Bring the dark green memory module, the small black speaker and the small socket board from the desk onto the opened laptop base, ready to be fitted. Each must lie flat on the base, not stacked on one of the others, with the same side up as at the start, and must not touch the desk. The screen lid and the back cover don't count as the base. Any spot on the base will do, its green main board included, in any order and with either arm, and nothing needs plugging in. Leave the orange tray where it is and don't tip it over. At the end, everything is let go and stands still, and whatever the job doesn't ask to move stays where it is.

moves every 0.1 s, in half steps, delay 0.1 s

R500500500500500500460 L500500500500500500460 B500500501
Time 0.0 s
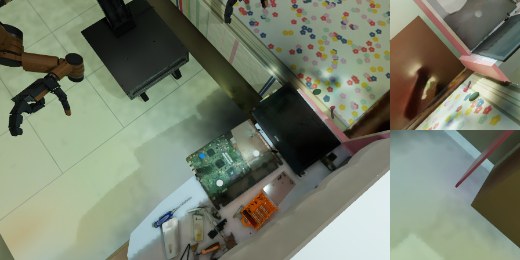C578 R348713308547561436580502560150e290706380 L576715449556536425419502441151e565697534 E500532

R500500500500500500460 L500500500500500500460
R500500500500500500460 L500500500500500500460
R500500500500500500460 L500500500500500500460
R500500500500500500478 L500500500500500500475
R500500500500500500480 L500500500500500500476
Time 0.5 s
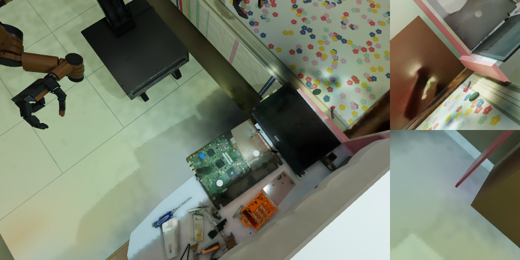C578 R348713308547561436580502560061e290705380 L576715449556536425419502441059e565697534 E500532

hold
hold
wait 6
R500486500e500486500 L500486500e500486500
R500472500e500472500 L500472500e500472500
R500464500e500464500 L500464500e500464500
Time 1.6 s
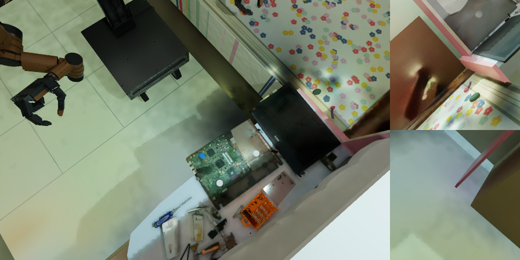C578 R348712308547561436580502560051e290704380 L576713449556536425419502441047e565695534 E500532

R500464500e500464500 L500464500e500464500
R500464500e500464500 L500466500e500464500
R500464500e500464500 L500466500e500464500
R500466500e500466500 L500464500e500464500
R500466500e500466500 L500464500e500464500
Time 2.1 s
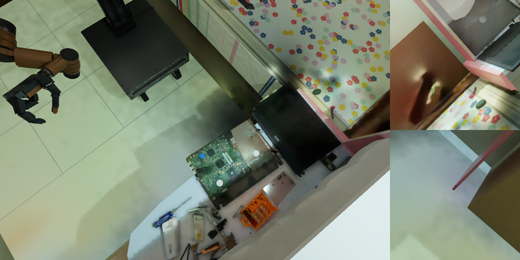C578 R348703308547561436580502560051e290695380 L576704449556536425419502441047e565687534 E500532

R500464500e500464500 L500464500e500464500
R500464500e500464500 L500464500e500464500
R500464500e500464500 L500464500e500464500
R500464500e500466500 L500466500e500466500
R500464500e500466500 L500466500e500466500
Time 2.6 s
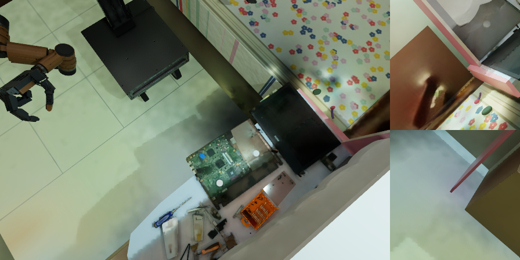C578 R348694308547561436580502560051e290687380 L576695449556536425419502441047e565678534 E500532

R500474500e500472500 L500472500e500472500
R500486500e500486500 L500486500e500486500
Re500492500 Le497494500
Re501492498 Le497496500
Re501492498 Le496496499
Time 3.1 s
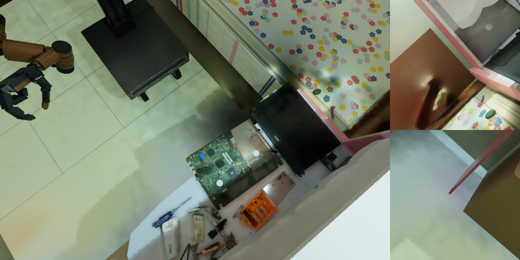C578 R348690308547561436580501560051e290683380 L576691449556536425419502441047e565674534 E500532

Re502492501 Le496496499
hold
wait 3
L501500498e500500497
L503502490500500497500e499500492
L504506478499500494500e499502482
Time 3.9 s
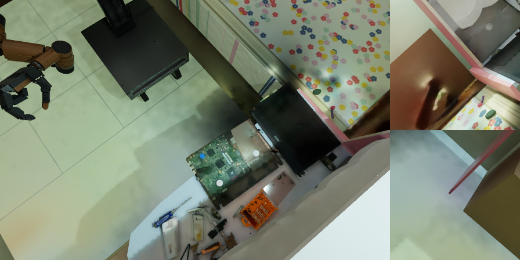C578 R348690308547561436580502560051e290683380 L577691448556536425419502441047e565674533 E500532

L507510468499500492500e496504472
L510512457500502490500e494504461
L510512447500502487500e494504451
L510510437499502484500e493504447
L507510430499504482500e491500438
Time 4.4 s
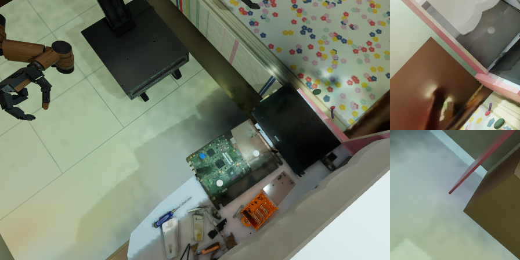C578 R348690308547561436580502560051e290683380 L579695438559530425420510442047e564675524 E500532

L508506423498506479500e491498433
L509500419500508477500e490494427
L505492416499508474500e489488424
L505484411499510472500e486484422
L503476410500512470500e484478418
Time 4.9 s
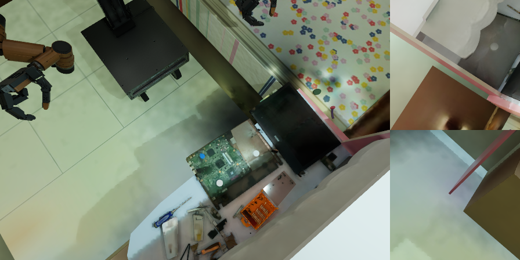C578 R348690308547561436580502560051e290683380 L582696417559516421420529447047e561674506 E500532

L502464408500512467500e484472418
L500454410499512464500e482468421
L501444413499514464500e481462423
L500434417498514463500e481458426
L502424421499512462500e480454430
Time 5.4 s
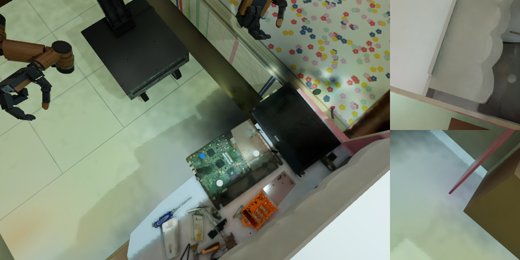C578 R348690308547561436580502560051e290683380 L583685393551497414428554456047e557665485 E500532

L501418428499512462500e481450433
L501414436498510463500e479450442
L501410443499508464500e481450446
L502410451500508467500e482450451
L500412460498506469500e483454460
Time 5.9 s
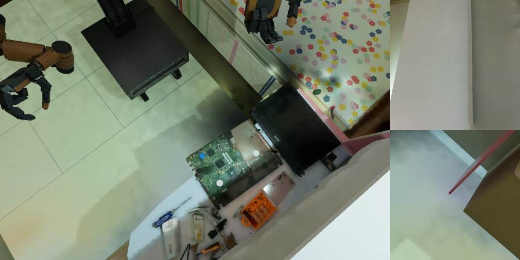C578 R348690308547561436580502560051e290683380 L584663376538481409448577462047e551653469 E500532

L500416467497504470500e482458467
L499426474498504476500e485464474
L499440482499502482500e488468479
L500456487500502487500e494478485
L500474493500500493500e496486492
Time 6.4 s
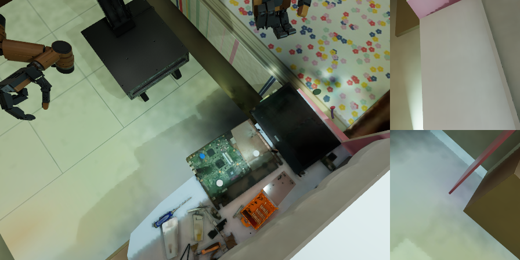C578 R348690308547561436580502560050e290683380 L584644368529472408465586463047e548644461 E500532

L500490497e498496496
hold
hold
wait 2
L502504501501500498500e500504503
L504520505506500495500e498510503
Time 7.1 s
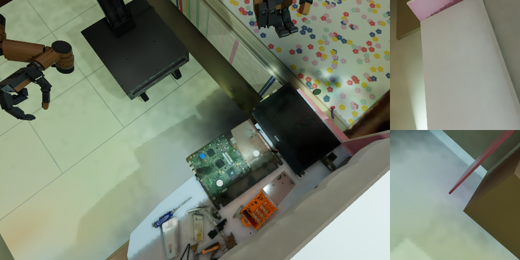C578 R348690308547561436580502560050e290683380 L584642368529472408468587463047e547643460 E500532

L504542511513500490500e494516505
L505562516520500487500e490524510
L508578523525500484500e486530512
L509590532530502480500e484536515
L510600540534502478500e481540518
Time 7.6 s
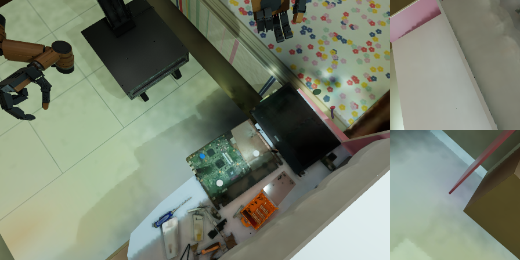C578 R348690308547561436580502560050e290683380 L586657372526485405479596479047e544648462 E500532

L511604548538502473500e478544523
L509604557540506470500e475548526
L507602563544506468500e473548530
L505598569547508468500e470546533
L502586574548510466500e469548537
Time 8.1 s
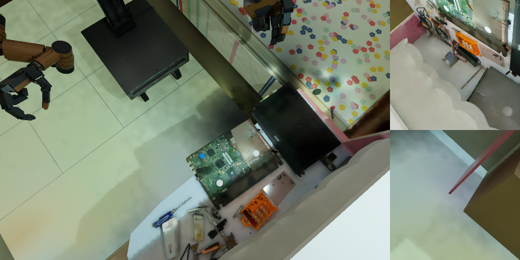C578 R348690308547561436580502560050e290683380 L589684387522516404507598518047e538660469 E500532

L499576577548510463500e467548540
L495564574546514465500e467546543
L490552573546514465500e468544546
L485540569546514465500e465540546
L479530562545516467500e465536546
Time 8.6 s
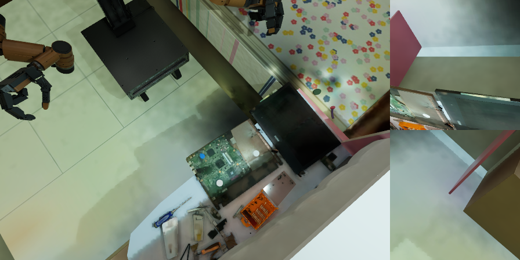C578 R348690308547561436580502560050e290683380 L588701407523550416542573555047e529672480 E500532

L475518556541516466500e468534549
L471508548538516466500e468530549
L466502542536516469500e468526546
L464496535532516471500e471522546
L461492528528514473500e474518541
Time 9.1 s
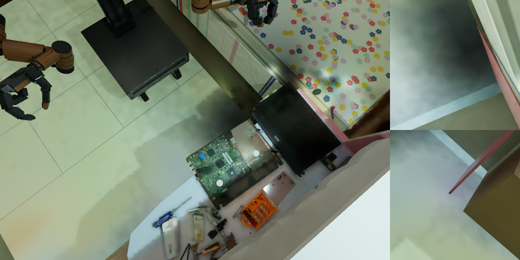C578 R348690308547561436580502560050e290683380 L581704421531570435568532566047e521680493 E500532

L460490523524512475500e475514536
L463488519518512479500e478512533
L468490516515510484500e483508530
L472490511512508487500e486506522
L480492507510504490500e489504514
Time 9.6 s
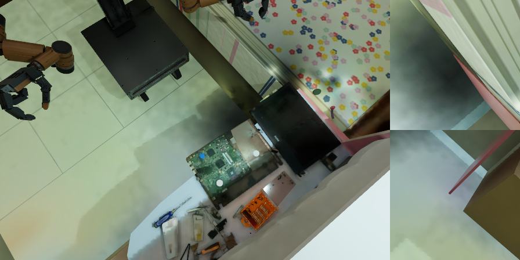C578 R348690308547561436580502560050e290683380 L571701426539574445579504562047e515684502 E500532

L489496504505502494500e494502508
L496500502e499500504
L499500502
hold
hold
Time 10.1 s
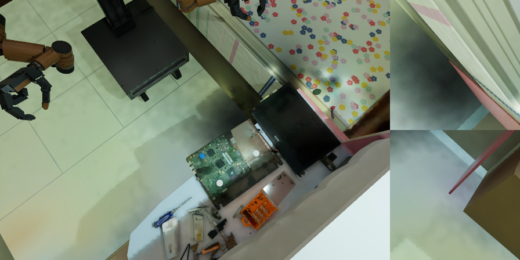C578 R348690308547561436580502560050e291683379 L569700427541574447580499560047e514684503 E500532

hold
R517506500503496500500e507502498
R565520504509486502500e524508488
R629532512515470506500e546514475
R687538528518456509500e569516465
R729538552518444513500e588514456
R754530581513434522500e603508453
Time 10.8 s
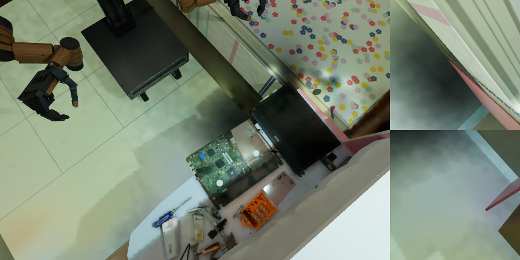C578 R380698313556572459561497579050e303685374 L569700427541574447580499560047e514684503 E500532

R760520610504428528500e613498450
R749512632494426531500e620488450
R725508644485428536500e620476453
R690508640474432538500e617466458
R656512625467438538500e607460461
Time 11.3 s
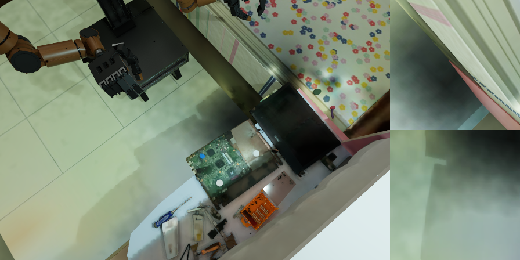C578 R445705346545589493497510600050e332683361 L569700427541574447580499560047e514684503 E500532

R624514598462448534500e597454468
R593514573463458530500e582456474
R566512545466468525500e562460481
R546506525474478515500e545468487
R524504511484488508500e528480493
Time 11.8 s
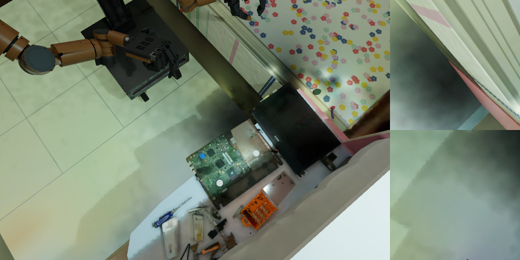C578 R472710367523595477452532582050e354673354 L569700427541574447579499561047e514684503 E500532

R510500503495496504500e510492497
hold
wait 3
B505499500
B510497500
B515496500
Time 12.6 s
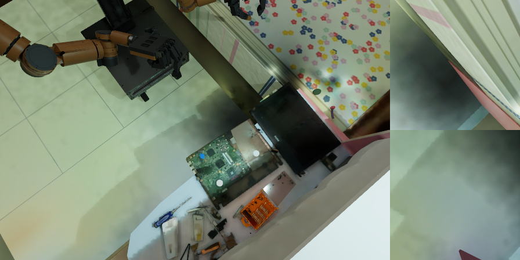C578 R475710368521594473449534579050e357671353 L569700427541574447579499561047e514684503 E500532

B518495500
B520494500
B521494500
B521494500
B521493500
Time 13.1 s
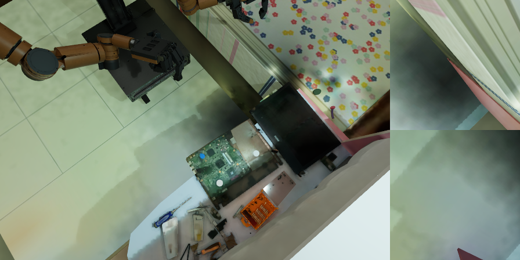C578 R476710364521594473449534579050e359671349 L571700423541574447579499561047e516684499 E500532

B521493500
B521493500
B521493500
B521494500
B520494500
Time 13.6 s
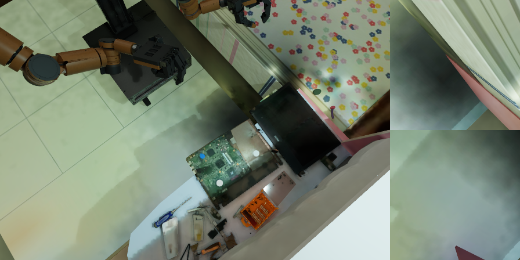C578 R479710358521594473449534579050e362671343 L574700417541574447579499561047e518684493 E500532

B520494500
B520494500
B520493500
B521493500
B521493500
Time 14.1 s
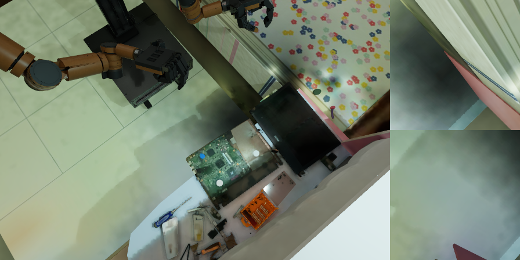C578 R481710352521594473449534579050e364671337 L576700411541574447579499561047e521684487 E500532

B521493500
B521494500
B521494500
B521494500
B521494500
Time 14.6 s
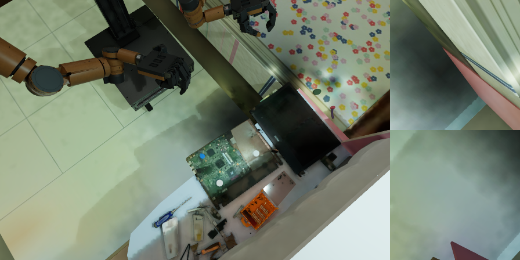C578 R484710347521594473449534579050e366671332 L578700406541574447579499561047e523684482 E500532

B521493500
B520493500
B520493500
B520493500
B521494500
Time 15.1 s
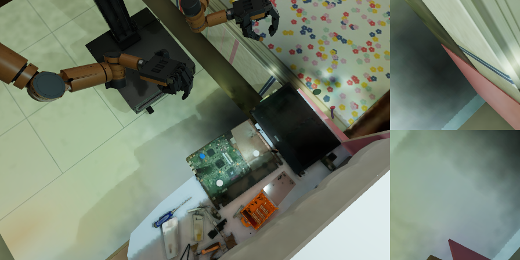C578 R486710341521594473449534579050e369671325 L581700400541574447579499561047e525684476 E500532

B521494500
B521494500
B521493500
B521493500
B521493500
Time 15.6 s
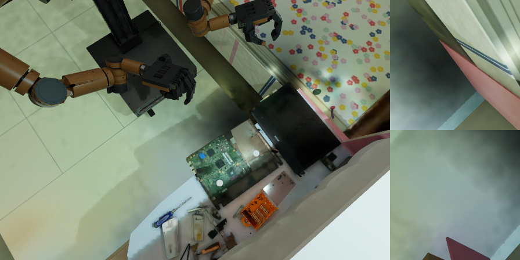C578 R489710335521594473449534579050e371671320 L583700394541574447579499561047e528684470 E500532

B521493500
B520494500
B520494500
B520494500
B520494500
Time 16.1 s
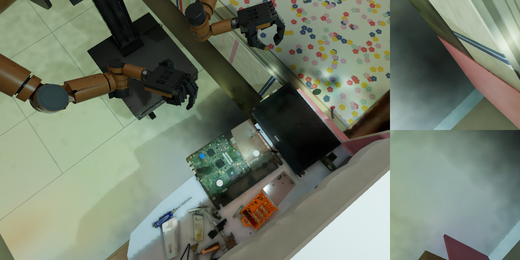C578 R491710329521594473449534579050e373671314 L586700388541574447579499561047e530684464 E500532

B521493500
B521493500
B521493500
B521493500
B521494500
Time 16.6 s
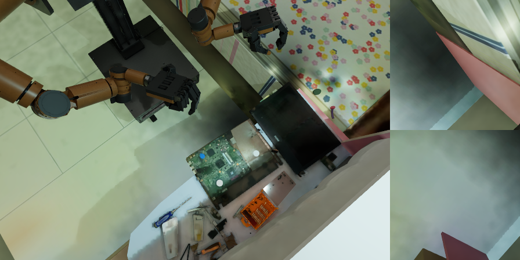C578 R493710323521594473449534579050e376671308 L588700382541574447579499561047e532684459 E500532

B521494500
B521494500
B521493500
B520493500
B520493500
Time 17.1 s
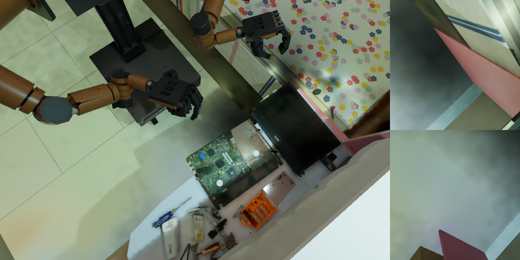C578 R496710318521594473449534579050e378671302 L590700377541574447579499561047e535684453 E500532

B520493500
B521494500
B521494500
B521494500
B521493500
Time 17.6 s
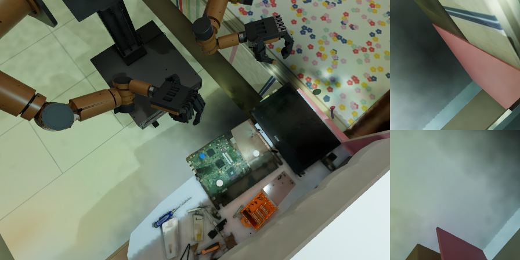C578 R498710312521594473449534579050e380671297 L593700371541574447579499561047e537684447 E500532

B521493500
B521493500
B521493500
B520494500
B520494500
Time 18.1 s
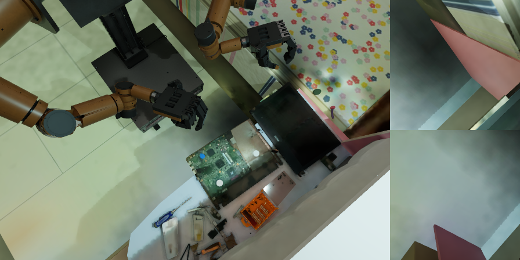C578 R500710306521594473449534579050e383671291 L595700365541574447579499561047e539684441 E500532

B520494500
B520494500
B521493500
B521493500
B521493500
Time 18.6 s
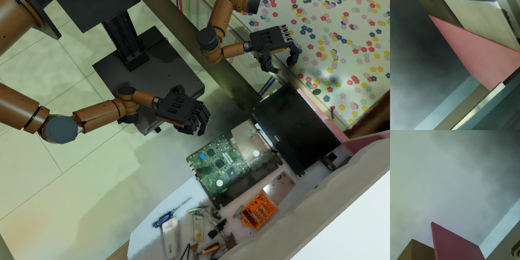C578 R503710301521594473449534579050e385671285 L597700360541574447579499561047e542684436 E500532

B521493500
B521493500
B521494500
B521494500
B521494500
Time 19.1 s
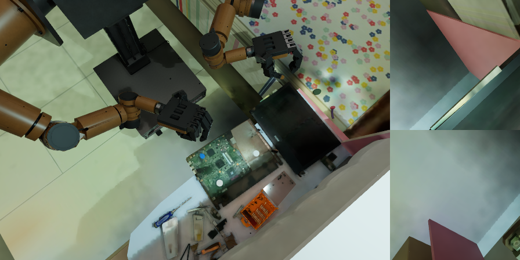C578 R505710295521594473449534579050e387671279 L600700354541574447579499561047e544684430 E500532

B521494500
B520493500
B520493500
B520493500
B521493500
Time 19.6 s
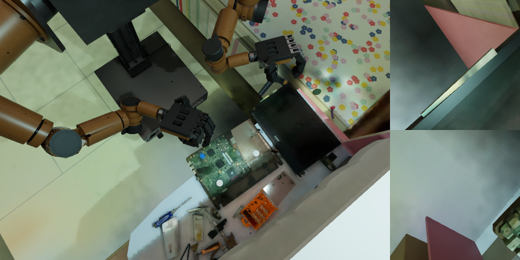C578 R507710289521594473449534579050e390671274 L602700348541574447579499561047e546684424 E500532

B521494500
B521494500
B521494500
B521493500
B521493500
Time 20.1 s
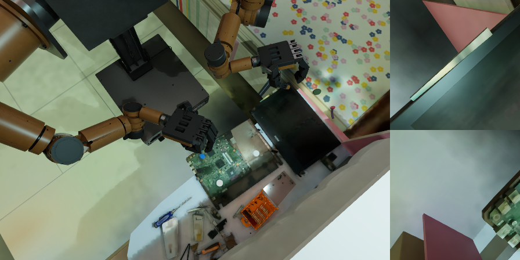C578 R510710283521594473449534579050e392671268 L604700342541574447579499561047e549684419 E500532

B521493499
B521493499
B520494500
B520494500
B520494500
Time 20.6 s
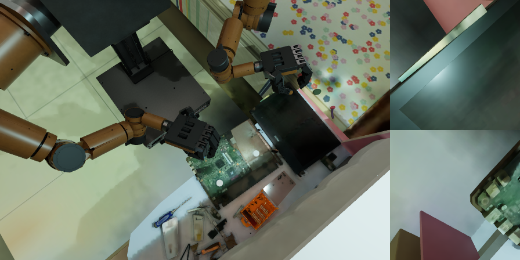C578 R512710277521594473449534579050e394671262 L607700336541574447579499561047e551684413 E500532

B520493500
B521493500
B521493500
B521493500
B521494500
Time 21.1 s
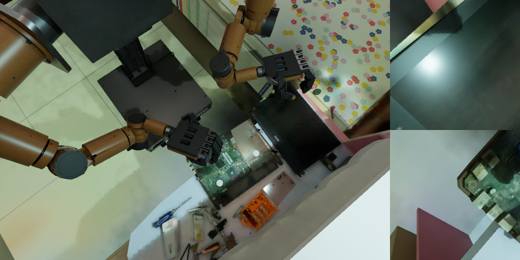C578 R514710272521594473449534579050e397671257 L609700331541574447579499561047e553684407 E500532

B521494500
B521494500
B521493500
B521493500
B520493499
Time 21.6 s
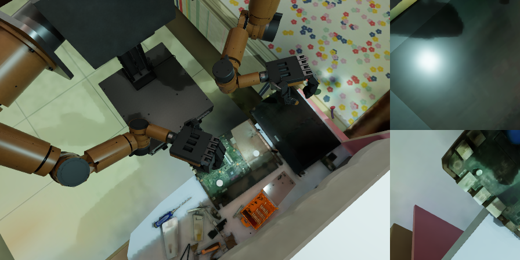C578 R517710266521594473449534579050e399671251 L611700325541574447579499561047e556684401 E500532

B520493499
B520494500
B520494500
B521494500
B521494500
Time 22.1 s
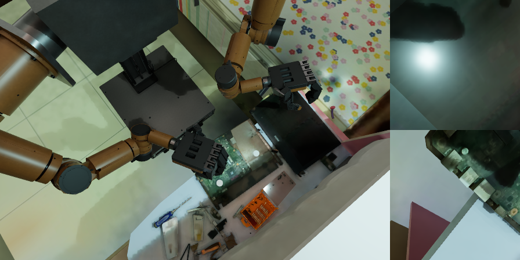C578 R519710260521594473449534579050e401671245 L614700319541574447579499561047e558684396 E500532

B521493500
B521493500
B521493500
B521493500
B521494500
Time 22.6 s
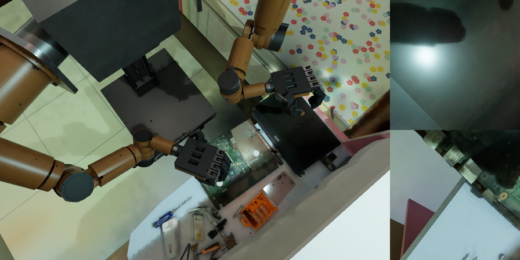C578 R521710255521594473449534579050e404671239 L616700313541574447579499561047e560684390 E500532

B521494499
B520494500
B520493500
B520493500
B521493500
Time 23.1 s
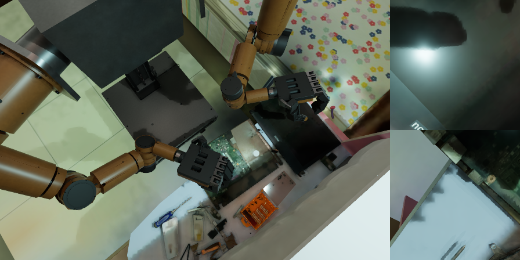C578 R524710249521594473449534579050e406671234 L618700308541574447579499561047e563684384 E500532

B521493500
B521494500
B521494500
B521494499
B521493500
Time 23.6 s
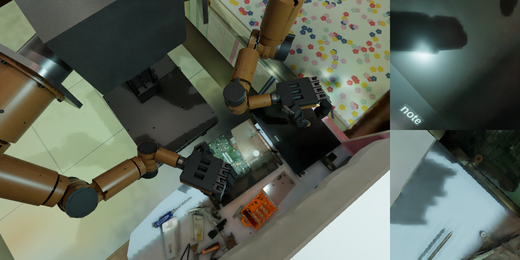C578 R526710243521594473449534579050e408671228 L621700302541574447579499561047e565684378 E500532

B521493500
B521493499
B520493500
B520494500
B520494500
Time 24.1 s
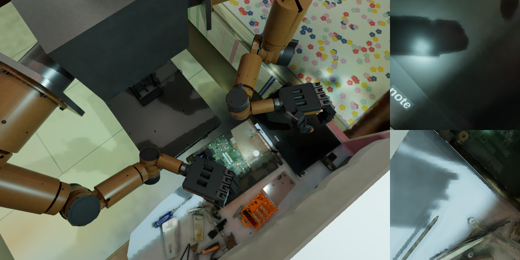C578 R528710237521594473449534579050e411671222 L623700296541574447579499561047e567684372 E500532

B521494500
B521493500
B521493500
B521493500
B521493499
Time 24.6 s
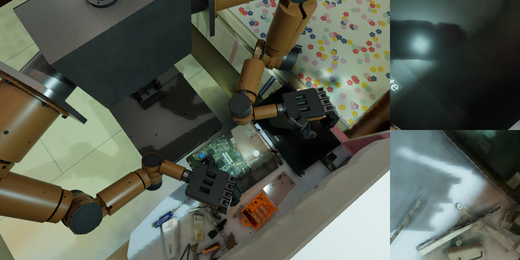C578 R531710232521594473449534579050e413671216 L625700291541574447579499561047e570684367 E500532

B521494500
B521494500
B520494500
B520493500
B516495499
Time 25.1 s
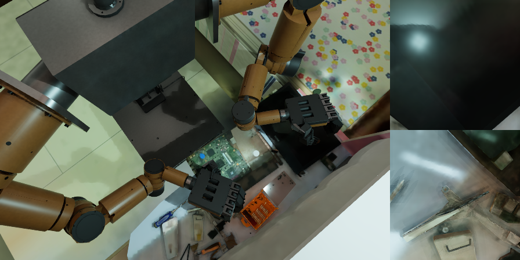C578 R533710226521594473449534579050e415671211 L628700285541574447579499561047e572684361 E500532

B511496500
B507497500
hold
hold
hold
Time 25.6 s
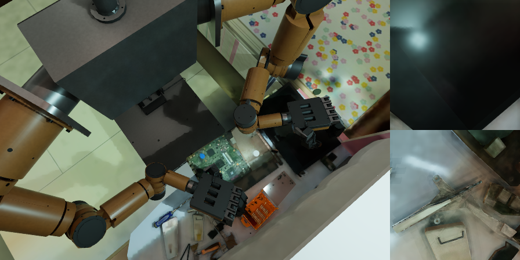C578 R534710223521594473449534579050e416670207 L629700282541574447579499561047e573684358 E500532

hold
R496504489499498502500
R494510478499494502500
R495512474502492501500
R492512474500494503500
R492512474500494503500
R494512475502492501500
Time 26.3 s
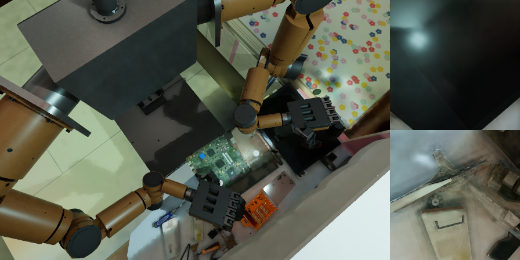C578 R533713218521595475444532576050e414669201 L629700282541574447579499561047e573684358 E500532

R494508478
R494508478499496502500
R494510478500492503500
R493512472500492503500
R493512472499494502500
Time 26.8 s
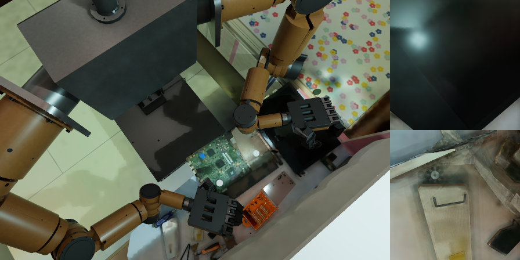C578 R531716212521595477439531573050e410667193 L629700282541574447579499561047e573684358 E500532

R494510475499494502500
R494510475500494500500
R494508478500494500500
R497506488
R497504488499498502500
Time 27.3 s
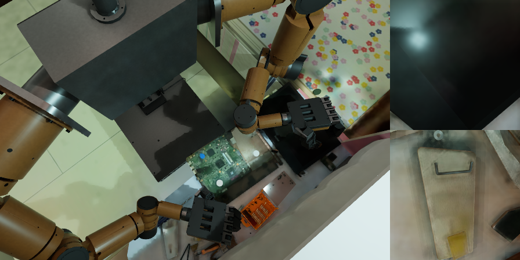C578 R530718206522595479434530569050e408665187 L629700282541574447579499561047e573684358 E500532

R495506486500496503500
R496506485
R498506486500498500500
R497506488500496500500
R496504489
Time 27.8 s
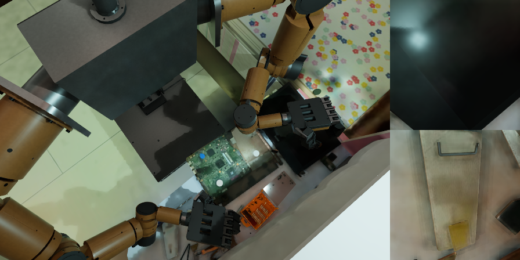C578 R529720203521596480432529567050e407663185 L629700282541574447579499561047e573684358 E500532

R497504490499498502500
R497504490
R498502489500498500500
R500500500 B500500500
R500500500
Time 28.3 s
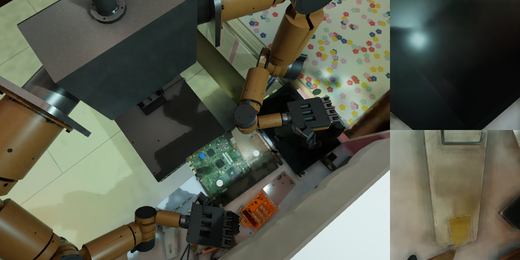C578 R528721203521596481430529566050e407662183 L629700282541574447579499561047e573684358 E500532

R504496495
R502496504
R503494512
R501494508
R502498504
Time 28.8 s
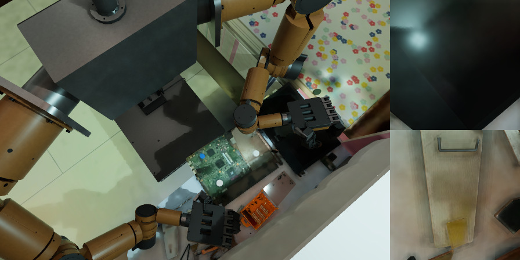C578 R529720204521596480430529566050e407662184 L629700282541574447579499561047e573684358 E500532

hold
hold
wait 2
L490500493498506503500
L480498487494510505500
L478498486492512507500
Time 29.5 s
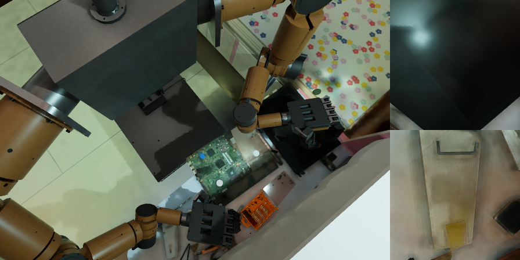C578 R529720204521596480430529566050e407662184 L627700281539574445581502558047e574684359 E500532

L476500485492512507500
L481500488495510504500
L481500488495510504500e516500505
L478498486492512507500e519500505
L478496483491512506500
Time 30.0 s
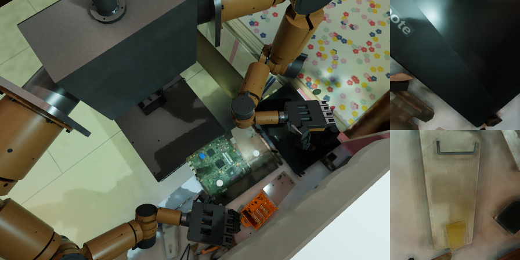C578 R529720204521596480430529566050e407662184 L622700277528572436587510549047e575685362 E500532

L478498486492512504500
L481500488495510504500
L481500488494510505500
L478498486492512507500
L478500486494512505500
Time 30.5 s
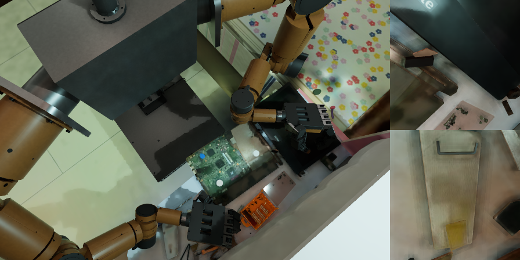C578 R529720204521596480430529566050e407662184 L616699273517568429591517538047e577685364 E500532

L478500486494510505500e517498500
L481500488494508505500e517498498
L481496485494510505500
L478498486494512505500
L478498486494512505500
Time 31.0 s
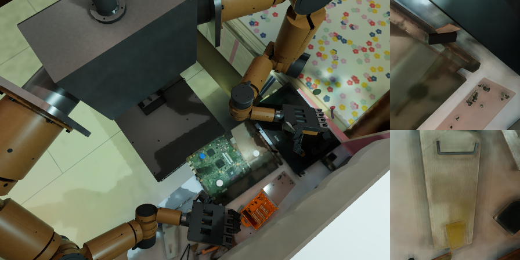C578 R529720204521596480430529566050e407662184 L610699269507564423593524528047e580685365 E500532

L478500486494512505500
L481500488494510505500
L481500488494510505500
L481498485494512505500
L478498486494512505500e520496497
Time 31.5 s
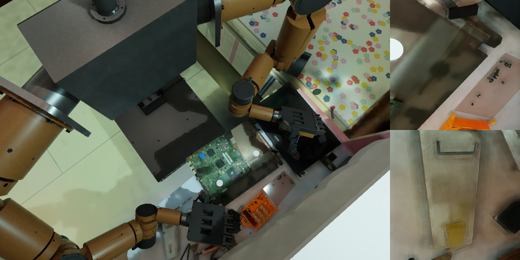C578 R529720204521596480430529566050e407662184 L604699265495558419594530516047e582685367 E500532

L478498486492512504500e519496495
L482498487495510504500
L481500488494508505500
L478498486492510507500
L478500486494512505500
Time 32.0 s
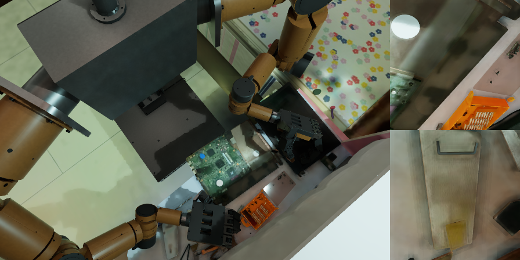C578 R529720204521596480430529566050e407662184 L599698262484552416593536504047e586685367 E500532

L479500484492512504500
L482500487495510504500e519494492
L483498489494510505500e522494491
L479496484492512507500
L478500486494512505500
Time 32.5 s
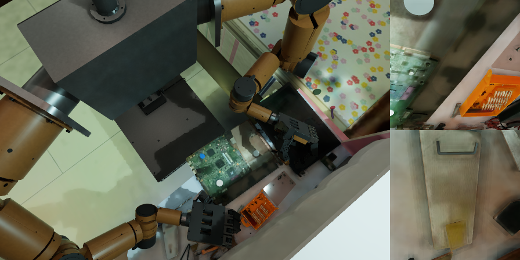C578 R529720204521596480430529566050e407662184 L593698258472545415591540492047e589684366 E500532

L478498486494512505500
L482500487495510504500
L482498487494510505500
L480500487494510505500
L478500486492510504500e515492486
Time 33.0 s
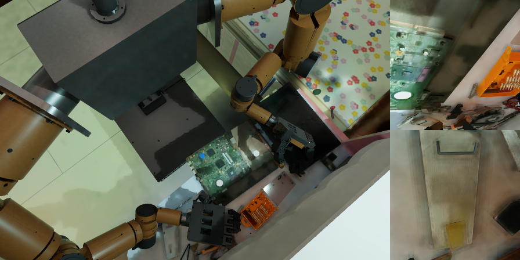C578 R529720204521596480430529566050e407662184 L587698254461538416587544479047e592684366 E500532

L476500485494512505500e519492485
L482496487495510504500
L484498488494510505500
L479500484494512505500
L478500486492512504500
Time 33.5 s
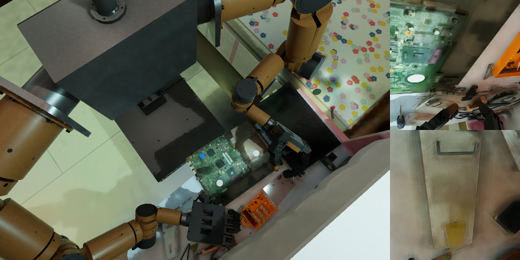C578 R529720204521596480430529566050e407662184 L582698250451530419582546467047e594683364 E500532

L478498486492512504500
L482500487495510504500
L482500487494508505500
L481498488494510505500e508494486
L481498488495510504500e511492486
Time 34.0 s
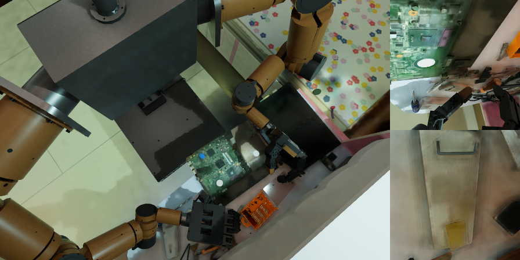C578 R529720204521596480430529566050e407662184 L576697246441522422576548456046e595682363 E500532

L484498488495508504500
L486500489495508504500
L487500490496506502500
L490498493499504502500
L492498494498506503500
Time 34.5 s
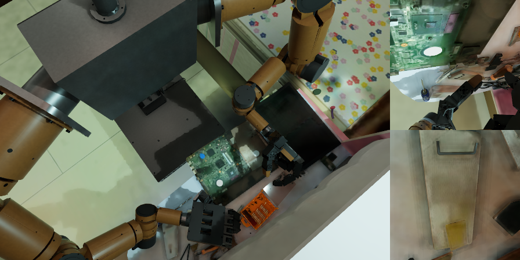C578 R529720204521596480430529566050e407662184 L572697244435517426571548449046e596681361 E500532

L492500494496506502500
L492500494497504500500
L492498494498504503500
L492498494
L494500495497504500500
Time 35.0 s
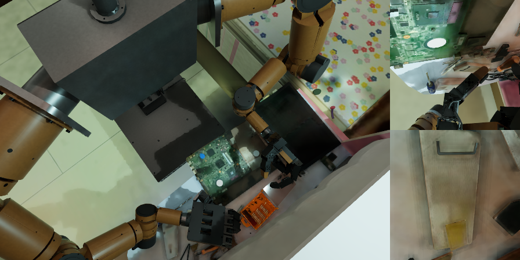C578 R529720204521596480430529566050e407662184 L570697242432514428568548444046e596681360 E500532

L492500497
L495500496499502502500
L495500496
L497500498499502502500
L497498498
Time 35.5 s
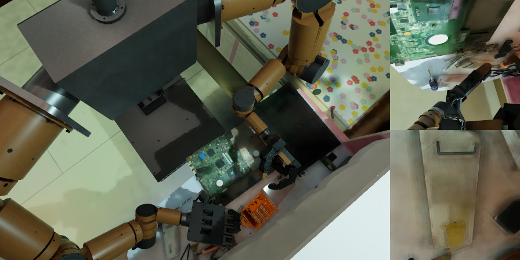C578 R529720204521596480430529566050e407662184 L568697241430512430566548442046e596681359 E500532

L497500498497502500500
L495500496
L495500496500502500500
L495498496
L497498498499502502500
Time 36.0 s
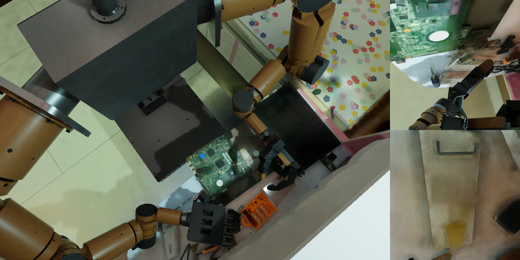C578 R529720204521596480430529566050e407662184 L567697240428510431564548440046e596680359 E500532

L497500498
L497500498499504502500
L495498496
hold
hold
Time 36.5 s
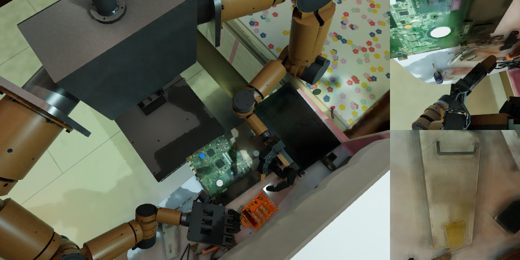C578 R529720204521596480430529566050e407662184 L566697240427509433562548438046e596680358 E500532

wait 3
R492508504503498502500
R485518506506498505500
R484520505505498506500
R489512504
R493514500507498508500
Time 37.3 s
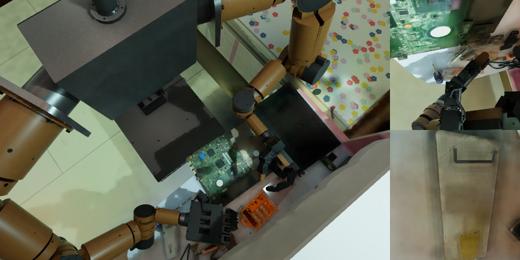C578 R527723205518597484428524565050e406662183 L566697240427508433562548438046e596680358 E500532

R491524498512496511500
R495512496505498506500
R502502487500500503500
R509500482
R510500480502500501500
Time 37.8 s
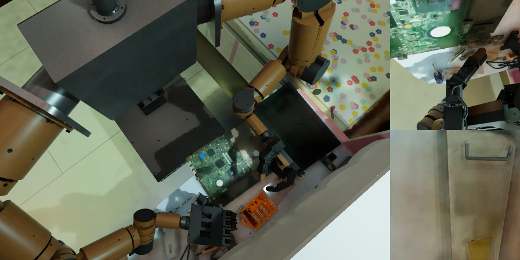C578 R526726204513599489426517565050e406661181 L566697240427508433562548438046e596680358 E500532

R509500482
R508500483500500503500
R500500500500500500500
R500500500500500500500
R498498499
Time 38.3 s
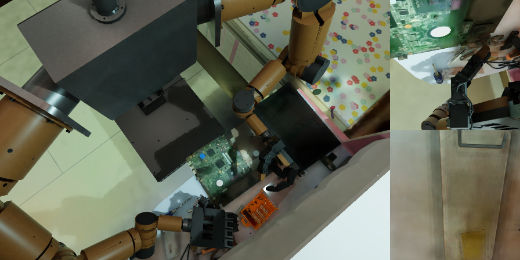C578 R527727202511599490425515565050e407660180 L566697240427508433562548438046e596680358 E500532

R496498505
hold
hold
hold
R500504500508500499500
R500508503514500498500
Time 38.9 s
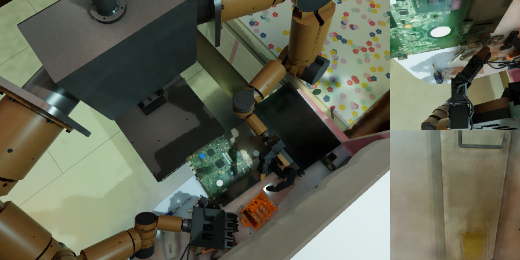C578 R527727203511599492425514565050e407659180 L566697240427508432562548438047e596680358 E500532

R505508494507500500500
R508504486
R511500486
R510500487
R508500489
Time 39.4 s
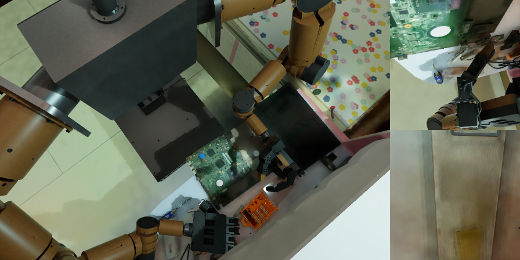C578 R528728200511599497426510566050e408659180 L566697240427508433562548438047e596680358 E500532

R507500490
R506500492
R506500492
R506500492
R502500497
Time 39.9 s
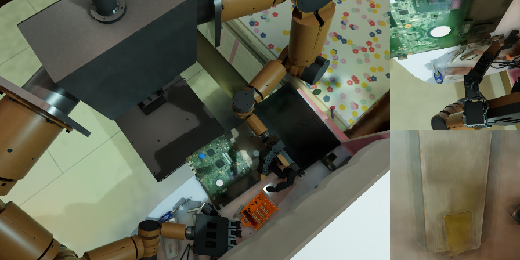C578 R530728198511599497426510566050e409658180 L566697240427508433562548438047e596680358 E500532

R501500496
R504500495
R505498494
R504498495
R501500496
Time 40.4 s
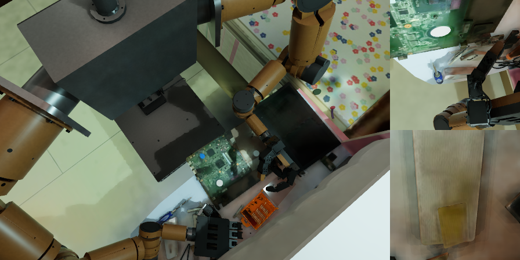C578 R531728197511599497426510566050e410657180 L566697240427508433562548438047e596680358 E500532

R501500496e495506504
R504500495e495506504
R504500495
hold
R501502498
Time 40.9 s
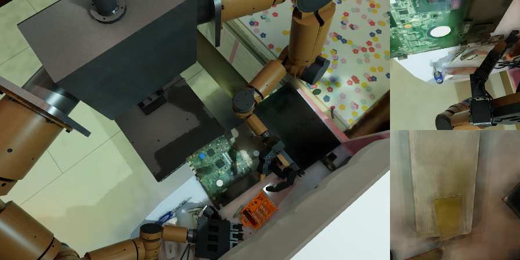C578 R531728196511599497426510566050e409658181 L566697240427508433562548438047e596680358 E500532

R502504497
R502502497499500502500
R502502497
R501502498
R501502498499500502500
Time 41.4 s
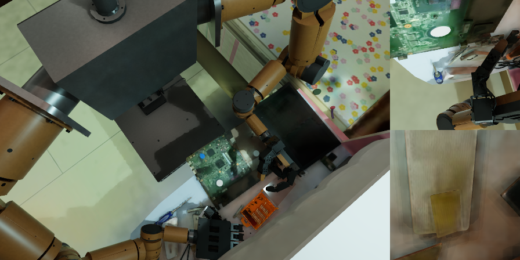C578 R532729195511599497426510566050e410658181 L566697239427508433562548438047e596680358 E500532

hold
hold
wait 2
R502502497499500502500
R504504495498500503500
R504502498
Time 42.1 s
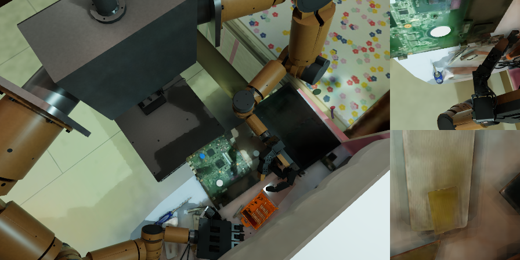C578 R532730194509599496426510566050e411658181 L566697239427508433562548438047e596680358 E500532

R504502498
R502504497
R502504497
hold
R500502500497500500494
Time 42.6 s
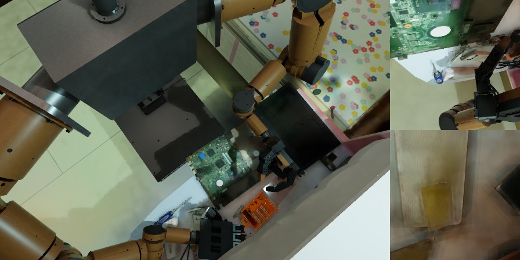C578 R533730194509600495426510566050e412658182 L566697239427508433562548438047e596680358 E500532

R500504500496500502494
R501504498
R500504500497500500493
R499506502497500500492e495510506
R499504502
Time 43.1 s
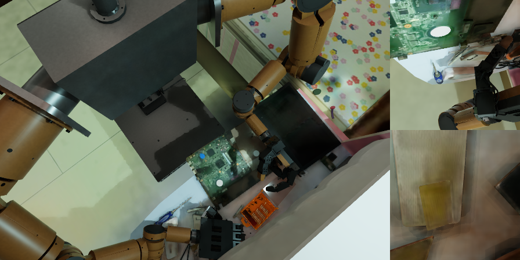C578 R533731193508599493425511566036e412658183 L566697239427508433562548438047e596680358 E500532

R497504500500500500492
R497504500500500500492
hold
R499502502499500502494
R499504502499500502493
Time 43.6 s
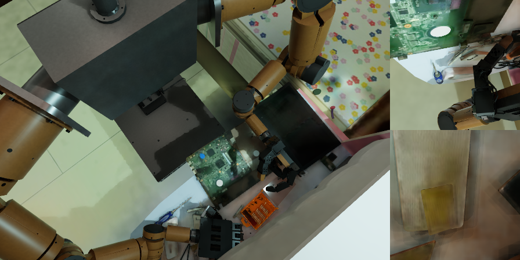C578 R533732194508599493425510566027e411659183 L566697239427508433562548438047e596680358 E500532

R499502502500500500495
hold
hold
hold
hold
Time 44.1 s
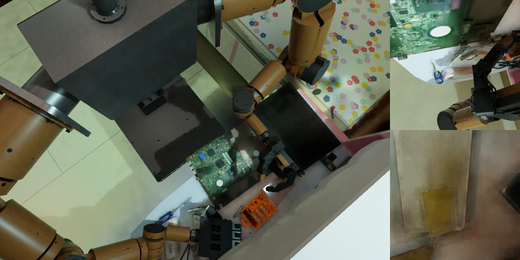C578 R533732194508599493426510566019e411659183 L566697239427508433562548438047e596680358 E500532

hold
R499500502
R499498502498498499500
R499494502495498496500
R499492502492500494500
R500492507
R500490510
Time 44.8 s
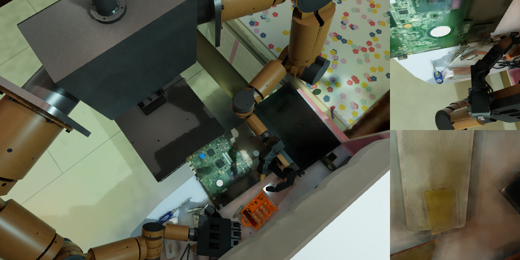C578 R532731194511599490425515565019e411660183 L566697239427508433562548438047e596680358 E500532

R501492506
hold
hold
hold
R494498511
R489496522502500501500
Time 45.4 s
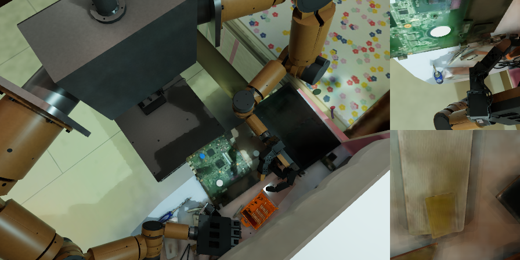C578 R532730196511599490425515565019e410660183 L566697239427508433562548438047e596680358 E500532

R488496526
R489496524
R493498520503502500500
R496498519
R495498526
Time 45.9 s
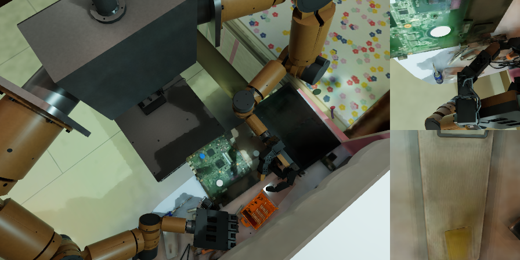C578 R530729202510599491426514566019e408662184 L566697239427509433562548438047e596680358 E500532

R495498529
R495500529
R495500529
R497498520
R498494519
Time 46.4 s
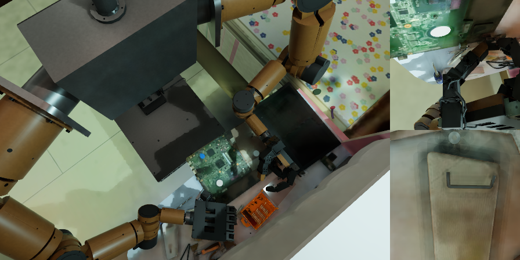C578 R528729209510599491426514566019e407664186 L566697239427509433562548438047e596680358 E500532

R497492523500502500500
R497492528
R498492529500504500500
R498490529
R497490530503502500500
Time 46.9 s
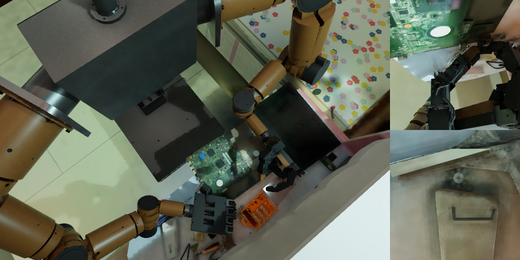C578 R528727215510599490427514567019e406667189 L566697239427509433562548438047e596680358 E500532

R498492526
R499494522500502500500
R497496523500504500500
R497498528
R497500530502504501500
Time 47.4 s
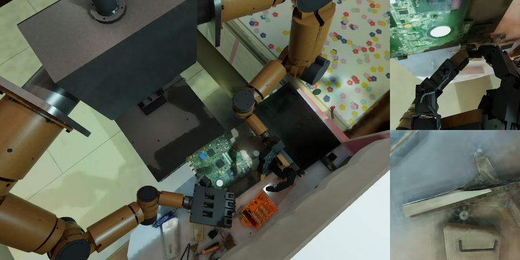C578 R527725221510599490429514569019e407669193 L566697239427509433562548438047e596680358 E500532

R498500529
R497498530502502501500
R498498526502504501500
R497500523
R497500523
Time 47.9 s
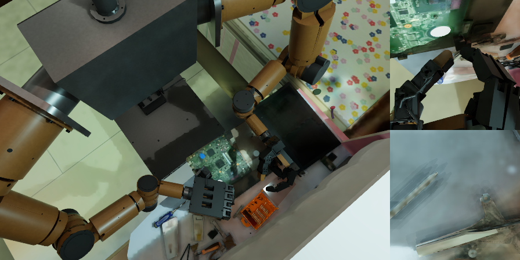C578 R526725229509599491431512572019e408672199 L566697239427509433562548438047e596680358 E500532

R500500500
R500500500
hold
hold
hold
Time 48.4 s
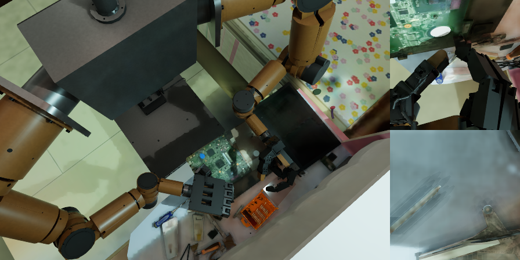C578 R526725230509599491432512572019e408672200 L566697239427509433562548438047e596680358 E500532

hold
R499498494500502500518
R499496492502504501518
R499496492502504501505
R499496492
R499496492500502500500
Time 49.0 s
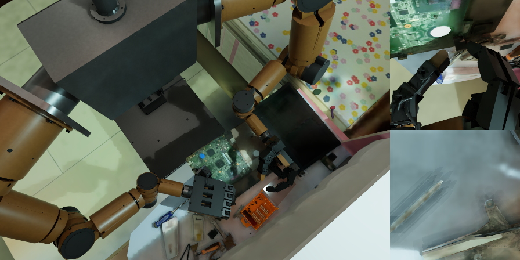C578 R526724229508599491433512573037e407673200 L566697239427509433562548438047e596680358 E500532

R500496490502504501500
R500498493
R501498496
R499498494500502500516
R499498494500502500516
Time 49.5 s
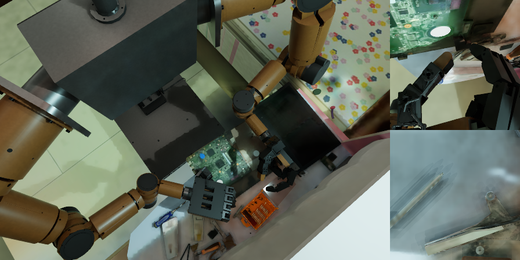C578 R526724227507599492435511575042e407673199 L566697239427509433562548438047e596680358 E500532

R500498497500500500505
R501498496
R499500494
R499500494
R499498494
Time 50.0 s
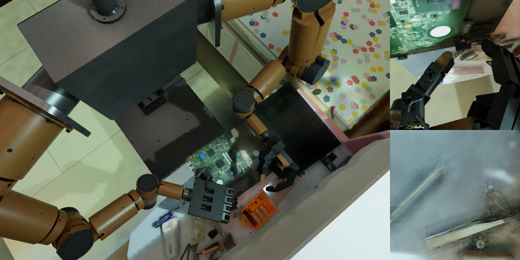C578 R526723226507599492435511575053e407672199 L566697239427509433562548438047e596680358 E500532

R499498494
R499500494
R501500496
R501498496
R501498496
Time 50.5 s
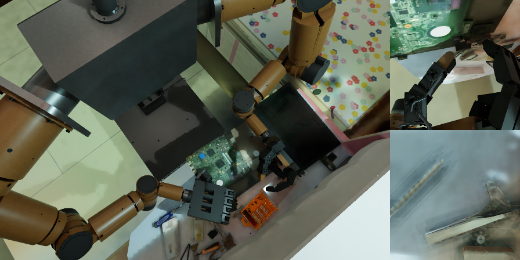C578 R526723224507599492435511575053e406672198 L566697239427509433562548438047e596680358 E500532

hold
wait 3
R498504503500496500495
R498508506498494499495
R499510504498494499500
R499508504500494500500
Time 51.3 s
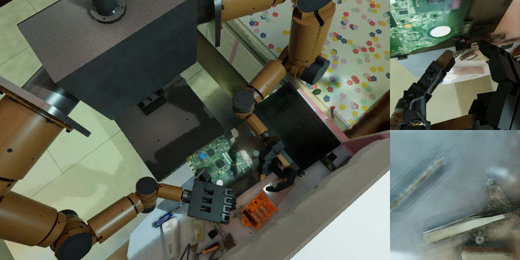C578 R525724225508599492433511573048e406672197 L566697239427509433562548438047e596680358 E500532

R499506504497494500500
R499506504497494500500
R499506504500494500500
R499506502
hold
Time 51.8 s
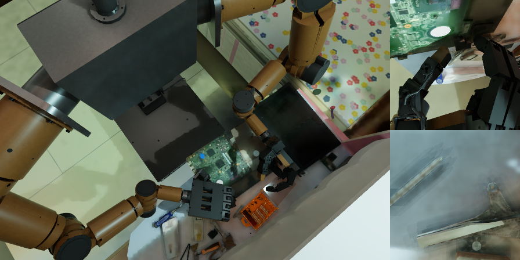C578 R525726226508599492429512569048e406671195 L566697239427509433562548438047e596680358 E500532

R500504500
R500504500
R499504502
R499506502
R502506501
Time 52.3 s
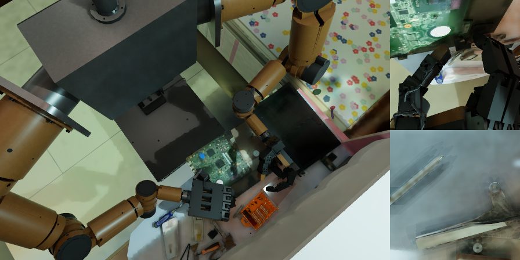C578 R525727226508599492429512569048e406671195 L566697239427509433562548438047e596680358 E500532

R502504501
hold
R500502500498498499488
R500504500498498499488
R500504497
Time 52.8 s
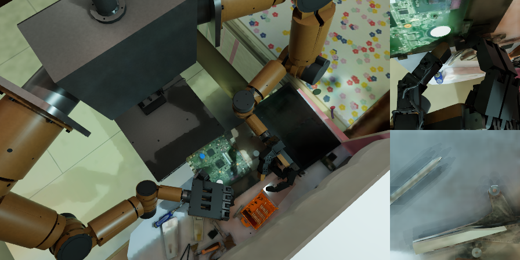C578 R525728226509599491428512569036e406671196 L566697239427509433562548438047e596680358 E500532

R500504500500500500492
R500504500500500500492
R501502498500500500494
R501502498500500500494
R500502500500500500493
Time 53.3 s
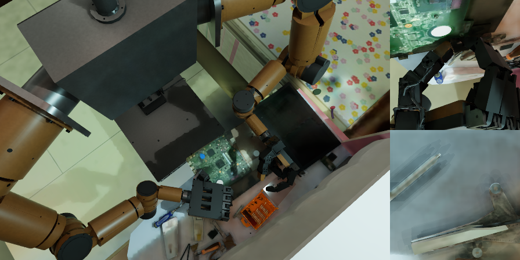C578 R525729226509599491429512569023e407671196 L566697239427509433562548438047e596680358 E500532

R500502500500500500495
hold
hold
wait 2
R499494504
R498490506
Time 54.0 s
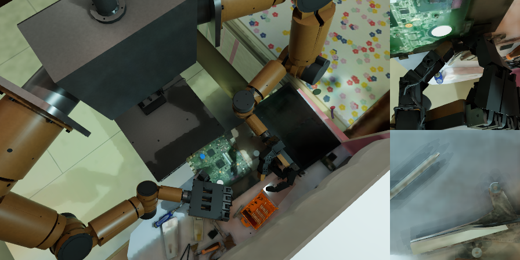C578 R525729226508599491429512569017e407671196 L566697239427509433562548438047e596680358 E500532

R496492515
R493496522
R491498526
R493498522
R496500519
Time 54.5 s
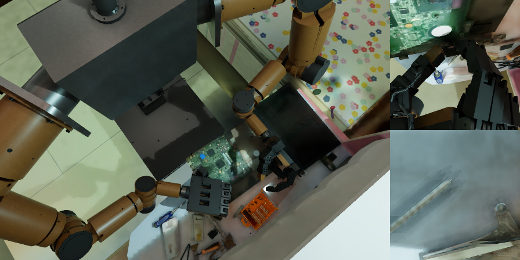C578 R524728230508599491429512569017e406672198 L566697239427509433562548438047e596680358 E500532

R495500516
R495500516500502497500
R495500516
R495502516500502500500
R495502514
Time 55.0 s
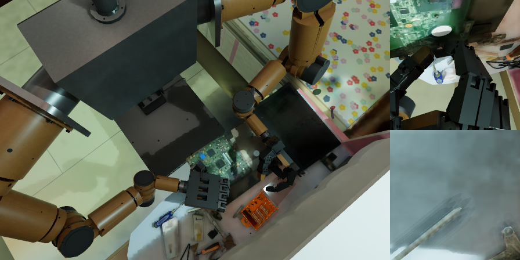C578 R523728235509599491430513570017e406674201 L566697239427509433562548438047e596680358 E500532

R496500512500502500500
R497500510498504499500
R497500510
R497500510
R498500509
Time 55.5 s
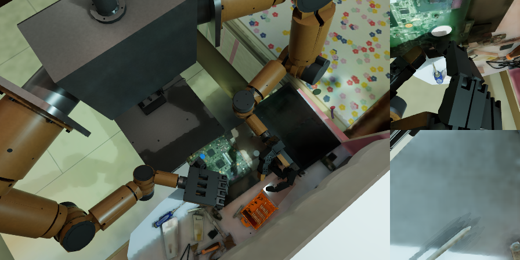C578 R522728237509599490431514571017e406675204 L566697239427509433562548438047e596680358 E500532

R498500506
R498500506501502498500
R498502506
R498504506
R499502504
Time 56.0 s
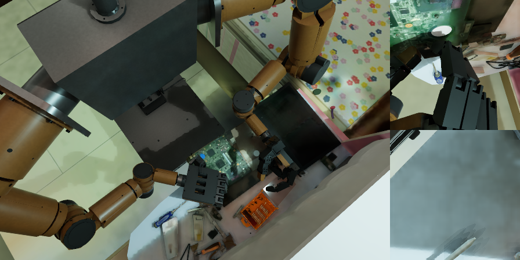C578 R521728239510599490432514572017e406676206 L566697239427509433562548438047e596680358 E500532

R499502504
R498502506
R498502506
R498502503
R498502503
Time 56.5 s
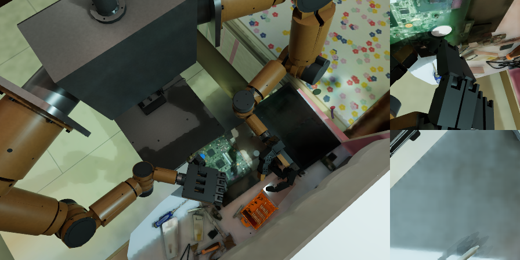C578 R521728240510599490432514572017e406676206 L566697239427509433562548438047e596680358 E500532

R499502504
R499502504
R499504502
hold
hold
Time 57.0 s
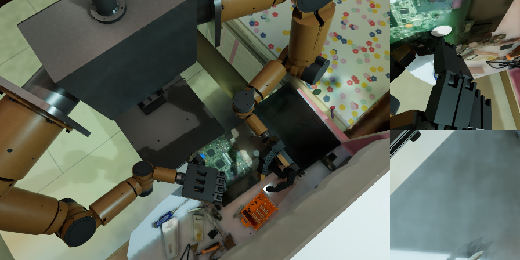C578 R520729240510599490432514572017e406676207 L566697239427509433562548438047e596680358 E500532

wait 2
R502498501499500502508
R502498501497500500508
R502496501500500500511
R500496500500500500508
R501490498500500500514
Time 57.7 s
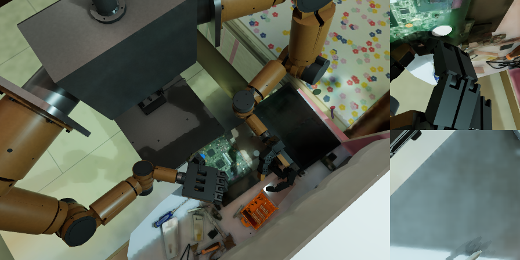C578 R520729241509599490432514572032e406676207 L566697239427509433562548438047e596680358 E500532

R500488500500500500510
R502480497500500500510
R503476492500500500507
R503474490
R503474490
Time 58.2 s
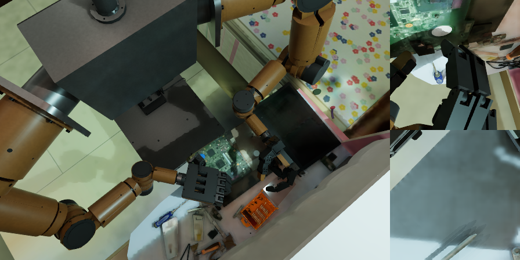C578 R521725240509599490432514572053e406676205 L566697239427509433562548438047e596680358 E500532

R502484494
R501496498
hold
hold
R498498489499502502508
R498496476499504502508
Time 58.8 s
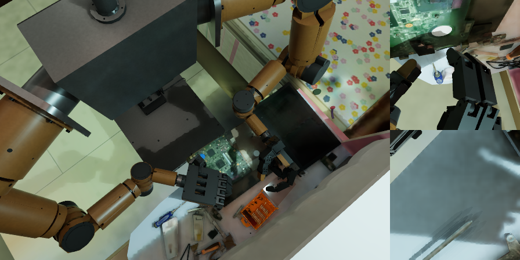C578 R521722238509599490432514572056e405675203 L566697239427509433562548438047e596680358 E500532

R499496472500504503500
R498498473499504504500
R498496473499506504500
R498496473500506503500
R498496473500504503500
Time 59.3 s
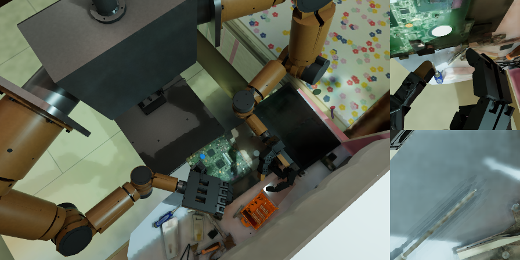C578 R520721231505599489435512575061e404675201 L566697239427509433562548438047e596680358 E500532

R497498475
R499498474500504503508
R499500472499504504508
R499500474498504503500
R501502473498504503500
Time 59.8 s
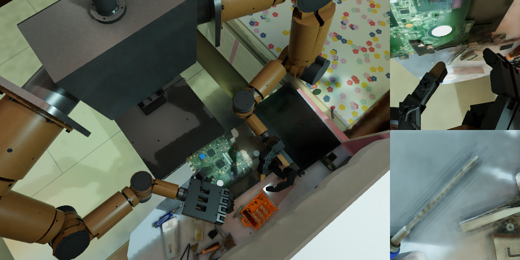C578 R520721224502599489437510577070e403674198 L566697239427509433562548438047e596680358 E500532

R501502473499502504500
R499502472499504504500
R499500472
R498500476499502502500
R498504476498504503506
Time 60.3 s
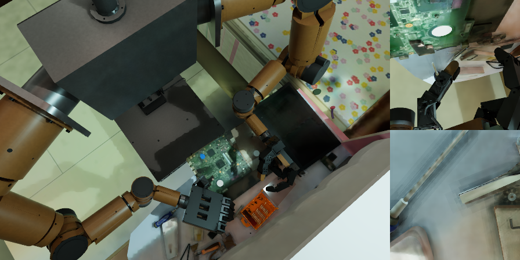C578 R519721216498599488439509579070e402673196 L566697239427509433562548438047e596680358 E500532

R500506477496504505506
R501506478
R500506480499502504500
R500506480
R502504484499502502500
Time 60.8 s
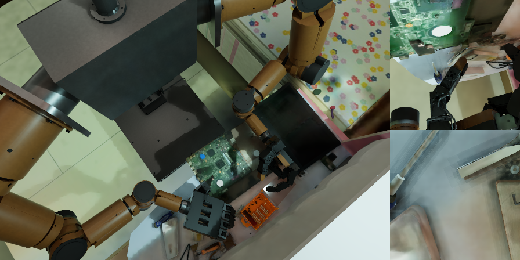C578 R519723211494599486441508580076e403672194 L566697239427509433562548438047e596680358 E500532

R499504484
R500504487498502503500
R500504487
R500502490
R501502488499500502500
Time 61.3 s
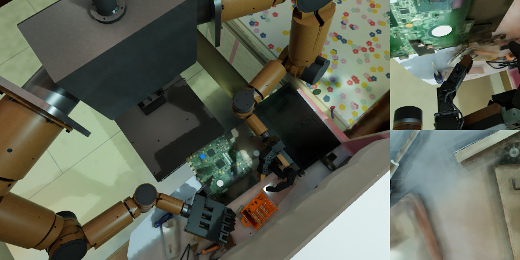C578 R519724207492599485442508581076e403672194 L566697239427509433562548438047e596680358 E500532

R500502490
R500502493499502502500
R500502493
R501502496
R501504496
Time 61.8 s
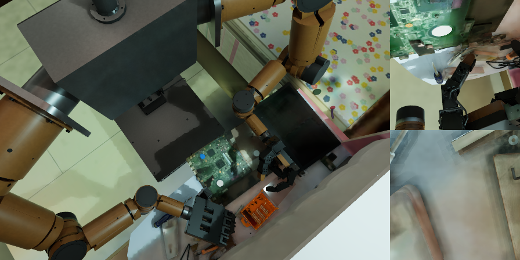C578 R519725205491598484443507582076e403671193 L566697239427509433562548438047e596680358 E500532

R501504498
R500504500500500503500
R500504500
R503502500
R501504498
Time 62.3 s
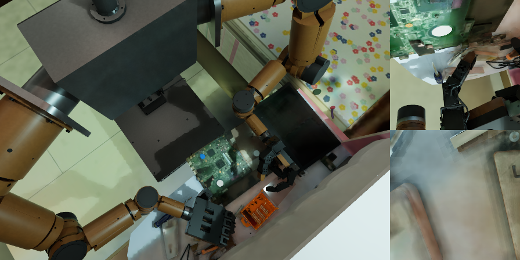C578 R519726204489598485443506582076e403671193 L566697239427509433562548438047e596680358 E500532

R500504500
R500504500
hold
R500504500
R500504500
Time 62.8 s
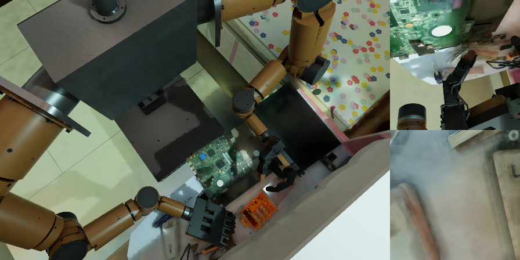C578 R519727204489598485443507582076e403671193 L566697239427509433562548438047e596680358 E500532

R501504498
R501504498
hold
hold
hold
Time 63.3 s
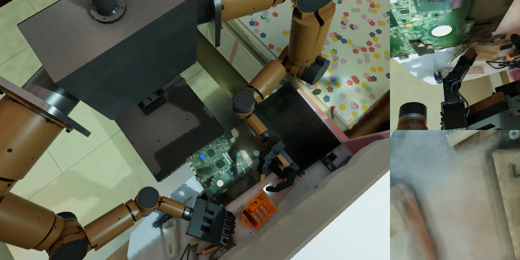C578 R519728204489598485443506582076e403671193 L566697239427509433562548438047e596680358 E500532

hold
R503502500498500499495
R503502500498500499495
R501502498
R502504497498500499500
R502502497
R501502498498500499494
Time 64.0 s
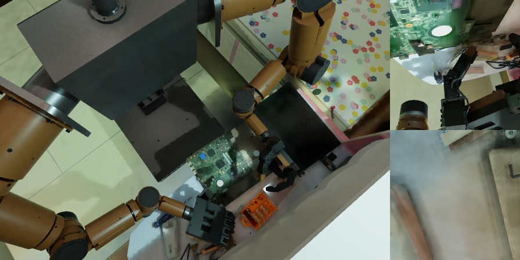C578 R520729203490598484443508582071e404671194 L566697239427509433562548438047e596680358 E500532

R501504498498500499494
R500504500
R500502500498500499495
R500502500498500499495
hold
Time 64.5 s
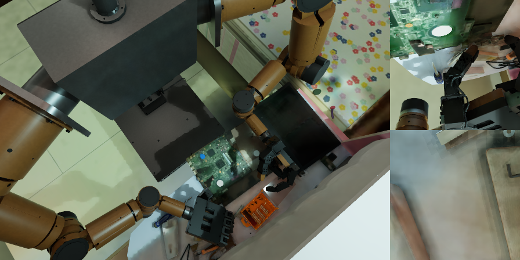C578 R520729203491598482443510581060e404671194 L566697239427509433562548438047e596680358 E500532

hold
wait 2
R502502497
R505502494
R508500489498496499500
R514500485500492497500
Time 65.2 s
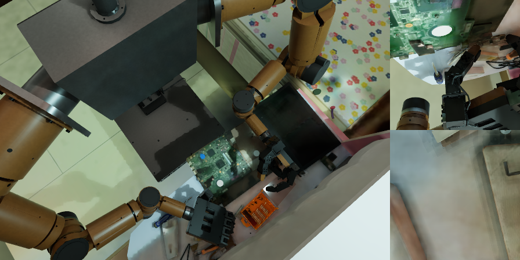C578 R521730202492598482442510581060e404671194 L566697239427509433562548438047e596680358 E500532

R515500484501486498500
R514500485500482500500
R510498487498488499500
R510498490498488499500
R512500491501484498500
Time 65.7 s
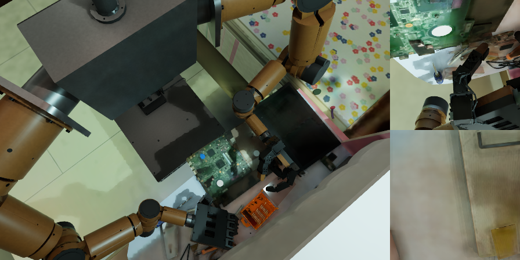C578 R524730200496598482433510573060e404667188 L566697239427509433562548438047e596680358 E500532

R511500488501484498500
R508500489500488500500
R507500490500490500500
R509500494500488500500
R508498493498488499500
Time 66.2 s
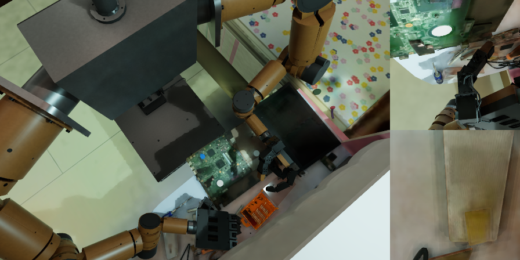C578 R527730199499599485424509564060e406661182 L566697239427509433562548438047e596680358 E500532

R508498493498488499500
R506500495500492500500
R506500495500492500500
R505500496500490500500
R505500494498492499500
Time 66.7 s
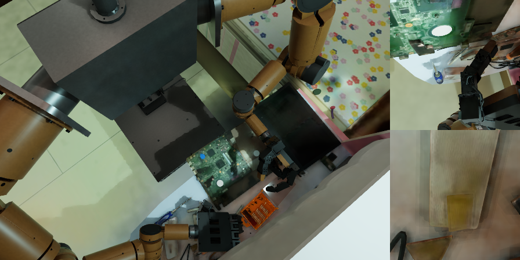C578 R529730198501599486418509557060e409656179 L566697239427509433562548438047e596680358 E500532

R505500496498494499500
R504500498500492500500
R504498498500492500500
R506498495498494499500e504496501
R505498496e499502502
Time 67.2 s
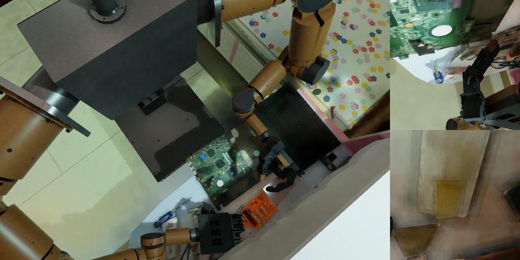C578 R530730198502599486414509551060e412652177 L566697239426509433562548438047e596680358 E500532

R500500500500500500500
R500500500
R493496500
R492498501
Re498498496
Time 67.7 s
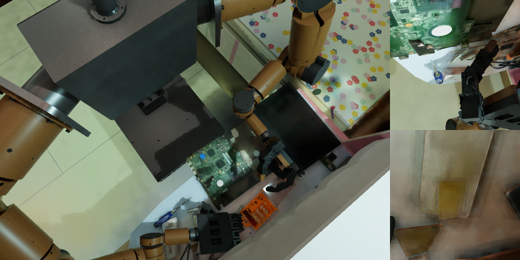C578 R529730198502599486414509551060e411653177 L566697239426509433562548438047e596680358 E500532

hold
hold
hold
hold
R499496504508502499500
R498494506517506498500
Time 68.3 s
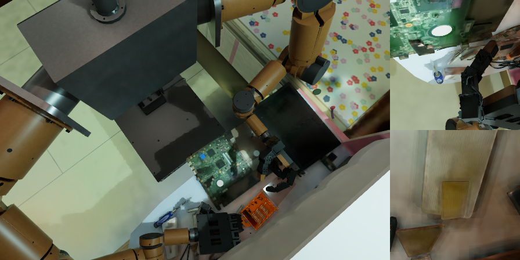C578 R529730199502599487414508551060e410653177 L566697239426509433562548438047e596680358 E500532

R499494504520510497500
R499492504522512497500
R500494503514522495493
R502498504504532495493
R501504516504530495494e480560553
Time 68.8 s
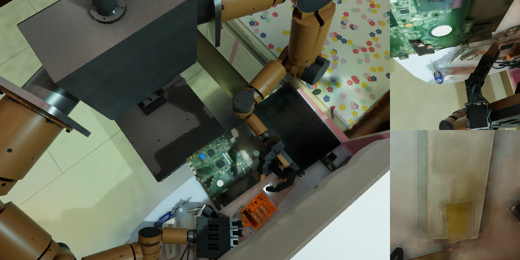C578 R529728199506600500424505564053e407658180 L566697239427509433562548438047e596680358 E500532

R504504515500524497495
R504502511500520500500
R504502508501512498500
R504502508500512500500
R504500505497516500500
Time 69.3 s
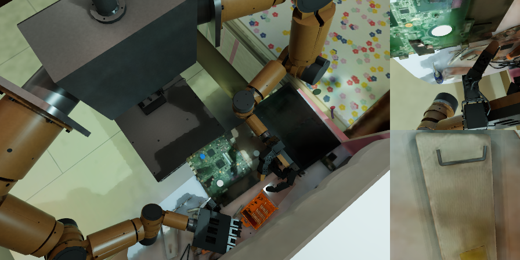C578 R530729200507600498438507578048e405668191 L566697239426509433562548438047e596680358 E500532

R506500509500516500500
R504502508499514502500
R502500507500508500500
R504500505497512500500
R503500502496520502500
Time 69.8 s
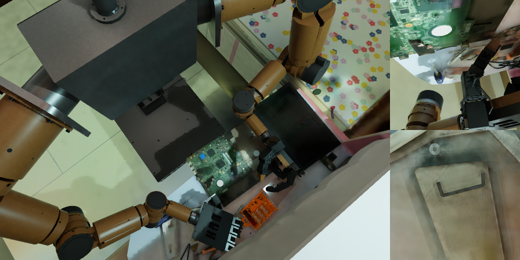C578 R531729201506600494448508585048e408672199 L566697239426509433562548438047e596680358 E500532

R504500511499520502500
R504500508499514502500
R502498507499516504505
R502498504498524506505
R506498509499522504500
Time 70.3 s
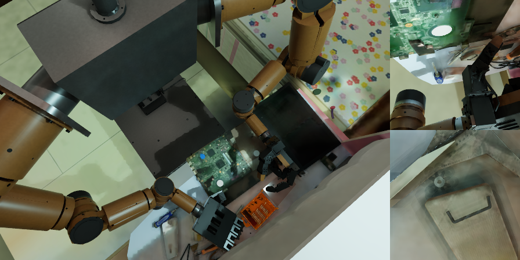C578 R531729202501600491465509593053e414673211 L566697239426509433562548438047e596680358 E500532

R504500508501522508500
R502500504502528514500e555468569
R502500507500520513500e551464546
R504498505497508510500
R503498500498502506500
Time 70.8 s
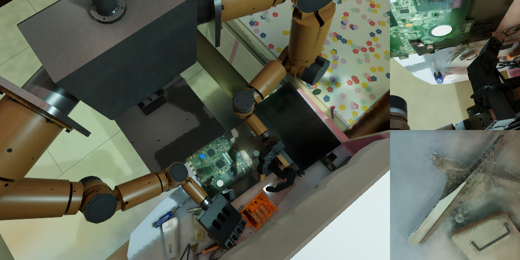C578 R531730203489599492484506598053e425668226 L566697239426509433562548438047e596680358 E500532

R503496500
hold
hold
hold
R500500497494498501500
R502502494490496500500
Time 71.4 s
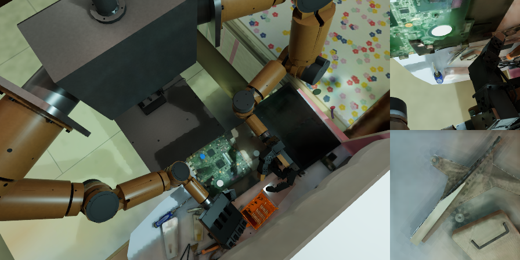C578 R532729202488599490484508598053e427666226 L566697239427509433562548438047e596680358 E500532

R501502496493498500500
R498502496
R499502494498498499500
R499502494e504496485
R499502494497498500500
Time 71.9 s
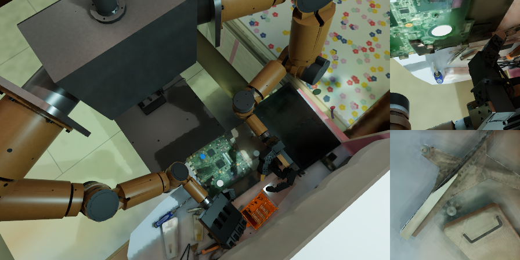C578 R532730201488598486482512598053e427666226 L566697239426509433562548438047e596680358 E500532

hold
R500502497498500499492
R498502496498500499492
R498502496e506492485
R500500497e509490482
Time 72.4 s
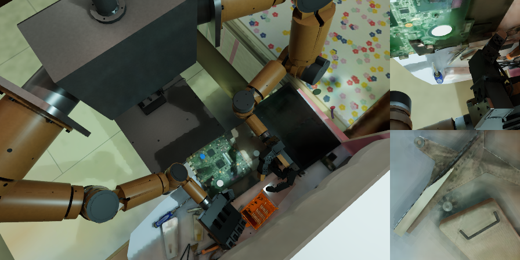C578 R531730200489598484481513597045e427666225 L566697239426509433562548438047e596680358 E500532

R501498496
R501502496498494499493
R502502497498492496493
R501502496500494497500
R501502498498492499494
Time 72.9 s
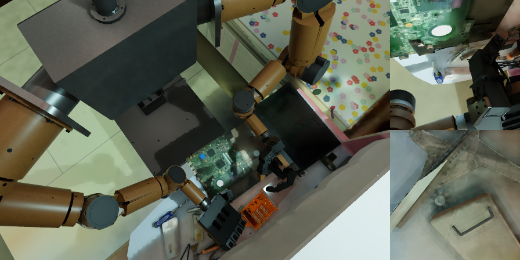C578 R532731199491598483478515596038e428665220 L566697239426509433562548438047e596680358 E500532

R503502500500488497494
R502504501501488498500e497492458
Re501492476
hold
hold
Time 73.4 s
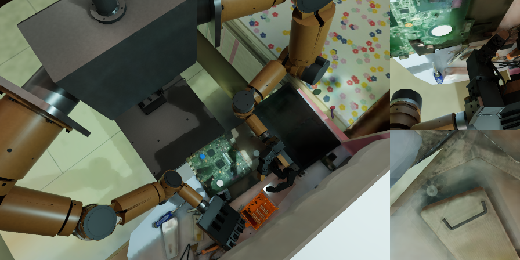C578 R532731199494598482471515594033e427665213 L566697239426509433562548438047e596680358 E500532

hold
R500498497500502497506
R500498497500504493506
R498500499504504495505
R497500500508504499500
R500500500506502499500
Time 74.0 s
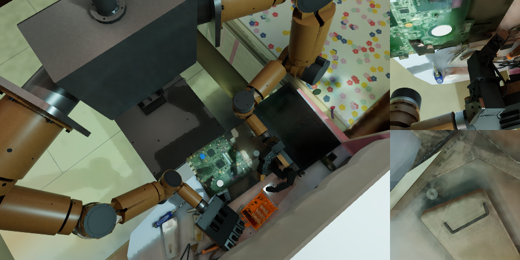C578 R532731199496599485474514596043e426665214 L566697239426509433562548438047e596680358 E500532

hold
hold
hold
R500502500
R500504500
hold
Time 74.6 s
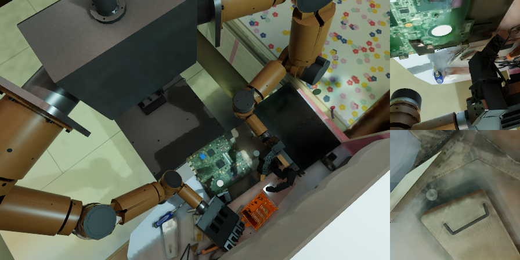C578 R532731199497599486474513596043e426665214 L566697239426509433562548438047e596680358 E500532

hold
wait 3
R502500501501500498500
R500500503502500497500
R500500503504500498494
R500502503504500501494
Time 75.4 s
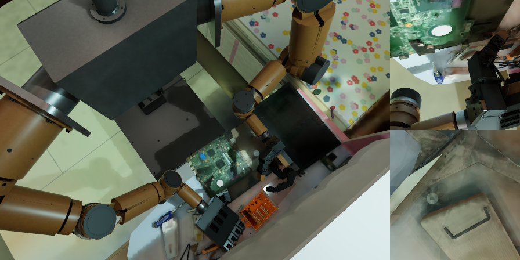C578 R532731199498599487474512596040e426665214 L566697239426509433562548438047e596680358 E500532

R502502504
R502502504503500500500
R502502504504500501493
R500502503503500500493
hold
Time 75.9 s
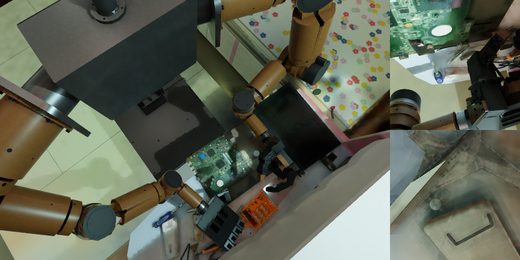C578 R532732200497599490474509596030e426665213 L566697239426509433562548438047e596680358 E500532

Re505494494
Re505494494
hold
hold
hold
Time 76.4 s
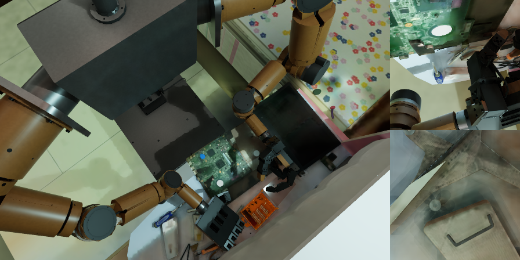C578 R532732200498599490474509596030e427664213 L566697239426509433562548438047e596680358 E500532

hold
hold
hold
R500500500502500501500
R500500500506500502500
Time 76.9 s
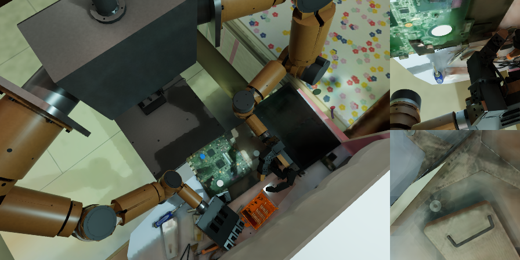C578 R532732200498600490474509596030e427664213 L566697239426509433562548438047e596680358 E500532

R503500502504492501500
R505500504500484500500
R504500501500486500500
R504500501500488500500
R504500501500488500500
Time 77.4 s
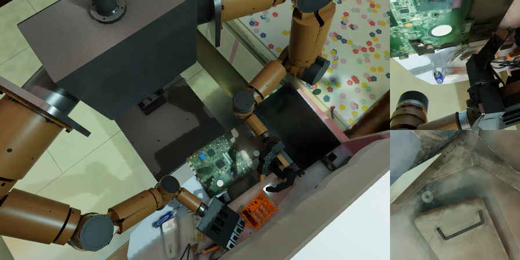C578 R533732201498600492465506594030e425663206 L566697239426509433562548438047e596680358 E500532

R503500500500488500500
R502500501500490500500
R502500501499490502500
R504500501499490502500
R504500501500490500500
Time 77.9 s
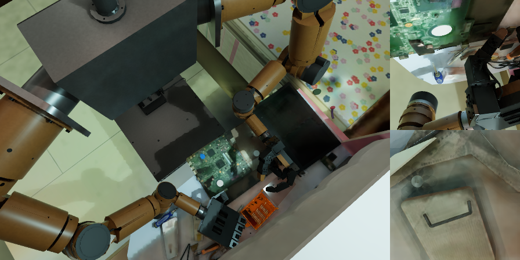C578 R534732202499600492455507589030e424661201 L566697239426509433562548438047e596680358 E500532

R503500502500488500500
R502500501500492500500
R503498500500494500500e486506492
R503498502500490500500e486506489
R502502501502490501500
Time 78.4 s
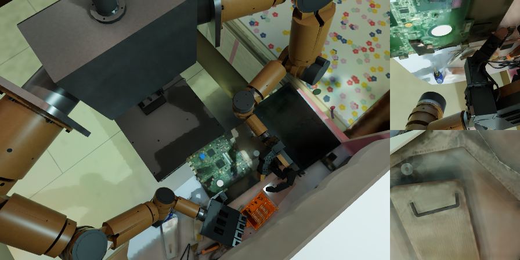C578 R535732203500600492447507585030e422661197 L566697239426509433562548438047e596680358 E500532

R503500500500490500500
R503498500500494500500
hold
hold
hold
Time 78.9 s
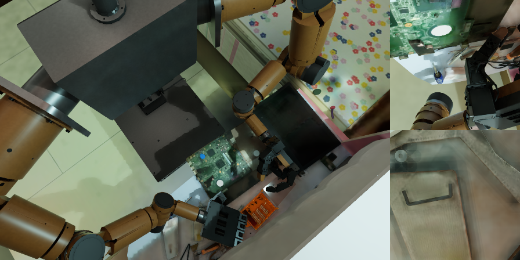C578 R536732203500600492443506582030e422660195 L566697239426509433562548438047e596680358 E500532

hold
R494498498496508499500
R489494494490516500500
R488496499490518500510
R490496500491518498510
R495498504496510499500
R494500501500508500500
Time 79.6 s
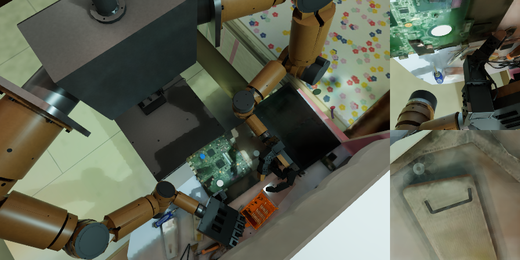C578 R533731201499599484455514588041e423663202 L566697239426509433562548438047e596680358 E500532

R491498496499510502500
R491500498500510503500
R493500500502510501500
R493500500500510500500
R493500500499510502500
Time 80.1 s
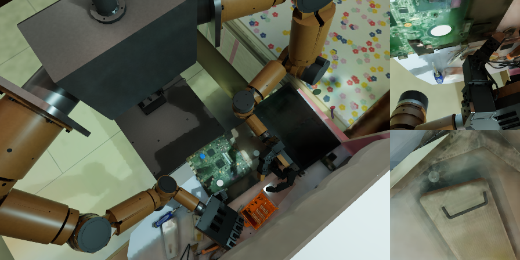C578 R531731200496599484463514592041e423664206 L566697239426509433562548438047e596680358 E500532

hold
R497500500
R496500499499502502500
R496500499
R496500499500502503500
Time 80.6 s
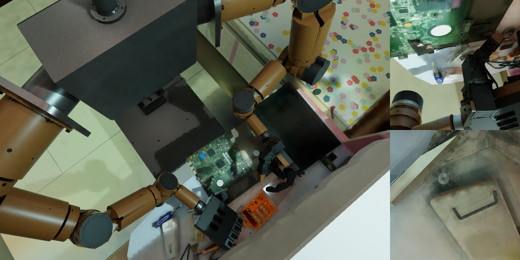C578 R530731200494598483467514593041e424665208 L566697239426509433562548438047e596680358 E500532

R494500498500504503500
hold
R497500500499502502500
R496500499
hold
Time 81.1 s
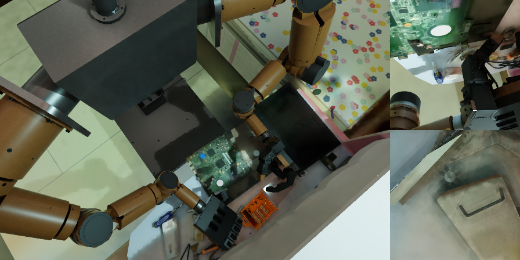C578 R529731200492598483469514594041e424665209 L566697239426509433562548438047e596680358 E500532

R498502499500502507500
R498502499502502514500
R502500501504502511493
R502502501505502506493
R502502501505500504500
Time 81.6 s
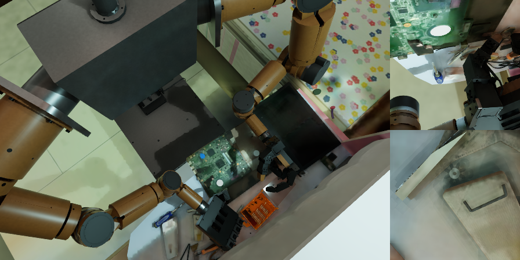C578 R528731199484597484469510595034e426664209 L566697239426509433562548438047e596680358 E500532

R499502502
hold
hold
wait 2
R504502501502494501500
R510502503502490501500
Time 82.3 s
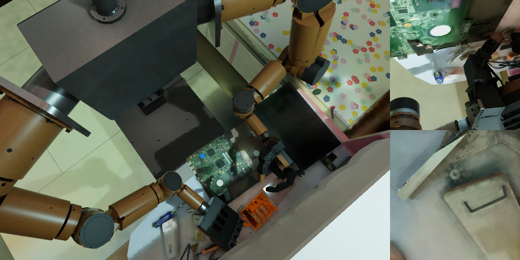C578 R529732200483598486468508594034e426663208 L566697239426509433562548438047e596680358 E500532

R507500500500492500500
R506500502500492500500
R508500503500490500500
R506500502500488500500
R504500501500490500500
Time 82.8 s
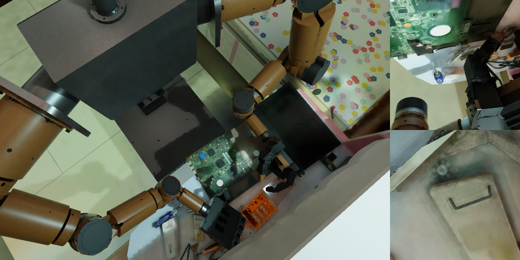C578 R531732201484598485459508591034e425662204 L566697239426509433562548438047e596680358 E500532

R504500501500492500500
R505500504500492500500
R505500504500492500500
R504500501500494500500
R504500501500494500500
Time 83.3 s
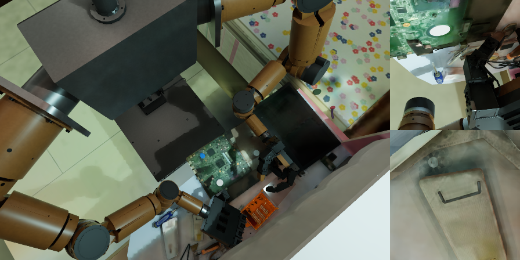C578 R532732201486598484453508588034e424661201 L566697239426509433562548438047e596680358 E500532

R503500502500494500500
hold
R502500501500496500500
R503500502500494500500e490506497
R504500501500494500500e490508497
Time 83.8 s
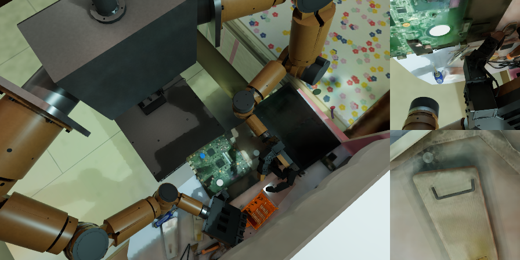C578 R533732202487598483448508585034e423661199 L566697239426509433562548438047e596680358 E500532

R503500502500492500500
R504500501500492500500
R504500501500494500500
R504500501500494500500
hold
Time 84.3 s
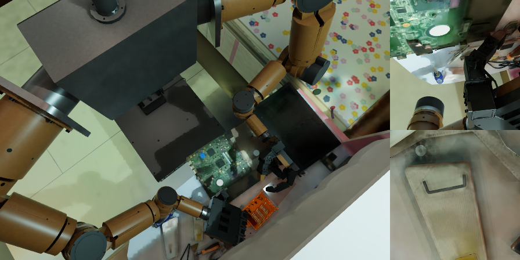C578 R534732202488598482444508582034e422661197 L566697239426509433562548438047e596680358 E500532

hold
hold
hold
R500498500510500507495
R500498500520500513495
R503496500525500514500
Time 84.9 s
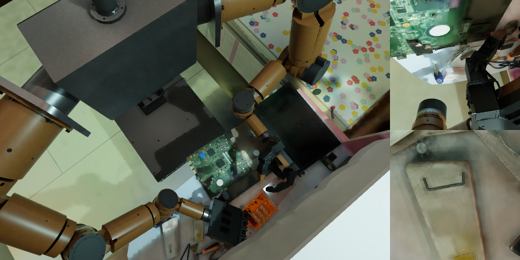C578 R534732202484598487443501582029e422660196 L566697239426509433562548438047e596680358 E500532

R501496498522500514500
R501496498522500514500
R501496498524500515500e500492493
R502496497512500507500e497502500
R504496498
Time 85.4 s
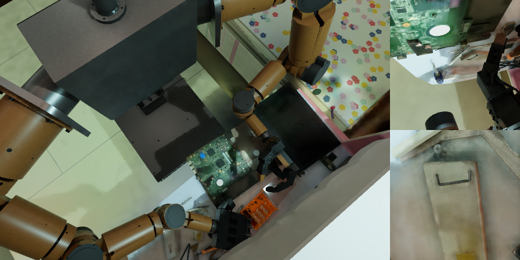C578 R534732203471596506444478580029e423656192 L566697239426509433562548438047e596680358 E500532

R500500500500500500500
R500500500
hold
hold
hold
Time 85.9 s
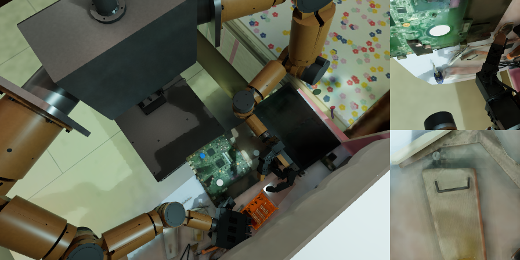C578 R534732203472596506444478580029e423657192 L566697239426509433562548438047e596680358 E500532

hold
R496496499494504491500
R491494498490506480500
R486496499488506479510
R484496498487506480510
R492500501488502483507
R496502502486500485500
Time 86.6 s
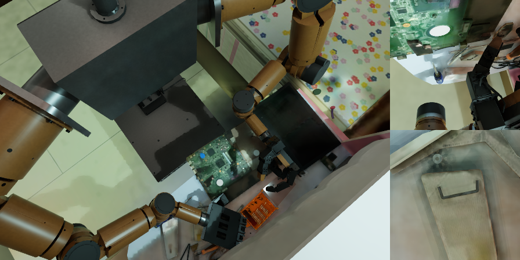C578 R532730203489599498446496584041e418662193 L566697239427509433562548438047e596680358 E500532

R498502499490500490500
R501504498491500496500
R502502497492500497500
R503502500
R502502497498496499500
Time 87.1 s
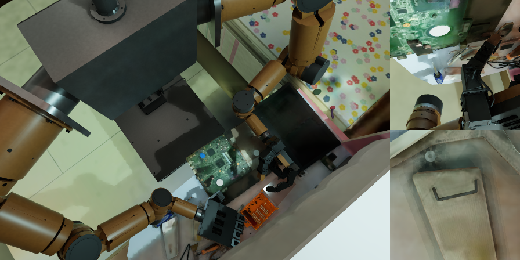C578 R532730203496599489446507584044e417664195 L566697239427509433562548438047e596680358 E500532

R504502498
R502502497495498496500
R501502498492496494500
R501504498492496497500
R501504498499498502493
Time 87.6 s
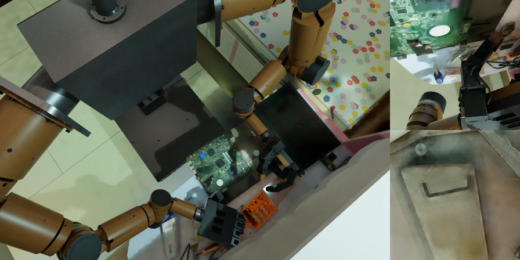C578 R533731202500599485443512582043e417664195 L566697239427509433562548438047e596680358 E500532

R500504500505500504493
hold
R500502500503500502493
R499504502505500504493
hold
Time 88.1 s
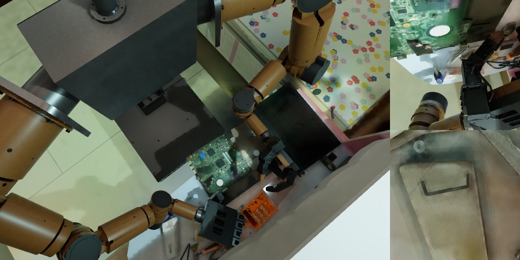C578 R533732202498599488443509582030e417664195 L566697239427509433562548438047e596680358 E500532

hold
hold
hold
R503500502
R508500503
R508498506
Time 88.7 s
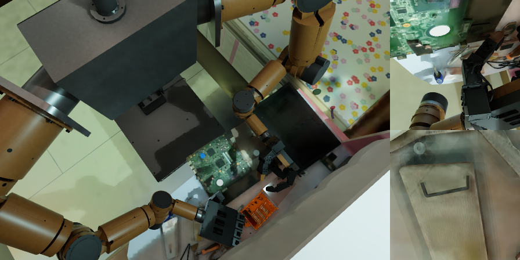C578 R533732202497599489443508582030e418664195 L566697239427509433562548438047e596680358 E500532

R508498506
R506500505
R505500504
R503500502
R505500504
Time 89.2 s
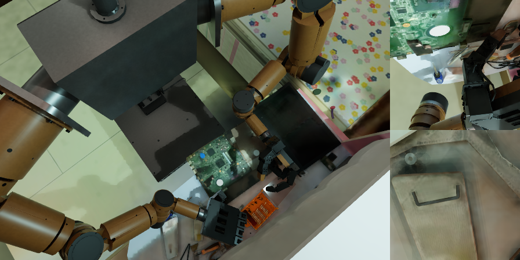C578 R535732203497599489443508582030e419663197 L566697239427509433562548438047e596680358 E500532

R505500504
R505500504
R505500504
R503500502
R503500502
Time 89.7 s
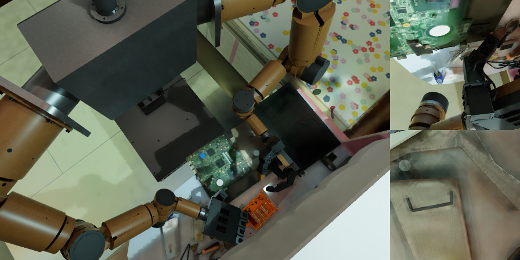C578 R536732204497599489443508582030e420663198 L566697239427509433562548438047e596680358 E500532

R505500504
R505500504
R504500505
R502500504
R503500502
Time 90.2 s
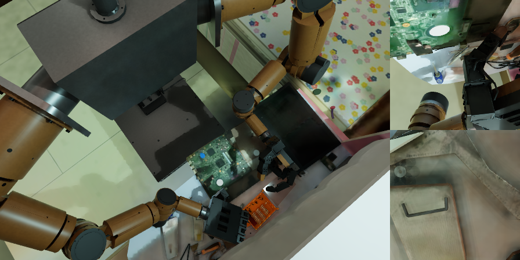C578 R537732205497599489443508582030e421663199 L566697239427509433562548438047e596680358 E500532

R502498501511500506500
R502498501520500513500
R501496498512500507500
R501496498
hold
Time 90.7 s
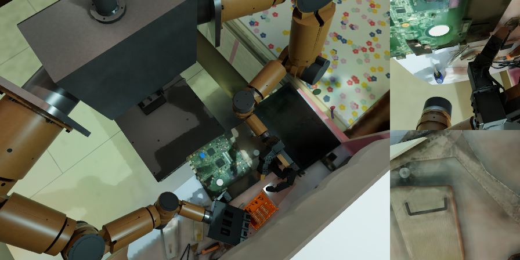C578 R538732205492600497443497582030e421661196 L566697239427509433562548438047e596680358 E500532

Re496506505
Re496506505
hold
hold
hold
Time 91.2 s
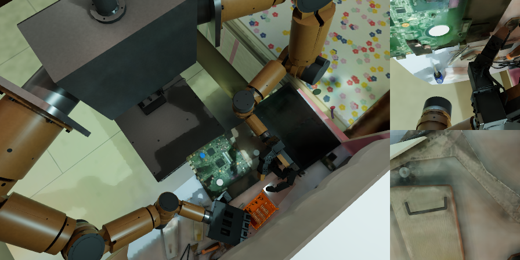C578 R538732205492600498443497582030e420662197 L566697239427509433562548438047e596680358 E500532

hold
hold
hold
R497498500492500494500
R494494498487500488500
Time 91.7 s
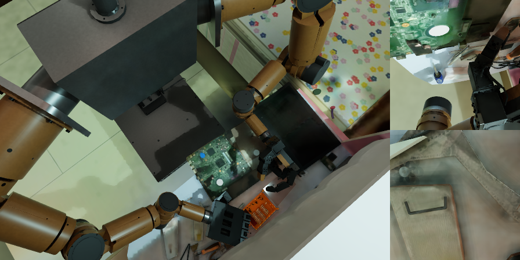C578 R538731205493600496443499582030e420662197 L566697239427509433562548438047e596680358 E500532

R493498500492500491510
R494502498495502496510
R497500498498502496500
R496500499498500496500
R495500496495500496500
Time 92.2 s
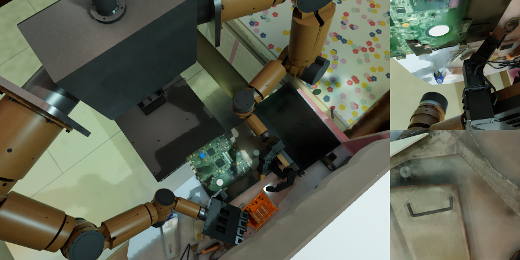C578 R536731205500600490444508582041e419664198 L566697239427509433562548438047e596680358 E500532

R495500496
R495500496497502498500
hold
R499502502500502497500
R498502499
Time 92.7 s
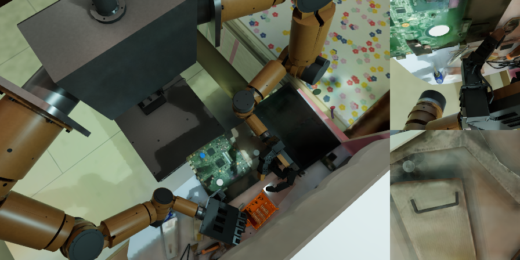C578 R535731204502599488445511583040e418665198 L566697239427509433562548438047e596680358 E500532

R497502498498502499500
hold
hold
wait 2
R500502500504500501500
R500504500508500503500
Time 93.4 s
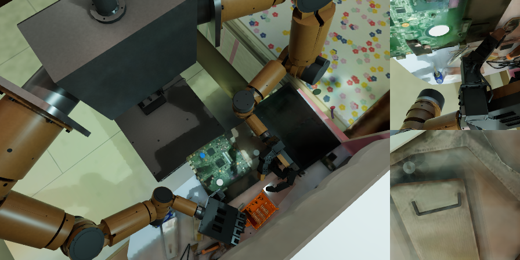C578 R535731204503599488446512583040e418666199 L566697239427509433562548438047e596680358 E500532

R500502500505500504500
R499502502500500500491
R499502502497500498491
R499500502494500498500
R499500502492500497500
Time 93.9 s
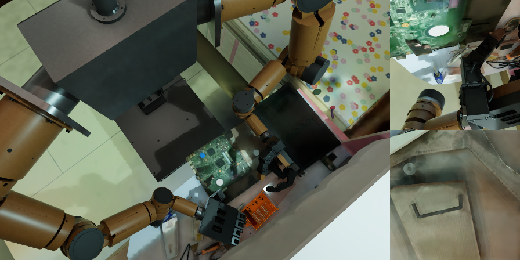C578 R535732204502599489446511583031e418666199 L566697239427509433562548438047e596680358 E500532

hold
hold
hold
hold
R501500498508500503500
R501500498512500507500
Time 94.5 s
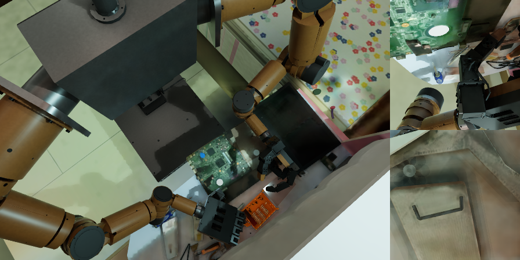C578 R535732204503599487446512583031e418666200 L566697239427509433562548438047e596680358 E500532

R500498497512500507500
R501498498514500508500
R501498498509500504500
hold
hold
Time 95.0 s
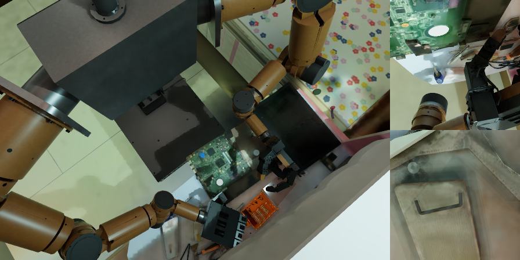C578 R535732204498600497445501584032e418664196 L566697239427509433562548438047e596680358 E500532

hold
hold
R501498498506500505500
R501498498514500508500
R501498498508502503500
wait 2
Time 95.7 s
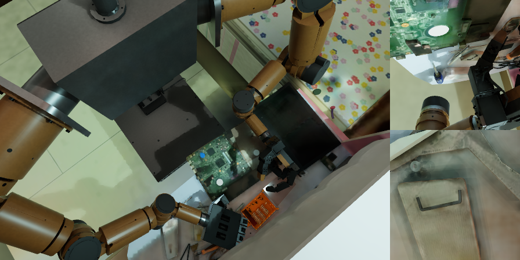C578 R535732203494600503446495584032e418663195 L566697239427509433562548438047e596680358 E500532

hold
hold
R500498500505498504505
R500496500508498509505
R500494500510500510500
R498496503510500510500
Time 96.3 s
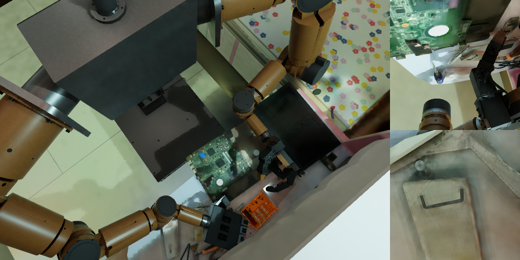C578 R535732204490599507446489583037e418662194 L566697239427509433562548438047e596680358 E500532

R496496505505500506500
R497498508
R497500508
R496500505
R496500505
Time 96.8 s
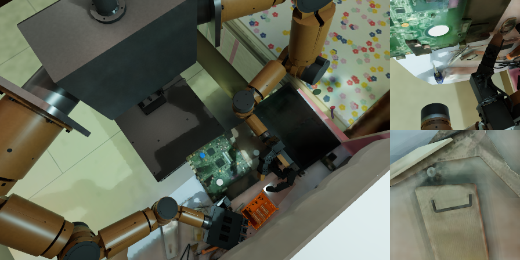C578 R534731205486599510446484583037e418662193 L566697239427509433562548438047e596680358 E500532

R498500503
R498500503
R498500503e494510505
R498500503e492510504
R496500505
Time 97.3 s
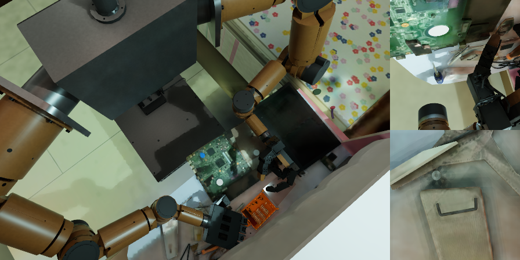C578 R533731206486599509446484583037e417662193 L566697239427509433562548438047e596680358 E500532

R496500505
R496500505
R498500503
R498500503
hold
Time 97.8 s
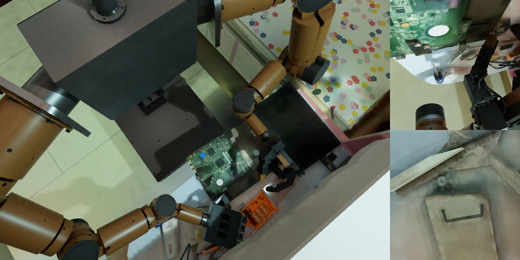C578 R532731207486599510446484583037e416663193 L566697239427509433562548438047e596680358 E500532

R499500502
R498500503
hold
hold
hold
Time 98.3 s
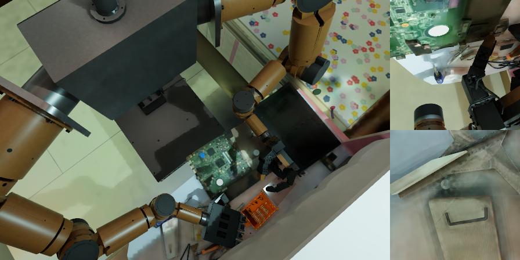C578 R532731207486599510446484583037e416663194 L566697239427509433562548438047e596680358 E500532

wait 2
R499500502
R498500503500500500493
R499500502500500500493
R500496500
R500494500
R500492500
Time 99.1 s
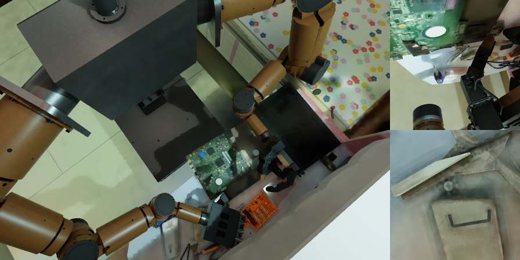C578 R532731208486599510446484583030e416664193 L566697239427509433562548438047e596680358 E500532

R500492500
R500496500
hold
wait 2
R497498500488500499505
R494496501477500498505
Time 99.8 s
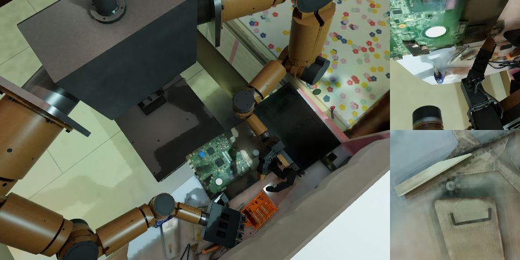C578 R531730208486599508446486583032e416664194 L566697239427509433562548438047e596680358 E500532

R494498505477498498505
R494498505476498499500
R498502503476500499506
R501504506477500500505
R503504500487500500500
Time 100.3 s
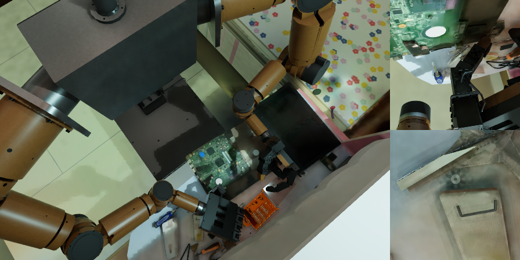C578 R530729208488598485446506584044e418665199 L566697239427509433562548438047e596680358 E500532

R505502494
R506500489
R506500492
R505500494
R504500495
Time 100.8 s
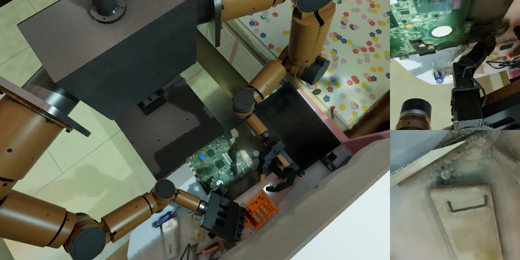C578 R532730206488598482446509584045e420665200 L566697239427509433562548438047e596680358 E500532

R504502495503500500500
R504502495
R503500492501500498500
R503500492
R502502494501500498500
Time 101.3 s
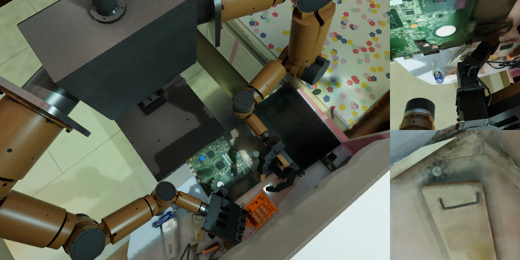C578 R533730205489598483446508584045e420665200 L566697239427509433562548438047e596680358 E500532

R502502497
hold
R501500498501498496500
R502502497503498492500
R501504496502500494500
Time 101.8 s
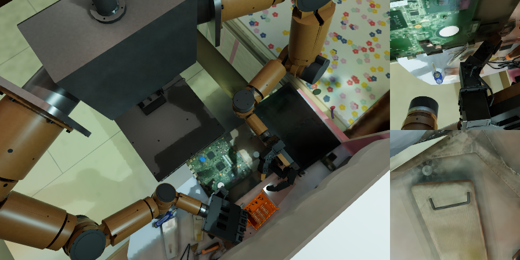C578 R534730205492599485445508583045e420665199 L567697240427509432562548438047e596680358 E500532

R501504496500500493500
R502504497502500494500
R501506498501500496500
R501504498502498494500
R501504498502498494500
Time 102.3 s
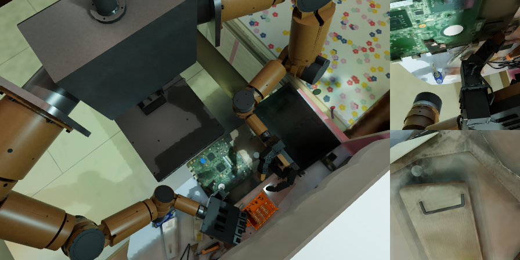C578 R535730204499599487446510583044e419665199 L566697240427509433562548438047e596680358 E500532

R501504498502500497500
R498504499
R500500500500500500500
R500500500500500500500
R494494501
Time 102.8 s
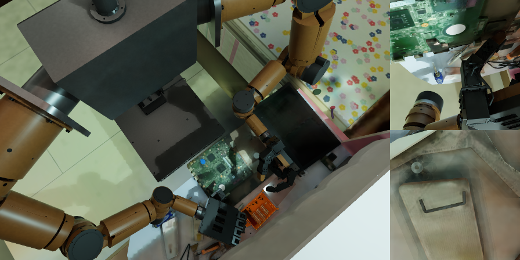C578 R535730204501599488446510584045e417665198 L566697239426509433562548438047e596680358 E500532

R491496498
R491492498
R494492498
hold
hold
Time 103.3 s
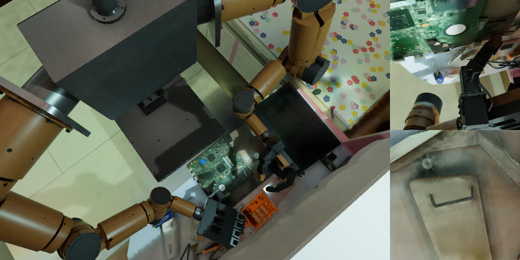C578 R533729204501599489446510584045e416665197 L566697239426509433562548438047e596680358 E500532

hold
R501498506500500500486
R501498508498500499486
R503500510497500498492
R506506509496500499492
R505508506
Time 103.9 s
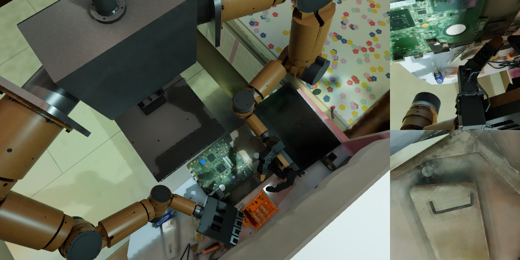C578 R533729205502599487446512583023e417666198 L566697239426509433562548438047e596680358 E500532

R500506503
R496504505
R494502508
R493500510
R493500510
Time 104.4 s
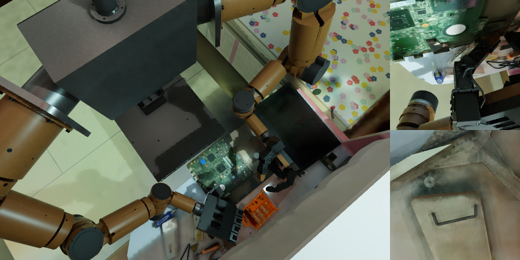C578 R533730207502599487446512583023e417667200 L566697239426509433562548438047e596680358 E500532

R494500508
R496500505
R496500505
R496500505
R496500505
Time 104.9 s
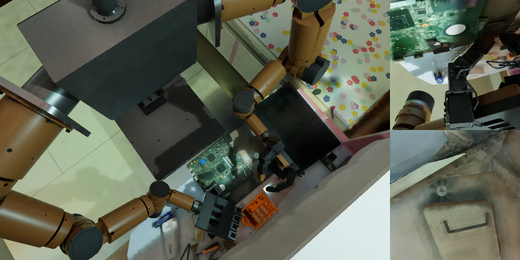C578 R532730208502599487446512583023e416667200 L566697239426509433562548438047e596680358 E500532

R496500505
R496500505
R496500505
R498500503
R498500503
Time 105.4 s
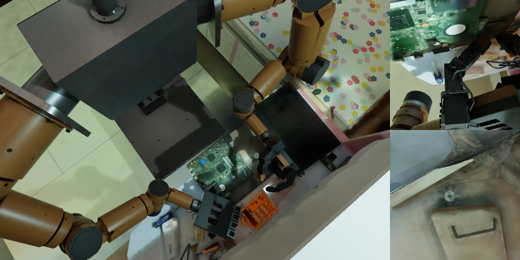C578 R531730210502599487446512583023e416668200 L566697239426509433562548438047e596680358 E500532

R496500505
R498500503
R499494502
R500490500
R500494500
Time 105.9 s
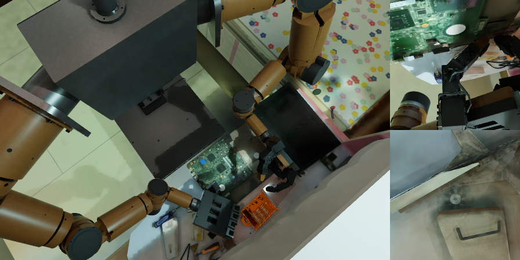C578 R530729210502599487446512583023e415668200 L566697239426509433562548438047e596680358 E500532

hold
hold
hold
R509500492
R518502483
R519502482
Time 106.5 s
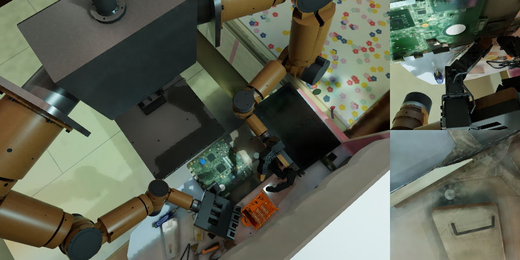C578 R531729209502599487446512583023e416667199 L566697239426509433562548438047e596680358 E500532

R516502482
R515502484
R512500487
R509500492
R504504495
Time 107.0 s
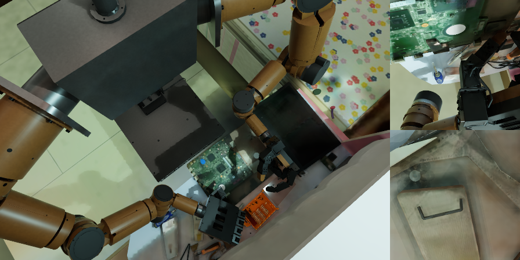C578 R535730205502599487446512583023e418666200 L566697239426509433562548438047e596680358 E500532

R502508497
R498506503
R493502510
R492500511
R493500510
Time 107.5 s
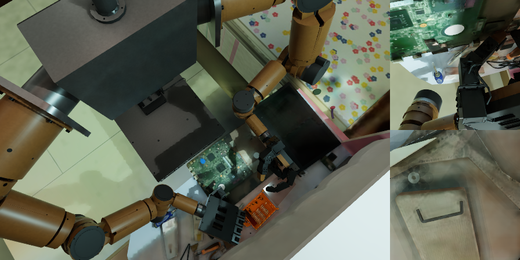C578 R535730205502599486446512583023e418666200 L566697239426509433562548438047e596680358 E500532

R494502508
R496502505
R498500506
R497500508
R495500506
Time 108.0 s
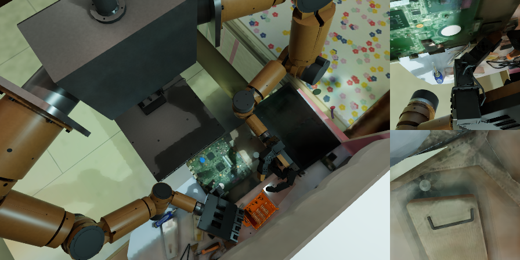C578 R534731207502599486446512583023e418667201 L566697239426509433562548438047e596680358 E500532

R496500505
R496500505
R496500505
R496500505
R498500503
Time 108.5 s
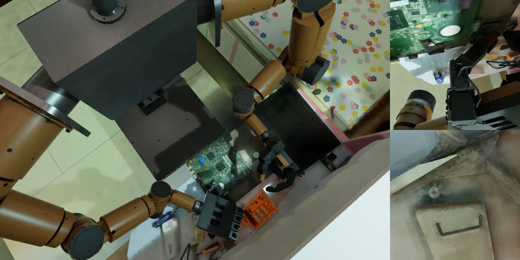C578 R533731208502599487446512583023e417667201 L566697239426509433562548438047e596680358 E500532

R498502503
R496500505
R498500503
R499496502
R500492500
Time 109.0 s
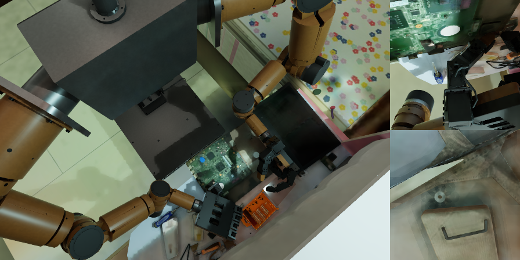C578 R532730209502599487446512583023e417667201 L566697239426509433562548438047e596680358 E500532

R500494500
hold
hold
hold
R500500500495498494500
R501500498487498490500
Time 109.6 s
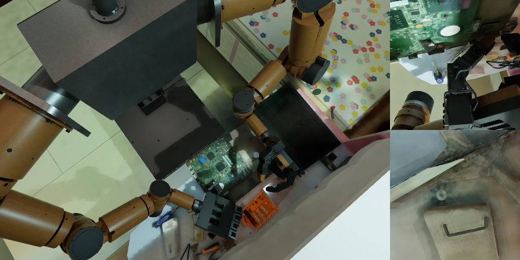C578 R532729209503599486446513583023e417667200 L566697239426508433562548438047e596680358 E500532

R500506500489500494500
R500508503495500496500
R495506506
R490502513
R490502517
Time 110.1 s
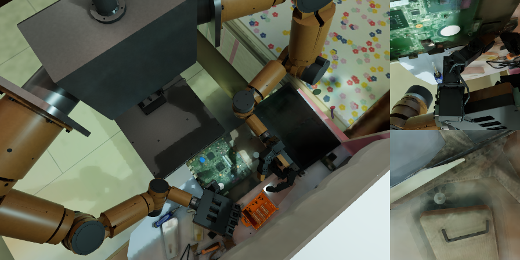C578 R532730209508598480447521582023e417669203 L566697239426508433562548438047e596680358 E500532

R490502517
R496494509502500501500
R502488501503500502500
R504490491505500504509
R505496486505500504509
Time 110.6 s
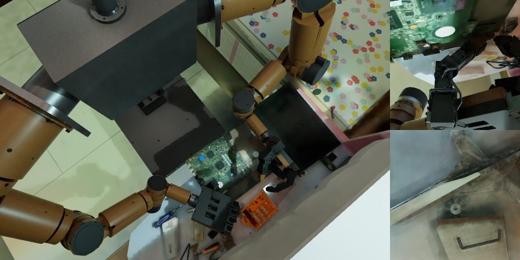C578 R530729212506598481446520582023e416669203 L566697239426508433562548438047e596680358 E500532

R505498486
R506498489503500502500
R506500489
R504498491503500500500
R502498491
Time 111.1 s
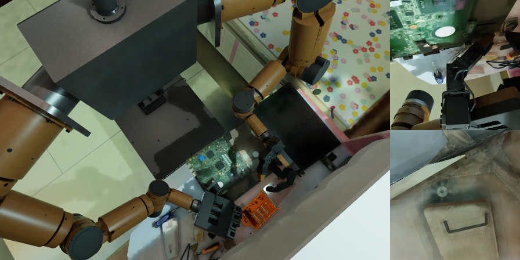C578 R532729209504599484446515583033e416667200 L566697239426509433562548438047e596680358 E500532

R503500492503500502500
R503500492
R503498492
R502500494
R502500497502500501500
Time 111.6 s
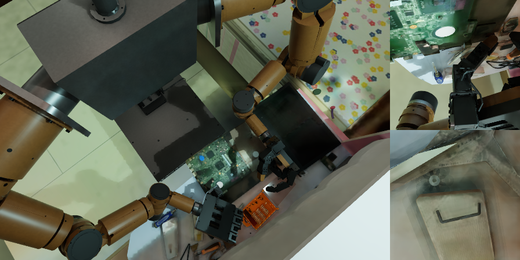C578 R533729207503599486446513583033e416667199 L566697239426508433562548438047e596680358 E500532

R502500497502500501510
R501498496502500501510
R501500496
R502500497
R501500496502500501500
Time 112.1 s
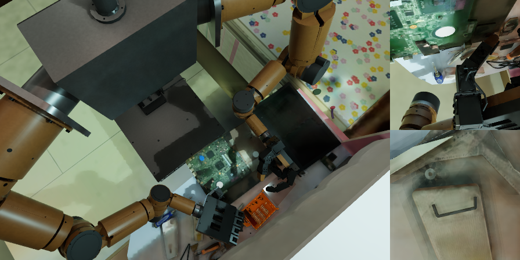C578 R533729205502599488446512583043e416666198 L566697239426508433562548438047e596680358 E500532

R501500496
R502500494
R504500495502500501500
R502500497
R501500496502500501500
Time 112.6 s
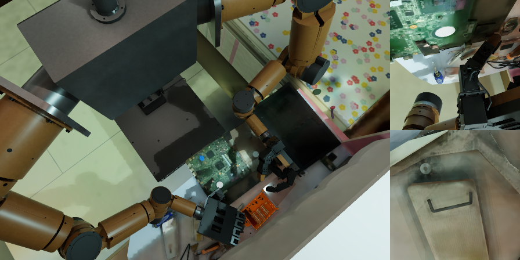C578 R533729204501599489446510583043e416665197 L566697239426508433562548438047e596680358 E500532

hold
hold
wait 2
R505500496
R509500494501500498500
R508500496
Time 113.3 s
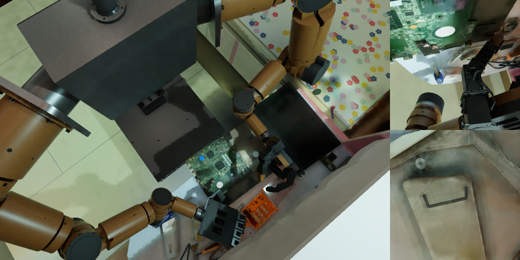C578 R534729203501599490446509583043e417665197 L566697239426508433562548438047e596680358 E500532

R505502496
R504504495
R503504492
R502502491
R500500493
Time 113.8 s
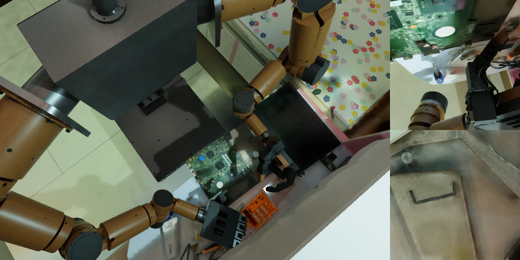C578 R535730202501600490446509583043e418665197 L566697239426508433562548438047e596680358 E500532

R500500493
R501500496
R501500496
R501500496
R499500494
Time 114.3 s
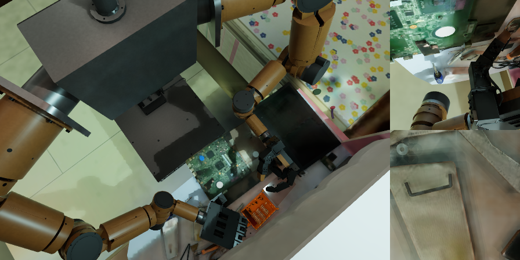C578 R536730201501600490446509583043e418664197 L566697239426508433562548438047e596680358 E500532

R499500494
R501500496
R501500496
hold
hold
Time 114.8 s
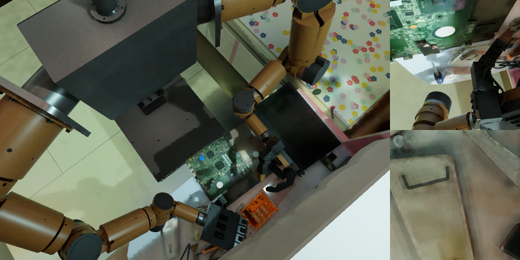C578 R536730200501600490446509583043e417664196 L566697239426508433562548438047e596680358 E500532

R499502502497500498500
R498502503
R498502503
R499502502497500498500
R499504502
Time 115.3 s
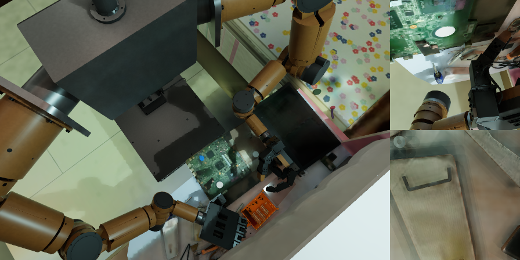C578 R535730200503599489446511583043e417665197 L566697239426508433562548438047e596680358 E500532

R499504502497500498500
hold
hold
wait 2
R502500501502498501500
R502502501505494504500
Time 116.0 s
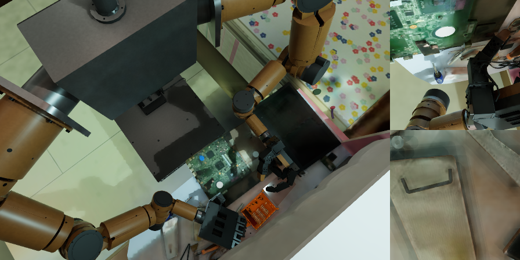C578 R535731200504599487446513583043e417665197 L566697239426508433562548438047e596680358 E500532

R503500500505494504500
R503502500503498502495
R500504500505500504495
hold
R500500500500500500494
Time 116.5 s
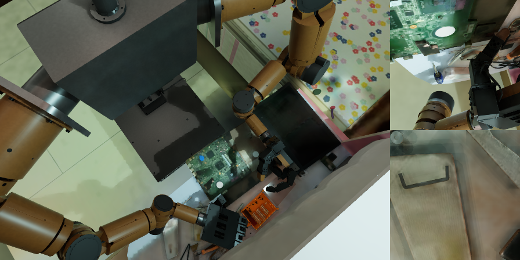C578 R536732200500600491443507582037e417664195 L566697239426508433562548438047e596680358 E500532

R499502502498500499494
hold
hold
hold
hold
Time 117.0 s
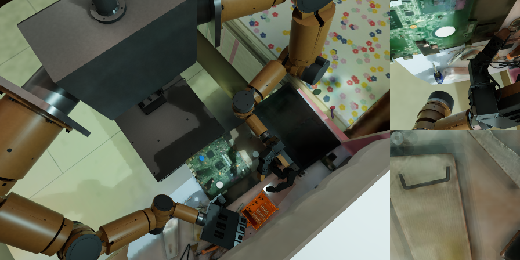C578 R536732200501600491443508582032e417664195 L566697239426508433562548438047e596680358 E500532

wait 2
R500498500497500500508
R501496498498500503508
R503498500504500505500
R501502498508500506500
R500502500506500505491
R499502502503500502492
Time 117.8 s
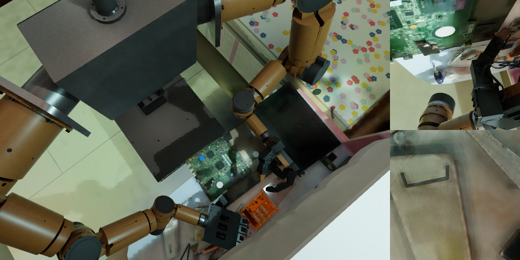C578 R536732200497600494443503582037e418663195 L566697239426509433562548438047e596680358 E500532

R500502500503500502500
R500502500502500501495
R497502500500500500494
R497500500
hold
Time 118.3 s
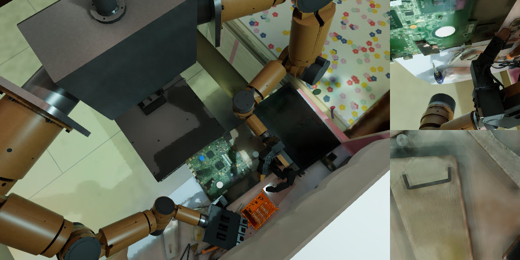C578 R535733201496600496443501582026e418663194 L566697239426508433562548438047e596680358 E500532

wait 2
R501498498
R501496498
R500494500
R500492500
R500494500
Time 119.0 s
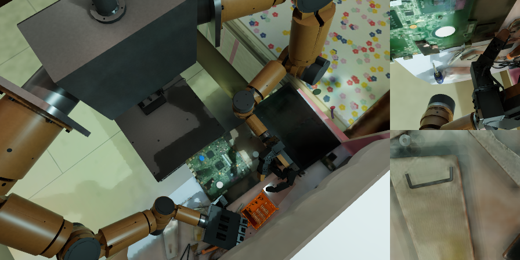C578 R535732201496600496442501582027e417663194 L566697239426508433562548438047e596680358 E500532

hold
hold
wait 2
R501496498494502501514
R500492497488504499514
R500498503491502498500
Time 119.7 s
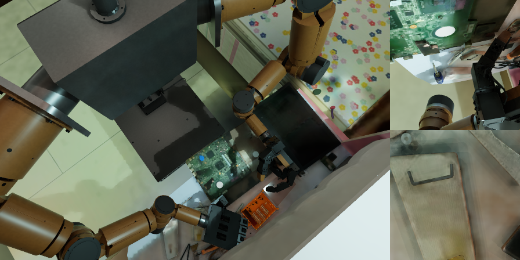C578 R535731200496600493444504582039e418663194 L566697239426508433562548438047e596680358 E500532

R500504503494500501500
R500504500494500501500
hold
R499504502502500501493
R499504502505500504493
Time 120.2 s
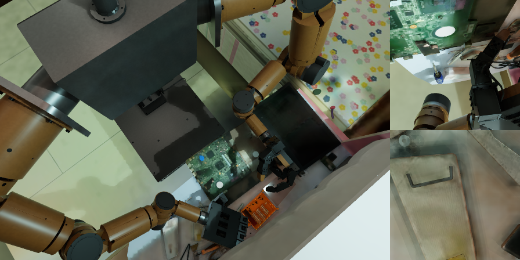C578 R535731200496599488444507583037e418663196 L566697239426508433562548438047e596680358 E500532

R499504502505500504500
hold
R499502502500500500494
R499502502500500500494
hold
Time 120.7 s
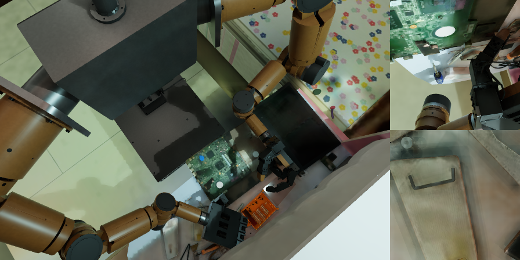C578 R535732200494599490444505583028e418663196 L566697239426509433562548438047e596680358 E500532

hold
hold
hold
R500500500514500508500
R500500500528500516500
R499494502531500516500
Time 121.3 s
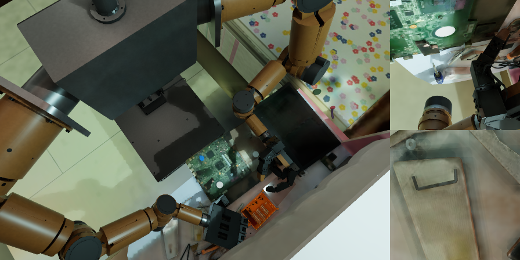C578 R535732201489599498444495583028e418662194 L566697239426508433562548438047e596680358 E500532

R496492505530500517500
R495494506517500510500
R497496508506502502500
R495500506
R494500508e491512506
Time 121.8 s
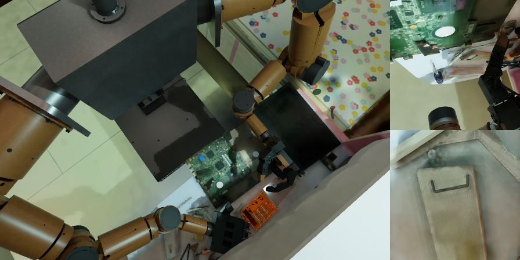C578 R534732202480597515446476581028e419659190 L566697239426508433562548438047e596680358 E500532

R495500506e491512506
R497500508
R496498505502500501500
R496500505
R498500503
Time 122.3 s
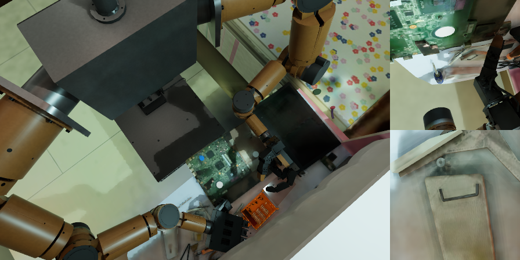C578 R533732204479597515446476580028e417661191 L566697239426508433562548438047e596680358 E500532

R498500503
R498500503
R498500503
R496498505
R496498505
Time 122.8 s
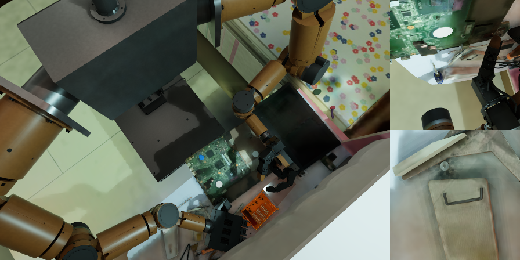C578 R532731205479597515446475580028e417661191 L566697239426508433562548438047e596680358 E500532

R498500503e492510504
R498500503e491510506
R496500505
R496500505
R496500505
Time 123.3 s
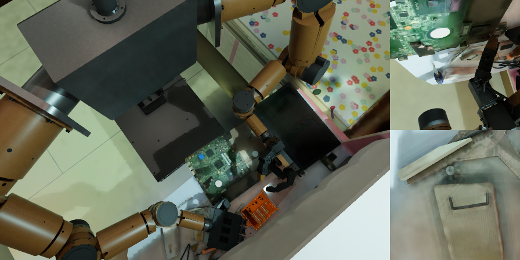C578 R531731206479597515446475580028e416662192 L566697239426508433562548438047e596680358 E500532

hold
hold
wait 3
R498500503
R495500506
R496504505
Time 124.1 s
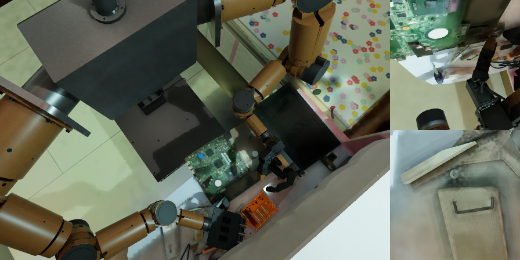C578 R530731207479597515446475580028e416663192 L566697239426508433562548438047e596680358 E500532

R499506502
R502504497
R505502494
R505500494
R505500494
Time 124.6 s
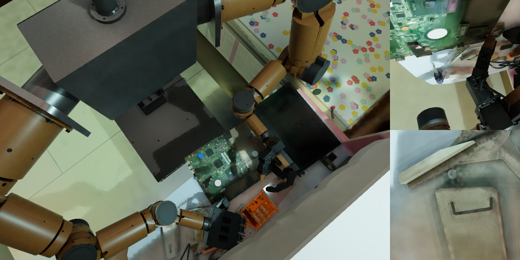C578 R531732206479597516446475580028e416663192 L566697239426508433562548438047e596680358 E500532

R505500494
R504500495
R504500495
R504500495
R502500497
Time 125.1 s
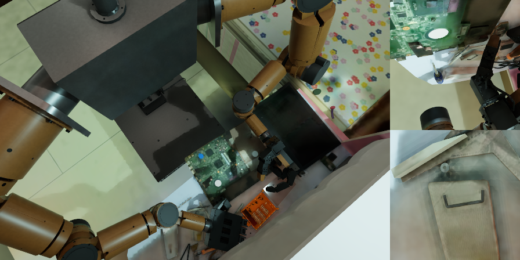C578 R532732205479597516446475580028e416662192 L566697239426508433562548438047e596680358 E500532

R502498497
R504498495
R504500495
R502500497
R502500497
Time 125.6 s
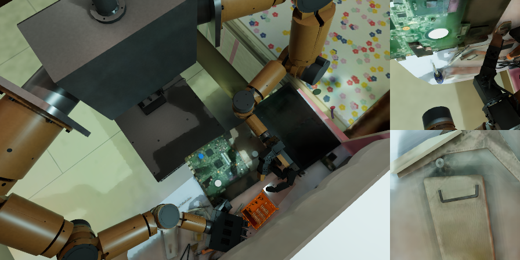C578 R533732204479597516446475580028e417662192 L566697239426508433562548438047e596680358 E500532

R502500497490500493500
R502500497481500488500
R501502498480498490500
R501502498475498486500
R500504497470500483500
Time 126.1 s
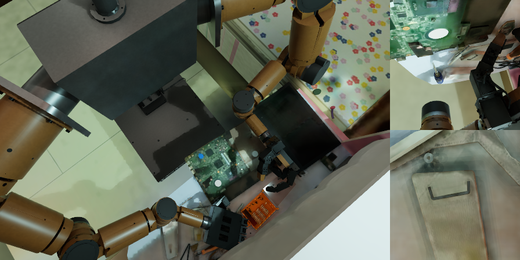C578 R534732203488599502444491582028e416664194 L566697239426508433562548438047e596680358 E500532

R497506500483500492500
R499504502
hold
hold
hold
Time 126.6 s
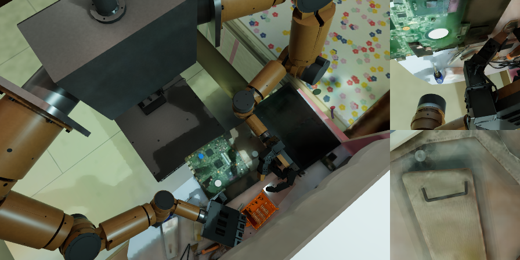C578 R534732203493599492444503583027e416666197 L566697239426509433562548438047e596680358 E500532

R498500499500500500507
R498500499500500500507
R500502500
hold
hold
hold
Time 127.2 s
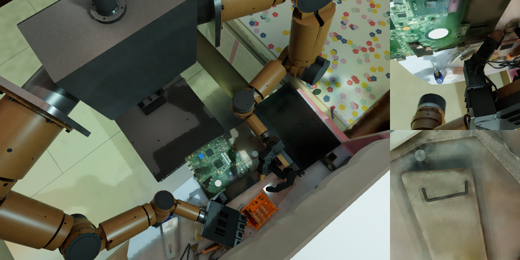C578 R534732203493599492444503583034e416666197 L566697239426508433562548438047e596680358 E500532

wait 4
R500500500500500500493
R500500500500500500493
R500502500500500500494
R500502500500500500495
R499502502500500500494
R500502500500500500495
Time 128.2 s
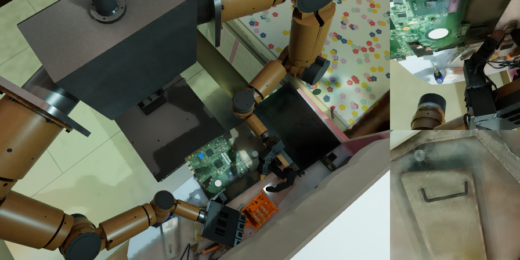C578 R534733203493599492444503583021e416666197 L566697239426508433562548438047e596680358 E500532

hold
hold
hold
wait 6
R500496500
R500492500
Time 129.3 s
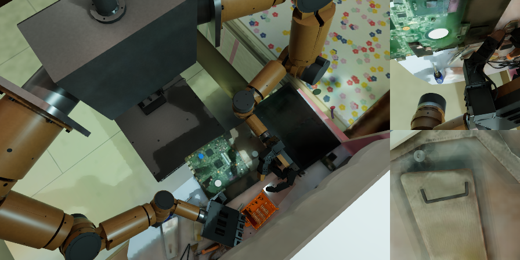C578 R534733203493599492444503583017e416666197 L566697239426508433562548438047e596680358 E500532

R499490502
R498488503
R496488505
R495488506
R496494505
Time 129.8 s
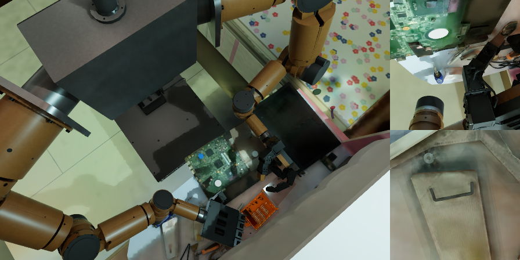C578 R533730203493599492444503583017e415666197 L566697239426509433562548438047e596680358 E500532

hold
hold
hold
R499498494498500499520
R497498490498500499520
R496498492498500499505
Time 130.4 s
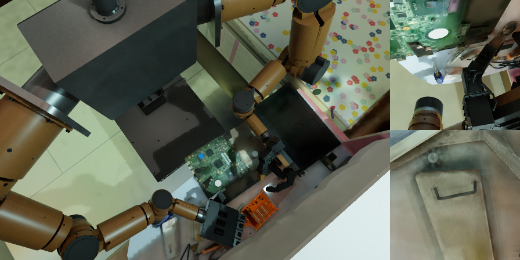C578 R532729203494599492444504583034e415666196 L566697239426509433562548438047e596680358 E500532

R498498493
R496502495498500499505
R496502495497500498506
R495502494
R495502494497500500500
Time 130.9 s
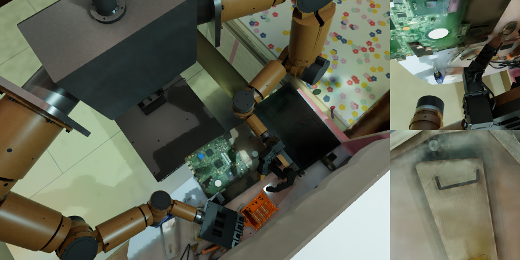C578 R531730202495599490444506583043e414666195 L566697239426509433562548438047e596680358 E500532

R498502496
R500504500498500499500
R500504500
R498504499
R498504499498500499500
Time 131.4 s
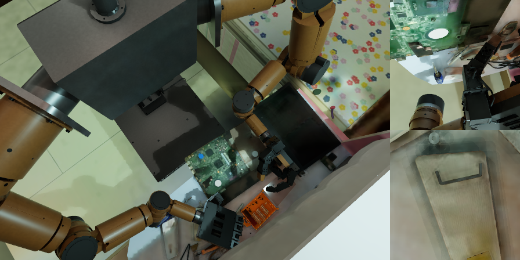C578 R531730201496599488444507583043e413666195 L566697239426509433562548438047e596680358 E500532

R498504499
R500506500502500501494
R500506500505500504494
R501504498506500505500
R501502498506500505500
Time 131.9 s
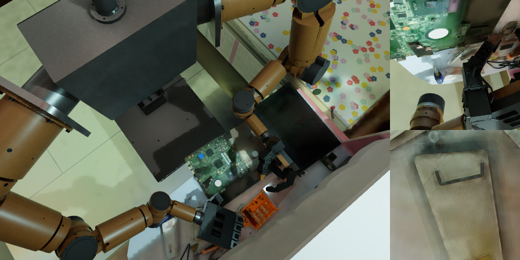C578 R531732201495599489444506583036e413667195 L566697239426509433562548438047e596680358 E500532

R500502500506500505494
R500504500508500503494
R500504500508500503500
hold
hold
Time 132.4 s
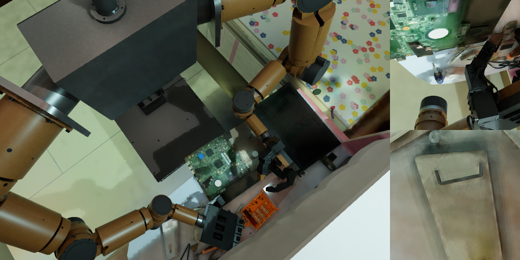C578 R531733201491600496444498583031e414666194 L566697239426509433562548438047e596680358 E500532

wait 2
R502500501
R503500502
R503500502
R503500502
R505500504
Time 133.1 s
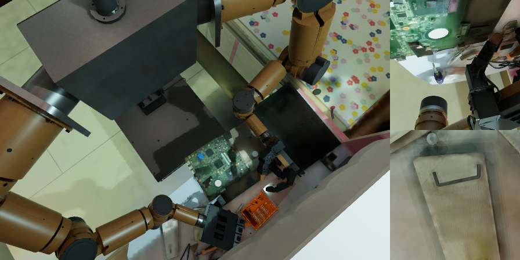C578 R531733201491599496444498583031e414665194 L566697239426508433562548438047e596680358 E500532

R505500504
R505500504
R505500504
R502500504
R502500504
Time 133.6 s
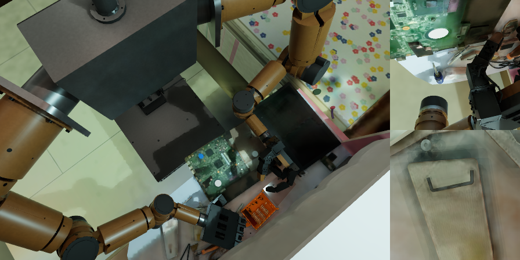C578 R533733201491599496444498583031e415665195 L566697239426509433562548438047e596680358 E500532

R505500504
R503500502506500505500
R499500502511500508500
R500498500514500508500
R502498501515500506500
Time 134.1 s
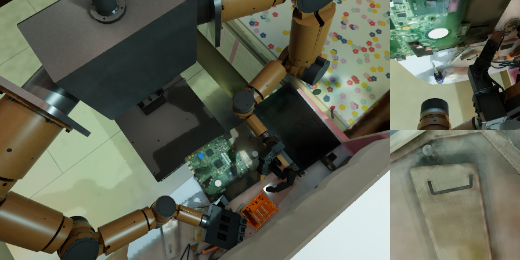C578 R533733202486599502444491583031e416664195 L566697239426508433562548438047e596680358 E500532

R502498501508500503500
hold
hold
hold
R500498500506500505500
R500498500512500507500
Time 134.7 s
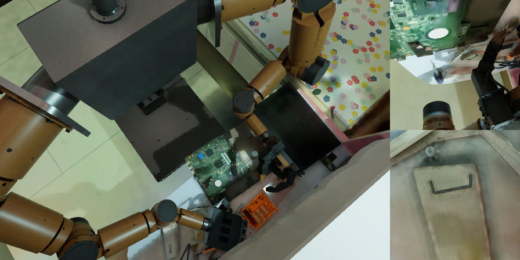C578 R533733202483598508445484582031e416663193 L566697239426509433562548438047e596680358 E500532

R499496502512500507500
R496496502512500507500
R496496505508500503500
R496498505
R496500505
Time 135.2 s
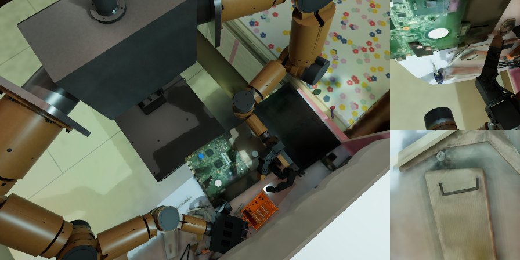C578 R532732203478596516446474580031e416662191 L566697239426508433562548438047e596680358 E500532

R496500505
R496500505
R498500503
R499500502
R498500503
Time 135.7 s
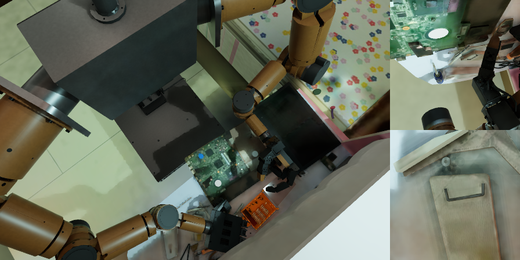C578 R532732204478596516446474580031e416662191 L566697239426509433562548438047e596680358 E500532

R496500505
R498500503
R498500503
R495500504
R495500504
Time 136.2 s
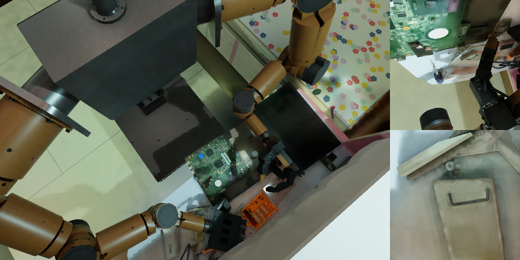C578 R531732205478596516446474580031e416662191 L566697239426508433562548438047e596680358 E500532

R498500503
R498500503
hold
hold
hold
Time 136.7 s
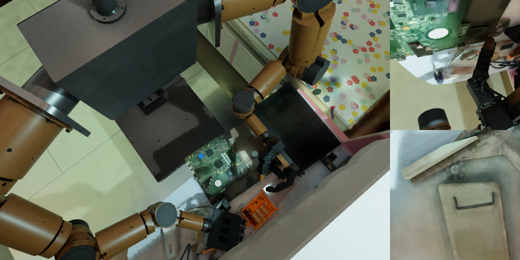C578 R530732206478596516446474580031e415663191 L566697239426509433562548438047e596680358 E500532

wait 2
R500496500
R500492500
R498494503
R495496506
R496502505
R499508502
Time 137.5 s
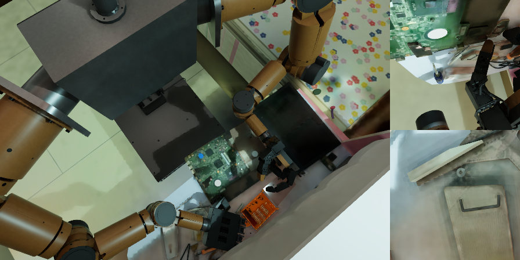C578 R530731207478596516446474580031e415662191 L566697239426509433562548438047e596680358 E500532

R504506495
R506502492
R507500490
R508498493
R504498495
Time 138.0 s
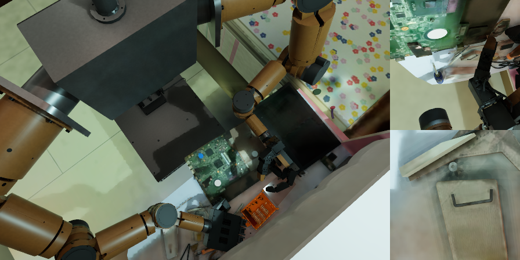C578 R531732205478596516446474580031e415662191 L566697239426509433562548438047e596680358 E500532

R504500495
R505500494
R505500494
R504500495
R504498495
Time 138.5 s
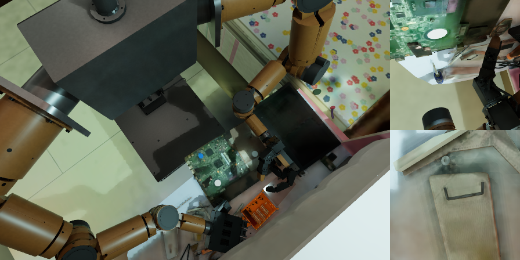C578 R532732204478596517446474580031e416662191 L566697239426508433562548438047e596680358 E500532

R504498495
R505500496
R504500498
R502500497
R504500495
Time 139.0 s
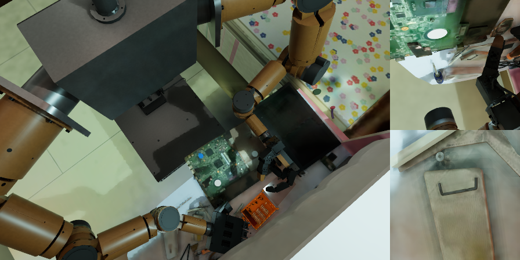C578 R533732203478596516446474580031e416662192 L566697239426509433562548438047e596680358 E500532

R502496497486500492500
R502494501474500485500e489524522
R500498507472500484505
R501500506473500482505
R500502503476498485507
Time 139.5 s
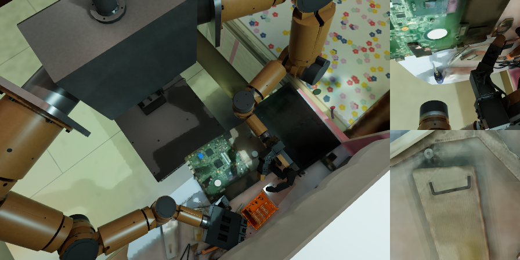C578 R534731202489599499444495583036e415665195 L566697239426508433562548438047e596680358 E500532

R499504502478500489506
R499504502488500493500
hold
R500500500500500500500
hold
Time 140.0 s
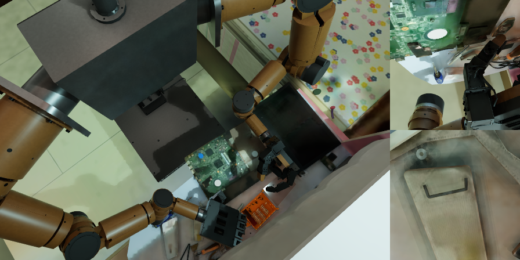C578 R534730202496599488445508583043e415667198 L566697239426509433562548438047e596680358 E500532

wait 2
R499498502506500505500
R496498502514498511500
R495498506510500507500
R495496506
R494500511
R496500505
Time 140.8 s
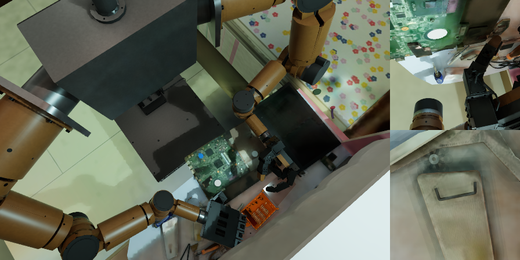C578 R532730204491599494444500583043e415667197 L566697239426508433562548438047e596680358 E500532

R499502502497500498500
R500504500494500495500
R502504497494498495500
R504504495495500496500
R502504494494500498500
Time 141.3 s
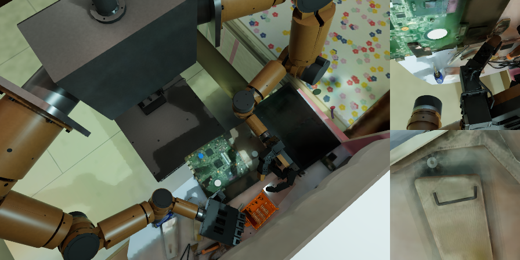C578 R533730204494599491444505583043e414667198 L566697239426509433562548438047e596680358 E500532

hold
R501502496
R502502494498500499500
R504502495
R504502495498500499500
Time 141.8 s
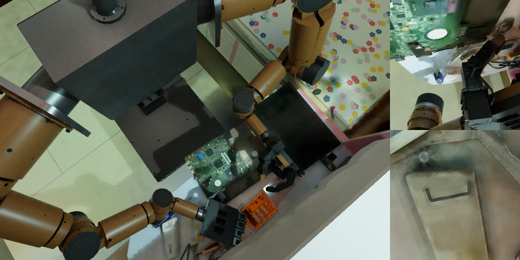C578 R533731203496599488444507582042e415667198 L566697239426509433562548438047e596680358 E500532

R501502496
R500504497500500503494
R500506497504500505494
R500504500506500505500
R500504500505500504500
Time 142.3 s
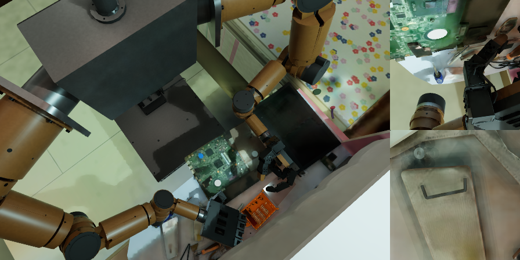C578 R534731202494599490444505583036e415667198 L566697239427508433562548438047e596680358 E500532

R500504500505500504495
R500504500506500505495
R498504499
R498502499500500500495
R499502502500500500495
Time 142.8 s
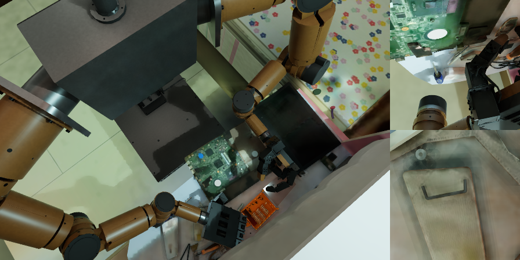C578 R534732203491599494444500583029e415666197 L566697239427509433562548438047e596680358 E500532

R498500503
hold
hold
hold
hold
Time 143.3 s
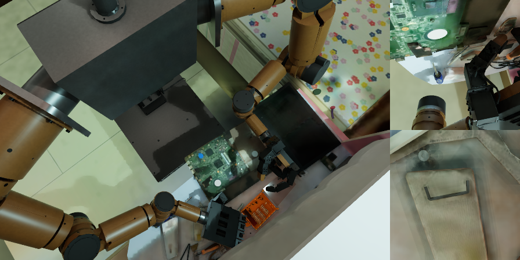C578 R534732203491599494444500583026e415666197 L566697239427509433562548438047e596680358 E500532

R502496497503500502500
R505494494506500505500
R506494492508500503500
R506496492506500502500
R506498492506500505500
R505498494508502506500
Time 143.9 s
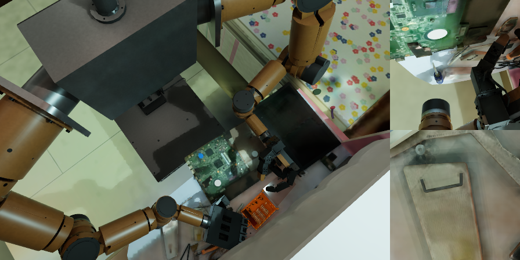C578 R534731202488599499444494582027e416665195 L566697239427509433562548438047e596680358 E500532

R504494495508502506500
R501492498510500507500
R500494500508500503500
R500496503
R496498505497500498510
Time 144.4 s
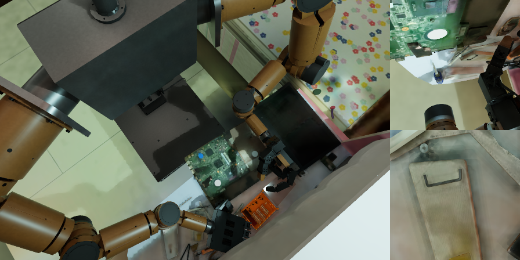C578 R535730201483598507445485582027e417663194 L566697239427509433562548438047e596680358 E500532

R495496506495500496510
R495498506495500496500
R496498505495500496500
R496498505496500499500
R496498505497500498500
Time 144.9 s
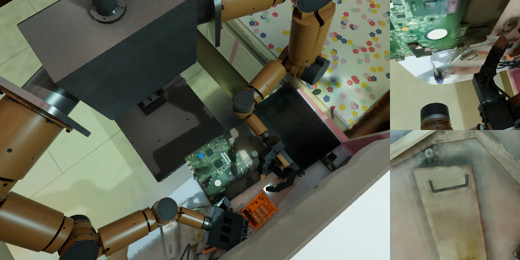C578 R534730202486599503444490583037e416664194 L566697239427509433562548438047e596680358 E500532

R498498506497500498500
R498498503496500499500
hold
R499498502494498495506
R500498500487498490506
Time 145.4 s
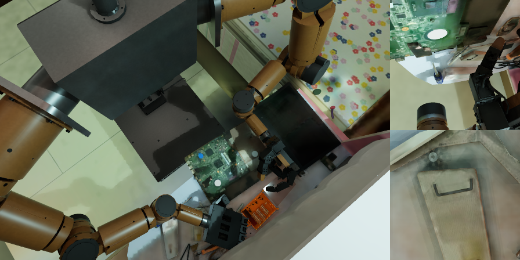C578 R533729203488599499444494583039e415665195 L566697239427508433562548438047e596680358 E500532

R498502499489500492500
R499504502492500494500
R500504500491500496500
R500506500492500497500
R502506501495500496500
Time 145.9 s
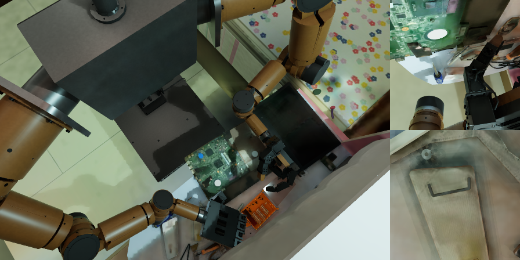C578 R533730203494599490444505583043e415667197 L566697239427508433562548438047e596680358 E500532

R500504500495500496500
hold
hold
hold
hold
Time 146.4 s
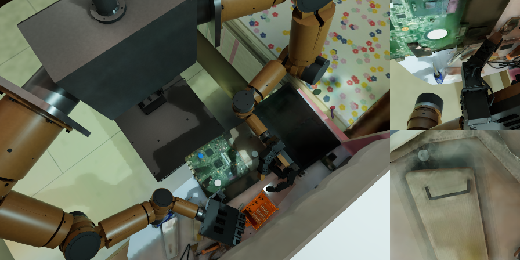C578 R533730203496599487444509582043e415667198 L566697239427508433562548438047e596680358 E500532

hold
R501502498
R503504500
R503504500
R500504500503500502494
R500504500506500505494
R501504498506500505500
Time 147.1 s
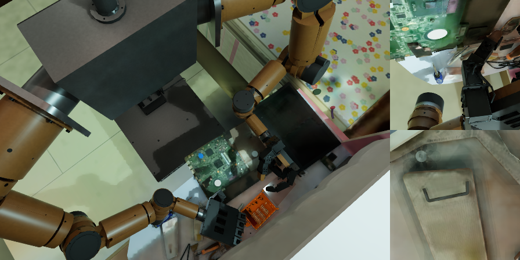C578 R534731203495599489444506583037e415667198 L566697239427509433562548438047e596680358 E500532

hold
R500504500506500502494
R499504502508500503495
R500502500
R500502500502500501495
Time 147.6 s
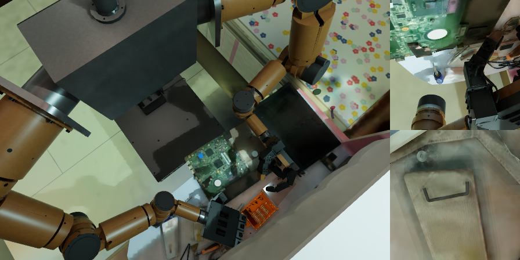C578 R534732203492599494444501583031e415667197 L566697239427509433562548438047e596680358 E500532

R499502502502500501494
R500502500
hold
hold
hold
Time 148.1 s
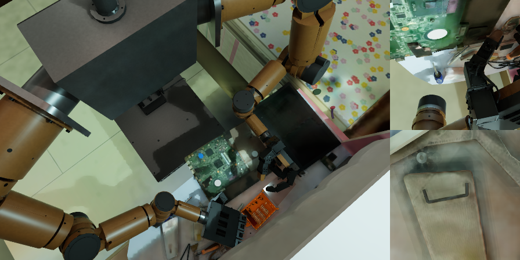C578 R534732203492600495444500583027e415666197 L566697239427509433562548438047e596680358 E500532

R498500499506500505500
R498500499513500510500
R500498500517500510500
R502498501520500510500
R500498500518502509500
R500496500516502509500
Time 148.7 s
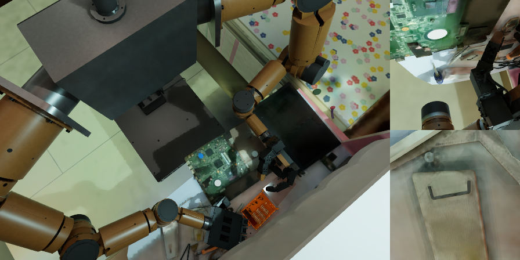C578 R533733203483598508444484582027e416664194 L566697239427509433562548438047e596680358 E500532

R500498500516500509500
R500498500515500506500
R500498500508500503500
hold
hold
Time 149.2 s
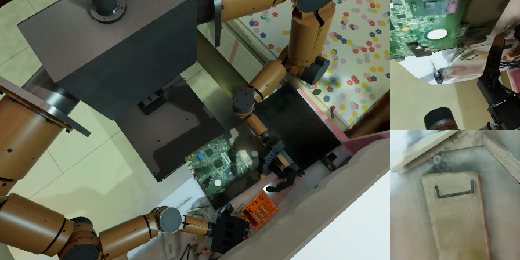C578 R533732203477596518446472579027e417662193 L566697239427509433562548438047e596680358 E500532

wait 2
R496498505
R494498508
R496500505
R496500505
R495500506
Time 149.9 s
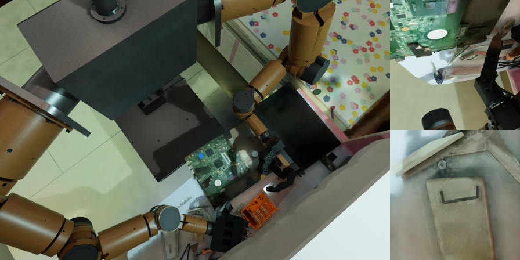C578 R532732205477596518446472579027e417663192 L566697239427509433562548438047e596680358 E500532

R495500506
R495500506
R496500505
R495500504
R495500504
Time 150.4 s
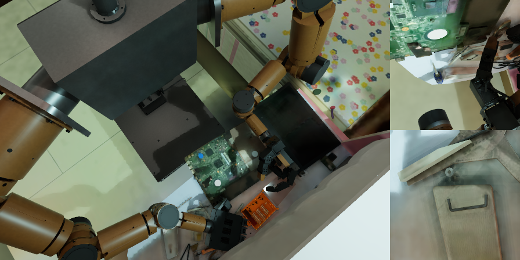C578 R531732206477596518446472579027e416663192 L566697239427509433562548438047e596680358 E500532

R498500503
R498500503
R498500503
R498500503
R498500503
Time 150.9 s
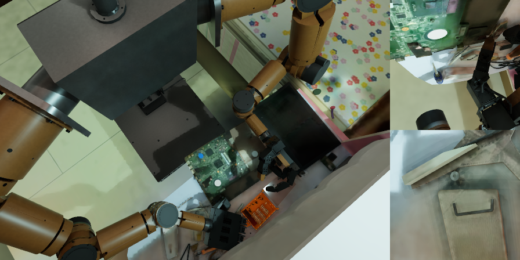C578 R531732207477596518446472579026e415663192 L566697239427509433562548438047e596680358 E500532

R498500503
R498500503
R496500505
R496500505
R498500503
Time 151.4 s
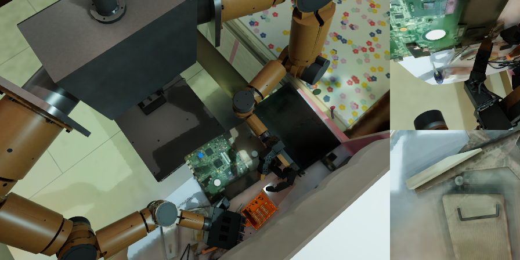C578 R530732208477596518446472579026e415664192 L566697239427509433562548438047e596680358 E500532

R496500502
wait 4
R500500500
R499500502
R498502503
R496502505
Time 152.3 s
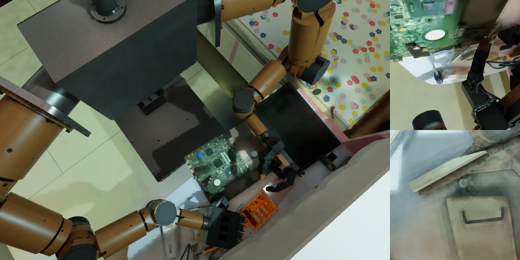C578 R529732209477596518446472579026e414664192 L566697239427509433562548438047e596680358 E500532

R496500505
R498500503
hold
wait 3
R498496503
R496494505
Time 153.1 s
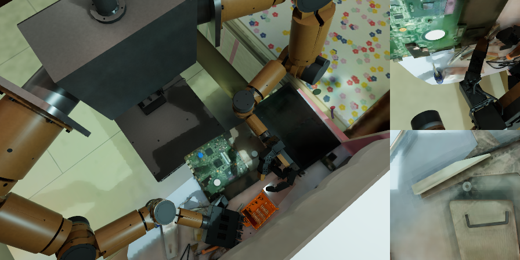C578 R529732209477596518446472579026e414664192 L566697239427509433562548438047e596680358 E500532

R497492510
R496490515
R498494516
R500498513
R500498510
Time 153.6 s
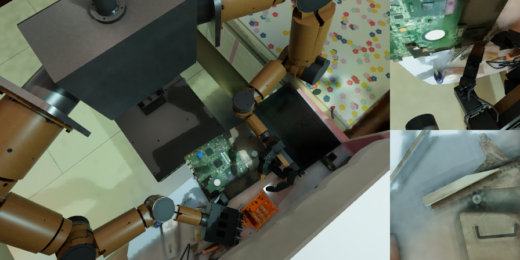C578 R528730212477596518446472579026e414665193 L566697239427509433562548438047e596680358 E500532

R498498509
R500500507
R500500507
R500500507
R500500507
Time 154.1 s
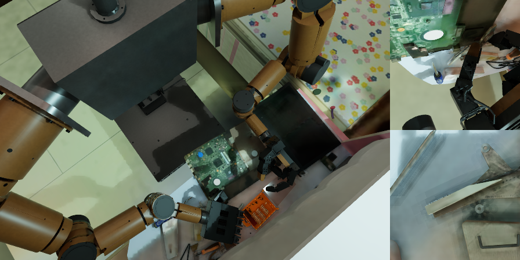C578 R528730214477596518446472579026e414665193 L566697239427509433562548438047e596680358 E500532

R498500506
R498500506
R501500506
R501500506
R498500506
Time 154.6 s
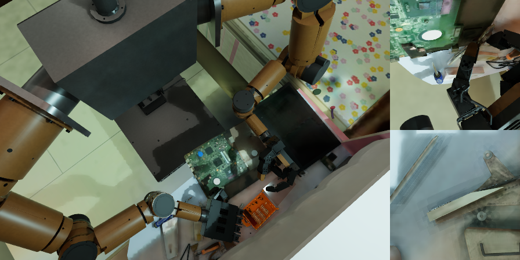C578 R528730215477596518446472579026e415665194 L566697239427509433562548438047e596680358 E500532

R498498506
R500500507
R500500507
R499500504
R499500504
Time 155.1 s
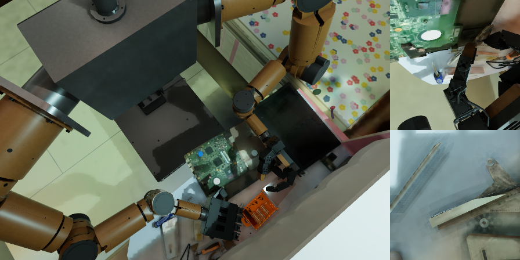C578 R527730216477596518446472579026e415665194 L566697239427509433562548438047e596680358 E500532

hold
hold
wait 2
R500498500489500494500
R501496498477500487500
R500496500474500485500
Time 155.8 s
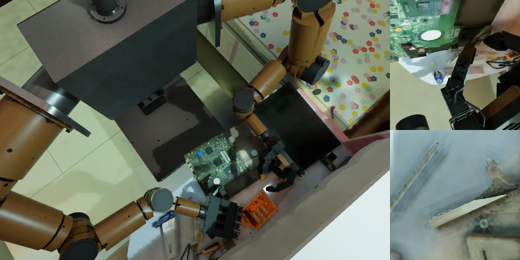C578 R528729217480597513445479581026e414666196 L566697239427509433562548438047e596680358 E500532

R499496502475500486500
R499500502486500492500
hold
hold
hold
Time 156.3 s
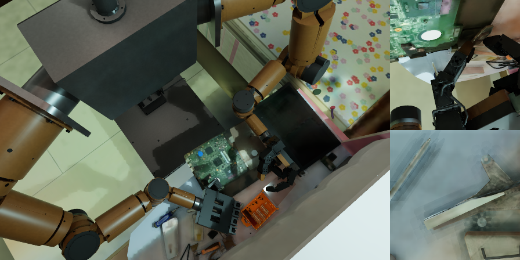C578 R527729217488599499444494583026e414668198 L566697239427509433562548438047e596680358 E500532

hold
R501500498512500507500
R501500498523500513500
R502498497525500514500
R501498498525500514500
R500498503514500508500
R501498506
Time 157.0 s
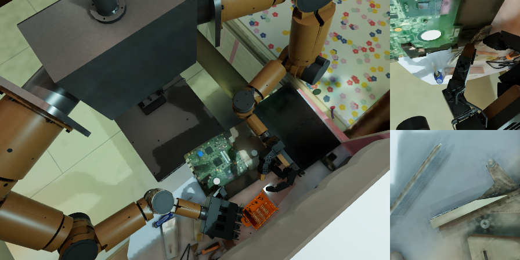C578 R527730217477596518446472579026e415666195 L566697239427509433562548438047e596680358 E500532

R501498508
R500500507
R500500507
R499500504
R499500504
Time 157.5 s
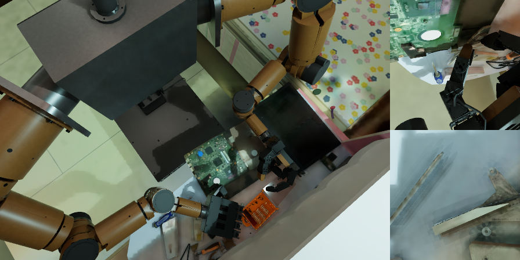C578 R527729218477596518446472579026e415665195 L566697239427509433562548438047e596680358 E500532

R499500504
R501500506
R501500506
R499500504
R499500504
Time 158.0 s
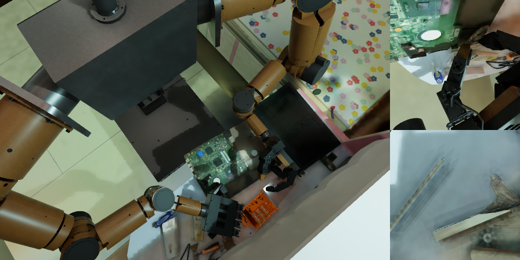C578 R527729219477596518446472579026e416666196 L566697239427509433562548438047e596680358 E500532

R501500506
R501500506
R499500504
R499500504
R498500506
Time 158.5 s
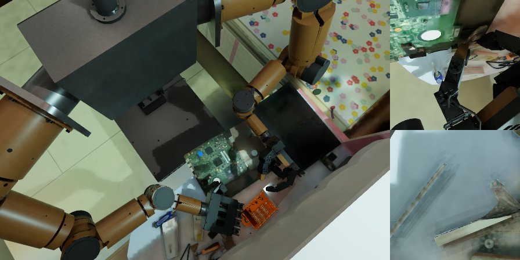C578 R527729221477596518446472579026e416666197 L566697239427509433562548438047e596680358 E500532

R499500504
hold
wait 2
R500502500495500496500
R501502498490500493500
R501504498488500493500
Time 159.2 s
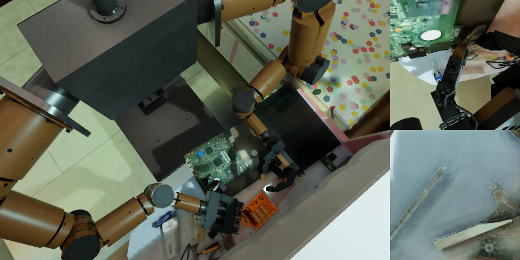C578 R528729221479596516445475580026e416666197 L566697239427509433562548438047e596680358 E500532

R501504498488500493500
R500504500494500498500
hold
hold
hold
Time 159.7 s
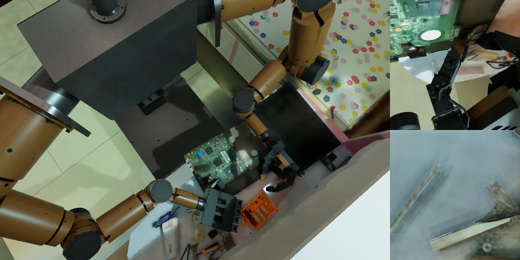C578 R528730221482598510445482581026e415668199 L566697239427509433562548438047e596680358 E500532

R500496500500500500507
R500494500500500500507
R500490500500500500512
R500486500500500500509
R499486502
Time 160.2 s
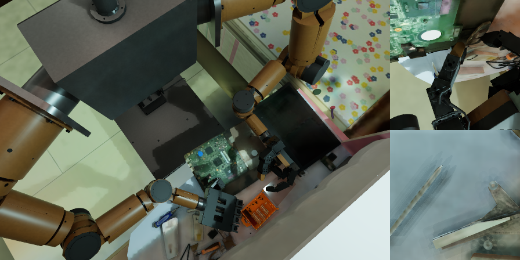C578 R528729221482598510445482581041e415667199 L566697239427509433562548438047e596680358 E500532

R499488502
R499492502
hold
hold
hold
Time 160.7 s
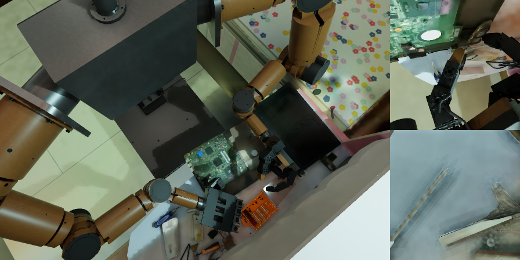C578 R527726222482598510445482581043e415667198 L566697239427509433562548438047e596680358 E500532

hold
R498494499
R500488500
R499480502
R496474505
R498484506
R500496503
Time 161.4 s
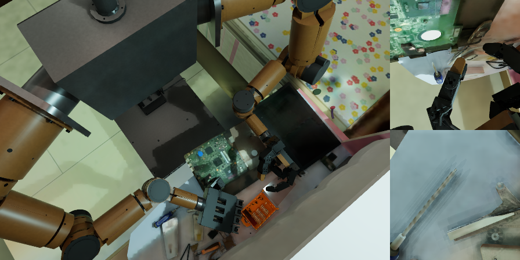C578 R527722222482598510445482581043e416666197 L566697239427509433562548438047e596680358 E500532

hold
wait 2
R507504498498500503500
R512510494494498505500
R514510495492498507500
R508506496496500505500
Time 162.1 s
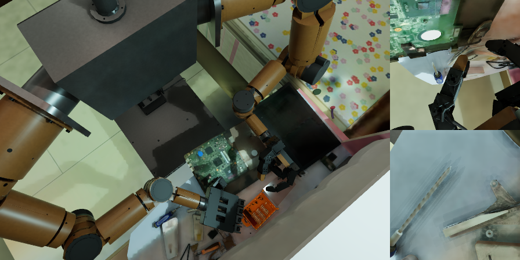C578 R528724221479598507445482582043e417666198 L566697239427509433562548438047e596680358 E500532

R503506500
R500512500
R499512502
R499510502
R496506505
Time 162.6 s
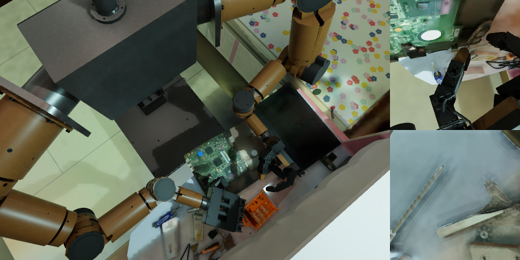C578 R529726221478597506445483582043e419665200 L566697239427509433562548438047e596680358 E500532

R497502508
R497500508
R498500506
R498500506
R498500506e505492496
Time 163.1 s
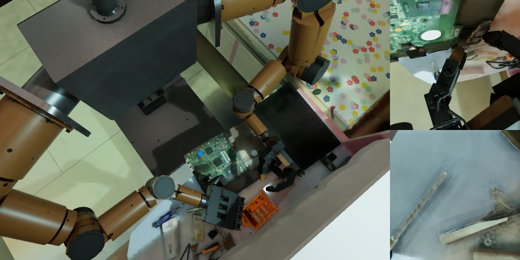C578 R528726223478597506445482582043e419666200 L566697239427509433562548438047e596680358 E500532

R498500506e506492495
R498500503
R498500506
R498500506
R499500504
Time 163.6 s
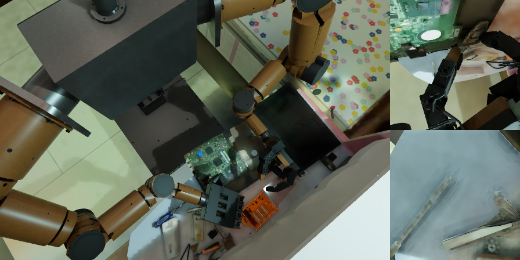C578 R528726224478597506445483582043e419665200 L566697239427509433562548438047e596680358 E500532

R498498503
R496498505
R498500506
R499500504
R499500504
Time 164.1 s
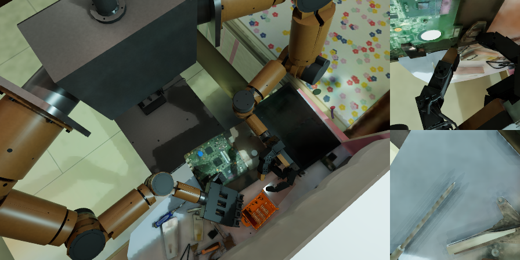C578 R527726225478597506445482582043e419665200 L566697239427509433562548438047e596680358 E500532

R499500504
R499500504
hold
hold
hold
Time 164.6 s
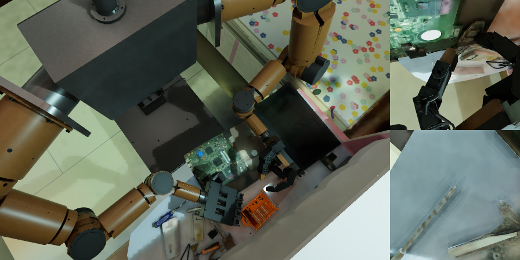C578 R527726226478597506445482582043e420665201 L566697239427509433562548438047e596680358 E500532

hold
R500494500
R502488497
R501480498
R496474502
R496472505
R499472504
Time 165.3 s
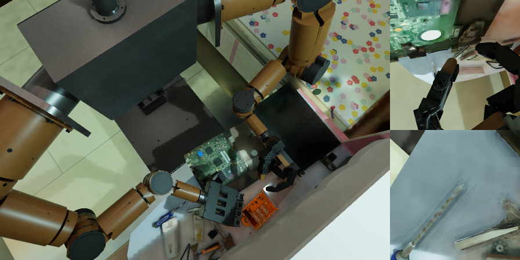C578 R527721226477597506445483582043e420665200 L566697239427509433562548438047e596680358 E500532

R498472503
R499482502
R500494500
hold
hold
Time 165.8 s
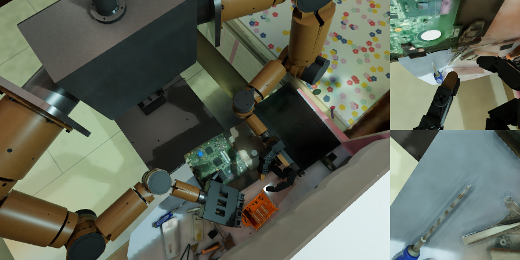C578 R526717227478597506445482582043e420664199 L566697239427509433562548438047e596680358 E500532

hold
R502488501 L506500505501496498500
R502476501502500497500 L514500508504492495500
R500470503504502495500 L518500509504492495500
R500472500502502497500 L518500509504492498500
R503472502504500495500 L517500510505492496500
R502472501504502495500 L517500510505492496500
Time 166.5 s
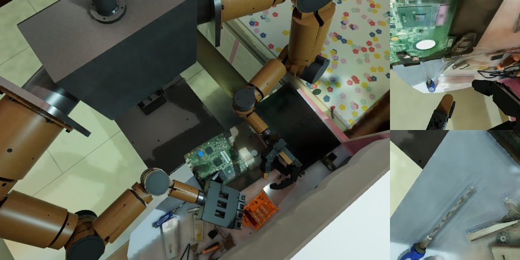C578 R527711227480598508445482582043e420663198 L570697242432513428568548444047e596681359 E500532

R500478500 L515500506504494498500
R504482501503502492500 L518500509505492496500
R507482500507504488500 L523500513506488495500
R504484498508504489500 L523498513506488495500
R504484498508504489500 L523498513506490495500
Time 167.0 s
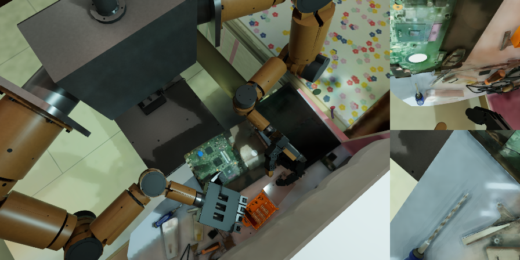C578 R528705227488598513446483582043e419663197 L576697244439520423575547453047e597681361 E500532

R504486498506504489500 L522500511505490496500
R506488499506504489500 L522500511505490496500
R506488499508504489500 L523500513506490495500
R504488498508504489500 L526500512506488495500
R505488496507504488500 L524500511506488495500
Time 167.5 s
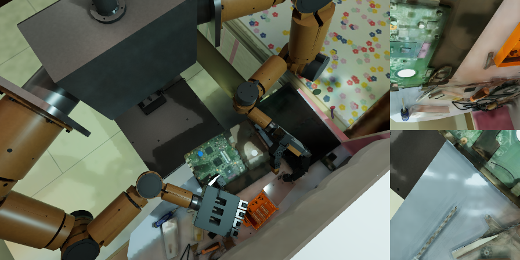C578 R529701227500598521447482583043e416665196 L582697248448528419581546464047e597681362 E500532

R505488496506504489500 L522498511506490495500
R504488498507504490500 L522498511505490494500
R506488499508504489500 L523500513505488494500
R507490498507504488500 L523500513506488495500e504496488
R507490498507504488500 L523500513505488496500e507494488
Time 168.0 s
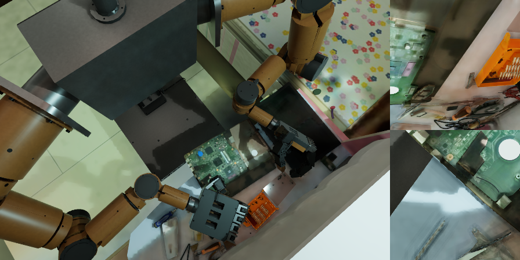C578 R531697227512595527449482584043e413667196 L589697251459535416587543476047e596682362 E500532

R504490498506504489500 L521498509505490496500
R504490498507504490500 L522498511506490495505
R505490496508504489500 L523498513506490495505
R505490496507506488500 L523500513506488495500
R507492498506506489500 L524498511506488495500
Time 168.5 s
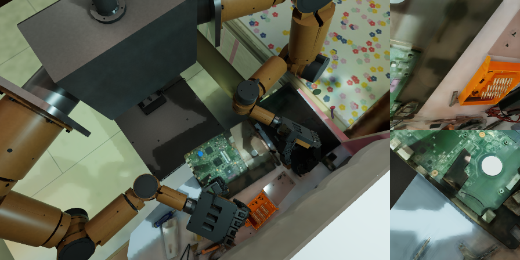C578 R533694226524591534450482585043e410669196 L595697254470542414591540488051e596681360 E500532

R506492499507504490500 L521498509505490496500
R506490499507504490500 L522498511505490496500
R506490499507504488500 L523500513506490495500e505494486
R506490499507504488500 L524500511505488494500e505494484
R505492496506504489500 L524498511505488494500
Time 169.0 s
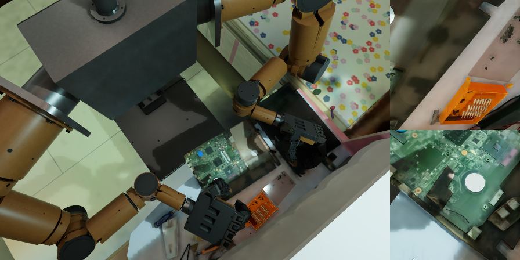C578 R534691226535585539452481585043e409671198 L602697258482549415593536500051e596680358 E500532

R506492499507504490500 L520498510506490495500
R506492499507504490500 L522498511506490495500
R506490499507504488500 L524498511506490495500
R507490498507504488500 L524500511506488495500
R507490498507504488500 L524500511506488495500
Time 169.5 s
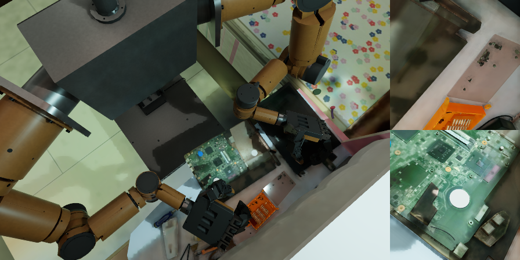C578 R536688226546578543453480586043e409672199 L608697261493555417594531512051e595680356 E500532

R506492499506504489500 L522500511506490495500
R506492499507504490500 L522498511504490495500e485506506
R506490499508504489500 L524498511506488495500e482508507
R506490499506504489500 L525502514508488496500
R506490499506504489500 L523500513506488495500
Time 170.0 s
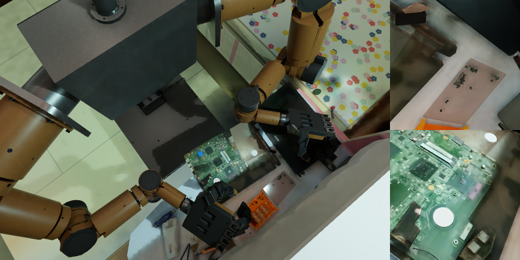C578 R538685225556569546454479586043e410673202 L614697264505560420594525524051e592681356 E500532

R506492499507504490500 L522500511505490494500
R506492499508504489500 L522498511504490495500
R507490500507504488500 L524500511506488495500e480508507
R507490500506504489500 L524500511506488495500e477508507
R506490499507504488500 L524502515508488496500
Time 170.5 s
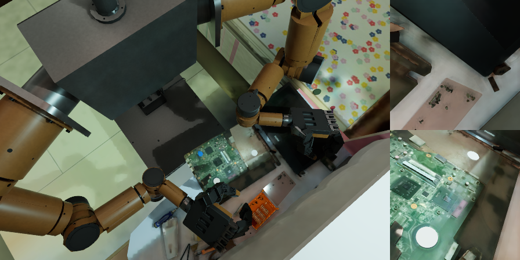C578 R539682225565559548455478587043e411673206 L621696267517564425592518536051e590681356 E500532

R506492499506504489500 L522500511506490495500
R507492500507504490500 L523498510505490494500
R507490500508504489500 L522500511506490495500e480504503
R506492499506504489500e516492505 L520500510505490496500e476506505
R504492501503502492500e516490502 L519502512505490496500
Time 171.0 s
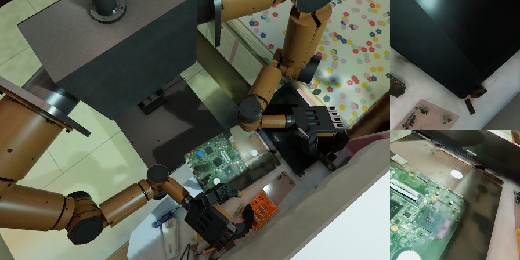C578 R541680225573547550456477587043e413673210 L627696270527567431588511545051e587682355 E500532

R504492501503502492500 L517500508505492496500
R504494498506502492500 L515500506502494497500
R504496501 L511498506502494497500
R503496500502502497500 L511498506504494498505e483504502
R503494500504502495500 L511500506503496500505e482504504
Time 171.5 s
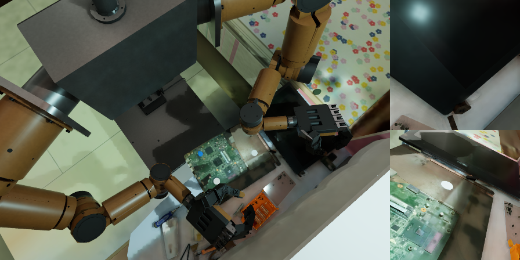C578 R542678224576541550456476587043e416672211 L631696272534569435585507552053e585682354 E500532

R503496500504502495500 L510504507503496500500
R503496500502502494500 L509500504502496497500
R502496501501502496500e514490501 L508498503502496497500
R502496501502502497500e515488496 L508500503501496498500
R504496501 L508500503501496498500
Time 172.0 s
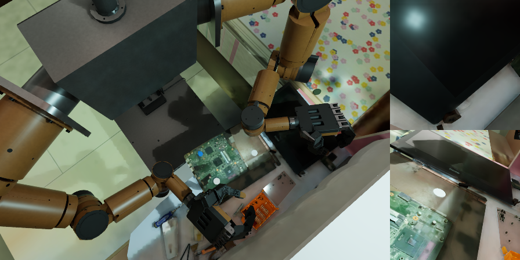C578 R543677224579536549457476587043e418671213 L633697274537569438583504555055e583682354 E500532

R503498500502500497500 L505500504
R502496501 L505500504501498498500e486502502
R502498501501502498500 L506500502e484502501
L505502504503496500500
R502498501501500498500 L503500502
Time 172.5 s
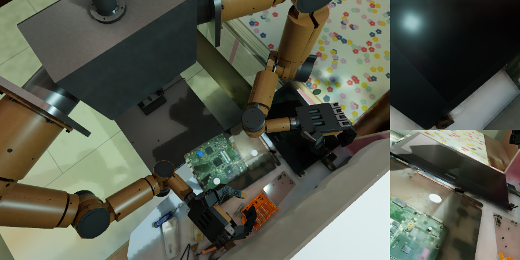C578 R543676224580533549457475587043e420671214 L635697274540570440582502557055e581682354 E500532

R501498498502500497500 L504498501
R501498498e512490497 L505498504501498498500
R502498501501502498500e512490497 L505500504
R502496501
R502496501501500496500 L504500501500498500500
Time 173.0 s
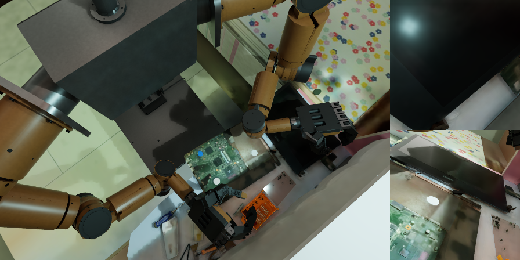C578 R543676224581532549457475587043e421669214 L636696275541570442581501559055e581682353 E500532

R501496498 L506500502501496498500
R501498498502500497500 L503500502
R503496500 L503500502
hold
hold
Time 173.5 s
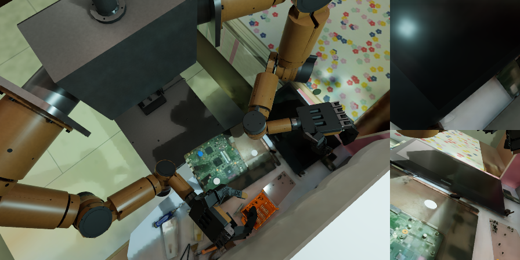C578 R544675224582529550457475587043e421669215 L637697276543570443580500560055e581682352 E500532

Re510492500
Re510492500
hold
hold
hold
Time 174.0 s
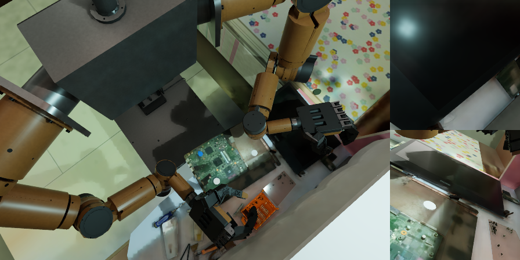C578 R544675224582529550456475587043e422669215 L637697276543570443580500560055e581682352 E500532

hold
hold
hold
hold
R500514500e500514503 L500512500e498512496
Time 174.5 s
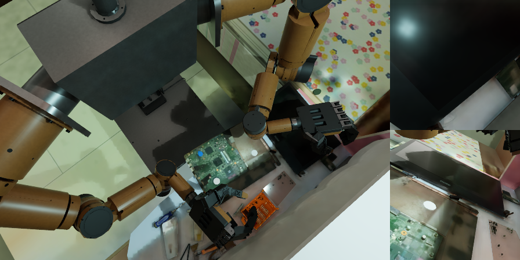C578 R544675224582529550457475587043e422669215 L637697276543570443580500560055e581682352 E500532

R500528500e500528503 L500526500e498526496
R500524500e502524501 L500524500e500524497
R500512500e502512501 L500512500e500512497
R499506502e502508501 L500504500e500508497
R499506502e503510500 L500506500e500510497
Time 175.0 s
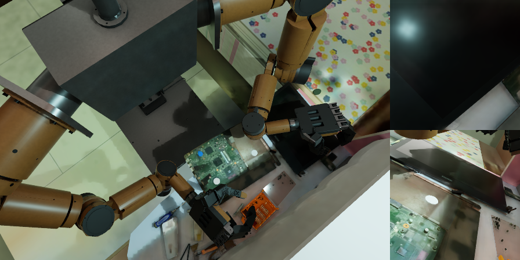C578 R544679224582529549457475587043e422672215 L637700276543570443580500560055e581685352 E500532

R500506500e504510498 L500506500e500512497
R501506498e503508500 L500506500e500510497
R500506500e502508501 L500506500e500508497
R500506500e503508500 L498506499e500510497
R500506500e504510498 L498504499e501512498
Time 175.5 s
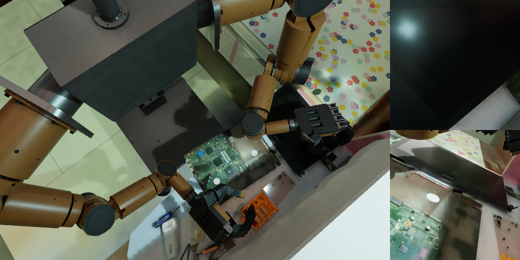C578 R544680224582529550457475587043e422673215 L637702276543570443580500560055e581686352 E500532

R500506500e502508501 L500506500e501510498
R500506500e502508501 L500506500e501508498
R500506500e503508500 L500506500e501510498
R500506500e503510500 L500504500e501512498
R500506500e502508501 L500506500e500510497
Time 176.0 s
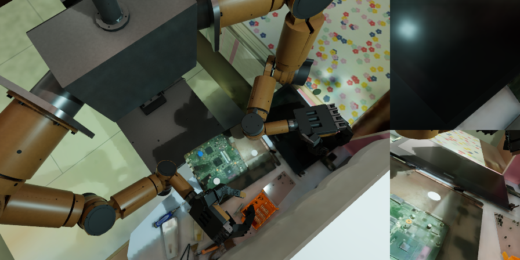C578 R544681224582529550457475587043e422674215 L637703276543570443580500560055e581688352 E500532

R500506500e502506501 L500506500e500508497
R500506500e503508500 L500506500e500510497
R500506500e503510500 L500504500e501512498
R500506500e503508500 L500506500e500510497
R500506500e503506502 L500506500e500508497
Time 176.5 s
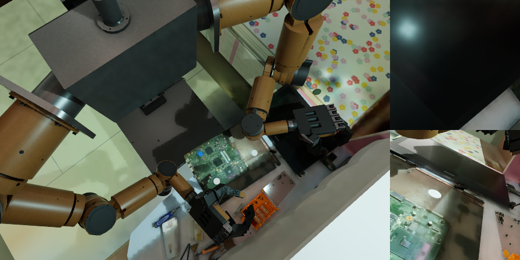C578 R544683224582529550457475587043e422676215 L637704276543570443580500560055e581689352 E500532

Re503506500 Le500508497
Re503506500 Le501508498
Re503506500 Le501508498
Re504506498 Le501508498
Re504506498 Le501508498
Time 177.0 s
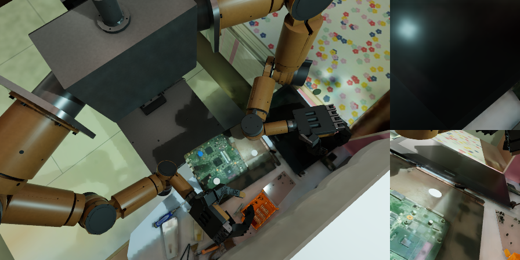C578 R544683224582529550457475587043e422676215 L637705276543570443580500560055e581689352 E500532

hold
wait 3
L502512497509498504500
L505524494517498510500
L504524491519500512500
L504514495510500507500
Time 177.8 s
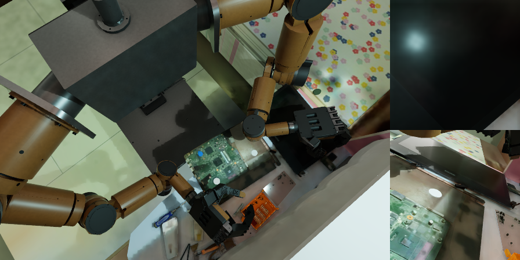C578 R544683224582529550456475586043e422676215 L638708275540577450580498561055e581689351 E500532

L502514497510498507500
L504524495517498510500
L506526492519500512500
L504514495510500507500
L504512495510498507500
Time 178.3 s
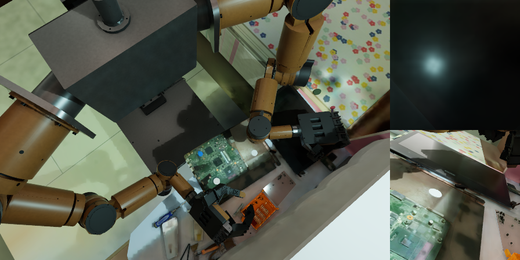C578 R544683224582529550456475586043e422676215 L639713274533586461579497561055e581688349 E500532

L506522495517498510500
L506522492517500510500
L508524489520500513500
L511522488522498514500
L510516490517498510500
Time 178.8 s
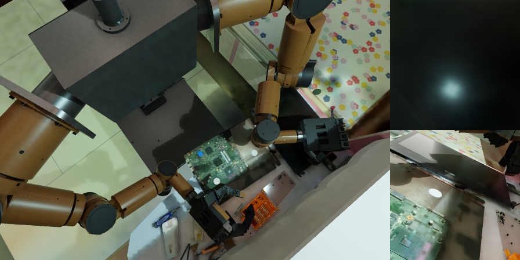C578 R544683224582529550456475586043e422676215 L640719272523595478579495561055e582686345 E500532

L508514489514498511500
L510514487516498512500
L511512488517500510500
L508506493511500506500
L507504490508498506500
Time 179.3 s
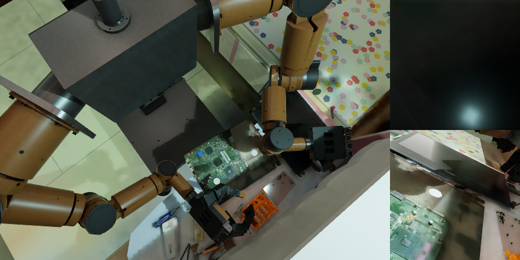C578 R544683224582529550456475586043e422676215 L643723269514599493579493561055e583682339 E500532

L508506489511498508500
L508504489511500508500
L509506492511500506500
L509506492509500504500
L506504492506500505500
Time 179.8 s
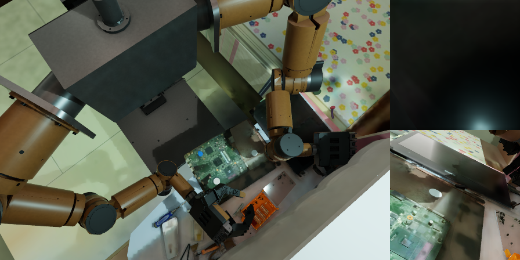C578 R544683224582529550456475586043e422676215 L645725267508600503579492561055e584679334 E500532

L505504494505498504500
L505504494505498504500
L505504494
L504504495503500502500
L504504495
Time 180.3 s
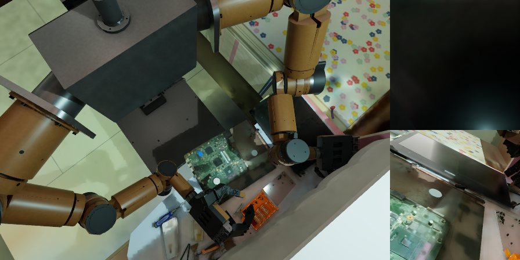C578 R544683224582529550456475586043e422676215 L647726265505600508579492561055e584676330 E500532

L504502495503500502500
L502502497
L504502495
L502502497502500501500
L502502497503500502500
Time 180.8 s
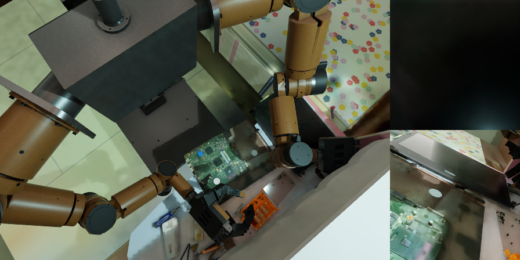C578 R544683224582529550456475586043e422676215 L647726264503599509579492561055e584674328 E500532

L502504497
L502504497503500500500
L502502497504500501500
L502502497
L502502497502500501500
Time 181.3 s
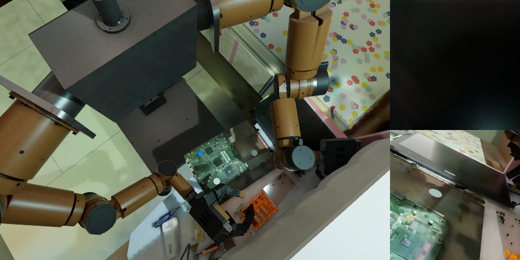C578 R544683224582529550456475586043e422676215 L648727263502599513579491560055e583672326 E500532

L502502497
L502502497502500501500
hold
hold
hold
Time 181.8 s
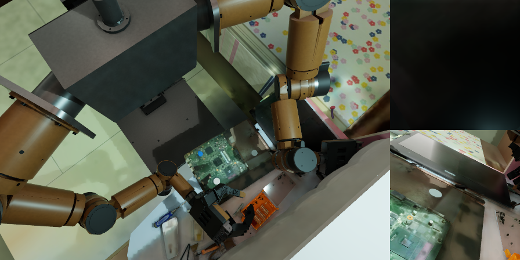C578 R544683224582529550456475586043e422676215 L649727263501599514579491560055e583671324 E500532

hold
L500504500
L500508500
L500508500
L500506500
L498504499
L498506499
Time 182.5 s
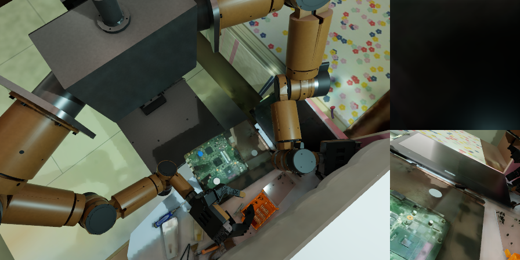C578 R544683224582529550456475586043e422676215 L649729263501599514579491560055e583670324 E500532

L498504499
L498502499
L497500498
L497500498
L498502496
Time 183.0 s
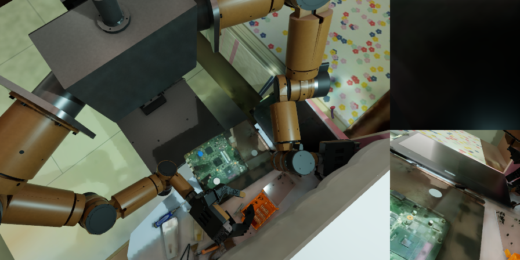C578 R544683224582529550456475586043e422676215 L648730262501599514579491560055e582669323 E500532

L496500495
L495500496
L497500498
L497500498
L495500496
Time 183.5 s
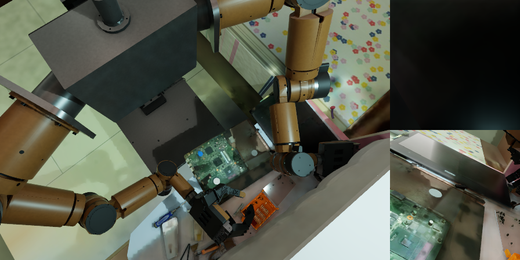C578 R544683224582529550456475586043e422676215 L647730261501599514579491560055e581668321 E500532

L495500496
hold
Le508494496
Le508494496
hold
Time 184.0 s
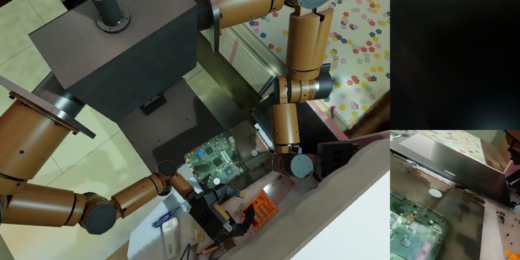C578 R544683224582529550456475586043e422676215 L646730261501599514579491560055e581667320 E500532

hold
hold
hold
hold
hold
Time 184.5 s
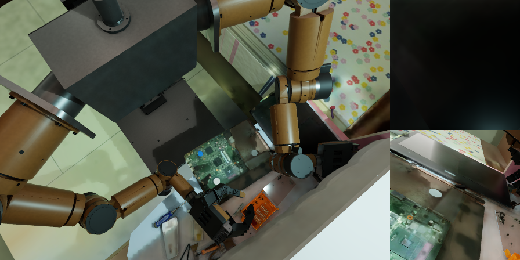C578 R544683224582529550456475586043e422676215 L646729261501599514579491560055e582667320 E500532

hold
L503502502
L505500504
L505500504
L503500502
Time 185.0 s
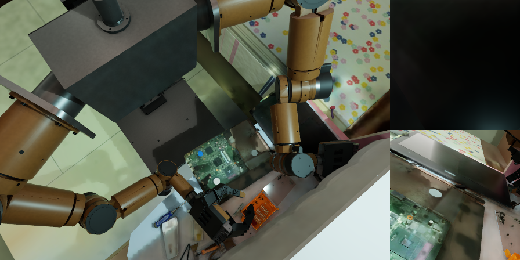C578 R544683224582529550456475586043e422676215 L647729261501599514579491560055e582667321 E500532

L502498501
L498498499
L497500498
L495500496
L495500496
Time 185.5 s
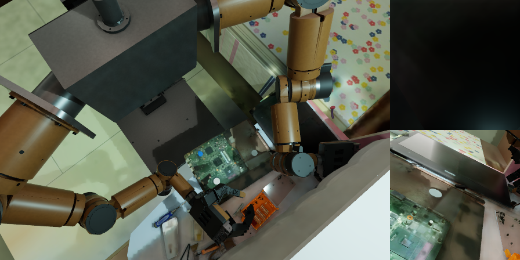C578 R544683224582529550456475586043e422676215 L647729261501599514579491560055e582667321 E500532

L495502496
hold
L498500499
L497500498
L495500496
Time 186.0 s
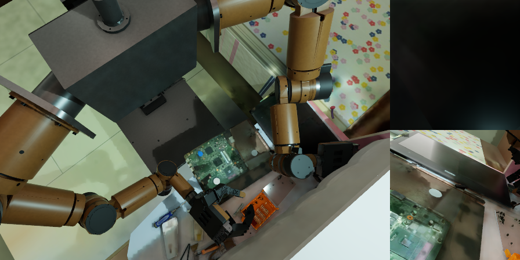C578 R544683224582529550456475586043e422676215 L646729261501599514579491560055e581666320 E500532

L495500496
L497500498
L497500498
L497502498
hold
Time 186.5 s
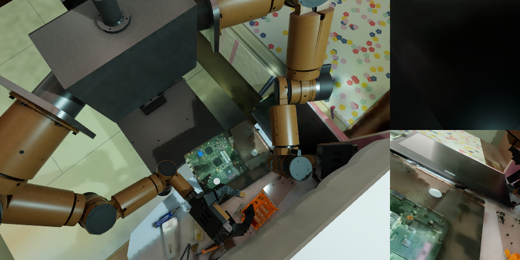C578 R544683224582529550456475586043e422676215 L645729260501599514579491560055e580664319 E500532

Le506492495
Le506494495
hold
hold
hold
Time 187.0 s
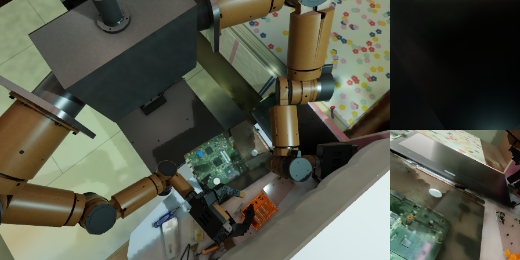C578 R544683224582529550456475586043e422676215 L645729260501599514579491560055e581663318 E500532

hold
hold
hold
hold
L498500499
L498502499
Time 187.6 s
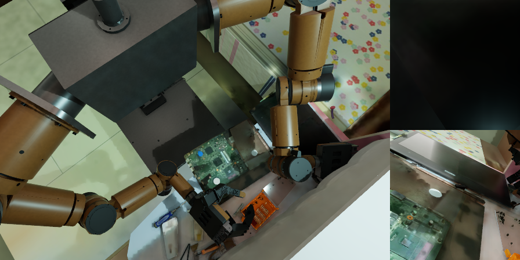C578 R544683224582529550456475586043e422676215 L645729260501599514579491560055e581663318 E500532

L497502498
L495500496
L495500496
L495500496
L495502496
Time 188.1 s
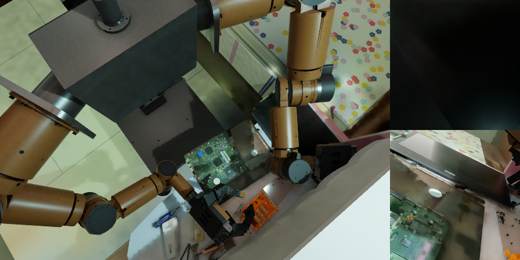C578 R544683224582529550456475586043e422676215 L644729259501599514579491560055e579661316 E500532

L497502498
hold
hold
hold
hold
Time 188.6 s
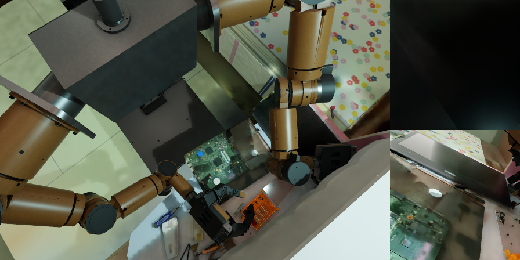C578 R544683224582529550456475586043e422676215 L644729259501599514579491560055e578659315 E500532

L498500499
L497500498
L495500496
L495500496
L495502496
L497502498
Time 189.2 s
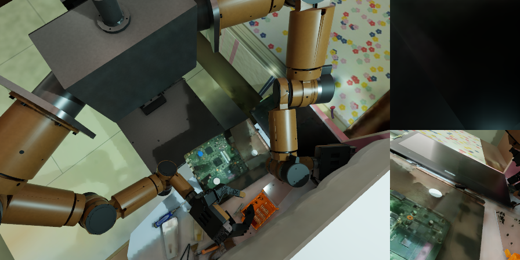C578 R544683224582529550456475586043e422676215 L643729258501599514579491560055e576658314 E500532

hold
hold
hold
hold
L505500504
L511500508
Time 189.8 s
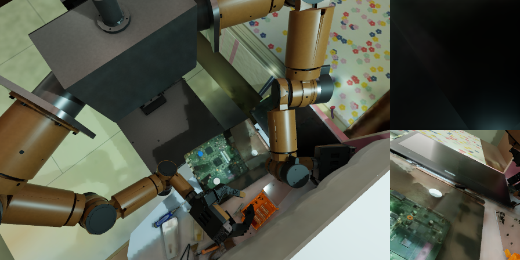C578 R544683224582529550456475586043e422676215 L643729258501599514579491560055e576657313 E500532

L513500510
Re500490513 L511498508
L508496509
L508498506e533544535
L508498506e530542533
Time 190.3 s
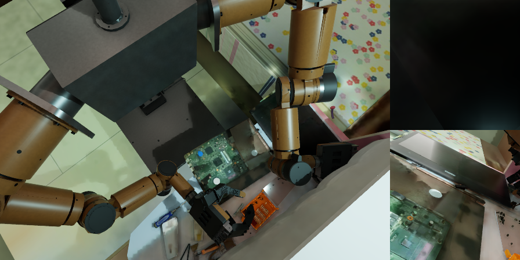C578 R544683224582529550456475586043e422675216 L645729260501599514579491560055e579658315 E500532

L508504506e520522520
L508502503
L505500504e514512511
L502500501e511508508
L500502500e506502502
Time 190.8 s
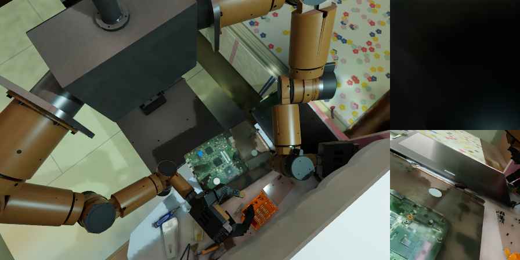C578 R544683224582529550456475587043e422675216 L647729261501599514579491560055e582663319 E500532

L497502498e503500500
L497500498e503498500
L498500496
L497500498
L495500496
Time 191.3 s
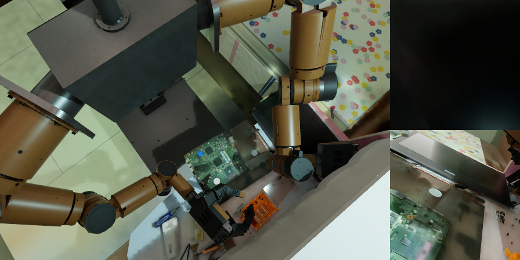C578 R544683224582529550456475586043e422676216 L646730261501599514579491560055e582662318 E500532

L497500498
L495500496
L497500498
L495500496
L497502498e487482490
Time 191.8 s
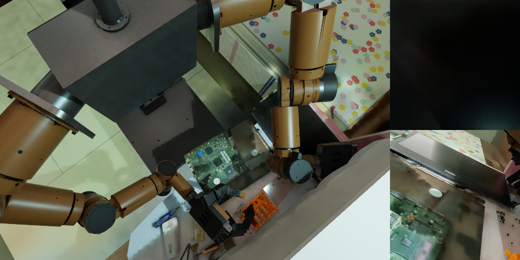C578 R544683224582529550456475586043e422676216 L645730260501599514579491560055e581660317 E500532

L495500496
L498498496
hold
hold
hold
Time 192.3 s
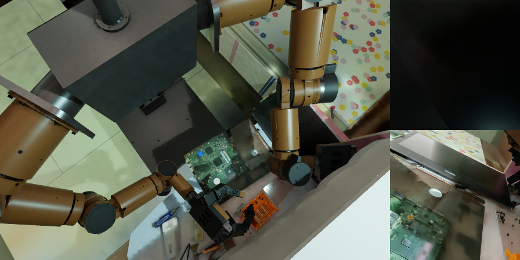C578 R544683224582529550456475586043e422676216 L644730259501599514579491560055e579657314 E500532

hold
hold
hold
R494498511497500498500
R489496522492500497500
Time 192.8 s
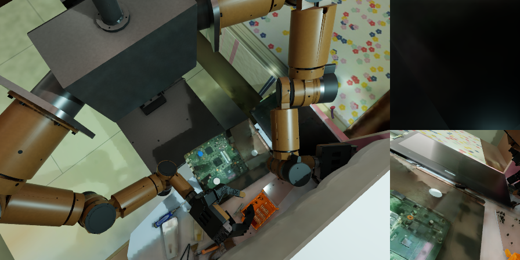C578 R544683225582529549456476587043e422676216 L644730259501599514579491560055e578657314 E500532

R488496526492500497500 Le513512510
R489496524492500497500 Le513514510
R488496526492498497500 Le513512510
R488496526492498497500 Le514506505
R489498522492500497500 Le514504505
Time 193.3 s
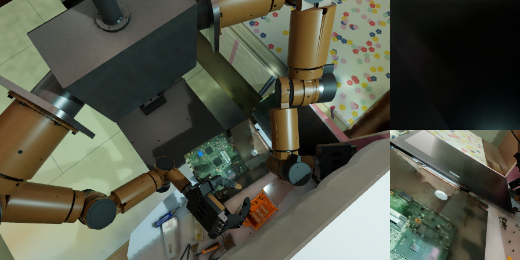C578 R541681231583529548455484588043e422676219 L644730259501599514579491560055e578658315 E500532

R489498522492500497500e509494502 Le515506506
R489496524492498497500e510494500 Le515506506
R489494527492498497500 Le515504506
R489496524492500497500 Le515504506
R489496524492498497500 Le516504505
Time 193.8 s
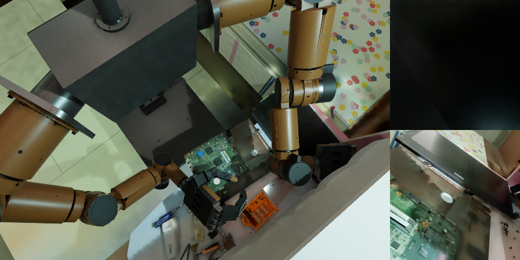C578 R537680237584530546455491589043e423676221 L644729259501599514579491560055e578658315 E500532

R489496522492498497500 Le516504505
R490496520492500497500 Le516504505
R495498514 Le516504505
R495500514497498500500 Le516502505
R494498515496498499500e507496498 Le516502505
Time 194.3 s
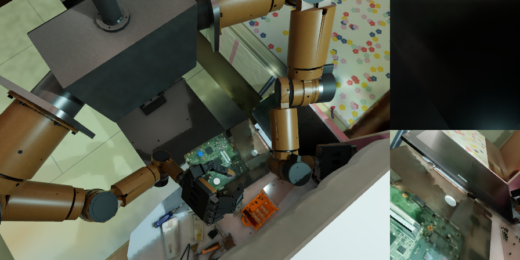C578 R535679242584531545454498589043e423676223 L644730259501599514579491560055e578658315 E500532

R492498514495500496500 Le516504505
R494498515 Le516504505
R495500514496500499500 Le516502505
R494498511 Le516502505
R496498509496498499500 Le516504505
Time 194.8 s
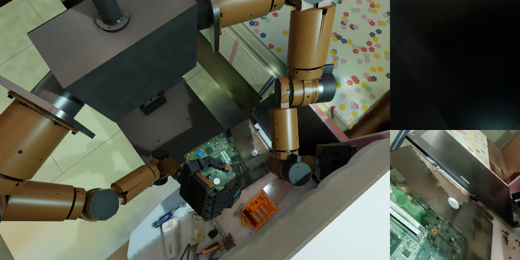C578 R533678245584531544454502589043e423676224 L644730259501599514579491560055e578658315 E500532

R497500508 Le516504505
R497500508 Le516504505
R497500508498500499500 Le516502505
R497500508 Le516502505
R497500508498500499500e510494500 Le516504505
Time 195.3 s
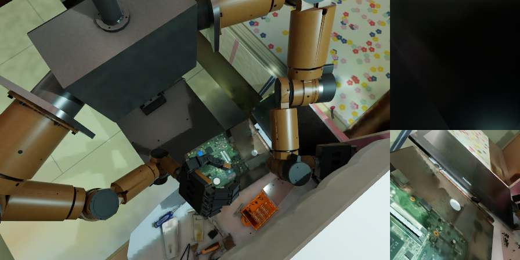C578 R532678247584532543453504588043e423676224 L644730259501599514579491560055e578658315 E500532

R496500505e511492498 Le516504505
R498498506496498499500 Le516504505
R499500504 Le516502505
R499500504 Le516502505
R496500505 Le516504505
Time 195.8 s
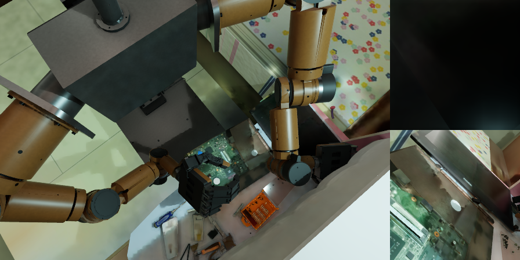C578 R532677249584532543453506588043e425675224 L644730259501599514579491560055e578658315 E500532

R496500505 Le516504505
R499500504498500499500 Le516504505
R499500504 Le516502505
R498500506 Le516502505
R496500505498500499500 Le516504505
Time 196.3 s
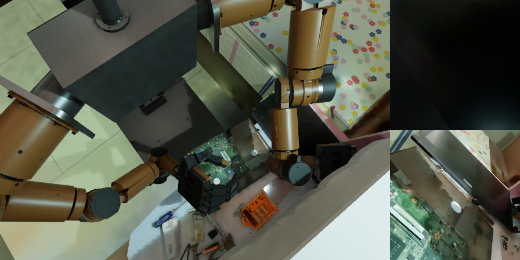C578 R531677250585532543453507588043e425675225 L644730259501599514579491560055e578658315 E500532

R496500505 Le516504505
Le516504505
Le516502505
Re507494498 Le516502505
Re507494498 Le516504505
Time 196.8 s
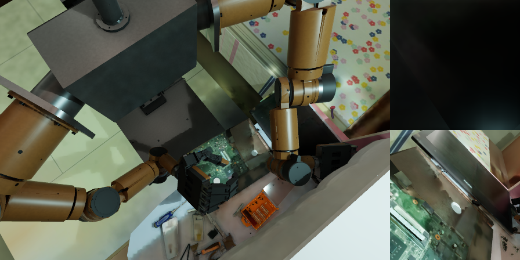C578 R531677250585531543453508588043e425675225 L644730259501599514579491560055e578658315 E500532

Le516504505
Le516504505
Le516502505
Le516502505
Le516504505
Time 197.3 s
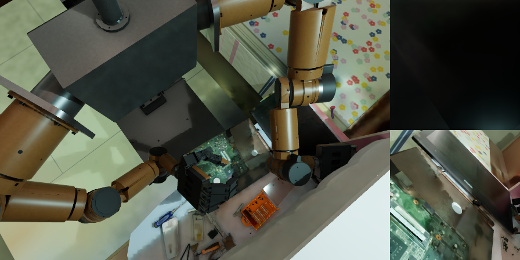C578 R531677250585531543453508588043e425675225 L644730259501599514579491560055e578658315 E500532

Le516504505
Le516504505
Le516502505
L503494502e522536527
L506488505e534548538
L508494506e528532526
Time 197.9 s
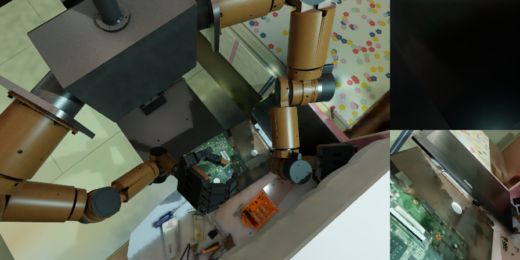C578 R531677250585531543453508588043e425674225 L645728259501599514579491560055e579661317 E500532

L506498505e518516516
L505500504
L503500502
L503500502
L505500504
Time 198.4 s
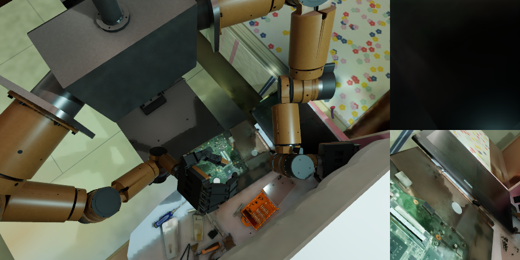C578 R531677250585531543453508588043e425674225 L646728260501599514579491560055e583665320 E500532

L505500504
L503500502
L503500502
L505500504
L505500504
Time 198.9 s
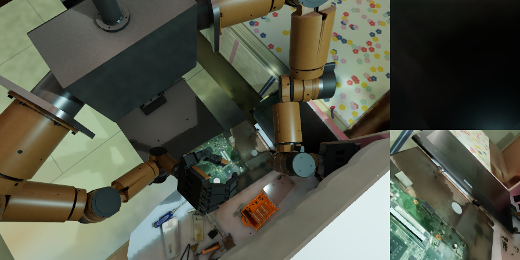C578 R531677250585531543453508588043e425675225 L647727261501599514579491560055e584666321 E500532

hold
hold
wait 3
R500508500e500506500 Le507514508
R500514500e500512500 Le510522510
R500516500e500514500 Le508522509
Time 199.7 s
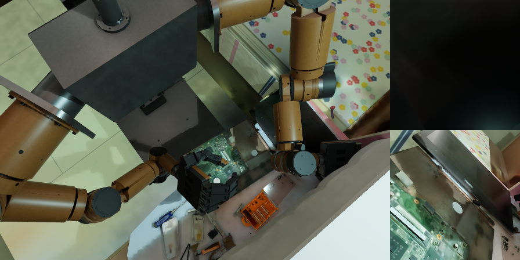C578 R531678250585531543453508588043e425675225 L647727261501599514579491560055e585668322 E500532

R500514500e501516498 Le513524510
R500516500e500516500 Le510524510
R502516501e500516500 L499496502e513524510
R500516500e500516500 Le511524508
R500514500e500516497 L500494500e511522508
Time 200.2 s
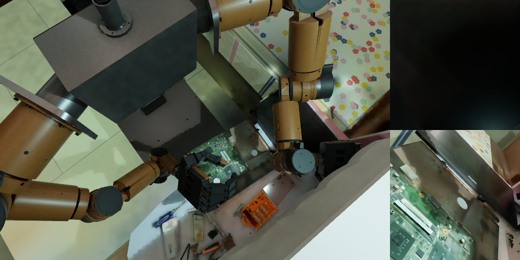C578 R531681250585531543453508588043e425679225 L647728261501599514579491560055e587672323 E500532

R501516498e498516499 Le510522507
R500512500e500512497 L499494502e510518507
R500508500e500510500 Le508514506
R500506500e500506500 L500494500e506508505
R500506500e501506498 L500494500e506510505
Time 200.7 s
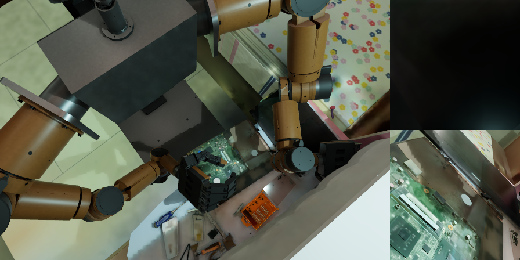C578 R531684250585531543453508588043e425682225 L647728261501599514579491560055e588675324 E500532

R499506502e501508496 L500494500e508512506
R500506500e501510496 Le509514504
R501506498e500508497 Le505510504
R500506500e500506500 Le505508504
R499506502e501506498 Le505510504
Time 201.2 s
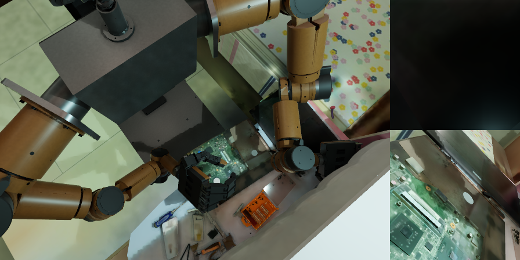C578 R531685250585531543453508588043e425683225 L647727261501599514579491560055e589677324 E500532

R500506500e501508496 Le506512505
R500504500e501510496 Le508514503
R500506500e500508500 Le505510504
R500506500e500504500 Le505508504
R500506500e501506498 Le505508504
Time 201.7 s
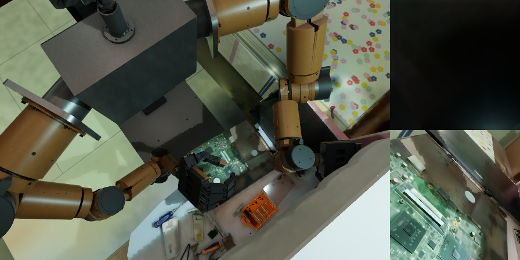C578 R531686250585531543453508588043e425684225 L647727261501599514579491560055e589678324 E500532

R500506500e500508497 Le506510505
R502506501e501510496 Le508512503
R500506500e501508498 Le505510504
R500506500e501506498 Le505508504
R500504500e501506498 Le505508504
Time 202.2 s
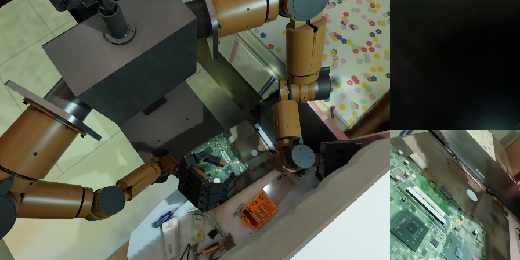C578 R531688250585531543453508588043e425685225 L647727261501599514579491560055e589679324 E500532

Re501504496 Le505508504
Re501504496 Le505508504
Re501504496 Le505508504
Re501504496 Le505508504
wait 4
L498506499496502505500
L498510499494502508500
L500508500495500506500
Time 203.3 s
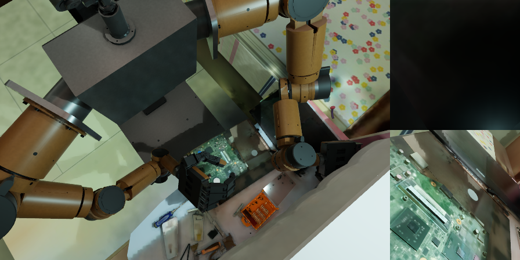C578 R531688250585531543453508588043e425685225 L647728261499599512580494560055e590680325 E500532

L498506499
L498508499
L498508499
L498504499
L497502498
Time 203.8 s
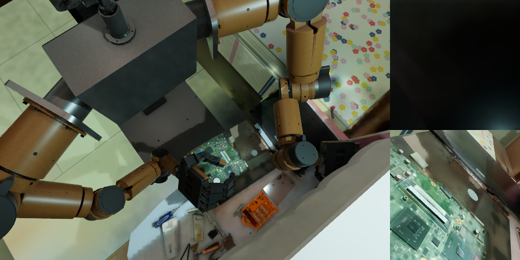C578 R531688250585531543453508588043e425685225 L647730261497599511580496560055e591681326 E500532

L497504498
L497502498
L497500498
L497502498
L497502498
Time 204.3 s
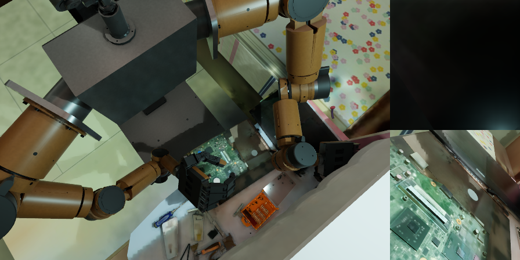C578 R531688250585531543453508588043e425685225 L646730260497599511580496560055e590680325 E500532

L495500496
L496500495
hold
L497500498
L497500498
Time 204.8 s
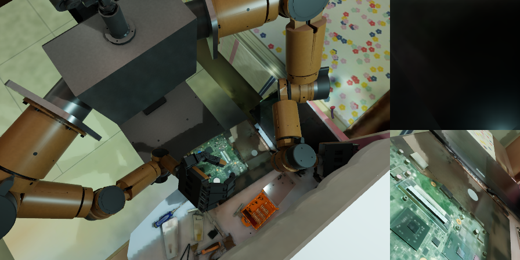C578 R531688250585531543453508588043e425685225 L645730260497599511580496560055e589680325 E500532

L497500498
L495502496
L495502496
hold
hold
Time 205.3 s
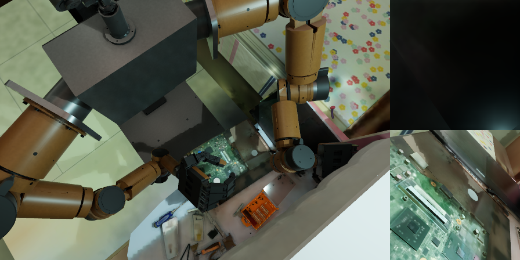C578 R531688250585531543453508588043e425685225 L644730259497599511580496560055e588679324 E500532

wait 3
L498498499506500492500
L498494499512500484500
L500498500507502490500
L503502502
L506504505
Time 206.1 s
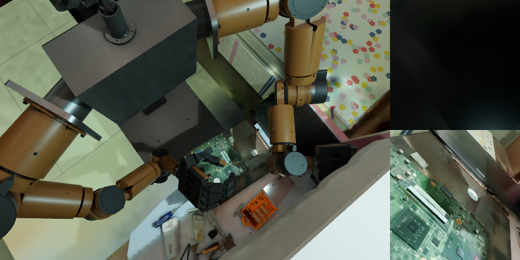C578 R531688250585531543453508588043e425685226 L644729259504599515580488559055e584676321 E500532

L505504504
L502502504
L502500504
L505502504
L505502504
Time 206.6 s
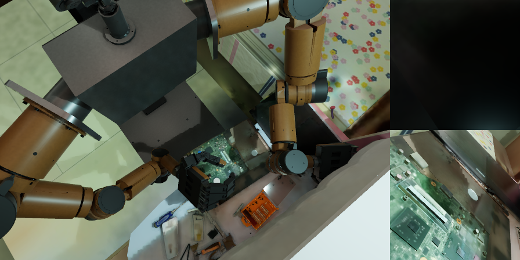C578 R531688250585531543453508588043e425685226 L645730260504599515580488559055e586678322 E500532

L503500502
L503500502
L505502504
L505502504
L503502502
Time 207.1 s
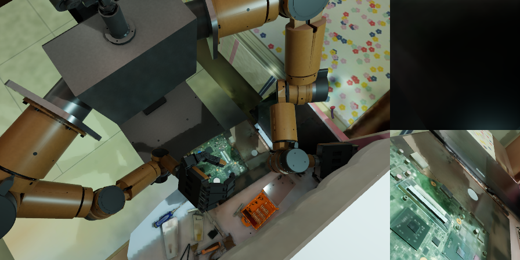C578 R531688250585531543453508588043e425685226 L647730260504599515580488559055e587678323 E500532

L503500502
L505500504
L505502504
L503502502
hold
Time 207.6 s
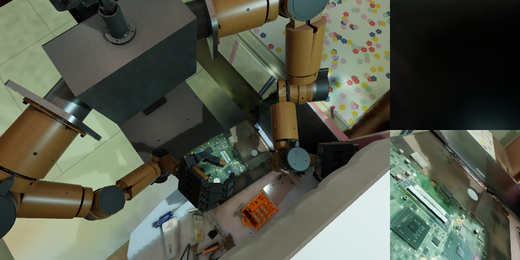C578 R531688250585531543453508588043e425685226 L647730261504599515580488559055e588679324 E500532

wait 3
L500498500
L498494499
L500496500
L503498502
L503500502
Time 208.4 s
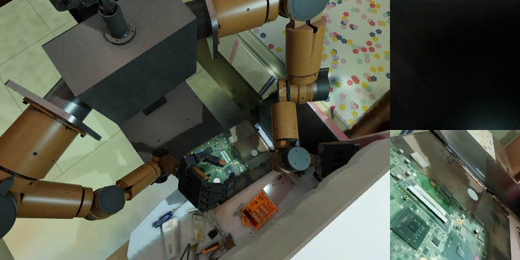C578 R531688250585531543453508588043e425685226 L648729261504599515580488559055e588679324 E500532

L503500502
L502502501
L500504500
hold
L500502500
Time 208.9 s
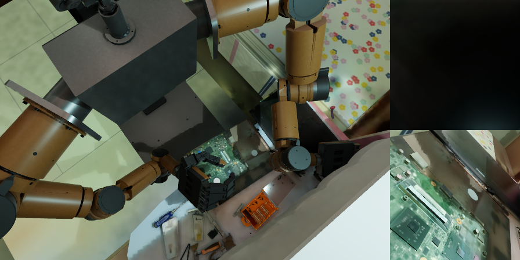C578 R531688250585531543453508588043e425685226 L648730262504599516580488559055e589680324 E500532

L500504500
hold
L498502499
L500502497
L497502498
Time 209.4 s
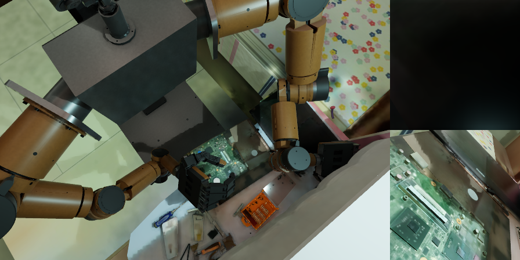C578 R531688250585531543453508588043e425685226 L648730262504599516580488559055e588679324 E500532

L497500498
hold
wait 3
L502502501
L503502502
L503500502
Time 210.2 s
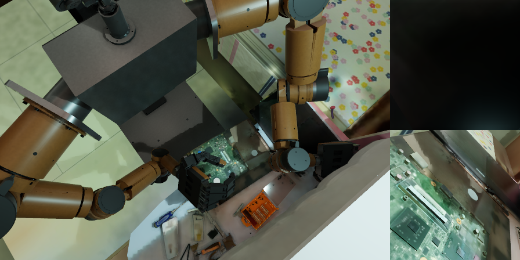C578 R531688250585531543453508588043e425685226 L648730261504599515580488559055e588679324 E500532

L503500502
L503502502
L503502502
L503502502
L505502504
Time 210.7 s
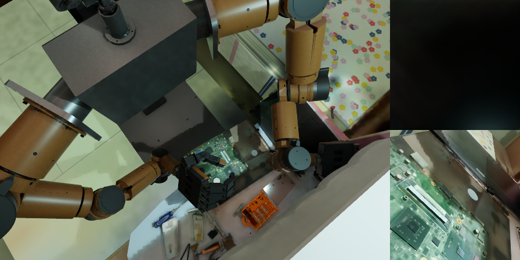C578 R531688250585531543453508588043e425685226 L649730262504599515580488559055e589680325 E500532

L505500504
L504500505
L502502504
hold
hold
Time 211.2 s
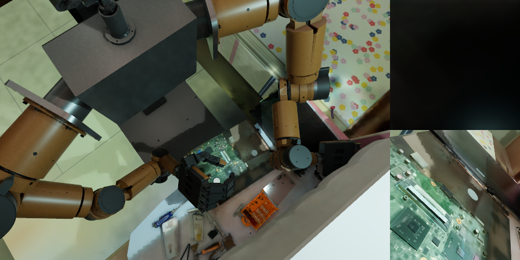C578 R530688250585531543453508588043e425685226 L649730263504599515580488559055e590680325 E500532

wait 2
L497500498
L494500495
L495500496
L495500496
L494500495
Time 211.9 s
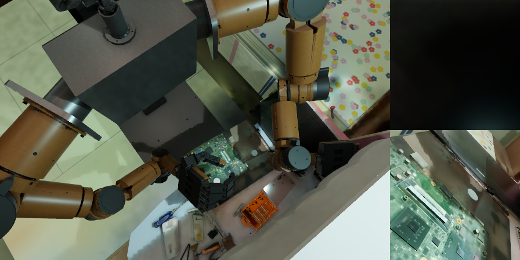C578 R531688250585531543453508588043e425685226 L648730262504599516580488559055e589680325 E500532

L494500495
L495500496
L495500496
L495500496
L496500495
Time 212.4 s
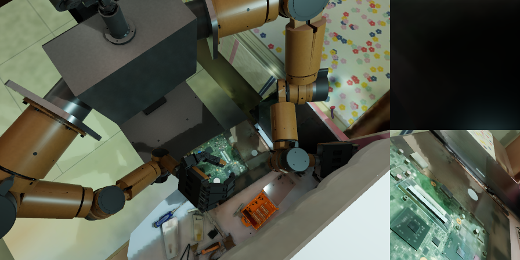C578 R531688250585531543453508588043e425685226 L647730261504599516580488559055e587679324 E500532

L498500496
L497500498
L497500498
L497500498
L495502496
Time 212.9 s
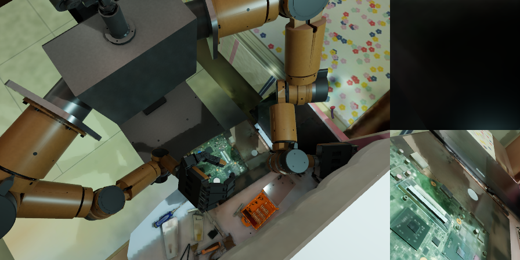C578 R531688250585531543453508588043e425685226 L646730260504599516580488559055e586678323 E500532

L495502496
hold
L498500499
L497500498
L495500496
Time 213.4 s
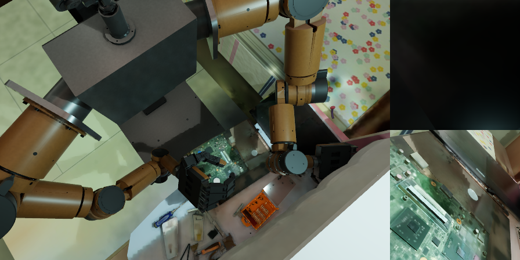C578 R531688250585531543453508588043e425685226 L645730260504599516580488559055e585677322 E500532

L497500498
hold
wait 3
L503500502
L508498506
L511500508
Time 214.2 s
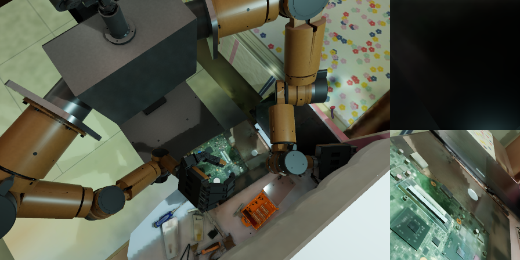C578 R531688250585531543453508588043e425685226 L645730260504599515580488559055e585677322 E500532

L511502508
L510502507
L508500506
L505500504
L505502504
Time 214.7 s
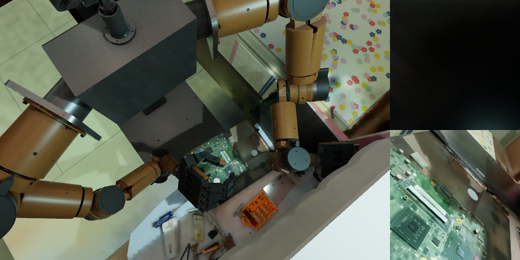C578 R531688250585531543453508588043e425685226 L648730261504599515580488559055e588679324 E500532

L505502506
L505502506
L503502502
hold
L500496500
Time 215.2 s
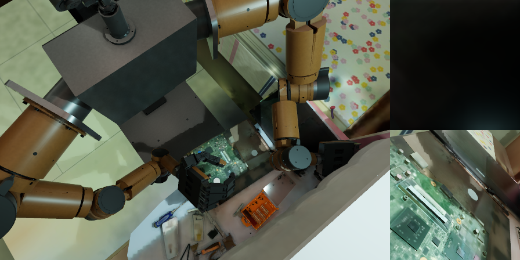C578 R530688250585531543453508588043e425685226 L649730262504599515580488559055e589680325 E500532

L500492500
L502496501
L503500502
L505500504
hold
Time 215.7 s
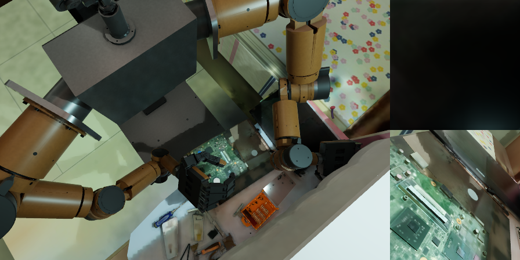C578 R530688250585531543453508588043e425685226 L649729263504599515580488559055e590680326 E500532

L500504500
L500506500
hold
L500502500
L500504500
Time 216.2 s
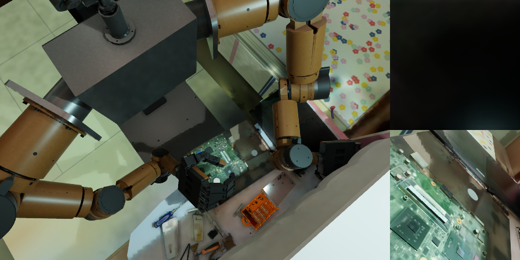C578 R530688250585531543453508588043e425685226 L649730263504599515580488559055e590680326 E500532

L500504500
L498504499
L498504499
L498504499
L498504499
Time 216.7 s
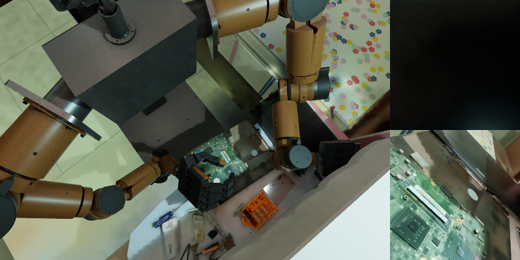C578 R530688250585531543453508588043e425685226 L649730262504599515580488559055e590680325 E500532

L497502500
hold
hold
hold
hold
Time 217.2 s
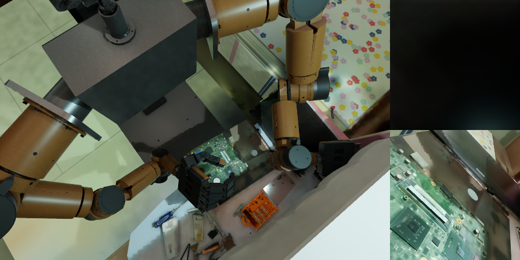C578 R530688250585531543453508588043e425685226 L649730262504599515580488559055e589680325 E500532

hold
hold
L498500499498500503500
L498500499495500506500
L500500500496500505496
L502502501
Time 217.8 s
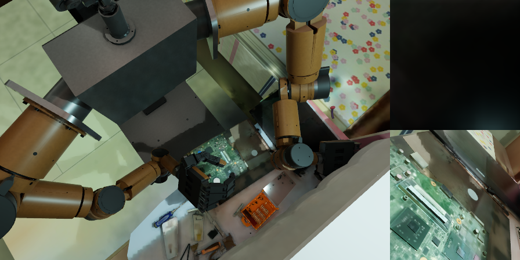C578 R530688250585531543453508588043e425685226 L649730262501599514580491559053e590681326 E500532

L502502501499500502495
hold
hold
hold
hold
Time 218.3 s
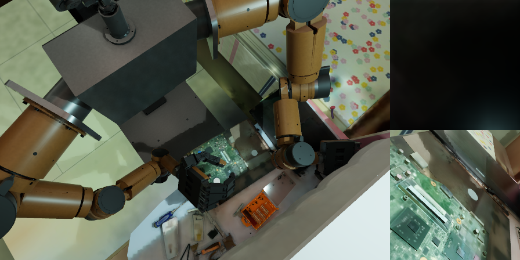C578 R530688250585531543453508588043e425685226 L649731262501599513580492559045e591681327 E500532

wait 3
L498498499
L498494499
L502496497499500502507
L506498495498500503507
L506498495
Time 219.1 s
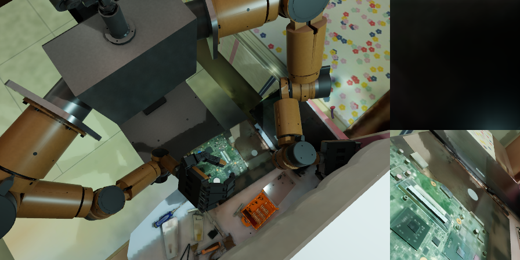C578 R530688250585531543453508588043e425685226 L649730262499599513580493559051e592681327 E500532

L505500496499500502500
L504500495498500503500
L504498495
L504500498
L504500498
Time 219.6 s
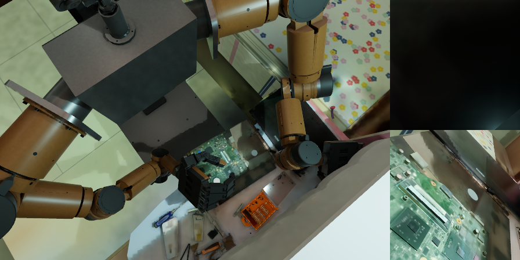C578 R530688250585531543453508588043e425685226 L650730261497599511581495559051e593681327 E500532

L502500497
L504500495
L504502495497500500500
L502502497
L502502497
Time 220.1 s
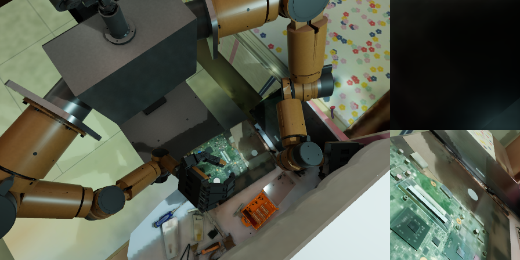C578 R530688250585531543453508588043e425685226 L651730260497599510581496559051e593680326 E500532

L502500497
L502500497499500502500
L504500495
L505500496
L501502498
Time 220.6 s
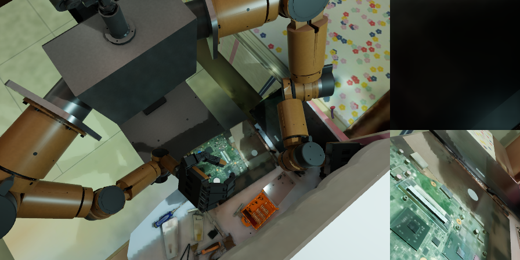C578 R531688250585531543453508588043e425685226 L652730260497599510580497559051e593680326 E500532

hold
hold
hold
L500496500502500497500
L500492500506500492500
L498496503505502494495
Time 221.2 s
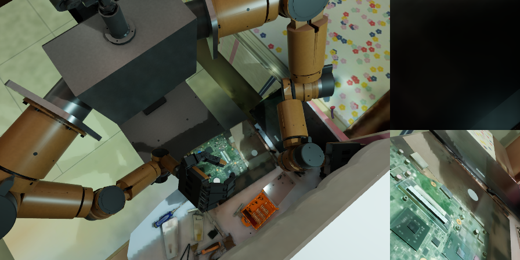C578 R531688250585531543453508588043e425685225 L652729260499599511580494559051e593679325 E500532

L496500509502502497494
L497502510
L497500508501500498500
L497500508
L498502506501500498500
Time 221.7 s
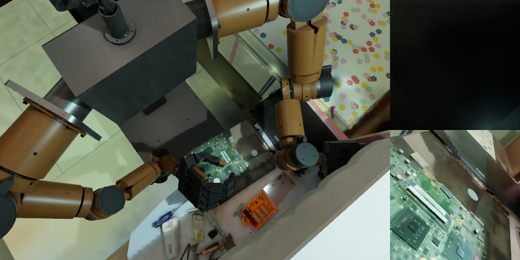C578 R531688250585531543453508588043e425685226 L651729262501599513581491559044e592680326 E500532

L500502507
L498502506
L498502506
L498502503
L498502503
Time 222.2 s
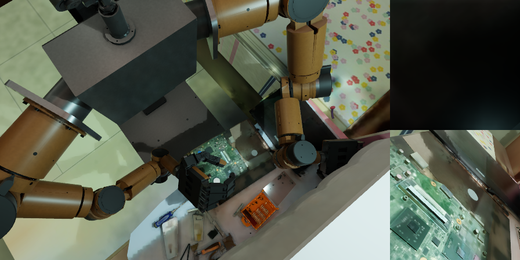C578 R531688250585531543453508588043e425685226 L651729263502599514580490559044e593682328 E500532

L499502504
L499502504
L498502503
L498500503
L499502502498500503500
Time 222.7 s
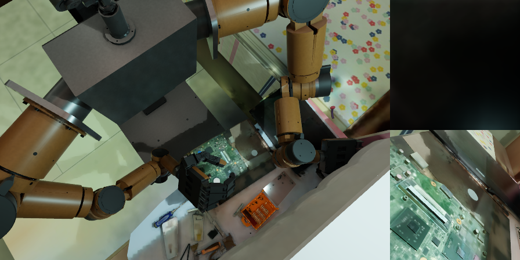C578 R531688250585531543453508588043e425685226 L650729264502599514580490559044e593682329 E500532

L498504499495500506500
L500504500496500505500
L500506500
L498506499502500497500
hold
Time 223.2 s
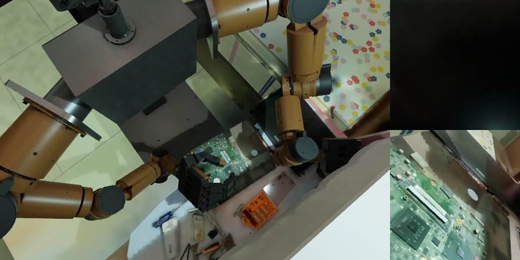C578 R531688250585531543453508588043e425685226 L650730264499599511581494559044e594683330 E500532

hold
hold
hold
L500500500499500502507
L500498500499500502507
hold
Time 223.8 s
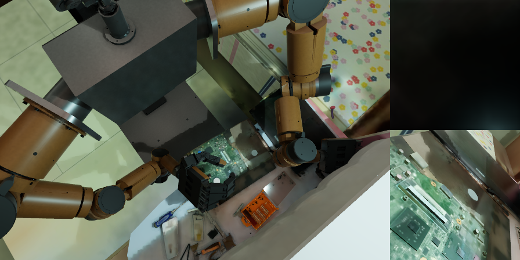C578 R531688250585531543453508588043e425685226 L650730264500599512581493559049e593683329 E500532

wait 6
L498500499
hold
L498500499
L498500499
hold
hold
hold
L498502499499500502500
L498504499498500503500
L498502499
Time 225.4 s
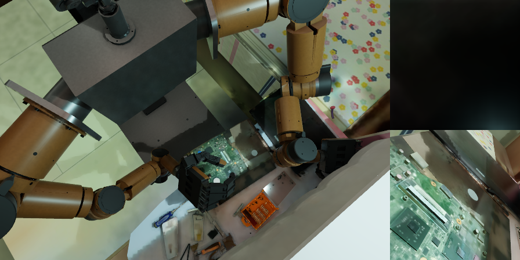C578 R531688250585531543453508588043e425685226 L649730264499599511581494559051e593683329 E500532

L497502498
hold
hold
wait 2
L502500501499500502505
L503500502499500502505
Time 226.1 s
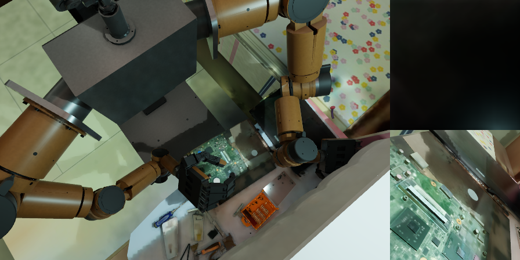C578 R531688250585531543453508588043e425685226 L649730264498599511581495559052e593683329 E500532

L503500502
hold
L503500502
L503502502
L503502502
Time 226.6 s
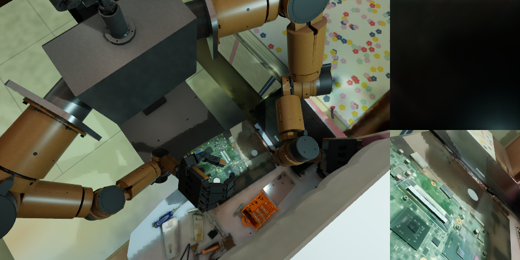C578 R531688250585531543453508588043e425685226 L650730264498599511581495559055e594683330 E500532

hold
hold
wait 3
L498500499500500500506
L498500499499500502506
hold
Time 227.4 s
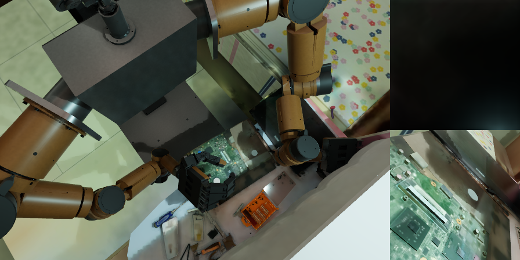C578 R531688250585531543453508588043e425685226 L650730264498599510581496559058e595683330 E500532

hold
hold
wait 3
L500498500501500498500
L500494500502500497500
L501492498504500495500
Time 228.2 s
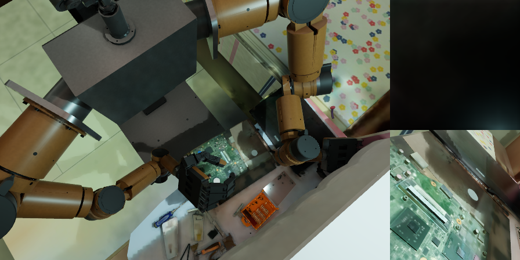C578 R531688250585531543453508588043e425685226 L650730264498599511581495559060e594683330 E500532

L501492498
L501496496502500497492
L502500491501500498492
L502500491
L502500491501500498500
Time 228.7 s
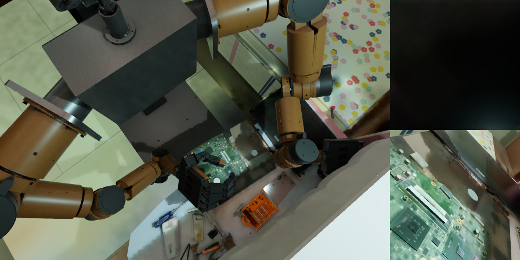C578 R531688250585531543453508588043e425685226 L651729263500599513581492559051e593682328 E500532

L502500491
L500500493
L502500494
hold
L501500498
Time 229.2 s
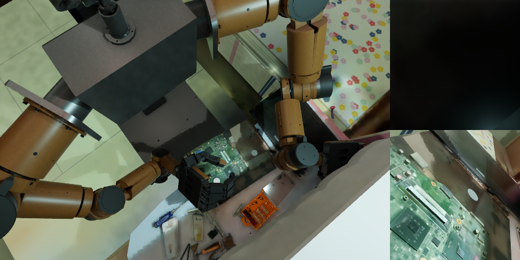C578 R531688250585531543453508588043e425685226 L651729261501599513581492559052e592680326 E500532

L501502496
L501502496
L501500496
L501500496499500502500
L501502496
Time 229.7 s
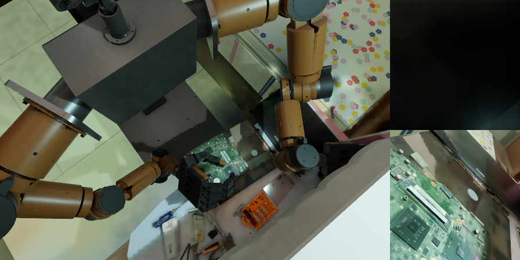C578 R531688250585531543453508588043e425685226 L651729260500599513581492559052e591679325 E500532

L502502497
L501500496499500502500
L502500494
L502502494
L501502496
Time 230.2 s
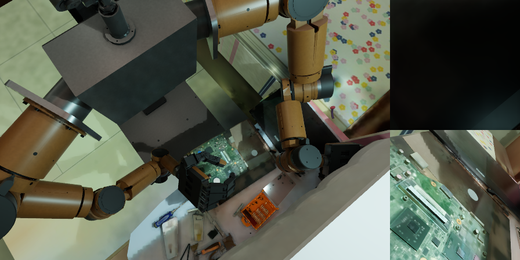C578 R531688250585531543453508588043e425685226 L652729259499599512581494559052e592679324 E500532

hold
hold
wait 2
L499500502
L499500504
L499500504
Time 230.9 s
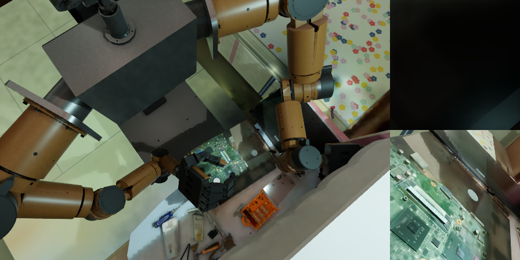C578 R531688250585531543453508588043e425685225 L652730259499599512581494559052e591678324 E500532

L499500504501500498500
L498500506502500497500
L498500503
L499502502502500497500
L500502500504500495500
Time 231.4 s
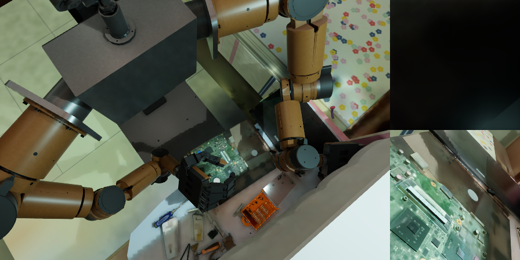C578 R531688250585531543453508588043e425685225 L651730260501599513580491559052e591679324 E500532

L497502498504500495500
L497502498504500495500
L497502498504500495500
hold
hold
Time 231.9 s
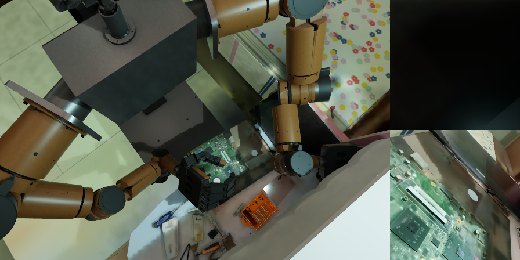C578 R531688250585531543453508588043e425685225 L651730260505599516580486559052e588676322 E500532

hold
hold
hold
hold
L499498502498500503500
L499494504495500506500
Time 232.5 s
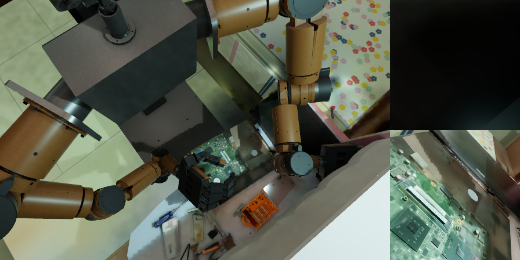C578 R531688250585531543453508588043e425685225 L651730260505599516580487559052e588676322 E500532

L501498506496500505500
L501500506
L501500506
L499500504
L499500504498500503500
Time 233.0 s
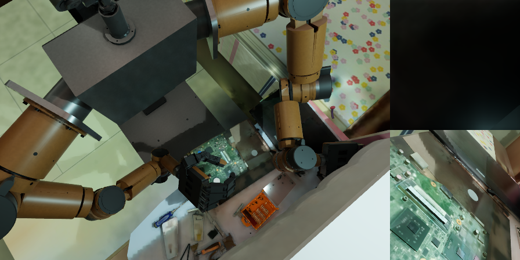C578 R531688250585531543453508588043e425685225 L651729261502599514580490559051e590679325 E500532

L499500504
L502500504
L500500503
L498502503498500503500
L498502503
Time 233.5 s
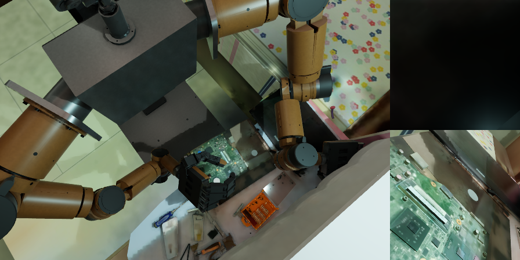C578 R531688250585531543453508588043e425685225 L651729262501599513580492559051e592680326 E500532

L499502502
L497504500
hold
L498502499
hold
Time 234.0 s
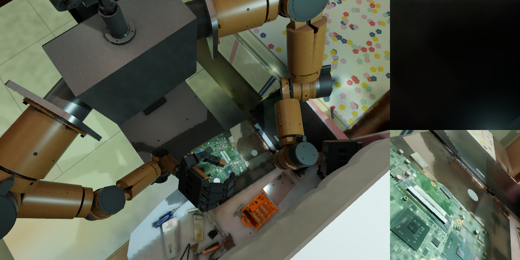C578 R531688250585531543453508588043e425685225 L651730262500599513580492559051e592681327 E500532

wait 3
L500498500
L499494502
L500496503
L503498502
L503498502501500498500
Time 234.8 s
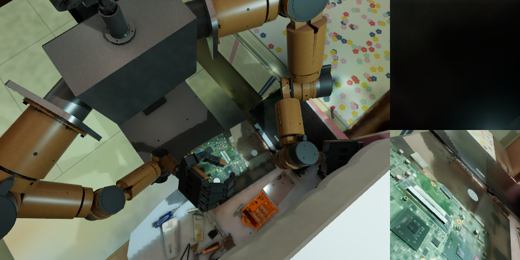C578 R531688250585531543453508588043e425685225 L651729262500599512580493559051e592681327 E500532

L503498502
L500502500499500502500
L498504499498500503500
hold
L500502500
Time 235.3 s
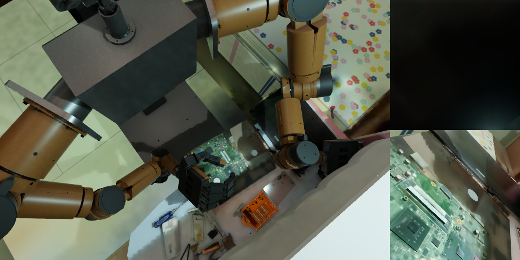C578 R531688250585531543453508588043e425685225 L651730263500599512580493559051e593681327 E500532

L498504499
L498502499500502500506
L498500499501500498506
L497500500
hold
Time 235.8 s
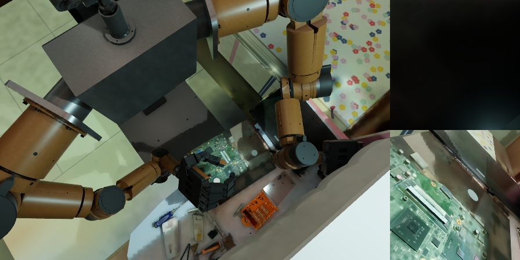C578 R531688250585531543453508588043e425685225 L651730262501599512580492559057e592681327 E500532

hold
hold
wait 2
L500498500
L502494501
L500496500
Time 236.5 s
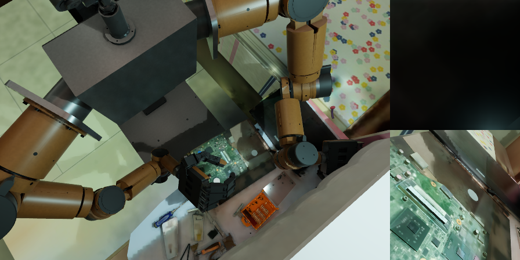C578 R531688250585531543453508588043e425685225 L651730262500599512580492559057e592681327 E500532

L497498498
L497500498499500502500
L500502497498502503500
L500504500
hold
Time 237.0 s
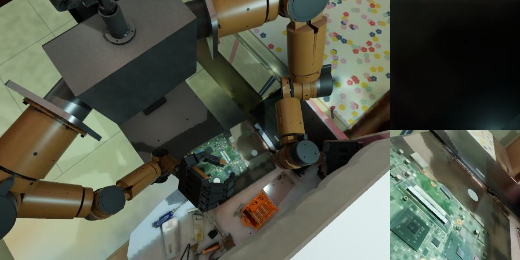C578 R531688250585531543453508588043e425685225 L651729262499599512581494559057e593681327 E500532

L500504500
L500502500502498497500
L500502500505498494500
L497500498508500493500
L495498496510502490500
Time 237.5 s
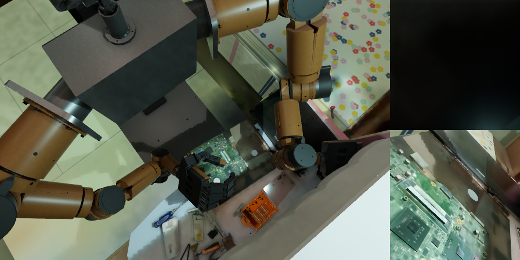C578 R531688250585531543453508588043e425685225 L651730262502599514580490559057e591680326 E500532

L497498498505500494500
hold
hold
hold
hold
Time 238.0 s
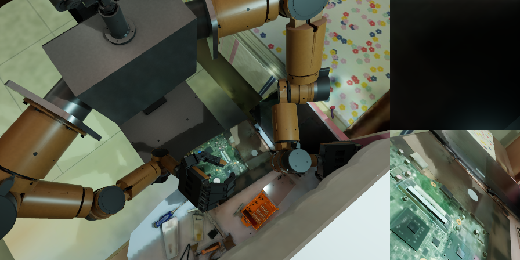C578 R531688250585531543453508588043e425685225 L650730262506598517580485559057e588678323 E500532

L500502500498500503500
L500502500495500506500
L502504501495500506500
L502504501495500506500
L500502500498500503495
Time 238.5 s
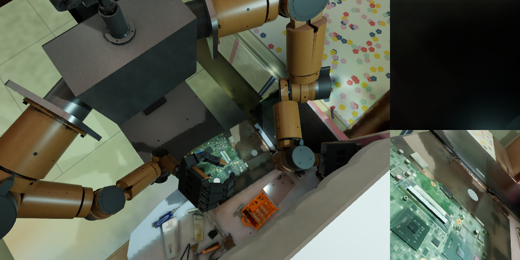C578 R531688250585531543453508588043e425685225 L650730262502599514580490559057e590679325 E500532

L500502500500500500495
hold
hold
hold
hold
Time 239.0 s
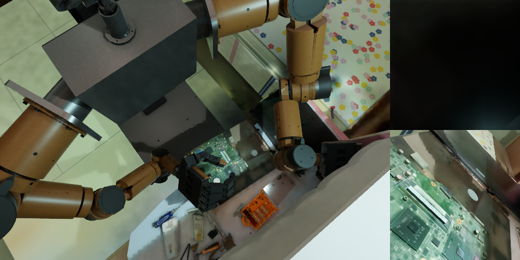C578 R531688250585531543453508588043e425685225 L650730262501599514580491559051e590680325 E500532

hold
L498502499501500498500
L498502499502500497500
L498502499502500497500
L497502498502500497500
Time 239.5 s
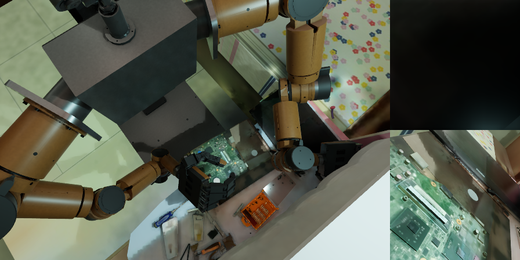C578 R531688250585531543453508588043e425685225 L650731262503599515580489559051e590679325 E500532

hold
hold
hold
hold
L500500500502500497500
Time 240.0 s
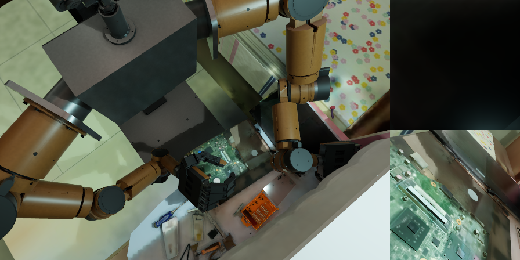C578 R531688250585531543453508588043e425685225 L650731261504599516580488559051e588678324 E500532

L498502499504500495500
hold
hold
hold
hold
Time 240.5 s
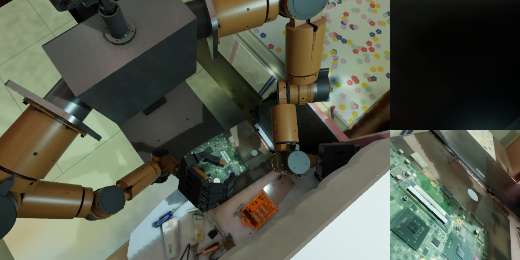C578 R531688250585531543453508588043e425685225 L650731261506598517580485559051e587677322 E500532

L500500500502500497500
L500498500504500495500
L498498499504500495494
L498502499504500495494
L497502498505502494493
L496502499505502494494
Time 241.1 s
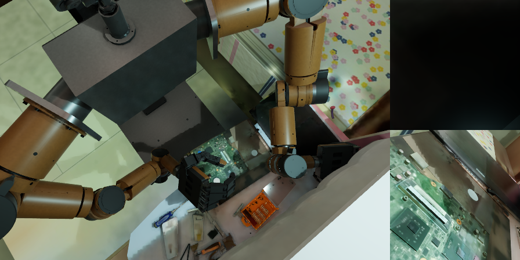C578 R531688250585531543453508588043e425685225 L649731261509598519579481558040e584675320 E500532

hold
hold
hold
hold
L500502500500500500494
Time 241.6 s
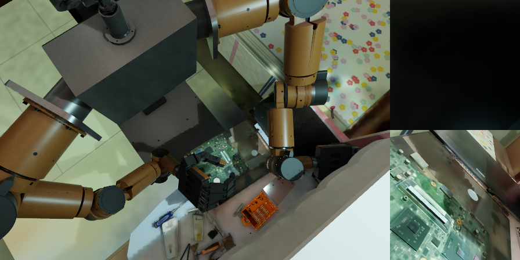C578 R531688250585531543453508588043e425685225 L649731261511597521579479558037e583673318 E500532

L500504500500500500494
hold
Le493492492
Le495492494
hold
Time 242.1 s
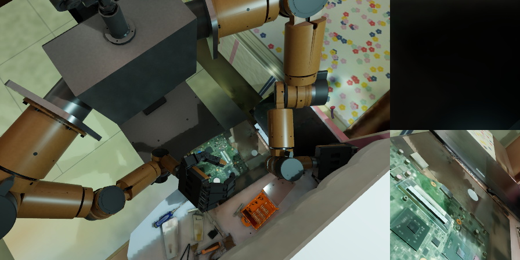C578 R531688250585531543453508588043e425685225 L649732261511597520579479558030e582673318 E500532

hold
hold
L500498500e498496496
Le501498498
L501498498500500500495
L500498497500500500495
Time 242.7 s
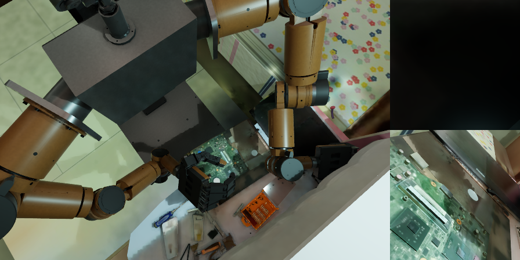C578 R531688250585531543453508588043e425685225 L649731261511597521579479558028e583673318 E500532

hold
L501498498
hold
hold
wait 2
L500500500499500502495
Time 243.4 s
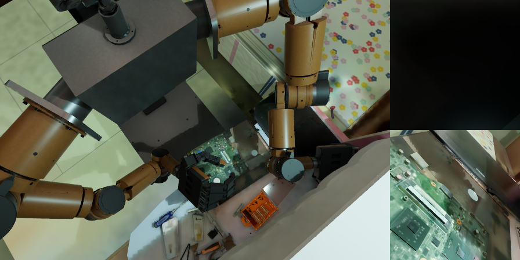C578 R531688250585531543453508588043e425685225 L649731260510597520579479558025e583672318 E500532

L498500499499500502495
L501498498
L501496498499500502500
L501498498498500503496
L500500497
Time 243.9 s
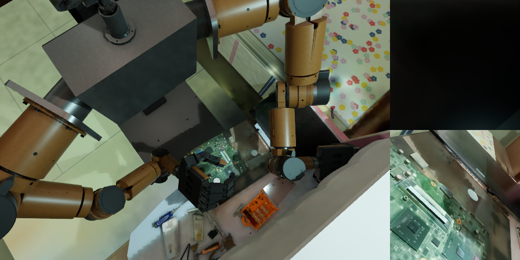C578 R531688250585531543453508588043e425685225 L649730260509598519579481558018e584673318 E500532

L500500497498500503500
L501498498
hold
hold
hold
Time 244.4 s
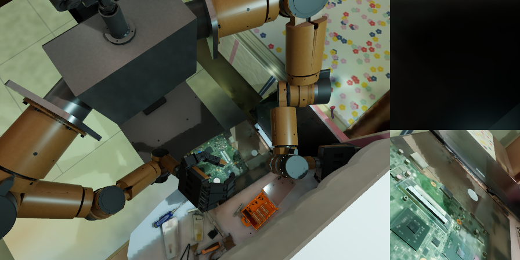C578 R531688250585531543453508588043e425685225 L649730260508598518580483558014e586674319 E500532

hold
L498500499499500502500
hold
L498500499499500502500
hold
L498500499498500503494
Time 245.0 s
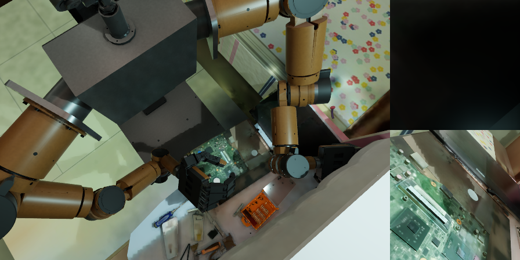C578 R531688250585531543453508588043e425685225 L649730259507598518580484558014e586674320 E500532

L498500499498500503494
L498498499
L497496498498500503500
hold
hold
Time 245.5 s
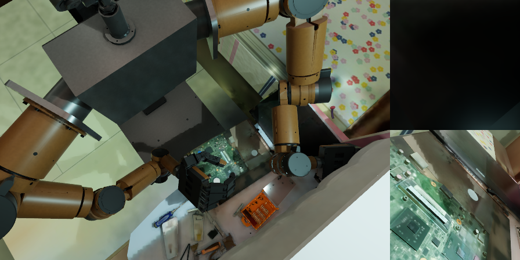C578 R531688250585531543453508588043e425685225 L649729259505599516580486558004e587675321 E500532

hold
hold
L500498500
L500496500
L500492500
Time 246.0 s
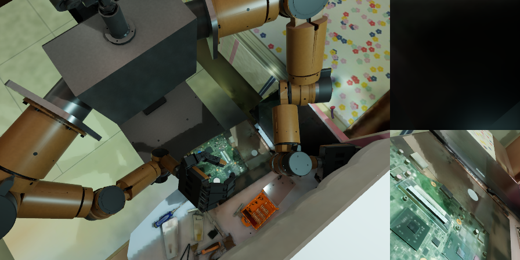C578 R531688250585531543453508588043e425685226 L649729259504599516580487558004e588676321 E500532

L498488503
L499494502
hold
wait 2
R490500493 L499498502498500503500
R481500486 L498496503495498506500
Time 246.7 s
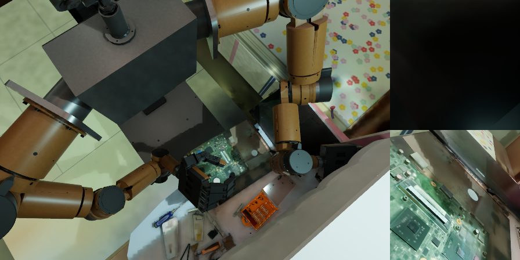C578 R531688250585531543453508588043e425685226 L648728259504599516580487558004e589676322 E500532

R478502483 L499496504495498506500
R478502483 L498496506495498506500
R487502488 L498498503
R487502488 L495498506498500503500
R481500486 L493496510496500505500
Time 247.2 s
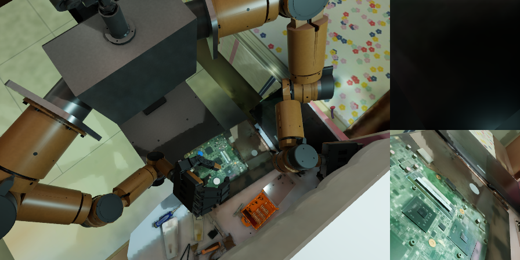C578 R525688246585531543453508588043e423686218 L648726260499599512580493560004e592678324 E500532

R479500482 L492498511496500505500
R479500482 L489498512496502505500
R486502489 L494498508
R489502492 L492498511
R486500489 L481498518499500502500
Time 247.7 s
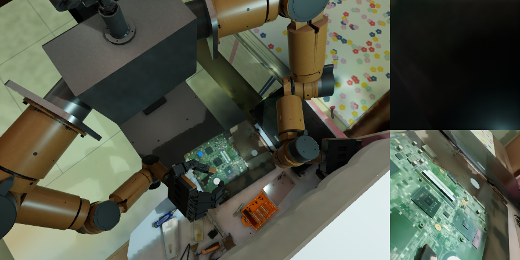C578 R520688243585531543453508588043e421686213 L646726263496599510580497560004e595681328 E500532

R485500486 L480498520
R487502488e479510484 L480498520500502503500
R487502488e477512488 L480498520
R485502486 L480498520499502502500
R489502492 L488500513
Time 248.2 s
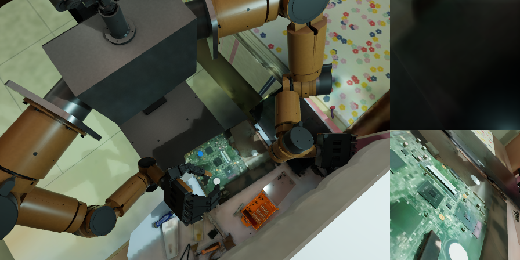C578 R517688240585531543453508588043e417688209 L641725268495599509580498559004e596684332 E500532

R489502492 L486500512499502502500
R487500490 L478496513498502503500
R487500488 L475496514
R485502486 L474498515498502503500
R484502488e475510486 L474498515499504504500
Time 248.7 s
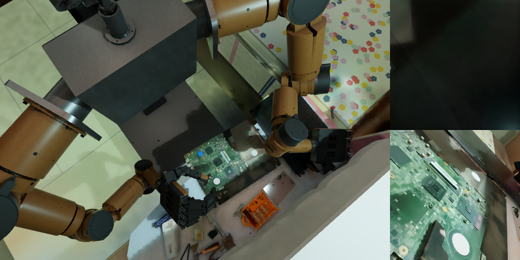C578 R513688237585531543453508588043e415688206 L636724272494600508581501559004e596687335 E500532

R484502488e473512489 L476496515
R490502490 L484498508
R498500496 L481498506499504502500
L474496508498504503500
L473496509498504503500
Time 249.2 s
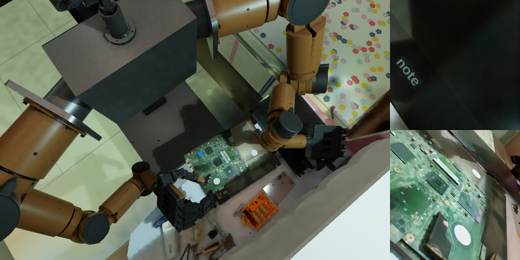C578 R511688235585531543453508588043e411689203 L630723274492599507582502557004e595688337 E500532

L471496508498504503500
Re488508503 L471496508499504504500
Re488508503 L471496508499504504500e484514511
L482498504e484514511
L479500504498504503500
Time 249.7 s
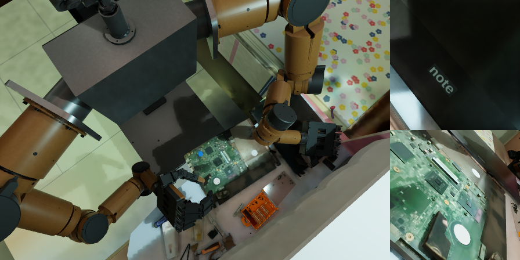C578 R511688235585531543453508588043e410690204 L623722276490599506584505554004e593690339 E500532

L473498502498506503500
L470498503499506504500
L470496503499506504500
L472496504498506503500
L472498504498506503500e480512510
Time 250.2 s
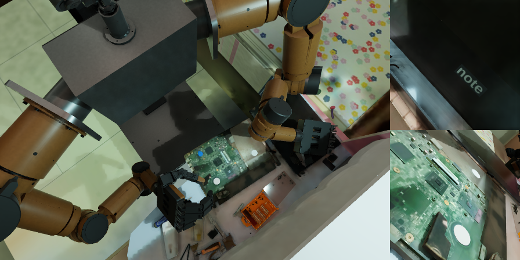C578 R511688235585531543453508588043e410690204 L617721276488599505586508551004e591691340 E500532

Re489508504 L480498503e478512509
Re488508503 L479500502499504504500
L473500499499506504500
L470500500499508504500
L470500500499508504500
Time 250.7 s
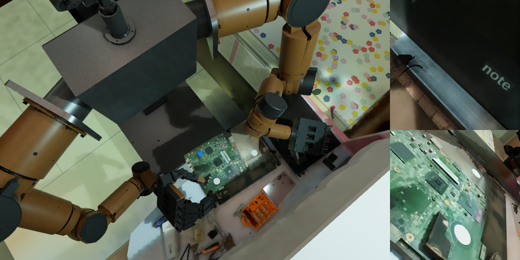C578 R511688235585531543453508588043e409691204 L611720276486599504588511547004e587693341 E500532

L471500498499508504500
L471500498499508504500
L480500500e484508508
L480500497499506502500e484508508
L472502497499508504500
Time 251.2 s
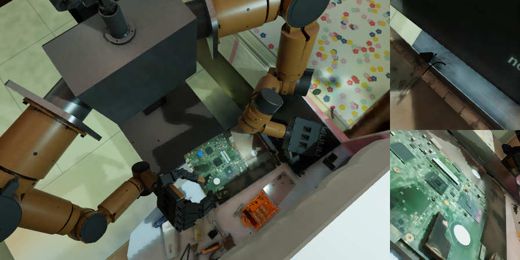C578 R511688235585531543453508588043e409691204 L604720275484599504590513541004e584694342 E500532

L472502497499508504500
L472502497499510504500
L471502495499510504500
L471500495498508503500
L481500498
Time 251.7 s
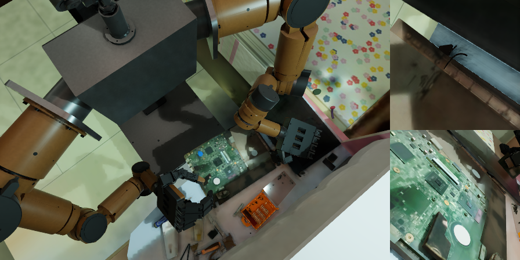C578 R511688235585531543453508588043e408691204 L597720273481598504592516534004e582694343 E500532

L481502498500506503500
L475502496500508503500
Re490506503 L472502497500508503500
Re490506503 L471504495499510504500e506496495
L471504495499510504500e509496494
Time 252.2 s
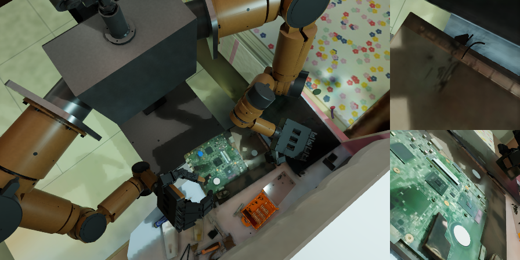C578 R511688235585531543453508588043e408691205 L591721272479598505594519529004e580694343 E500532

L474500495499508502500
L482500497
L483502500500504503500
L476504499499506504500
L471504498499506504500e504496495
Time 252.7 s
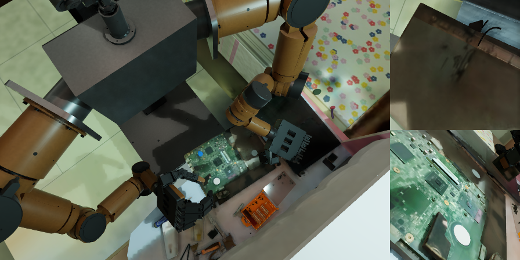C578 R511688235585531543453508588043e408692205 L585721270478597505595520523004e580694342 E500532

L470504500499506504500e503494492
L472502497500506503500
L473504499500506503500
L480502500
L483504502
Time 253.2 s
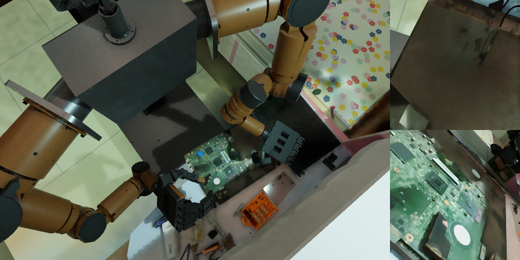C578 R511688235585531543453508588043e407692205 L578722270476597505595523519004e578693341 E500532

L481504506500500503500
L481504506e500496493
L482506504e503496492
L485504504499502502500
L485504504
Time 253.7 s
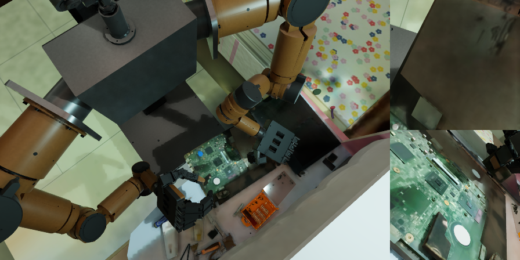C578 R511688235585531543453508588043e407692205 L574723270475597505595524519004e576692340 E500532

L486504505
L486504505500500503500
L489504504
L492502504
L492502504
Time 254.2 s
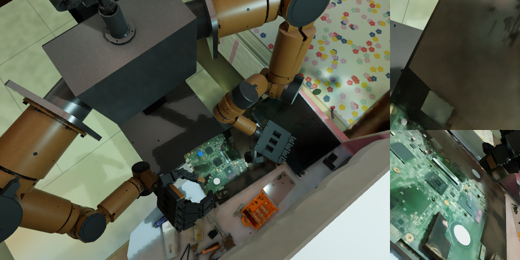C578 R511688235585531543453508588043e407692205 L571724270474596505595525519004e575692340 E500532

L490502503
L490502503
L492502504500500503500
L494502505
L494502505
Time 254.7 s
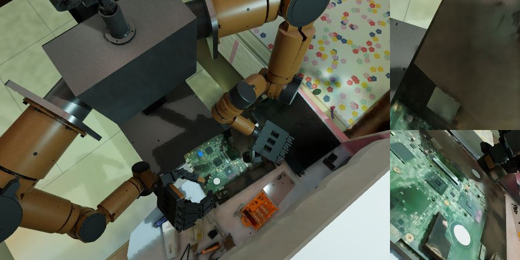C578 R511688235585531543453508588043e407692205 L570724270473596504595526520004e573692340 E500532

L495502504e505496494
L498504503e508496493
L499504502
L499506502
L498506503
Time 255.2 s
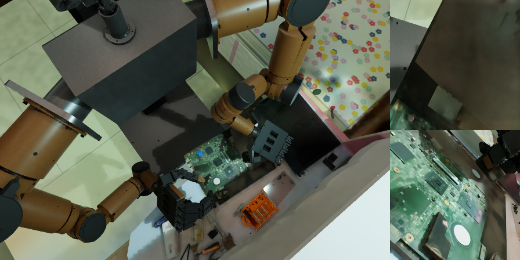C578 R511688235585531543453508588043e407692205 L569725270473596504595526520004e574692339 E500532

L499506504
L499506504
L498506503
L498506503
L498502503
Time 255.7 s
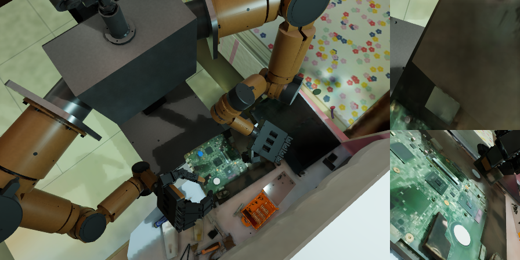C578 R511688235585531543453508588043e407692205 L569726270473596504595526520004e574692340 E500532

hold
hold
hold
hold
hold
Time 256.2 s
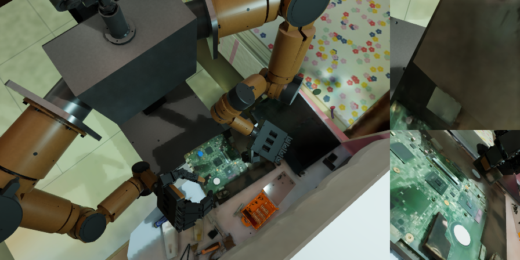C578 R511688235585531543453508588043e407692205 L569726271473596504595526519004e574692340 E500532

hold
L500504500
L500506500
L500506500
L500506500
L500504500
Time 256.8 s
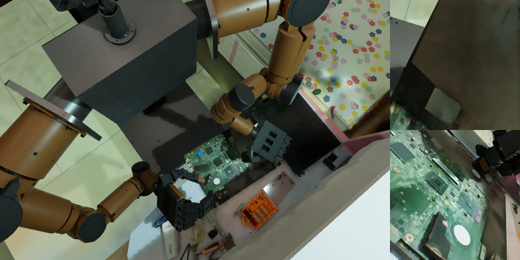C578 R511688235585531543453508588043e407692205 L569727271472596505595526519004e574692340 E500532

L500504500
hold
L500504500
L500506500
L500506500
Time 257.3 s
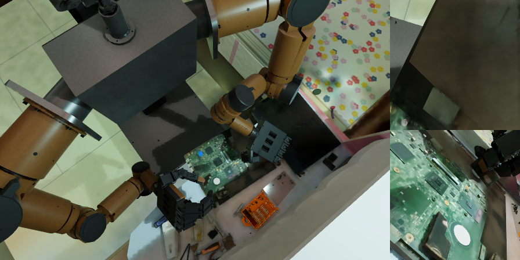C578 R511688235585531543453508588043e407692205 L569728271472596505595526519004e574693341 E500532

hold
hold
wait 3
L500504500
L500508500
L500502503500498500508
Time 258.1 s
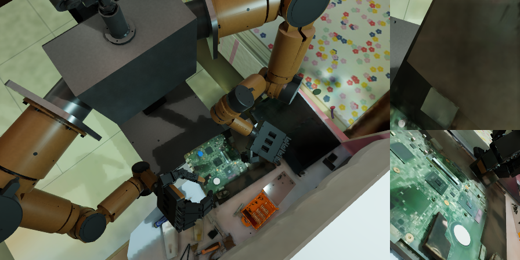C578 R511688235585531543453508588043e407692205 L569729271472596505595526519004e574693341 E500532

L498496506500498500508
L501496506500500497509
L504496505501502496507
L502498504
L502498504501500496507
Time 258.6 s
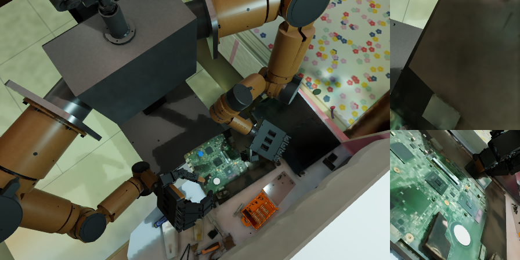C578 R511688235585531543453508588043e407692205 L569729272474596505595524520020e574693341 E500532

L502498504501500496507
L500498503501500496500
L503500502
L502498504501500496508
L502494507502500494508
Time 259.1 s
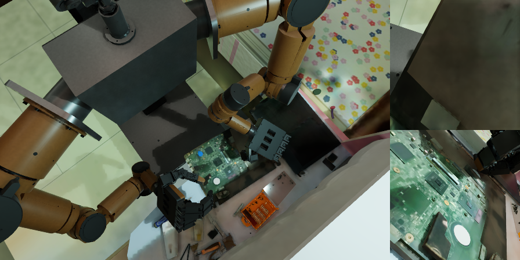C578 R511688235585531543453508588043e407692205 L570728273478597506596521520028e574693341 E500532

L504492505501500496507
L504492505501500496505
L500496503
hold
hold
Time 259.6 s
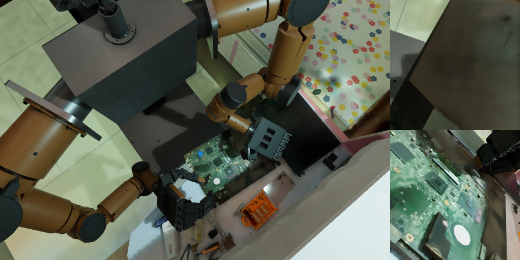C578 R511688235585531543453508588043e407692205 L570727274481598507596517520038e573692340 E500532

hold
L507490500500500500511
L513480502500500500511
L516478502
L516478502
L515478504e501504506
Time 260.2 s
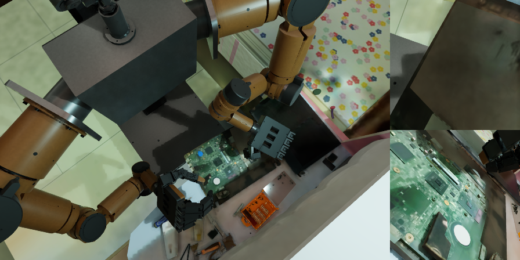C578 R511688235585531543453508588043e407692205 L573723275482598507597517520048e575692340 E500532

L513476502e498506509
L510482503
L516486505
L522488507
L524488505
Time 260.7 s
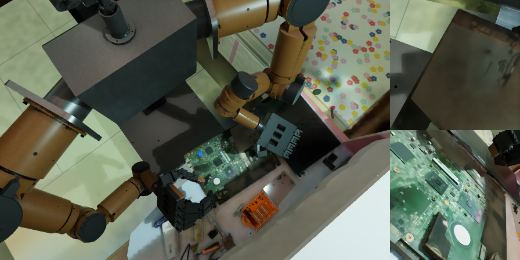C578 R511688235585531543453508588043e407692205 L576718276481598507597517520048e577692340 E500532

L525484504
L528482503
L528482503
L524482505
L524486508
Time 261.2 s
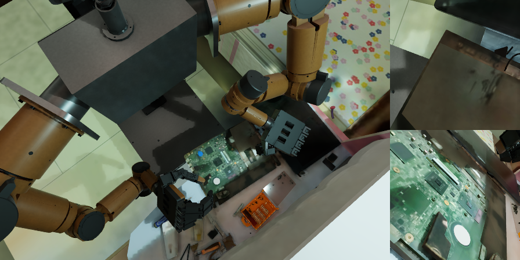C578 R511688235585531543453508588043e407689207 L583714278481598507596517520048e593680332 E500532

R499506502 L526490509
R499510502 L527488511
R500510500 L526488509
R498510499 L526488509
R498512499 L526490509
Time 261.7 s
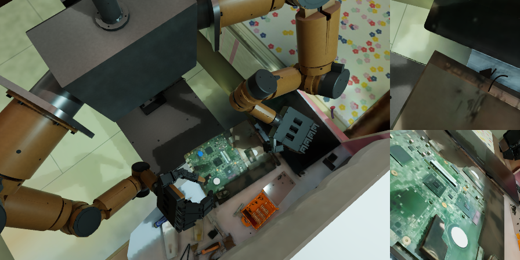C578 R511687235585532543453508588043e406682211 L590712280481598507596517520048e601670334 E500532

R500510500 L524492508
R500510500 L516494505
R498512499 L515494504
R498510499 L515494506
R500506500 L515496506
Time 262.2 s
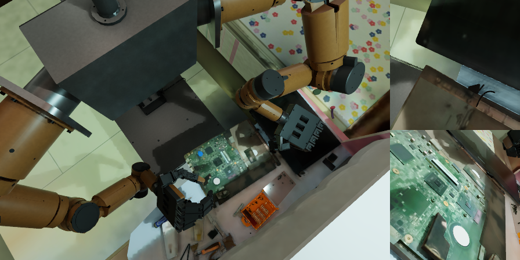C578 R511687235585531543453508588043e406680215 L595711282481598507596517520048e608663334 E500532

L514496505
R500504500 L514496505
L512496504
L510496503
L509498504
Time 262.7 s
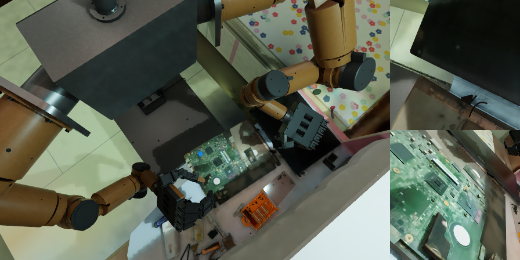C578 R511688235585531543453508588043e406678217 L598710283481598507596517520048e612658334 E500532

L509498504
L508496503
L508496503
L506498502
L506498502
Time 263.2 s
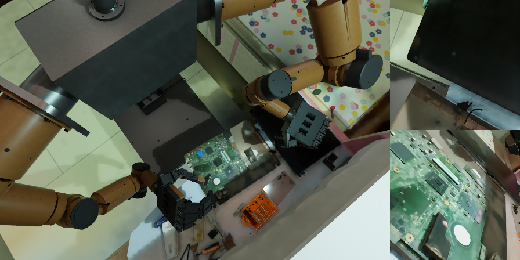C578 R511688235585531543453508588043e406678218 L600710284481598507596517520048e614655334 E500532

L506498502
L504498501
L504498501
L504498501
L504498501
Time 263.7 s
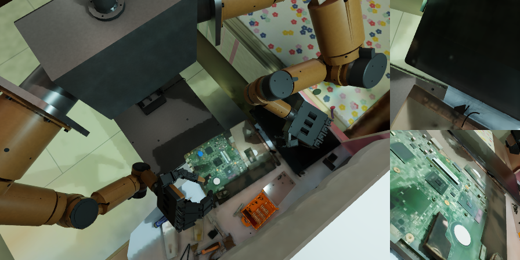C578 R511688235585531543453508588043e406678218 L601710284481598507596517520048e615653334 E500532

L505498504
L505498504
L504498501
L504500501
L504498501
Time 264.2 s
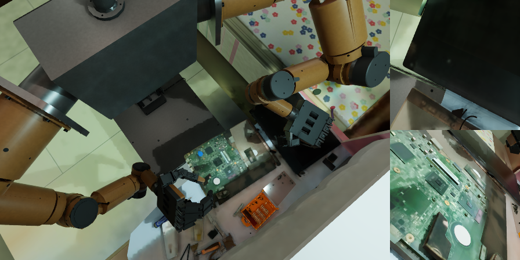C578 R511688235585531543453508588043e406677219 L602710285481598507596517520048e617652334 E500532

L504498501
hold
hold
hold
hold
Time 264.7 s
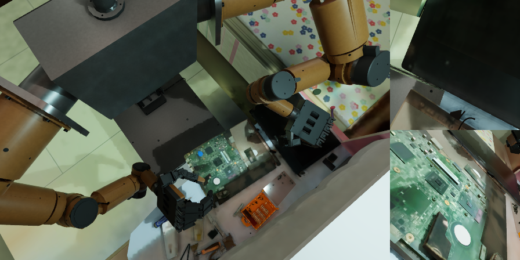C578 R511688235585531543453508588043e406677219 L603710285481598507596517520048e617651334 E500532

hold
hold
hold
hold
hold
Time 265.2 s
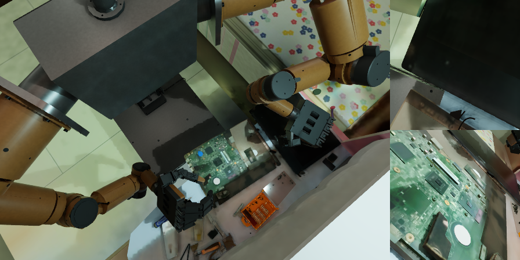C578 R511688235585531543453508588043e406677219 L603709285481598507596517520048e617651334 E500532

hold
hold
hold
hold
hold
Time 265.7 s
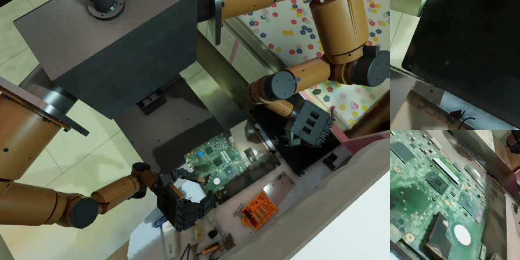C578 R511688235585531543453508588043e406677219 L603709285481598507596517520048e617651334 E500532

done
